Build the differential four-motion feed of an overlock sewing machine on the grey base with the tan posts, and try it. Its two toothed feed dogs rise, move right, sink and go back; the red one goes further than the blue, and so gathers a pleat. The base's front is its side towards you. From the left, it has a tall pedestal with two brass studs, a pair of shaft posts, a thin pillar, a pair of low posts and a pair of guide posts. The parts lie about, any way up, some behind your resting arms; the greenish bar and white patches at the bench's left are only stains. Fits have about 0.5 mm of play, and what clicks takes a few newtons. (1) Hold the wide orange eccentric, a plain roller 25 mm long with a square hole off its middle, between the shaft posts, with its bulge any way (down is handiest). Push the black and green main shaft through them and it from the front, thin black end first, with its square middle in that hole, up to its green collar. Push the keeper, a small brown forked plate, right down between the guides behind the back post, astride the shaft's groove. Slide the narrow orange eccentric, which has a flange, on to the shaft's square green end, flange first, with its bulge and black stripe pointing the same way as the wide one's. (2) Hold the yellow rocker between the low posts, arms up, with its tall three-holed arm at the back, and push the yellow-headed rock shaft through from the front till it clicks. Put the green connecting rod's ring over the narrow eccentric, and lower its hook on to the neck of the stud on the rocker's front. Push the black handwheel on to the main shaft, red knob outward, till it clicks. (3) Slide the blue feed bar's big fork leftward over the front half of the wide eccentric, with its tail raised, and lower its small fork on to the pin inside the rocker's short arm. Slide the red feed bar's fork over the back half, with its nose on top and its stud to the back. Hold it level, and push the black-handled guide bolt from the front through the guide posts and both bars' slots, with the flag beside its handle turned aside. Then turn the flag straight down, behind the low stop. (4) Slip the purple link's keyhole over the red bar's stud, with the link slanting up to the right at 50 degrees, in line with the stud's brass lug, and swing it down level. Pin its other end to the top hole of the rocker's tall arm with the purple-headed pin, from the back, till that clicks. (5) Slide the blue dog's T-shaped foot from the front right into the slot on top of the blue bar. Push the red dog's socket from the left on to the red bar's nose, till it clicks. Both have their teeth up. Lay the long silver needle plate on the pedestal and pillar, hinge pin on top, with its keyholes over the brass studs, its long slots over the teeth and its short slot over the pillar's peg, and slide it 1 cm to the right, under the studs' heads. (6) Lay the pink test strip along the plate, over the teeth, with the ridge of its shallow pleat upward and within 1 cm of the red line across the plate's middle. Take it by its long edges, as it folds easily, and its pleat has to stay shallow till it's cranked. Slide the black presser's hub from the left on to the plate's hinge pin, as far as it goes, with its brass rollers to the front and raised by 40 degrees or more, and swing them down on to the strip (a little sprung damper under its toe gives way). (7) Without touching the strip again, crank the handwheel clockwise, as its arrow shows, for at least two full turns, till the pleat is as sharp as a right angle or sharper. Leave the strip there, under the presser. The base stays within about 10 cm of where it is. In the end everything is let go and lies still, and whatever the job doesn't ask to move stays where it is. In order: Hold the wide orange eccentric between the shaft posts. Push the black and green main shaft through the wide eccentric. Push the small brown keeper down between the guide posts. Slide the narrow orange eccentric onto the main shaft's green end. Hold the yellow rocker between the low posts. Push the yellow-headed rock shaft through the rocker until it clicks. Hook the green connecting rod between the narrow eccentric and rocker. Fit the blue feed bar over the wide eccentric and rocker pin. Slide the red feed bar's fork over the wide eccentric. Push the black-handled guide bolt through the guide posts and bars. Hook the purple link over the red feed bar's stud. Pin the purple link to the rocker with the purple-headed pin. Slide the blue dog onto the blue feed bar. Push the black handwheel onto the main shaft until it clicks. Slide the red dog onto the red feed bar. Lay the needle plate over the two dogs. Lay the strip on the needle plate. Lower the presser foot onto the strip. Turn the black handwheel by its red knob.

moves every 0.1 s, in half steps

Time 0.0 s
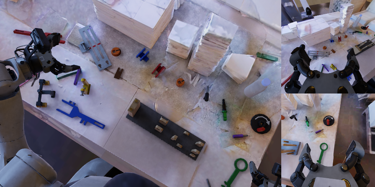C576 R616742241528560575593503463121e541732148 L441702339581529551553500415121e396723238

R488494497502490499500 L523518493497502504460
R478488495503478501500 L547534487495502509460
R480488490502478499500 L558538483495504509460e498500481
R485492492502480499500 L560534487496504506465e491496486
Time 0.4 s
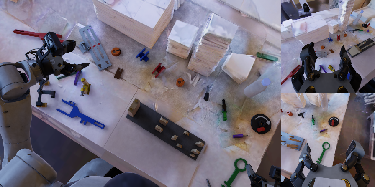C576 R611739240517558580597504477121e543731145 L450708337580534550553501415070e398724236

R483498497503478501500 L560544487495506509477
R486498498502478499500e532482469 L564540490494506507490
R492500497500486500500e526484470 L544522495
R488502497497484499500 L546522494497502504500e497498499
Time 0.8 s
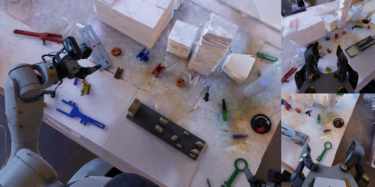C576 R608738240505557582599504491121e548728140 L460715336579539547551500414054e401725235

R480500501500480500500 L555532494496502506500e496498502
R480498501502478499500 L565542487495506509500
R489500501502486499500e526480475 L543526493498504505500
R491498500502486499500e531476472 L546522494497504504500
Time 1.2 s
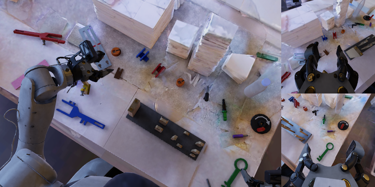C576 R605737241495555584600504504121e553725137 L470722334578544544549501413054e402725236

R481502498500480500500 L553532495496504506500e505502511
R480500501500478500500 L565538491496504506500e509502514
R489498501500484500500 L543526493498504505500
R491496500502484499500e534472479 L545526492497504504500
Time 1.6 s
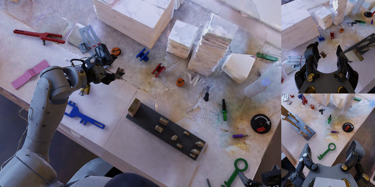C576 R601737241483553583598504518121e558721135 L480729333577549542547502412054e404726238

R483496501502480499500e540466477 L553534495496502506500
R481502498499478498500 L565538491494504507500
R488502499500486500500 L544524495495504504500
R490498502503486501500 L544526495495502504500
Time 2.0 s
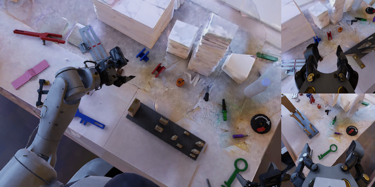C576 R597737241472552581595504531121e564716132 L490735332575553539546501411054e409727240

R482496504503478501500e540464490 L553534495496502506500
R482494504502478499500e560436476 L566538491496504506500
R492500497498486496500 L544524495
R488504494496484497500 L546524494495504504500
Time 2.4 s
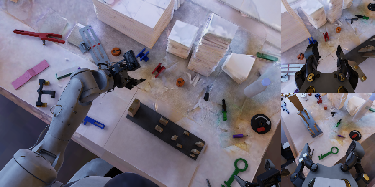C576 R594735242461550578590503543121e573706130 L500742331573557537544501410054e415729242

R482498500502478499500e577384481 L553534495494504507500
R484502494498476496500e583366494 L565538491496504506500
R495508489494484496500 L544526495
R497504493496486497500 L544526495495504504500
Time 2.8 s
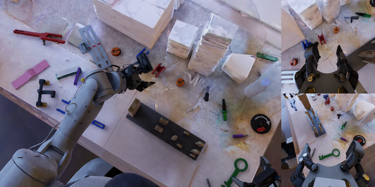C576 R590735242451549572583503555121e585687129 L510749330571561534542500409054e421729245

R487496500502480499500 L553534495495502509500
R488496497501476497500 L565538491495504509500
R496492497503482496500e530438530 L545524492497504504500
R495488498503480496500e528436535 L543524497497502504500
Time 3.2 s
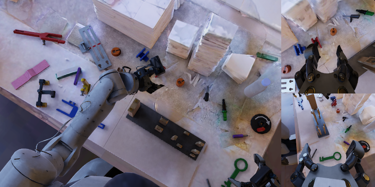C576 R586735243442547566576503565121e591677134 L520755329569566531541500409054e427729249

R493488499503476496500e532430549 L554534497496502506500
R491486500503474496500e530428559 L562536491496504506500
R493486499503476496500e524440551 L544524495498502505500
R503488496502484495500e516454534 L533522500
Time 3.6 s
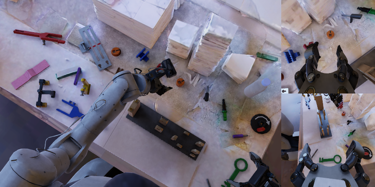C576 R583734242434546559567502574121e595669141 L529762328566569529540500408054e434728252

R511490499500494496500 L530522503498502501500
R506496504 L528522502
R501500502 L522522500497500504500
L521514501
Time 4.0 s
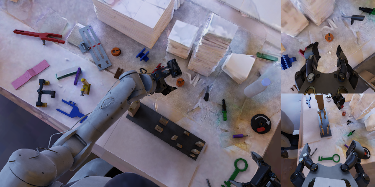C576 R584733242434547558566501575121e596666143 L534766329566570528539499408054e438727254

L515512499
L512508503
Re503484505 L512508503
Re503482507 L512508501501502502500
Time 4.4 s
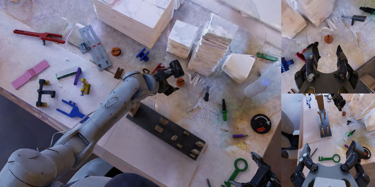C576 R584734242434547558566501575121e596665144 L537768329566570527539499408054e440727255

L512508501
L510506502
L504504500
hold
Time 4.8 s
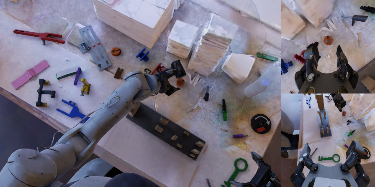C576 R584733242434547558566501575121e596664144 L538769329565571527539500408054e441726255

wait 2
L513512505502498499500
L522522509503496496500
L520520504
L515516504
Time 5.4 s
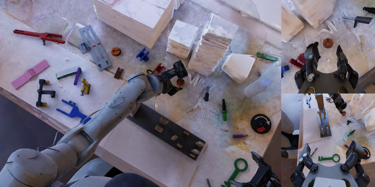C576 R584733243434547558566501575121e596664144 L541772330566569529540500408054e443726256

L514514507
L512512507
L510510506
L511508504
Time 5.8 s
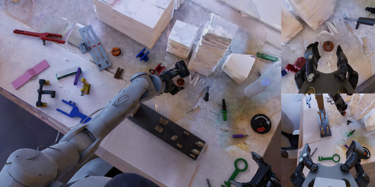C576 R584733243434547558566501575121e596664144 L544775331566569529540500408054e445725258

L508508503
L508508503
L509508505
L505504502
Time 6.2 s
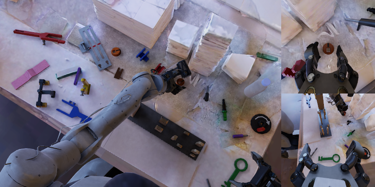C576 R584733243434547558566501575121e596664144 L545776332566569529540500408054e446724259

hold
L500502500500498500460
L500502500500498500460
L501502497500500500460
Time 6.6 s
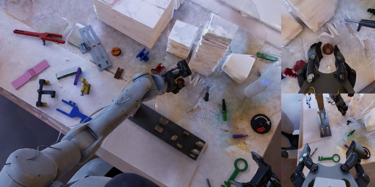C576 R584733243434547558566501575121e596664144 L545776333566569530541500409036e446724259

L499504498498500501465
L498504496498500501465
L498504496500500500465
hold
L499504498
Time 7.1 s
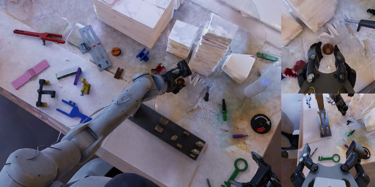C576 R584733243434547558566501575121e596664144 L546776333566569530541500409036e446724259

L499504498
L498504496
L498504496
L498504496
L498504496
L498506496
L499504498
L499504498
L499504498
L499504498
L499504498
L479480497492494506490
L459454493486490513490
L445454500483486515490
L436472501480482514490
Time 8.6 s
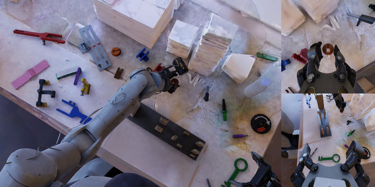C576 R584733243434547558566501575121e596664144 L536771330556579526548495412036e446725257

L428488499477480517490
L430488498477482517490
L434484500479482517490
L432484501479482517490
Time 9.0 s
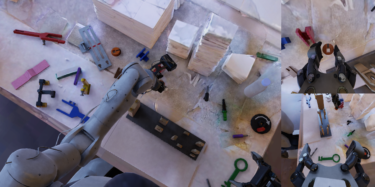C576 R584733243434547558566501575121e596664144 L520771328540590516560488421036e444724259

L434484500479482517490
L432486501480482518490
L430484502480482518490e359446642
L409494508482488528490e376422634
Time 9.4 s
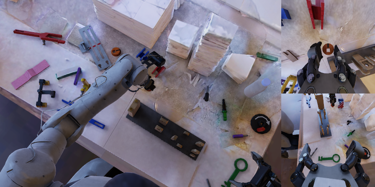C576 R584733243434547558566501575121e596664144 L507770326527596503573482434036e429718274

L414494505482488526490
L422490504480486523490
L426490502480484523490
L425490505482484522490
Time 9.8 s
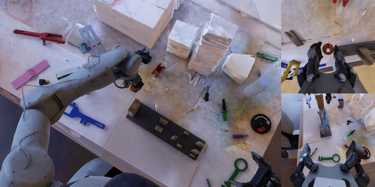C576 R584733243434547558566501575121e596664144 L491769324511599488583484446036e417703290

L426490502482486522490
L425490500479484521490e479424543
L426490502479484521490
L426490507480484523490
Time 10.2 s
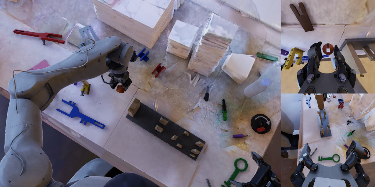C576 R584733243434547558566501575121e596664144 L477769322500597474590488457036e413690297

L458492505488490512490
L461492507492492511490
L459492497488490512490e501460515
L457492503489490514490
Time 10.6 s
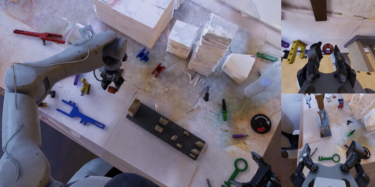C576 R584733243434547558566501575121e596664144 L467768321492592462594494466036e413682300

L474494506494494507490
L482500504495496504490
L482504500494496505490
L483506501495496504490
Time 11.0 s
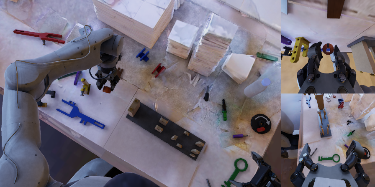C576 R584733243434547558566501575121e596664144 L462769321489590457596497471036e414679302

L489504501497498504490
L493502499496498502490e511482508
L493502499496500502490e512480507
L489502505497500504490
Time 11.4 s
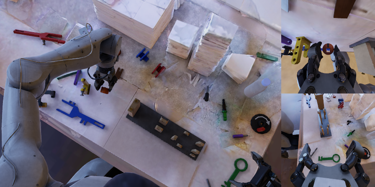C576 R584733243434547558566501575121e596664144 L459770321488588454596499472036e415677302

L492502502496498502490
hold
Le506486504
Le507486506
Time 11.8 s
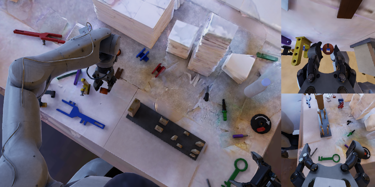C576 R584733243434547558566501575121e596664144 L458771320488587453596499474036e416677303

L500496504
L504496503
L504498503
L505496502
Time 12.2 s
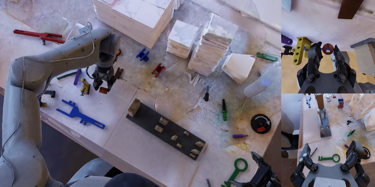C576 R584733243434547558566501575121e596664144 L458771321488587453596499473036e416676303

L503498501
L503498501
L503498501
L504498500
L504498500
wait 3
L502506499
L502514499
L500516500
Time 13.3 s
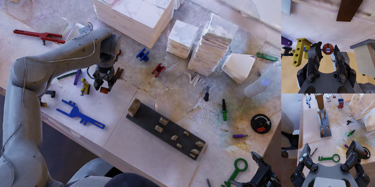C576 R584733243434547558566501575121e596664144 L458772321488588453596499473036e417676303

L499516498
L499510498e513488505
L499508498e514486507
L495510504
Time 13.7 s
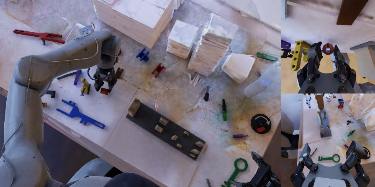C576 R584733243434547558566501575121e596664144 L458774321488588453596499473036e419675304

L499512503
L499508498
L496504497
L497502499
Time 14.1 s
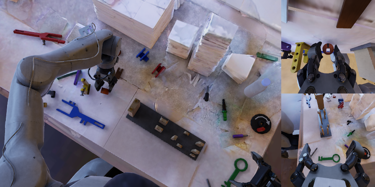C576 R584733243434547558566501575121e596664144 L459775321488588453596499473036e420676304

hold
L497502499
L498502496
L498502496
L498502496
L498502496
L498502496
L499502498501500502515
L497504499501500502515
L499490507500500500513
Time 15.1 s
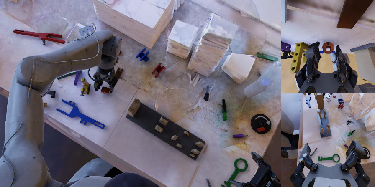C576 R584733243434547558566501575121e596664144 L458776321488588453596499473048e420675304

L502474514
L507454528e513466509
L508440536e516458510
L505458529
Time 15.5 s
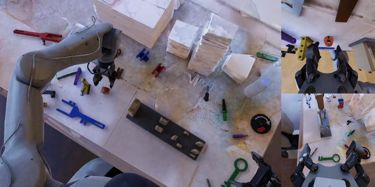C576 R584733243434547558566501575121e596664144 L459767325488588453596499473050e422671305

L503486512
hold
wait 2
L502482504498518496500
L502464508498534492500
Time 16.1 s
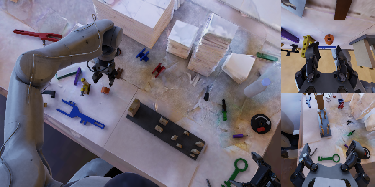C576 R584733243434547558566501575121e596664144 L459765326486587453595498468050e422669305

L505462506500536491500
L503470501498536490500
L499476498498538490500e509470505
L497480499498536492500e511466504
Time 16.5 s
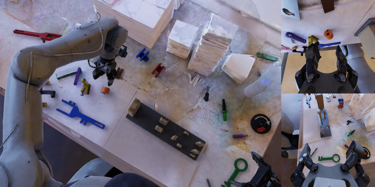C576 R584733243434547558566501575121e596664144 L460759326480588457580490441050e423664306

L498482501498536492500
L500486500498538492500
L501488497498538492500
L501490497498536492500
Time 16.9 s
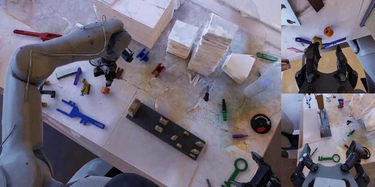C576 R584733243434547558566501575121e596664144 L460756326474589462560484421050e424660306

L499490498498536490500e507470501
L499492498498536490500e509466500
L496492502501538493500
L500494500500538491500
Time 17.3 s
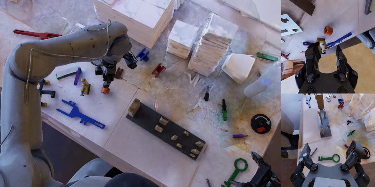C576 R584733243434547558566501575121e596664144 L459755325470590468534479408050e425655306

L501494497498536490500
L499496498498536490500e504474498
L499496498498538490500e505470497
L496494500499538494500
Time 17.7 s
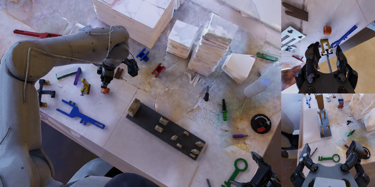C576 R584733243434547558566501575121e596664144 L459754325469592475506475403050e424651306

L499496498498536492500
L501498497498536490500
L499498498498536490500
L501496497498538490500e490484498
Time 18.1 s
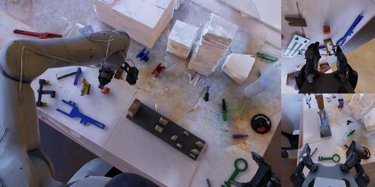C576 R584733243434547558566501575121e596664144 L459754324469593481478474406050e422650305

L503496496498538490500e488486497
L499498498498536492500
L501500497498536490500
L503498496497536488500
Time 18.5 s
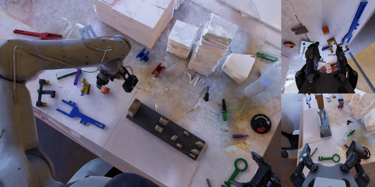C576 R584733243434547558566501575121e596664144 L459754324471595488451475417050e418648305

L503500496497536488500
L502502495498536490500
L502502495498536490500
L502500495498536490500
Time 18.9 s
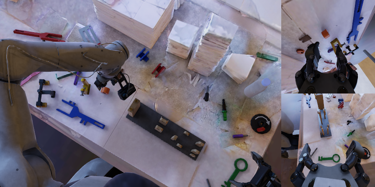C576 R584733243434547558566501575121e596664144 L460755322477597492428478434050e416646304

L494494505501540493500
L494498501498538492500
L496500497498536492500
L496502497498536492500
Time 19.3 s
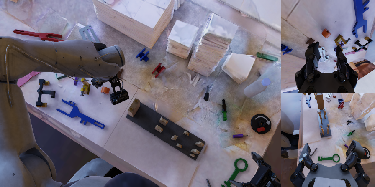C576 R584733243434547558566501575121e596664144 L459755322482598498411483457050e416640303

L498504496498536490500e488490494
L498504496498536490500e495484494
L497504499498538492500
L499508498498538492500
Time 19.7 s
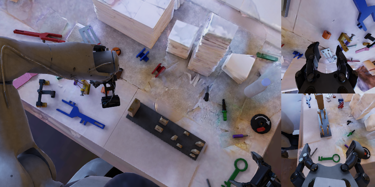C576 R584733243434547558566501575121e596664144 L459757321489599500402489484050e415637302

L500512496498536490500
L498512496498536490500e518476496
L496516497498536492500e521478497
L494516501499538494500
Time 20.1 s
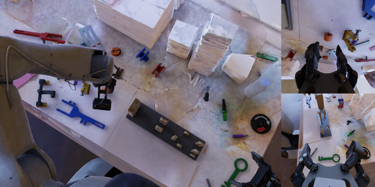C576 R584733243434547558566501575121e596664144 L459759321495600500400495508050e416635301

L496522497497526495500
L496522497499512498500
L497522499500508500500
L498518501499508498500
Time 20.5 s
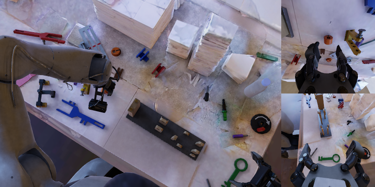C576 R584733243434547558566501575121e596664144 L459764320498600499403499522050e417636302

L499516503499506498500
L499514503500506500500
L500514500500506500500
L500514500501506497500
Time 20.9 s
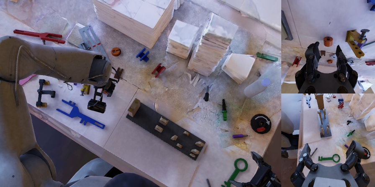C576 R584733243434547558566501575121e596664144 L459767320499600499404499526050e419638302

L501510502
hold
hold
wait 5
L500518500
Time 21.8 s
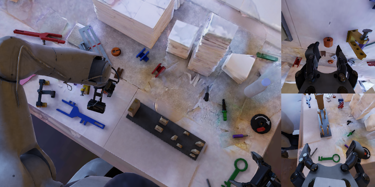C576 R584733243434547558566501575121e596664144 L459768320500600500404500527050e419639303

L500532500503500501500
L499528498
L501522497
L502520499
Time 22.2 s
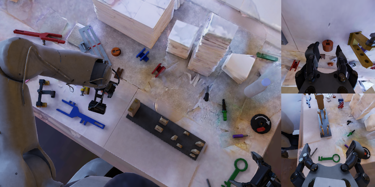C576 R584733243434547558566501575121e596664144 L458774320499600501404499527050e421642304

L501520497
L502516499
L502514499
L502512499
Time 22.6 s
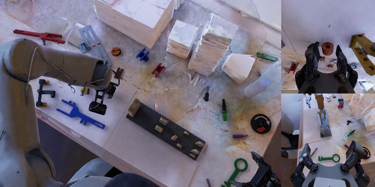C576 R584733243434547558566501575121e596664144 L458777320499600501404499527050e422645305

L502512499
L502510499
L502506499
hold
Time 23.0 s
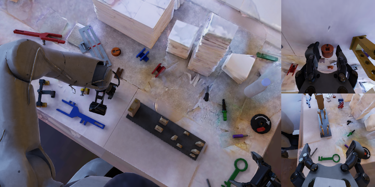C576 R584733243434547558566501575121e596664144 L458779320499600501404499527050e423646305

L504500498500500500460
L504500498500500500460
L499500498500500500462
L499500498500500500463
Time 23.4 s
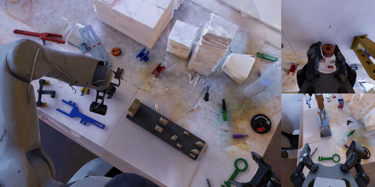C576 R584733243434547558566501575121e596664144 L459779320500600501404499527039e423645305

L500500500500500500463
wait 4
L514460502
L527420505499502498490
L560410518500506496490
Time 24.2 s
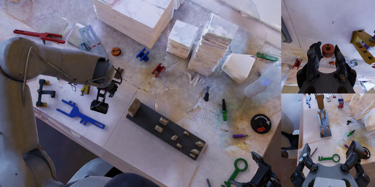C576 R584733243434547558566501575121e596664144 L462769321500600500404500528039e422640304

L576422524500506496490
L581442517499506494490
L575458509499506494490
L569466500497506495490
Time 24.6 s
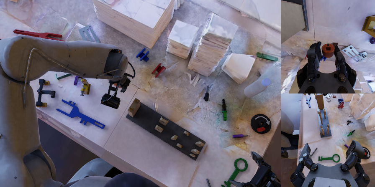C576 R584733243434547558566501575121e596664144 L477759323504600498406504533039e428636302

L569472492497506495490
L569478483499508494490e522504500
L568482476497508495490e521506501
L567488468497508493490
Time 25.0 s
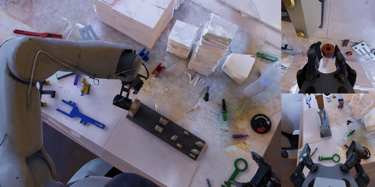C576 R584733243434547558566501575121e596664144 L491754319508600496408509537039e433636302

L567492464497508493490
L563496461497508495490
L538498478
L536498474498504496490
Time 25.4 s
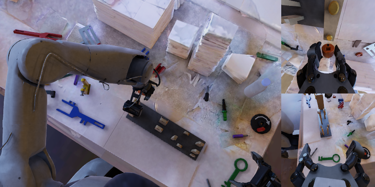C576 R584733243434547558566501575121e596664144 L502754313511599494410513541039e439637302

L547496464496506495490
L560496454495510494490
L536498474498506496490
L533496467498504496490
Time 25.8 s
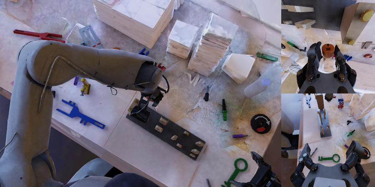C576 R584733243434547558566501575121e596664144 L510753306514599492412516545039e443638302

L542494453497506495490e512512501
L549494439495508494490e516514501
L537492434495508494490
L524490433497508495490
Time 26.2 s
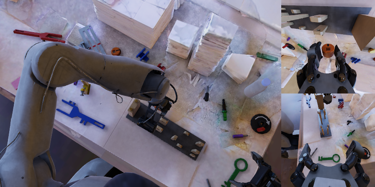C576 R584733243434547558566501575121e596664144 L518752297518598489415521548039e446639302

L515490438498506496490
L511490453
L507500463499504498490
L506508471
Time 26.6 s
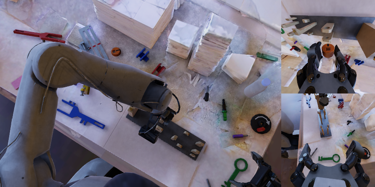C576 R584733243434547558566501575121e596664144 L520751287520597488417523550039e447639301

L501510471497502499490
L501508475e498514505
L502508481
L501506484499502498490
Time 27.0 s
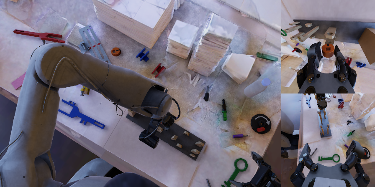C576 R584733243434547558566501575121e596664144 L521753283520597487417524551039e447642302

L499504485
L501504484
L501506484
L500504487
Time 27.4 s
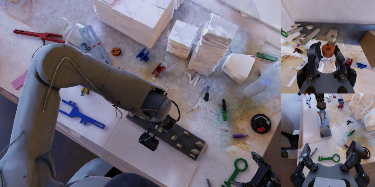C576 R584733243434547558566501575121e596664144 L521754280521597487418525551039e448643302

L498502492
hold
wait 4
L500502500498502501490
L500506500
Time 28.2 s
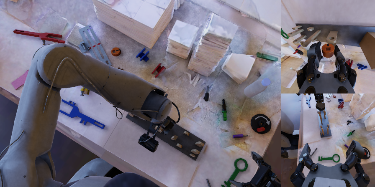C576 R584733243434547558566501575121e596664144 L521754279520597486418525552039e448643302

L502506504
L499504503
hold
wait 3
L503500505501498502490
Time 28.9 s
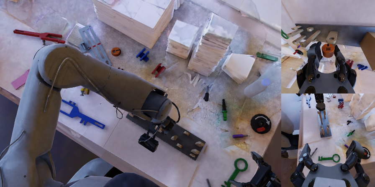C576 R584733243434547558566501575121e596664144 L521755279520597486418525552039e448643302

L502502508
L502502504
hold
L500504500
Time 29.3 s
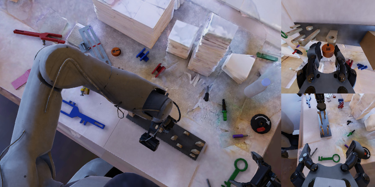C576 R584733243434547558566501575121e596664144 L521755280520597486418524551039e449644302

L498506501
L498508501
L500510500
L500510500
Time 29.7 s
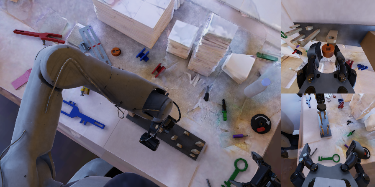C576 R584733243434547558566501575121e596664144 L522756280520597486418524551039e449644302

L497514499
L496514500
L493512499
L493512499
L493512499
L493512499
L490512498
L490512498
L491512500
L491512500
L490512498
L490512498
L491512500
L491512500
L489508496
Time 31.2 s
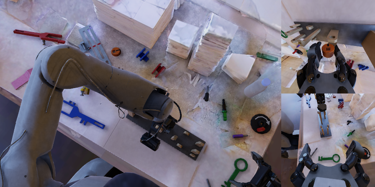C576 R584733243434547558566501575121e596664144 L522756280521597486418525551039e449644302

L488506494
L488506497
L488506499
L488506499
L489506501
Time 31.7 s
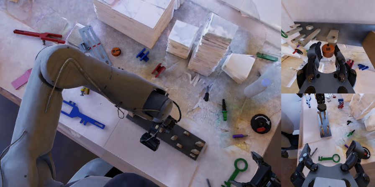C576 R584733243434547558566501575121e596664144 L522756280521597486418525551039e449644302

L489506501
L492506502
L494506501
L494506501
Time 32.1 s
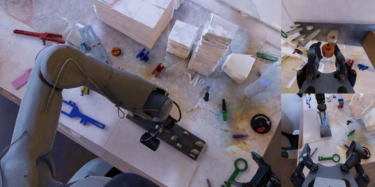C576 R584733243434547558566501575121e596664144 L522756280521597486418525551039e449644302

L496506500
L496506500
L495506498
L494506496
L494506496
L493506494
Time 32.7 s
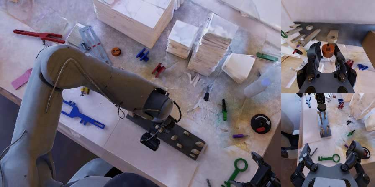C576 R584733243434547558566501575121e596664144 L522756280520597486418525551039e449644302

L491506495
L489506496
L490506498
L493508499
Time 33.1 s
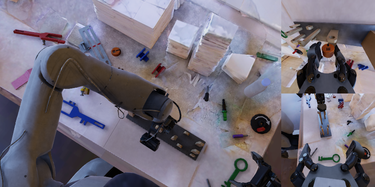C576 R584733243434547558566501575121e596664144 L522756280521597487418525551039e449644302

L493510499
L493512499
L493510499
L491510500
L490510498
L490510498
L491510500
L491510500
L491510500
L490510498
L490510498
L491510500
L491510500
L491510500
L491510500
L490506498
L490502498
L493498499
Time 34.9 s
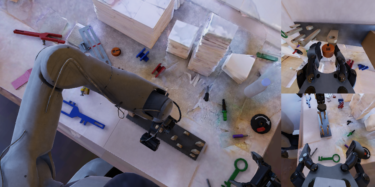C576 R584733243434547558566501575121e596664144 L522756280520597486418525551039e449644302

L493494499
L495496498
L497496499
hold
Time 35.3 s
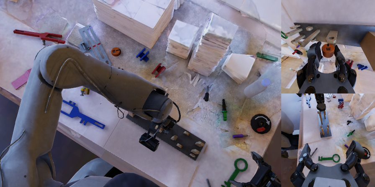C576 R584733243434547558566501575121e596664144 L521756280520597486418524551039e449644302

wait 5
L500500500499498503490
hold
L503502501
L503506501
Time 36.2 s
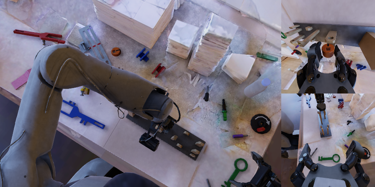C576 R584733243434547558566501575121e596664144 L521756280518597486417523550039e449644302

L503508501
L502510499
L502510499
L501512502
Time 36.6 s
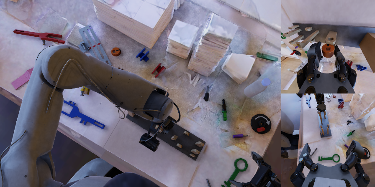C576 R584733243434547558566501575121e596664144 L521757280518597486417523550039e450645302

L501508502
L501504502
hold
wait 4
L501508502
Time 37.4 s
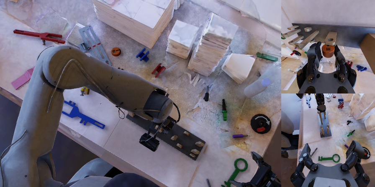C576 R584733243434547558566501575121e596664144 L521758280518597486417523550039e450645302

L501516502
L501520502
L501518502
L501516502
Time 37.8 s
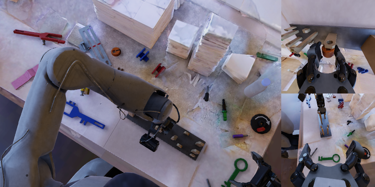C576 R584733243434547558566501575121e596664144 L521762280518597486417523550039e451647302

L501516502
L499512503
L499512503
L499514503
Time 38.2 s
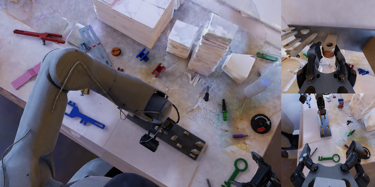C576 R584733243434547558566501575121e596664144 L521764280519597485417523551039e452649302

L500514504
L498508505
L498504505
L499502503
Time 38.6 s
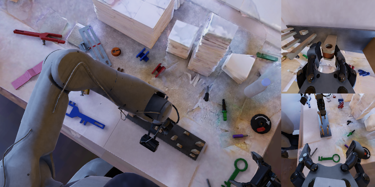C576 R584733243434547558566501575121e596664144 L521765280518597485417523551039e452650302

hold
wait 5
R510510515490512494460
R519518531480522490460
R509522542478524491460
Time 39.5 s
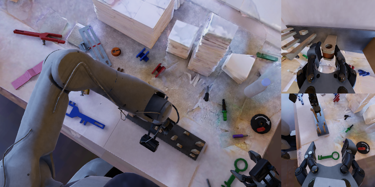C576 R587736247443555561575504566084e597663146 L521765280518597486417523551039e452650302

R503526549478524491460
R497530550475522490460
R499530549477522489465
R497530550477522489481
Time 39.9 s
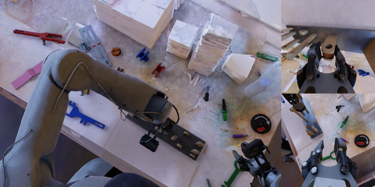C576 R589743258460570560587508549032e598659154 L521765280518597486417523551039e452650302

R498532547475522490493
R496530548476520491500
R497530550477522489500
R500534551477522489500
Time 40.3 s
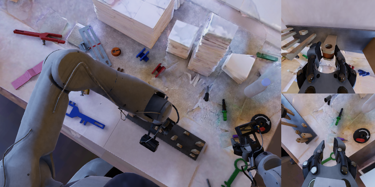C576 R590749266475581553594509532028e599657166 L521765280518597486417523551039e452650302

R495532551478522491500
R500532551475522490500
R498532552475522490500
R499532554477524489500
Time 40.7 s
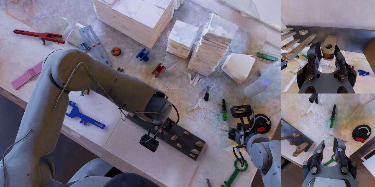C576 R591756277491592539599505510028e595657185 L521765280518597486417523551039e452650302

R495532549478520491500e471526583
R494520534487510495500e478524552
R494522525495506498500
R501526517494506496500
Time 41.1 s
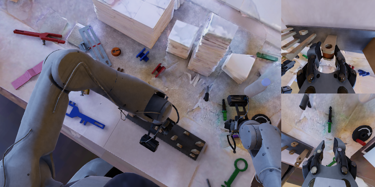C576 R591760283498595532600502502028e591660195 L521765280518597486417523551039e452650302

R498526514495506498500
R497520512
R498518510497504499500
R498516510
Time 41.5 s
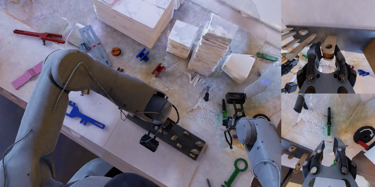C576 R591765286500596529600500498028e589663200 L521765280518597486417523551039e452650302

R497514508497502499500
R499514507497502499500
R497514508497502499500
R498508505
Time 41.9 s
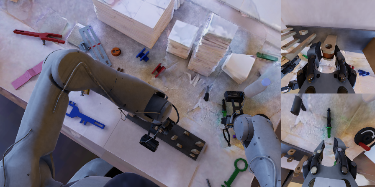C576 R591767287502596528600499497028e587665203 L521765280518597486417523551039e452650302

R499504503
hold
hold
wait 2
R497518504
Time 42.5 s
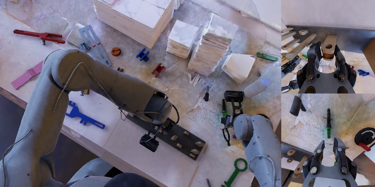C576 R592767288502596528600499496028e587666203 L521765280518597486417523551039e452650302

R497530508498500501500
R496530506
R498526505
R500522504
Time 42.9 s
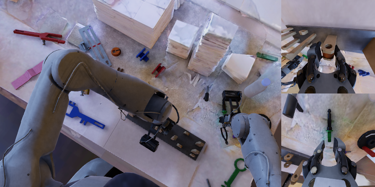C576 R591773289501596527600500496028e584670206 L521765280518597486417523551039e452650302

R500520504
R500516504
R500516504
R499514503
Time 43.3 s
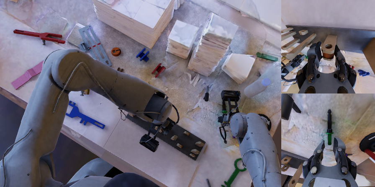C576 R591776290501596527600500496028e583672208 L521765280518597486417523551039e452650302

R499512503
R501512502
R501508502
hold
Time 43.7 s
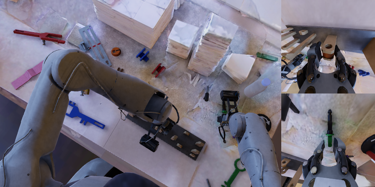C576 R591778290501596527600500496028e582674208 L521765280518597486417523551039e452650302

R500500500500500500471
R502500499500500500471
R502500499500500500485
R502500499500500500488
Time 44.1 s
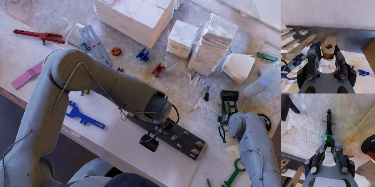C576 R591778290501596527600500496013e582674208 L521765280518597486417523551039e452650302

R502500499500500500488
R503500501500500500488
hold
hold
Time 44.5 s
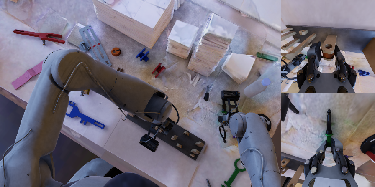C576 R591778290501596527600500496013e582674208 L521765280518597486417523551039e452650302

hold
hold
R486464485503502505490
R474426468505506511490
R472424460508508516490
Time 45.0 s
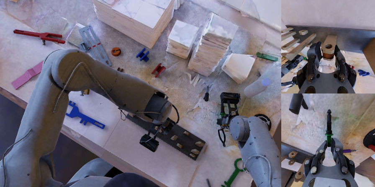C576 R587770286496596528600506494013e587668202 L521765280518597486417523551039e452650302

R470444455510508517490
R465462450509508518490
R479476470505506511490e524500449
R482474471507506510490e523504445
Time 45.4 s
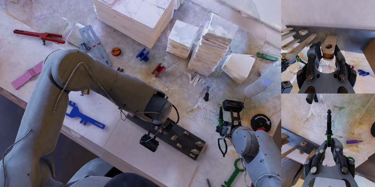C576 R581763278488593534598516490013e594664189 L521765280518597486417523551039e452650302

R464472457508508516490
R461470446509510518490
R479476470507506510490
R478478468505506511490
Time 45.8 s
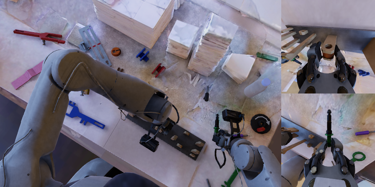C576 R574759270480590538595527486013e598664177 L521765280518597486417523551039e452650302

R468470460508508516490
R462468447509510520490
R481480469507506510490e504512443
R478482468505506511490e502516444
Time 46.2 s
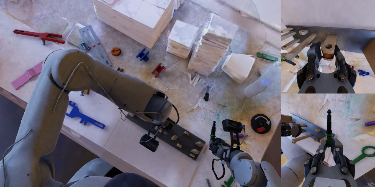C576 R568754262473586544591537483013e599665165 L521765280518597486417523551039e452650302

R462478456509510518490
R456478444509510520490
R477486465505506511490
R473490466504506514490
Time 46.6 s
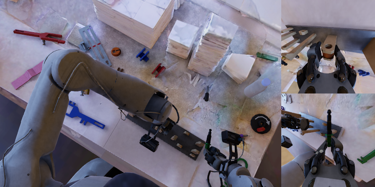C576 R562751255467581549587546481013e598667154 L521765280518597486417523551039e452650302

R460488457509510518490
R452490445508510523490
R449498444508510523490
R446508448508512523490
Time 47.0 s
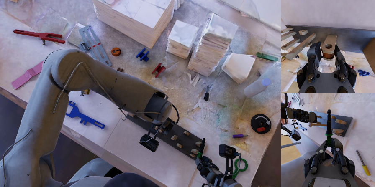C576 R551749245459570558576561480013e595669141 L521765280518597486417523551039e452650302

R448512452506510522490
R449526462506508522490
R446538475508508523490
R443546474506508522490
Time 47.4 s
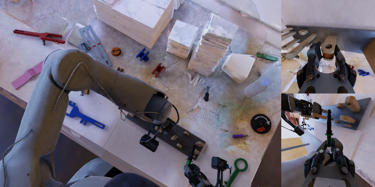C576 R541753239453559566564574480013e594672137 L521765280518597486417523551039e452650302

R438538485506506522490e502534519
R428528499507506523490e504540531
R430522507507506523490
R431514513504504522490
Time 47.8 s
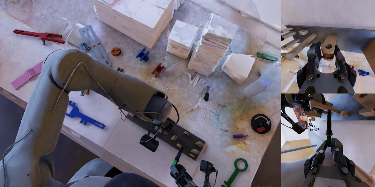C576 R528758240448547571551584481013e594679143 L521766280518597486417523551039e452650302

R430508520503506521490
R425502524506504522490
R451500512504500514490
R455498517503502512490
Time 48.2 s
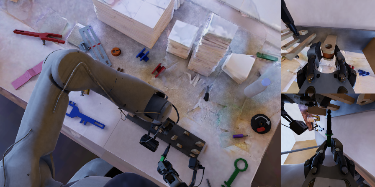C576 R517759244445539574540590482013e594686152 L521766280518597486417523551039e452650302

R450494530505506515490
R440494528506502517490e485550534
R454496520504502514490e485540520
R468502522503504512490
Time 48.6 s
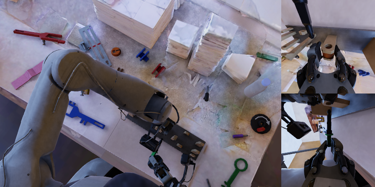C576 R508758249444530577530594484013e592693158 L521766280518597486417523551039e452650302

R478506524504502509490
R483506524503500505490
R487504519502502504490
R488502517502502504490
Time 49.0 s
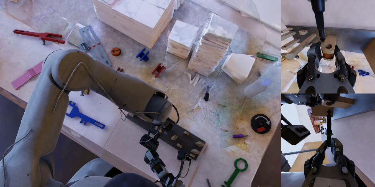C576 R505759254444527578526596486012e590697162 L521766280518597486417523551039e452650302

R490502511502500504490
R491502513502500504490
R491502513502502504490
R490502511503502505490
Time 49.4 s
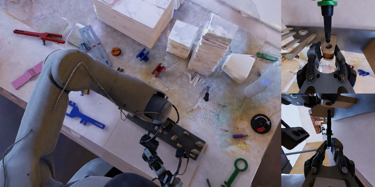C576 R503760256444524579523596486012e589699165 L521766280518597486417523551039e452650302

R494500507
hold
hold
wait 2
R502498504
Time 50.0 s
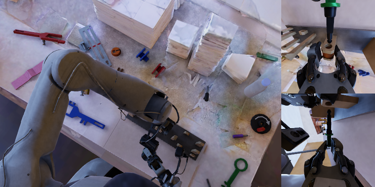C576 R503760257444524579522597487012e589700165 L521766280518597486417523551039e452650302

R505498506
R508500507503500501490
R510498511504500503490
R505500506
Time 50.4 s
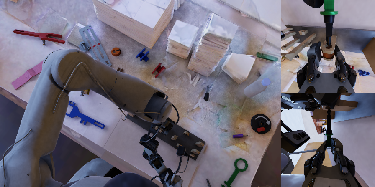C576 R504760258444522580520597488012e589700166 L521766280518597486417523551039e452650302

hold
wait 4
R503500501
hold
R505500506
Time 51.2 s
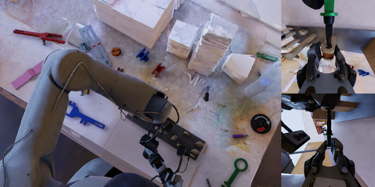C576 R504760258443522580520597488012e589700166 L521766280518597486417523551039e452650302

R507500510
R509498514
R508498512
R508498512
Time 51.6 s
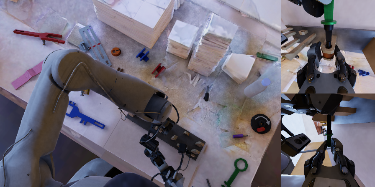C576 R506760260443522580520597488012e589700167 L521766280518597486417523551039e452650302

R507500510
R507498510
R507498510
R507498510
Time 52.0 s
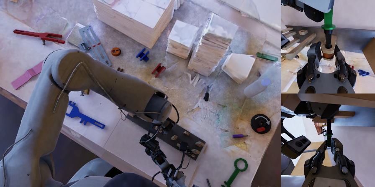C576 R507760262443522579520597488012e589700167 L521766280518597486417523551039e452650302

R509498514
R505496511
R501496506
hold
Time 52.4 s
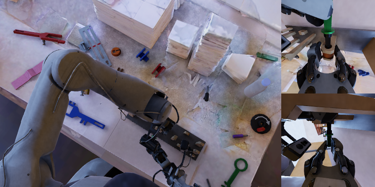C576 R508760263444522580520597487012e589700168 L521766280518597486417523551039e452650302

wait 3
L500500500500500500518
L500500500500500500518
L500500500500500500515
L497500495
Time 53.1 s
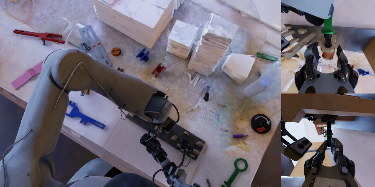C576 R508760264444522580520597488012e589700168 L521766281519597487417523550055e452650302

R500502496 L497500495
R501502497 L498500496
R501504497 L498500496
R501504497 L497496499
R501504497 L497492499
R501504497 L496478500
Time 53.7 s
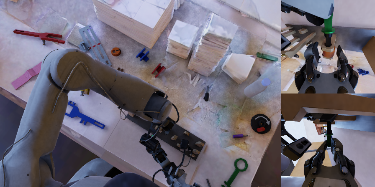C576 R507759264443521580520597488012e589700168 L521764281519597486417523551055e452649302

R501504497 L492468502
R501504497 L492458506
R502504499 L492454506
L495472504
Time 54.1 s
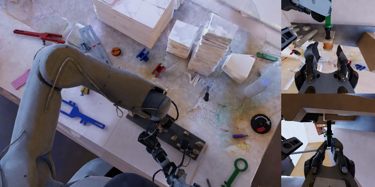C576 R508759264443521580520597488012e589700168 L520756282519597486417523551055e448644302

L498492501
L496500497
L496502497
L496502497
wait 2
R499500498
R501502497497500499490
hold
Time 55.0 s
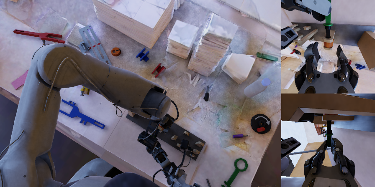C576 R508760263444522580521597487012e589700168 L519756282519597486417523551055e448643302

hold
R502496504
R503498507
R504498509
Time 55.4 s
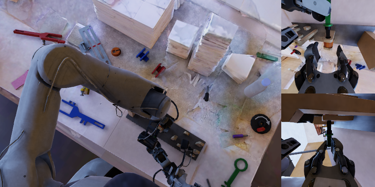C576 R508760263444523579520597487012e589699168 L519756282519597486417523551055e448643302

R504498509
R505496511
R505498511
R508498512
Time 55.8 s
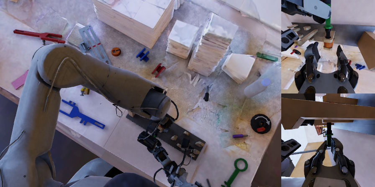C576 R509760265443523579520597487012e589699169 L519756282519597486417523551055e448643302

R508498512
R507498510
R507498510
R508498512
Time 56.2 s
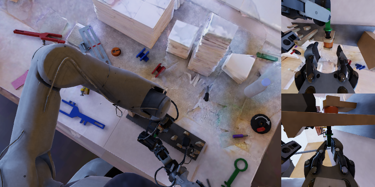C576 R509760266443523579521597487012e589699169 L519756282519597486417523551055e448643302

R508498512
R504498509
R503498505
R503498505
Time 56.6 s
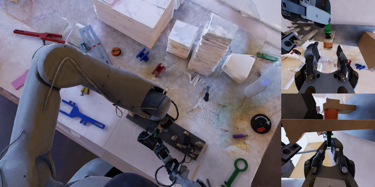C576 R510760267443523579521597487012e589699170 L519756282519597486417523551055e448643302

R503498505
R502498504
R502498504
R502498504
R502498504
R502498504
R502498504
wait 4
R504500503
R504500505
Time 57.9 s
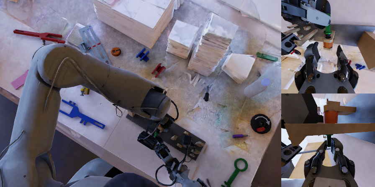C576 R510760268444523579521597487012e589699170 L519756282519597486417523551055e448643302

R503500507
R503500507
R505500506
R504500505
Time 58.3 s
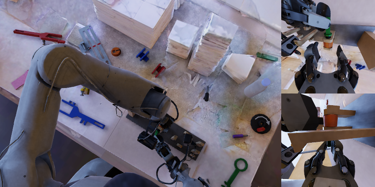C576 R511760269444523579521597487012e589699171 L519756282519597486417523551055e448643302

R503500505
R503500507
R505500506
R505500506
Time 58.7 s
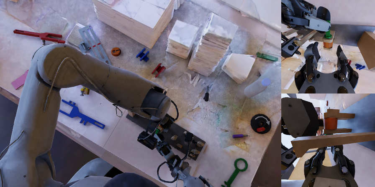C576 R512760270444523579521597487012e589699171 L519756282519597486417523551055e448643302

R503502505499500498490
R503502505
R502500504
hold
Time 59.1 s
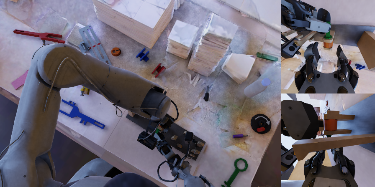C576 R512760271444523579521597487012e589699172 L519756282519597486417523551055e448643302

hold
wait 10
R502500504500500500523
R502500504500500500523
R503500501500500500518
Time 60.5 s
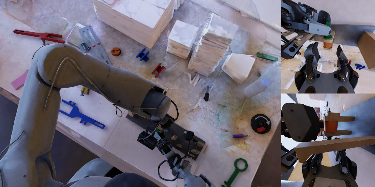C576 R513760272444523579521597487032e589699172 L519756282519597486417523551055e448643302

hold
hold
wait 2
R502498495
R504494494
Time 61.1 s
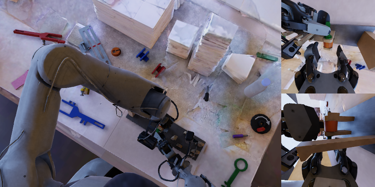C576 R513759271444523579521597487034e589698171 L519756282519597486417523551055e448643302

R507484488
R511476481
R516468477
R517464474
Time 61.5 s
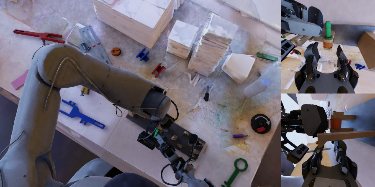C576 R515754268444523579521597487034e591695167 L519756282519597486417523551055e448643302

R510476484
R504496494
R498504496
R498502496
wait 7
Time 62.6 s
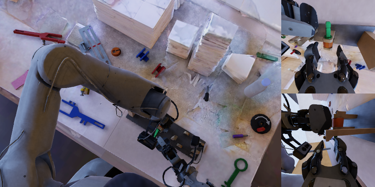C576 R516752266444523579521597487034e592693165 L519756282519597486417523551055e448643302

R507494472506494490500 L501494530501500502484
R515488444511490481500 L502490559502498504484
R519490442510492484500 L506488568503498501490
R521490450510492484500 L503494567501498502500
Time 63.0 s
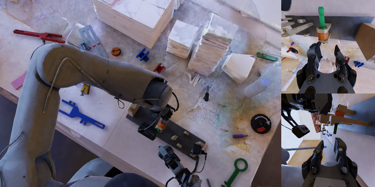C576 R518750257441524577533594495034e594688157 L519754291516598486416521550040e448642302

R521488455511490481500 L501502572502496504500
R522488458511490481500 L502504574504496503500
R527488467514490482500 L493506570502496504500
R533488471513488481500 L482510570503496505500
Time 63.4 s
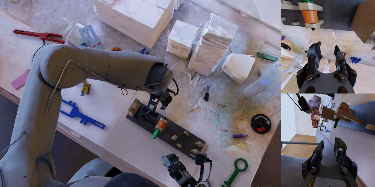C576 R522748249438525575544590506034e595684150 L518755304514598487415519548040e449643302

R535488475513490481500e495482458 L482510569503496505500
R537486480513490481500e494482459 L477510564501496506500e495520504
R537488480513490481500 L472510567501496506500e492520506
R539488484514490482500 L472508562500494504500
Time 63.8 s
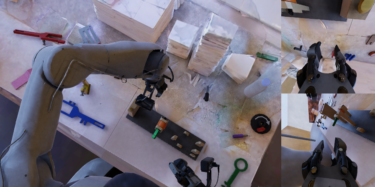C576 R529746243435528571556580520034e594679141 L513757319510599488412514546040e448646303

R541488485513490481500 L467508562503494505500
R545488487512490479500 L463510562503496505500
R543486488513490481500 L462510560501496506500
R546488489515490480500 L459510559502494508500
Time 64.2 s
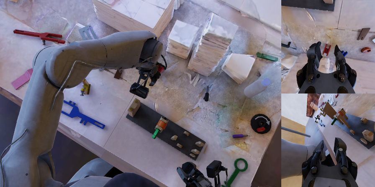C576 R536744240433531568564569532034e593675137 L505758331506599489410510543040e448649303

R549488490515490480500 L458512560503494507500
R547488491513492481500 L460512555503496505500
R548488493513490481500 L453510551501496506500
R547488491515488480500 L446510550502496508500
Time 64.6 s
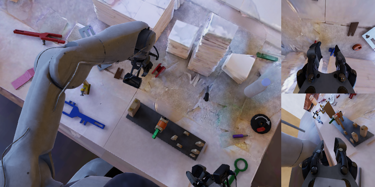C576 R545742237432534565570556544034e592673133 L496760341501599490409506540040e447652304

R548488495513490481500 L445510548502496508500
R548486495513492481500 L439510531501496506500
R551486496514490478500 L432512519503494505500e458500509
R549486497513490481500 L432510510501496506500
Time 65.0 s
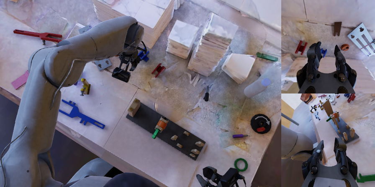C576 R552740235432537563573543554034e591671131 L484762347497600491407500538040e443654305

R555486503515490480500 L449524500499496503500
R561486502516488477500 L454542495501498502500
R553486504513490481500 L459542493
R557486513513492481500 L477522493
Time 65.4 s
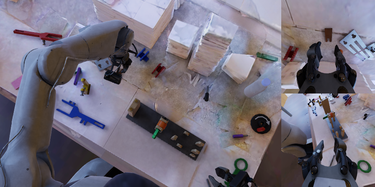C576 R564737235432542560573525564034e591670131 L474769347495599491407499536040e438656306

R564486518515488480500 L495506498
R560486520514490482500
R550488521511492486500
R540490519508494489500
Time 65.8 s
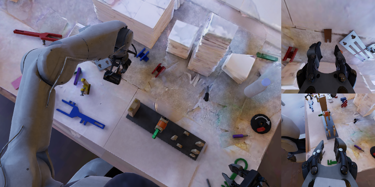C576 R575735238433545560570510571034e593670135 L474769347495599491407499536039e438656306

R535492517505496491500
R528494513503496492500
R524492513506496493500
R518494509504496494500
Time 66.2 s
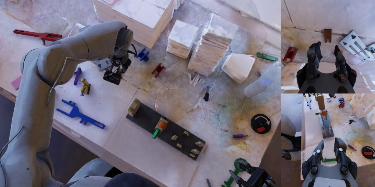C576 R581734241434546559569504573034e595668139 L474769347495599491407499536039e438656306

R514498507
R512496507503498496500
R512498506503496496500
R512498506503496496500
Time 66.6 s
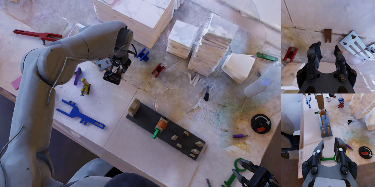C576 R583734242434547559567501574034e595667141 L474769347495599491407499536039e438656306

R512498506
R506498504
hold
hold
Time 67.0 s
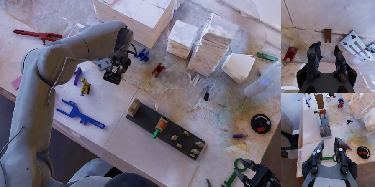C576 R584734242434547559567500574034e596666142 L474769347495599491407499536039e438656306

hold
L499516498499498503500
L500530496
L501528493496500502500
L500522496
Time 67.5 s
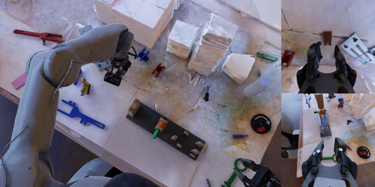C576 R584734242434547559567501575034e596666142 L474774346494599490407498536039e440660305

L500518500
L501518497
L502514499
L501512497
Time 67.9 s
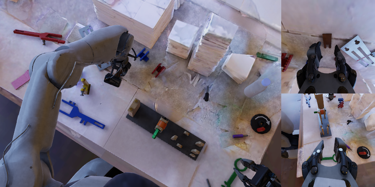C576 R584734242434547559567501575034e596666142 L473777346494599490407498536039e441663305

L502510499
L504510498
L504510498
L502506499
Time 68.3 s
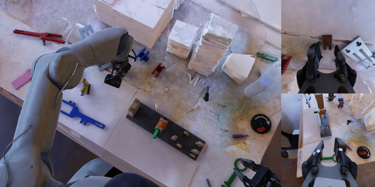C576 R584734242434547559567501575034e596666142 L473780346494599490407498536039e441664305

hold
L503500501500500500461
L503500501500500500461
L502500499500500500476
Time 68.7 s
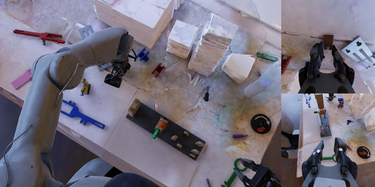C576 R584734242434547559567501575034e596666142 L473780346494599490407498536022e441664305

L502500499500500500479
L502500499500500500479
L502500499500500500479
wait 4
R492488506493508503482 L507472492497494499490
R484476512485514510482 L515444484496488497490
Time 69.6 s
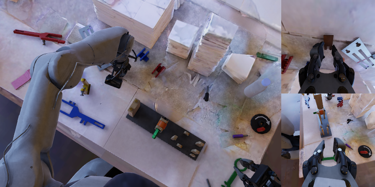C576 R584733243435548559569504573028e596666142 L474778344493599489406498534022e441663305

R479468512486512509488 L516432488496488497490
R474468519485516510500 L528442476492482497490
R466466527480520514500 L537452462488472494490
R473476517486510509500 L527470474491480495490
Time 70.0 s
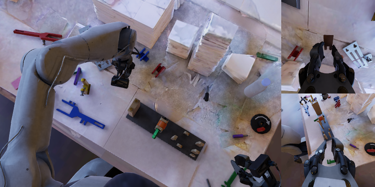C576 R578726247438551560577521561016e595662141 L479766338498598482402502519022e437655306

R473476517486512509500 L527470474491480495490
R465474525480520514500 L537464460488470494490
R456466530478520515500 L546458456488466493490
R456466530476520516500 L546458456486466493490
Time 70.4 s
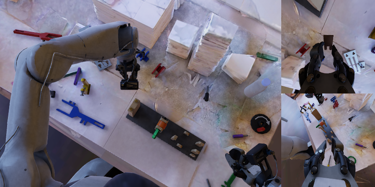C576 R572721253442554562582537544016e595659141 L487760330506596474400505496022e434652306

R456464528476520516500 L545458454486468493490
R456466528477518513500 L545458454486468493490
R456466528477518513500 L545458454486466493490
R455464530478520515500 L545458454486466493490
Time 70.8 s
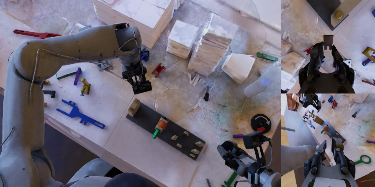C576 R565716258446558561582551525016e596656144 L495753322515593468404507473022e430651306

R471478518488510508500 L527474474493482494490
R472478516488508508500 L527474472493482494490e500474496
R467472524478518515500 L535466461487470495490e497468495
R471476518488510508500e502496519 L520476477493484499490
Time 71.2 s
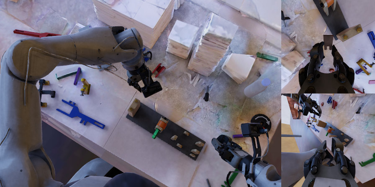C576 R558710263448561560579561507016e597652150 L502746314526590464411507454022e427647305

R470478516487510506500e503498521 L521476474493482499490
R464476522478518515500 L535466461489470496490
R470480516488508508500 L526472470491484495490e504466494
R471482518487510506500 L525472473491482495490e509462491
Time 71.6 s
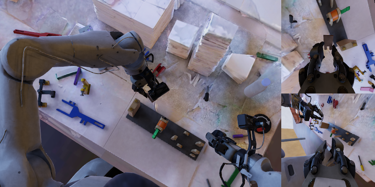C576 R553706267449564558574566492016e597650155 L508741308534587463420505440022e426643304

R465474525477520513500 L531468468490470498490
R449486537484514512500 L536462459489470496490
R449510546488510508500 L534466460489472496490
R460522532489506505500 L522474472492480497490
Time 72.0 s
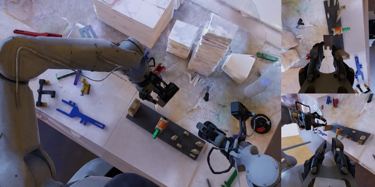C576 R545705274451567556567570476016e597647164 L515735300543583465435502424022e426637303

R477512513e501512526 L525472468489480496490
R493504503e503514505 L537464462487470495490
L540460454487468495490
L539460452487468495490
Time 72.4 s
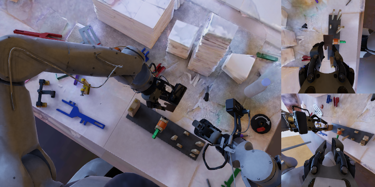C576 R543706276450567555567570475016e597648167 L523728293553578468453496412022e425634302

L521474470494482496490e486500498
L518476474494486496490e485504501
L527474474491478495490
L527474467491482495490
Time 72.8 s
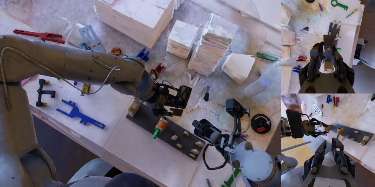C576 R543706276450567555567570475016e597648167 L528724287559575472467491406022e423633301

L515484480495490498490
L513486485496492497490
L515484486496490497490
L515484484496492497490
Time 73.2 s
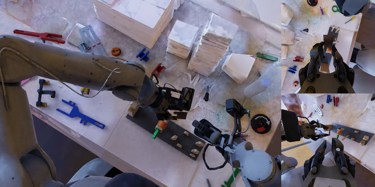C576 R543706276450567555567570475016e597648167 L531721284562574474474489404022e423633301

L512486488496492497490
L508488489496494497490
L508488489497494499490
L512488492499494498490
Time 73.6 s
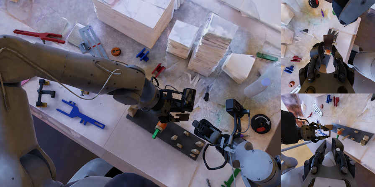C576 R543706276450567555567570475016e597648167 L532720282564573476479487403022e423632301

L511488490498496496490e496508502
L507490492496496497490e495508503
L503496496
hold
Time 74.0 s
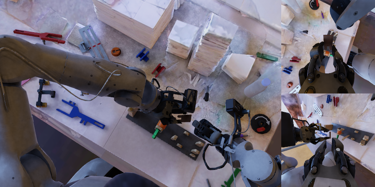C576 R543706276450567555567570475016e597648168 L534718281565572476481486403022e423633301

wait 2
R495514509
R490526516499500498500
R486526513
R487520510
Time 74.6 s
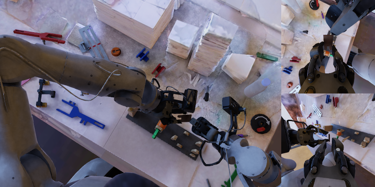C576 R541709278451568555567569475016e597648171 L534718281565572476481486403022e423633301

R490518511
R489516510497500499500
R490514507
R491512509
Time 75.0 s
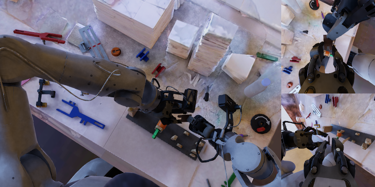C576 R540712280451568554568569474016e597649174 L534718281565572476481486403022e423633301

R493510508
R494510505
R494510505
R493506503
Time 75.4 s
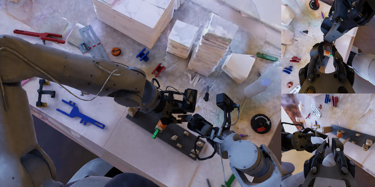C576 R539714281452568554568569474016e597649176 L534718281565572476481486403022e423633301

R496502502
R498500501500500500483
R498500501500500500483
R497502499500500500494
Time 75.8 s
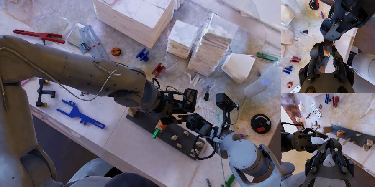C576 R538714281451568554567569474004e597649176 L534718281565572476481486403022e423633301

hold
hold
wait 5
L500500500500500500514
L500500500500500500510
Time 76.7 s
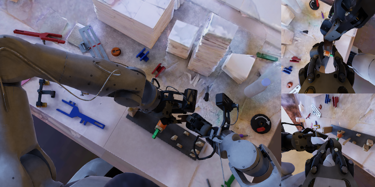C576 R538714281452568555568569474004e597649176 L534718281565572476481486403027e423633301

L500500500500500500507
L500500500
hold
L500500500
L492490502
L485482505
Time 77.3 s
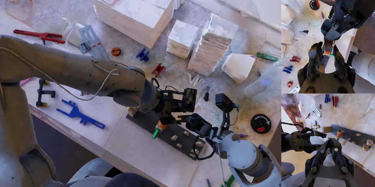C576 R538714281451568554568569474004e597649176 L533717281565572476481486403031e421633301

L469466510
L458456513
L474470510
L493492503
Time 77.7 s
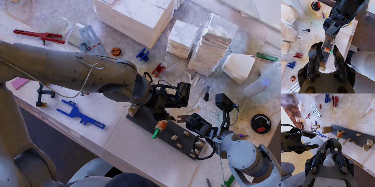C576 R538714281451568554568569474004e597649176 L527711283566572477481486403031e413631299

L496502497
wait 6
R496506502504490494497 L476508516501504497500
R493512503508480489497 L454514533501508493500
R491516504507480488497 L447516543500504491500
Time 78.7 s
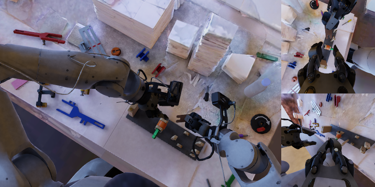C576 R537715282450569553573566483004e596649178 L521712286566570474476487404031e407634298

R492518502506482488497 L448520545499504489500
R489518501506480488497 L448524545501506488500e440550491
R492518502506480488497 L449530546500506491500e447550490
R490518502506480488497 L450528544499506489500
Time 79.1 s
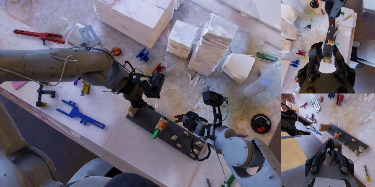C576 R535718282449571549580559498004e595648182 L510717294570565469468490406031e396643296

R490520502506480488497 L449528546499506489500
R490520502506480488497 L446530545499506489500
R492520502506482488497e497510517 L447530547500504491500
R492518502506480488497e497512517 L446532545500506491500
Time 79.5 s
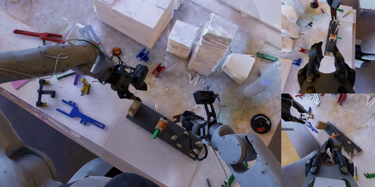C576 R534722283449573545585551513004e594649186 L500722302573559465461493408031e390648294

R487516502506480490497 L448532545500506491500
R488514503508480489497 L446532545500506491500
R488516503507480488497 L446530545500506491500
R492520502506482488497 L446530545500506491500
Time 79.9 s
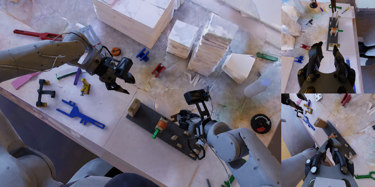C576 R531724284449575542586543528004e593649190 L489728311575553460455496411031e389652294

R489520501506480488497 L445530544500506491500
R492520502506480488497 L445532544500506491500
R490518502506480488497 L447532543500508491500
R490522502507476486497 L468522526
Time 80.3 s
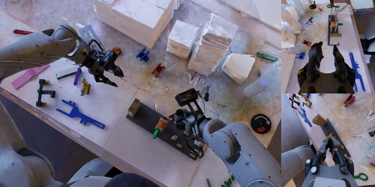C576 R529727285450577538584533544004e591649194 L478733318576548456450499413031e392656296

R486524502509472482497 L490512511
R486526502509470482497e490512525
R484526503509470482497e490514525
R483524506510470484497
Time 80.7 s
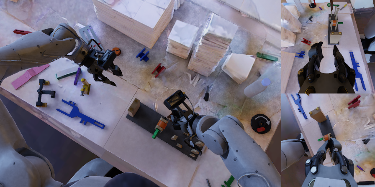C576 R527732285453582533575518564004e588650199 L478733319576548456450499413031e392656296

R482522504510468484497 Le510486506
R484524503509470482497 Le512484506
R486528502509472482497
R487528502506480488497
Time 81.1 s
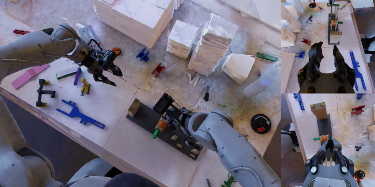C576 R524737286456585530561504579004e585650204 L478734319576548456450499414031e394654297

R493528499502488495497
R497526499503492496497
R499522498501494497497 Le513484505
R498518496499496498497 Le516480506
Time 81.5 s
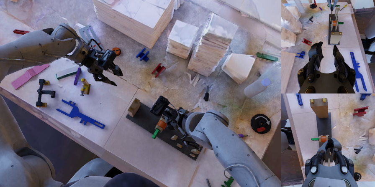C576 R523741287457585529557500582004e584652206 L478734319576547456450500413031e395653298

R497516499501496497497e502516504
R497518499e501518502
R497514499502496499497
R500510500
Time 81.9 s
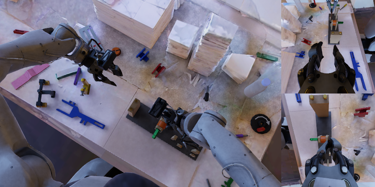C576 R523744287458586529554498584004e584654207 L478734319576548456450499414031e396652298

R500506500 Le511488504
R501506497 Le511488504
R501504497
hold
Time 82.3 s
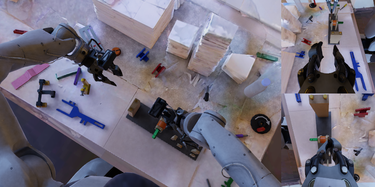C576 R523744287458586529554498584004e583654207 L478734319576548456450499414031e397651298

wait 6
R499506498499502498497
R501510497498504496497
R501508497
hold
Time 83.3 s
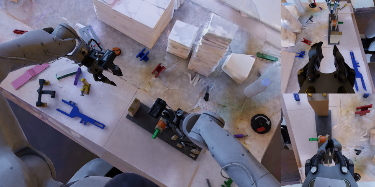C576 R523745286459587529555498583004e583654208 L478734319576548456450499414031e397651298

hold
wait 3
R500502500496500497497
R499502498496502495497
R498504501
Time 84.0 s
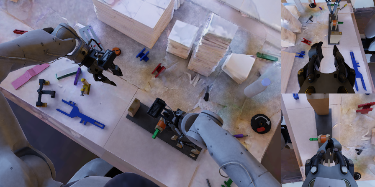C576 R523746286461588528556499583004e582654208 L478734319576548456450499414031e397651298

R501506502
R501510502
R500514500
R500514500
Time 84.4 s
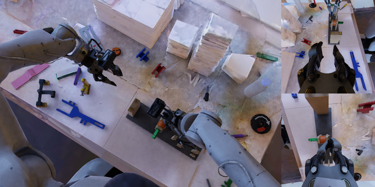C576 R523748286461588528556498583004e582655209 L478734319576548456450499414031e397651298

R500512500
R500510500
R502510499
R502508499
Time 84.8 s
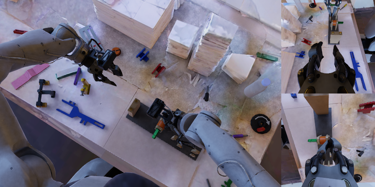C576 R522750286461588528556499583004e582656209 L478734319576548456450499414031e397651298

R502508499
R502508499
R502510499
R502506499
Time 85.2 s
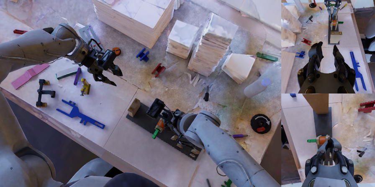C576 R522751286461588528556499583004e582657210 L478734319576548456450499414031e397651298

R502504499
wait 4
R504506498
R504512498
R504514498
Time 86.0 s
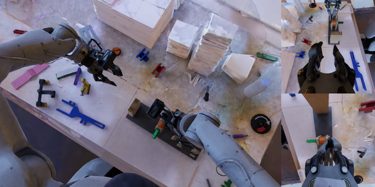C576 R522752286461588528556498583004e582657210 L478734319576548456450499414031e397651298

R504516498
R504510498
R504504498
R504504498
R504504498
R504504498
R504504498
R504504498
R504504498
R504504498
R504504498
R504504498
R504504498
R504504498
R504504498499500498522
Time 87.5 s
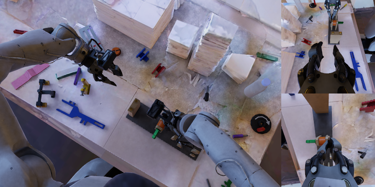C576 R523754286461588528556498583006e582658210 L478734319576548456450499414031e397651298

R504504498499500498522
R500500500500500500516
R497496504
R497496504
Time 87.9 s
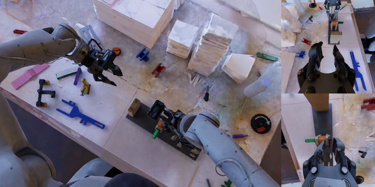C576 R523754286462588527556499583024e582658210 L478734319576548456450499414031e397651298

R497496504
R497496504
R499492503
R502488499
R506476495
R512466492
R518458491
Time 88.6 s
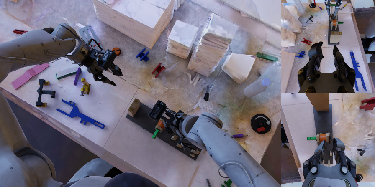C576 R525750284462588527556499583024e583656208 L478734319576548456450499414031e397651298

R519454489
R513468494
R504486500
R500496500
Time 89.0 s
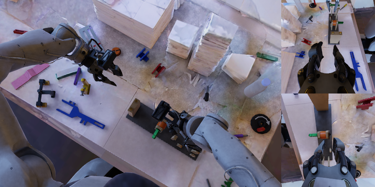C576 R527746283462588528556498583024e585653205 L478734319576548456450499414031e397651298

hold
hold
hold
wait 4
R523490483504502505500 L493504514499488503520
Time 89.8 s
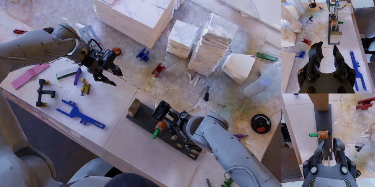C576 R527745283461588528556498583024e586653204 L478734320576548457451499413035e397651298

R546482467507502510500 L486508527498476505520
R556482464507504510500 L481508525498476505512
R558488464508506512500 L488510521498478505500
R558490459509506514500e538522413 L495514522497476508500e487492491
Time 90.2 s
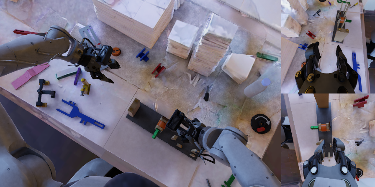C576 R537741276455582534557498582024e593653190 L475736326581552471468496405050e392651295

R561496460508506512500e533526416 L496514520496476506500e490492494
R554494461509506514500 L493514519498478505500
R556492460510506515500 L492518520499476507500
R556496460507506514500 L495516518496476506500
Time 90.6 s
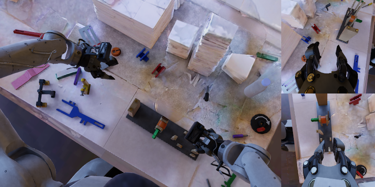C576 R548739268448575541559498581024e598657174 L474740331582555485486494401050e389650294

R558498459506508513500 L497514517496476506500
R560496458509506514500 L494516520499476507500
R558496459508506512500e501528428 L495514518498478505500
R561498460506508513500e499528432 L495516518496476506500
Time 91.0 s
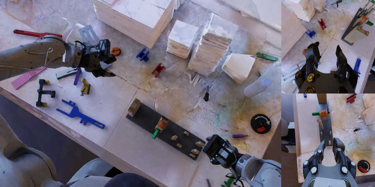C576 R559737260442568546561499579024e599661160 L473743336581559499504492400050e387650292

R561494460510508515500 L495516518496474506500
R560496463508508512500 L496514515498478505500
R560496463508506512500 L495516518498478505500
R562492462509506514500 L494518520496474506500
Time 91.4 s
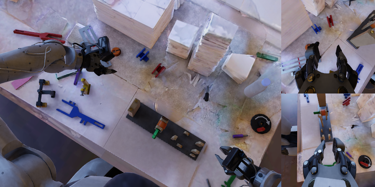C576 R570735252437558552563499577024e598664149 L472746341577563513523492403050e385650291

R562498462508508512500 L494518516496476506500e490510494
R559496461508506512500 L495516513496478506500e491512495
R560496458509506514500 L497516517496476506500
R560496463508506512500 L499516516498478505500
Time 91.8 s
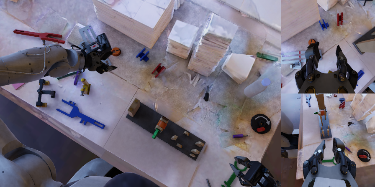C576 R581733244434548558566500575024e596666144 L470750346570567526541492409050e385652291

R534502477503504505500 L496520520497474508500
R512506492 L494524525495468509500
R501504497 L496526524495466509500
L496526524495466509500
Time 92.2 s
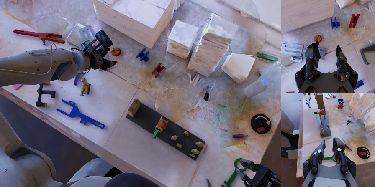C576 R584733242434547559567500575024e596666143 L468754353557572541564494423050e388651293

L498526523495466509500e524510517
Re503486507 L496526524496466511500e526514518
Re502484510 L498528523495466509500
L497528526495466509500
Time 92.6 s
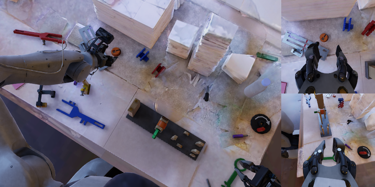C576 R584734242434547559567501575024e596664143 L466760359538576552582497443050e395653297

R500498504 L499518516498482505500
L506516513499492503500
L503520516499492503500
L505520515499494503500
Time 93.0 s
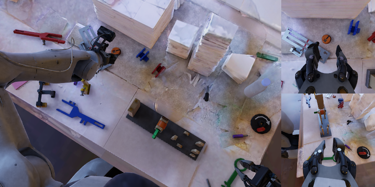C576 R584733242434547559567500575024e596664144 L467763363532578554587499450050e400655300

Re502486510 L502518513499494503500
Re502482510 L502514510
L503510507500496500500
L502510508
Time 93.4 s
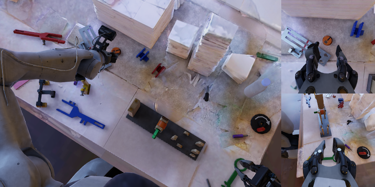C576 R584734242434547559567500575024e597662145 L467766365529578555588499453050e403656302

L502512508500496500500
L502512508499496503500
Re502484510 L503508505
Re502484510
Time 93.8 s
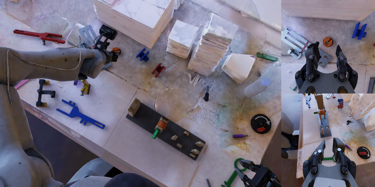C576 R584734242434547559567501574024e597661146 L467767367528578556589500455050e406657302

hold
hold
hold
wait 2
L504514509
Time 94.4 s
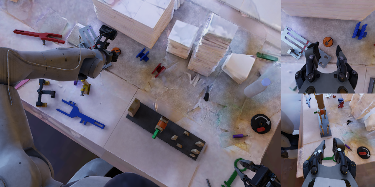C576 R584734242434547559567500575024e597660146 L467768367527579555589500455050e406658303

L508524516497502499500
L507524514
L502520514
L505518511
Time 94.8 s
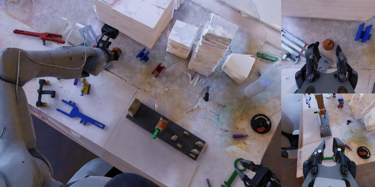C576 R584734242434547559567500575024e597660146 L468773370528579554589500454050e410661304

L505514511
L506512508
L503510507
L503508505
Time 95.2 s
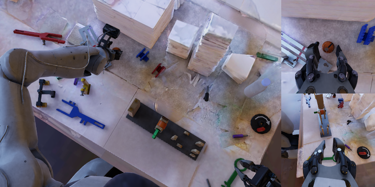C576 R584734242434547559567500575024e597660146 L469775371528579554589500454050e413663304

L503508507
L505510506
L504506503
hold
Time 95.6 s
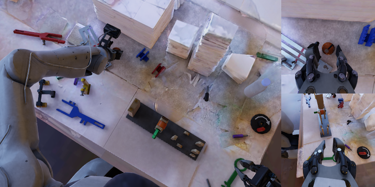C576 R584734242434547559567500575024e597660146 L470776372528579554589500454050e414664305

L501500502500500500460
L501500502500500500460
L502500499500500500464
L502500499500500500466
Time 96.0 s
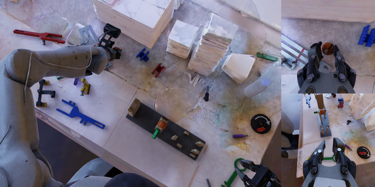C576 R584734242434547559567500575024e597660146 L470776373528579554589500454035e414663304

L502500499500500500467
L500500500500500500467
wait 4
L502456490505504502490
L507412481508508503490
L518392467515514504490
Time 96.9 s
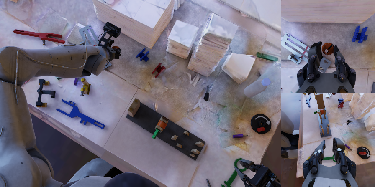C576 R584734242434547559567500575024e597660146 L470766370528577557587505451035e409658303

L522396452520520506490
L525406437521522508490e436466473
L524406438524522509490e440476471
L530422433523524507490
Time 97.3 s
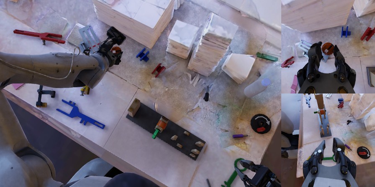C576 R584734242434547559567500575024e597660146 L474747358532569565578520440035e398650299

L528436433524526509490
L523456432523524511490
L524464433522524509490
L516482455513516505490e491500495
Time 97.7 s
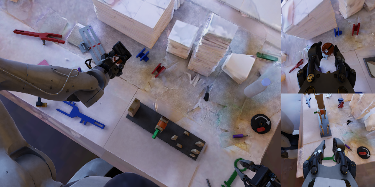C576 R584734242434547559567500575024e597660146 L479738346539560570565536433035e395646297

L514484456514516507490e497502499
L517482443522520509490
L526486428523526511490
L526488428524526513490
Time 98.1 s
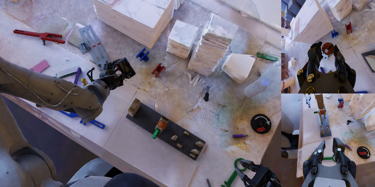C576 R584734242434547559567500575024e597660146 L483734335545552572551551431035e397647297

L524490429526526512490
L518490427527524509490e454586482
L520494422528524511490e474572488
L521498419528526511490e496554497
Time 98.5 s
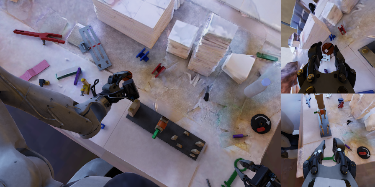C576 R584734242434547559567500575024e597660146 L487732324553543573537566434034e391658296

L523502418526526512490
L520508422524526513490
L523506427523526511490
L521510428521524512490e512544501
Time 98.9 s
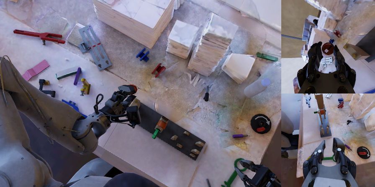C576 R584734242434547559567500575024e597660146 L493731307564532570517583446034e398665299

L523510427524526513490e501556493
L518512430523522511490
L519514429523524511490
L522516430523526511490e506548490
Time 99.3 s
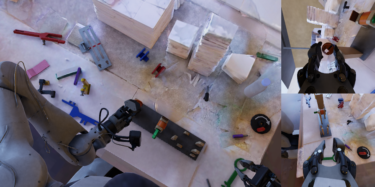C576 R584734242434547559567500575024e597660146 L498733293574525562501592462034e401675298

L520522431524524513490e501554484
L519524433523522511490
L519528433520522510490
L519532433521524512490
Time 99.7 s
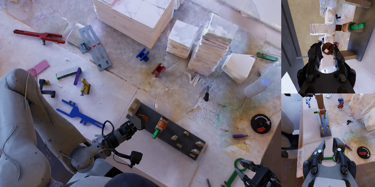C576 R584734242434547559567500575024e597660146 L502737279582521553488597480034e403684296

L511524457515516508490e493536481
L511528462514512507490e486540476
L512540455517514507490
L513536456512516507490
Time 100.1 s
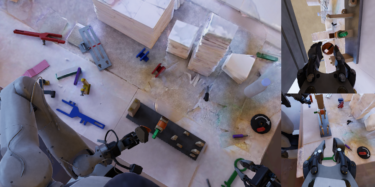C576 R584734242434547559567500575024e597660146 L505744270586520546481598493034e405692293

L512540461514514507490
L513548458517516507490e504540476
L512550459515514508490e498540472
L505534478509508505490
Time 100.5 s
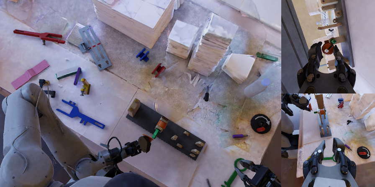C576 R584734242434547559567500575024e597660146 L507752264589520540476597505034e407698290

L511528486505508502490
L512528492506506504490
L512526492505506502490
L510522493505506502490e499514489
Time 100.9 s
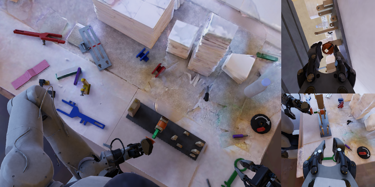C576 R584734242434547559567500575024e597660146 L509758261591520537475596511034e409701289

L507518497e498512490
L505514497503502501490
L505512497
L507510497503504501490
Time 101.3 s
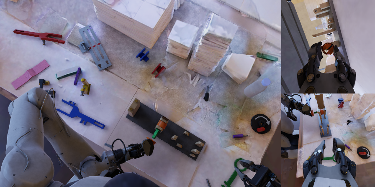C576 R584734242434547559567500575024e597660146 L510761261591520536474596513034e410703288

L507510497
L505510497503502501490
L504504498
hold
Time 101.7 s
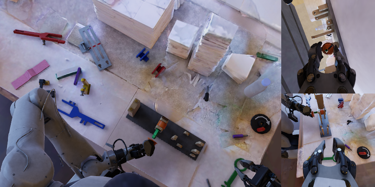C576 R584734242434547559567500575024e597660146 L511762261592520535474595515034e411704287

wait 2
L505498502498502496490
L507498506497502495490
L506498508
L504496505
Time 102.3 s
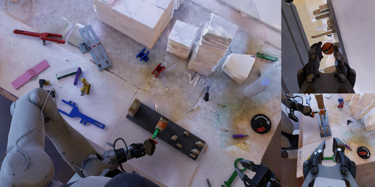C576 R584734242434547559567500575024e597660146 L512762261592519534475596514034e411704287

L504498503
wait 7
L501498502498496496490
L501496502497494495490
hold
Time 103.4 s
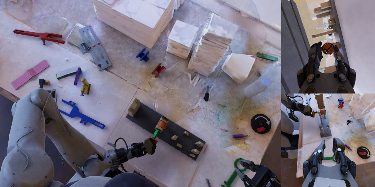C576 R584734242434547559567500575024e597660146 L513761262592517536478597513034e411704287

hold
L501500502
L503500505
L504500509
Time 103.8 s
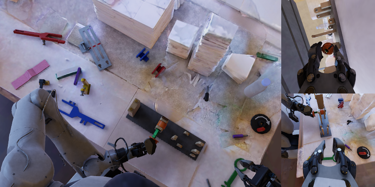C576 R584734242434547559567500575024e597660146 L513762262592517536478597512034e411704287

L504500509
L504500509
L507498510
L504498509
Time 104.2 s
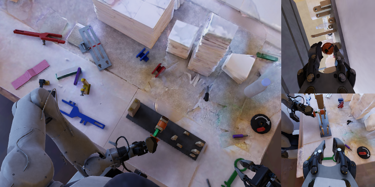C576 R584734242434547559567500575024e597660146 L514762264592517536478597512034e412704287

L502498504
hold
hold
L503500507
L506500513
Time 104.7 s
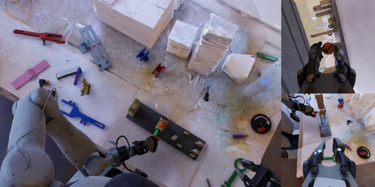C576 R584734242434547559567500575024e597660146 L514762265592517536478597512034e412704288

L508498516
L508498516
L510498515
L510498515
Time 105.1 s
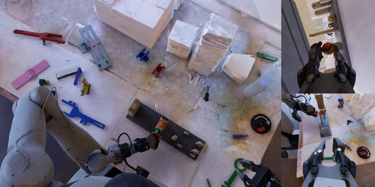C576 R584734242434547559567500575024e597660146 L516762267592517536478597512034e412703289

L507498514
L507498514
L505500511
L506498513
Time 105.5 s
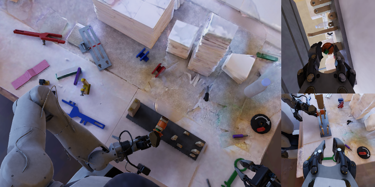C576 R584734242434547559567500575024e597660146 L517762269592517536478597512034e413702289

L506498513
L505498511
L503500507
L502498504
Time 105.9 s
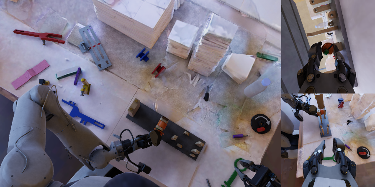C576 R584734242434547559567500575024e597660146 L518762270592517536478597512034e413702290

L502498504
L502498504
L500498504
L500498504
L502498504
L502498504
L500498504
L500498504
L502498504
L502498504
L502498504
L500500504510498511490
L498502505518498525490
L498500505518498529490
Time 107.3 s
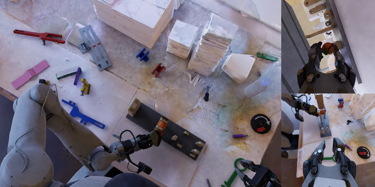C576 R584734242434547559567500575024e597660146 L518762271590522538469593518034e413701290

L498500505518500529490
L498500505518500529490
L498500505518500529490
L498500505518500529490
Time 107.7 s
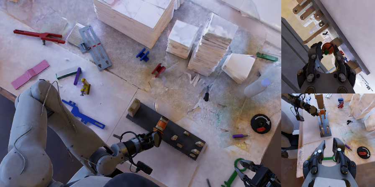C576 R584734242434547559567500575024e597660146 L517763271582538542447578532034e416699292

L498500505517498527490
L500498504510498515490e500506496
L502498504e493504494
L502498504
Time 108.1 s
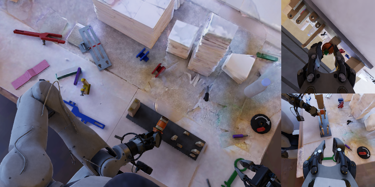C576 R584734242434547559567500575024e597660146 L516764271578544545439571536034e416700292

L502498504
L502498504
L502498504
L502498504
L502498504
L502498504
L502498504
L500498504
L500498504
L502498504
L502498504502500499525
L502498504502500499525
L500498504502500499521
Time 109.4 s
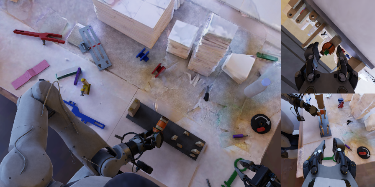C576 R584734242434547559567500575024e597660146 L517763272578543545440571536055e416700292

L498500501500500500505
hold
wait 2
L496498500
L493494503
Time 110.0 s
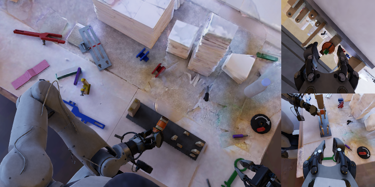C576 R584734242434547559567500575024e597660146 L516763273578543546440571536058e416699292

L486484507
L480478509
L475472512
L471468514
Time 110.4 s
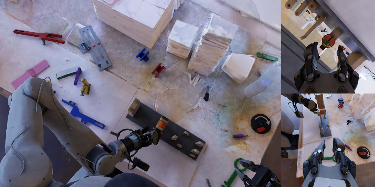C576 R584734242434547559567500575024e597660146 L513758275578543546440571536058e412695294

L482480509
L494496501
L498502496
L498502496
L498502496
L498502496
L498502496
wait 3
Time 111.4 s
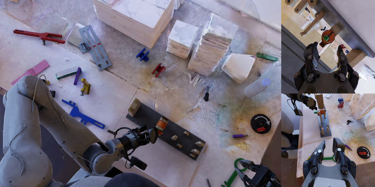C576 R584734242434547559567500575024e597660146 L511756276578543545440571536058e408692294

L487468524490492502471
L474438552481484502471
L479416577479478499482
L482420584478476500500
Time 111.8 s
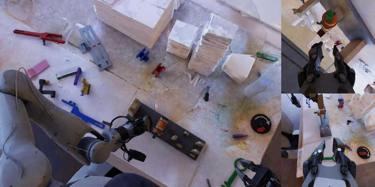C576 R584734242434547559567500575024e597660146 L505746286571553547434573518029e399682295

L483432577478476500500
L477446568480476501500
L482464546487484500500
L477472544484484499500
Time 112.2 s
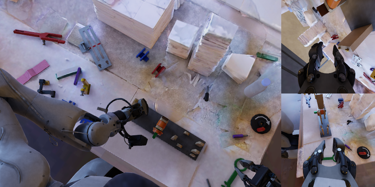C576 R584734242434547559567500575024e597660146 L501738297563561548432573497029e391673294

L464476550477478502500
L479476539488484499500
L477480535488484499500
L461488539477478502500
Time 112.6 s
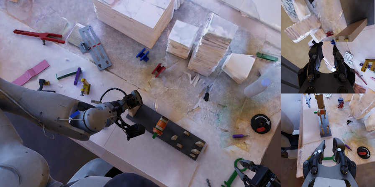C576 R584734242434547559567500575024e597660146 L495736303557568547432571480029e386668291

L453482555477474502500
L453486555476474500500
L450490553476474500500
L447490552475474503500
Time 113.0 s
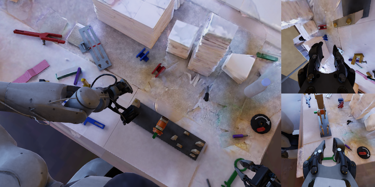C576 R584734242434547559567500575024e597660146 L483734313546579540437561451029e378661285

L446492550475474503500
L448492549477474502500
L446498545477474502500
L446498545477472502500
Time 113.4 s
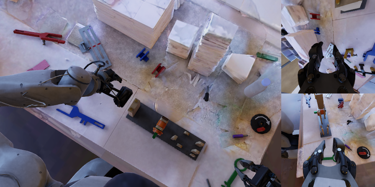C576 R584734242434547559567500575024e597660146 L472734321537587531447548430029e375658282

L443500543475472503500
L440500542475474503500
L437504539475474503500
L437506535475472503500
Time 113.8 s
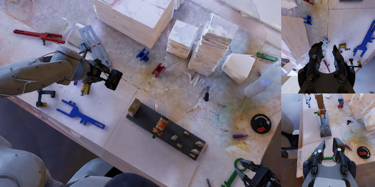C576 R584734242434547559567500575024e597660146 L460736327530594519460530413029e373657279

L433512527475472503500
L432516524477474502500
L454512515486484502500
L453520504486486502500
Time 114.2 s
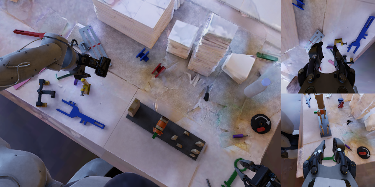C576 R584734242434547559567500575024e597660146 L449738331527596509474516405029e372656278

L446528494483484501500
L441530497484482503500
L465518497490490502500
L478520500494494501500
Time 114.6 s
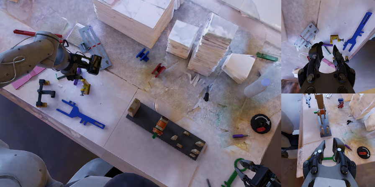C576 R584734242434547559567500575024e597660146 L440743330525597503482507402029e371656276

L483526497494494501500
L480530496493494503500
L488524497494496501500
L491518500496496500500
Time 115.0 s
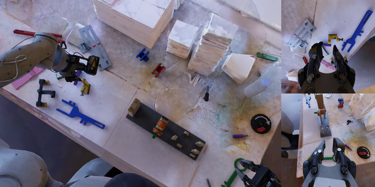C576 R584734242434547559567500575024e597660146 L437748329525597499485503401029e371656277

L491516500
L493514499498496501500
L493514499
L493512499496496502500
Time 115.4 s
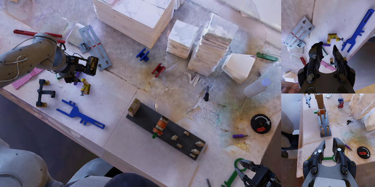C576 R584734242434547559567500575024e597660146 L436750329524597498487502401029e371656277

L493512499
L496508502
L498504501
hold
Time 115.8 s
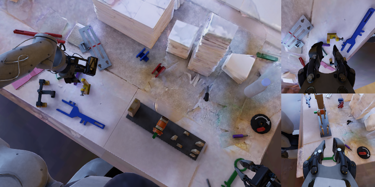C576 R584734242434547559567500575024e597660146 L435751328524597497488500401029e371657277

hold
L503520501
L506534499499500498500
L505532496
L502526499
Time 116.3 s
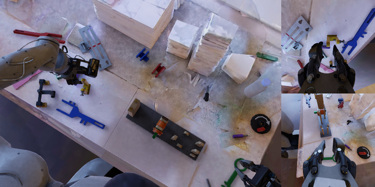C576 R584734242434547559567500575024e597660146 L437756328525597497487500401029e373658279

L504522500
L504520498
L504516500
L503514501
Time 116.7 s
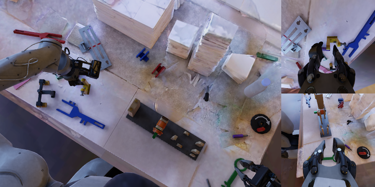C576 R584734242434547559567500575024e597660146 L438760328525597497487500401029e374659281

L503514501
L500514500
L502514499
L500508500
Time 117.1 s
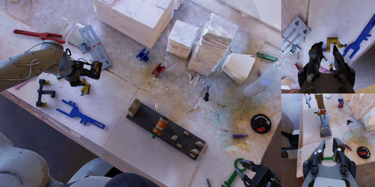C576 R584734242434547559567500575024e597660146 L438762328525597497487500401029e375660282

hold
L499502503500498500471
L499502503500498500471
L500502500500500500485
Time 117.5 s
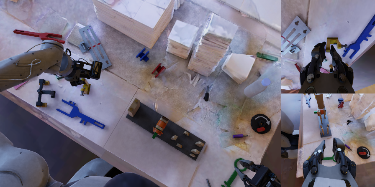C576 R584734242434547559567500575024e597660146 L438762328525597497488500401013e375660282

L500500500500500500488
L500500500500500500488
L500502500500500500488
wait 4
L513460500
L527418501
L558398510503504496490
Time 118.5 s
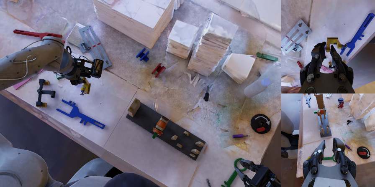C576 R584734242434547559567500575024e597660146 L441753327524597496488499401013e374659281

L575408513503508496490
L587416510503508496490
L590418508504508498490
L595426499504508498490
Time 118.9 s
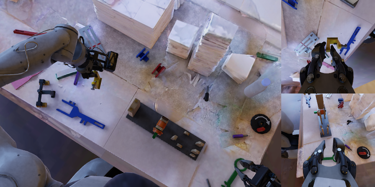C576 R584734242434547559567500575024e597660146 L457737328523597495484499401013e380659286

L600434492503510496490
L589450487501510497490
L575464486501508497490
L568470485502506499490
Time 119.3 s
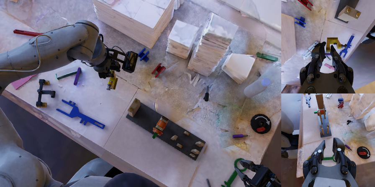C576 R584734242434547559567500575024e597660146 L474729325524597494478499402013e388661294

L542480491
L543482488501506497490e525510515
L555484481
L570482471499508498490
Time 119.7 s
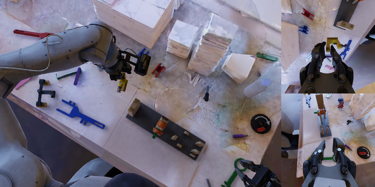C576 R584734242434547559567500575024e597660146 L484726321524597493475500403013e395662298

L541488483500506500490
L542488487502504499490
L555488481502504499490
L570488469501508497490
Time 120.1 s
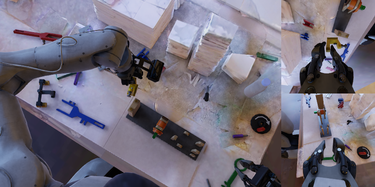C576 R584734242434547559567500575024e597660146 L495725317524597492471500404013e403663301

L541490483e530482512
L541492483502506499490e532480511
L551494478503506501490
L566494466500508500490
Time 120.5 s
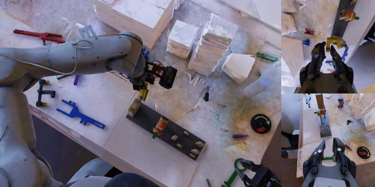C576 R584734242434547559567500575024e597660146 L503724312524597492468500405013e411661304

L540496481
L540496481502504499490
L552498473502504499490e548482508
L564498463499508498490e559480507
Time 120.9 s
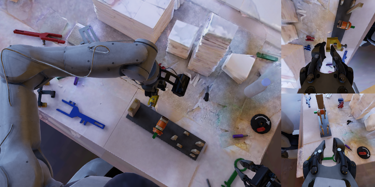C576 R584734242434547559567500575024e597660146 L515725306524597491464500407013e421660306

L536498483
L537500480502504499490
L551504471502504499490
L563504459500508500490
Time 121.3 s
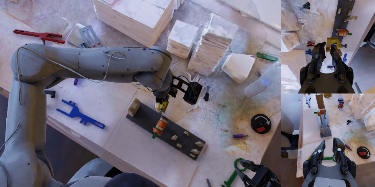C576 R584734242434547559567500575024e597660146 L523725301524597490461500408013e429659306

L536502478e541484498
L535506477500504500490e539484497
L547508473502504499490
L559512456500508500490
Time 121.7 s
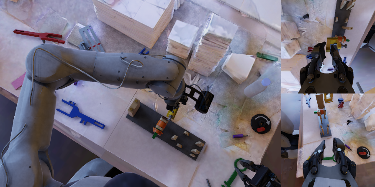C576 R584734242434547559567500575024e597660146 L534727294523597489457500410013e440658305

L535508477
L530514475500504500490
L539522466502504499490
L548528451500508500490
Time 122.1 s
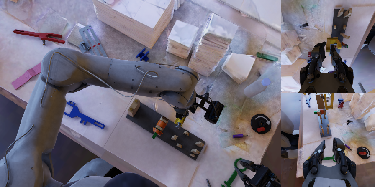C576 R584734242434547559567500575024e597660146 L542731287523597489454501411013e449660303

L528518471
L520524473
L527536463500502500490
L529546449500506500490
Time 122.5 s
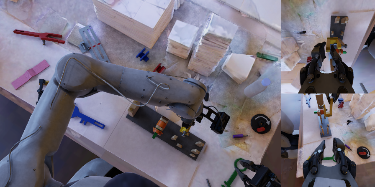C576 R584734242434547559567500575024e597660146 L547737280523597488451501413013e456663301

L518526472
L513528472500504500490
L519540466
L519548456498504501490
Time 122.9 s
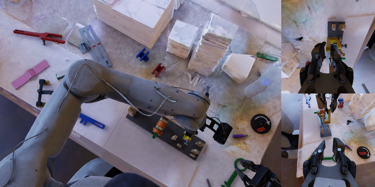C576 R584734242434547559567500575024e597660146 L551745272523597488449501414013e461667298

L513532472
L507526483
L507528488500502500490
L505530487
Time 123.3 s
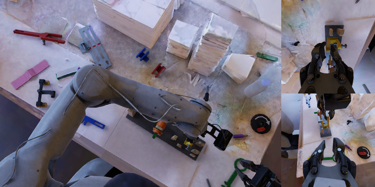C576 R584734242434547559567500575024e597660146 L553751268522597487448500415013e464671296

L506522488
L505518491
L504514494
L502512495
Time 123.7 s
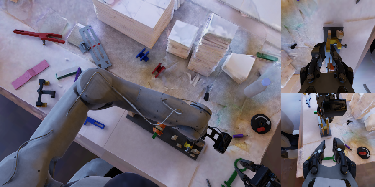C576 R584734242434547559567500575024e597660146 L554755267522597487448500415013e466673295

L503510496
L505510496
L505510496
L503508496
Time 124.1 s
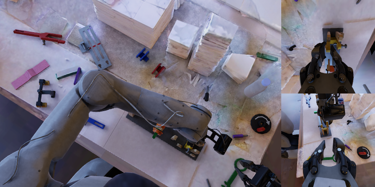C576 R584734242434547559567500575024e597660146 L554757265522597487447500415013e467674294

hold
hold
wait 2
L495498504502502499490
L493498508
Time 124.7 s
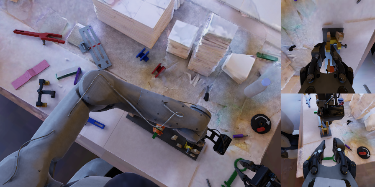C576 R584734242434547559567500575024e597660146 L554758266522597487447501415013e467674294

L492498506
L497498504
hold
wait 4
L498498501501500502490
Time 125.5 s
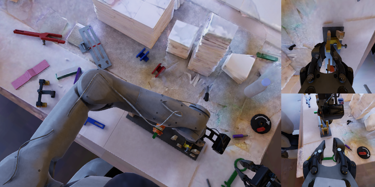C576 R584734242434547559567500575024e597660146 L553757266522597487447501415013e466674294

L497498499
hold
hold
L496500500
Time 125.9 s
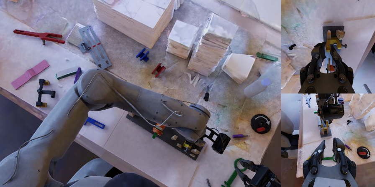C576 R584734242434547559567500575024e597660146 L553757266522597487447501415013e466673294

L494500501
L494500505
L494500505
L494500505
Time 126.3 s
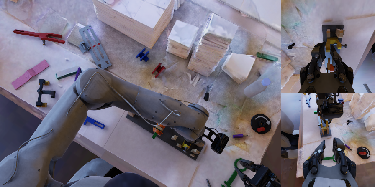C576 R584734242434547559567500575024e597660146 L552757267521597487447501415013e465673295

L494500505
L497500504
hold
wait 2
L494500505
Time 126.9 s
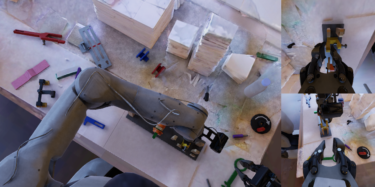C576 R584734242434547559567500575024e597660146 L551757267521597487447501415013e464673295

L488500508
L492500506
L493500503
L491500504
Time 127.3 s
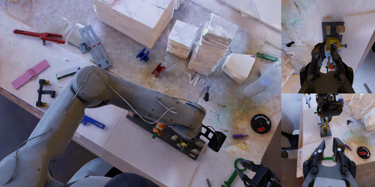C576 R584734242434547559567500575024e597660146 L549757269521597487447501415013e462673296

L490500507
L489500505
L489500505
L491500504
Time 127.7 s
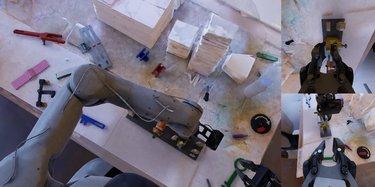C576 R584734242434547559567500575024e597660146 L547757270521597487447501415013e461673297

L495500503
hold
hold
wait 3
R505508473488506497507
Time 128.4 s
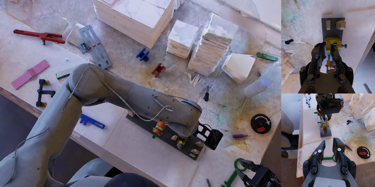C576 R584734242434547559567500575024e597660146 L547757270521597487447501415013e460673298

R508518447475512494507
R501522442472516493500
R495526447472516491500
R491528449472514491500
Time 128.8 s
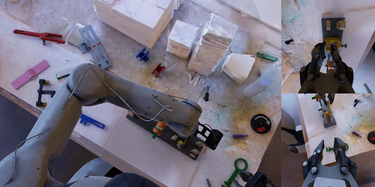C576 R585741229444565551575513565031e593662134 L547757270521597487447501415013e460673298

R492526451472514491500
R490528451472516493500
R490528451472516493500
R489530450472514491500
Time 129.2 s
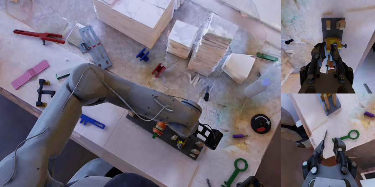C576 R584748218455580540583521552031e588667125 L547757270521597487447501415013e460673298

R488528452472514491500
R488528452472516493500
R490530451472516493500
R488532451472514491500
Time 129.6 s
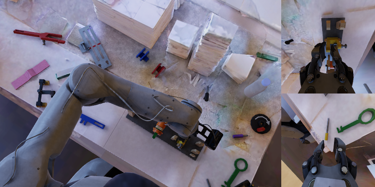C576 R582755207464590526590525536031e584672120 L547757270521597487447501415013e460673298

R487528455474512492500
R490518469483508497500
R491522482488504499500
R490526489493502499500
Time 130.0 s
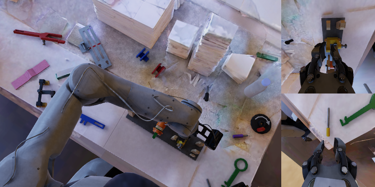C576 R581759202468593517592526528031e584672120 L547757270521597487447501415013e460673298

R490526489493502499500
R493522490493502499500
R494518492
R494516492495502498500
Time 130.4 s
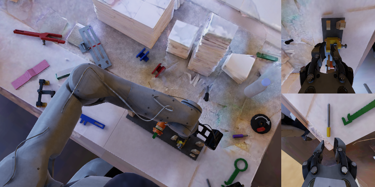C576 R580763201470594514593526526031e586669123 L547757270521597487447501415013e460673298

R496516491
R494514492496500500500
R495514494
R496508497
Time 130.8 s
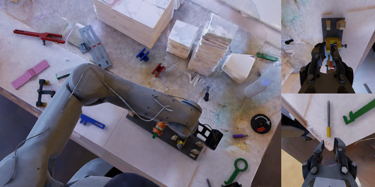C576 R579766200470595512593526525031e587668124 L547757270521597487447501415013e460673298

R498504496
hold
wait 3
R495518498
R491532500502502499500
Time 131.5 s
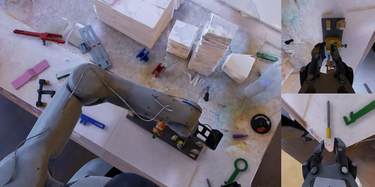C576 R578768200470595513593526524031e588667126 L547757270521597487447501415013e460673298

R489530496
R490524498
R494520501
R495518498
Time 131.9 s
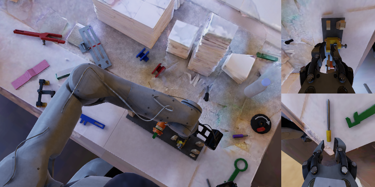C576 R577773201471595514594526524031e591664130 L547757270521597487447501415013e460673298

R495516498
R495516498
R497512499
R497510499
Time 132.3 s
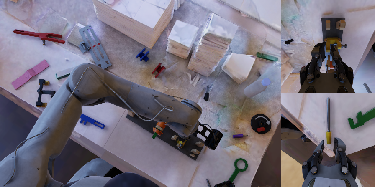C576 R576775201471595513594526524031e593663134 L547757270521597487447501415013e460673298

R496512502
R497508499
R499502498
R501498502501500502469
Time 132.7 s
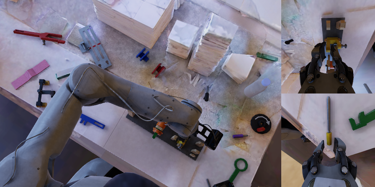C576 R575777200470595513593526524024e593663135 L547757270521597487447501415013e460673298

R501498502501500502469
R501500502500500500482
R501500502500500500485
R501500502500500500485
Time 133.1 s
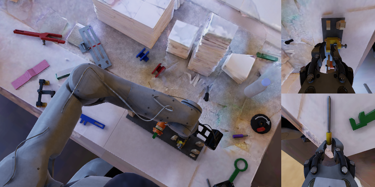C576 R575777200470594513593526524016e593663135 L547757270521597487447501415013e460673298

R500500500500500500485
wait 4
R486466509502506504490
R473432517502512508490
R454446538508520512490
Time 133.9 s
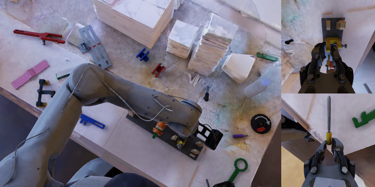C576 R571770202467593514594530518016e591665130 L547757270521597487447501415013e460673298

R443478547510526515490
R453496527504518514490
R454502520502516513490
R441500530502522514490
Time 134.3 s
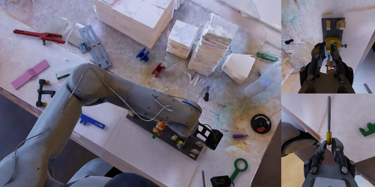C576 R561768209461589525592539503016e592664131 L547757270521597487447501415013e460673298

R450500521501514511490
R450500521502514513490e509504518
R442500532503522516490e508510523
R450502520502516514490
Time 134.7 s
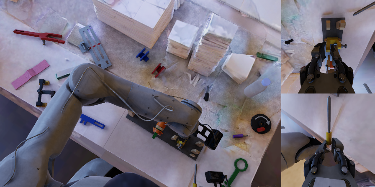C576 R551768215457584532587548492016e594664136 L547757270521597487447501415013e460673298

R450502520502516513490
R442500532502524514490
R449500522502514513490
R447502519502514513490
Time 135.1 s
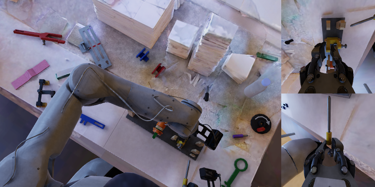C576 R542768220455579540580556480016e596666142 L547757270521597487447501415013e460673298

R441500530503522516490
R448500520502514514490
R451502519502514513490
R449500524502518513490e503528525
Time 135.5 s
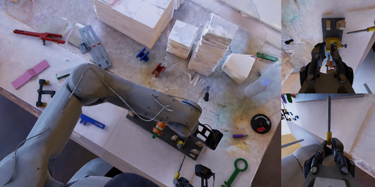C576 R532768226454574549571564470016e597669148 L547757270521597487447501415013e460673298

R447498519502514513490e502530523
R466498512502508508490
R480506514501506506490
R488508521503506505490
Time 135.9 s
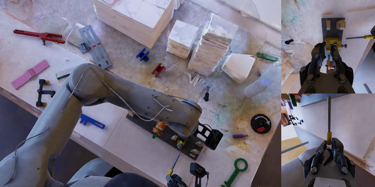C576 R527769229454571553565568466016e597673152 L547757270521597487447501415013e460673298

R490508520502504504490
R490506516500504504490
R490506516502504504490
R492506515501504502490
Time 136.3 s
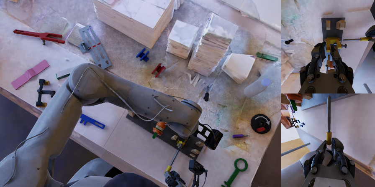C576 R525771233454570555562570464016e598675156 L547757270521597487447501415013e460673298

R493504512501504502490
R493504514502504504490
R494504512
R496502506
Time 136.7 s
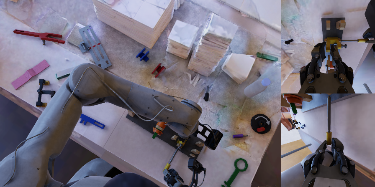C576 R524772234454569556560571463016e598677158 L547757270521597487447501415013e460673298

R497498504
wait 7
R504500505502502499490
R506500508505502497490
R503500505
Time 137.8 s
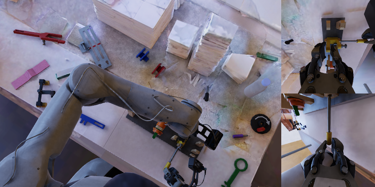C576 R525771236455568558560571464016e598677159 L547757270521597487447501415013e460673298

hold
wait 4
R502502499
R502502499497500499490
hold
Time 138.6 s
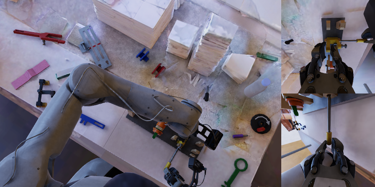C576 R525772236456568558560571463016e598677159 L547757270521597487447501415013e460673298

hold
R502500504
R505500506
R507500510
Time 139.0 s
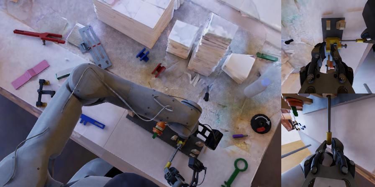C576 R525772236455569558561570463016e598677159 L547757270521597487447501415013e460673298

R507498510
R505498511
R507498510
R507500510
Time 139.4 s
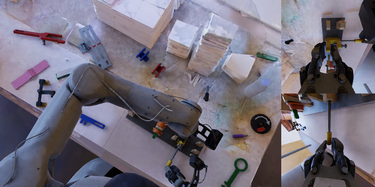C576 R526772238455569557561570463016e598677160 L547757270521597487447501415013e460673298

R508500512
R508500512
R508498512
R510498511
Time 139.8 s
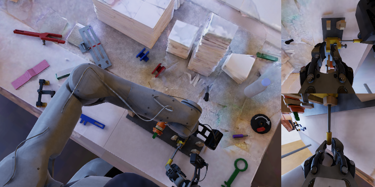C576 R527772239455569557560571463016e598677161 L547757270521597488447501415013e460673298

R511498515
R510498513
R510498511
R510498511
R510498511
R511498510
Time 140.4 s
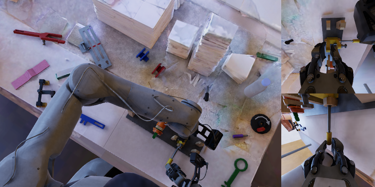C576 R527772240454569557560571463016e598677162 L547757270521597488447501415013e460673298

R511498508
R507498506
R505498506
R505498506
R507498506
R506498504
R504498505
R504498505
R504498505
R504498505
R504498505
R504498505
R504498503
R504500503
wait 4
R506500508
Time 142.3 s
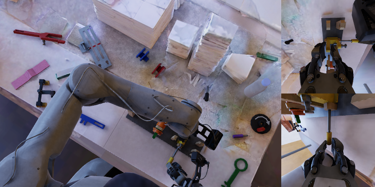C576 R528772241455568557560571463016e598677162 L547757270521597487447501415013e460673298

R511500515
R513500518
R511500519
R511500519
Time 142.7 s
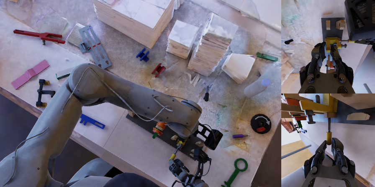C576 R530772245455568558560571463016e598676164 L547757270521597488447501415013e460673298

R511500519
R513500518
R513498518
R510498515
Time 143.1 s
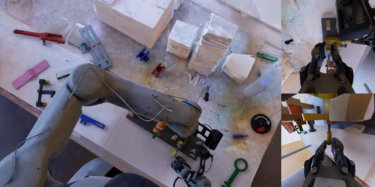C576 R532772248455569557560571463016e598676165 L547757270521597488447501415013e460673298

R509498514
R508498512
R507498510
R508498512
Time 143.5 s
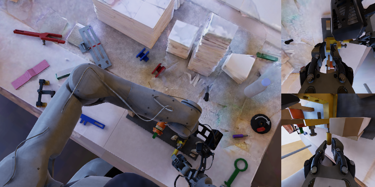C576 R533772249455569557561570463016e598676166 L547757270521597488447501415013e460673298

R507498510
R508498512e498506496
R508498512
R509498514
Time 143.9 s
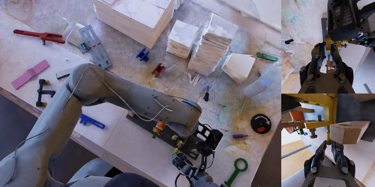C576 R534772250455569557561570463016e598677166 L547757270521597488447501415013e460673298

R510498515
R512498516
R513498518
R512498516 L500500496
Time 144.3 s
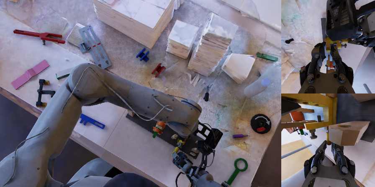C576 R534772251454569556560571463016e598677167 L547757271521597488448501415013e460673298

R513498514 L500500496
R512498512 L501500493
R512498512 L501500493
R512498512 L501500493
R512498512 L501500493
R512498512 L501500493
R512498512 L499500494
R512498512 L499500494
R512498512 L500500496
R512498512 L500498496
R512498512 L500498496
R512498512 L499500494
R508500507 L499500494
R504502503 L500500496
R502500504 L500500496
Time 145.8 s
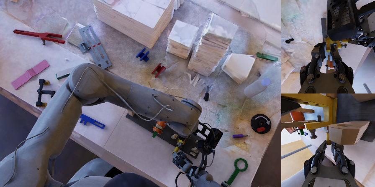C576 R534772251454569557560571463016e598677167 L547757271521597488448501415013e460673298

R501500506 L500500496
R501498506 L500498496
R501498506 L500498496
R501496506 L499500494
R503494505 L499500494
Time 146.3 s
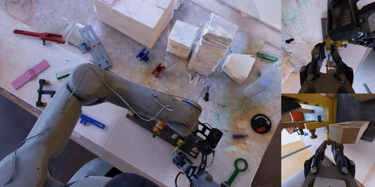C576 R534772252455569557560570463016e598677167 L547757271521597488448501415013e460673298

R503494505 L500500496
R504494505 L500500496
R506494504 L500498496
R505496502 L500498496
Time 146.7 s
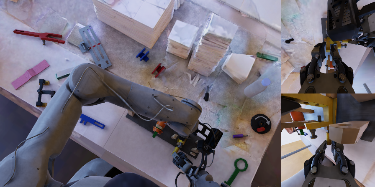C576 R534772251455569557561570463016e598677167 L547757271521597488448501415013e460673298

R506498504 L500500496
R506498504 L500500496
R506500504 L500500496
R504502505 L500500496
R504502505 L500500496
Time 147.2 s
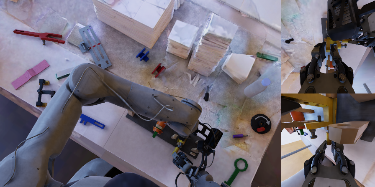C576 R534772251455569557560571463016e598677167 L547757271521597488448501415013e460673298

R503502505 L500498496
R503500505
R505498506
R506498508
R506498508
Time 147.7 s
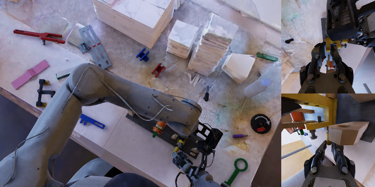C576 R534772251455569557560571463016e598677167 L547757271521597488448501415013e460673298

R506498508
R506498508
R506498508
R506498508
R506498508
R506498508
R506498508
R506498508
R506498508
R506498508
R506498508
R506498508
R506498508
R504498505
R504498503
R504498503
R504498503
R504498503
R504498503
R504498503
R504498503
R502498504
R502498504
R504498503
R504498503
R502498504
R502498504
R504498503
R504498503 L501502497
R503496501 L499502498
R504496505
R506496508
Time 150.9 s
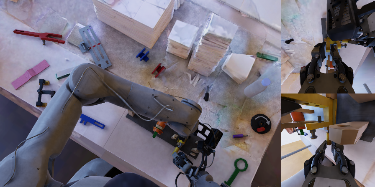C576 R534772251455569557561570463016e598677167 L547757271521597488447501415013e460673298

R508496512
R509496514
R510496515
R512496516
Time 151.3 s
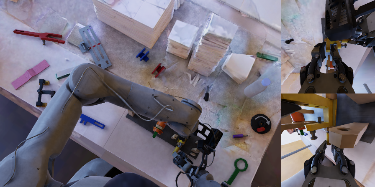C576 R534772252454569556560571463016e598677167 L547757271521597488447501415013e460673298

R512496516
R512496516
R511496515
R510496513
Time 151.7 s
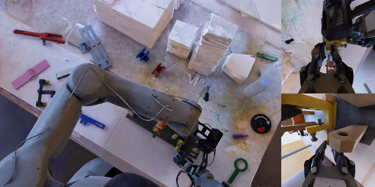C576 R535772253454569556560571463016e598677168 L547757271521597488447501415013e460673298

R508496512
R508496512
R508496512
R507496510
R507496510
R507496510
R507496510
R507496510
R507496510
R507496510
R507496510
R510496511 L499502498
R512496512 L498500496
R512496512
R513496514
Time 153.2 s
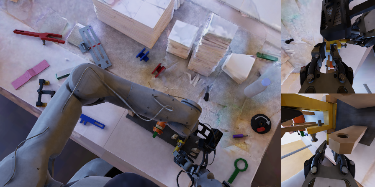C576 R535772253454569556560571463016e598677168 L547757271522597488447501415013e460673298

R513496514
R513494514
R513494514
R513494514
R513494514
R513494514
R513494514
R513494514
R513494514
R513494514
R513494514
R513494514
R513494514
R513494514
R513494514
R514494515505502497490
R514494515505502496490
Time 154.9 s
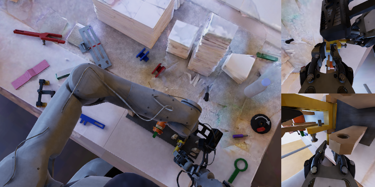C576 R535772253454569556561571463016e598677168 L547757271522597488447501415013e460673298

R514496515505504496490
R514496515507504497490
R514496515507504497490
R513496514505504497490 L498502496
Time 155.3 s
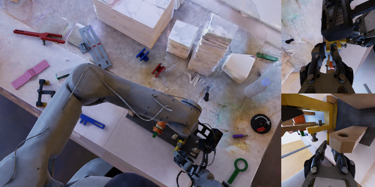C576 R535772253455568557561571464016e598677168 L547757271522597488447501415013e460673298

R513496514505504496490 L498502496
R513496514503504496490 L498500496
R513496514 L498500496
R513496514 L498502496
R513496514 L498502496
R513496514 L498500496
R513496514 L498500496
R513496514 L498502496
R513496514 L498502496
R513496514 L498500496
R513496514 L498500496
R513496514 L498500496
R513496514 L498502496
R513494514 L499500498
R515494513
R515492513 L500500500
R515492513 L500498500
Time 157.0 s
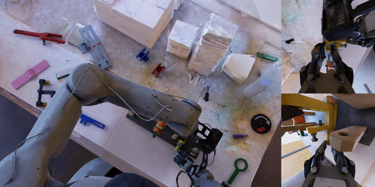C576 R535772253455568558561570464016e598677168 L547757271522597488447501415013e460673298

R515492513
R515492513
R515492513
R515492513
R515492513
R515492513
R515492513
R513492514
R513492514
R513492514
R513492514
R513492514
R513492514
R513492514
R513492514
R514494515502502495490
R515494517500502491490
R515494517499502489490
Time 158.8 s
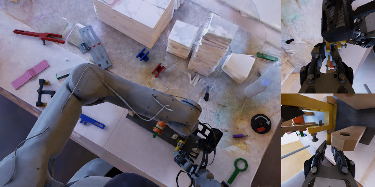C576 R535772253457571556563568463016e598676168 L547757271522597488447501415013e460673298

R516492519498502487490
R516492519498502486490
R517492521498502486490
R516492519500504491490
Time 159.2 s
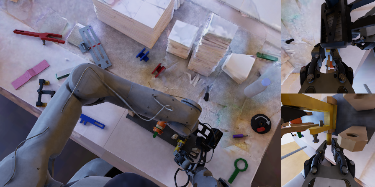C576 R536772253462576553568562460015e598675170 L547757271522597488447501415013e460673298

R516492519505504496490
R518492518505502497490
R518492518505502497490
R518492518505502497490
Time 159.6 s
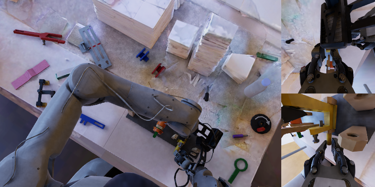C576 R536772253462576553568562460015e598675171 L547757271522597488447501415013e460673298

R517492516505504496490
R517492516505504496490
R515492517505502497490
R515492517
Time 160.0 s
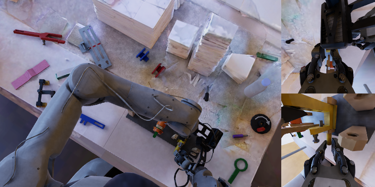C576 R536772253462576553568561460015e598675171 L547757271522597488447501415013e460673298

R517492516505502497490
R515492517505504496490
R515492517
R515492517
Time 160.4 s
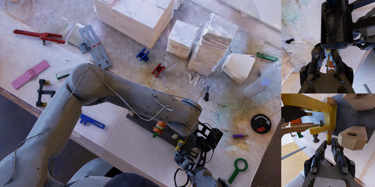C576 R536772253463576553568561460015e598675170 L547757271522597488447501415013e460673298

R515492517
R515492517
R517492516504502500490
R517492516508502503490
R518492518509502505490
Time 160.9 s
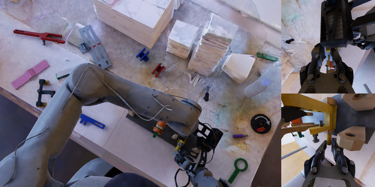C576 R536772253461574554567564461015e598675170 L547757271522597488448501415013e460673298

R518492516509504505490
R518492516509504505490
R518492516509504505490
R518492516507502501490
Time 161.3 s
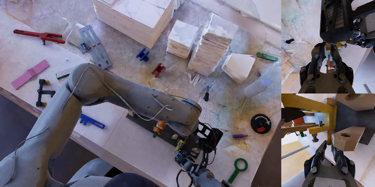C576 R536771253457571556563568463015e598676168 L547757271522597488448501415013e460673298

R517492516
R517492516
R517492516
R517492516
R517492516
R517492516
R517492516
R517492516
R517492516
R517492516
R517492516
R517492516
R518492518501504493490
R520490519499504489490
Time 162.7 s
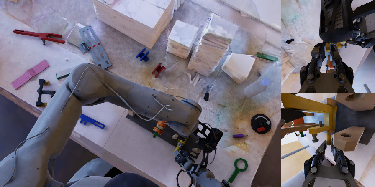C576 R536771253458572555564566462015e598676168 L547757271522597488448501415013e460673298

R521490521498502487490
R519490522498502487490
R519488522505504496490
R519488522512504506490
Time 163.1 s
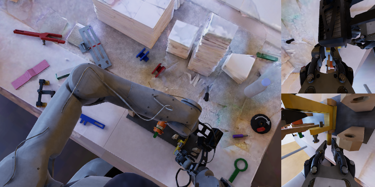C576 R537771253460574554566564461015e598675170 L547757271522597488448502415013e460673298

R518490520512504506490
R518492520506504499490
R518492520505504497490
R518492520505504497490
R518492520505502497490
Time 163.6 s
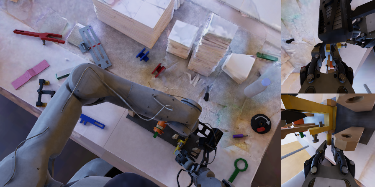C576 R537771253458572555565566462015e598675168 L547757271522597488448502415013e460673298

R518490520505502497490
R518490520505504497490
R518490518505504496490
R518490518505504496490
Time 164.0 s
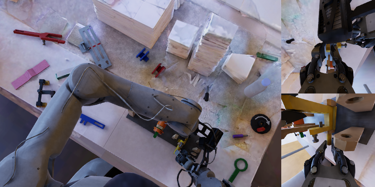C576 R537771253458572555565566462015e598675168 L547757271522597488448502415013e460673298

R517490521505504497490
R517490521505504497490
R518490518505504497490
R518490518
R510494511502502499490 L499498498
R501498502 L502498499
R504498503502500499514
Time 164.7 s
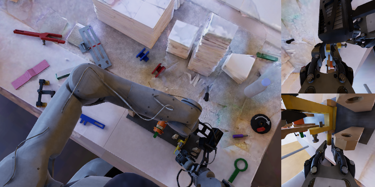C576 R537771254459572556565566462016e598675168 L547757271522597488447501415013e460673298

R504498505500500500511
R502500504500500500508
R495504494
R495506494
R495506494
R494504487
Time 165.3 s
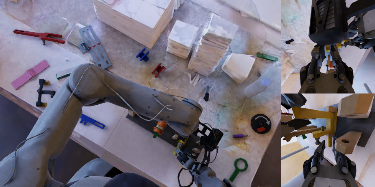C576 R538770255460572557565566463024e598675168 L547757271521597488447501415013e460673298

R494502483
R491498471
R489498463
R489500468
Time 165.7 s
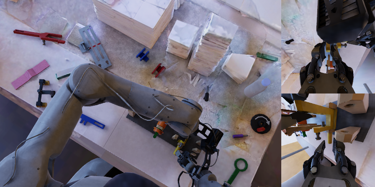C576 R538768252460571558565566463024e598674165 L547757271521597488447501415013e460673298

R488500470
R489500472
R489500472
R488502475
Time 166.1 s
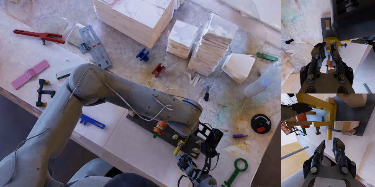C576 R538767249460571558565566463024e598673162 L547757271521597488447501415013e460673298

R488502475
R488502475
R489502477
R490504483
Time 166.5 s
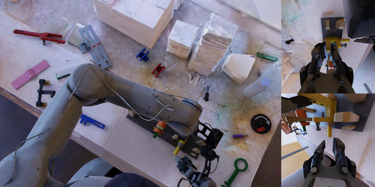C576 R537766247460571558565566463024e598673159 L547757271521597488447501415013e460673298

R491506486
R490506487
R490506487
R490506487
R490506487
R490506487
R493506490
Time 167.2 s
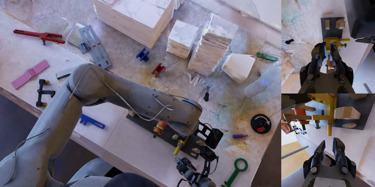C576 R536767246460572557565566462024e598673159 L547757271521597488447501415013e460673298

R496504495
R496502497
R496502497
R498502496
R498502496
R496502497
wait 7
R523494489498512510506
R548488479498526519506
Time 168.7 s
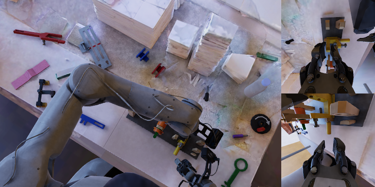C576 R538766244459570558559569458028e598673156 L547757271521597488447501415013e460673298

R562492482499532521500
R558498486499532521500
R556502487499532521500
R554502488499532521500
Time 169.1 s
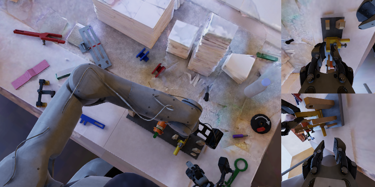C576 R548765241462564566537576447030e596672145 L547757271521597488447501415013e460673298

R554502488499532521500
R554502488499532521500
R552502489499532521500
R551500491499530521500
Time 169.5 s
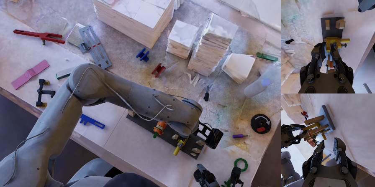C576 R558765239467560573511579440030e594672138 L547757271521597488447501415013e460673298

R549500492499530521500
R549500492498532519500
R545500492498532519500
R541498494498532519500
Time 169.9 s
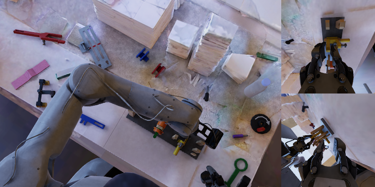C576 R566765237476557579485578439030e592672135 L547757271521597488447501415013e460673298

R539498495495532518500
R536496496497532517500
R532494498497532517500
R530494499495532518500
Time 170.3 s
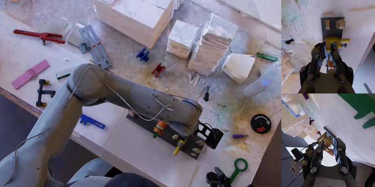C576 R573765236487557581460572443030e591671132 L547757271521597488447501415013e460673298

R528492502495532518500
R525492501496532515500
R521492503496532515500
R518492505494532516500
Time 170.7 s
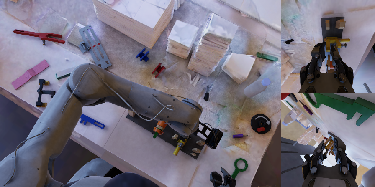C576 R578765236499560580439563452030e591671131 L547757271521597488447501415013e460673298

R516490506494532516500
R514490507494532516500
R516490506494532516500
R514490507494532516500
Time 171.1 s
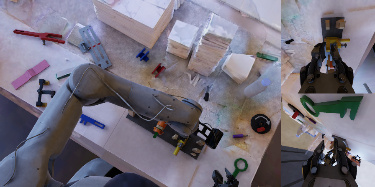C576 R581764236510565575421551466030e591671131 L547757271521597488447501415013e460673298

R514488507494532516500
R512488507496530515500e500508500
R515488504496530515500e497508499
R511496495494532516500
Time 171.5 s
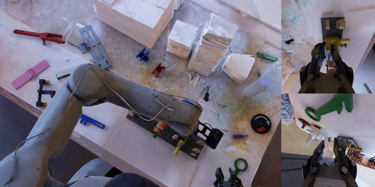C576 R584762237518569570411541482030e591672131 L547757271521597488447501415013e460673298

R512496492494532516500
R511494495497530517500
R514494493498532514500
R514494493496532515500
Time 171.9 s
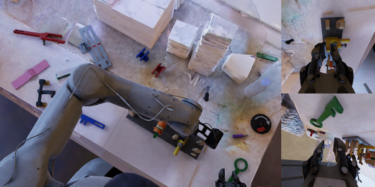C576 R586763234525575561405529504030e591672132 L547757271521597488447501415013e460673298

R511494490497532517500
R515492489499532516500
R515494486499532516500
R518496482500532513500
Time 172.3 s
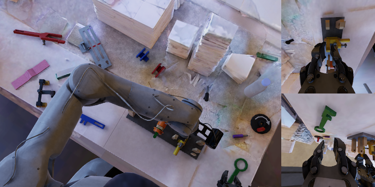C576 R588763230529581552405515529030e591672132 L547757271521597488447501415013e460673298

R516496482500532513500
R515500480499532516500
R517500481499532516500
R520504482498534514500
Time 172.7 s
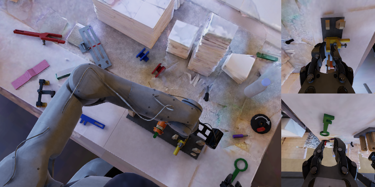C576 R591763226530585544413505550030e591672131 L547757271521597488447501415013e460673298

R515502490499520507500
R507514492498512505500
R510518493498510505500
R509518496498508505500
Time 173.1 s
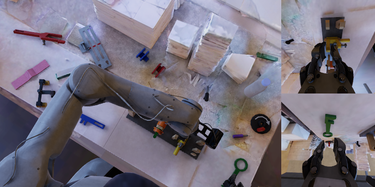C576 R593764225531586541418502558030e590676130 L547757271521597488447501415013e460673298

R506518495497506504500
R506516499499506503500
R509514500500508504500
R506512499499506503500
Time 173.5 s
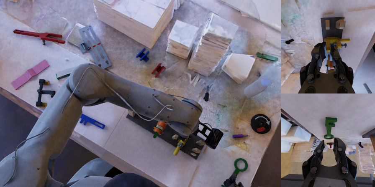C576 R594767225530587539421500561030e589679130 L547757271521597488447501415013e460673298

R504506498
hold
R506498499
R504500500
R504500500
R504498500
R504498500
R504498500
R504498500
R504498500
R504498500
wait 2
R508514507
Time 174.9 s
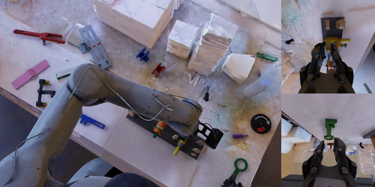C576 R594768226530587539421500561030e589680131 L547757271521597488447501415013e460673298

R512526516502502499500
R508524516
R503522512
R503520507e489530501
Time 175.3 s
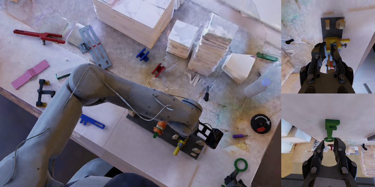C576 R597772228531587539422500562030e589684133 L547757271521597488447501415013e460673298

R503518507e487532495
R497520504
R497518504
R501512506
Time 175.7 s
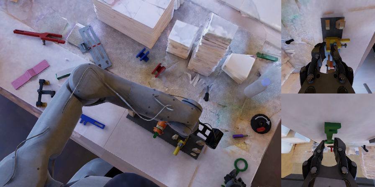C576 R597775229531587539422500562030e587689133 L547757271521597488447501415013e460673298

R503510505e488522497
R503510505e484526494
R498510501
R495508498
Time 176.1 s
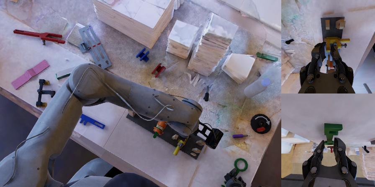C576 R598777230531587539422500562030e585692133 L547757271521597488447501415013e460673298

R497502499500500500470
R498502501500500500470
R498500501500500500483
R498500501500500500485
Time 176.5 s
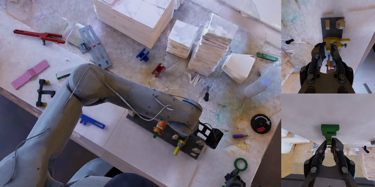C576 R598777230531587539422500562015e585692132 L547757271521597488447501415013e460673298

R498502501500500500485
R498502501500500500485
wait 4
R481468493501494493490
R464434486500488487490
R446444479500480482490
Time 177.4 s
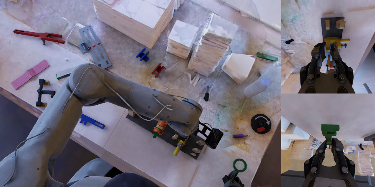C576 R594769229535584541419506558015e586688131 L547757271521597488447501415013e460673298

R437472475500478476490
R444494476499484483490e490502483
R440498480499482485490e486512485
R436494482501478475490
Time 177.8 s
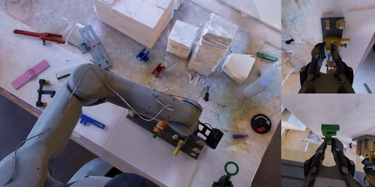C576 R584765225544576547414521546015e584688128 L547757271521597488447501415013e460673298

R422498484500474476490
R424500490498474477490
R433498494500476476490
R432500497500476476490
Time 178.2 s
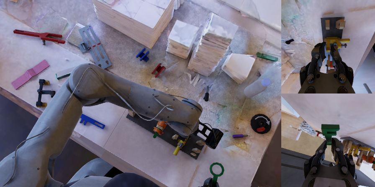C576 R571764224550566556413540530015e580694126 L547757271521597488447501415013e460673298

R436498500500476476490
R437498503500476476490e459542484
R443498505499476474490e451542477
R445502502499478474490
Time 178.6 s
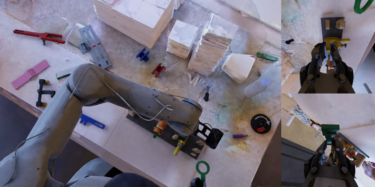C576 R559762226551555566420558515015e573702125 L547757271521597488447501415013e460673298

R447500505499476474490
R445500506499476474490
R449498509501476473490e463524487
R449498509499476474490e462522485
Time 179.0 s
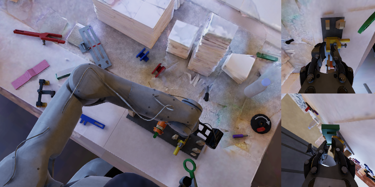C576 R549760228548543576432574501015e567707123 L547757271521597488447501415013e460673298

R452498507499478474490
R452496512501478473490
R451498512500476471490
R453496513500476471490
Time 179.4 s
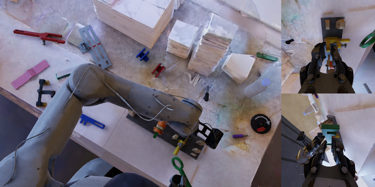C576 R539759231543533584451587491015e563711123 L547757271521597488447501415013e460673298

R455496517501476473490
R456494519501474473490
R459492522501474471490
R460492523501476471490
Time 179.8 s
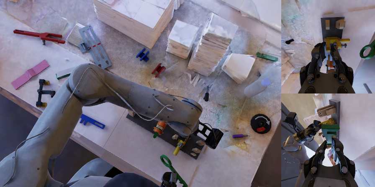C576 R530757235532525591473595484015e561713125 L547757271521597488447501415013e460673298

R462492527501476471490
R465492528501476471490
R470492534501476471490
R472492540501476471490
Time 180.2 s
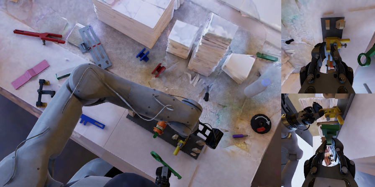C576 R522756241520518596497598482015e562715128 L547757271521597488447501415013e460673298

R481490549502476472490e501512517
R486492549501478475490e501510517
R497492537502488481490
R504498531503492488490
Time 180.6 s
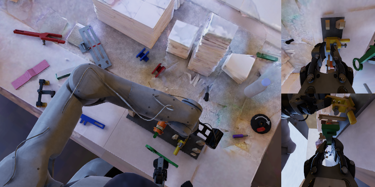C576 R519755249509516598515597483015e562717131 L547757271521597488447501415013e460673298

R505504529501494493490
R508504527501496493490
R506502522501496493490
R507502519502496495490
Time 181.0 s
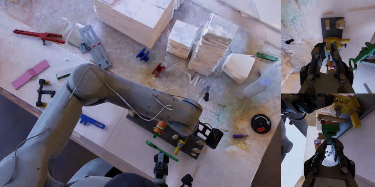C576 R520756253506515599520597484015e563718134 L547757271521597488447501415013e460673298

R506502517502496495490
R506502517
R506502517500498496490
R504500514
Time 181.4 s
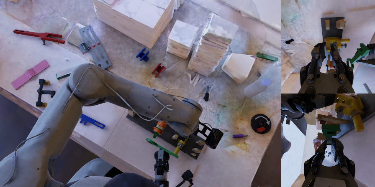C576 R520757256504515599523596485015e563719136 L547757271521597488447501415013e460673298

R504498509
R502498504
hold
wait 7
R505502506501498497490
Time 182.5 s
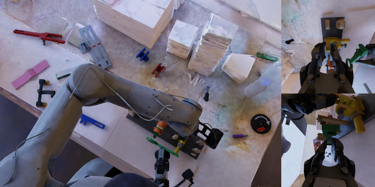C576 R520757257504514599523596485015e563719136 L547757271521597488447501415013e460673298

R508502512
R509500514
R507500514
R507500514
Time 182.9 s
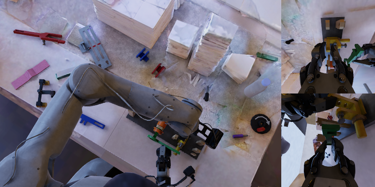C576 R522757260504514599524596485015e563720138 L547757271521597488447501415013e460673298

R509500514
R509500514499500498490
R507500514
R504498509
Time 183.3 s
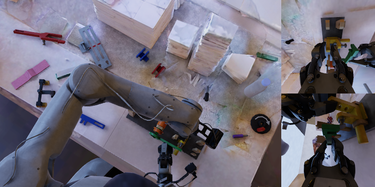C576 R523757262504514599525596485015e564720139 L547757271521597488447501415013e460673298

R504500509
R505502511
R504500509
R502500504
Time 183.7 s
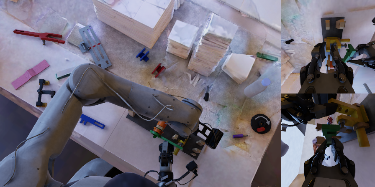C576 R524757264504514599525596485015e564720140 L547757271521597488447501415013e460673298

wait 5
R501500502
R502500504499502498490
R503500505
R503498505
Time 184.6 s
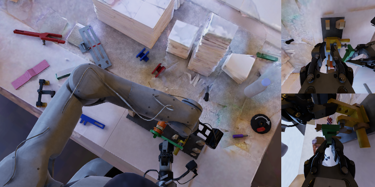C576 R525757265505515599525595485015e563721141 L547757271521597488447501415013e460673298

R504498505
R503500505
R503500507
R505500506
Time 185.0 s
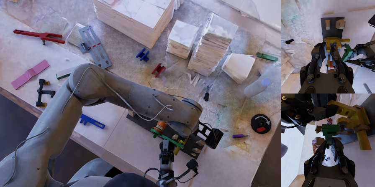C576 R525757266505515599526595484015e564721141 L547757271521597488447501415013e460673298

R505500506
R503500505
R502498504
hold
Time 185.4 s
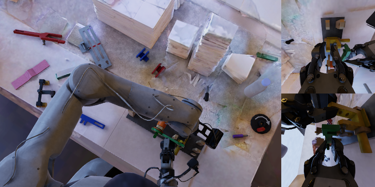C576 R526757267505515599526595484015e564721142 L547757271521597488447501415013e460673298

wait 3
R500502500503500505490
R502504499506500508490
R502506499507500510490
R500506500505500511490
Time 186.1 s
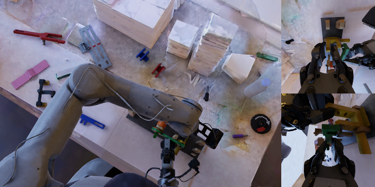C576 R526758267504511599520597488015e563721142 L547757271521597488447501415013e460673298

R500504500504500509490
R499504498505500506490
R501504497505500506490
R502504499503500507490
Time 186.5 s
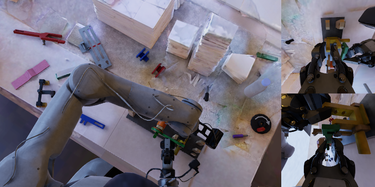C576 R526759267503508600515599492015e563722142 L547757271521597488447501415013e460673298

R502504499503500505490
R502504499503500505490
R502504499503500507490
R502504499503502507490
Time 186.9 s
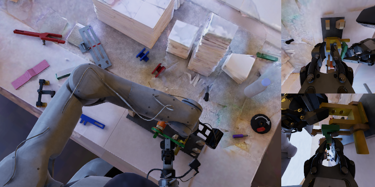C576 R526759267502506600511599494015e562722142 L547757271521597488447501415013e460673298

R502504499503502505490
R502504499504500505490
R502504499505500506490
R502504499503502507490
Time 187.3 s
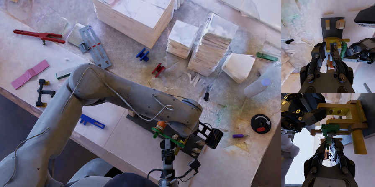C576 R526760267502503600507600497015e562723142 L547757271521597488447501415013e460673298

hold
hold
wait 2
R502502499500500500516 L500500500500500500516
R502502499500500500516 L500500500500500500516
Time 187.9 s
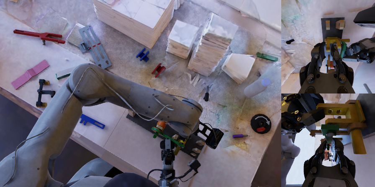C576 R526760266502503600505600497017e561723142 L547757271521597488447501415015e460673298

R500500500500500500513 L498502501500500500512
L493510499
L493508499
L493508499
L494508501
R500502496 L492504502
R499502489 L491500504
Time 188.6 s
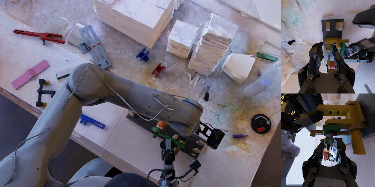C576 R527760266503503600505600497030e561723142 L548756270522597487447501415027e460672298

R498500477 L489488505
R497500470 L487478506
R497502475 L492482506
R497502479 L492488506
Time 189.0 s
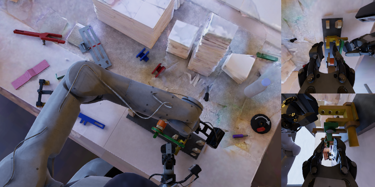C576 R527760262503502600505600497030e562721139 L547752271522597487447501415027e459670299

R495500480 L491490504
R496502482 L493490503
R496502482 L494490505
R497502484 L492492506
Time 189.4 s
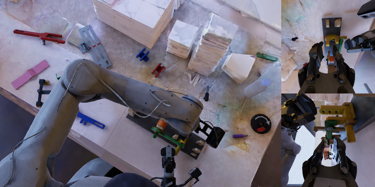C576 R527760259503502600505600497030e563720137 L546749271522597487447501415027e458669300

R497502484 L492492506
R496502486 L493494503
R496500491 L495498503
R496500495 L495504503
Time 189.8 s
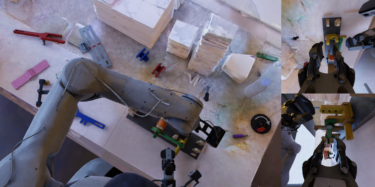C576 R527760257503503600505600497030e563719136 L546747272522597487447501415027e457668300

R496500497 L495506503
R496502497 L495506503
R496502497 L496504502
L496504502
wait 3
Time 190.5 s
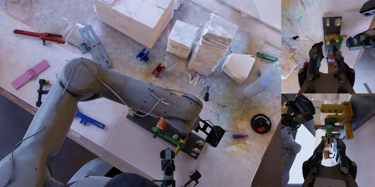C576 R526760257503503600505600497030e564719136 L545747272522597487447501415027e456667300

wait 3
R512492492502494490500 L482484518501498502500
R524482484502488481500 L466466536
R530480484503486479500 L465456548501498502500
R531478490503486479500 L462462545504498503500
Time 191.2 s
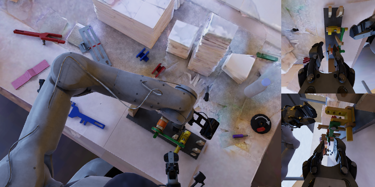C576 R530757253494501600517599500030e569714134 L538742279519597488448500414027e450664303

R533478495503486479500 L457468545
R534478497505488478500 L454470544501500502500
R532480498505488478500 L446474541502498504500
R530482499503486479500 L441480535
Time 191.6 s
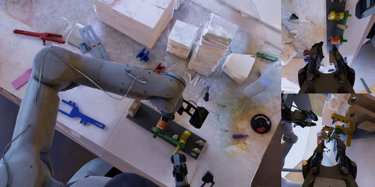C576 R535754252484501599531595504030e575707133 L527737287517598490449500414027e440661305

R533480500505486478500 L439484529503500501500
R535482499505488478500 L435486526504498503500
R534484497503488479500 L433490523502498504500
R532484498503486479500 L432492521502500504500
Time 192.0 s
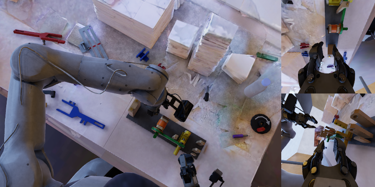C576 R540751251474501597544589510030e579701132 L514735293515598491450500413027e427658306

R532484498505486478500 L430492520502500504500
R535484499505488478500 L431494517504500503500
R535486499505488478500 L431496517504498503500
R535486499505486478500 L429496514
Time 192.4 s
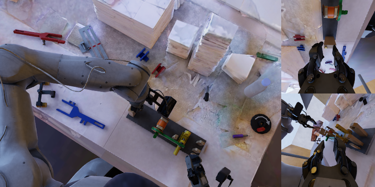C576 R545748250465503593555581518030e583696132 L499734296513599493451500413027e413657304

R535488499503488479500 L430496516502498504500
R535486499503488479500 L430496516
R532486498505486478500 L431498513504500503500
R535486499505488478500 L428500512504498503500
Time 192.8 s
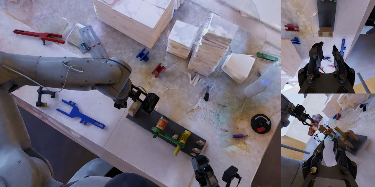C576 R551746249456507589564572526030e585692132 L484734299511599495452500412027e400657300

R535486499505488478500 L430500511502498504500
R534486497505486478500 L430500511
R535486499503488479500 L430502511504498503500
R535486499503488479500 L429504509
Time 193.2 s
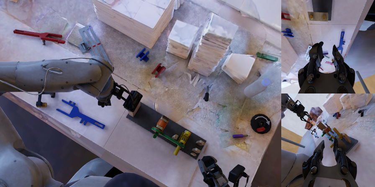C576 R556744247448512585571561535030e587688132 L469735301508600496453501412027e388657293

R533486500505488478500 L430508507502500504500
R536486501505488478500 L429510505
R533486500505488478500 L428512503502498504500
R535486499505488478500 L430516502
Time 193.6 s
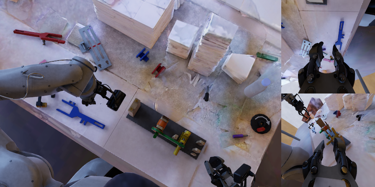C576 R562742246442518580575549544030e588686132 L455737303506600498454501411027e377657283

R532486498505488478500 L431518500501498502500
R536484501505488478500 L428520499502498504500
R533484500503486479500 L431526495
R536484501505488478500 L436530491499498503500
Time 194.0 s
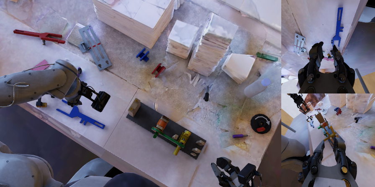C576 R567741245437525573577536553030e589684133 L440742303504600500454502411027e368657273

R534484502505488478500 L435530489
R533484500506488480500 L439536487501498502500
R533482500506488480500 L439540484
R533482500506488480500 L440542480499498503500
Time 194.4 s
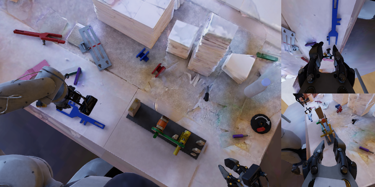C576 R573738244434533568575523562030e590682135 L428749301503600501455502411027e363656263

R532482502505488478500 L442544481e489480472
R533484500503488479500 L444544480499500503500e492476479
R533480500504488480500 L444540485
R528482502504492485500 L462528489499498503500
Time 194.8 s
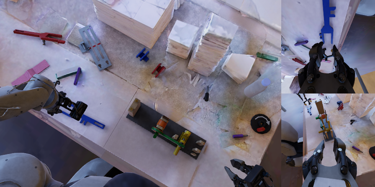C576 R578737243434540563572512568030e594674139 L418757298502600501455502411027e361653258

R524482504505494487500 L474526492
R519488502503492488500 L482530495
R517490503501494488500 L482528495e509488518
R515488504502496490500 L487524495499500503500e509486520
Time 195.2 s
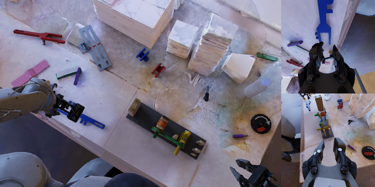C576 R582735242434544561570506571030e595670141 L414763296502600501456502410027e362652259

R510490502504496494500 L488518497
R510492502502496495500 L490514498
R508494503500496496500 L491512500
R508494503502496495500 L493512499
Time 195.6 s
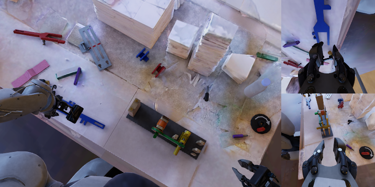C576 R583734242434546559568503574030e596667142 L412765296501600501456501410027e362651260

R508494503502498495500 L493514499
R508494503502498495500 L493514499
R505494502 L496508500
R504496503
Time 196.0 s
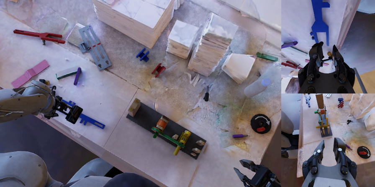C576 R584734242434547559567501574030e596667142 L411767296501600501456501410027e363651261

Le503492507
Le503492507
hold
hold
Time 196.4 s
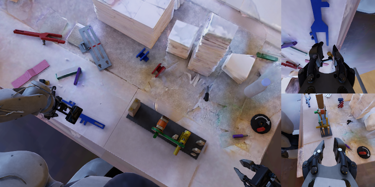C576 R584733242434547559567501574030e596666142 L411767296500600501456501410027e363651262

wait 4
L503518501
L507532501
L503530496
L500524496
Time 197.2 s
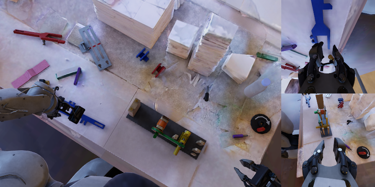C576 R584733242434547559567500574030e596666142 L413772297501600501456502410027e365653266

L498522496
L498520496
L496516497
L497514499
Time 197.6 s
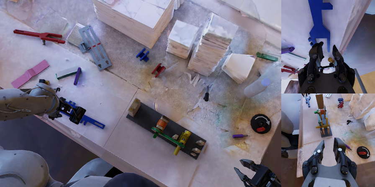C576 R584733242434547559567500574030e596666142 L413776296501600501456501410027e366654269

L497514499
L499514498
L498512496
L498508496
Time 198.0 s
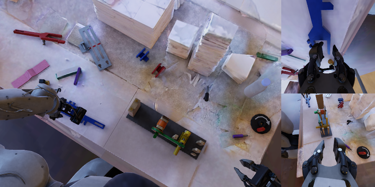C576 R584733242434547559567500574030e596666142 L413778296501600501456501410027e367655270

L496504497
L497502499500500500473
L497500499500500500473
L497500499498500501486
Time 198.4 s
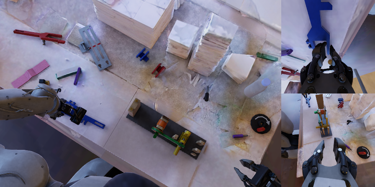C576 R584733242434547559567500574030e596666142 L413778296501600501456501410009e367655270

L497500499498500501493
L497500499501500502493
L497500499501500502493
hold
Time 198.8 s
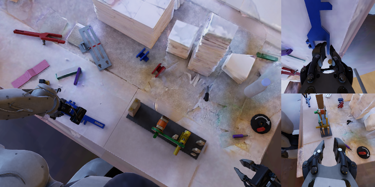C576 R584733242434547559567500574030e596666142 L413778297501600501456501410009e367655270

hold
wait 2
R479488483493504503495 L508474503500502500492
R460476466485508505495 L519446507501504497492
R452470459485508505500 L530432517504504494492
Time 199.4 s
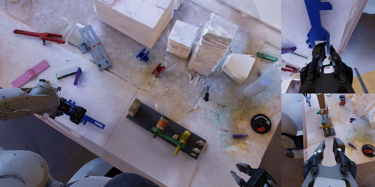C576 R579731238435551557570508571026e594664137 L414772296501600500454501411009e365653268

R453468471486510507500 L541440520506508493492
R450468479484510508500 L554450525506510493492
R449468480483510506500 L559452525506512493492
R466480489491506504500 L540468519504508494492
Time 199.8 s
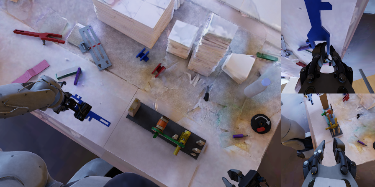C576 R570726233437555555574520564026e589665127 L423762301505600503449505414009e365653266

R471480496494506505500 L540470519504508494492
R468478498485510505500 L550464521506512493492e508496516
R460470499483508506500 L564456527506514490492e512496521
R474478501491504504500 L539474512502508495492
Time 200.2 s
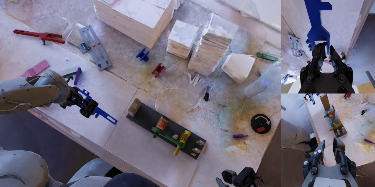C576 R564723233439558553577529557026e588667125 L432756304509599505444510418009e366653268

R477482502491506504500 L539476512504508494492
R471480505483510506500 L553468513504514494492
R463472506483508506500 L567460519506516490492
R477482502490502502500 L544474514506510493492
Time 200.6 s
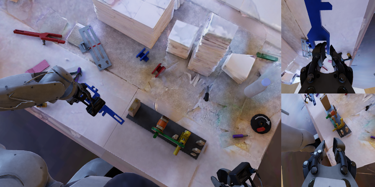C576 R559718234439561551579538548026e588666125 L442750307514599508437515423009e368654272

R478482504490504502500 L545476510503512492492
R473478508483510506500 L558470510505516491492
R467472509483508506500 L570464518508518489492
R478482506490502502500 L545478510506512493492
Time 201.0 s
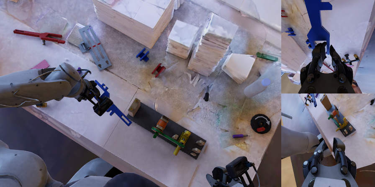C576 R554714236440564548580546538026e590664128 L452745309520598509431520431009e371656276

R479482508490502502500 L545480507505512491492
R476480509483508506500 L558474510506516490492
R470474512483508506500 L570468511507520488492
R479484508490504502500 L545478507505512491492
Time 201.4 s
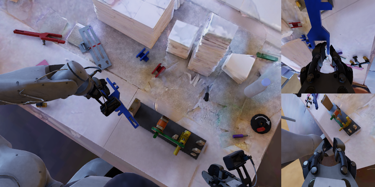C576 R550711238440567544580553528026e592660132 L463741310528596509425528440009e374658280

R480484509490504502500 L545480507506512493492
R477478513483508506500 L559476507506518490492
R473474517480508505500 L572472508507520488492
R483484510490504502500 L545482505506512493492
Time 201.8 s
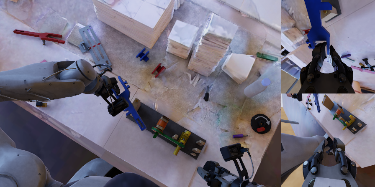C576 R545707241440569540579559517026e594655138 L474737311534593510421534449009e378659285

R486484513490504502500 L546482503505512491492
R483478521483508506500 L560478505506518488492
R482474528480508505500 L573472505507522488492
R488476539480508505500 L573472505509522487492
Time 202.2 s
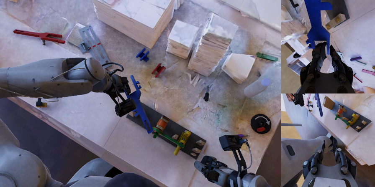C576 R543702245439571536577564504026e595650146 L486733311542590509418542462009e383661290

R495476549480510505500 L572474503509522487492e532520525
R497478550480510505500 L570476502507520488492e534520524
R486498549485506505500 L568478499506520488492
R474516548488504503500 L568476499507520488492
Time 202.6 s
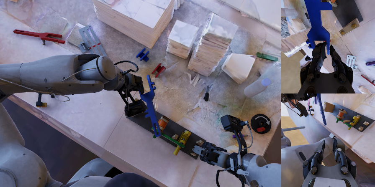C576 R541699256439573531574566491026e596643159 L500729311551586506417551477009e390664295

R470526543488504503500 L569474500507520488492
R481514525495502503500 L567472497507520488492
R492506506 L569470496508522485492
L564472496507520488492
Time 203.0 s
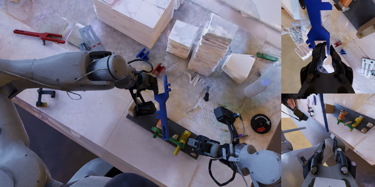C576 R538702260439573530574567487026e596643166 L514723310559580503420559493009e398665299

L564474494507520488492e540484519
L567470488507522486492e542478518
L554474492508520489492
L552468484508520489492
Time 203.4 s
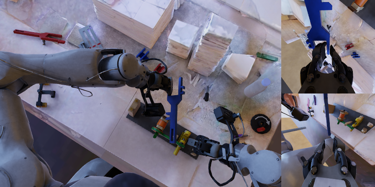C576 R538702260439573530573567487026e596643166 L526718308566575497426566508009e406663302

L551468476508522489492
L547468473507520488492
L524482486504510494492
L516486488503508496492
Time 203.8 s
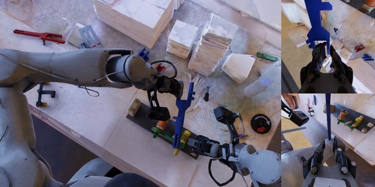C576 R538702260438573530573567487026e596643166 L534714303570571492431570519009e410662304

L520482486504510494492
L521480483504510494492
L516484488503508496492
L513486490503506496493
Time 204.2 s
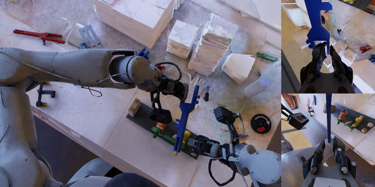C576 R538702260438573530573567487026e596643166 L537711300572569489435572525009e412662304

L512488492503506496492
L509490491502506495492
L509490491501504497492
L507492492501504497492e507486501
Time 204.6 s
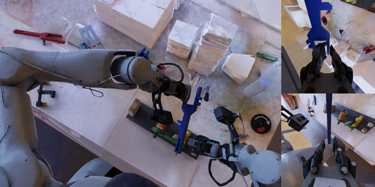C576 R538702260438573530573567487026e596643166 L539709299573567488438573528009e413661305

L509492491e505486502
L504496498
L502496499
hold
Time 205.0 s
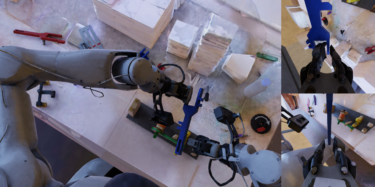C576 R538702260438573530573567487026e596643167 L540709298573567487438573528009e414660305

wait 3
R491512504498500501500
R484524508
R483524506496498502500
R485520505
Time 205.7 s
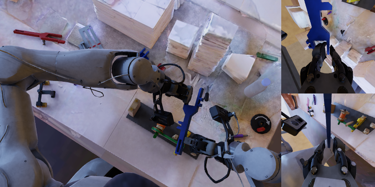C576 R535705261438573529573567486026e596644169 L540708298573567487438573528009e414660305

R487516506
R486514504
R488512503
R488512503
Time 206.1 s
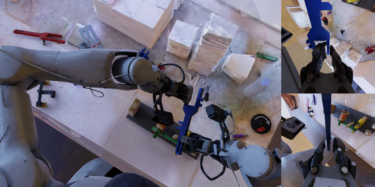C576 R533708263438573529572568486026e596644172 L540708298573567487438573528009e414660305

R490508502
R492508502
R492508502
R493506499
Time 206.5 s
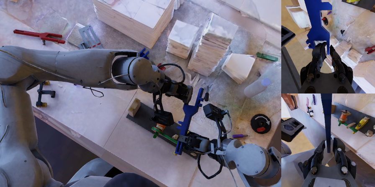C576 R532709263437573529572568486026e596645173 L540708298573567487438573528009e414660305

R495504498
R497502499500498500474
R500500500500498500474
R500500500499500498487
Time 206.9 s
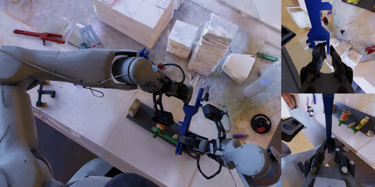C576 R532710263437572528572568487013e596645173 L540708298573567487438573528009e414660305

R500502500499500498488
R500502500500500500488
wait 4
L500500500500502500514
L500500500500502500509
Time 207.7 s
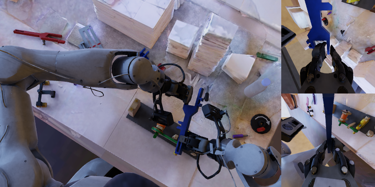C576 R531710263437573528572568487013e596645173 L540708298573567487438573529014e414660305

L502500499500500500506
hold
hold
hold
L489494501
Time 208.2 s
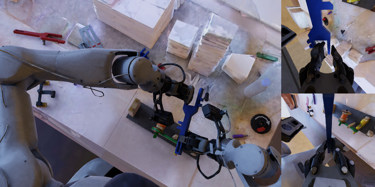C576 R531710263437573528572568487013e596645173 L540708298573567487439573529018e413659305

L481486502
L466470507
L455458508
L470470507
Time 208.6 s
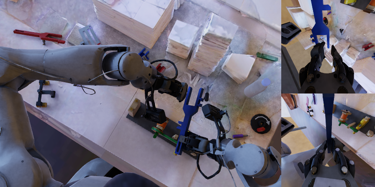C576 R531710263437573528572568487013e596645173 L533702299573567487438573529018e408657303

L492488502
hold
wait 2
R510508498499488489490 L474508506486494504500
R522518494499474480490 L450514515472486507500
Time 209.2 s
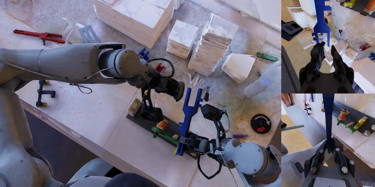C576 R533711262439576524576564491013e595644175 L529702300573567484437574522018e405657302

R523518498499470480490 L445524524469480508500
R523518498498472481490 L451530523467480509500
R525520497499472479490 L452530521466482507500
R525520497499472479490 L451530523467482509500
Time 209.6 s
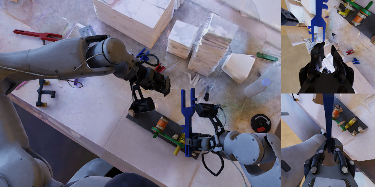C576 R538715261446583512584553506013e594642181 L521706303572566478432573499018e398659299

R522518496499470479490 L450530521467480509500
R522518496499470479490 L452528521467480509500
R522518496499472479490 L450530521467482509500
R525520497499472479490 L450530521467482509500
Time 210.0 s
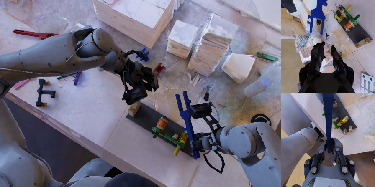C576 R543720260461592500588538527013e590639188 L510711307571564470429564469018e392660296

R524520495498470481490 L450530521467480509500
R524518495498470481490 L452528521467480509500
R524520495499472479490 L450530521467482509500
R522520496499472479490 L450530521467482509500
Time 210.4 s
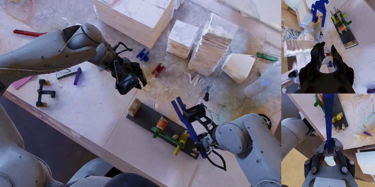C576 R549724259476597492585525546013e587638193 L500716310571560464431549446018e389661294

R522520494497470479490 L450532521465480510500
R524518495497470479490 L450532521467480509500
R524520495497470479490 L450536521467482509500
R524520495499472479490e475478523 L450536520467482509500
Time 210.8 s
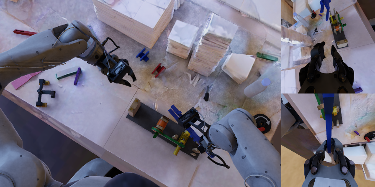C576 R554729258493599487576514563013e584637198 L491721314573555459437529428018e387662293

R523520493499472479490e473474522 L450542520467480509500
R525518492499470479490 L450544520467480509500
R520516495498472481490 L453548518469484510500e507502506
R515514495498478486490 L461544516475486508500e513496509
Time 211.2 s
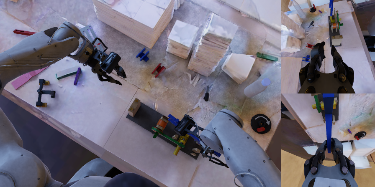C576 R559732257510599487563504577013e580634202 L482729317575549456446507416018e387663293

R511512495498482487490 L468536513481490507500
R507508497498490492490e483486510 L478524510489494505500
R504514498497492495490e484488512 L489512505495496503500
R508518498499492494490 L496502502
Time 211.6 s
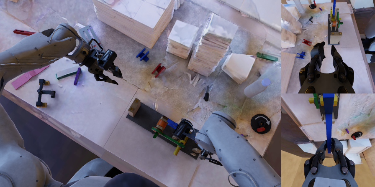C576 R561735256517598487557501582013e578632204 L478733319576547455449500414018e389663294

R505520497500492496490
R503518496498494496490
R503516496 Le507488506
R504514498499496498490 Le510484506
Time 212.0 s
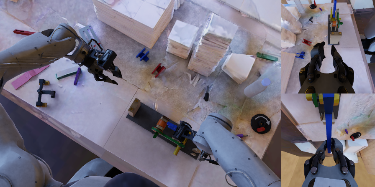C576 R562738256520597487554500584013e578633205 L478733319576547455450499414018e389662294

R504514498501496497490
R502514499498496496490
R501510497
R500504500
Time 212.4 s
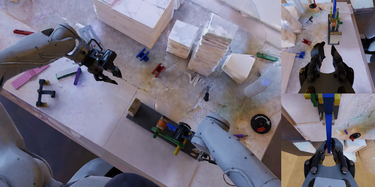C576 R562740256522597487552499585013e577635206 L478733319576547455450499414018e390661295

hold
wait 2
R501514497
R501526497
R498530496501500502490
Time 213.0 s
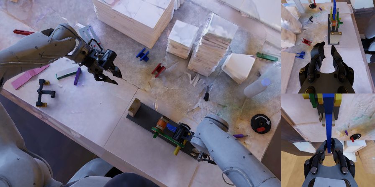C576 R563743256522597488552499586013e577636207 L478733319576547455450500414018e390661295

R498528496
R499518498
R501516497
R500514500
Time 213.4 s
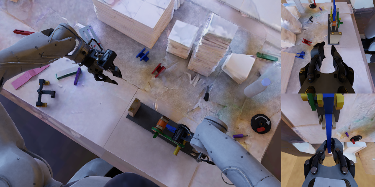C576 R563747255521597488552499586013e578638208 L478733319576547455450500414018e390661295

R499516498499500503490
R499514498
R502514499
R500516500
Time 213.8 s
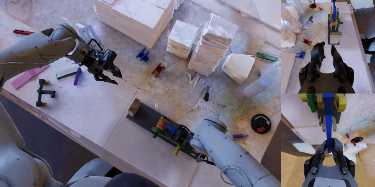C576 R563750255520597488551500586013e578640208 L478733319576547455450500414018e390661295

R500510500
Re505510497
Re507508497
hold
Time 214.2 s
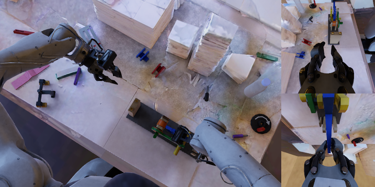C576 R563751255520597487551501586013e579641209 L478733319576547455450500414018e390661295

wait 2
R499498503
R497498504502502499490
R494500505
R487502506
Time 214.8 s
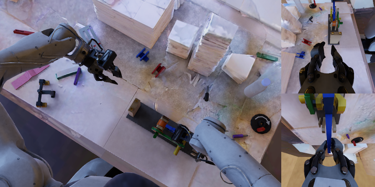C576 R562751256521597488552499585013e579642209 L478733319576547455450500414018e390661295

R486504507
R486504507
R486504507
R484504508
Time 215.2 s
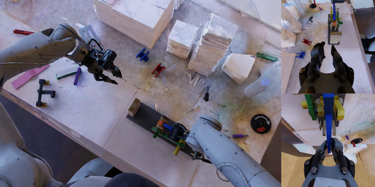C576 R559752257521597488552500585013e577643211 L478733319576547455450500414018e390661295

R487502506
R490502502
R491502504
R491502504
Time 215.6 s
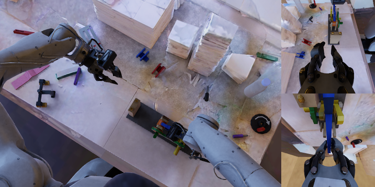C576 R558752258521597488552500585013e576643212 L478733319576547455450500414018e390661295

R491502504
R490502502
R490502502
R490502502
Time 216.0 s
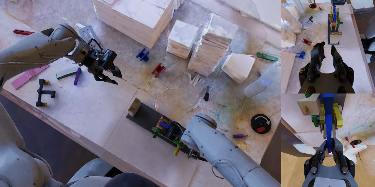C576 R556753259521597488552499585013e575643213 L478733319576547455450500414018e390661295

R492502502
R492502502
R490502502
R487504506
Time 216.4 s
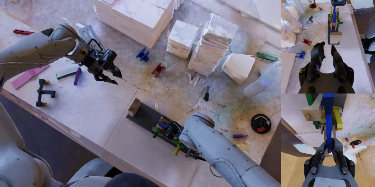C576 R555753259521597488552499585013e575644214 L478733319576547455450500414018e390661295

R487504506
R487504506
R487504506
R487504506e500510504
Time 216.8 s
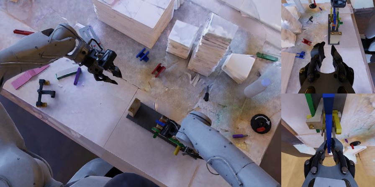C576 R552754261521597488552499585013e573645215 L478733319576547455450500414018e390661295

R493502503e503508501
R496502500
hold
hold
R502502499501500502490
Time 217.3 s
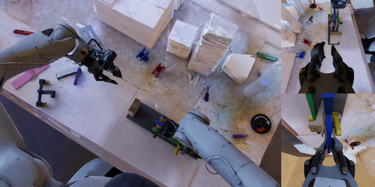C576 R552754261520597488552500585013e573646216 L478733319576547455450500414018e390661295

R504506498502500504490
R501506497502500504490
R500504496
R501504497502500504490
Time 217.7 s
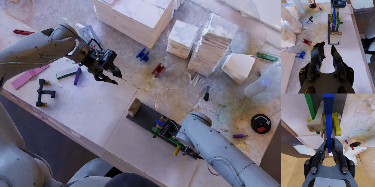C576 R552754261518598490552499585013e575646215 L478733319576547455450500414018e390661295

R501504497
R501504497
R499504498501500502490
R499506498
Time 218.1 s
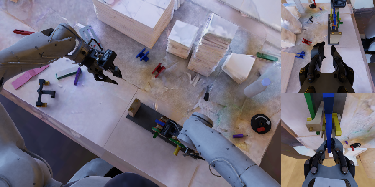C576 R552755261517598490552499585013e576647214 L478733319576547455450500414018e390661295

R501506497502500504490
R501504497
R501504497
R499504498501500502490
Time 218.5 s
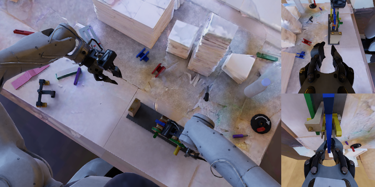C576 R552756261516598491553499585013e576647213 L478733319576547455450500414018e390661295

R499504498
R501504497502500504490
R499504498
R501504497
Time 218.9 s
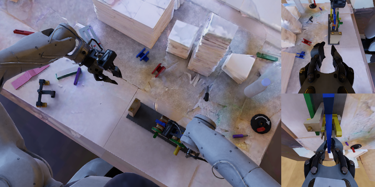C576 R552756261514599492553499585013e577647212 L478733319576547455450500414018e390661295

R499504498501498502490
R499504498502500504490
R500506496
R501504497
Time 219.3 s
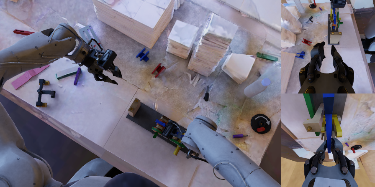C576 R552757261513599493553499585013e578648212 L478733319576547455450500414018e390661295

R499504498499498503490
R499504498502498504490
R502504499
R501504497501502502490
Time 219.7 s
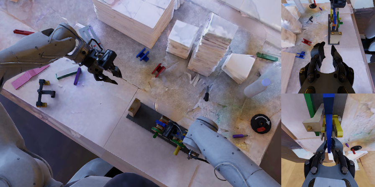C576 R552758261511599494552499585013e579648211 L478733319576547456450500414018e390661295

R499504498
R499504498502500504490
R499506498
R501504497
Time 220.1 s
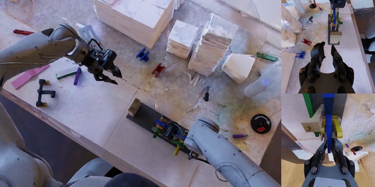C576 R552758261510599495553499585013e579648210 L478733319576547456450500414018e390661295

R499504498499500503490
R501504497
R501504497502500504490
R501506497
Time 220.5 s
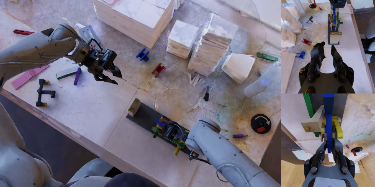C576 R552759261508600496552499585013e580649210 L478733319576547456450500414018e390661295

R501506497
R501504497501500502490
R501504497
R501504497
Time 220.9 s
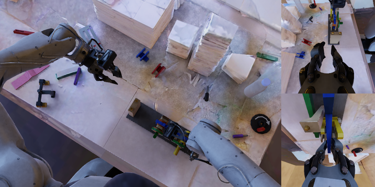C576 R552760261507600497553499585013e581649209 L478733319576547456450500414018e390661295

hold
hold
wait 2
R502500499500500500514
R502500499500500500506
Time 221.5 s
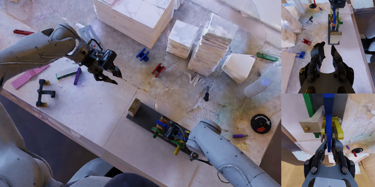C576 R552760260507600497552499585017e581649209 L478733319576547456450500414018e390661295

hold
hold
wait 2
R500494500
R498490501
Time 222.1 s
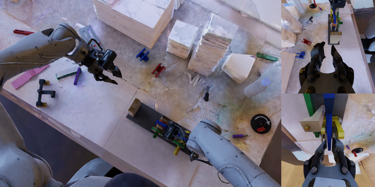C576 R553760260507600497553499585019e581649209 L478733319576547456450500414018e390661295

R498476501
R496466502
R495454504
R495450504
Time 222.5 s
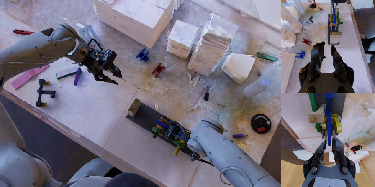C576 R552753260507600496553500585019e581645208 L478733319576547456450500414018e390661295

R495468504
R497488504e506502493
R497498499e506506495
R495500498
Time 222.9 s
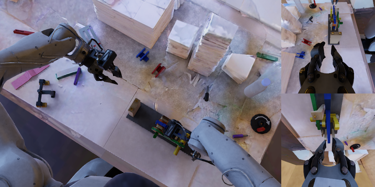C576 R552750261507600497553499585019e582644206 L478733319576547456450500414018e390661295

R496500497
hold
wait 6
R511488495507500510500 L492504530508494507509
R521476488514502520500 L484506559516488515509
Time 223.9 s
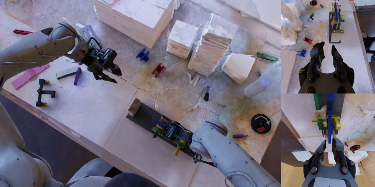C576 R552749260502600500552499585019e584644202 L477735323575552459452501412023e390660295

R528476489513506518500 L485502556514490511506
R529482486514506520500 L489504556515488513500
R532486483517506523500 L489516565520482519500
R528490484512506516500 L495506546514488511500
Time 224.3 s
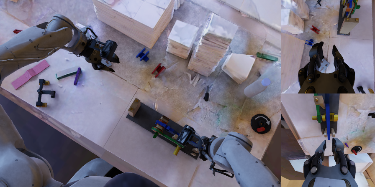C576 R557746258488599510554498584019e592645189 L474737334572564473460506408026e389659294

R528490484511506519500 L488508539515488513500
R530486484516506525500 L477516553521482521500
R542486478520508528500e527540394 L470516550523482520500
R540486477520508528500e521546395 L468516544523482520500
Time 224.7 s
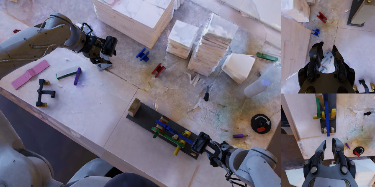C576 R564743254471593523557497582019e597650170 L469741346564577494471516406026e387658293

R538486478521510530500 L463518538521480521500
R539486479520508528500 L465516534523482520500
R543486479520510528500 L462518531524482522500
R542486480520510528500 L461518530521482521500
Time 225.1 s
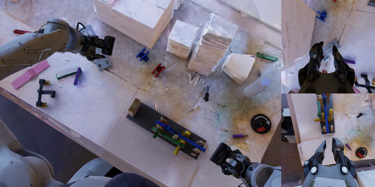C576 R570739250453580538560497580019e598658154 L461745355550585517481529406026e383657290

R542488478518508529500 L458520529521482521500
R542488480518508529500 L458520529521480521500
R543488479520508528500 L457520527522482523500
R542488478520508528500 L457522525522482523500
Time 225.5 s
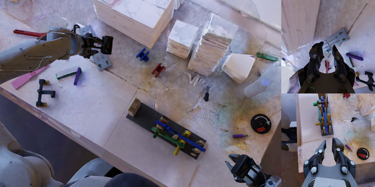C576 R578735246439561551563499577019e597663145 L452748362531587538489543410026e381657288

R544490477517508527500 L455524521521482521500
R546490476517508527500 L451526519522482523500
R528496484510506515500 L450526517520482524500
R513504494 L454526515519482522500
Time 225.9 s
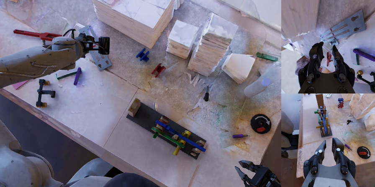C576 R584734242434547559567501575019e596666143 L442752368513583554494555417026e382658289

Re502488510 L450524515522482523500
Re502486510 L447526510520482524500
L444528502520482524500
L438526501520482524500
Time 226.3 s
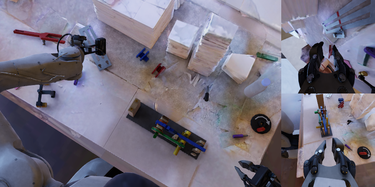C576 R584734242434547558566501575019e596664144 L429756372489571569495569428026e386660292

L431526491517482523500
L437522488516486519500
L449520486511490515500e503522501
Re503484512 L461520497510492511500e505520502
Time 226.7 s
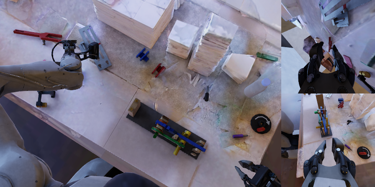C576 R584734242434547559567501575019e596664144 L418760370473560575493576436026e388663294

Re503482512 L469520506505494506500
L475516508503496505500
L479512508504496505500
L484512503
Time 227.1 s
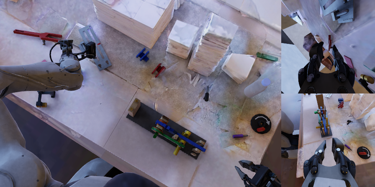C576 R584734242434547559567501575019e597662145 L413762372469557576493578438026e390666295

L486510502502498504500
Re503484512 L486508502
Re502480514 L487510502502498504500
L486508504
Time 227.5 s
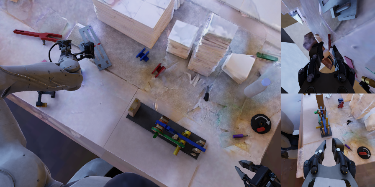C576 R584734242434547559567501575019e597660147 L411764373467555577492579440026e391667295

L490508502502498504500
L493504499
L496504497
hold
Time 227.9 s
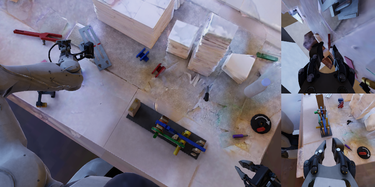C576 R584734242434547559567501575019e597659147 L410764373466554577492580440026e392667296

hold
L489514510
L483522519
L484518517
L488514517
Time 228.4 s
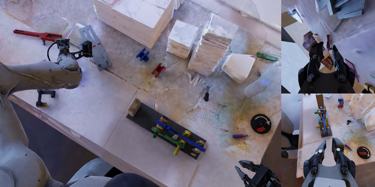C576 R584734242434547559567501575019e597659147 L407768376466554577491580440026e394669296

L493514517
L493510514
L496508511
L496508511
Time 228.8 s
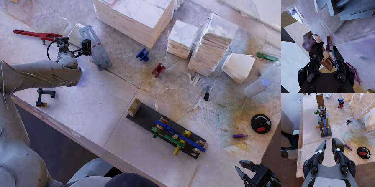C576 R584734242434547559567501575019e597659147 L406770379466554577491580440026e395670297

L496508511
L495508509
L495508509
L498506505
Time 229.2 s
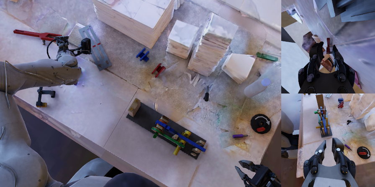C576 R584734242434547559567501575019e597659147 L405771381466554577491580440026e397672297

hold
L502500499500500500474
L502500499500498500474
L502500499500498500487
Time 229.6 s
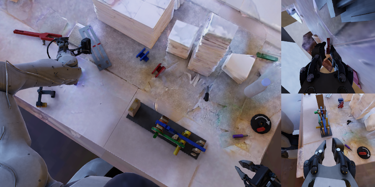C576 R584734242434547559567501575019e597659147 L405771381465554577492580440012e397672297

L502500499499500498489
L499500498500500500489
L500500500500500500489
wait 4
R480464505498500486506 L511458490496494495490
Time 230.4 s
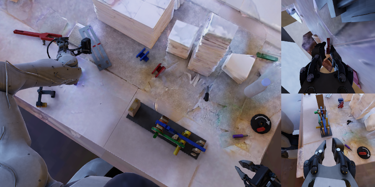C576 R584733242435550558567500574020e597659146 L405770380465555576492579439012e396671297

R462426509497500470506 L521414483492488493490
R442394523503500465500 L543396479489480485490
R436396528503500463500 L559406470484476481490
R431400528502498462500 L566416466483474479490
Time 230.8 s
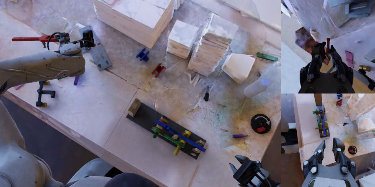C576 R575719246449564557567488573024e593656135 L411755375460565565506573431012e390663295

R433402527502498462500 L562422468483472479490
R440414524502498466500 L554440474485478483490
R449430518501496471500 L546456480490482487490
R457438516498496472500e500456524 L541466478488484488490
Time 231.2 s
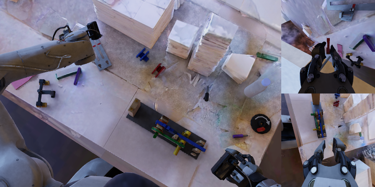C576 R563701251468575557562471573024e592647137 L422743367458578547529561426012e391659296

R472460511499498483500 L528478489494490492490e506500504
R469462510501498484500 L524480491495490494490
R464456513498500477500 L529484477489484492490
R455440517500498471500 L538478478488482488490
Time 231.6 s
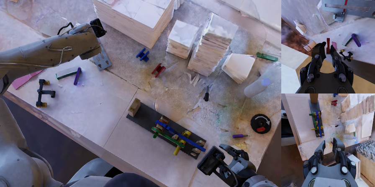C576 R557692254479580557558464573024e591639143 L428740362458583536540553425012e394659297

R471462509499496480500 L524482491494490492490
R470490525499496483500 L532480483491484491490
R462506547497500479500 L545478465484474485490
R470508530498498486500 L562474466482474482490e536468516
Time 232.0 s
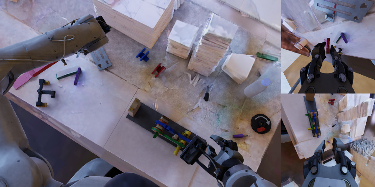C576 R551688260488582556554457573024e588627152 L434737357461589524553543427012e397657299

R487506506497496495500e501494521 L557476466481472483490
L552478469483472484490
L552480469483472484490
L552484464482472484490
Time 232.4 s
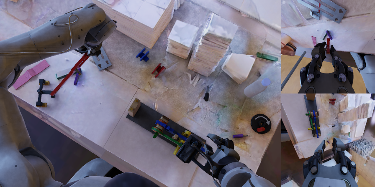C576 R550689260489583555552457574024e588626154 L446734349471596503572524435012e404651301

L553484466482474484490
L552486464482474484490
L554488463482472484490
L554492463480472485490
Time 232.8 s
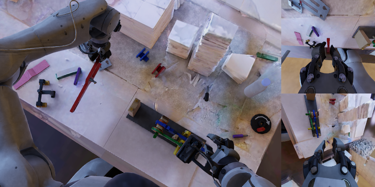C576 R550689260489583555552457574024e588627154 L459731340486597482587504451012e409649303

L554492463479472483490
L553494462481472483490
L554494461481472483490e505496502
L554494461481472483490e504494500
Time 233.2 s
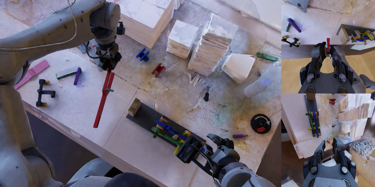C576 R550689260489583555552457574024e588627154 L471730331504594466595486472012e410650303

L550492465482474486490
L553492462480474485490
L554494459479472483490
L554494459480472481490
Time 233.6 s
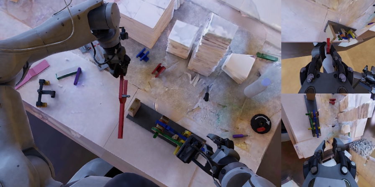C576 R550689260489583555552457574024e588627154 L483728323523587456596472495012e409652303

L554492459480474481490
L553490457479474483490
L555490456479474483490
L555488456478474482490
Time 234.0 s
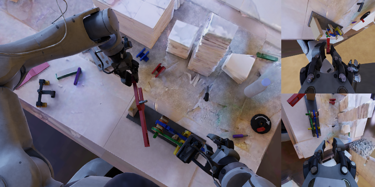C576 R550689260489583555552457574024e588627154 L495726315544575451590461520012e405657302

L553488457478474482490e479514492
L553488457479474483490e480512492
L550488456480474485490
L552484455479474483490
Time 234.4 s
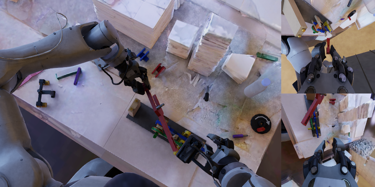C576 R550689260489583555552457574024e588627154 L507724307562561452578455544012e401660301

L553480457480474481490
L549480459481476483490
L538484464483480488490
L531486472487484491490
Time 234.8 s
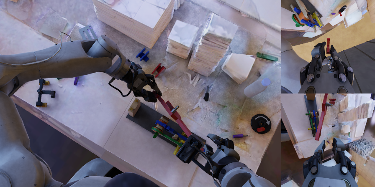C576 R550689260489583555552457574024e588627154 L516720300576548457564454562012e398663299

L516490483493492494490
L513490485495494494490
L518488487494492492490
L516492483493492494490
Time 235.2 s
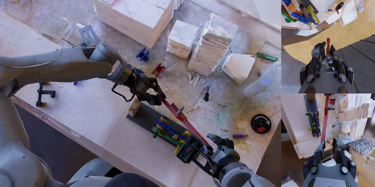C576 R550689260489583555552457574024e588627154 L519719298580543459559454567012e398664299

L515492489494494496490
L513492490496496495490
L512492492497494495490
L510492489496496495490
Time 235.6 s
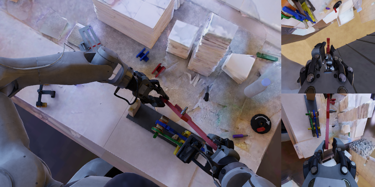C576 R550689260489583555552457574024e588627154 L522718296584540462554455571012e397665299

L510492489496496495490
L510494493496496497490
L504496494
L503496496
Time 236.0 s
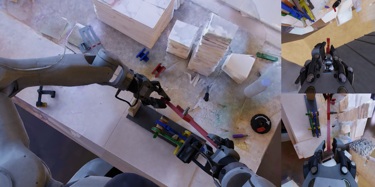C576 R550689260489583555552457574024e589627155 L523717295585538463552456573012e397665299

L501496497
L502496499
L502496499
L502496499
L502496499
L502496499
L502496499
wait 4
R500516509
R500530518503500501500
R498530514
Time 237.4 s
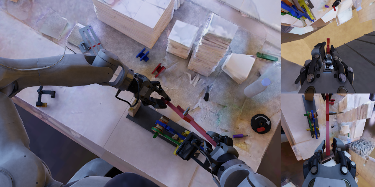C576 R550692263489582557552456573024e589627157 L524717295585538463552456573012e397665299

R498526510
R496522511
R498520510
R497518508
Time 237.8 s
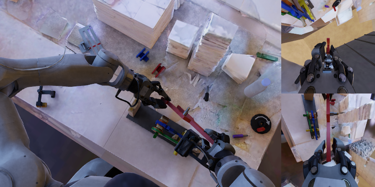C576 R549696265489582557552456573024e590627160 L524717295585538463552456573012e397665299

R497516508
R498514505e505510511
R499512507e506510508
R497510508
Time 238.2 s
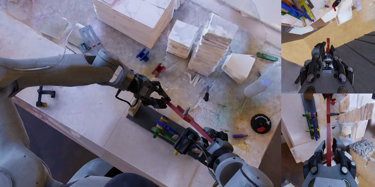C576 R549698266489582556552456574024e590629162 L524717295585538463552456573012e397665299

R498506505
hold
R498500501501498502476
R498500501501498502476
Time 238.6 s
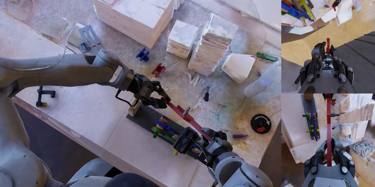C576 R549699267488582556552457574013e590629163 L524717295585538463551456574012e397665299

R500500500500500500487
R500500500500500500488
R500500500500500500488
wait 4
L499502498500500500514
L499500498500500500509
L500500500500500500506
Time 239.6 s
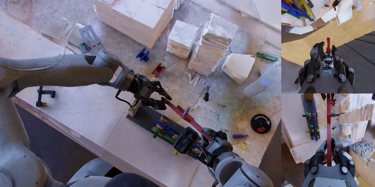C576 R549699267488582556552457574013e590629163 L524716294585537463552456573021e397665299

hold
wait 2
L488498508
L478492510
L476490514
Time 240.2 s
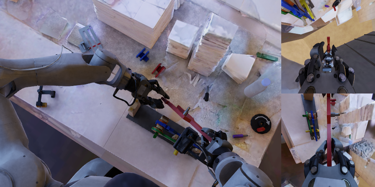C576 R549699267488582556552457574013e590629163 L521716296585537463551456574021e395665298

L478490510
L482490509
L486492507
L487494506
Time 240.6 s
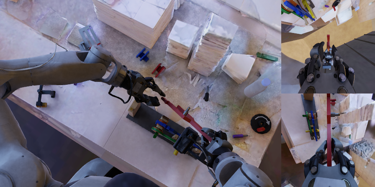C576 R549699267488582556552457574013e590629163 L518714297585537463551456574021e393664296

L487494506
L489494505
L489494505
L492496502
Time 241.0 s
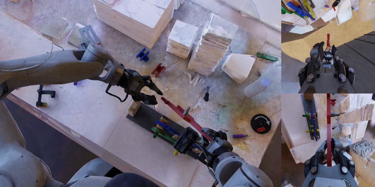C576 R549699267488582556552457574013e590629163 L516713298585537463551456574021e391663295

L496496502
hold
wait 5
R509528496491498513490 L504514505515506495500
R516556492483494524490 L509530509528512489500
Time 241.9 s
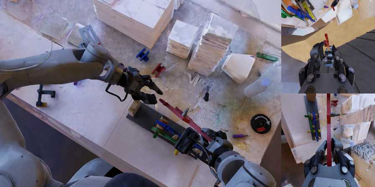C576 R549702266482583553552462577013e591631163 L516714299585537463552448568021e392663296

R528572489478496528490 L515540508530514488500
R525572488479496530490 L519546507530514488500
R526572490479496530490e520552519 L522546505530514488500
R526572490476494529490e517552527 L522548505531514490500
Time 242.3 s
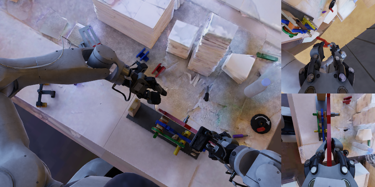C576 R554716263462585538553486584013e595639166 L520722301585538463552429547021e398666299

R519572493482496522490 L520542504528512489500
R514574498488498517490 L517538503524512491500
R506566495491498513490 L512532501519510493500
R505538496494500505490 L512530501523510492500
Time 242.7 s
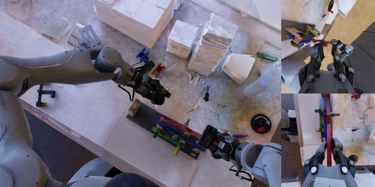C576 R557728263452583530552499585013e597646171 L524728302585538463549418528021e403669300

R498512496 L509532500528512489500
L505530496530514488500e511522499
L500526496530516488500e505520497
L497516493530516488500
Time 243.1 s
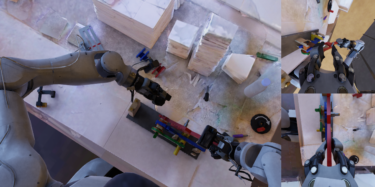C576 R557729263452583530552499586013e597647172 L525732301584539462544410506021e405672301

L492514493530514488500
L488508488530514488500
L481508487530516488500
L477500484532516487500
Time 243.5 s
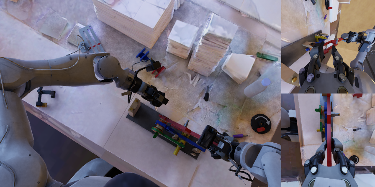C576 R557729263452583530552499586013e597647172 L522734299583540462533409477021e402671300

L473496484532516487500
L468490480529516486500
L465488481530516488500
L461484479530516488500
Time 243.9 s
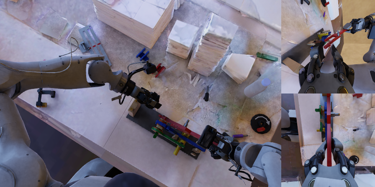C576 R557729263452583530552499586013e597647172 L515731295582541461520414452021e396668298

L461478479529516486500
L457480480530518488500
L457482485532518487500
L460482490531516485500e461494474
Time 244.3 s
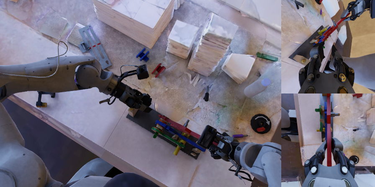C576 R557729263452583530552499586013e597647172 L508728291581542460506425434021e389665294

L460484495529516486500e463494473
Re497488504 L460490499529516486500
Re495488504 L458492505529516486500
L459496511529518486500
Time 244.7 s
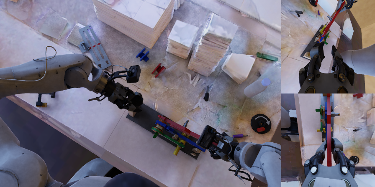C576 R556729262452583529551500586013e596645173 L498725291580543459487445418021e382663289

L459500517530518488500
L459506530530516488500
L460508541529516486500
L460516552527516487500
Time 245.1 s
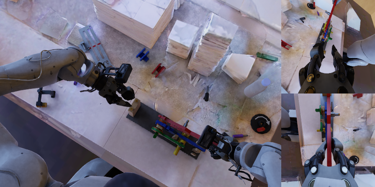C576 R557729263452583529552500586013e596645173 L490725297579544457470467411021e380662287

L462522560526516490500
L476518542515510495500
L480516541514508493500
L477518544518512491500
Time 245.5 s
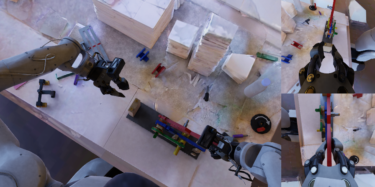C576 R557729263452583529552499586013e596645173 L485728305579544457462481410021e382662289

L474518548517512494500
L485508529510508498500
Re497488504 L488510521506504499500
Re495488504 L488510521508506498500
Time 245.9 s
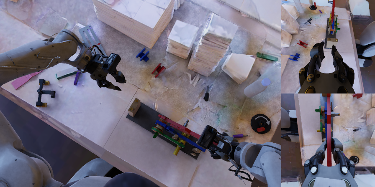C576 R556729263452582530552500586013e596644173 L481731313577546456454491411021e387659293

L486512522508506498500
L491510518507504497500
L492508515505502497500
L493506512504504498500e513492509
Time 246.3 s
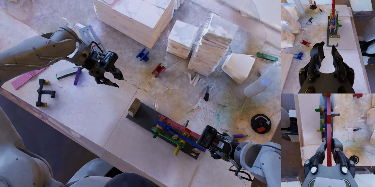C576 R557729263452583529552499586013e596644173 L479732316577546456451497413021e388660294

L494506512504504498500e516488510
L493508512504502500500
L493506512504502500500
L494504510
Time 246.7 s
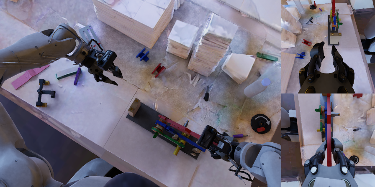C576 R557729263452583529552499586013e596644173 L478733319576547456450500414021e390659295

L497504504
L498504501
hold
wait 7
R500506500
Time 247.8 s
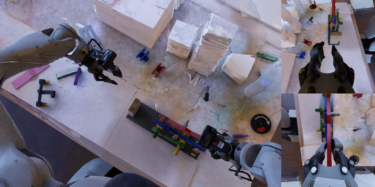C576 R557729263452583530552499586013e596644173 L478733319576547456450500414021e391659295

R500514500
R501518497
R501518497
R499512498
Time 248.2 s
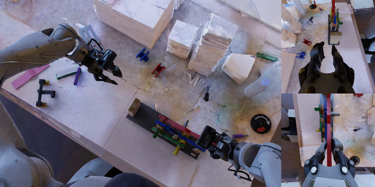C576 R557732263452583530552499586013e596645174 L478733319576547456450500414021e391659295

R499512498
R499514498
R499512498
R500512500
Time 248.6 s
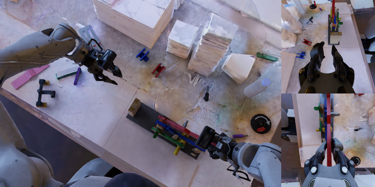C576 R557733263452583530552499586013e596646174 L478733319576547456450500414021e391659295

R500514500
R501512497
R499506498
hold
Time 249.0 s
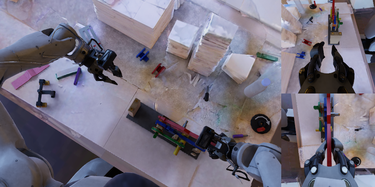C576 R557735263452583530552499586013e596646175 L478733319576547456450500414021e391659295

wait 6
R501504497498500501490
R500506496
R497508493
R495508494
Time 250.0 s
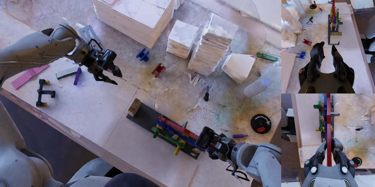C576 R557736262452583529552500586013e596647175 L478733319576547456450500414021e391659295

R496512495
R498514496
R498516496
R499518498
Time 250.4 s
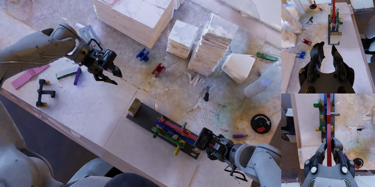C576 R556739262452583529552500586013e596648175 L478733319576547456450500414021e391659295

R499518498
R498518496
R497512499
R497510499
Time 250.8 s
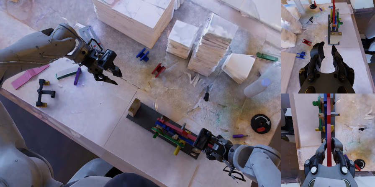C576 R556742261452583529552500586013e597650176 L478733319576547456450500414021e391659295

R498508501
R498508501
R495506503
R491506504
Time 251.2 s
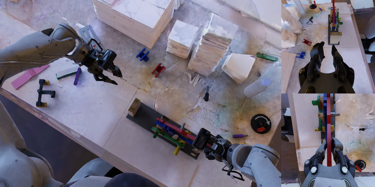C576 R555744262452583529552500586013e597650177 L478733319576547456450500414021e391659295

R489506505
R489504505
R489502505
R489502505
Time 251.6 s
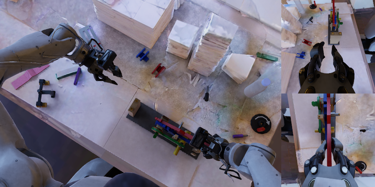C576 R554745263452583529552500586013e596651179 L478733319576547456450500414021e391659295

R489502505
R489502505
R489504505
R492504506
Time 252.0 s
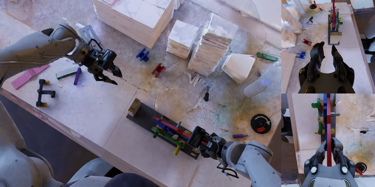C576 R552746264452583529552500586013e596651180 L478733319576547456450500414021e391659295

R490504507
R488504508
R487504506
R489504505
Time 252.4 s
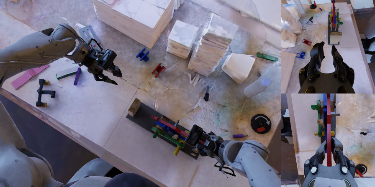C576 R550747265452583529552500586013e596652182 L478733319576547456450500414021e391659295

R493502503
R496500502
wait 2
R500502500
R500504500502500504490
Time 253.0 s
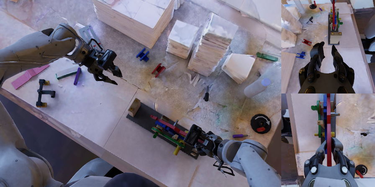C576 R549747265451582529552500586013e596652183 L478733319576547456450500414021e391659295

R502506499
R504506498502502504490
R504504498503502505490
R504504498
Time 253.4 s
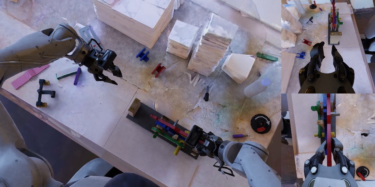C576 R550748265449581531552501585013e596654182 L478733319576547456450500414021e391659295

R504506498502500504490
R502506499503498505490
R503506496
R504504498502502504490
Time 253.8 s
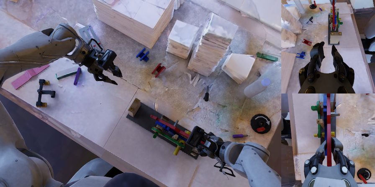C576 R550749265447579531552501586013e596655181 L478733319576547456450500414021e391659295

R502504499504500505490
R502506499
R502506499502502504490
R502504499503500505490
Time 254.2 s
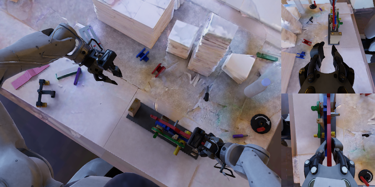C576 R550751265445577533552500586013e597657180 L478733319576547456450500414021e391659295

R504504498
R504504498502502504490
R502504499503500505490
R504506498
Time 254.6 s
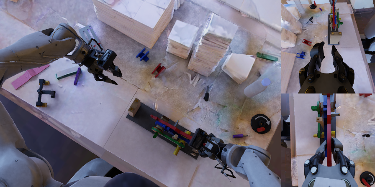C576 R550752265443574534552501586013e597659180 L478733319576547456450500414021e391659295

R502506499502500504490
R501504497503500505490
R503506496
R502506499502502504490
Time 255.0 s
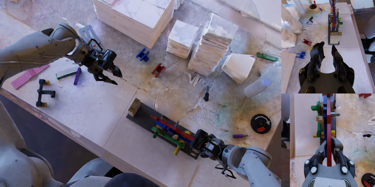C576 R551753264441572535552501586013e597660179 L478733319576547456450500414021e391659295

R502504499503500505490
R502506499
R502504499
hold
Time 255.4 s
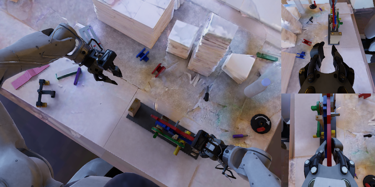C576 R551754264439571536552501585013e597661179 L478733319576547456450500414021e390659295

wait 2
L521498479507500510500
L540496459512500521500
L541482456510502515500
L544484457511504515500
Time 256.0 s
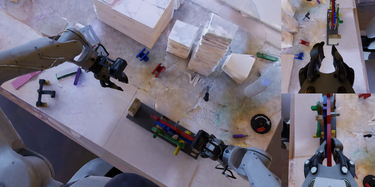C576 R551754264439571536552501586013e597661179 L484734312569560460450499413021e389656294

L549492454514502520500
L548492453510504517500
L548496453510504517500
L550504452512502521500
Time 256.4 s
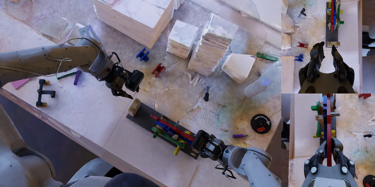C576 R551754264439571536552501586013e597661179 L494734304559573466450500413021e392653296

L547502449511504519500
L540518454510504517500
L539532457510502517500
L536536459509502518500
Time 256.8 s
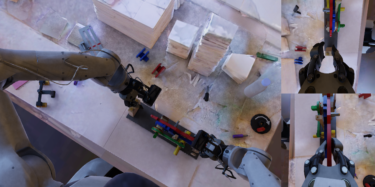C576 R551754264439571536552501586013e597661179 L503738296549583472450500413021e402649300

L519522471505504511500
L513522481
L514528487502500504500
L513530485
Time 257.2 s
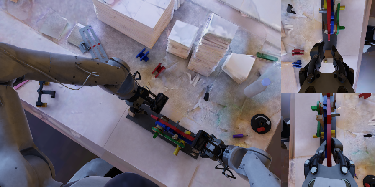C576 R551754264439571536552501586013e597661179 L507743292545585473449500414021e409650303

L510524489e516518506
L507520492501500502500e512518506
L509514496
L507510497
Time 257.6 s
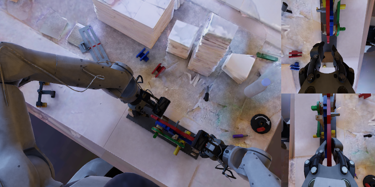C576 R551754264439571536552501586013e597661179 L508747291544586473449500414021e412652304

L507510497501500502500
L507510497
L506510495
L505508497
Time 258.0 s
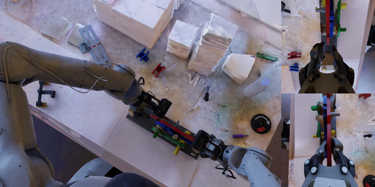C576 R551754264439571536552501586013e597661179 L509750290543586474449500414021e414653305

L504502498
hold
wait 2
L508510498502500504500
L514520496
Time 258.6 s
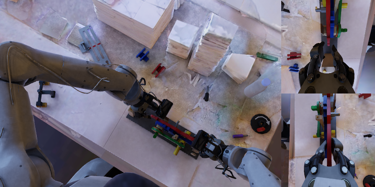C576 R551754264439571536552501586013e597661179 L510751289542587474449500414021e416653305

L510518493
L506516495
L507514497
L506512495
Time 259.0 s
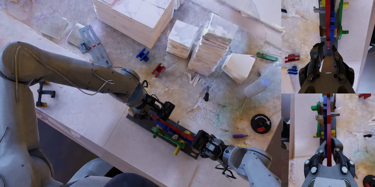C576 R551754264439571536552501586013e597661179 L512754288542587474449499414021e419655306

L507512497
L505510497
L505510497
L505510497
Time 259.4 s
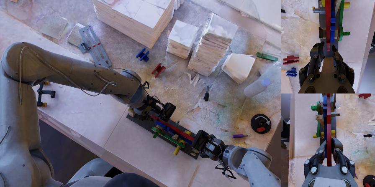C576 R551754264439571536552501586013e597661179 L513756288542587474449499414021e421656306

L504508498
hold
L500500500501500502480
L500500500501500502479
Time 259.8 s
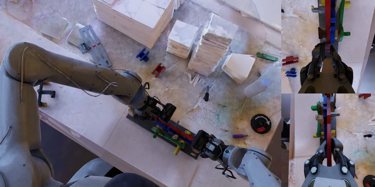C576 R551754264439571536552501586013e597661179 L513757288541587474449499414010e422656306

L502498499500500500491
L500498500500500500491
L500498500500500500491
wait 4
R500498500502500499516
R502498499502500499516
R507492497500500500513
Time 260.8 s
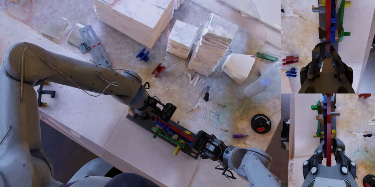C576 R551753264439571536552501586026e597661178 L513757288541588475449499414010e422656306

R509486496
R516480492
R519476489
R524472486
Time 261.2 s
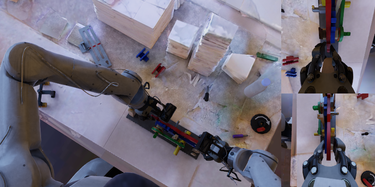C576 R554749262439571536552501586027e598659175 L513757288541588475449499414010e422656306

R528468484
R541456478
R551444471
R555438472
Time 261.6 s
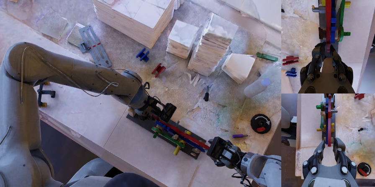C576 R562740257439571535551501586027e599656167 L513757288541588475449499414010e422656306

R556438473
R535462485
R514488498
hold
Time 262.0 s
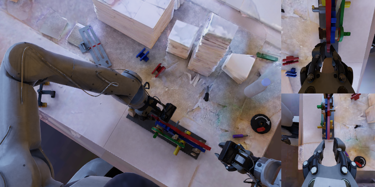C576 R568734254439571536552501586027e598654162 L513757288541588475449499414010e422656306

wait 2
L502500499
L504498498501498497491
L502498499503498501491
L500498500503500505491
L501496502504500505491
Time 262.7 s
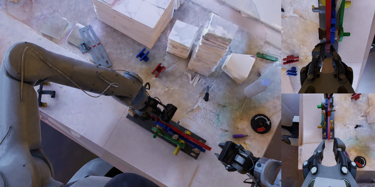C576 R568734254439571536552501586027e598654161 L513757287540589476449500414010e422655306

L503496501504500505491
L502498499503500507491
L503498501503500507491
L503498501504500505491
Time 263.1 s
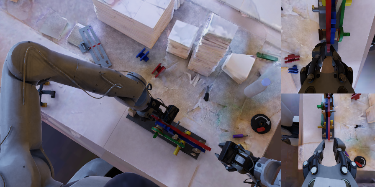C576 R568734254439571536552501586027e598654161 L513756287536591479449500414010e425654306

L501498502504500505491
L500498500503500507491
L503498501503500507491
L503498501504500505491
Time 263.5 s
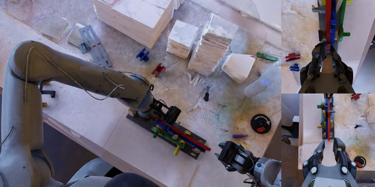C576 R568734254439571536552501586027e598654161 L513756287532593481449500414010e427653306

L501498502504500505491
L499498503503500505491
L497498504503500505491
L494498505
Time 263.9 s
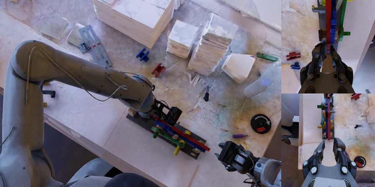C576 R568734254439571536552501586027e598654161 L513755287529594483449500414010e429652306

L494498505502500504491
L494498505503500505491
L495498504504500505491
L495500504504500505491
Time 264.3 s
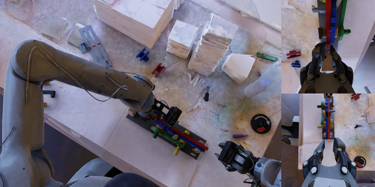C576 R568734254439571536552501586027e598654161 L512755288526595485449500414010e429651306

L494500505
L495500504
hold
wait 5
L501500502502500504491
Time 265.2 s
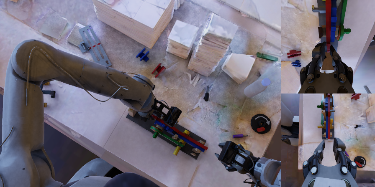C576 R568734254439571536552501586027e598654161 L511755289524596486449500414010e430651306

hold
L504498498
hold
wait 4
R507502519497516499500
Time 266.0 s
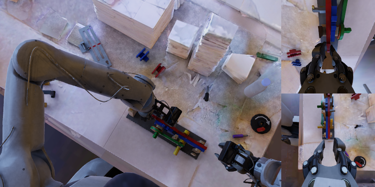C576 R568734254439571536552501586027e598654161 L511755289523596487449500414010e430650306

R513506536495532498500
R505514542492534497500
R497522546492534497500
R492526548492532497500
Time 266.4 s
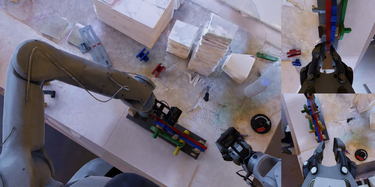C576 R570737265454574549575503566027e598652166 L511755289523596487449500414010e430650306

R491528546490532498500
R490530545490532498500
R489528547492532497500
R487526548492532497500
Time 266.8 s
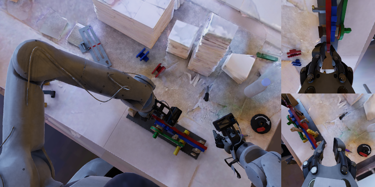C576 R571743275470578555590504543027e597652174 L511755289523596487449500414010e430650306

R487528548490532498500e495522549
R488528550490532498500e493526550
R487526553493534499500
R487526553493534499500
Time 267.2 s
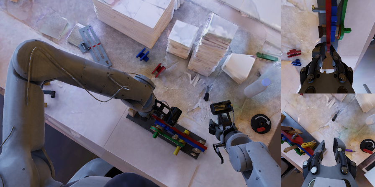C576 R571748285487582555598504517027e595656185 L511755289523596487449500414010e430650306

R487528553492532497500
R489528552492532497500
R487528553493534499500
R488528554493534499500
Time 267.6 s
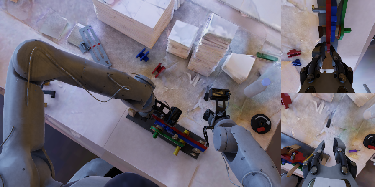C576 R571754295503585552600502490027e590660197 L511755289523596487449500414010e430650306

R486526551493530499500
R485516534497518499500e476532538
R490518525497508499500e483530524
R497524521498508501500
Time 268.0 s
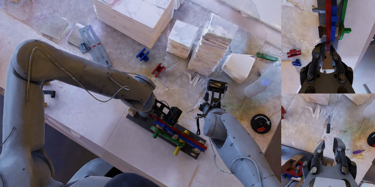C576 R570757301510587548598500478027e586665205 L511755289523596487449500414010e430650306

R497524521500508500500
R494520516498506501500
R495516513
R497512512500504500500
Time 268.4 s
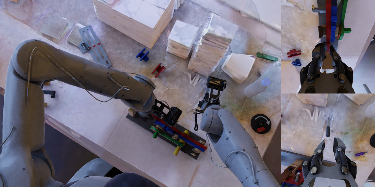C576 R570761305513587547596499473027e583669209 L511755289523596487449500414010e430650306

R497512512
R495512513500504500500
R497512512
R494508507
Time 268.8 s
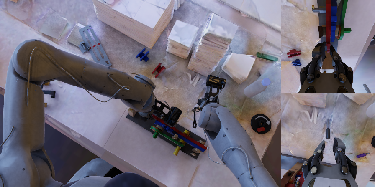C576 R571763307515587546596499471027e581671211 L511755289523596487449500414010e430650306

R495504504
R495500503
R495500503
R496500502
R496500502
R496500502
R496500502
R495500503
R496500502
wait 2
R500516509
R502530514
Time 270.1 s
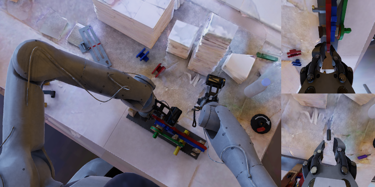C576 R570765308514587547596500471028e580672212 L511755289523596487449500414010e430650306

R502530510
R502524508
R502520508
R503518507
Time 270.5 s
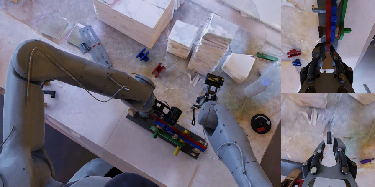C576 R571769310514587547596500471028e577675214 L511755289523596487449500414010e430650306

R503518507
R503516507
R502514504
R502512504
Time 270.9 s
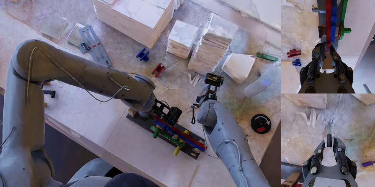C576 R571772312514587547596500471028e575677215 L511755289523596487449500414010e430650306

R502512504
R501508502
R500504500
R500502500500500500472
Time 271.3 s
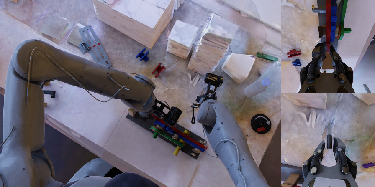C576 R571773312514587547596500471022e575678215 L511755289523596487449500414010e430650306

R500502500500500500472
R500502500500500500484
R500502500500500500484
R500502500500500500484
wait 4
R497460488502502504490
R493416481504504505490
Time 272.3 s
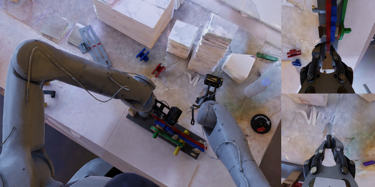C576 R570772310514588546596501471017e576677214 L511755289523596487449500414010e430650306

R493390470512506507490
R488394457519508511490
R480414434520510515490e569490399
R477424424523512516490e562510389
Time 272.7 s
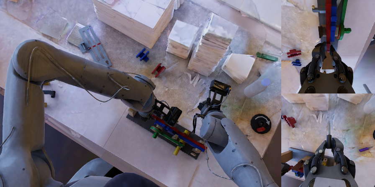C576 R566751300510582557593512465017e589670198 L511755289523596487449500414010e430650306

R476450425522512518490
R477470429519512517490
R480480434518512514490
R477486433518510514490
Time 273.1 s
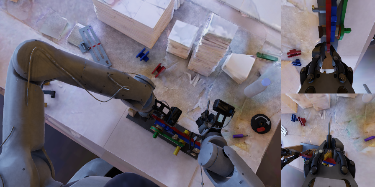C576 R561744286507573568588528461017e596675179 L511755289523596487449500414010e430650306

R478490431518510516490
R480492434516510515490
R480496434516510515490
R476496432518510514490
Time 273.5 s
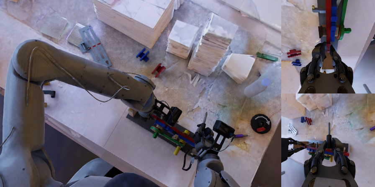C576 R557743275505565576582540460017e597680165 L511755289523596487449500414010e430650306

R479502432515512513490
R477504433516510515490
R477508429516510515490
R481512432513510514490
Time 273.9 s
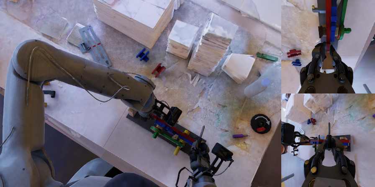C576 R552743261505554584574555461017e595682149 L511755289523596487449500414010e430650306

R479516432513510514490
R478518431515512513490
R475524430513510514490
R478534435513508514490
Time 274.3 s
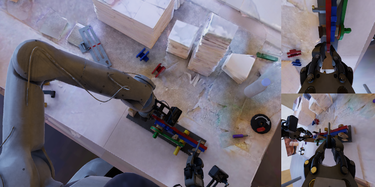C576 R547745248506543590565567464017e592683140 L511755289523596487449500414010e430650306

R483540442512508512490
R486542447507508510490
R488532461505506506490
R492530479504504505490
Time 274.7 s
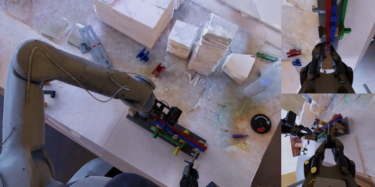C576 R545752239509537593559573465017e590686138 L511755289523596487449500414010e430650306

R498530492504502505490
R500526496504502503490
R501520497503502501490e493518499
R499516498504502503490e492516497
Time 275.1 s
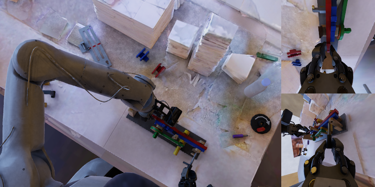C576 R544757238509535593557575466017e589689139 L511755289523596487449500414010e430650306

R502514499
R502512499503502501490
R503510501504502500490
R502510499
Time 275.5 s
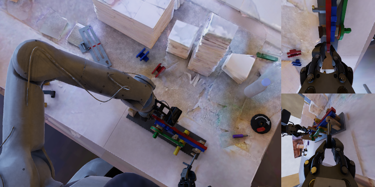C576 R544760237510533594555576467017e589692139 L511755289523596487449500414010e430650306

R500504500
hold
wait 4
R502498508503500501490
R502498514
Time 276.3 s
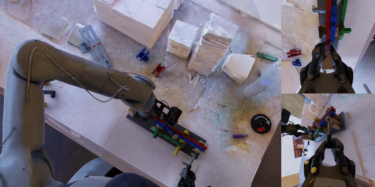C576 R544761238510533594555577467017e588692140 L511755289523596487449500414010e430650306

R503498512
R503498507
R504500503
hold
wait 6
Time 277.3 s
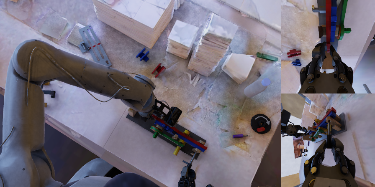C576 R545761239510532594555577468017e588693140 L511755289523596487449500414010e430650306

hold
R501498502499502503490
R501498502496504502490
R500496504
R502496508
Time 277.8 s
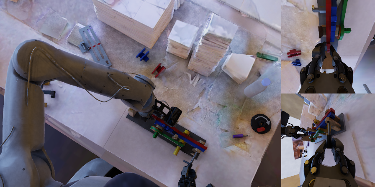C576 R545761239511534593554577466017e589693140 L511755289524596487449500414010e430650306

R502498510
R504500509
R504500509
R505500511
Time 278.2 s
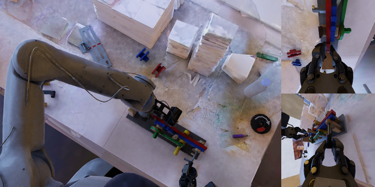C576 R546760241511534593554577466017e589693141 L511755289524596487449500414010e430650306

R505500511
R506500508
R505500506
R505502506
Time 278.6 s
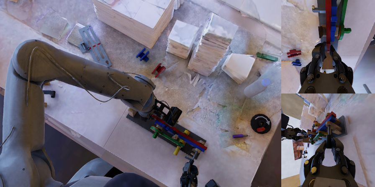C576 R547760243511534593554577466017e589693142 L511755289524596487449500414010e430650306

R503502507
R504500509
R503500507
R505500506
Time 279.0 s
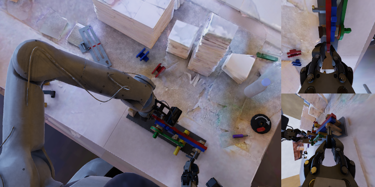C576 R548760244511534593554577466017e589693142 L511755289524596487449500414010e430650306

R503500507
R504500509
R504500509
R506500508
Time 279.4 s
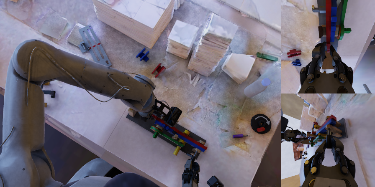C576 R549760246511534593554577466017e589693143 L511755289524596487449500414010e430650306

R503500505
hold
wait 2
R501500502500498500490
R504500503
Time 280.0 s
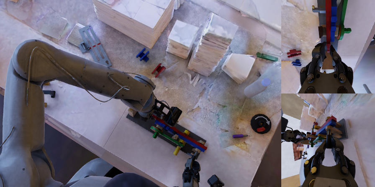C576 R549760246511534594554577466017e589693143 L511755289524596487449500414010e430650306

R504502505498496501490
R504502505
R504500505498496501490
R503502505
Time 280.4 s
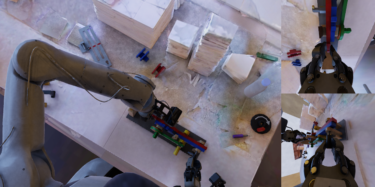C576 R550760247509534593555577467017e590692143 L511755289524596487449500414010e430650306

R504502505498496501490
R504502505
R506500508
R507498510
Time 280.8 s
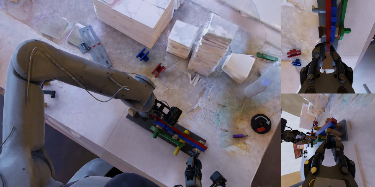C576 R551761248506536593554577467017e590691143 L511755289524596487450500414010e430650306

R510498513
R511496515
R510496511
R507496506
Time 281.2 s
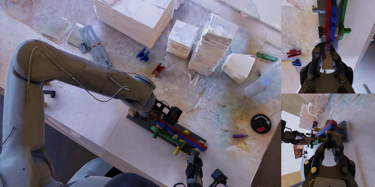C576 R551761250506536593554577467017e590691144 L511755289524596487450500414010e430650306

R506496504
R506496504
R506496504
R506496504
R504496503
R504498503
R504498503
R505498502
R503498501
hold
R503498501
R503498501
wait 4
R503498501492500488490
R504500500484500476490
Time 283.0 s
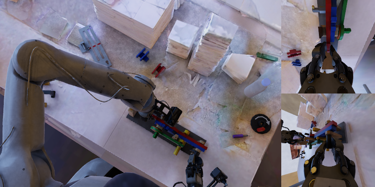C576 R552761250508539592559572464017e591691145 L511755289524596487450500414010e430650306

R503498501483500473490
R500498500484500472490
R500498500484500472490
R500500500484500472490
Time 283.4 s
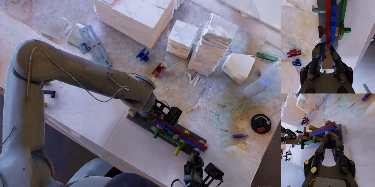C576 R553761250518548586573553455017e591692148 L511755289524596487450500414010e430650306

R498500501484500472490
R498500501483498473490
R498500501483498473490
R498498501483498473490
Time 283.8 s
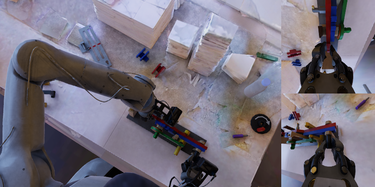C576 R553762250529554579581530450017e591694155 L511755289524596487450500414010e430650306

R498500501483500473490
R496500502484500472490
R495498504483494468490
R497498504482492467490
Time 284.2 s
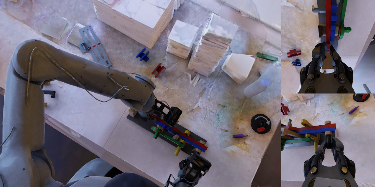C576 R554762249541556572584508446017e593690176 L511755289524596486449500414010e430650306

R496498506490492478490e490464591
R494498507497494493490e495486536
R495500504
R495500503
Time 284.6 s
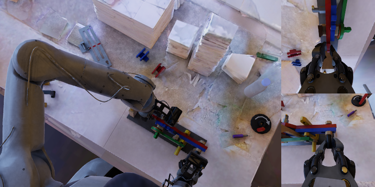C576 R554762250543556570585500447017e592686185 L511755289524596487450500414010e430650306

R495500503
R495500503
R496500502
R496500500
R494500501
R495500503
R496500502
R496500500
R494500501
R494500501500498500523
R496500500500498500523
R495504498498498501518
R494510492
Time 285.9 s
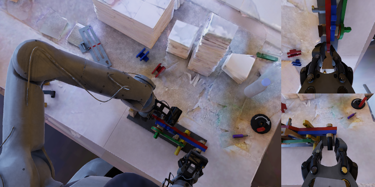C576 R554760251543554572585501448038e592685186 L511755289524596487450500414010e430650306

R494510492
R494512492
R493512490
R495506489
R495502489
R495488489
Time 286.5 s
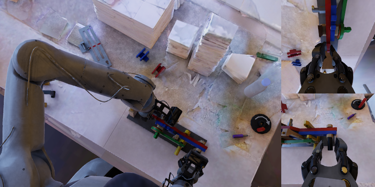C576 R554759251543555572585501448038e592684186 L511755289524596487450500414010e430650306

R496478491e502468519
R494468492e505464515
R492462493
R494480492
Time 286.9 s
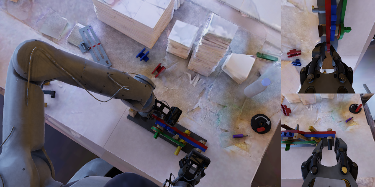C576 R554751251543555572586501448038e593678187 L511755289524596487450500414010e430650306

R497498493
R496510491
R495510489
R495510489
R496510491
R496510491
R496510491
R496510491
R496510491
R496510491
R497508493
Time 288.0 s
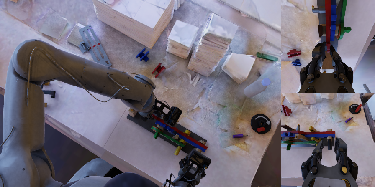C576 R554751251543555571586501448038e593678187 L511755289524596487450500414010e430650306

R497506495
R498504496
R498504496
R498504496
R498504496
R498504496
R498502496
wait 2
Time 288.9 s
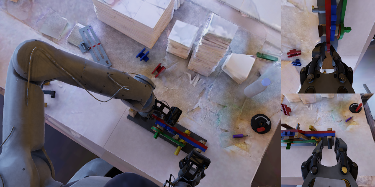C576 R553751250542556571586501448038e593678187 L511755289524596487450500414010e430650306

hold
hold
L500500500501500502523
L500500500501500502523
L501500502500500500517
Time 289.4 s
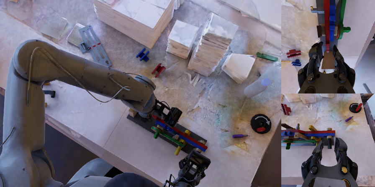C576 R554751250542556571586500448038e593678187 L511755288523596486449500414030e431650306

L502500504
L503500505
L503500505
L503500505
L501494506
L499490507
L497476508
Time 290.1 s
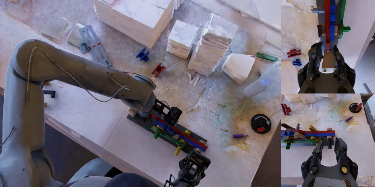C576 R554751250542556571586500448038e593678187 L511753289523596486449500414031e430649306

L494466507
L494456510
L491452509
L496470506
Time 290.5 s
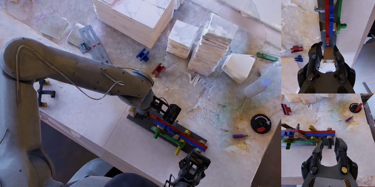C576 R554751250542556571586500448038e593678187 L509746289522596486449499414031e426646305

L502490504
hold
hold
R519492513500490500500 L478482515500508500493
R539486526502480499500 L458464529500516500493
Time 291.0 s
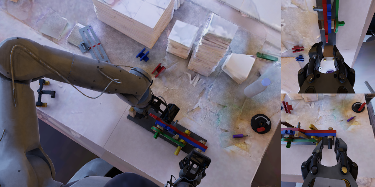C576 R554751251537557573589502454038e594672187 L506743291522596484444499417027e423645305

R559474536505478497500 L453458540502516499495
R542480524503488496500e494406520 L470474525502508499500
R543482521502488495500e487414524 L466482527502512499500
R534484526503476496500 L448482531502522499500
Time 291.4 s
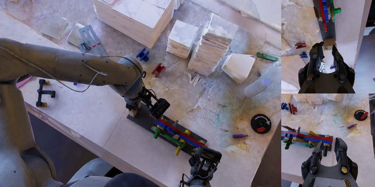C576 R562749256527556578594503466038e594655188 L497737296520596482434500425025e414643303

R550482527505476496500 L443480543502520499500e441514488
R537486518503488496500 L466486527500510500500e465512492
R534488511503488496500 L469492528502512499500
R528488511502478499500 L450494535500522500500
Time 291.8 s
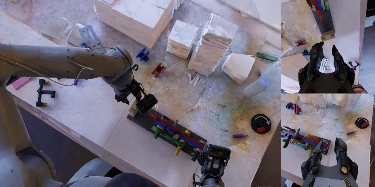C576 R567747259515555582598504479038e592644187 L488735302517597480424500435025e406643301

R540486510503476496500 L443492543500520500500
R540482510505476496500 L443494543502520499500
R537486504503478496500 L433492550504524503500
R535486503501478497500 L429494551504524503500e512438479
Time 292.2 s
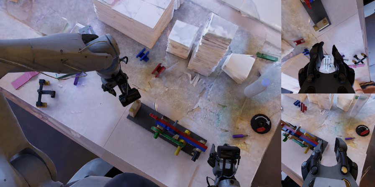C576 R573745260500553585600504498038e591637185 L476734309514596477413500450025e405633297

R534486502502476499500e498480481 L433496550504522503500
R534484502504476498500e499486480 L436498546503522501500
R536486501504480498500 L440500542500522500500
R530486499504478498500 L440504542500522500500e507478492
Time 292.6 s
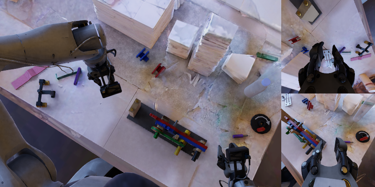C576 R577743259486552584599504514038e590634182 L464734316509596475406500465025e403631295

R530486497504476498500 L441504544502524499500e521468492
R530486497503478496500 L432504543502524504500
R528486498503478496500 L436510542501522502500
R524486495504476498500 L438516543503522501500
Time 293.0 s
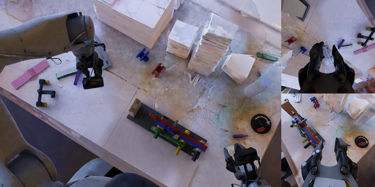C576 R582740258469551581594503534038e590633182 L451735326505597475401501485025e406627295

R526488494504478498500 L436520542501522502500
R518494496502488499500 L460514523499512503500
R514494493500488500500e506508490 L462522522501512502500
R510492489501480502500e507510488 L456532528500520500500
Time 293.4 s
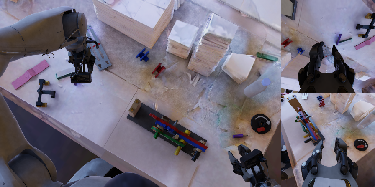C576 R584738255459550576589503546038e591635181 L442739332501597475400501499025e407629296

R518486491504478500500 L442542532501518502500
R514490496504486498500 L461528521501510502500
R507492488502486499500 L467534515499510503500
R500490476503480501500 L466550521500514500500
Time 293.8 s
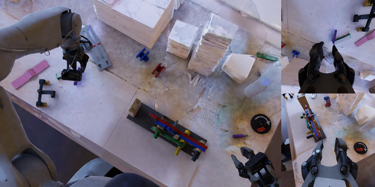C576 R586736253448549570581502558038e592636180 L434747336498597475400500510025e408634299

R508490474503480501500 L461556521498514501500
R507494481500486500500 L472540516499510503500
R503494483502490499500 L481534507501506502500
R496494478503488501500 L489534505
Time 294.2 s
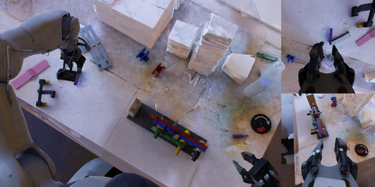C576 R585735248441548564574501567038e592637180 L429755339496597475401500516025e410639301

R499494479500490500500 L487532502500504500500
R501494484500492500500 L488526503
R499492489503494501500e504502485 L493522503500504500500
R500494491502496499500e504502485 L495518503
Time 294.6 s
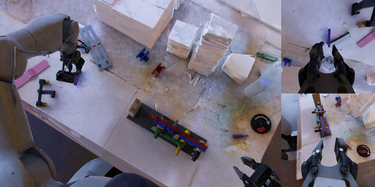C576 R585735244437548561570501571038e593638178 L427760339495597475402500518025e411643302

R500494496502496499500 L495514503
R498492496501496502500 L495512503
R499494494501496502500 L497512504500502500500
R499494494502496499500 L497514504
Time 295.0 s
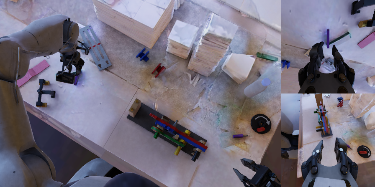C576 R585734242435548559568501574038e593638177 L426763339495597475402500519025e412645303

R501496497 L497510504
R502496499 L498504501
hold
R501496502
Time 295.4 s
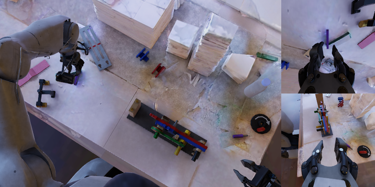C576 R585734241435548559567501574038e593638176 L426764339494597475402499520025e412646303

R499496503
R499496503
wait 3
L501518497502502499500
L502532495
L499530489
L498524492
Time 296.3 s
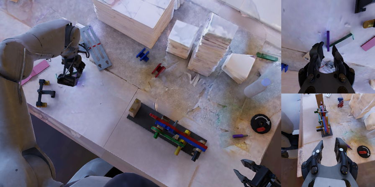C576 R585734242435548559567501574038e593637176 L426769338495597476402500520025e413648304

L499522494
L497520495
L498516496
L499514498
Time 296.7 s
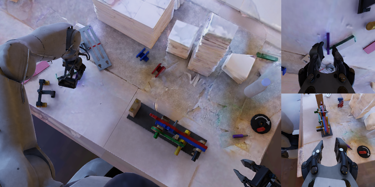C576 R585734242435548559567501574038e593637176 L426772337495597476402500520025e414650304

L499512498
L498512496
L498512496
L499508498
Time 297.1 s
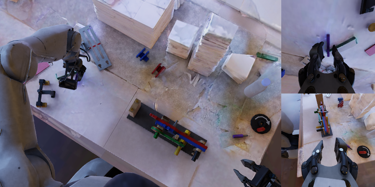C576 R585734242435548559567501574038e593637176 L426775337495597476402500520025e414652304

hold
L500500500500500500476
L500500500500500500476
L500500500500500500489
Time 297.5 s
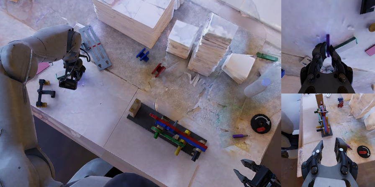C576 R585734242435548559567501574038e593637176 L426775337495597476402500520008e414652304

L500500500500500500493
L500500500500500500493
L500500500500500500493
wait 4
L520466504497498499493
L540432505495494498493
L561444513494490496493
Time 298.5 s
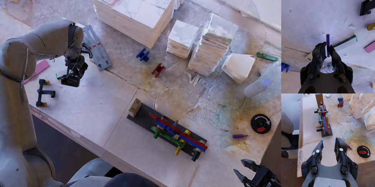C576 R585734242435548559567501574038e593637176 L431767337497596472401502517008e415649304

L570472511493486494493
L569486509491486495493
L567490506489488496493
L569492505489486496493
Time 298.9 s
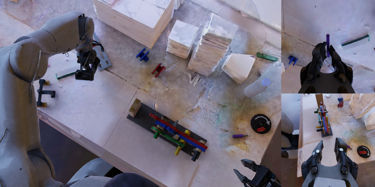C576 R585734242435548559567501574038e593637176 L446763338504594466400506507008e422651306

L569492500489486496493
L569492496488484494493
L571492491487484495493
L567492488487484495493
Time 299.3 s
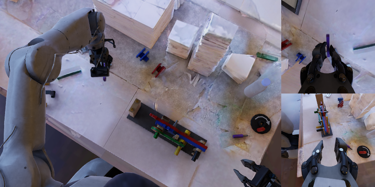C576 R585734242435548559567501574038e593637176 L461761337512590458401510494008e429656306

L568490485488484494493e518520500
L567490482488484494493
L570490480486484493493
L568490476487482495493
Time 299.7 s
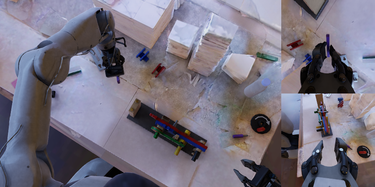C576 R585734242435548559567501574038e593637176 L475759333521585452403513480008e433659306

L567490477487482495493
L568488475486484493493
L568490475486482493493
L565490474486482493493
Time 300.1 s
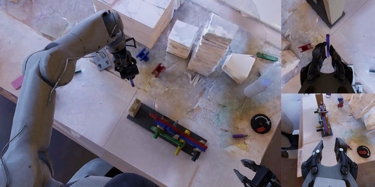C576 R585734242435548559567501574038e593637176 L489756328532579447407515466008e437662306

L565490474487484495493
L564488472487484495493
L566488471486482493493
L564490467486482493493
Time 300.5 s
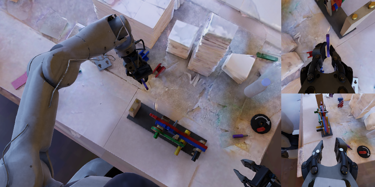C576 R585734242435548559567501574038e593637176 L503753323542572445413515452008e438663306

L563490465486484493493
L564488463484484494493
L562488464484482494493
L561488460486482493493
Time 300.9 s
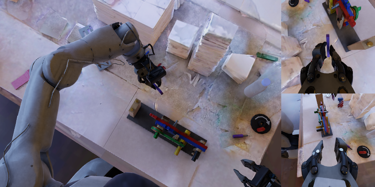C576 R585734242435548559567501574038e593637176 L517751317553564445421513440008e439665305

L560488458484482494493
L559486456484484494493
L555488454486484493493
L554488450484482494493
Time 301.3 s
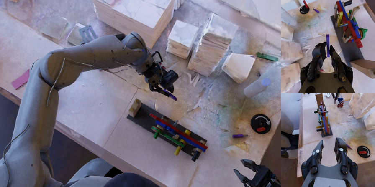C576 R585734242435548559567501574038e593637176 L530748308563556447431509428008e438666305

L549488450484482494493
L543488442486484493493
L534488437486486493493
L527490441487488495493
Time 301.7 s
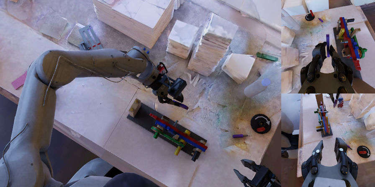C576 R585734242435548559567501574038e593637176 L538746299571549450440506420008e436666306

L518494458489492496493
L508500465492494497493
L502506468495494498493
L502506466
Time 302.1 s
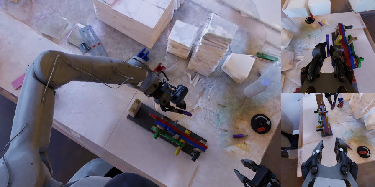C576 R585734242435548559567501574038e593637176 L541746292575544452445503417008e434667306

L502504472497498499493
L501504479497496499493
L498504481
L499502485497498499493
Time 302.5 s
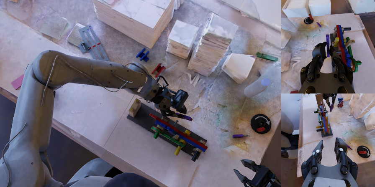C576 R585734242435548559567501574038e593637176 L541747287577543453447502415008e433668306

L502502486e490514498
L499504485497498499493e490514498
L499502485
L499502489
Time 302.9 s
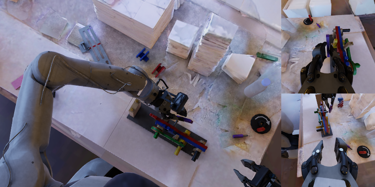C576 R585734242435548559567501574038e593637176 L542747285578542453448501415008e432669305

L498502496
hold
hold
L496502495
L492504493499502498493
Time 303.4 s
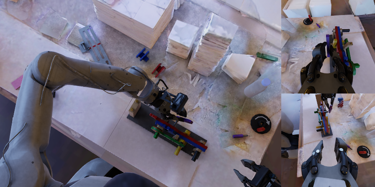C576 R585734242435548559567501574038e593637176 L541747284578542453448501415008e432669305

L495504494
L496504497
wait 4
L498502501
L498502501503498501493
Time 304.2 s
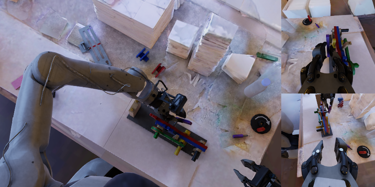C576 R585734242435548559567501574038e593637176 L541748283578542453448502415008e432670305

hold
hold
L499498498
L498498496
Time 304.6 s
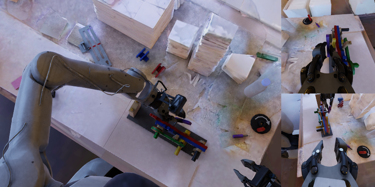C576 R585734242435548559567501574038e593637176 L540748283578542454448502415008e431669305

L496498495
L495498494
L496500491
L495500489
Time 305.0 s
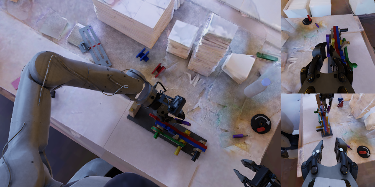C576 R585734242435548559567501574038e593637176 L540747282578542454448502414008e430669306

L495500494
L499500498
L500500500
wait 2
L498500496
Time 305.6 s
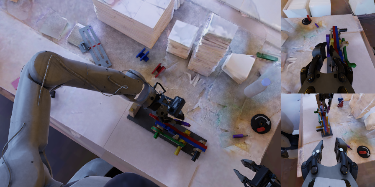C576 R585734242435548559567501574038e593637176 L539747281578542454448502415008e430669306

L497500493
L496500491
L496500491
L497502495503500507493
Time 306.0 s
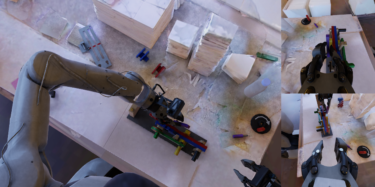C576 R585734242435548559567501574038e593637176 L539747280578543454448502414008e429668306

L500502496507500514493
L503502496510502517493
L502502495510502517493
L503502496510500515493
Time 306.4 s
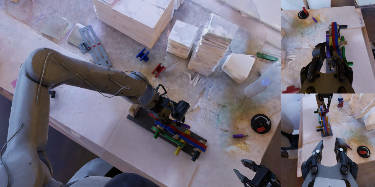C576 R585734242435548559567501574038e593637176 L539748280572555458448501414008e431664306

L503502496510500515493
L503504496510502517493
L502504495510502517493
L503502496510502515493e513492498
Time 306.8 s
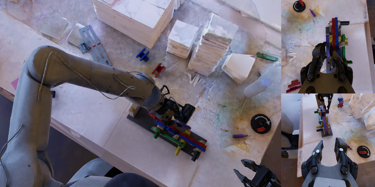C576 R585734242435548559567501574038e593637176 L539749280564567462448501415008e434660306

L503502496509502514493e511496499
L505502496508500512493
L505502496508500512493
L505502496506502513493
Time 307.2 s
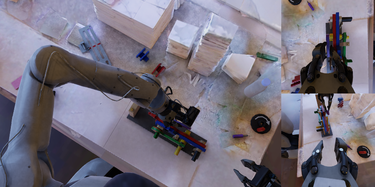C576 R585734242435548559567501574038e593637176 L539750280557575466448501415008e437659306

L503502496507502514493
L504502498509500514493
L505502497510500515493
L504504498510502515493
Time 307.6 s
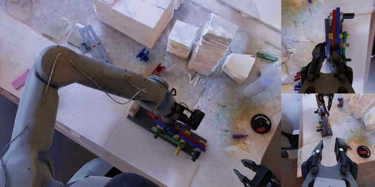C576 R585734242435548559567501574038e593637176 L540751279548583471448501415008e443656305

L504504498510502515493
L504504498510500515493
L504504498510500515493
L504504498510500515493
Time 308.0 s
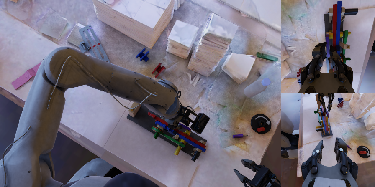C576 R585734242435548559567501574038e593637176 L540752279538590477448500415008e449654303

L504504500510500515493
L504504498510502515493e531502490
L504504498511502515493e531504490
L506504495510500515493
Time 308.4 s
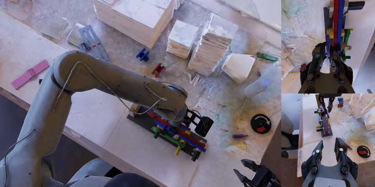C576 R585734242435548559567501574038e593637176 L540754279526595484447500415008e455653301

L506504495508500516493
L505502497504500509493
L505500497
hold
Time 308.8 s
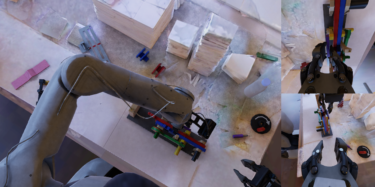C576 R585734242435548559567501574038e593637176 L540754279521597487447500415008e459653299

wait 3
L504498498498500496493
L505498496497500495493
hold
hold
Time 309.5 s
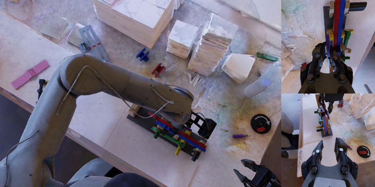C576 R585734242435548559567501574038e593637177 L541754278523596486447500415008e459653299

hold
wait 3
R513508505498492487489
R527516509497484475489
R527524520496482469493
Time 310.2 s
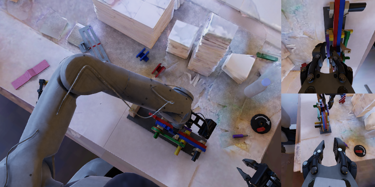C576 R588736243437556554562494578029e592637180 L541754278523596486447500415008e459653300

R519530526496484469500
R516530528496482469500
R515530526496482469500
R513530527496482469500
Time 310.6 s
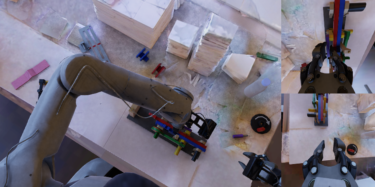C576 R592741248445569546551484585028e589635186 L541754278523596486447500415008e459653300

R513530527497482470500
R513530527497482470500e489500528
R515530526496484469500e488500526
R512528530497484470500
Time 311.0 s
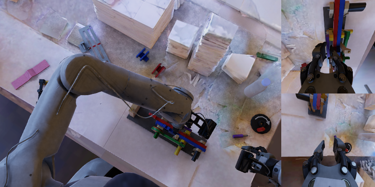C576 R596748253459583537534476591028e586635193 L541754278523596486447500415008e459653300

R511528528497482470500
R513530527496482469500
R513530527496482469500
R511530528496482469500
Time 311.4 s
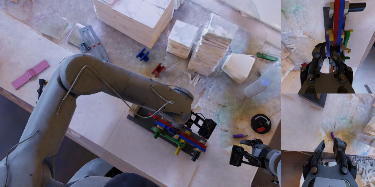C576 R599754259475592531516472595028e582635201 L541754278523596486447500415008e459653300

R512530525497482470500
R510530526495482471500
R512532525495484471500
R504520518499490483500e493510517
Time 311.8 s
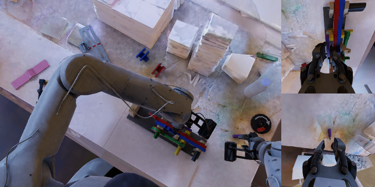C576 R602760264491596527500473596028e577637208 L541754278523596486447500415008e459653300

R499520512498494492500e501514506
R502524510499496494500
R502526508499498494500
R499520507498498496500
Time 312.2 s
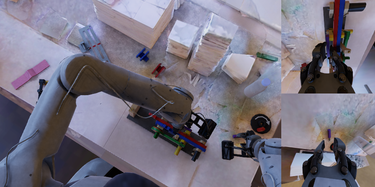C576 R603764266495596526496474596028e577640210 L541754278523596486447500415008e459653300

R499516507498498496500
R501516506
R500516504501498497500
R501516506500498496500
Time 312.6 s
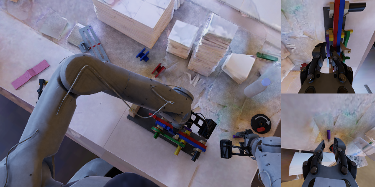C576 R603767267497597526495474596028e577643211 L541754278523596486447500415008e459653300

R500512504
R497508504
hold
hold
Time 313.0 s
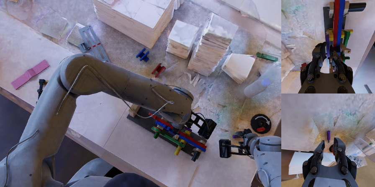C576 R603768267498597526494474596028e576644212 L541754278523596486447500415008e459653300

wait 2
R500518504
R500530509
R498530505
R498526505
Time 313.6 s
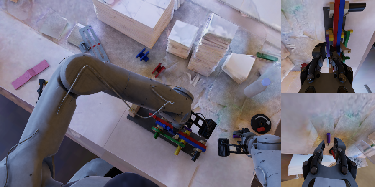C576 R603773269498597525494474596028e577649214 L541754278523596486447500415008e459653300

R500522504
R497520504
R499516503
R500516504
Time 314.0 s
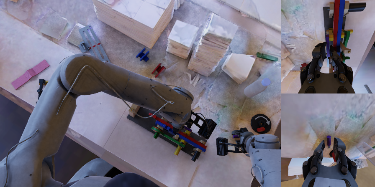C576 R603776269498597525494475597028e577652214 L541754278523596486447500415008e459653300

R500512504
R497512504
R497512504
R499508503
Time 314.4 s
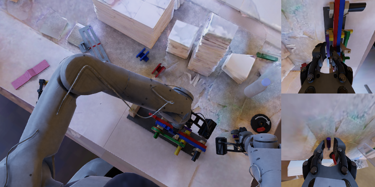C576 R603779270498597525494474596028e576654215 L541754278523596486447500415008e459653300

hold
R497502499500498500472
R497502499500498500472
R499500498500498500485
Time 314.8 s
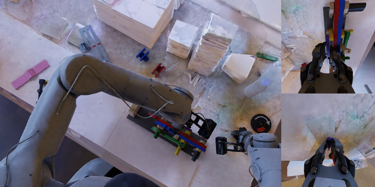C576 R603779271498597526493474596013e576655215 L541754278523596486447500415008e459653300

R499500498500500500487
R499500498500500500487
R499502498500500500487
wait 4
R494466501500504509490
R488430503501508517490
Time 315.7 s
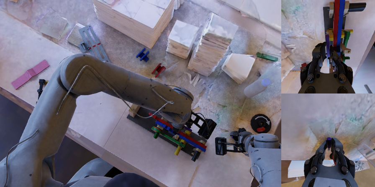C576 R601775270494597525496475597013e577653214 L541754278523596486447500415008e459653300

R489432514505514524490
R485454516506518531490
R484474512505518533490
R485480514504518531490
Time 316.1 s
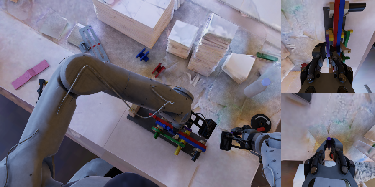C576 R597767272476593529513473595013e580650210 L541754278523596486447500415008e459653300

R484486512504520531490
R482486513505518533490e526530475
R483488510505518533490e526534475
R484488512505520533490
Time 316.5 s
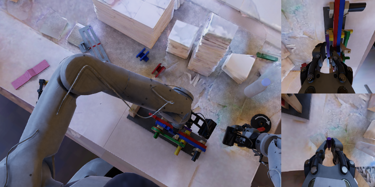C576 R592764275459584536532476592013e585656206 L541754278523596486447500415008e459653300

R481490511505520533490
R482492513505518533490
R483492510505518533490
R483492510505518533490
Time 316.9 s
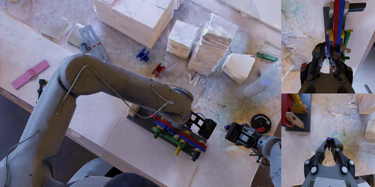C576 R587762277445570545549484586013e587663204 L541754278523596486447500415008e459653300

R482492509503518534490
R483494510502518532490
R481494511504518531490
R481494511505520533490
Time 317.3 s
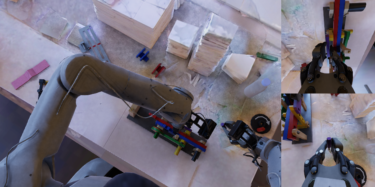C576 R583760280436554554562495578013e587670202 L541754278523596486447500415008e459653300

R480494509495520531490
R482494509486518527490
R479492512480516523490
R478494510475516521490
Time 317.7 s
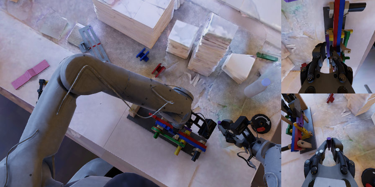C576 R580760281434549557571514569013e587672201 L541754278523596486447500415008e459653300

R477490511474514519490
R479486512474514519490
R478490510474514519490
R478490510472512520490
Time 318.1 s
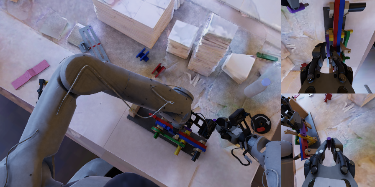C576 R574759283434553554575539554013e588670201 L541754278523596486447500415008e459653300

R481480516474516525490e522546448
R484478517473520528490e508530474
R483480515473520526490
R480488514475516521490
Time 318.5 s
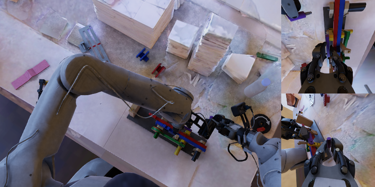C576 R570756286432551552572561534013e590675196 L541754278523596486447500415008e459653300

R479492512474514519490
R479490512474514519490e499510498
R481490511475514516490e501514493
R481486516476518520490
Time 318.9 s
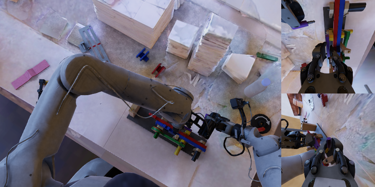C576 R565755288430552549565575512013e589676197 L541754278523596486447500415008e459653300

R479488512475516521490
R478490510474514519490
R479492512474516519490
R479490512474516519490
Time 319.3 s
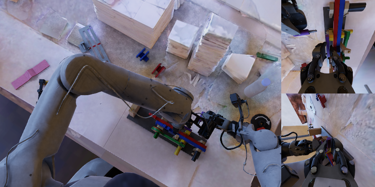C576 R561754290428552547552584487013e589677198 L541754278523596486447500415008e459653300

R481498502482510513490
R485502496493506508490
R488506493494504505490e505510487
R492506493494504505490
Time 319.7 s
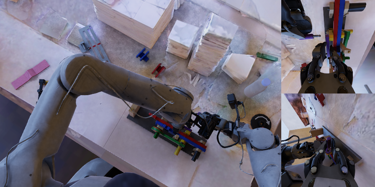C576 R557754289427551545547586479013e589678197 L541754278523596486447500415008e459653300

R491502495496504506490
R492506493494504505490
R495504494495504503490
hold
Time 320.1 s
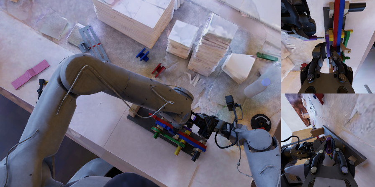C576 R555755288426550545544586474013e589679196 L541754278523596486447500415008e459653300

hold
R505498502
R505498502
hold
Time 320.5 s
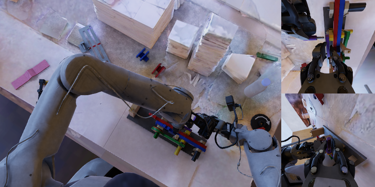C576 R556755288427551545544586474013e589678196 L541754278523596486447500415008e459653300

hold
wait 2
R497500499
R494500496
R494500496
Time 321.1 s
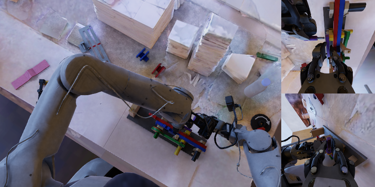C576 R555755287427551545544586474013e590678195 L541754278523596486447500415008e459653300

hold
hold
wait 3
R499500498
R499502498502500499490
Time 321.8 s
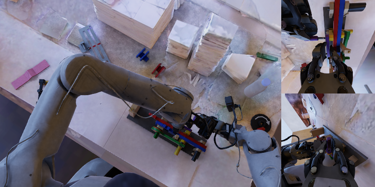C576 R555755287427551546544586474013e590678195 L541754278523596486447500415008e459653300

R498502496
R497500495
R497498493
R497498493
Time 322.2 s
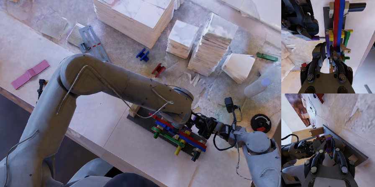C576 R554755286427551546544586475013e591678194 L541754278523596486447500415008e459653300

R497500493
R497500495
R497500493
R494500492
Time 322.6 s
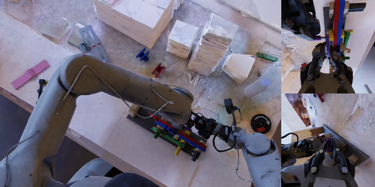C576 R554755285427551546544586475013e591677193 L541754278523596486447500415008e459653300

R495502494
R497502493
R496502491
R494502492
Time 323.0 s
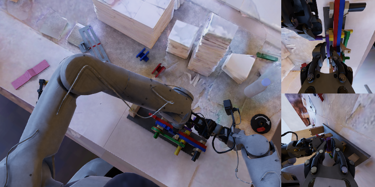C576 R553755284427550546544586475013e592677192 L541754278523596486447500415008e459653300

R497500495
hold
hold
hold
R496502497
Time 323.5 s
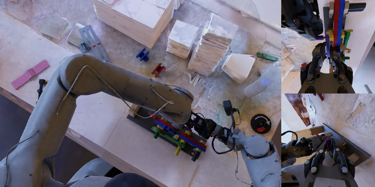C576 R553755283427550546544586475013e592677191 L541754278523596486447500415008e459653300

R495502494
R495502494
R494504492
R494504492
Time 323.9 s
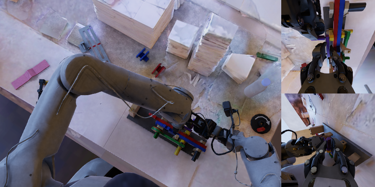C576 R552755282427550546544586475013e592676191 L541754278523596486447500415008e459653300

R493504490
R491504491
R491506491
R494506492
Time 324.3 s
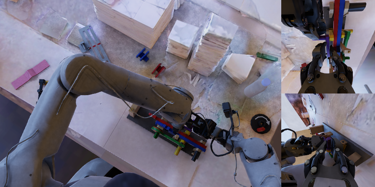C576 R552755282427550547544586475013e593676190 L541754278523596486447500415008e459653300

R495504494
R495504494
R493504494
R493504494
R493504494
R495504494
R495506494
R496504495
R496504495
R496504495
R496504495
R496504495
R496504495498498501516
R496504495500498500516
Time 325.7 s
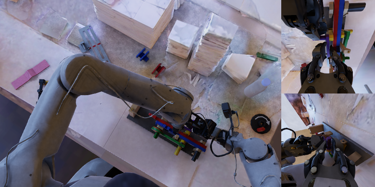C576 R551756280427551545544586475020e593676190 L541754278523596486447500415008e459653300

R497504499500500500513
R503496507
R503494507
R503494507
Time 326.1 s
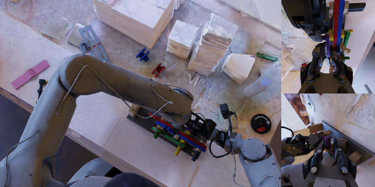C576 R550756280426551545544586475028e593676190 L541754278523596486447500415008e459653300

R505496506
R510492506
R512490503
R523484498
R529480495
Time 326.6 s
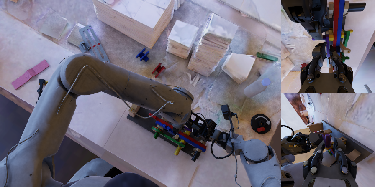C576 R552755278426551544544586475028e593676188 L541754278523596486447500415008e459653300

R526482499
R521484499
R517484499
R518484500
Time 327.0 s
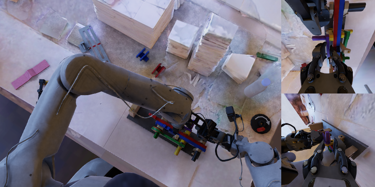C576 R555754277426551544544586475028e594674186 L541754278523596486447500415008e459653300

R518484500
R519484502
R519486502
R515488504
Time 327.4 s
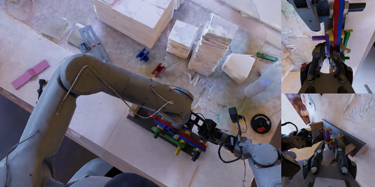C576 R557752275426551544544586475028e595673185 L541754278523596486447500415008e459653300

R512490506
R508492507
R505492506
R505492506
R508492507
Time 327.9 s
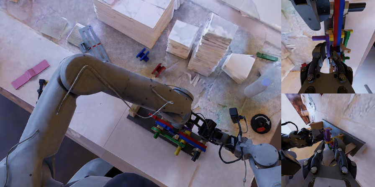C576 R557752275426551544544586475028e595673184 L541754278523596486447500415008e459653300

R508494507
R508494507
R508494507
R508494507
R508494507
R508494507
R506494508
R503494505
R502496504
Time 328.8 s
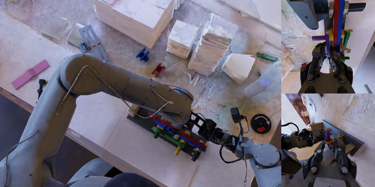C576 R558751276427551545544586475028e595673184 L541754278523596486447500415008e459653300

R501498502
hold
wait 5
L500500500500500500523
L500500500500500500523
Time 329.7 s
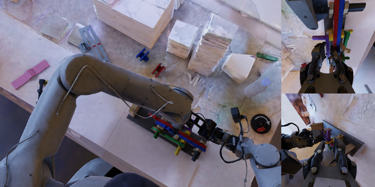C576 R558751276427551546544586475028e595673184 L541754278523596486447500415012e459653300

L500500500500500500517
hold
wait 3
L498496501
L496492502
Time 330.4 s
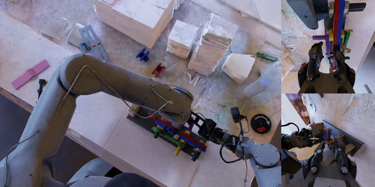C576 R558751276427551546544586475028e595673184 L541754278523596486447500415029e458653300

L495478503
L493468503
L492458506
L487454506
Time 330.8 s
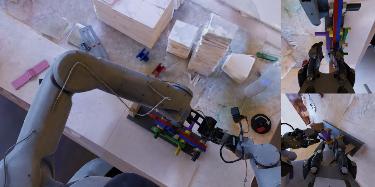C576 R558751276427551546544586475028e595673184 L539747280523596486448500415029e456649300

L493470503
L497490499
L498500496
L498500496
L496500497
Le496508502
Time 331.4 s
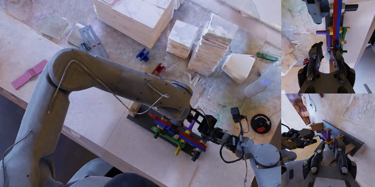C576 R558751276427551546544586475028e595673184 L539744280524596486448501415029e454647301

hold
L498502496
L498502496
L498502496
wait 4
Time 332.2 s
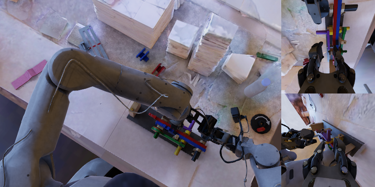C576 R558751276427551546544586475028e596673183 L539744280523596486448500415029e453648301

R499492474506496495500 L499498529499494498517
R495486447515492490500 L497496559499486494517
R499484436515492490500 L498494576501480493510
R498488441515492489500 L495504573501478493500
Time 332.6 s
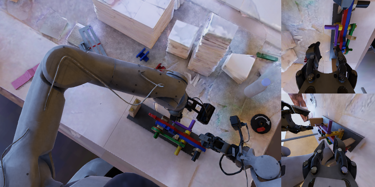C576 R557749266428551547551585486028e598670175 L539744290528595488456502410046e449649303

R497488448516490488500 L496510575500478491500
R494488450517490490500 L492516577501478493500e466530512
R499494470510496493500 L495510549500484496500e477524508
R502494472510496493500e501502460 L489510543499482494500
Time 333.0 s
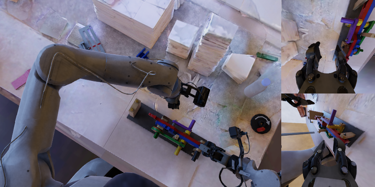C576 R556747258429551548558582498028e599667165 L537746303534594493468504405046e443653305

R507490468516490488500e499502452 L485510558500476491500
R507490468517492490500 L478514561498476492500
R510490469518492487500 L473516559500476491500
R511488468520490486500 L469518566502472490500
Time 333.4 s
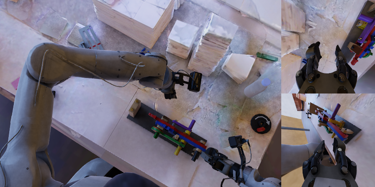C576 R558745252430552549565575514028e599668156 L534748315542591500486506401046e437655306

R511488477515492490500 L470516550499478494500e458526505
R514490478516492488500 L470516548498476492500e457530503
R517488474522490485500 L469514557498470487500
R515490480517492490500 L470514545500478491500
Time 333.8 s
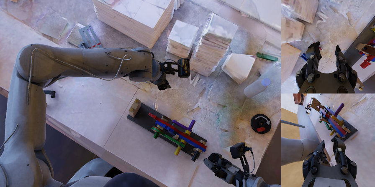C576 R560743247431551551570566528028e597667149 L527751326547588507504506400046e428660306

R516490482516492488500 L469514541500478491500
R518488478519490484500 L466516549499472489500
R516488483515492489500 L467516542499478494500
R517488485517492490500 L468514540499478494500
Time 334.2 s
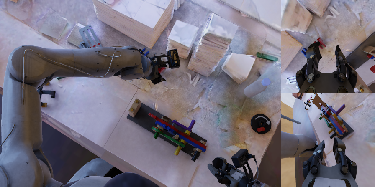C576 R563741243432551552573555541028e596667143 L521754335550585515521506402046e421662306

R520486482522490485500 L463514553501470488500e459526493
R519492484515494489500 L464514541500478491500e463526493
R519492484517492490500 L464516535498478492500
R524490484522488485500 L460514546499470489500
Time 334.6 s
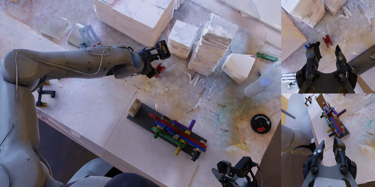C576 R566738239432550554573540555028e595667139 L514756344553581525539504408046e415666304

R521494488515494489500 L464514535498478492500
R524492491515494489500 L459514530500478491500
R529490491522488485500 L450514539501470488500
R526494494515492489500 L457516527499478494500
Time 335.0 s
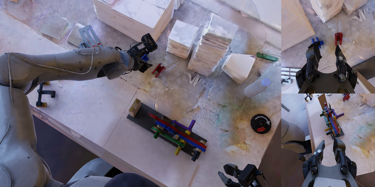C576 R571736238433549556572526564028e594668136 L505759351553578535555501416046e409669303

R529496501511494490500 L457514512499482494500
R532494507516492488500 L452508512500478491500
R533494509515494489500 L446514508499478494500e458516482
R520498504508496494500 L469510504500488496500e472514487
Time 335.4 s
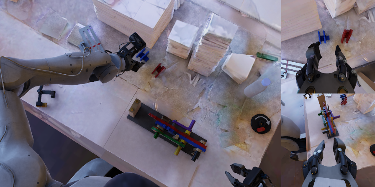C576 R577735238434548558571514570028e594667137 L497761353551575542565498424046e403671300

R521498508508496494500 L480514505500492496500
R523496511508494494500 L485516510500490496500
R523498511506496493500 L484518512499490498500
R520498510506496493500 L487516510499492498500
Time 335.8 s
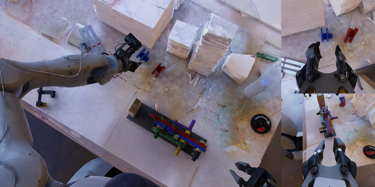C576 R581734240434547558568507573028e595666140 L494764355551574545569496428046e401672299

R515498508506496495500 L492512511501494497500
R514500507505498496500 L493512508
R512500507503498496500 L493510508500494500500
R514500507503498496500 L493510508499494498500
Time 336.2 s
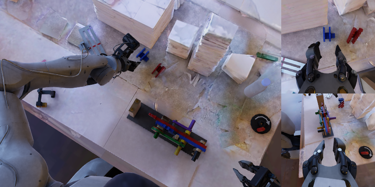C576 R583733242434547558567502574028e596665142 L492766356550573546572495431046e401674299

R512500506505498496500 L494508507
R506502504 L494506505
R503502501e502492508
Re503490507
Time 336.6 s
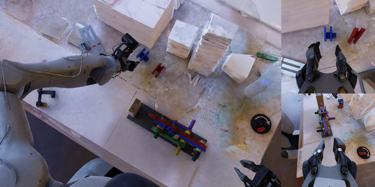C576 R584733242434546559567500575028e596665143 L492767356550573547572495431046e401674299

hold
hold
hold
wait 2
L511512508501498497500
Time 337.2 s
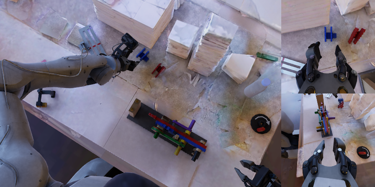C576 R584733242434547559566500575028e596664143 L492767357550573547572494431046e401674299

L516524515
L515522513499500498500
L512516512
L510514513
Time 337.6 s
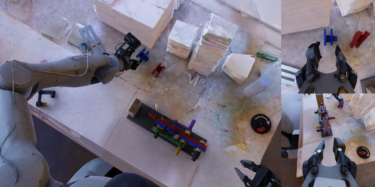C576 R585733242434547559567500575028e596664143 L495772360551572547573493432046e406677300

L509514509
L506510508
L508508507
L508508507
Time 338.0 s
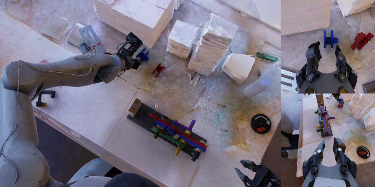C576 R585733242434547559567500575028e596664143 L496774361551572547573493432046e409679300

L507508506
L505508506
L504504505
hold
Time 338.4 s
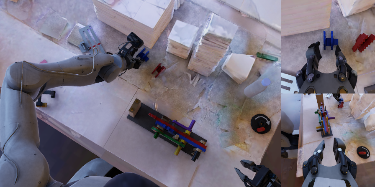C576 R585733242434547559567500575028e596664143 L497775362551572547573493432046e411680301

L501500502502500499460
L500500500502500499460
L500500500500500500468
L500500500500500500472
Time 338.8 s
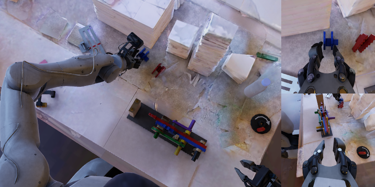C576 R585733242434547559567500575028e596664143 L497775362551571548573493432030e410680300

L500500500500500500472
L500500500500500500472
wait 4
L505460482500508500490
L511420466500516500490
L516424455504522498490
L519452442504526498490
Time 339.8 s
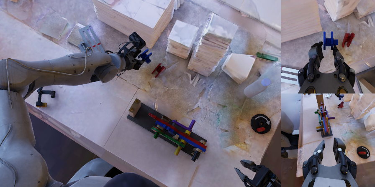C576 R585733242434547559567500575028e596664143 L500764354557571541564494423030e404674300

L514478440500526500490
L516476446502526499490
L516474439503528501490e476494491
L515476444500524500490e478498491
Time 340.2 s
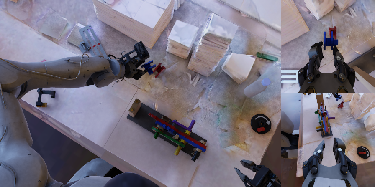C576 R585733242434547559567500575028e596664143 L503759342564571530547495412030e400671299

L516476446501524497490
L517476439502528499490
L515478444502524499490
L516476446502524499490
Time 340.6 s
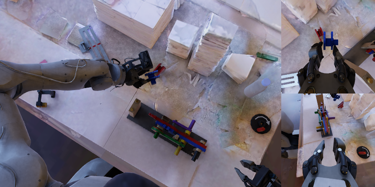C576 R585733242434547559567500575028e596664143 L507755330569570518530495405030e397670298

L516474437503528501490
L516476446502524499490
L516476446502524499490
L516476439503528501490
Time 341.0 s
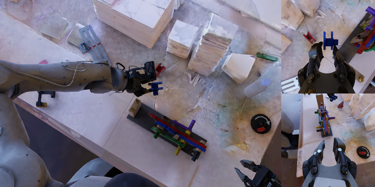C576 R585733242434547559567500575028e596664143 L510751317571570505511496401030e397669298

L515476444502524499490e494504496
L514476447502524499490e496506497
L516474437502528499490
L516476446502524499490
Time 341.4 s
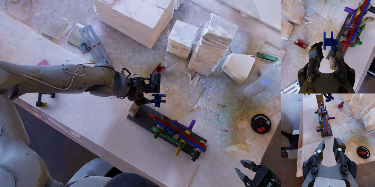C576 R585733242434547559567500575028e596664143 L513747305571570492492497400030e397669298

L518474445502526499490
L519472438504528498490
L520474444503524496490
L518476445502524499490
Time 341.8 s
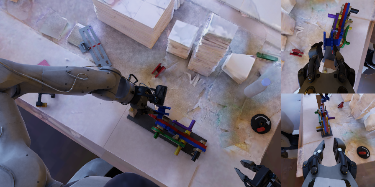C576 R585733242434547559567500575028e596664143 L516742293569570480474498403030e399668299

L515476448502524499490
L517476452502522499490e513510505
L511484468502516499490e510512502
L510496471501512497490
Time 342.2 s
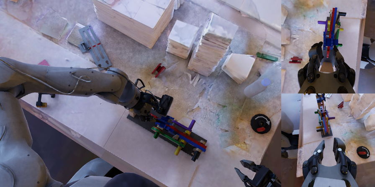C576 R585733242434547559567500575028e596664143 L518739285565570472461500408030e402669300

L508506474502510499490
L506506475500510500490
L504506480500510500490
L502508486500506500490
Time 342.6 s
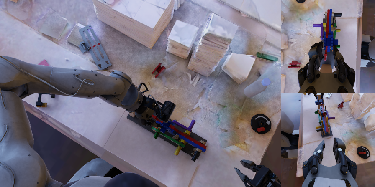C576 R585733242434547559567500575028e596664143 L520740280564570468455500411030e404670301

L503508488500504500490
L503506488500506500490
L503506488500506500490
L502506490
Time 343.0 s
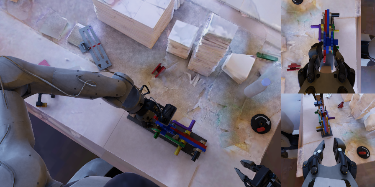C576 R585733242434547559567500575028e596664143 L520741278563570466452501412030e405671301

L501504493
hold
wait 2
L499508498
L499514498500502500490
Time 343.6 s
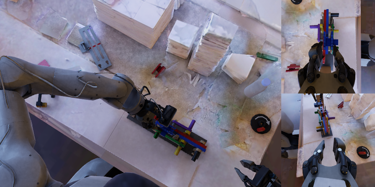C576 R585733242434547559567500575028e596664143 L520742277563570465451501413030e406671301

L497518499
L498518501503500501490
L498512501
L500510500
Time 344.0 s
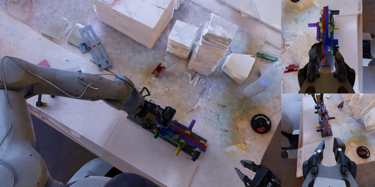C576 R585733242434547559567500575028e596664143 L520745277562571466451501413030e406672301

L500512500
L498512501
L498512501
L499514503
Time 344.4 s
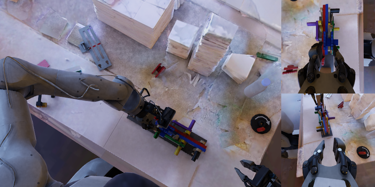C576 R585733242434547559567500575028e596664143 L520747277562571466451502413030e407673301

L501514502
L500508500
hold
hold
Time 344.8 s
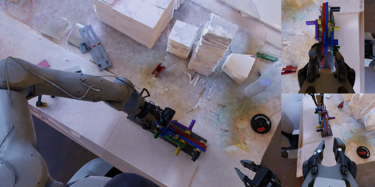C576 R585733242434547559567500575028e596664143 L520748277562571466451501413030e407674301

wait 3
L499502503
L500504504
L500504504
hold
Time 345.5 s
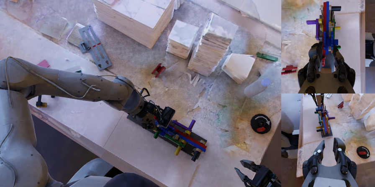C576 R585733242434547559567500575028e596664143 L520749278562571466451502413030e407674301

L500500500
L502500504
L503500505
L503500507
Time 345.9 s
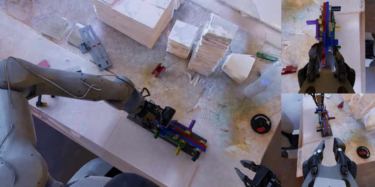C576 R585733242434547559567500575028e596664143 L520749278562570466451501413030e407674301

L503500507
L503500507
L501500506
L501500506
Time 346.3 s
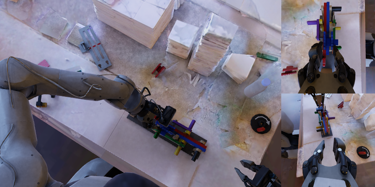C576 R585733242434547559567500575028e596664143 L521749279562570466451501413030e408674301

L500500504
L500500504
L500500504
L500500504
L500500504
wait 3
L502500504
L503500505
L504500509
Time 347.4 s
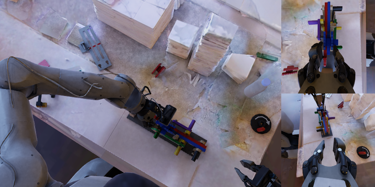C576 R585733242434547559567500575028e596664143 L521749280562571466451501413030e408674301

L504498509
L502498510502500499490
L502498508
L503498507
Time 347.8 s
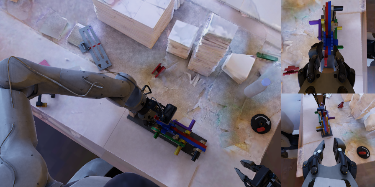C576 R585733242434547559567500575028e596664143 L522749281562571466450501413030e409674302

L503498505
L502498504
hold
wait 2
L499500503500500500514
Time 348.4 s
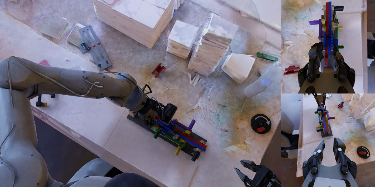C576 R585733242434547559567500575028e596664143 L522749281562571466450502413030e409674302

L499500503500500500505
hold
hold
hold
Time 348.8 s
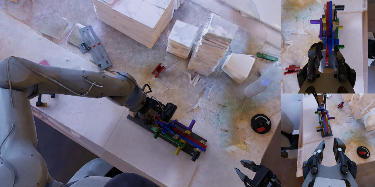C576 R585733242434547559567500575028e596664143 L522749282562571466451502413035e409674302

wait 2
L497496499
L496492502
L487482506
L480476509
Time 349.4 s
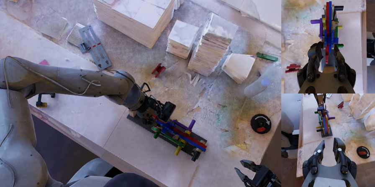C576 R585733242434547559567500575028e596664143 L520747283562571466450502413035e407673301

L474470515
L472466516
L485478510
L496492502
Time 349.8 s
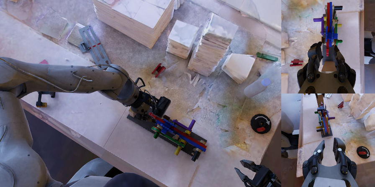C576 R585733242434547559567500575028e596664143 L516742285562571466451502413035e402670300

hold
hold
hold
L506502495508500512526
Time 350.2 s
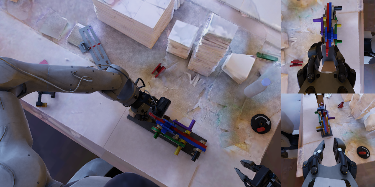C576 R585733242434547559567500575028e596664143 L515742285561572467451502413039e403669301

L513504494514500524526
L522502485516502528536
L521506488516502528523
L521506488516502528522
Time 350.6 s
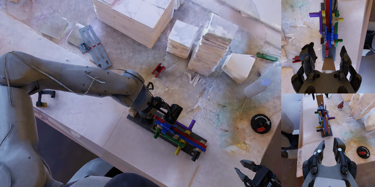C576 R585733242434547559567500575028e596664143 L518744284544587476450501413081e415668304

L521508492516502530512
L520508491516502530506
L521508492518502529500e584502504
L521508492516502530500e588504498
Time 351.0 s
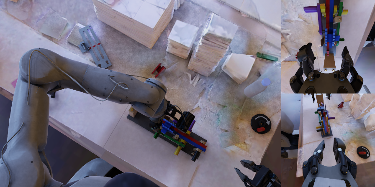C576 R585733242434547559567500575028e596664143 L521746282522597488449501414089e432667306

L523506489516500528500
L523510492516500528500
L520512491516502528500
L514522496511500519500
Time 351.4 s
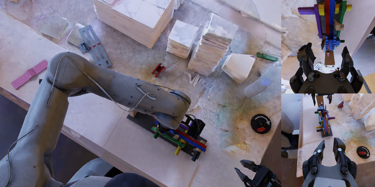C576 R585733242434547559567500575028e596664143 L525747281504600498449500414089e448666303

L507526497505500506500e537480489
L499522503e520474495
L498514505504500503500
L502514504
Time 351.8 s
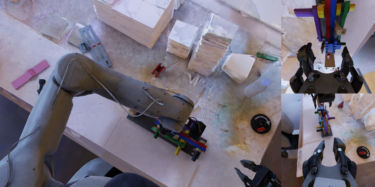C576 R585733242434547559567500575028e596664143 L526751281501600500449501414089e453663302

L502514499
L502510504e514486496
L503506505e514480496
L503500512
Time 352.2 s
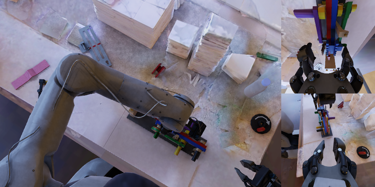C576 R585733242434547559567500575028e596664143 L526753281501600500449500414089e455661301

L504500509
L503502507
L503502505
L502502504e509488496
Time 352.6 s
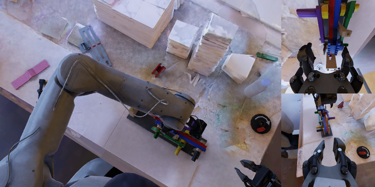C576 R585733242434547559567500575028e596664143 L527753282501600500449500414089e455661301

Le509488496
hold
hold
hold
R523504520498510501500 L485484514495500494500
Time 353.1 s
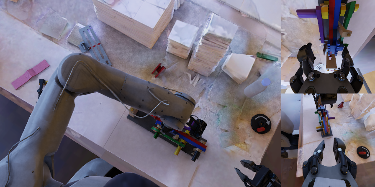C576 R585733243435547560568500574028e596664144 L527752282501600499449500414090e454659302

R548508539498522501500 L467466524490500485500
R552512540499522498500 L465460530491498480500
R546518540497522499500 L462468527488500479500
R545522547498526501500 L456476530484500476500
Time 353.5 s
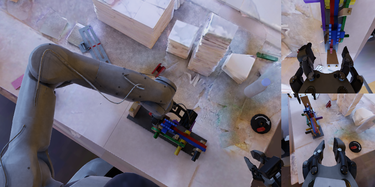C576 R596735252447547571580500560028e597664148 L519746288515598491449500414090e436656305

R535522541498522501500 L461482530488498479500
R530526535497526499500 L457484531487498477500
R533526537497532499500 L451484532483500473500e386524488
R517520521496520502500 L460492528490496483500e419522488
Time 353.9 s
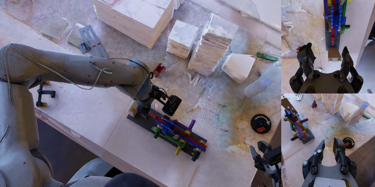C576 R604738260461547579590500544028e598665151 L512742295530594482448500414090e417658305

R514520520498520501500 L463492524489496481500
R524524528498530501500 L456486528484502475500
R510520517496518502500 L459494530490498483500
R510518515498520501500 L461494530490496483500
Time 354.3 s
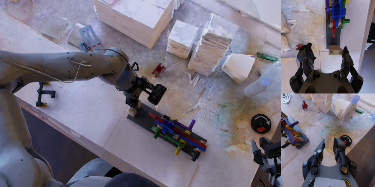C576 R609742265477548584596501526028e598666153 L503740300545585474448500414090e402660301

R522522523500530500500 L453488531484500475500
R509518514498518501500 L461496534490496483500
R507518514498520501500 L460496532490496483500
R519520522500532500500 L454488533485500474500
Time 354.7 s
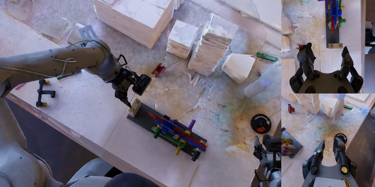C576 R614746269495548587600500506028e598667154 L495737306558574465448501415090e393662296

R504518514499518503500 L457498536490496483500
R503518512499518503500 L460496532488496484500
R518520518498530501500 L455486535484500476500
R504518514498520501500 L457496536490496485500
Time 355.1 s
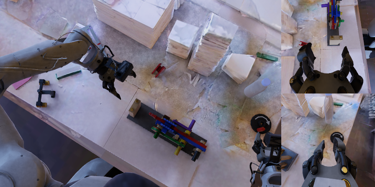C576 R617749271509549587599501489028e598669156 L487735312568561459448500414090e388663294

R502516513498518501500e498520510 L460494532490496483500
R513520514498528501500e498524514 L454484533485500474500
R502518513499520503500 L456496534490498485500
R499520512501522502500 L481502516
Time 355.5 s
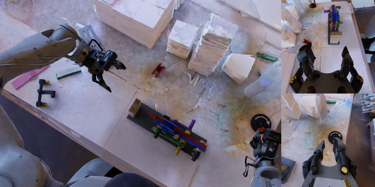C576 R620753274525550583596500471028e598672160 L478733319576548456450500414090e388663294

R512522512500532500500
R502530510498534501500
R499528507498534501500 Le507488506
R488528493499534503500 Le510486506
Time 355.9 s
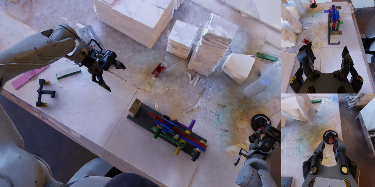C576 R623757274547550572584499446028e598677166 L478734319576548456450500413090e389662294

R482526484499530503500
R481522489499518503500 L503498501
R491518500501510502500
R502516504500510500500
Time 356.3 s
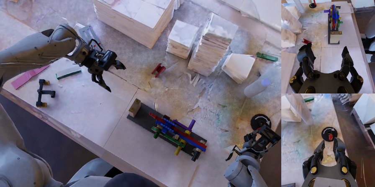C576 R622761272556551565576500435028e596682169 L478733319576548456450500414090e389661294

R505516502500508500500
R504514505500506500500
R505514502498508501500 Le510486506
R504512503500506500500 Le511484508
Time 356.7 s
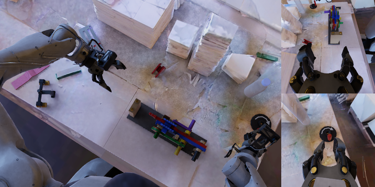C576 R623764273560551562572500431028e595684171 L478733319576548456450501414090e390660295

R503512505500506500500
R503512501
R499504503
hold
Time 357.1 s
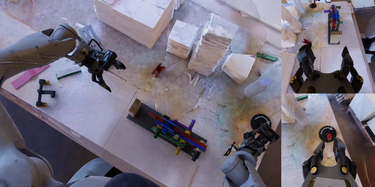C576 R624765273561551560570499429028e595686173 L478733319576548456450501414090e391659295

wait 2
R511512508
R520520515503500501500
R519518513
R514514511
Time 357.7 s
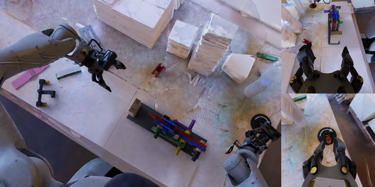C576 R627768276561550561570501429028e594687175 L478733319576548456450501414090e391659295

R510512513
R510510511
R509510509
R509508509
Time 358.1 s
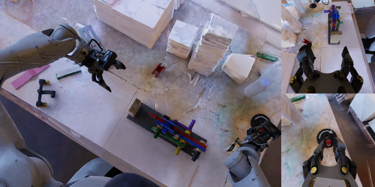C576 R629770278561550561570501429028e593688178 L478733319576548456450501414090e391659295

R506508508
R506506508
R505508506
R503504505
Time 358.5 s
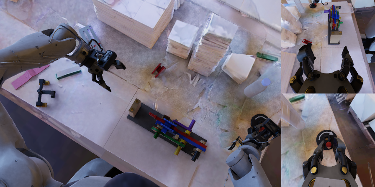C576 R631771279561550561570501429028e592689180 L478733319576548456450501414090e391659295

hold
R498502501500500500471
R500502500500500500471
R500500500500500500483
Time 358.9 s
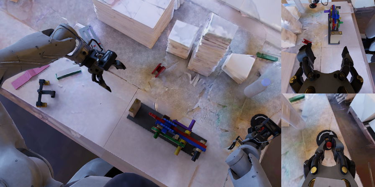C576 R631771280561550561570501429018e592689180 L478733319576548456450501414090e391659295

R499500498500500500483
R499500498500500500483
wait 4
R493456499500494500490
R485410496500486500490
R477382498504476498490
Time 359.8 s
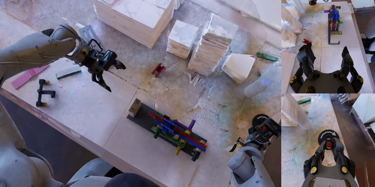C576 R627761279556551565576501435018e595683174 L478733319576548456450501414090e391659295

R471384494504472498490
R462390489502468499490
R460388490502466499490e508450419
R461392488502466499490e501464418
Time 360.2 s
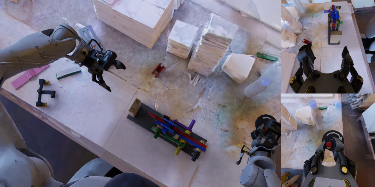C576 R617740277538551577590501456018e598671160 L478733319576548456450501414090e391659295

R461396488504466500490
R460412490504464500490
R460426490504464498490
R460444486502466499490
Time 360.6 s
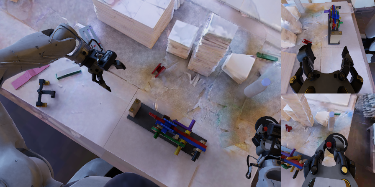C576 R608725276518550585598502479018e597666148 L478733319576548456450501414090e391659295

R458452487502466499490
R456460487502464499490
R457464489502464499490
R460468490502464499490
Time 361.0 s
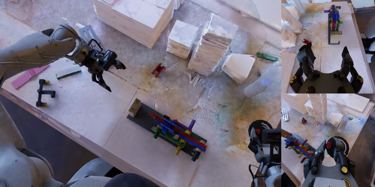C576 R596717273490549586599502510018e596664143 L478733319576548456450501414090e391659295

R460470490502464499490
R460474490502466499490
R458478491504466498490
R458482491503464496490e503508512
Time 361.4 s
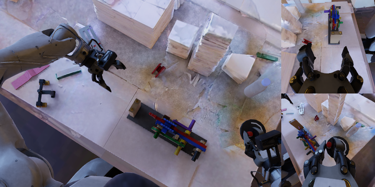C576 R588713270470548582594502533018e596663143 L478733319576548456450501414090e391659295

R456484492501462497490e504508518
R454492491500464500490
R454496491500464500490
R452494492502464499490
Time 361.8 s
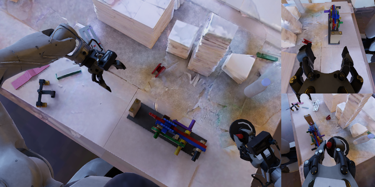C576 R576711267446548569579501561018e597664147 L478733319576548456450501414090e391659295

R452494492503464496490
R447498490507468488490
R447498492512474479490
R441498488515476475490
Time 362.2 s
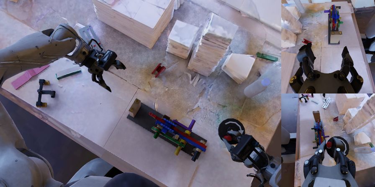C576 R568711266438550560566491575018e598664151 L478733319576548456450501414090e391659295

R443498487517478474490
R446500488517482474490
R448502489518484472490
R447504487518484472490
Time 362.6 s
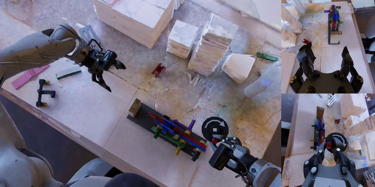C576 R556711263442556559548466581018e597664148 L478733319576548456450501414090e391659295

R447504486518484474490
R448506485518484474490
R449508486518484472490
R447510487518484472490
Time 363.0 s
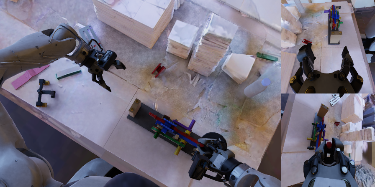C576 R546713261448560561530446579018e597665147 L478733319576548456450501414090e391659295

R447512487518484472490
R448518485518484472490
R447522486518484472490
R444526485516484473490
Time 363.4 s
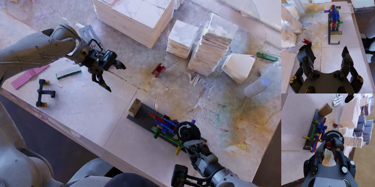C576 R536716259455562564508431572018e597666148 L478733319576548456450501414090e391659295

R444530485516482473490
R444536485516482473490
R444540485516484473490e504528527
R443548483516484473490e502536532
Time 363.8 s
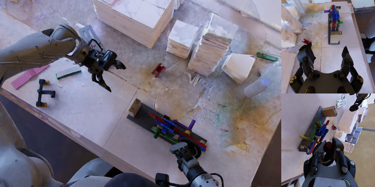C576 R528722257461563568487424563018e598668152 L478733319576548456450501414090e391659295

R441554484515484475490
R460538486507488486490
R464542486506490488490
R467554491511490481490
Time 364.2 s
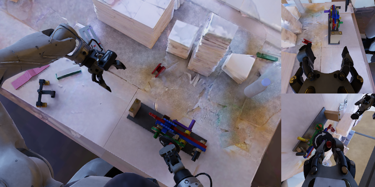C576 R520732256465561571468421552018e598674159 L478733319576548456450501414090e391659295

R460562486507488483490
R462560489507488483490
R464562490509490482490
R466558489508490485490e486544536
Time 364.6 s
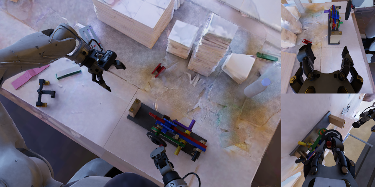C576 R513743255468559574454422543018e597681167 L478733319576548456450501414090e391659295

R475540490504492489490e489532519
R488536497501496493490
R492532506504496494490
R494532507504496494490
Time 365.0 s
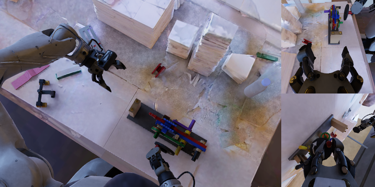C576 R511750255469559574448424539018e595686171 L478733319576548456450501414090e391659295

R495526504502498495490
R495520504502498495490
R495518503
R497518504502498495490
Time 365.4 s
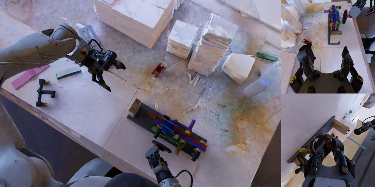C576 R510753256470559575445425537018e594688173 L478733319576548456450501414090e391659295

R497516504
R496516502503498496490
R496512502
R498506501
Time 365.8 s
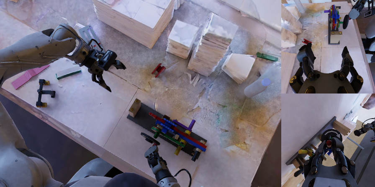C576 R509756256470558576444425535018e593689175 L478733319576548456450501414090e391659295

hold
hold
hold
hold
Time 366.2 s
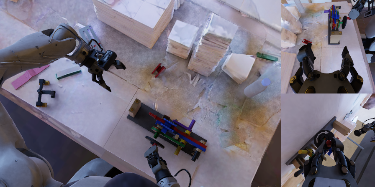C576 R509756256470558576444425535017e593690175 L478733319576548456450501414090e391659295

hold
hold
hold
hold
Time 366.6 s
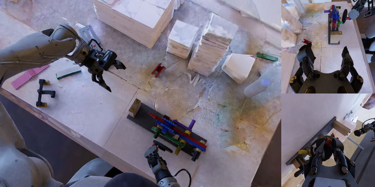C576 R509756256470558575443425535017e593690175 L478733319576548456450501414090e391659295

hold
hold
hold
hold
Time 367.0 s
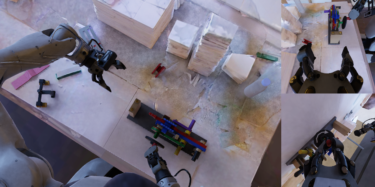C576 R509756256470558575443425535017e593690175 L478733319576548456450501414090e391659295

hold
hold
hold
hold
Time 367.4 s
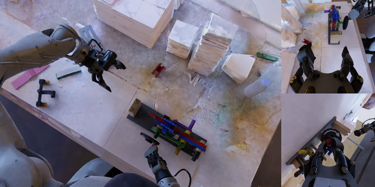C576 R509756256470558575443425535017e593690175 L478733319576548456450501414090e391659295

hold
hold
hold
hold
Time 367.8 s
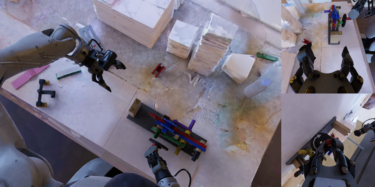C576 R509756256470558576443425535017e593690175 L478733319576548456450501414090e391659295

hold
hold
hold
hold
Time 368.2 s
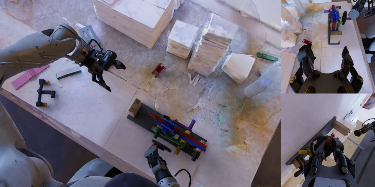C576 R509756256470558576443425535017e593690175 L478733319576548456450501414090e391659295

hold
hold
hold
hold
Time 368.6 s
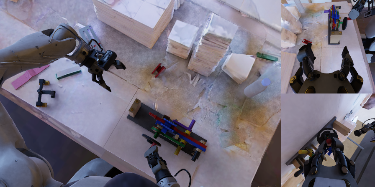C576 R509756256470558576443425535017e593690175 L478733319576548456450501414090e391659295

hold
hold
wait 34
R503500505498498501490
R505500511497496504490
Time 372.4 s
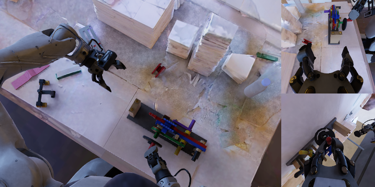C576 R509756256468559574444425535016e593689175 L478733319576548456450501414090e391659295

R506498513
R507496510
R502498504
R502498504
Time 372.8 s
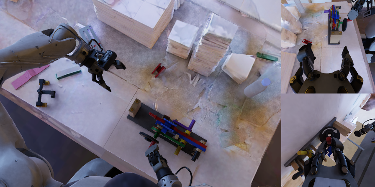C576 R510756257468559574444425535015e593688175 L478733319576548456450501414090e391659295

hold
hold
hold
hold
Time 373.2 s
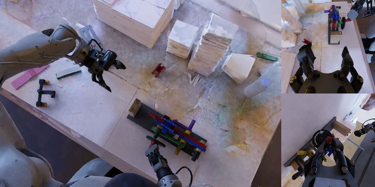C576 R510756258468559574444425535015e593688175 L478733319576548456450501414090e391659295

hold
hold
hold
hold
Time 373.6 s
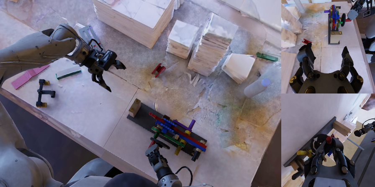C576 R510756258468559574444425535015e593688175 L478733319576548456450501414090e391659295

hold
hold
hold
hold
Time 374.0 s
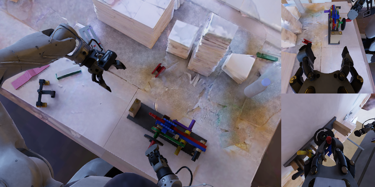C576 R510756258468559574444425535015e593688175 L478733319576548456450501414090e391659295

hold
hold
hold
hold
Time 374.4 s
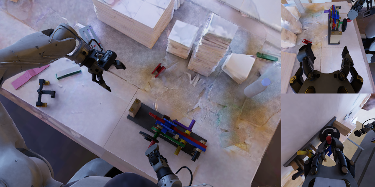C576 R510756258468559574444425535015e593688175 L478733319576548456450501414090e391659295

hold
hold
hold
hold
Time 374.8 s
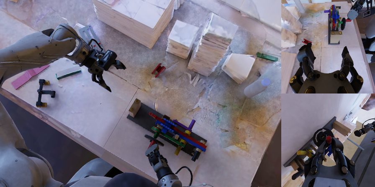C576 R510756258468559574444425535015e593688175 L478733319576548456450501414090e391659295

hold
hold
hold
hold
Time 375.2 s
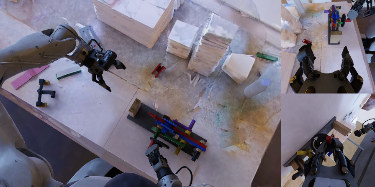C576 R510756258468559574444425535015e593688175 L478733319576548456450501414090e391659295

hold
hold
hold
hold
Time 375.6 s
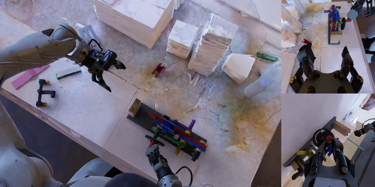C576 R510756258468559574444425535014e593688175 L478733319576548456450501414090e391659295

hold
hold
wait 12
R500500500500500500494
hold
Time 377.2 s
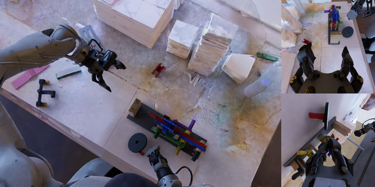C576 R510756258468559574444425535000e593688175 L478733319576548456450501414090e391659295

hold
hold
hold
hold
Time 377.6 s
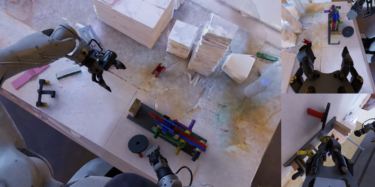C576 R510756258468559574444425535000e593688175 L478733319576548456450501414090e391659295

hold
hold
hold
hold
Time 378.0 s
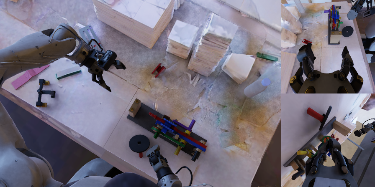C576 R510756258468559574444425535000e594688175 L478733319576548456450501414090e391659295

hold
hold
R507500488493496514524
R516498477489494528524
R529508482487496528517
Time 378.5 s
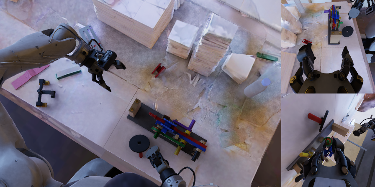C576 R510755255456557570454419537021e595685170 L478733319576548456450501414090e391659295

R525516488485494529500
R524520491485494529500
R525518492485494529500
R521518492485494529500
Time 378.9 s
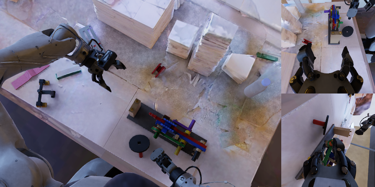C576 R513758252439552560471415544023e596683166 L478733319576548456450501414090e391659295

R522516496485494529500
R519518493485494529500
R519520493485494529500
R504520498488496521500
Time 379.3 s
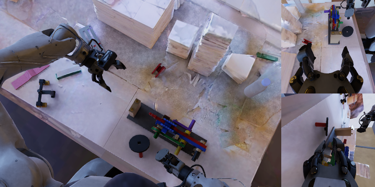C576 R516761251426543552487415552023e596684166 L478733319576548456450501414090e391659295

R494518507494498510500e492522511
R484512503496496506500e492522511
R486512504496498506500
R486512504496500506500
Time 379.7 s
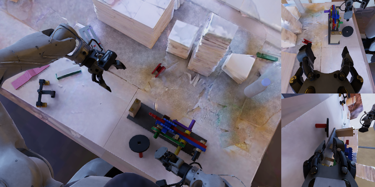C576 R514763253423540550491416554023e595687168 L478733319576548456450501414090e391659295

R486512504498498505500
R486512502498498505500
R492508502
R495504498
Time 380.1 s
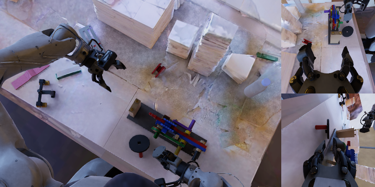C576 R512764253422539549493416554023e594689170 L478733319576548456450501414090e391659295

hold
hold
hold
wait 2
R486508509
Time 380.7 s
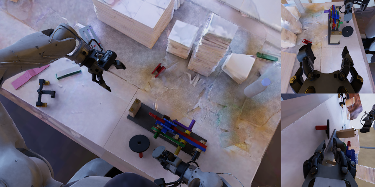C576 R512765253422539549493417555023e593690171 L478733319576548456450501414090e391659295

R474514515499502498500
R472512511
R477508508
R483508510
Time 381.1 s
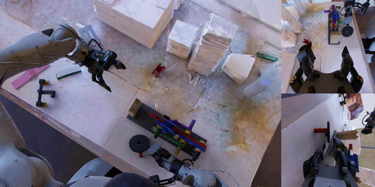C576 R507767256422539550493417555023e592692174 L478733319576548456450501414090e391659295

R485508510
R486508507
R487508506
R489506505
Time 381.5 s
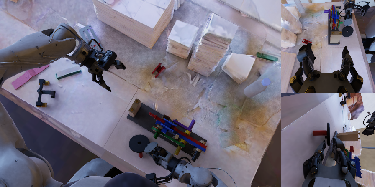C576 R504768258422539549493417555023e591694177 L478733319576548456450501414090e391659295

R491506504
R492506506
R494504505
hold
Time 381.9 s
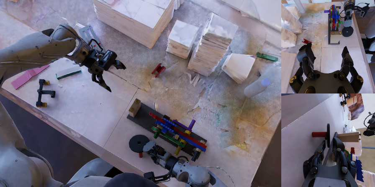C576 R503769259422539549493417555023e590695178 L478733319576548456450501414090e391659295

R500500500500500500477
R502500499500500500477
R502500499500500500489
R500502500500500500492
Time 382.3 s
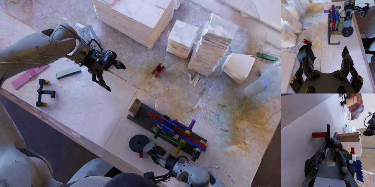C576 R503769259422539549493417555009e590694178 L478733319576548456450501414090e391659295

R500502500500500500492
R502500499500500500492
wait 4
R500466500494506496492
R503432501487512491492
R503436505485516487492
R503462507482522484492
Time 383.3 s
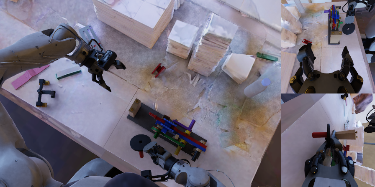C576 R504761259429548552493423563009e593690175 L478733319576548456450501414090e391659295

R499480503480522485492
R497480504480520485492
R500484504479522483492
R495482504482520484492e492510520
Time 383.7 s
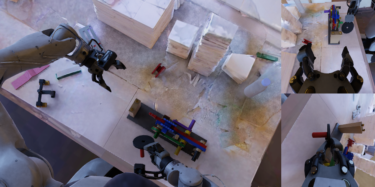C576 R506759259449568553497437578009e593688178 L478733319576548456450501414090e391659295

R493482503480520485492e489514528
R493484503478522486492
R491484504480520485492
R491484504479520483492
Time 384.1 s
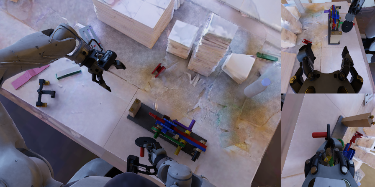C576 R507758259467582547506452588009e590690185 L478733319576548456450501414090e391659295

R492482506479520483492
R493482508482520484492
R495484509482520484492
R495484509479520483492
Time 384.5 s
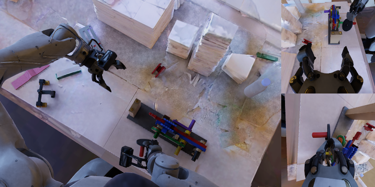C576 R507755259485592536516466593009e584690198 L478733319576548456450501414090e391659295

R496484511479522483492
R496484511479522483492
R495486509479520483492e458462571
R496484511479520483492e457450569
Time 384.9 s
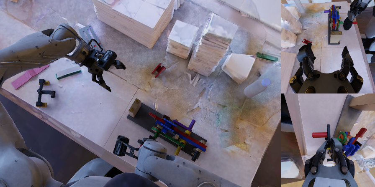C576 R507753260501598520529481594009e575686211 L478733319576548456450501414090e391659295

R503486512480520481492
R502488508480522481492
R502488508480522481492e446410563
R506486513481522478492e438410556
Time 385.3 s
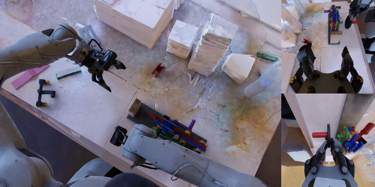C576 R506751260514599501544493590009e566674223 L478733319576548456450501414090e391659295

R512492521488514484492
R513500523495506489492
R510508513495506494492e476470514
R507508510494506496492e474464515
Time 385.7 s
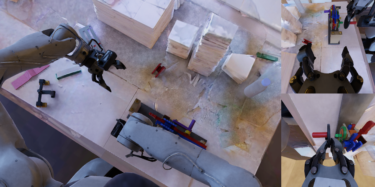C576 R508752263519598493549496587009e559667228 L478733319576548456450501414090e391659295

R514504515497504493492
R511504515495504494492
R507504510496502495492e475474512
R504504505e482474509
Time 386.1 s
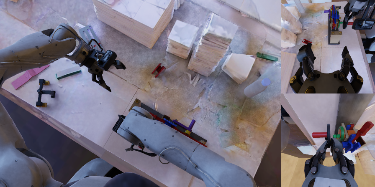C576 R509753264521597489552498586009e555663229 L478733319576548456450501414090e391659295

R509498505
hold
hold
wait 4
R503500505
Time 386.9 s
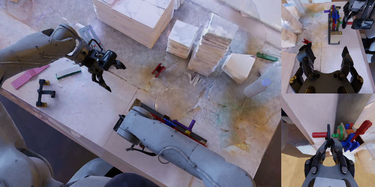C576 R510753265523597490551497586009e555661230 L478733319576548456450501414090e391659295

R506502508502500504492
R505502506
Re496482502
Re492482502
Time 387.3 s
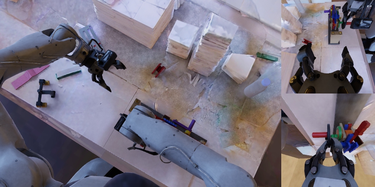C576 R511753266521597491552497586009e555660230 L478733319576548456450501414090e391659295

R503498501
hold
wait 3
R502500499500498504492
R504500505501498502492
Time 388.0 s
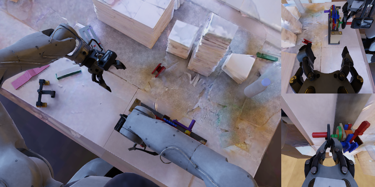C576 R511753266520598491550497586009e555659230 L478733319576548456450501414090e391659295

R510500511504500498492e487468502
R506500508e482462504
R511496510505498496492
R508498512505498496492
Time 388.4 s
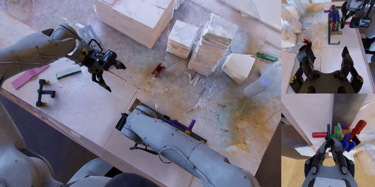C576 R512753267521597493550495587009e553654230 L478733319576548456450501414090e391659295

R506500513
R509498514
R504498509e494488501
R503500505e494488501
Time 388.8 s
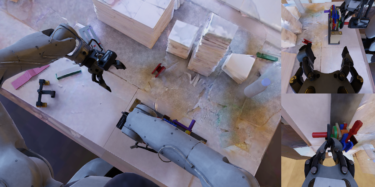C576 R513753269522597494550494587009e552653230 L478733319576548456450501414090e391659295

R503500505
R501500502
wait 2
R503498507
R505498511504500500492
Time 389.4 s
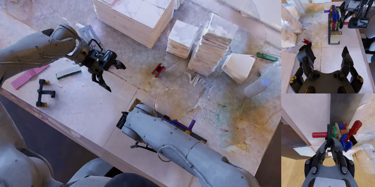C576 R513753270522597495549494587009e552653230 L478733319576548456450501414090e391659295

R506498513
R508500512
R507500514
R507498514500502500492e492496502
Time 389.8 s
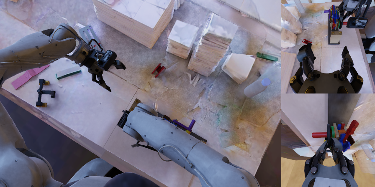C576 R514753271522597495549493587009e552653230 L478733319576548456450501414090e391659295

R505498511496502502492
R504498509
R503500505
hold
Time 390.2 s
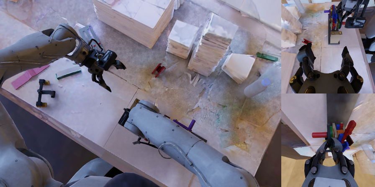C576 R514753272521597494550495587009e551652230 L478733319576548456450501414090e391659295

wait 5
R501500502500500500514
R501500502500500500505
hold
hold
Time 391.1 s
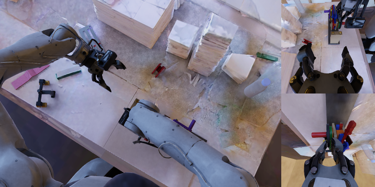C576 R515753273522597494550495587013e551652230 L478733319576548456450501414090e391659295

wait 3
R500496500
R498490501
R496478500
R492466502
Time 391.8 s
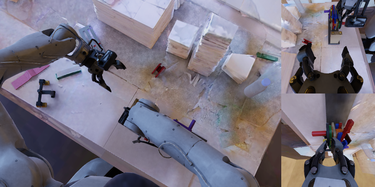C576 R514750273522597494550494586013e551651230 L478733319576548456450501414090e391659295

R489456501
R487452502
R492470502
R496488500e493484499
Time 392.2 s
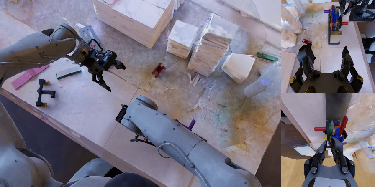C576 R513743274521598494550494586013e551648230 L478733319576548456450501414090e391659295

R498498496e493490499
hold
hold
hold
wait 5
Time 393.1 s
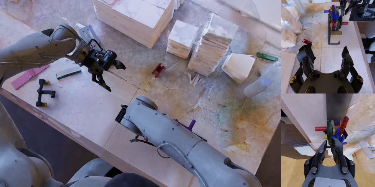C576 R512743273521597494550495586013e550646229 L478733319576548456450501414090e391659295

R526490490508502512500 L514502524510510502460
R550480479516504524500 L527504547521518503460
R548480484510506517500 L524500537518512500471
R547486482510506517500 L527506534519512502491
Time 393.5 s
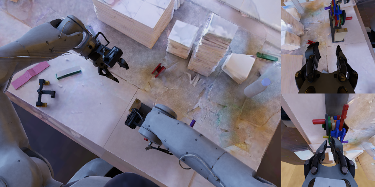C576 R519741270511599500552494585013e562642223 L482734324572553455443508418050e398659299

R554492479516504524500 L536514543524518504500
R550494480512504516500 L534508530516514501500e559490523
R551494478511506519500 L528510527516514501500e555490518
R557494475516504525500 L526518532524518504500
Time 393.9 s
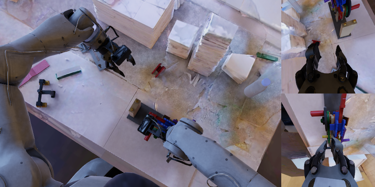C576 R529740266494599511553494584013e579642208 L489737332565562455432520429049e410658304

R552496480510506517500 L526508523519514502500
R550494479510506517500 L521508517517514503500
R556492478516504524500 L524512522523518502500
R552496480510508517500e550530414 L523508516516514501500
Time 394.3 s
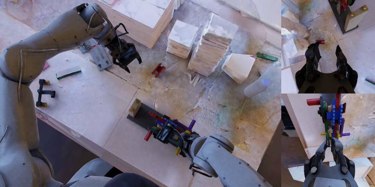C576 R539739262481596520556494582013e591644190 L494739336559569457424528441049e418658305

R550496479511508519500e543536409 L518510516517514503500
R552494475516504525500 L520516519524518504500
R550498479511508519500 L518510509519512502500
R550498479511508519500 L517508512518514500500
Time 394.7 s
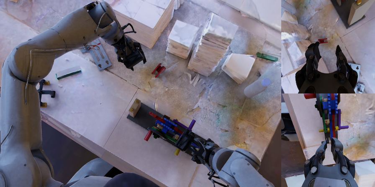C576 R548738258470591529559494580013e597650174 L497741338554575461419533451049e423657306

R557494475516504524500 L518512516523520502500e531490501
R551500478510508517500 L518508509517514503500
R552500480511508519500 L513508509517512503500
R557496475515504526500 L518514514523518502500
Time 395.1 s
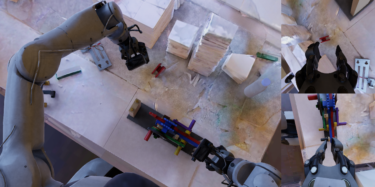C576 R557736253455580539560495580013e598656157 L501744341548581467413539468049e428656306

R555502481509510518500 L516510506516514501500
R555502481510510515500e493532448 L514508507517514503500
R559494474516504524500 L515512513524518504500
R555500481510508517500 L517508503516514501500
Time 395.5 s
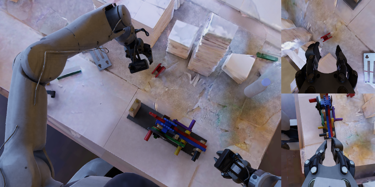C576 R568735249445570547563497578013e597662147 L504746343543586474410540484049e432655306

R557502480510508517500 L515510504516514501500
R560494476516504524500 L516514510523518502500
R559502479510508515500 L515508504517516503500
R554502479510508515500 L514508502517516503500
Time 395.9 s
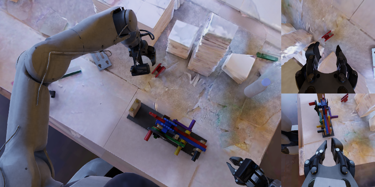C576 R577734245438557554565499576013e596664142 L507749345539590482408540500049e434654306

R560494476516504524500 L517512507523518502500
R556504478510506517500 L514510502516514501500
R526508490501504506500 L512510503519516502500
R503506496 L514514507526520503500
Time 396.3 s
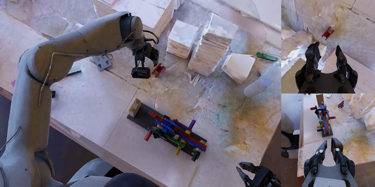C576 R584734241434547558567501575013e596666143 L510751347536593492409537517049e436653306

L521514501526524503500
L519516502529524504500
L516516501529522504500
L515516495526524503500
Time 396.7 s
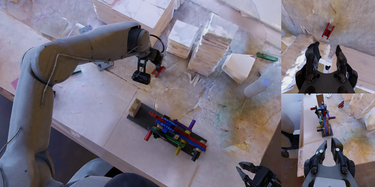C576 R585734241434547558567501575013e596665143 L513755348534594506413529539049e439651305

Re503486505 L513514494528524502500e500498500
Re503482507 L512516492529524504500e498498501
L508516485526522503500
R502498504 L504516480526522503500
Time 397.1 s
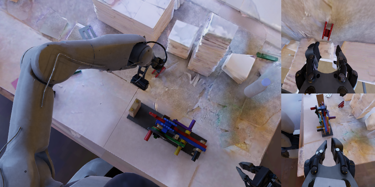C576 R585734241434547558566501575013e596663144 L516758346534592520421517558049e439650305

L497518475529524504500
L495518471527524505500
L493512477514514502500
Re501484506 L499514489507506501500
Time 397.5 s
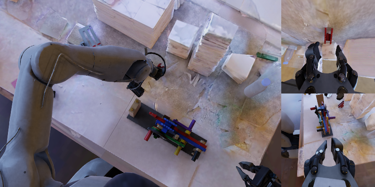C576 R585734242434547558567501575013e596663144 L515761342536589529429506570049e439649305

Re502480508 L503518501507504501500
L504522498505506502500
L500518500505504502500
L502516499505504502500
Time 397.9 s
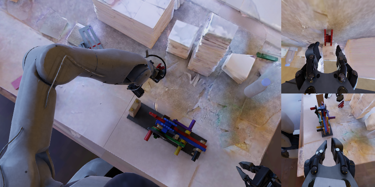C576 R585734242434547558566501575013e597661146 L516764342536588532431502572049e441651305

L500516500
Re502482508 L500516500504504500500
Re501478511 L501514502504504500500
L499510498
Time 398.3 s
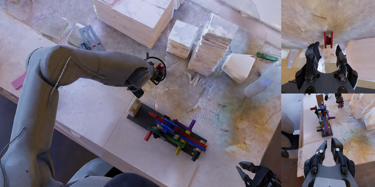C576 R585734242434547558567501575013e597659147 L516766342536587533433500574049e442652305

hold
hold
hold
L504518505
L509530509
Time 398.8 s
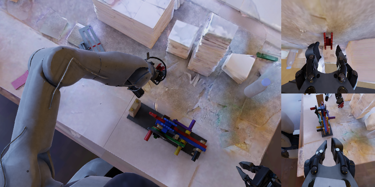C576 R585734242434547558567501575013e597659147 L517769343536587533433500574049e443654305

L506528508
L508522507
L510518506
L509516505
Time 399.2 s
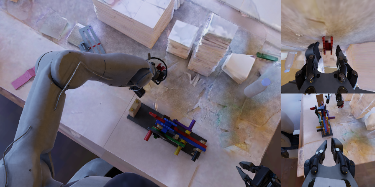C576 R585734242434547558567501575013e597659147 L518773345536587533433500574049e446658304

L507514506
L506512504
L505510502
L507510501
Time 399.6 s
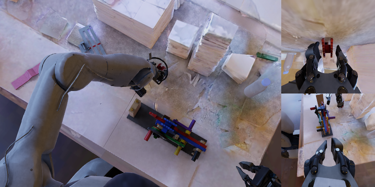C576 R585734242434547558567501575013e597659147 L519776346536587533433499574049e448661304

L505510502
L504506500
hold
L502500499500498500460
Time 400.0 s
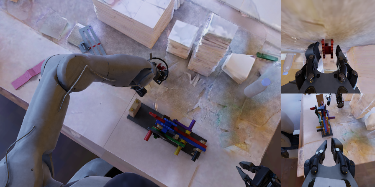C576 R585734242434547558567501575013e597659147 L520777346536587533433499574042e449662303

L502500499500498500460
L502500499500500500466
L502500499500500500469
L502500499500500500469
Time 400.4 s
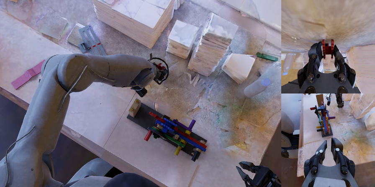C576 R585734242434547558567501575013e597658147 L520777346536587534433499574032e449661303

L500500500500500500469
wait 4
R496502495493508503518 L505470502497492499490
R493504490485518510518 L509440505493486499490
R490502487485514511511 L516438506495490498490
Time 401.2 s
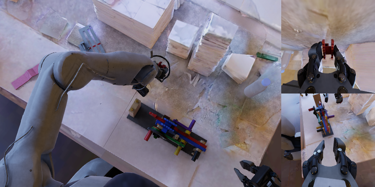C576 R584734241437549560572509569029e596658145 L521770346534588533429501570032e448658304

R482506491484514512500 L520456510492482497490
R476512496480520514500 L521472508486470498490
R471516496478522515500e496480497 L523474507485468496490
R471514496478522515500e497476499 L519478498483468497490
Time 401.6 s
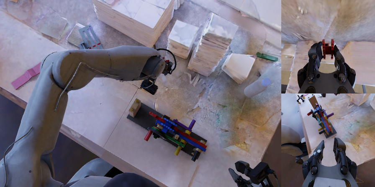C576 R580737240441551563580526554030e596656143 L524764347528591530416508553032e449656303

R471514494476520516500 L509482487483468497490
R471514494476520516500 L508480480483468497490
R471516494478520515500 L501482475483468497490
R470514497478520515500 L501480473483468497490
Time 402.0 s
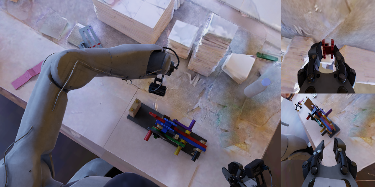C576 R575740240446555564584543534030e595653143 L524761343522594525406515530032e449656303

R471514496476520516500 L497480470483468497490
R471514494477520517500 L499480470483468497490
R471514494479520517500e499502494 L497482466481468498490
R469516495476520516500e499504494 L495482462482468495490
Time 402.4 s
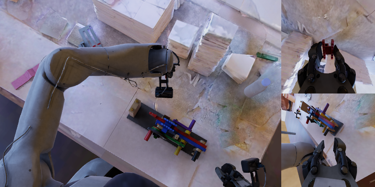C576 R570743239450560562581557511030e595651143 L523757337518597518402518503032e446656304

R470512497479522517500 L494482463482468495490
R468512498479522517500 L490482460481468498490e487486502
R469514495477522517500 L492480460483468497490e492478502
R469514495476520516500 L490478465484470499490
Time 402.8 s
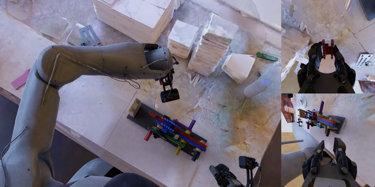C576 R566746239454564561574566487030e595651144 L521754329517598510405519477032e443655305

R468518493476520516500 L486480462484470499490
R466518494477520517500 L490478460484468499490
R460530510483516515500 L487480455481468498490e487468500
R454542524485512511500 L486478456483470497490e486460498
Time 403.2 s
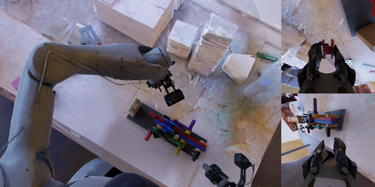C576 R561750240456567559564570468030e596651148 L519751321517598501412516454032e439652305

R464532513490504507500 L486486480494484501490
R483514501 L485486474491482500490
L482484458486472498490
L474480446484468499490
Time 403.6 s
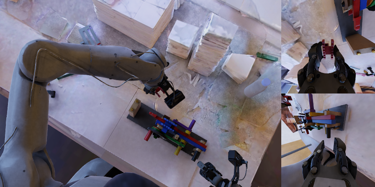C576 R556754242455569557561570464030e598652155 L515747313518598495424511436032e434648305

L471480439484468499490
L468482438486474498490
L469486444488480499490
L473490453489482501490
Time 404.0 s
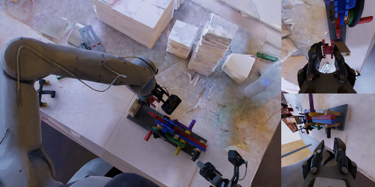C576 R556754242455569557561570464030e598652155 L509744301521597489438504421032e426645305

L483492468493488499490
L486502476495492498490
L487508477496492500490
L487510477496494500490
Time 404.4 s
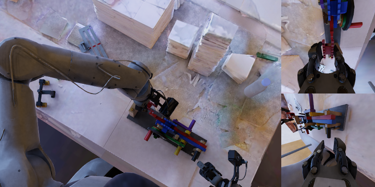C576 R556754242455569557561571464030e598652155 L507745296522597487444502417032e423645305

L489510481496496500490
L492510484496496502490
L493508486498494501490
L493506486497496499490e489512501
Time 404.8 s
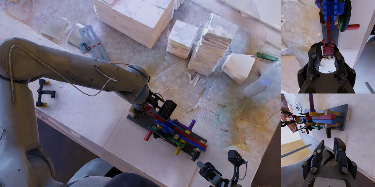C576 R556754242455568557561571464030e598652155 L505746294523596486447501415032e422646305

L491506486496496500490
L494506487
L498504490
L499502494
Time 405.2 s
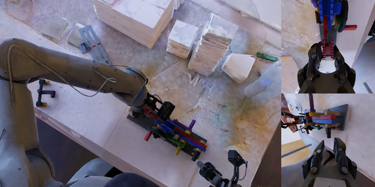C576 R556754242455568557561571464030e598652155 L504748292523596485448499414032e420648305

hold
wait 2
R493510508
R485520516
R484520512
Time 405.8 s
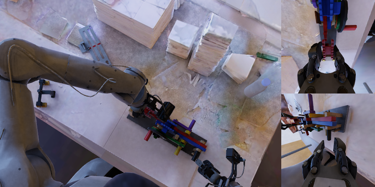C576 R555756244455568557561571464030e598653159 L504748292523596485448499414032e420648305

R486516509
R491514509
R491514509
R492512506
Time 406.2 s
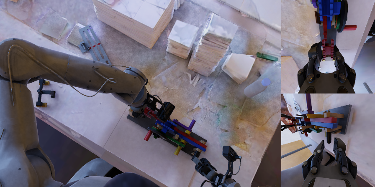C576 R553759246455568557561571464030e598654163 L504748292523596485448499414032e420648305

R492510506
R495508504
R495506504
R494508505
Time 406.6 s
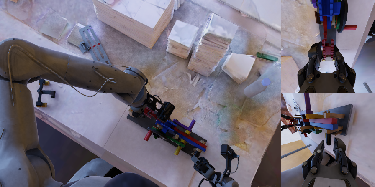C576 R552760247455568557561571464030e599655165 L504748292523596485448499414032e420648305

R495506504
hold
R500500500497500499469
R500500500497500499469
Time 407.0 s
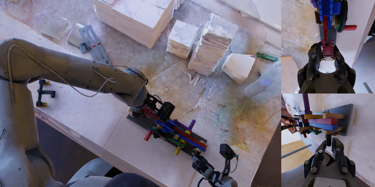C576 R552761247455569557561570463017e599655166 L504748292523596485448499414032e420648305

R500498500500500500482
R500498500500500500484
R500500500500500500484
R500500500500500500484
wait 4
L500506500
L500514500
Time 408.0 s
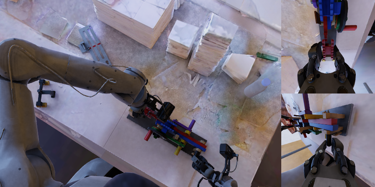C576 R552761248455569556561570463016e599655167 L504748291523596485448499415032e421648305

L500518500499498503490
L501518502
L499514503
L498514501
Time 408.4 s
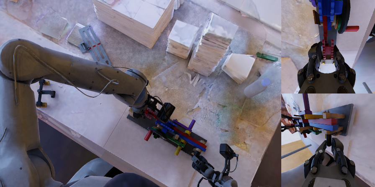C576 R552761248455569557561570463016e599655167 L505751291522596485449499414032e422650305

L498516501
L498516501499500503490
L499510503
hold
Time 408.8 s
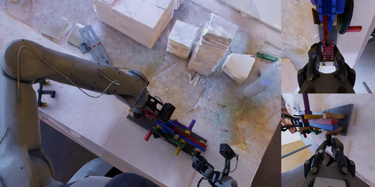C576 R552761248455569557561570463016e599655167 L505753292522596485449498414032e423650306

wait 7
L499502498
hold
hold
L504500498
L507500497
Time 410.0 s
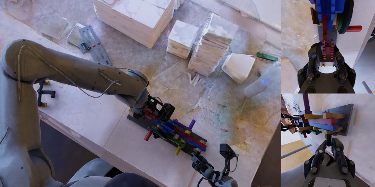C576 R552761248455569557561570463016e599655167 L505754291521597485449497414032e424651306

L509498496
L509498496
L510498498
L510498498
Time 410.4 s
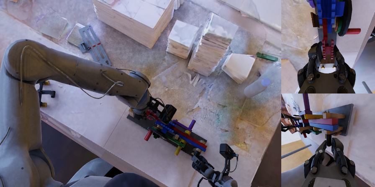C576 R552761248455569557561570463016e599655167 L506754290521597484449497414032e425651306

L506498499
L504498500
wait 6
L501498497501502497490
L500498496500502496490
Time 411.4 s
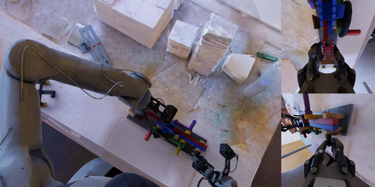C576 R552761248455569557561570463016e599655167 L507753290522596485448498414032e426651306

L503498492
L506498493
L510498493
L510500493
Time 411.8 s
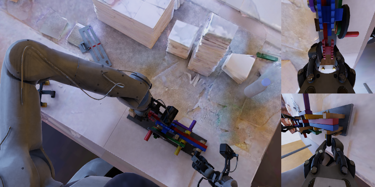C576 R552761248455569557561570463016e599655167 L508753289523596485448499415032e426651306

L510500493
L508498494
L508498494
L511498495
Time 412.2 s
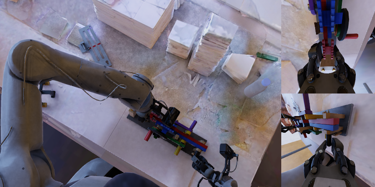C576 R552761248455569557561570463016e599655167 L509753288522596485448499415032e428651306

L513500494
L510500493
L506498495
hold
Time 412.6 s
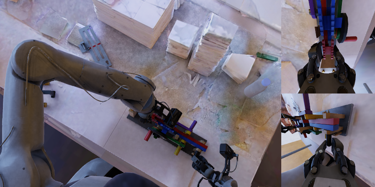C576 R552761248455569557561570463016e599655167 L511753287523596485448499415032e429651306

hold
hold
R500500500500500500516 L502500499500500500524
R500500500500500500516 L500500500500500500524
R500500500500500500513 L500500500500500500520
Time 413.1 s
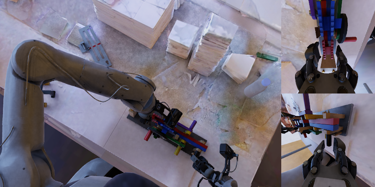C576 R552761248455569557561570463029e599655166 L511753287523596485448499415053e429651306

L500500500500500500505
hold
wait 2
R504496498 L498496501
R506492495 L498490501
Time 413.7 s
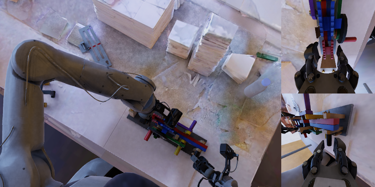C576 R552760247455569557561570463030e599655166 L511753287523596485448498415055e429651306

R514484491 L500478500
R521478488 L500466500
R529470486 L501456502
R533466485 L501450502
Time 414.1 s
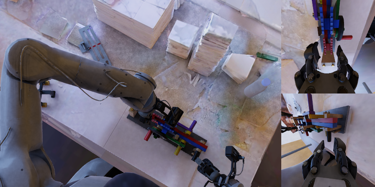C576 R556755245454569556561570463030e598652160 L511746287522596484448498414055e428648305

R521478492 L501468502
R508492498 L501490502
hold
hold
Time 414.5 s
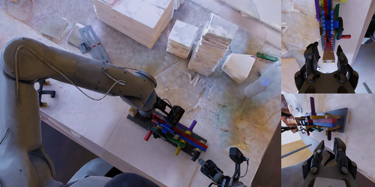C576 R557753244455569557561570463030e598651156 L512743287523596485448499414055e426646305

hold
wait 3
R514488496510490493500 L493496528500486500467
R527476492520480486500 L490490558500472500467
R524480495515488490500 L493492550501478502479
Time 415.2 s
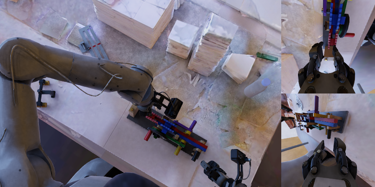C576 R560751243454567558568569474030e597651153 L510742293524596487458498409025e424646305

R524484500515488490500 L495500551501476502495
R522484500520480486500 L495506564500468500500
R521490501513488490500 L495506551500476500500e483518501
R521488501515486490500 L489510547500476500500e483520501
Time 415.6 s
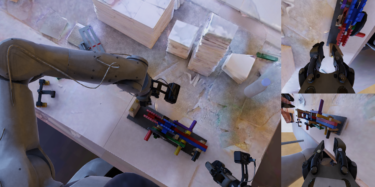C576 R563749242452565560574566488030e597651150 L509743303525596491472498404023e421648305

R522484500522478485500 L489510556500466500500
R531484501525478482500e497514475 L482510564500460500500
R529482501525478484500e497518475 L476512558500462500500
R531480505526478485500 L472514553498462501500
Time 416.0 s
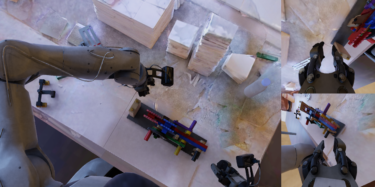C576 R568745242448559562582555516030e596653146 L505745315527596498501498400023e417650305

R529482501524478484500 L471512551498462501500
R529482501524478484500 L470512550501462502500e474522497
R529482501524478484500 L470512548501462502500e474524497
R529484501524478484500 L470512545500462500500
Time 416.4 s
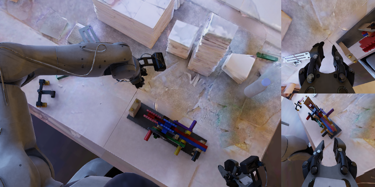C576 R574741242444554562583540540030e596655145 L499748326525597506529498404023e413654304

R527482501525476484500 L469512546500462500500
R529482500524476484500 L468512544499462498500
R529482501524478484500 L468510544500462500500
R529484501524478484500 L467510542498462501500
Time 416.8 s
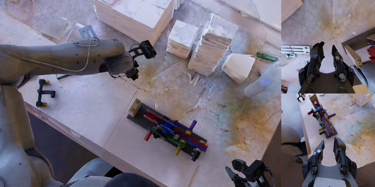C576 R578737242439551561578523558030e596657144 L493750334523597512551498414023e409655304

R527484501524478484500 L469510541500462500500
R529484500524478484500 L465510543500462500500
R529482500524476484500 L466510540500462500500e485522496
R520490499513488490500 L464510541500462500500e487522495
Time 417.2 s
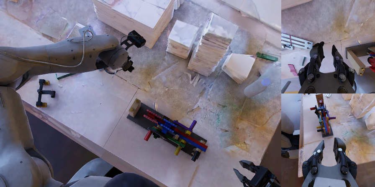C576 R584734241435548559567501574030e597659146 L485752343518597518575498434023e407658303

R508498503 L464512537498462501500
Re502486513 L463512540500462500500
Re503482516 L463510540500462500500
L460512537500462500500
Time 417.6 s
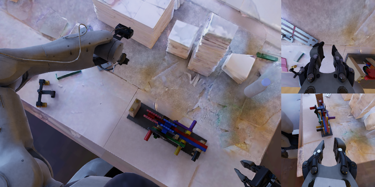C576 R585734241435548559567500574030e597657147 L477754351512597522591498458023e405660302

L463512538500462500500
L459512535500462500500
Re501484517 L459510535500462500500
Re502480519 L457510531500462500500
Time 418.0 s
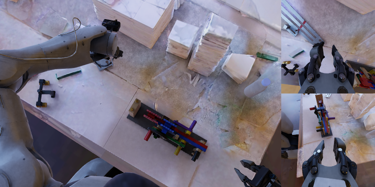C576 R585733242435547559567500574030e597655149 L468757358505597524599498484023e405663302

L456512530501462502500
L453512527498462501500
L452512525500462500500
Re501484517 L447510519501462502500
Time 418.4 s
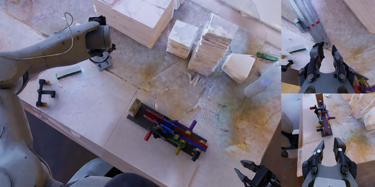C576 R585733242435547559567500574030e597654150 L459759363498597524599499512023e403665301

Re501480521 L445512511498462501500
L444512509500464500500
L445514506500468500500
L455508504501478502500
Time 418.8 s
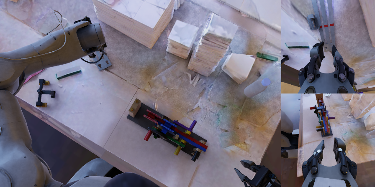C576 R585734242435548559567500574030e597651152 L448762364493597523594499535023e401665300

Re501484520 L469510506501486502500
Re500480522 L478516506501490502500
L483520506501490502500
L488516503498492501500e512494506
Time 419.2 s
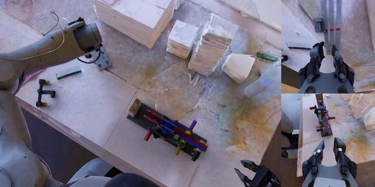C576 R585734242435548559567500574030e597649155 L444765364490597522590500543023e401665300

L490512502e512488507
Re500486518 L488508508501496502500
Re500484522 L492508506502494499500
L493510503
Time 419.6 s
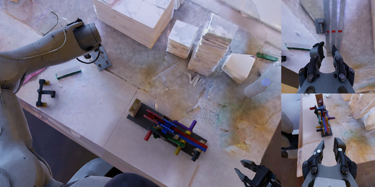C576 R585733242435548559567500574030e597647157 L442767365490597522589499545023e403664301

L492510502500496500500e511492504
L493506503e514488507
Re500492513 L496498506
Re500492513 L500496504
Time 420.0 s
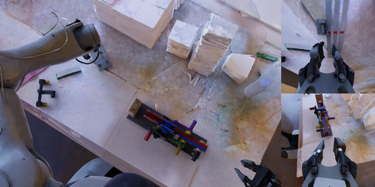C576 R585733242435548559567500574030e597646158 L441768365489597521588500547023e404663302

hold
hold
hold
L501516506
L500530509
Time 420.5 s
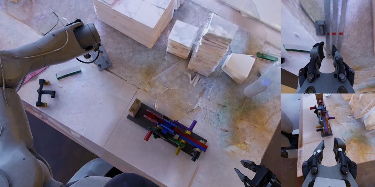C576 R585734242435548559567500574030e597645159 L441769366490597522588499547023e405663302

L495530504
L495526503
L495522503
L496522500e520500506
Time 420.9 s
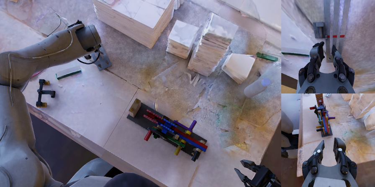C576 R585734242435548559567500574030e597645159 L441775367490597522588499547023e408666303

L496518502e520496506
L496510506
L498510505
L499512503
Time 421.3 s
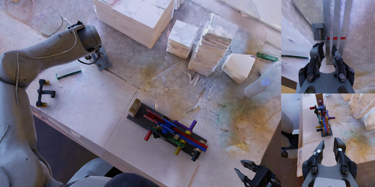C576 R585734242435548559567500574030e597645159 L440777368489597522588499547023e410666303

L497514499
L497510499
L499506498
L499502498497500499478
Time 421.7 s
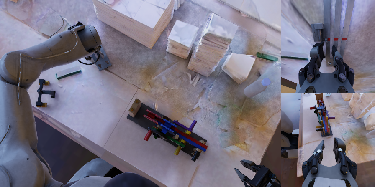C576 R585734242435548559567500574030e597645159 L440779368489597522588499547017e411667304

L499502498497500499478
L498500501500500500489
L499502498501500502489
L499502498501500502489
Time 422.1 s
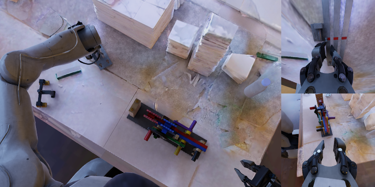C576 R585734242435548559567500574030e597645159 L440778369489597522588499547011e411667304

hold
hold
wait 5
L498504496497500499514
L498506496497500499512
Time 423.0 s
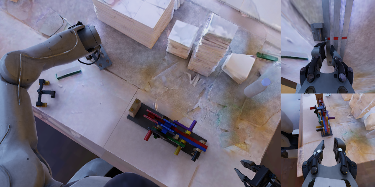C576 R585734242435548559567500574030e597645159 L440779368489597521588500547017e411667304

L500492496499500498509
L502472499
L507444497
L511426495
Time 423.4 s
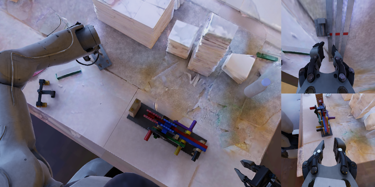C576 R585734242435548559567500574030e597645159 L440773365489597519588501547022e408664303

L512448501e486466498
L508478507e501482502
L501494506
L503494505
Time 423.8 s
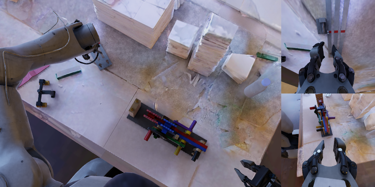C576 R585734242435548559567500574030e597645159 L440769365490597520588500547022e407660303

L505494506
L505496506
L503496507
L503494507
L502494508
L501496506
L501496506
L501496506
L502494508
L501504511490498494500
L500514513478496486500
L493518519476496487500
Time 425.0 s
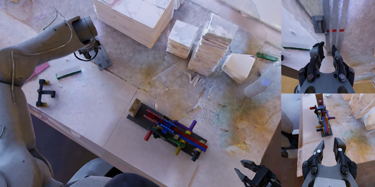C576 R585734242435548559567500574030e597645159 L442771365497600509588498548022e411661304

L488516517480496490500
L491512513486498493500
L492512511
L496512506
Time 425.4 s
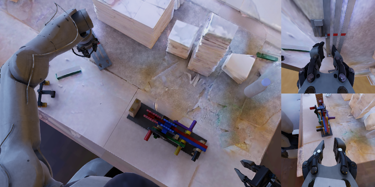C576 R585734242435548559567500574030e597645159 L441774367501600500587499549022e417666305

L499512503
L502512504
L502510504
L504504503
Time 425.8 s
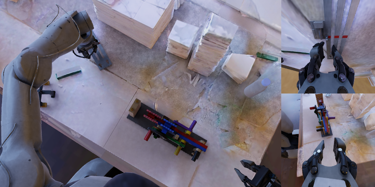C576 R585734242435548559567500574030e597645159 L440776367501600500587500549022e419668305

hold
L504498503
L502498504
L502498504
L502498504
L504498503
L504498503
L502498504
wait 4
L502504499
L504508498
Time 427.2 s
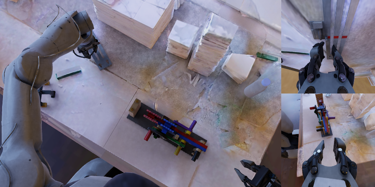C576 R585734242435548559567500574030e597645159 L441777367501600500587499549022e419669305

L501510497
L500510500
L500510500
L502508499
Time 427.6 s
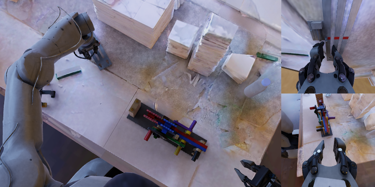C576 R585734242435548559567500574030e597645159 L441779367501600500587499549022e420670305

L501506502
L499504503
hold
L500500500500498500478
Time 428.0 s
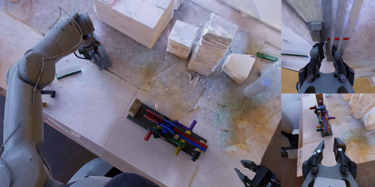C576 R585734242435548559567500574030e597645159 L441779367501600500587499549018e420670305

L500500500500498500478
L500500500500500500488
L500500500500500500488
L498500501500500500488
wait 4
L501456488500506500490
L502414477500512500490
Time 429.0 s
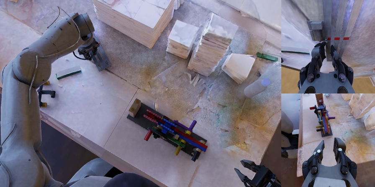C576 R585734242435548559567500574030e597645159 L441775365501600499588500547013e416666304

L511392466501520497490
L514398449501528497490
L516404439501532497490
L516406435501534497490
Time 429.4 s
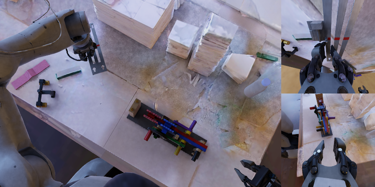C576 R585734242435548559567500574030e597645159 L442757356500600499595500531013e403652301

L519418438501536497490
L524430442501536497490
L526444448501536497490
L530454450501538497490
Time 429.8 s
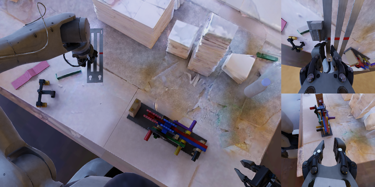C576 R585734242435548559567500574030e597645159 L446742342501600499600499501013e393644295

L530464450501538497490
L530468452501538497490e483494488
L532474456502536499490
L536478459501536497490
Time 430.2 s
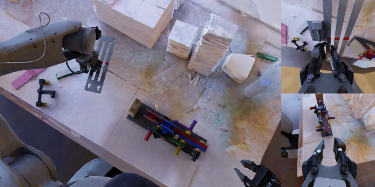C576 R585734242435548559567500574030e597645159 L452737332501600498597499474013e391642293

L536482459501538497490
L534486460502538499490
L536488459502538499490
L537490460502538499490
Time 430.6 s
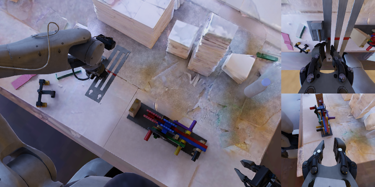C576 R585734242435548559567500574030e597645159 L459735324501600499586498449013e392640293

L535492461500538500490
L537492462502538499490e515500508
L538496464502538499490e515502508
L538500460499538498490
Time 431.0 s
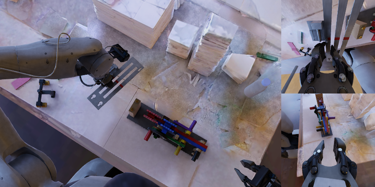C576 R585734242435548559567500574030e597645159 L466734316501600498568498427013e396638295

L537500462500538500490
L537498462502538499490
L538498464501538497490
L538500464499538498490
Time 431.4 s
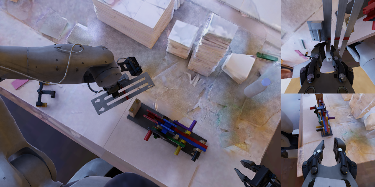C576 R585734242435548559567500574030e597645159 L474734309502600498546497411013e402636297

L540500468502538499490
L542500467502538499490
L542500467500538500490e537504513
L543500469500538500490e537506513
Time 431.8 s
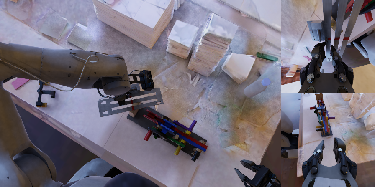C576 R585734242435548559567500574030e597645159 L481734303501600498522498403013e409635299

L545502470499536498490
L545502474501536497490
L547502478502536499490
L550502480502538499490
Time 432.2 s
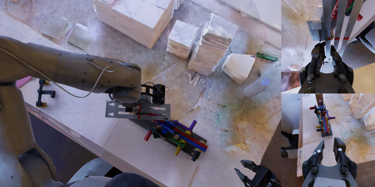C576 R585734242435548559567500574030e597645159 L491735297500600498492498400013e420635302

L555504485501538497490
L557504490501536497490e553514508
L557506495502534499490e552518506
L552508497500530500490
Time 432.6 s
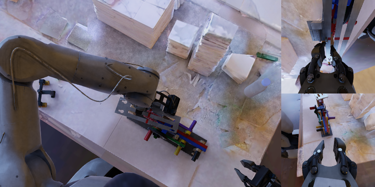C576 R585734242435548559567500574030e597645159 L502736295500600498466498406013e431636303

L539508499500522500490
L529512501499514498490
L522516500499510498490
L517516499500508500490
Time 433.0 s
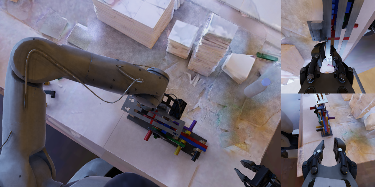C576 R585734242435548559567500574030e597645159 L507739295500600498456498410013e437638303

L514512498500508500490
L513510498501506497490
L513510500501504497490
L511510499500504500490
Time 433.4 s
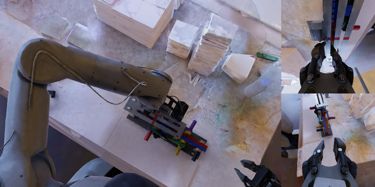C576 R585734242435548559567500574030e597645159 L509741295501600498453499412013e440639303

L511508499500506500490
L511506499
L506504499
hold
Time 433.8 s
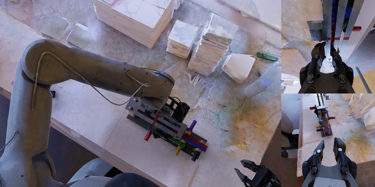C576 R585734242435548559567500574030e597645159 L510743295500600498450499413013e442640303

hold
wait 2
L500504500
L500508500
L498510501500502500490
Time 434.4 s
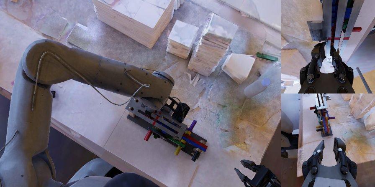C576 R585734242435548559567500574030e597645159 L511744295501600498450499414013e442641303

L498506501
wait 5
L499502498
L497504499
L497504499
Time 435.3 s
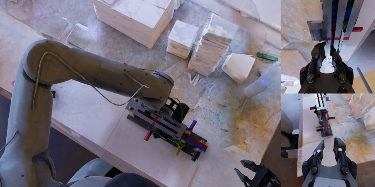C576 R585734242435548559567500574030e597645159 L510744295501600498449499414013e442641303

hold
L500502500
L500504500
L500506500
L500508500
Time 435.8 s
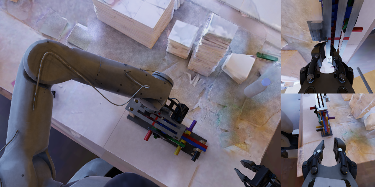C576 R585734242435548559567500574030e597645159 L510745294501600498449499414013e442642303

L500508500
L501506502
L500506500
L500506500
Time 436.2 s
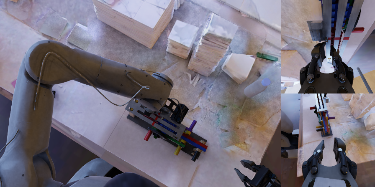C576 R585734242435548559567500574030e597645159 L510747295501600498449499414013e442642303

L500504500
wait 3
L502502499
L504502498
L504500498
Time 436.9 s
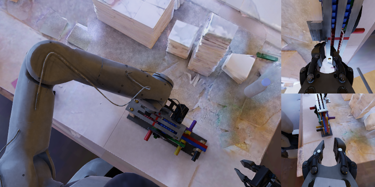C576 R585734242435548559567500574030e597645159 L510747294501600498449499414013e443643303

L504500498
L504500498
L505498497
L505498497
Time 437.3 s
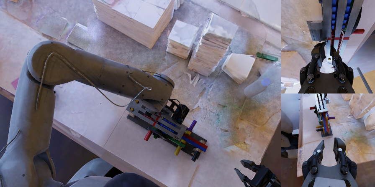C576 R585734242435548559567500574030e597645159 L511747294500600498449499414013e443643303

L505498497
L504498498
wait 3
L504498498
L506498495
L508498494
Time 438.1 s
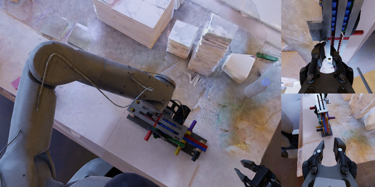C576 R585734242435548559567500574030e597645159 L512747293500600499449499414013e444643303

L506496495
L503498496
L503498496
L503498496
L503498496
L504498498
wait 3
L502498499497500499514
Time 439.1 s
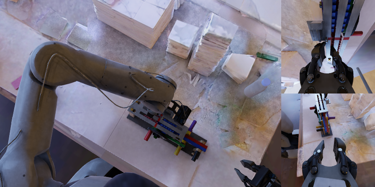C576 R585733242435548559567500574030e597645159 L513747293500600498449499414014e445643303

L502498499497500499510
L500500500500500500507
L495504504
L495502504
L495502504
L495498504
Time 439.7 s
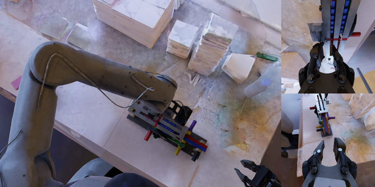C576 R585733242435548559567500574030e597645159 L513746292501600497449498414022e445643303

L495494504
L495480504
L495468504
L496458506
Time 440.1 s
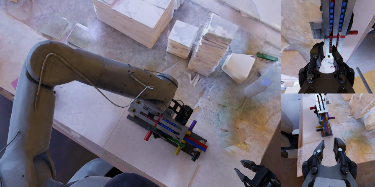C576 R585733242435548559567500574030e597645159 L513742292501600497449498414022e444640302

L496454506
L496470506
L496490506e490504502
L495502504e493508503
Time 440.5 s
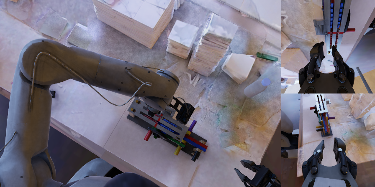C576 R585733242435548559567500574030e597645159 L513736293501600498449498414022e442638302

L496504502
L495504504
L495502504
L495502504
L495502504
L495504504
L495504504
L495502504
L495502504
L495502504
L468500513501492502532
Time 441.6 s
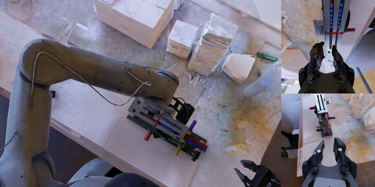C576 R585733242435548559567500574030e597645159 L512736293501600497450498413028e440639302

L440498522501486502532
L434498525500484500520
L436504524500484500500
L432510524501484502500
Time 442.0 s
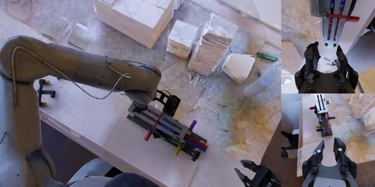C576 R585733242435548559567500574030e597645159 L499737298501600497460498408054e428639303

L429512523501484502500e428520501
L458508513500490500500e452518501
L459510511500490500500
L444510518500486500500
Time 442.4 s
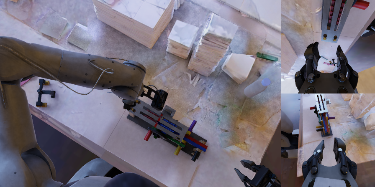C576 R585733242435548559567500574030e597645159 L489738301501600498468498405054e417641303

L429514523500482500500
L458508513500490500500
L457508512501490502500
L442510519501486502500
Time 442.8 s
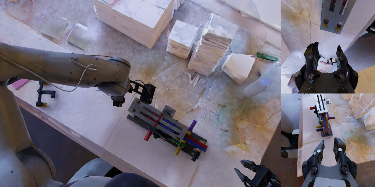C576 R585733242435548559567500574030e597645159 L479740305501600498477499403054e407643301

L427514524500482500500e428530479
L458508513500490500500e454522487
L458510509498490501500
L444510518500488500500
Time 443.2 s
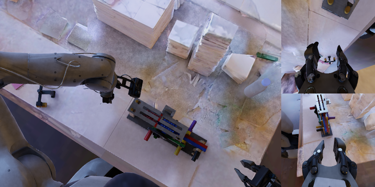C576 R585733242435548559567500574030e597645159 L468742309501600499485499401054e396647297

L429514523501482502500
L459508511500490500500
L459508511498490501500
L444510518500486500500
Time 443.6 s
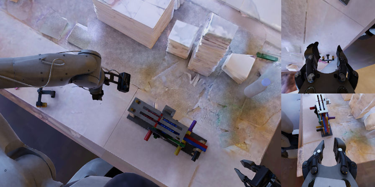C576 R585733242435548559567500574030e597645159 L457744312501600499494499400054e387650292

L429514523500482500500
L457508512500490500500
L458508513501490502500
L443510520501486502500
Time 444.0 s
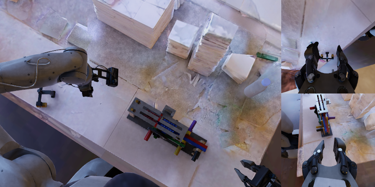C576 R585733242435548559567500574030e597645159 L447746315501600499503499400054e379654286

L429514523500482500500
L458508513500490500500
L458508513498488501500
L443510520500486500500
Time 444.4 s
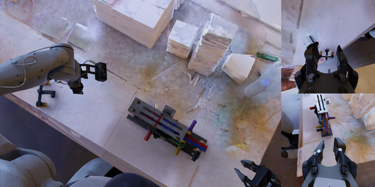C576 R585733242435548559567500574030e597645159 L436748319501600499512498401054e374657280

L430514525501482502500
L459508513500488500500
L459508515500490500500
L441510521500486500500
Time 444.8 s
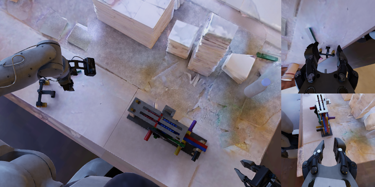C576 R585733242435548559567500574030e597645159 L426750322501600499521498402054e369660275

L430512525501482502500
L458508513501490502500e491496486
L458508513500490500500e492492488
L442512517500486500500
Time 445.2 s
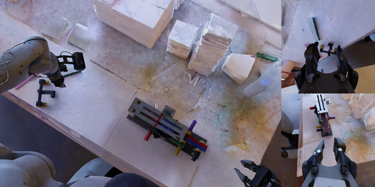C576 R585733242435548559567500574030e597645159 L416751326501600499529499404054e367661271

L426516522501480502500
L456508514500488500500
L457508512498490501500
L444512518500486500500
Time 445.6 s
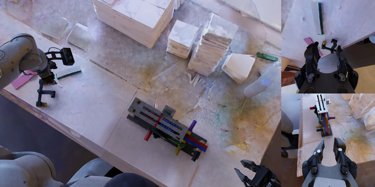C576 R585733242435548559567500574030e597645159 L405753330501600499538499408054e365662268

L428514521501482502500
L454510511499490503500
L456510510498490501500e501490502
L442514517500486500500
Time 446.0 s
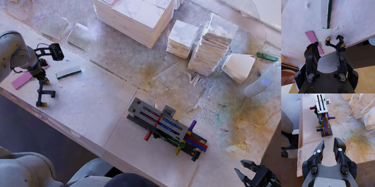C576 R585733242435548559567500574030e597645159 L395755334501600500546499411054e365661267

L425514520499482503500
L454508511499490503500
L457510512501490502500
L446514517500488500500
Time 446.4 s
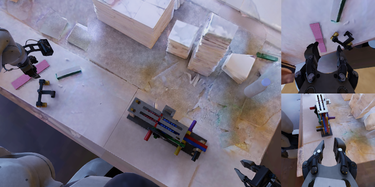C576 R585733242435548559567500574030e597645159 L384757337501600500554500416054e365661268

L434516516498486501500
L454512511498490501500
L468518507499492503500
L476524505499494503500
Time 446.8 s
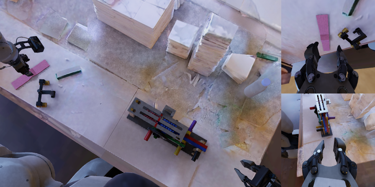C576 R585733242435548559567500574030e597645159 L376760340501600500560500420054e367660270

L477524502499494503500
L479520501
L482516500
L486514498498498501500
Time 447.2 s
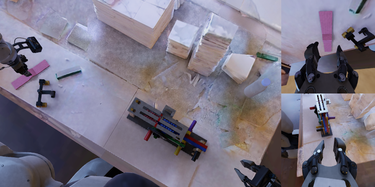C576 R585733242435548559567500574030e597645159 L373763341500600500562500421054e368660273

L487512500
L487512500498496501500
L488512499
L488510499
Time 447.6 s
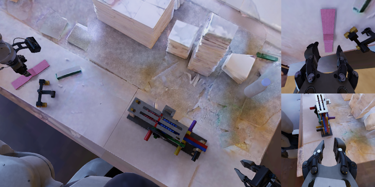C576 R585733242435548559567500574030e597645159 L371765342500600500563499422054e369660275

L491506500
L495504498
L496502497
L496502497
L496502497
L498502496
L498502496
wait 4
L501520497
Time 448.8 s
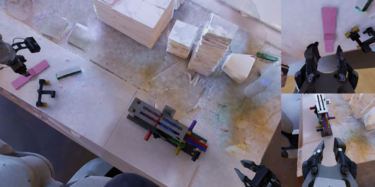C576 R585733242435548559567500574030e597645159 L370766342500600500563499422054e370659276

L503534496
L497530495
L496524495
L497520499
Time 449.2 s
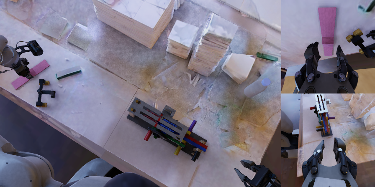C576 R585733242435548559567500574030e597645159 L371772341500600499563499422054e373659279

L496518502
L496516502
L496514500
L496512500
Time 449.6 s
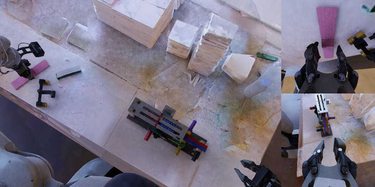C576 R585733242435548559567500574030e597645159 L371775341500600499563499422054e375660282

L496512500
L498512501
L498508501
hold
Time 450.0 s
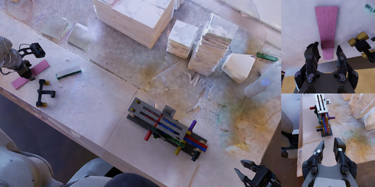C576 R585733242435548559567500574030e597645159 L371777340500600499563499422054e376660283

L496500502500498500460
L497498504500498500460
L497498504501500502460
L498500501500500500462
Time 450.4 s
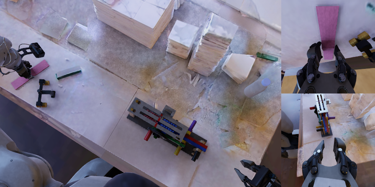C576 R585733242435548559567500574030e597645159 L370777341500600499563499423039e376660283

L501500502500500500462
L501500502500500500462
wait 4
L511458495501504497490
L526416490502508495490
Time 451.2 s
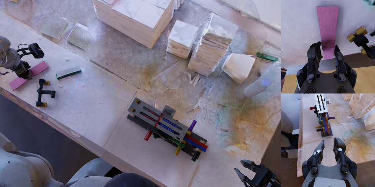C576 R585733242435548559567500574030e597645159 L370772338499600497561498421039e373660279

L565406491507512486490
L588414489507518481490
L595422481504522480490
L593428476505522482490
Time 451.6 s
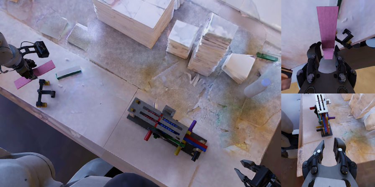C576 R585733242435548559567500574030e597645159 L386756334509600498550494414039e364661265

L583446478504520485490e487490473
L572464479505518487490e493486486
L563474474501518488490
L539484484501512493490
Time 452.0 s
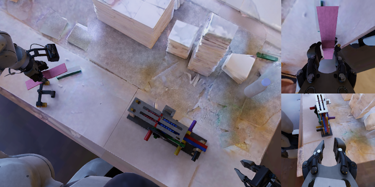C576 R585733242435548559567500574030e597645159 L400749329518598498539491408039e362660261

L541484487501512493490
L557482480502516490490
L568480476503518488490
L544486486503512492490
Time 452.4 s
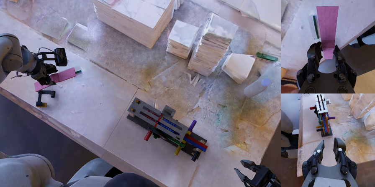C576 R585733242435548559567500574030e597645159 L410746325523597496529490405039e362661260

L544488486501512493490
L559486479501516488490
L570484475502518486490
L544490486503512492490e503486507
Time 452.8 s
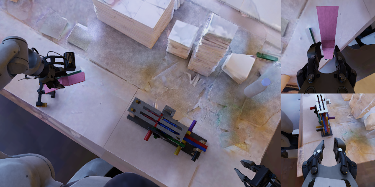C576 R585733242435548559567500574030e597645159 L422744321531595495518489402039e362661261

L546492485501512493490e503484512
L556494478500516491490
L569492472501520488490
L542496482501512493490
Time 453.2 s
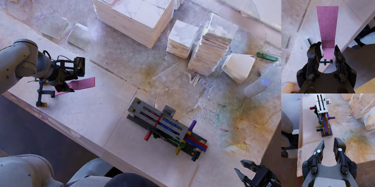C576 R585733242435548559567500574030e597645159 L432742316536593491507488401039e363659263

L545494483501512493490
L559494479502516490490
L571494473503520488490
L543496484501512493490
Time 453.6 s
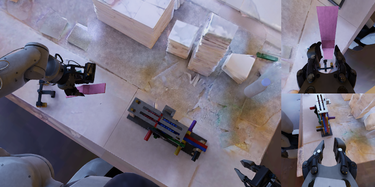C576 R585733242435548559567500574030e597645159 L443742313541591489497489401039e364659266

L543496484501512493490
L559494479502516490490
L570494471503520488490
L543496484501512493490
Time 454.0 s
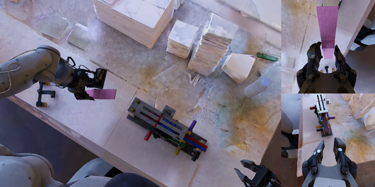C576 R585733242435548559567500574030e597645159 L454741308545588484485490402039e368659272

L542496482502510499490
L557496480505512502490
L570492471504518500490
L544494481503512501490
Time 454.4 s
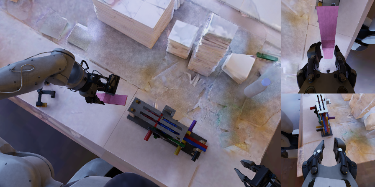C576 R585733242435548559567500574030e597645159 L465740303543588482476492403039e373658279

L543494484505508506490
L558494481510510511490
L572490470510516513490
L546492480506510508490
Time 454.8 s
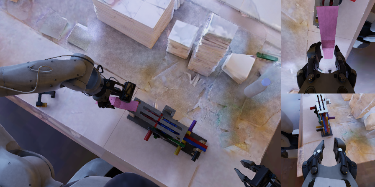C576 R585733242435548559567500574030e597645159 L475740299535592484471495404039e382657288

L547490482506510508490e541510536
L556492482509508514490e562514546
L572490470509512514490
L544494481506510508490
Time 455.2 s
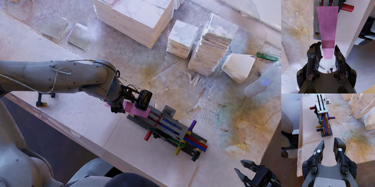C576 R585733242435548559567500574030e597645159 L486739295525596487465497406039e394658297

L545490483506510508490
L557490484509508514490
L572484475510512513490
L547488487508508507490
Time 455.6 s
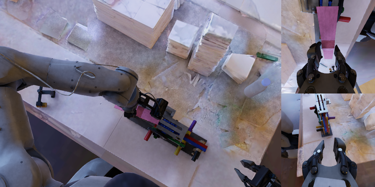C576 R585733242435548559567500574030e597645159 L496738291516598491460498409039e410657303

L547488487508508507490
L555486485509508514490
L560482478508512512490
L549486486508508507490
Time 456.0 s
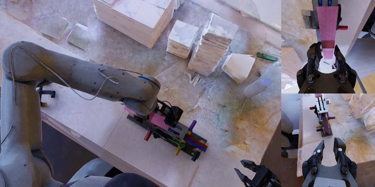C576 R585733242435548559567500574030e597645159 L506736287507600495454499411039e426655306

L538496491505504506490
L531504492505504506490
L526506494504504505490e547476496
L519506493504504503490e539470495
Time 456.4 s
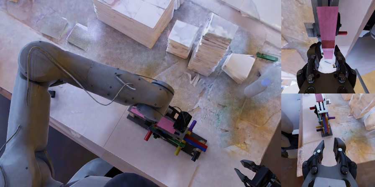C576 R585733242435548559567500574030e597645159 L511737285503600497452499412039e435653306

L514502502504502503490
L513502498504502503490
L513504498
L512504497502502504490e528478493
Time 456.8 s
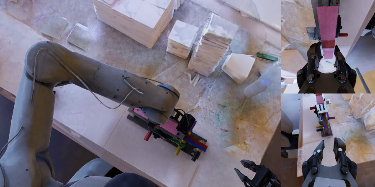C576 R585733242435548559567500574030e597645159 L514738284501600499450500413039e440651305

L513504498e531472490
L511500504504502503490
L506498504
hold
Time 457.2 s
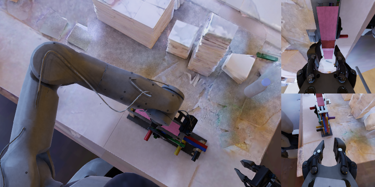C576 R585733242435548559567500574030e597645159 L515739284499600500450499414039e444648304

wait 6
L500508500
L500516500
L497516499
L497514499
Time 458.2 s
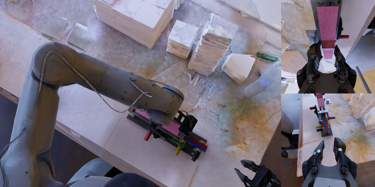C576 R585733242435548559567500574030e597645159 L515740284499600500449500414039e445648304

L499514498e504494498
L499516498497498499490e505494497
L499510503
L499508503
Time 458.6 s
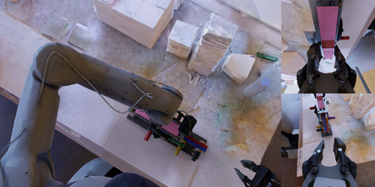C576 R585733242435548559567500574030e597645159 L515742284499600499450499413039e446648304

L500508500
L500508500
L500510500
L500508500
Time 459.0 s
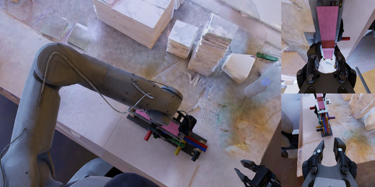C576 R585733242435548559567500574030e597645159 L516744284500600499450499413039e446648304

L499504498
hold
hold
L500502500500500500514
L500502500500500500508
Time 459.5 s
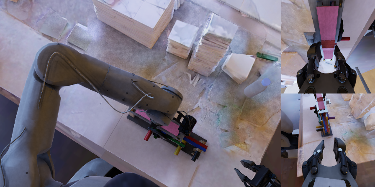C576 R585733242435548559567500574030e597645159 L516744284499600499450499413043e446649304

L500502500500500500506
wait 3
L500496500
L498492501
L500478500
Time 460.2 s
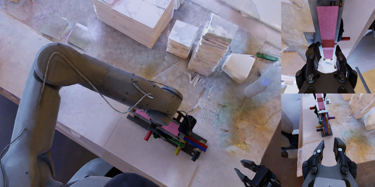C576 R585733242435548559567500574030e597645159 L515744284499600499450499413046e446649304

L500464500
L502452499
L502448499
L503468501
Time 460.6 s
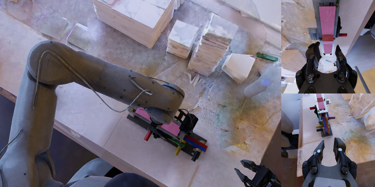C576 R585733242435548559567500574030e597645159 L515735284499600499450499413046e444645303

L503488501
hold
hold
hold
L469496506498498496484
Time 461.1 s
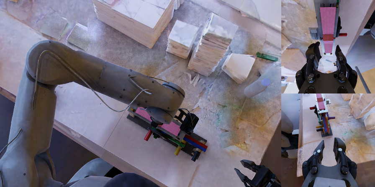C576 R585733242435548559567500574030e597645159 L515734284500600499450499413043e442644303

L442492512499494494484
L437492517499492494491
L439500516498494492500
L435508517498494492500
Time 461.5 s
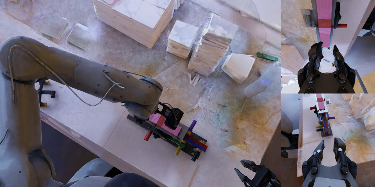C576 R585733242435548559567500574030e597645159 L502734287505600498454501411031e426644304

L430510516497492493500
L430510516497492493500
L430510516498492492500
L430510516498492492500
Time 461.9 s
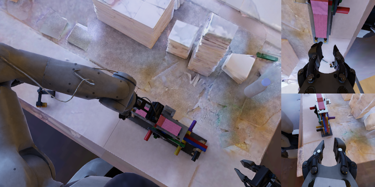C576 R585733242435548559567500574030e597645159 L488736291511599497459502409031e406647301

L430510516497494493500
L432510515497492493500
L433510517498492490500
L432510515498492490500e408536442
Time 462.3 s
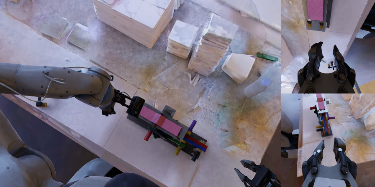C576 R585733242435548559567500574030e597645159 L474738295517598496463503407031e387652292

L432510515498490492500
L432512515497492493500
L432510515496492491500
L430512516498490492500
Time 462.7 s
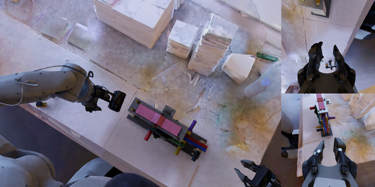C576 R585733242435548559567500574030e597645159 L459739298523597496467504406031e372658278

L432512515498490492500
L432512515497490493500
L429512518497490493500
L431512517498490492500
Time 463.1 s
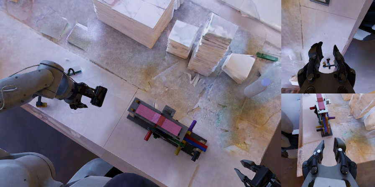C576 R585733242435548559567500574030e597645159 L446741301529596495472504404031e363662263

L430512520498490492500e475494439
L429512518497490493500e482484449
L424512518497490495500
L426512517497490493500
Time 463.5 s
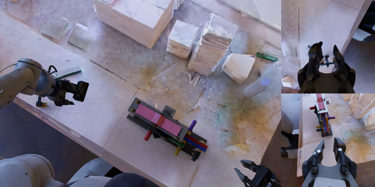C576 R585733242435548559567500574030e597645159 L433743304534594495477504403031e359661252

L427512519497490493500
L431510522498490492500e497446488
L424514516497492495500
L419516516498492496500
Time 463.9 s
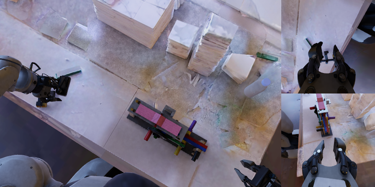C576 R585733242435548559567500574030e597645159 L418746308542591496483504402031e358654248

L422514517497492495500
L424512518497492495500e503474507
L424512518497492495500
L426512517497492495500
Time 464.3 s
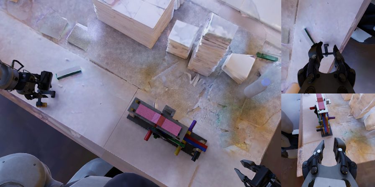C576 R585733242435548559567500574030e597645159 L403747312547588497488503401031e359650249

L426514517497490495500e508478525
L432512515497492495500e512472534
L436514510495496498500
L450512511497496499500
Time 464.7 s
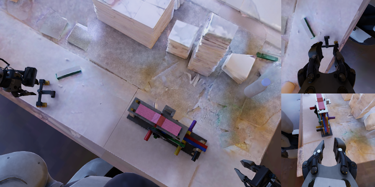C576 R585733242435548559567500574030e597645159 L391749315551586498493502400031e361648254

L467518509499496498500
L478522504499496498500e512490534
L484520503499498498500e515488535
L484518499
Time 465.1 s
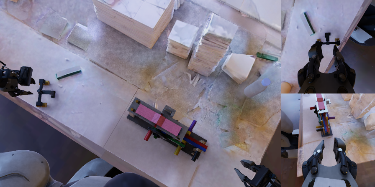C576 R585733242435548559567500574030e597645159 L387753316553585499495502400031e362647259

L486514502497498499500
L490512502
L490512502
L493512503501498497500
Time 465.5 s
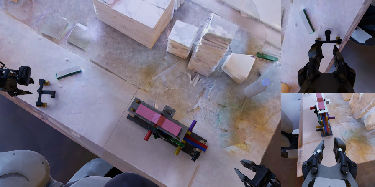C576 R585733242435548559567500574030e597645159 L386755317554584498496501400031e363648261

L490512502
L491508500e507496514
L497504499e505494511
hold
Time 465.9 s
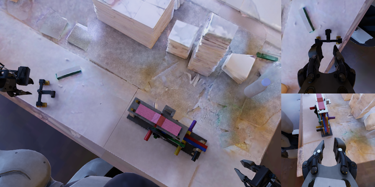C576 R585733242435548559567500574030e597645159 L384756317554584499497501400031e364648263

hold
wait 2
L512514501
L521526501500498500500
L520526495
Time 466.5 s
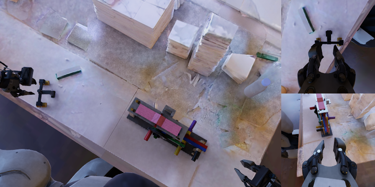C576 R585733242435548559567500574030e597645159 L386759318554584500497501400031e364649265

L515520495
L513518498
L513516498
L508514498
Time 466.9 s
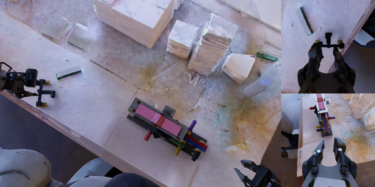C576 R585733242435548559567500574030e597645159 L389763317554584499497501400031e365650267

L508512498
L508512498
L506510499
L508510498
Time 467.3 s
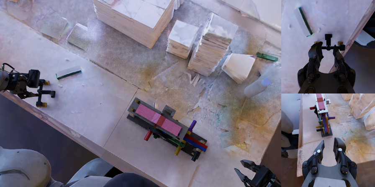C576 R585733242435548559567500574030e597645159 L391765317554584499497501400031e366651268

L504508500
hold
L499500498499500498469
L497500499500500500469
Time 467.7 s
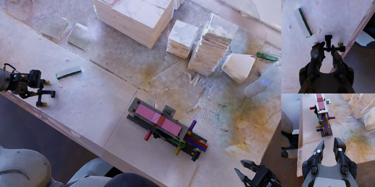C576 R585733242435548559567500574030e597645159 L391765317555583499497501400016e366652268

L497502499500500500483
L497500499500500500486
L497500499500500500486
L497502499498500501486
hold
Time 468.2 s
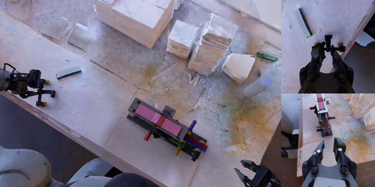C576 R585733242435548559567500574030e597645159 L391765317555583499497501400015e366652268

hold
hold
hold
L515464504499498503490
L534426511498494505490
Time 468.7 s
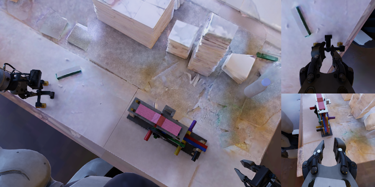C576 R585733242435548559567500574030e597645159 L392762316552585497499497400015e365650266

L561424526502492504490
L575446531502492504490
L576460526499492503490e506480504
L549472519e507482510
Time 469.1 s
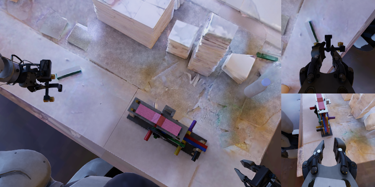C576 R585733242435548559567500574030e597645159 L404752321549587500505497400015e364646262

L544478513497496504490
L555478514495490509490
L579466522498492505490
L553476514
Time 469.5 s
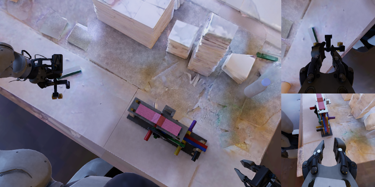C576 R585733242435548559567500574030e597645159 L414749324544590500511494401015e365645264

L549480510499494503490
L560480509495488509490
L582472510496490506490e512502525
L554480507e511498519
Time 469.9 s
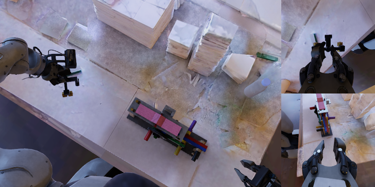C576 R585733242435548559567500574030e597645159 L424746326538592500519492402015e366646267

L549484501498494505490
L560484500494488512490
L585474502494490507490
L557480504499494503490
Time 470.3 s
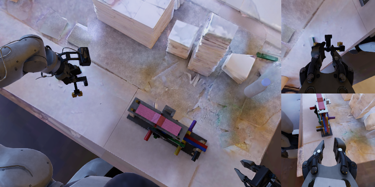C576 R585733242435548559567500574030e597645159 L436743325531595499527490404015e369650273

L555480503499494503490
L563480501495488509490
L586474499494488507490
L558480501497494504490
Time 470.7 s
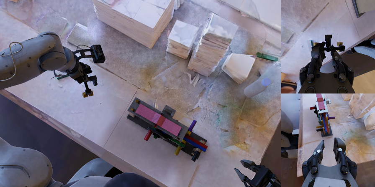C576 R585733242435548559567500574030e597645159 L447741325524597497536489407015e373657279

L555480498497494504490
L562480499496486511490
L585476497495488509490
L555482500499494503490
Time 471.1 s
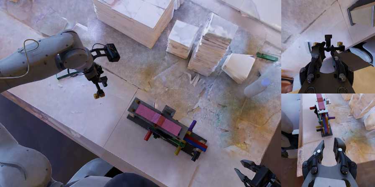C576 R585733242435548559567500574030e597645159 L458739324517598495544488411015e381665287

L554482501499492503490
L561480498495486509490
L583476494494488507490
L554482501498492505490
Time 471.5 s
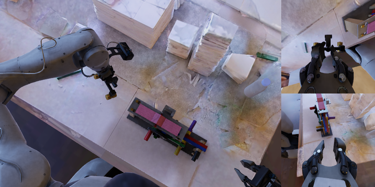C576 R585733242435548559567500574030e597645159 L470736322511599493552488415015e391670295

L552484497498492505490
L559484494494486512490
L575478491494488512490
L546480503499492507490
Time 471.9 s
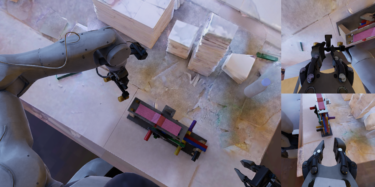C576 R585733242435548559567500574030e597645159 L480735320504599489560489421015e403667301

L547480500499492507490
L558482492496486511490
L574476487494486512490
L545482496497490508490
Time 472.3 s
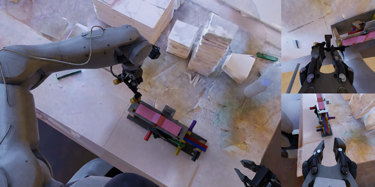C576 R585733242435548559567500574030e597645159 L492732318497599485567491427015e419660305

L544482495499490507490
L557482484494484512490
L569476478493486514490
L542482491499492507490
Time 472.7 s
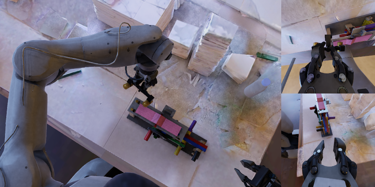C576 R585733242435548559567500574030e597645159 L502729314490598480574494433015e434653306

L537482485499490507490
L544480468494484512490e568458485
L551476463494488512490
L535480481498490510490
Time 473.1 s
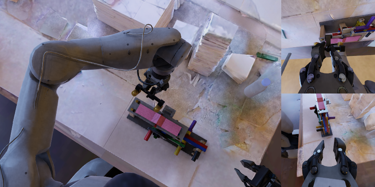C576 R585733242435548559567500574030e597645159 L510726308485596475580497440015e445647303

L527494483499490507490
L523502483498492505490
L519504480497496504490
L515504484497496504490e529482486
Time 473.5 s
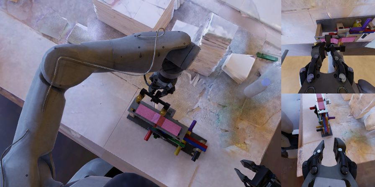C576 R585733242435548559567500574030e597645159 L514727304482595473583499444015e452645301

L514502487497496504490e526478485
L510500498
L511500495501496502490
L511500490
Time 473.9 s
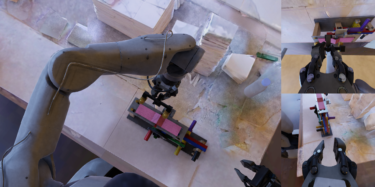C576 R585733242435548559567500574030e597645159 L516727302481594473584501446015e456643299

L510500489498496501490e520482486
L509500491e523476483
L504496503
L503496505
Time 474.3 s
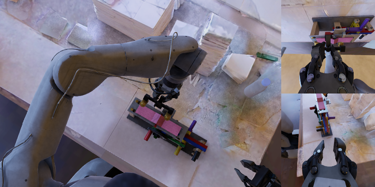C576 R585733242435548559567500574030e597645159 L517728300480594471585502447015e459641297

L504496503
L503496501
L502496499
L502496499
L502496499
L502496499
L502496499
L502496499
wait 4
L504504498
L505510496499502503490
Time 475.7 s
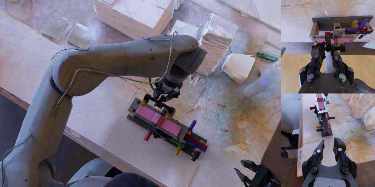C576 R585733242435548559567500574030e597645159 L518728300481594472585501447015e459640297

L505510496
L503512496e518490487
L503512496e520488486
L501510502
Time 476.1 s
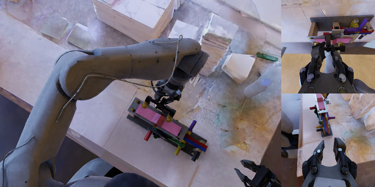C576 R585733242435548559567500574030e597645159 L519730299480593471584502447015e462640295

L501504502
hold
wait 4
L501502502
L502502504499502498490
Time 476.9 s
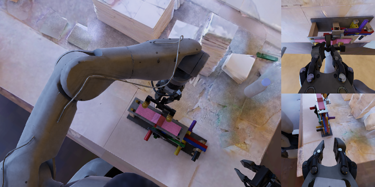C576 R585733242435548559567500574030e597645159 L519730299480594471584502446015e463640295

hold
Le505496496
L502500499e509492491
L503500501
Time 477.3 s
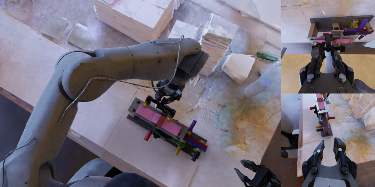C576 R585733242435548559567500574030e597645159 L520730299480594471584501446015e464639294

L504500500
L505500497
L507500497
L507500497e516492488
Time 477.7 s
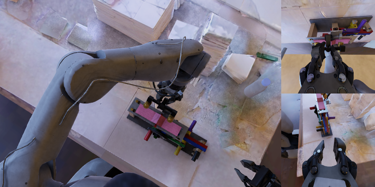C576 R585733242435548559567500574030e597645159 L521730299480594471584501446015e465639293

L506500495e515490486
L505500497
L504500498
hold
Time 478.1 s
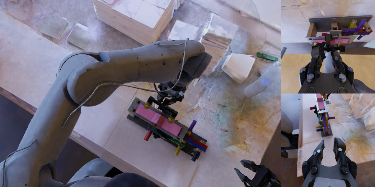C576 R585733242435548559567500574030e597645159 L521730298480594471584501446015e467638292

hold
hold
hold
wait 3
L505500497
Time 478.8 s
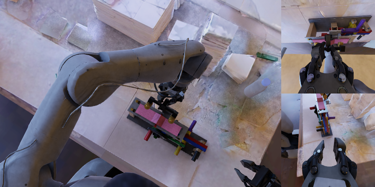C576 R585733242435548559567500574030e597645159 L522730298480594471584501446015e467638292

L511500495
L514500493
L514502493
L513502494
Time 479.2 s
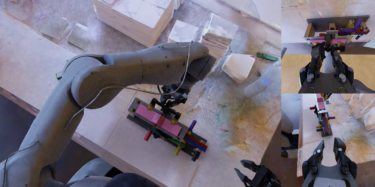C576 R585733242435548559567500574030e597645159 L524730296480594471584501445015e469638290

L513500494e517498485
L509500496e515494486
L504500498
L503500496
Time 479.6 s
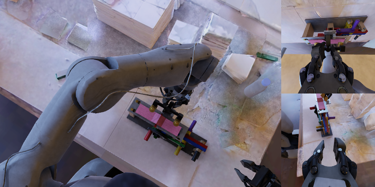C576 R585733242435548559567500574030e597645159 L526730295480594471584501446015e471638289

L505500496
L508500494
L506500495
L506498495
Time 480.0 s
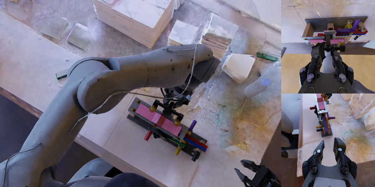C576 R585733242435548559567500574030e597645159 L527730295479594472584502446015e472638288

L505498496
L505500496
L505500496
L505500496
L505498496
L505498496
L505500496
L505500496
L505500496
L505498496
L505498496
L506500493
L507500492
L507500492
L506498493
L506498493
L506500493
L506500493
L506498493
L506498493
L506500493
L506500493
L506498493
L506498493
L506500493
L506500493
L507498492
L508498489
L508498489
L506498490
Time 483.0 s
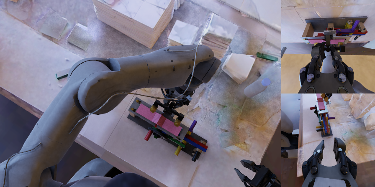C576 R585733242435548559567500574030e597645159 L527730295479594472584502446015e472638288

L506498490
L506498490
L506498490
L506498490
L506498490
L506498490
L506498490
L506498490
L506498490
L506498490
L506498490
L506500493
L503500496
L502500499
L498500501
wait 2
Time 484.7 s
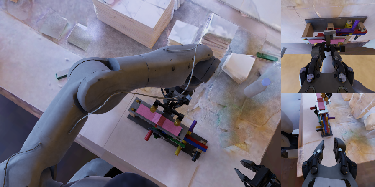C576 R585733242435548559567500574030e597645159 L527730295480594471584501446015e472638288

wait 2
L499500498503502496490
L501500497506502493490
L500498496507500492490
L499498494507500492490
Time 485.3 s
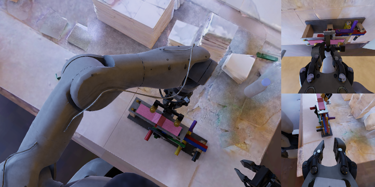C576 R585733242435548559567500574030e597645159 L527730295484596475584500445015e469635289

L501498493506500495490
L501498493505500497490
L503500496503500501490
L504500498497500504490
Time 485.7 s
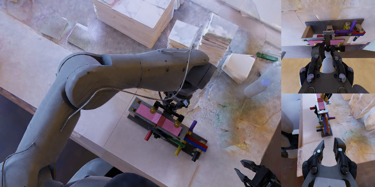C576 R585733242435548559567500574030e597645159 L527730294485596478584500445015e468633289

hold
Le509496491
Le507494492
hold
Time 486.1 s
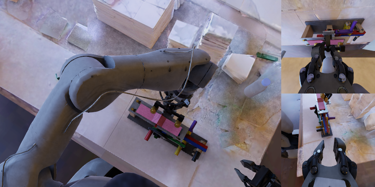C576 R585733242435548559567500574030e597645159 L527730294485596477584500446015e469633288

hold
hold
L499500494507500497490
L498498492512500492490
L498498490514502491490
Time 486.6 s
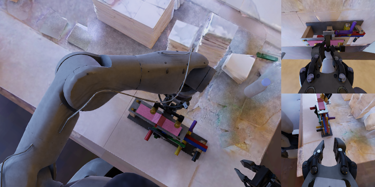C576 R585733242435548559567500574030e597645159 L527730294487597481584501446015e467631288

L498498490514502491490
L498498490514502491490
L497498488512500492490
L497498488512500492490
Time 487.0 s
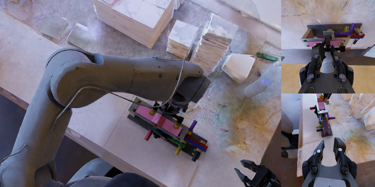C576 R585733242435548559567500574030e597645159 L526730292493600493584502446015e462626289

L495500489514502491490e490470487
L495500489514502491490e494466483
L495500489514502491490
L495500489514502491490
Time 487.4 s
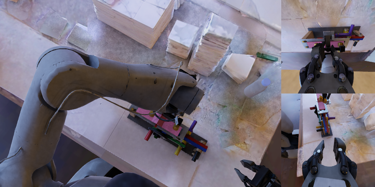C576 R585733242435548559567500574030e597645159 L525730291500600503584502446015e460621287

L497500488512502492490
L495502489512502492490e503472479
L495502489514502491490e506468471
L496502491514502493490
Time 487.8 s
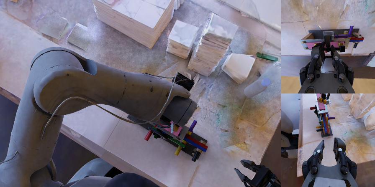C576 R585733242435548559567500574030e597645159 L525730289506599513585502447015e459616284

L496502491514502493490
L495502489514502493490
L495502489512502492490e509476472
L496504491512502492490e514474464
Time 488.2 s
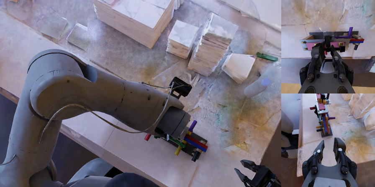C576 R585733242435548559567500574030e597645159 L524730288511597523585503447015e460614281

L496504491514502493490
L496504491513502494490
L497504493508502494490
L497504493508502494490e510488480
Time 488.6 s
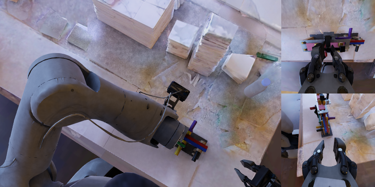C576 R585733242435548559567500574030e597645159 L523731287516594531585503447015e461612278

L497504493508502494490e513488476
L497504495509502496490
L497504495509500496490
L497504493509502496490
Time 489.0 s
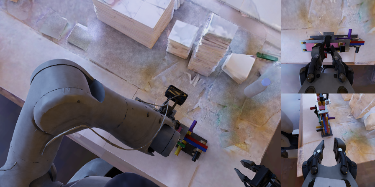C576 R585733242435548559567500574030e597645159 L523731286520591537585503447015e464610274

L497504493509502496490
L497504495508502494490
L497504495508502494490
L497504495
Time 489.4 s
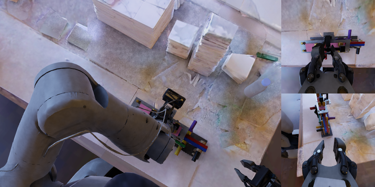C576 R585733242435548559567500574030e597645159 L522732285523588542585503447015e465610273

L498502496
hold
hold
L499502498498500501516
L499502498498500501516
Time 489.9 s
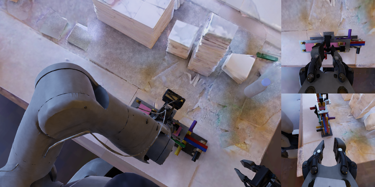C576 R585733242435548559567500574030e597645159 L522732285523587542585503447022e465610273

L500500500500500500513
hold
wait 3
L498496501
L496492497
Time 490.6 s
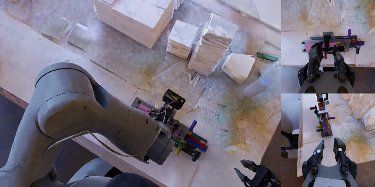C576 R585733242435548559567500574030e597645159 L522732285524587542585503447030e465610273

L494480492
L491472486
L490462483
L488458479
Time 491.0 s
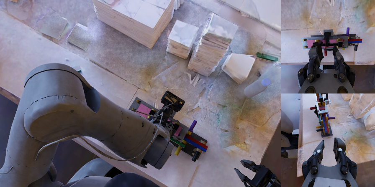C576 R585733242435548559567500574030e597645159 L521726282523588542585503447030e462606271

L492472488
L498490496
hold
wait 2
L515496526
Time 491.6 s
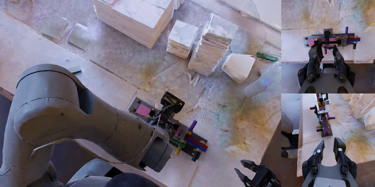C576 R585733242435548559567500574030e597645159 L521723281524588542584503446030e459604271

L533492551499500498500
L536490558
L513502536492496484500
L496510520486496471500
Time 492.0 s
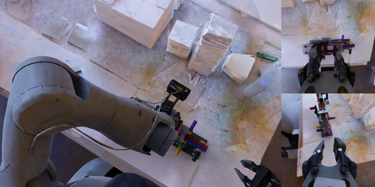C576 R585733242435548559567500574030e597645159 L527722289532586539584493447030e456606275

L475518508484496472500
L471518499484496470500
L467518491484496470500
L463518491484496470500
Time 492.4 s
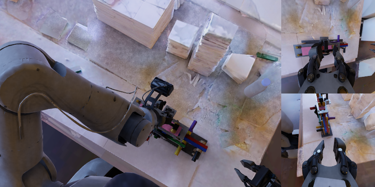C576 R585733242435548559567500574030e597645159 L523724289549581532581470450030e445609284

L463518487482496471500
L460520486482494471500
L460520486484496470500
L457522485483496473500
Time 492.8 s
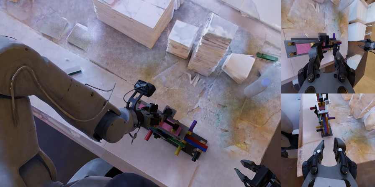C576 R585733242435548559567500574030e597645159 L517726286569568523570443457030e432618293

L458522482483494473500
L458522482482494471500e446564537
L457528479482496471500e446572535
L455530479482494471500
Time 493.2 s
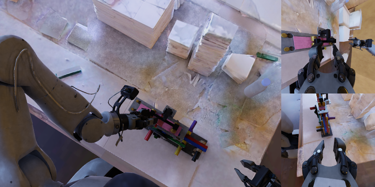C576 R585733242435548559567500574030e597645159 L511728283582554518557426465030e423628299

L453534476480494472500
L452536478481494474500
L450546473484496475500
L449552467484496475500
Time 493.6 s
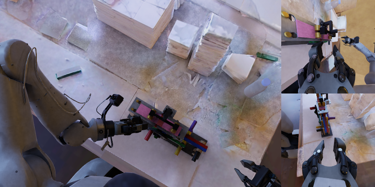C576 R585733242435548559567500574030e597645159 L502734276593533514535409477030e416647304

L458546473489496485500
L467548473493498494500e477568498
L474546468e485568496
L470548470497498499500
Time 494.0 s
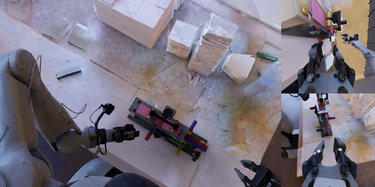C576 R585733242435548559567500574030e597645159 L496743271595528514530407481030e412662304

L479538475
L493534481
L504528485
L507524488
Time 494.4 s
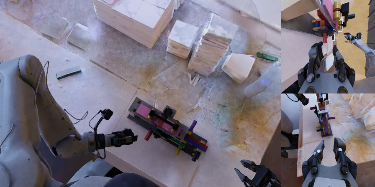C576 R585733242435548559567500574030e597645159 L494748268595528514531407482030e413669304

L506520490
L505516491e497522495
L504514494e493520494
L503514496
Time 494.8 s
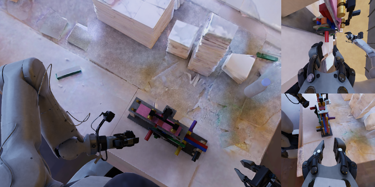C576 R585733242435548559567500574030e597645159 L496752266595528514530407481030e414673303

L502512495
L502512495
L502510495
L501506497
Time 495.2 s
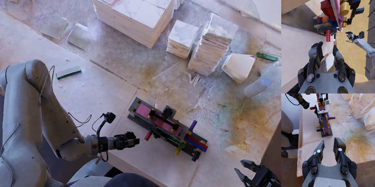C576 R585733242435548559567500574030e597645159 L496753265595528514530407481030e415675303

hold
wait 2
L517504503499498498500
L529508504
L528504502
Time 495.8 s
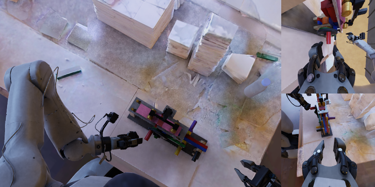C576 R585733242435548559567500574030e597645159 L499755266595528515530406482030e418677303

L522504500
L521506501
L518504500
L515504499e499506498
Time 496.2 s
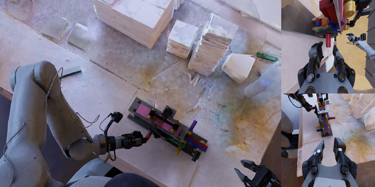C576 R585733242435548559567500574031e597645159 L503755266595528515530406482030e421678303

L513504500e496506497
L511504504
L510502502
L511502499
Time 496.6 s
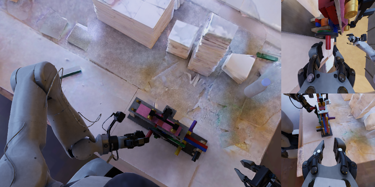C576 R585733242435548559567500574031e597645159 L506756267595527515530406482030e421679303

L506502499
hold
L500502500498500501471
L499502498498500501471
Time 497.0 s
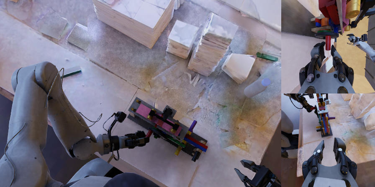C576 R585733242435548559567500574031e597645159 L507757267595528515530406482016e421679303

L502498499500500500484
L502498499499500498485
L500498500499500498485
L500498500500500500485
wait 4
L508490494
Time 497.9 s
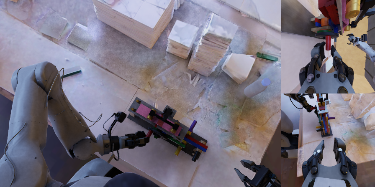C576 R585733242435548559567500574031e597645159 L507756266595528515530406483016e422679303

L515482490501502497490
L521480488
L524480486
L530482484
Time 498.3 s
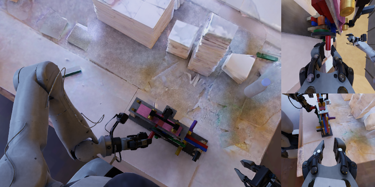C576 R585733242435548559567500574031e597645159 L510754265595527515530406482016e423679303

L532486483
L528496484
L524502486
L523510487e510520493
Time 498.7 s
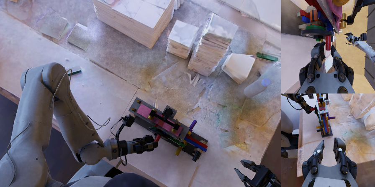C576 R585733242435548559567500574031e597645159 L515753261595527514529406482016e428681303

L521514488e507522492
L517518490
L515522490
L512526492
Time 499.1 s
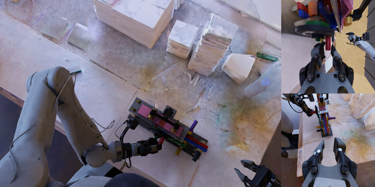C576 R585733242435548559567500574031e597645159 L519756259596526514528406482016e430685301

L508528494
L503530496
L499532498
L495532503
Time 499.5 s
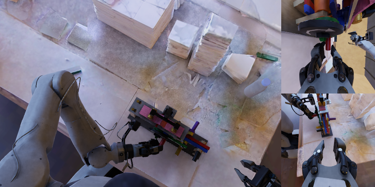C576 R585733242435548559567500574031e597645159 L520761259596526514528406482016e432689299

L491532504
L486530507e483516493
L480530509e480514494
L477526513
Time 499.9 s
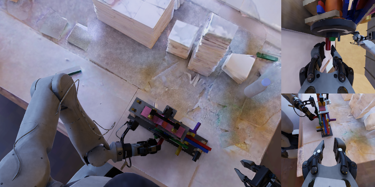C576 R585733242435548559567500574031e597645159 L518766260596526513528406482016e430692298

L476520514
L474514515
L475510516
L475504516
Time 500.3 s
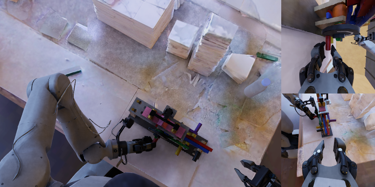C576 R585733242435548559567500574031e597645159 L513768262595527514529406482016e427691298

L476498516
L478492515
L477490513e467486505
L481484511e467484505
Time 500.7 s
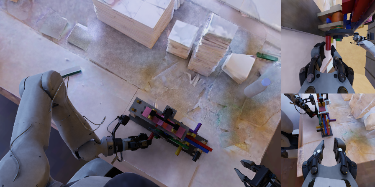C576 R585733242435548559567500574031e597645159 L509766265595527514529406482016e422689299

L484480512
L486478509
L490476507
L495474503
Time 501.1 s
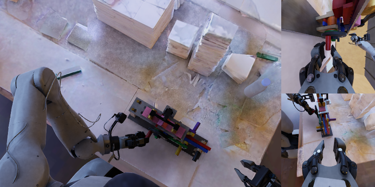C576 R585733242435548559567500574031e597645159 L506762267595527514529406482016e418685300

L498472501
L502472499
L505472497
L510474493
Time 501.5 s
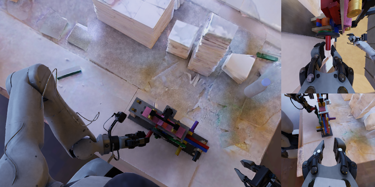C576 R585733242435548559567500574031e597645159 L507757266595527514529406482016e416682301

L514476491e489494501
L519480489e493500499
L521482488
L523488487
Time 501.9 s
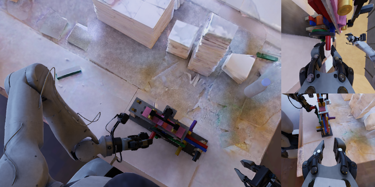C576 R585733242435548559567500574031e597645159 L510753264595527514529406482016e416681301

L526492485
L526498485
L524504484
L520510486
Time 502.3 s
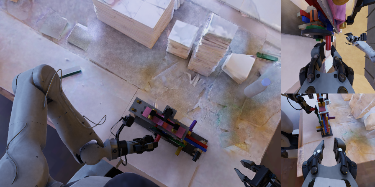C576 R585733242435548559567500574031e597645159 L515753261595526514529406482016e421684301

L521514488
L519518489
L515522490
L512526492e506524488
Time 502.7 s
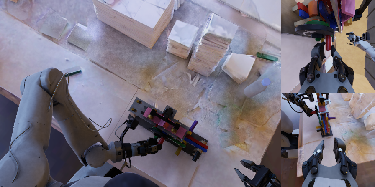C576 R585733242435548559567500574031e597645159 L519756259595526514529406482016e425688300

L508528494e501526488
L503530496
L499532498
L495532503
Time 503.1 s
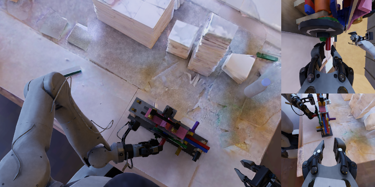C576 R585733242435548559567500574031e597645159 L520761259596526514528406482016e425692298

L491532504
L486530507
L482530509
L478526510
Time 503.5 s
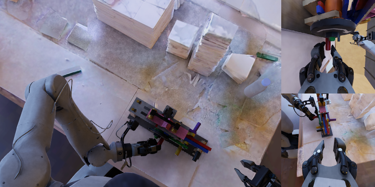C576 R585733242435548559567500574031e597645159 L518766260596526513528406482016e425693297

L476522514
L474516515
L474510515e471498499
L474504515e467494500
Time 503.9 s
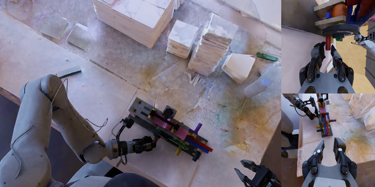C576 R585733242435548559567500574031e597645159 L513768263595527514529406482016e421693297

L475498516
L478492515
L477490513
L479484512
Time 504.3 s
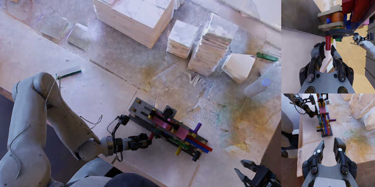C576 R585733242435548559567500574031e597645159 L509766265595527514529406482016e416690298

L483482510
L486478509
L490476507
L493474503
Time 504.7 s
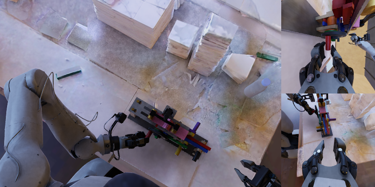C576 R585733242435548559567500574031e597645159 L506762267595527514529406482016e413686299

L496472502e473484499
L502472499e477486498
L508472498
L513474494
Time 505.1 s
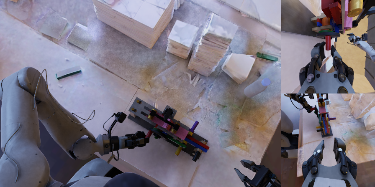C576 R585733242435548559567500574031e597645159 L507758266595527514529406482016e409684299

L516476492
L520478491
L523480487
L523484487
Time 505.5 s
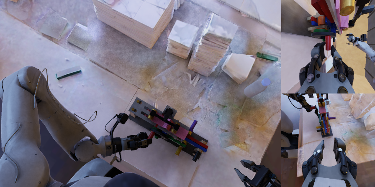C576 R585733242435548559567500574031e597645159 L509754265595528515530406482016e410683299

L519488489
L519490489
L514496491
L508498494
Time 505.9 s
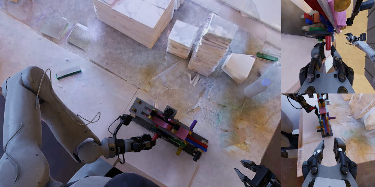C576 R585733242435548559567500574031e597645159 L513752263595527514529406482016e413684300

hold
hold
hold
hold
L500500500498500501530
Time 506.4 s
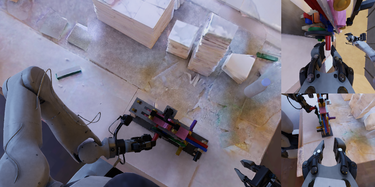C576 R585733242435548559567500574031e597645159 L513752263595527514529406482019e413684300

L500500500498500501530
L500500500500500500524
L501498502502500499506
hold
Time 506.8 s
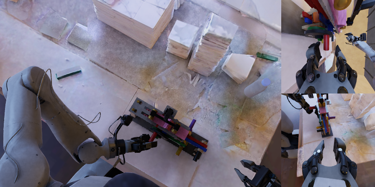C576 R585733242435548559567500574031e597645159 L513752263595527514529406482045e413684300

hold
hold
L488498499
L477494498
L470494497
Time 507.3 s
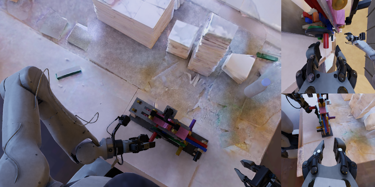C576 R585733242435548559567500574031e597645159 L510751262595527514529406482045e411683299

L472494498
L477494498
L481496498
L486496498
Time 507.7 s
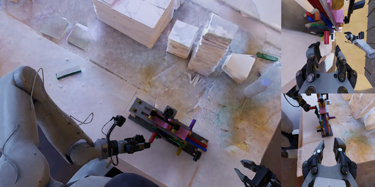C576 R585733242435548559567500574031e597645159 L506750262595527514529406482045e407682299

L486496498
L486496498
L486496498
L488496499
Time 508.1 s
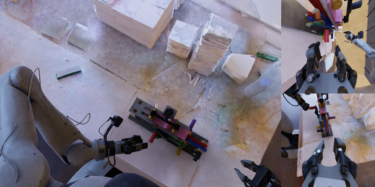C576 R585733242435548559567500574031e597645159 L503750261595527514529406482045e405681298

L494498501e487498495
Le489500496
hold
hold
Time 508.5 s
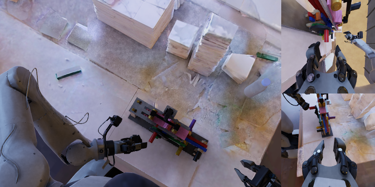C576 R585733242435548559567500574031e597645159 L503749262595527514529406482045e403681298

hold
R480514496498510501469 L479490479498500501535
R463526493496520500469 L461478459498500501535
R456528487494522501482 L453480452498500501522
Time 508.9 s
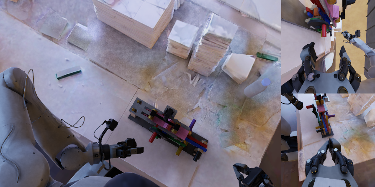C576 R581737241441550564574501567000e596645155 L498746256596526514528406482077e400680296

R451530495496522500500 L456482468507506501505
R443538496494524501500 L458482482514512502500e446470479
R446532494494520501500 L466484494513510500500e449470480
R446532494494522501500 L475490512515510499500
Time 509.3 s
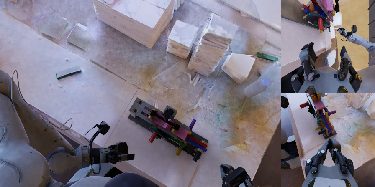C576 R571745241454554571584502554000e596647151 L491742253596525508527408471079e391675293

R444538498495526498500 L478494519520516499500
R446532493495520503500e503528483 L483494526518512500500
R444534494493520503500e505536487 L485498529518512500500
R445538500496526500500 L486496531521516499500
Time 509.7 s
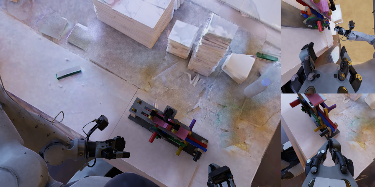C576 R564751241467557575592502540000e596651149 L488741256597524501523412458079e385669290

R444532494495520503500 L487498533518512500500
R443536492493520503500 L489498532518512500500
R441540497493524499500 L488498535521516499500
R438536492492516502500 L489500534517512499500
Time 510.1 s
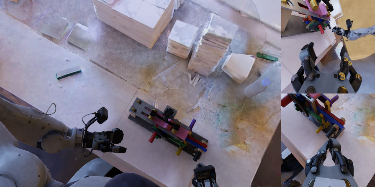C576 R553759241483560578598501520000e598661155 L485741262597524493516420443079e378663285

R437538492493518503500 L491498537519512498500
R440542495494524501500 L489496538521516499500
R436538491495516503500 L491498537520512499500
R435538493495518503500 L493498537519512498500
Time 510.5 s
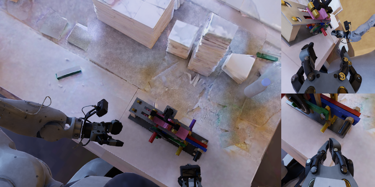C576 R544766240497563577600500504000e598673164 L483740268596525486509428431079e375661282

R436542495492524502500 L491498537521516499500
R437536494493518503500 L493498537518512500500
R452540516495516503500e471578532 L496496542520512499500
R466548536496518500500 L495496549523518498500
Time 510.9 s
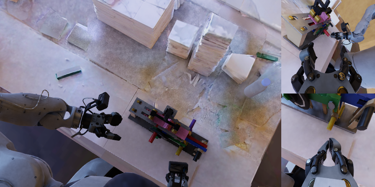C576 R535775241508567574599502488000e593688173 L482740275594527479500438421079e374660281

R473532533497512499500 L497498541517512499500
R483514521e474494594 L505498548517512499500
R493512503 L509498556520516499500
R500512491 L511498555518512500500
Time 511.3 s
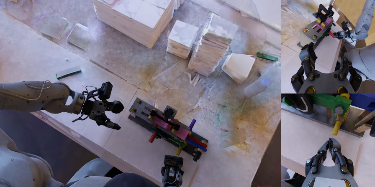C576 R532776246511566575599501485000e589689189 L482740285592529473492449415079e377660284

R502512490 L514498540508506498500
R504512489e494490525 L517500532
R504512489e492486530 L518500529e512510512
R502512490 L515498522e508510507
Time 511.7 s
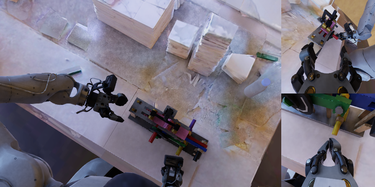C576 R532776246511566575599501485000e589687192 L486739290591529472490451413079e380661287

R502512490 L510500517
R504512489 L509502514
R504512489e490488529 L509500514
R504512489e487484537 L508500512
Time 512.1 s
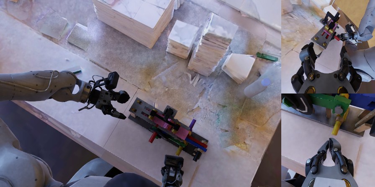C576 R532776246511566575599501485000e588686195 L488740293592529472490451414079e382662289

R502512490 L508500512
R502512490 L508498512
R504512489e488490526 L506498508
R504512489e490490525 L504498505
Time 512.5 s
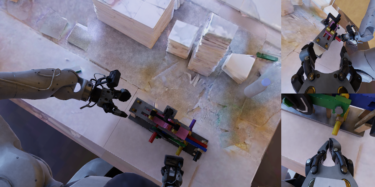C576 R532776246511566575599501485000e586684199 L489740295592529472490451414079e383662290

R502512490
R504512489
R504512489
R504512489
R504512489
R504512489
R504512489
R504512489
R504512489
R504512489
R504512489
R504512489
R510520489493500499500
R516526488491500500500
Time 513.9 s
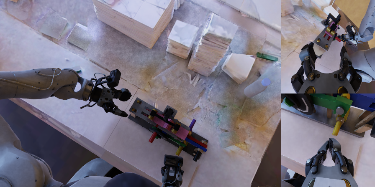C576 R532776247510565575599502486000e586682200 L489740295592529472490451414079e384662290

R516528488490502498500
R519526489491502495500e485488529
R523526492492504497500e481482535
R523524493491502495500
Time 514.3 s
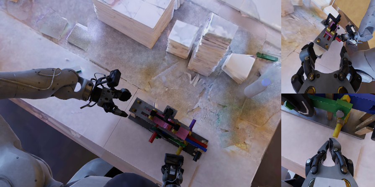C576 R532776248509565575599502486000e584680205 L489740295592529472490451414079e384662290

R524524491489502496500
R524522491489502496500
R527522492491504495500e488484521
R526520490491504495500e484484523
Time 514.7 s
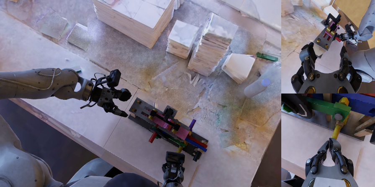C576 R533776250509566575599503486000e582677207 L489740295592529472490451414079e384662290

R524520491493502494500
R523520489493502494500
R521520488493502494500
R521520488494504496500
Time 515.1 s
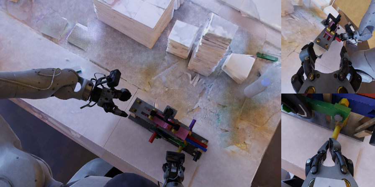C576 R534776250509566575599502487000e581676209 L489740295592529472490451414079e384662290

R523520487494504496500
R523520487494504496500
R521520488493504494500
R521520488493504494500
R521520488492504497500
R523520487492504497500
R523520487494504496500
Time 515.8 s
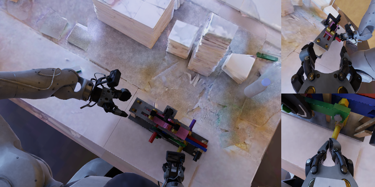C576 R534776250509566574599502486000e582676209 L489740295592529472490451414079e384662290

R521520488493504494500
R521520488493504494500
R523520487494504496500
R523520487494504496500
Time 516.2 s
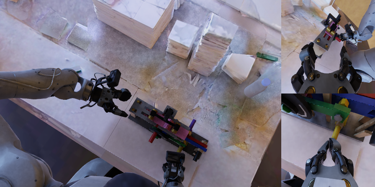C576 R534776250509566575599502486000e581676209 L489740295592529472490451414079e384662290

R523520487493504494500
R516524477493504494500
R511528466493504494500
R502514444492504497500
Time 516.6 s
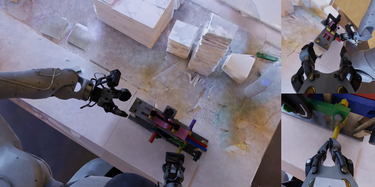C576 R534776249510564576599500486000e582677208 L489740295592529472490451414079e384662290

R494502423488504499500e507510488
R491482420489502501530e511496486
R493460439494500501530
R505446455498500501540
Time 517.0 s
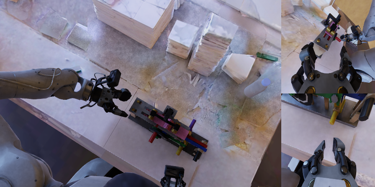C576 R533771235511569572599500485030e584677205 L489740295592529472490451414079e384662290

R512444461500500500535
R519442465500500500523
R521448470505502497509
R515472486505502497500
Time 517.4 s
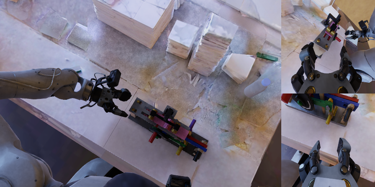C576 R536760229512567573599499484059e589670200 L489740295592529472490451414079e384662290

R505496491
hold
hold
hold
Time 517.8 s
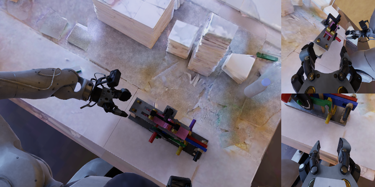C576 R536760228512567573599499484059e589670199 L489740295592529472490451414079e384662290

hold
hold
hold
hold
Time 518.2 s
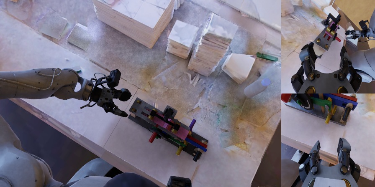C576 R536760228512567573599499484059e589670199 L489740295592529472490451414079e384662290

hold
hold
hold
hold
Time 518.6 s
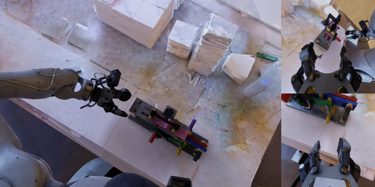C576 R536760228512567573599499484059e589670199 L489740295592529472490451414079e384662290

done
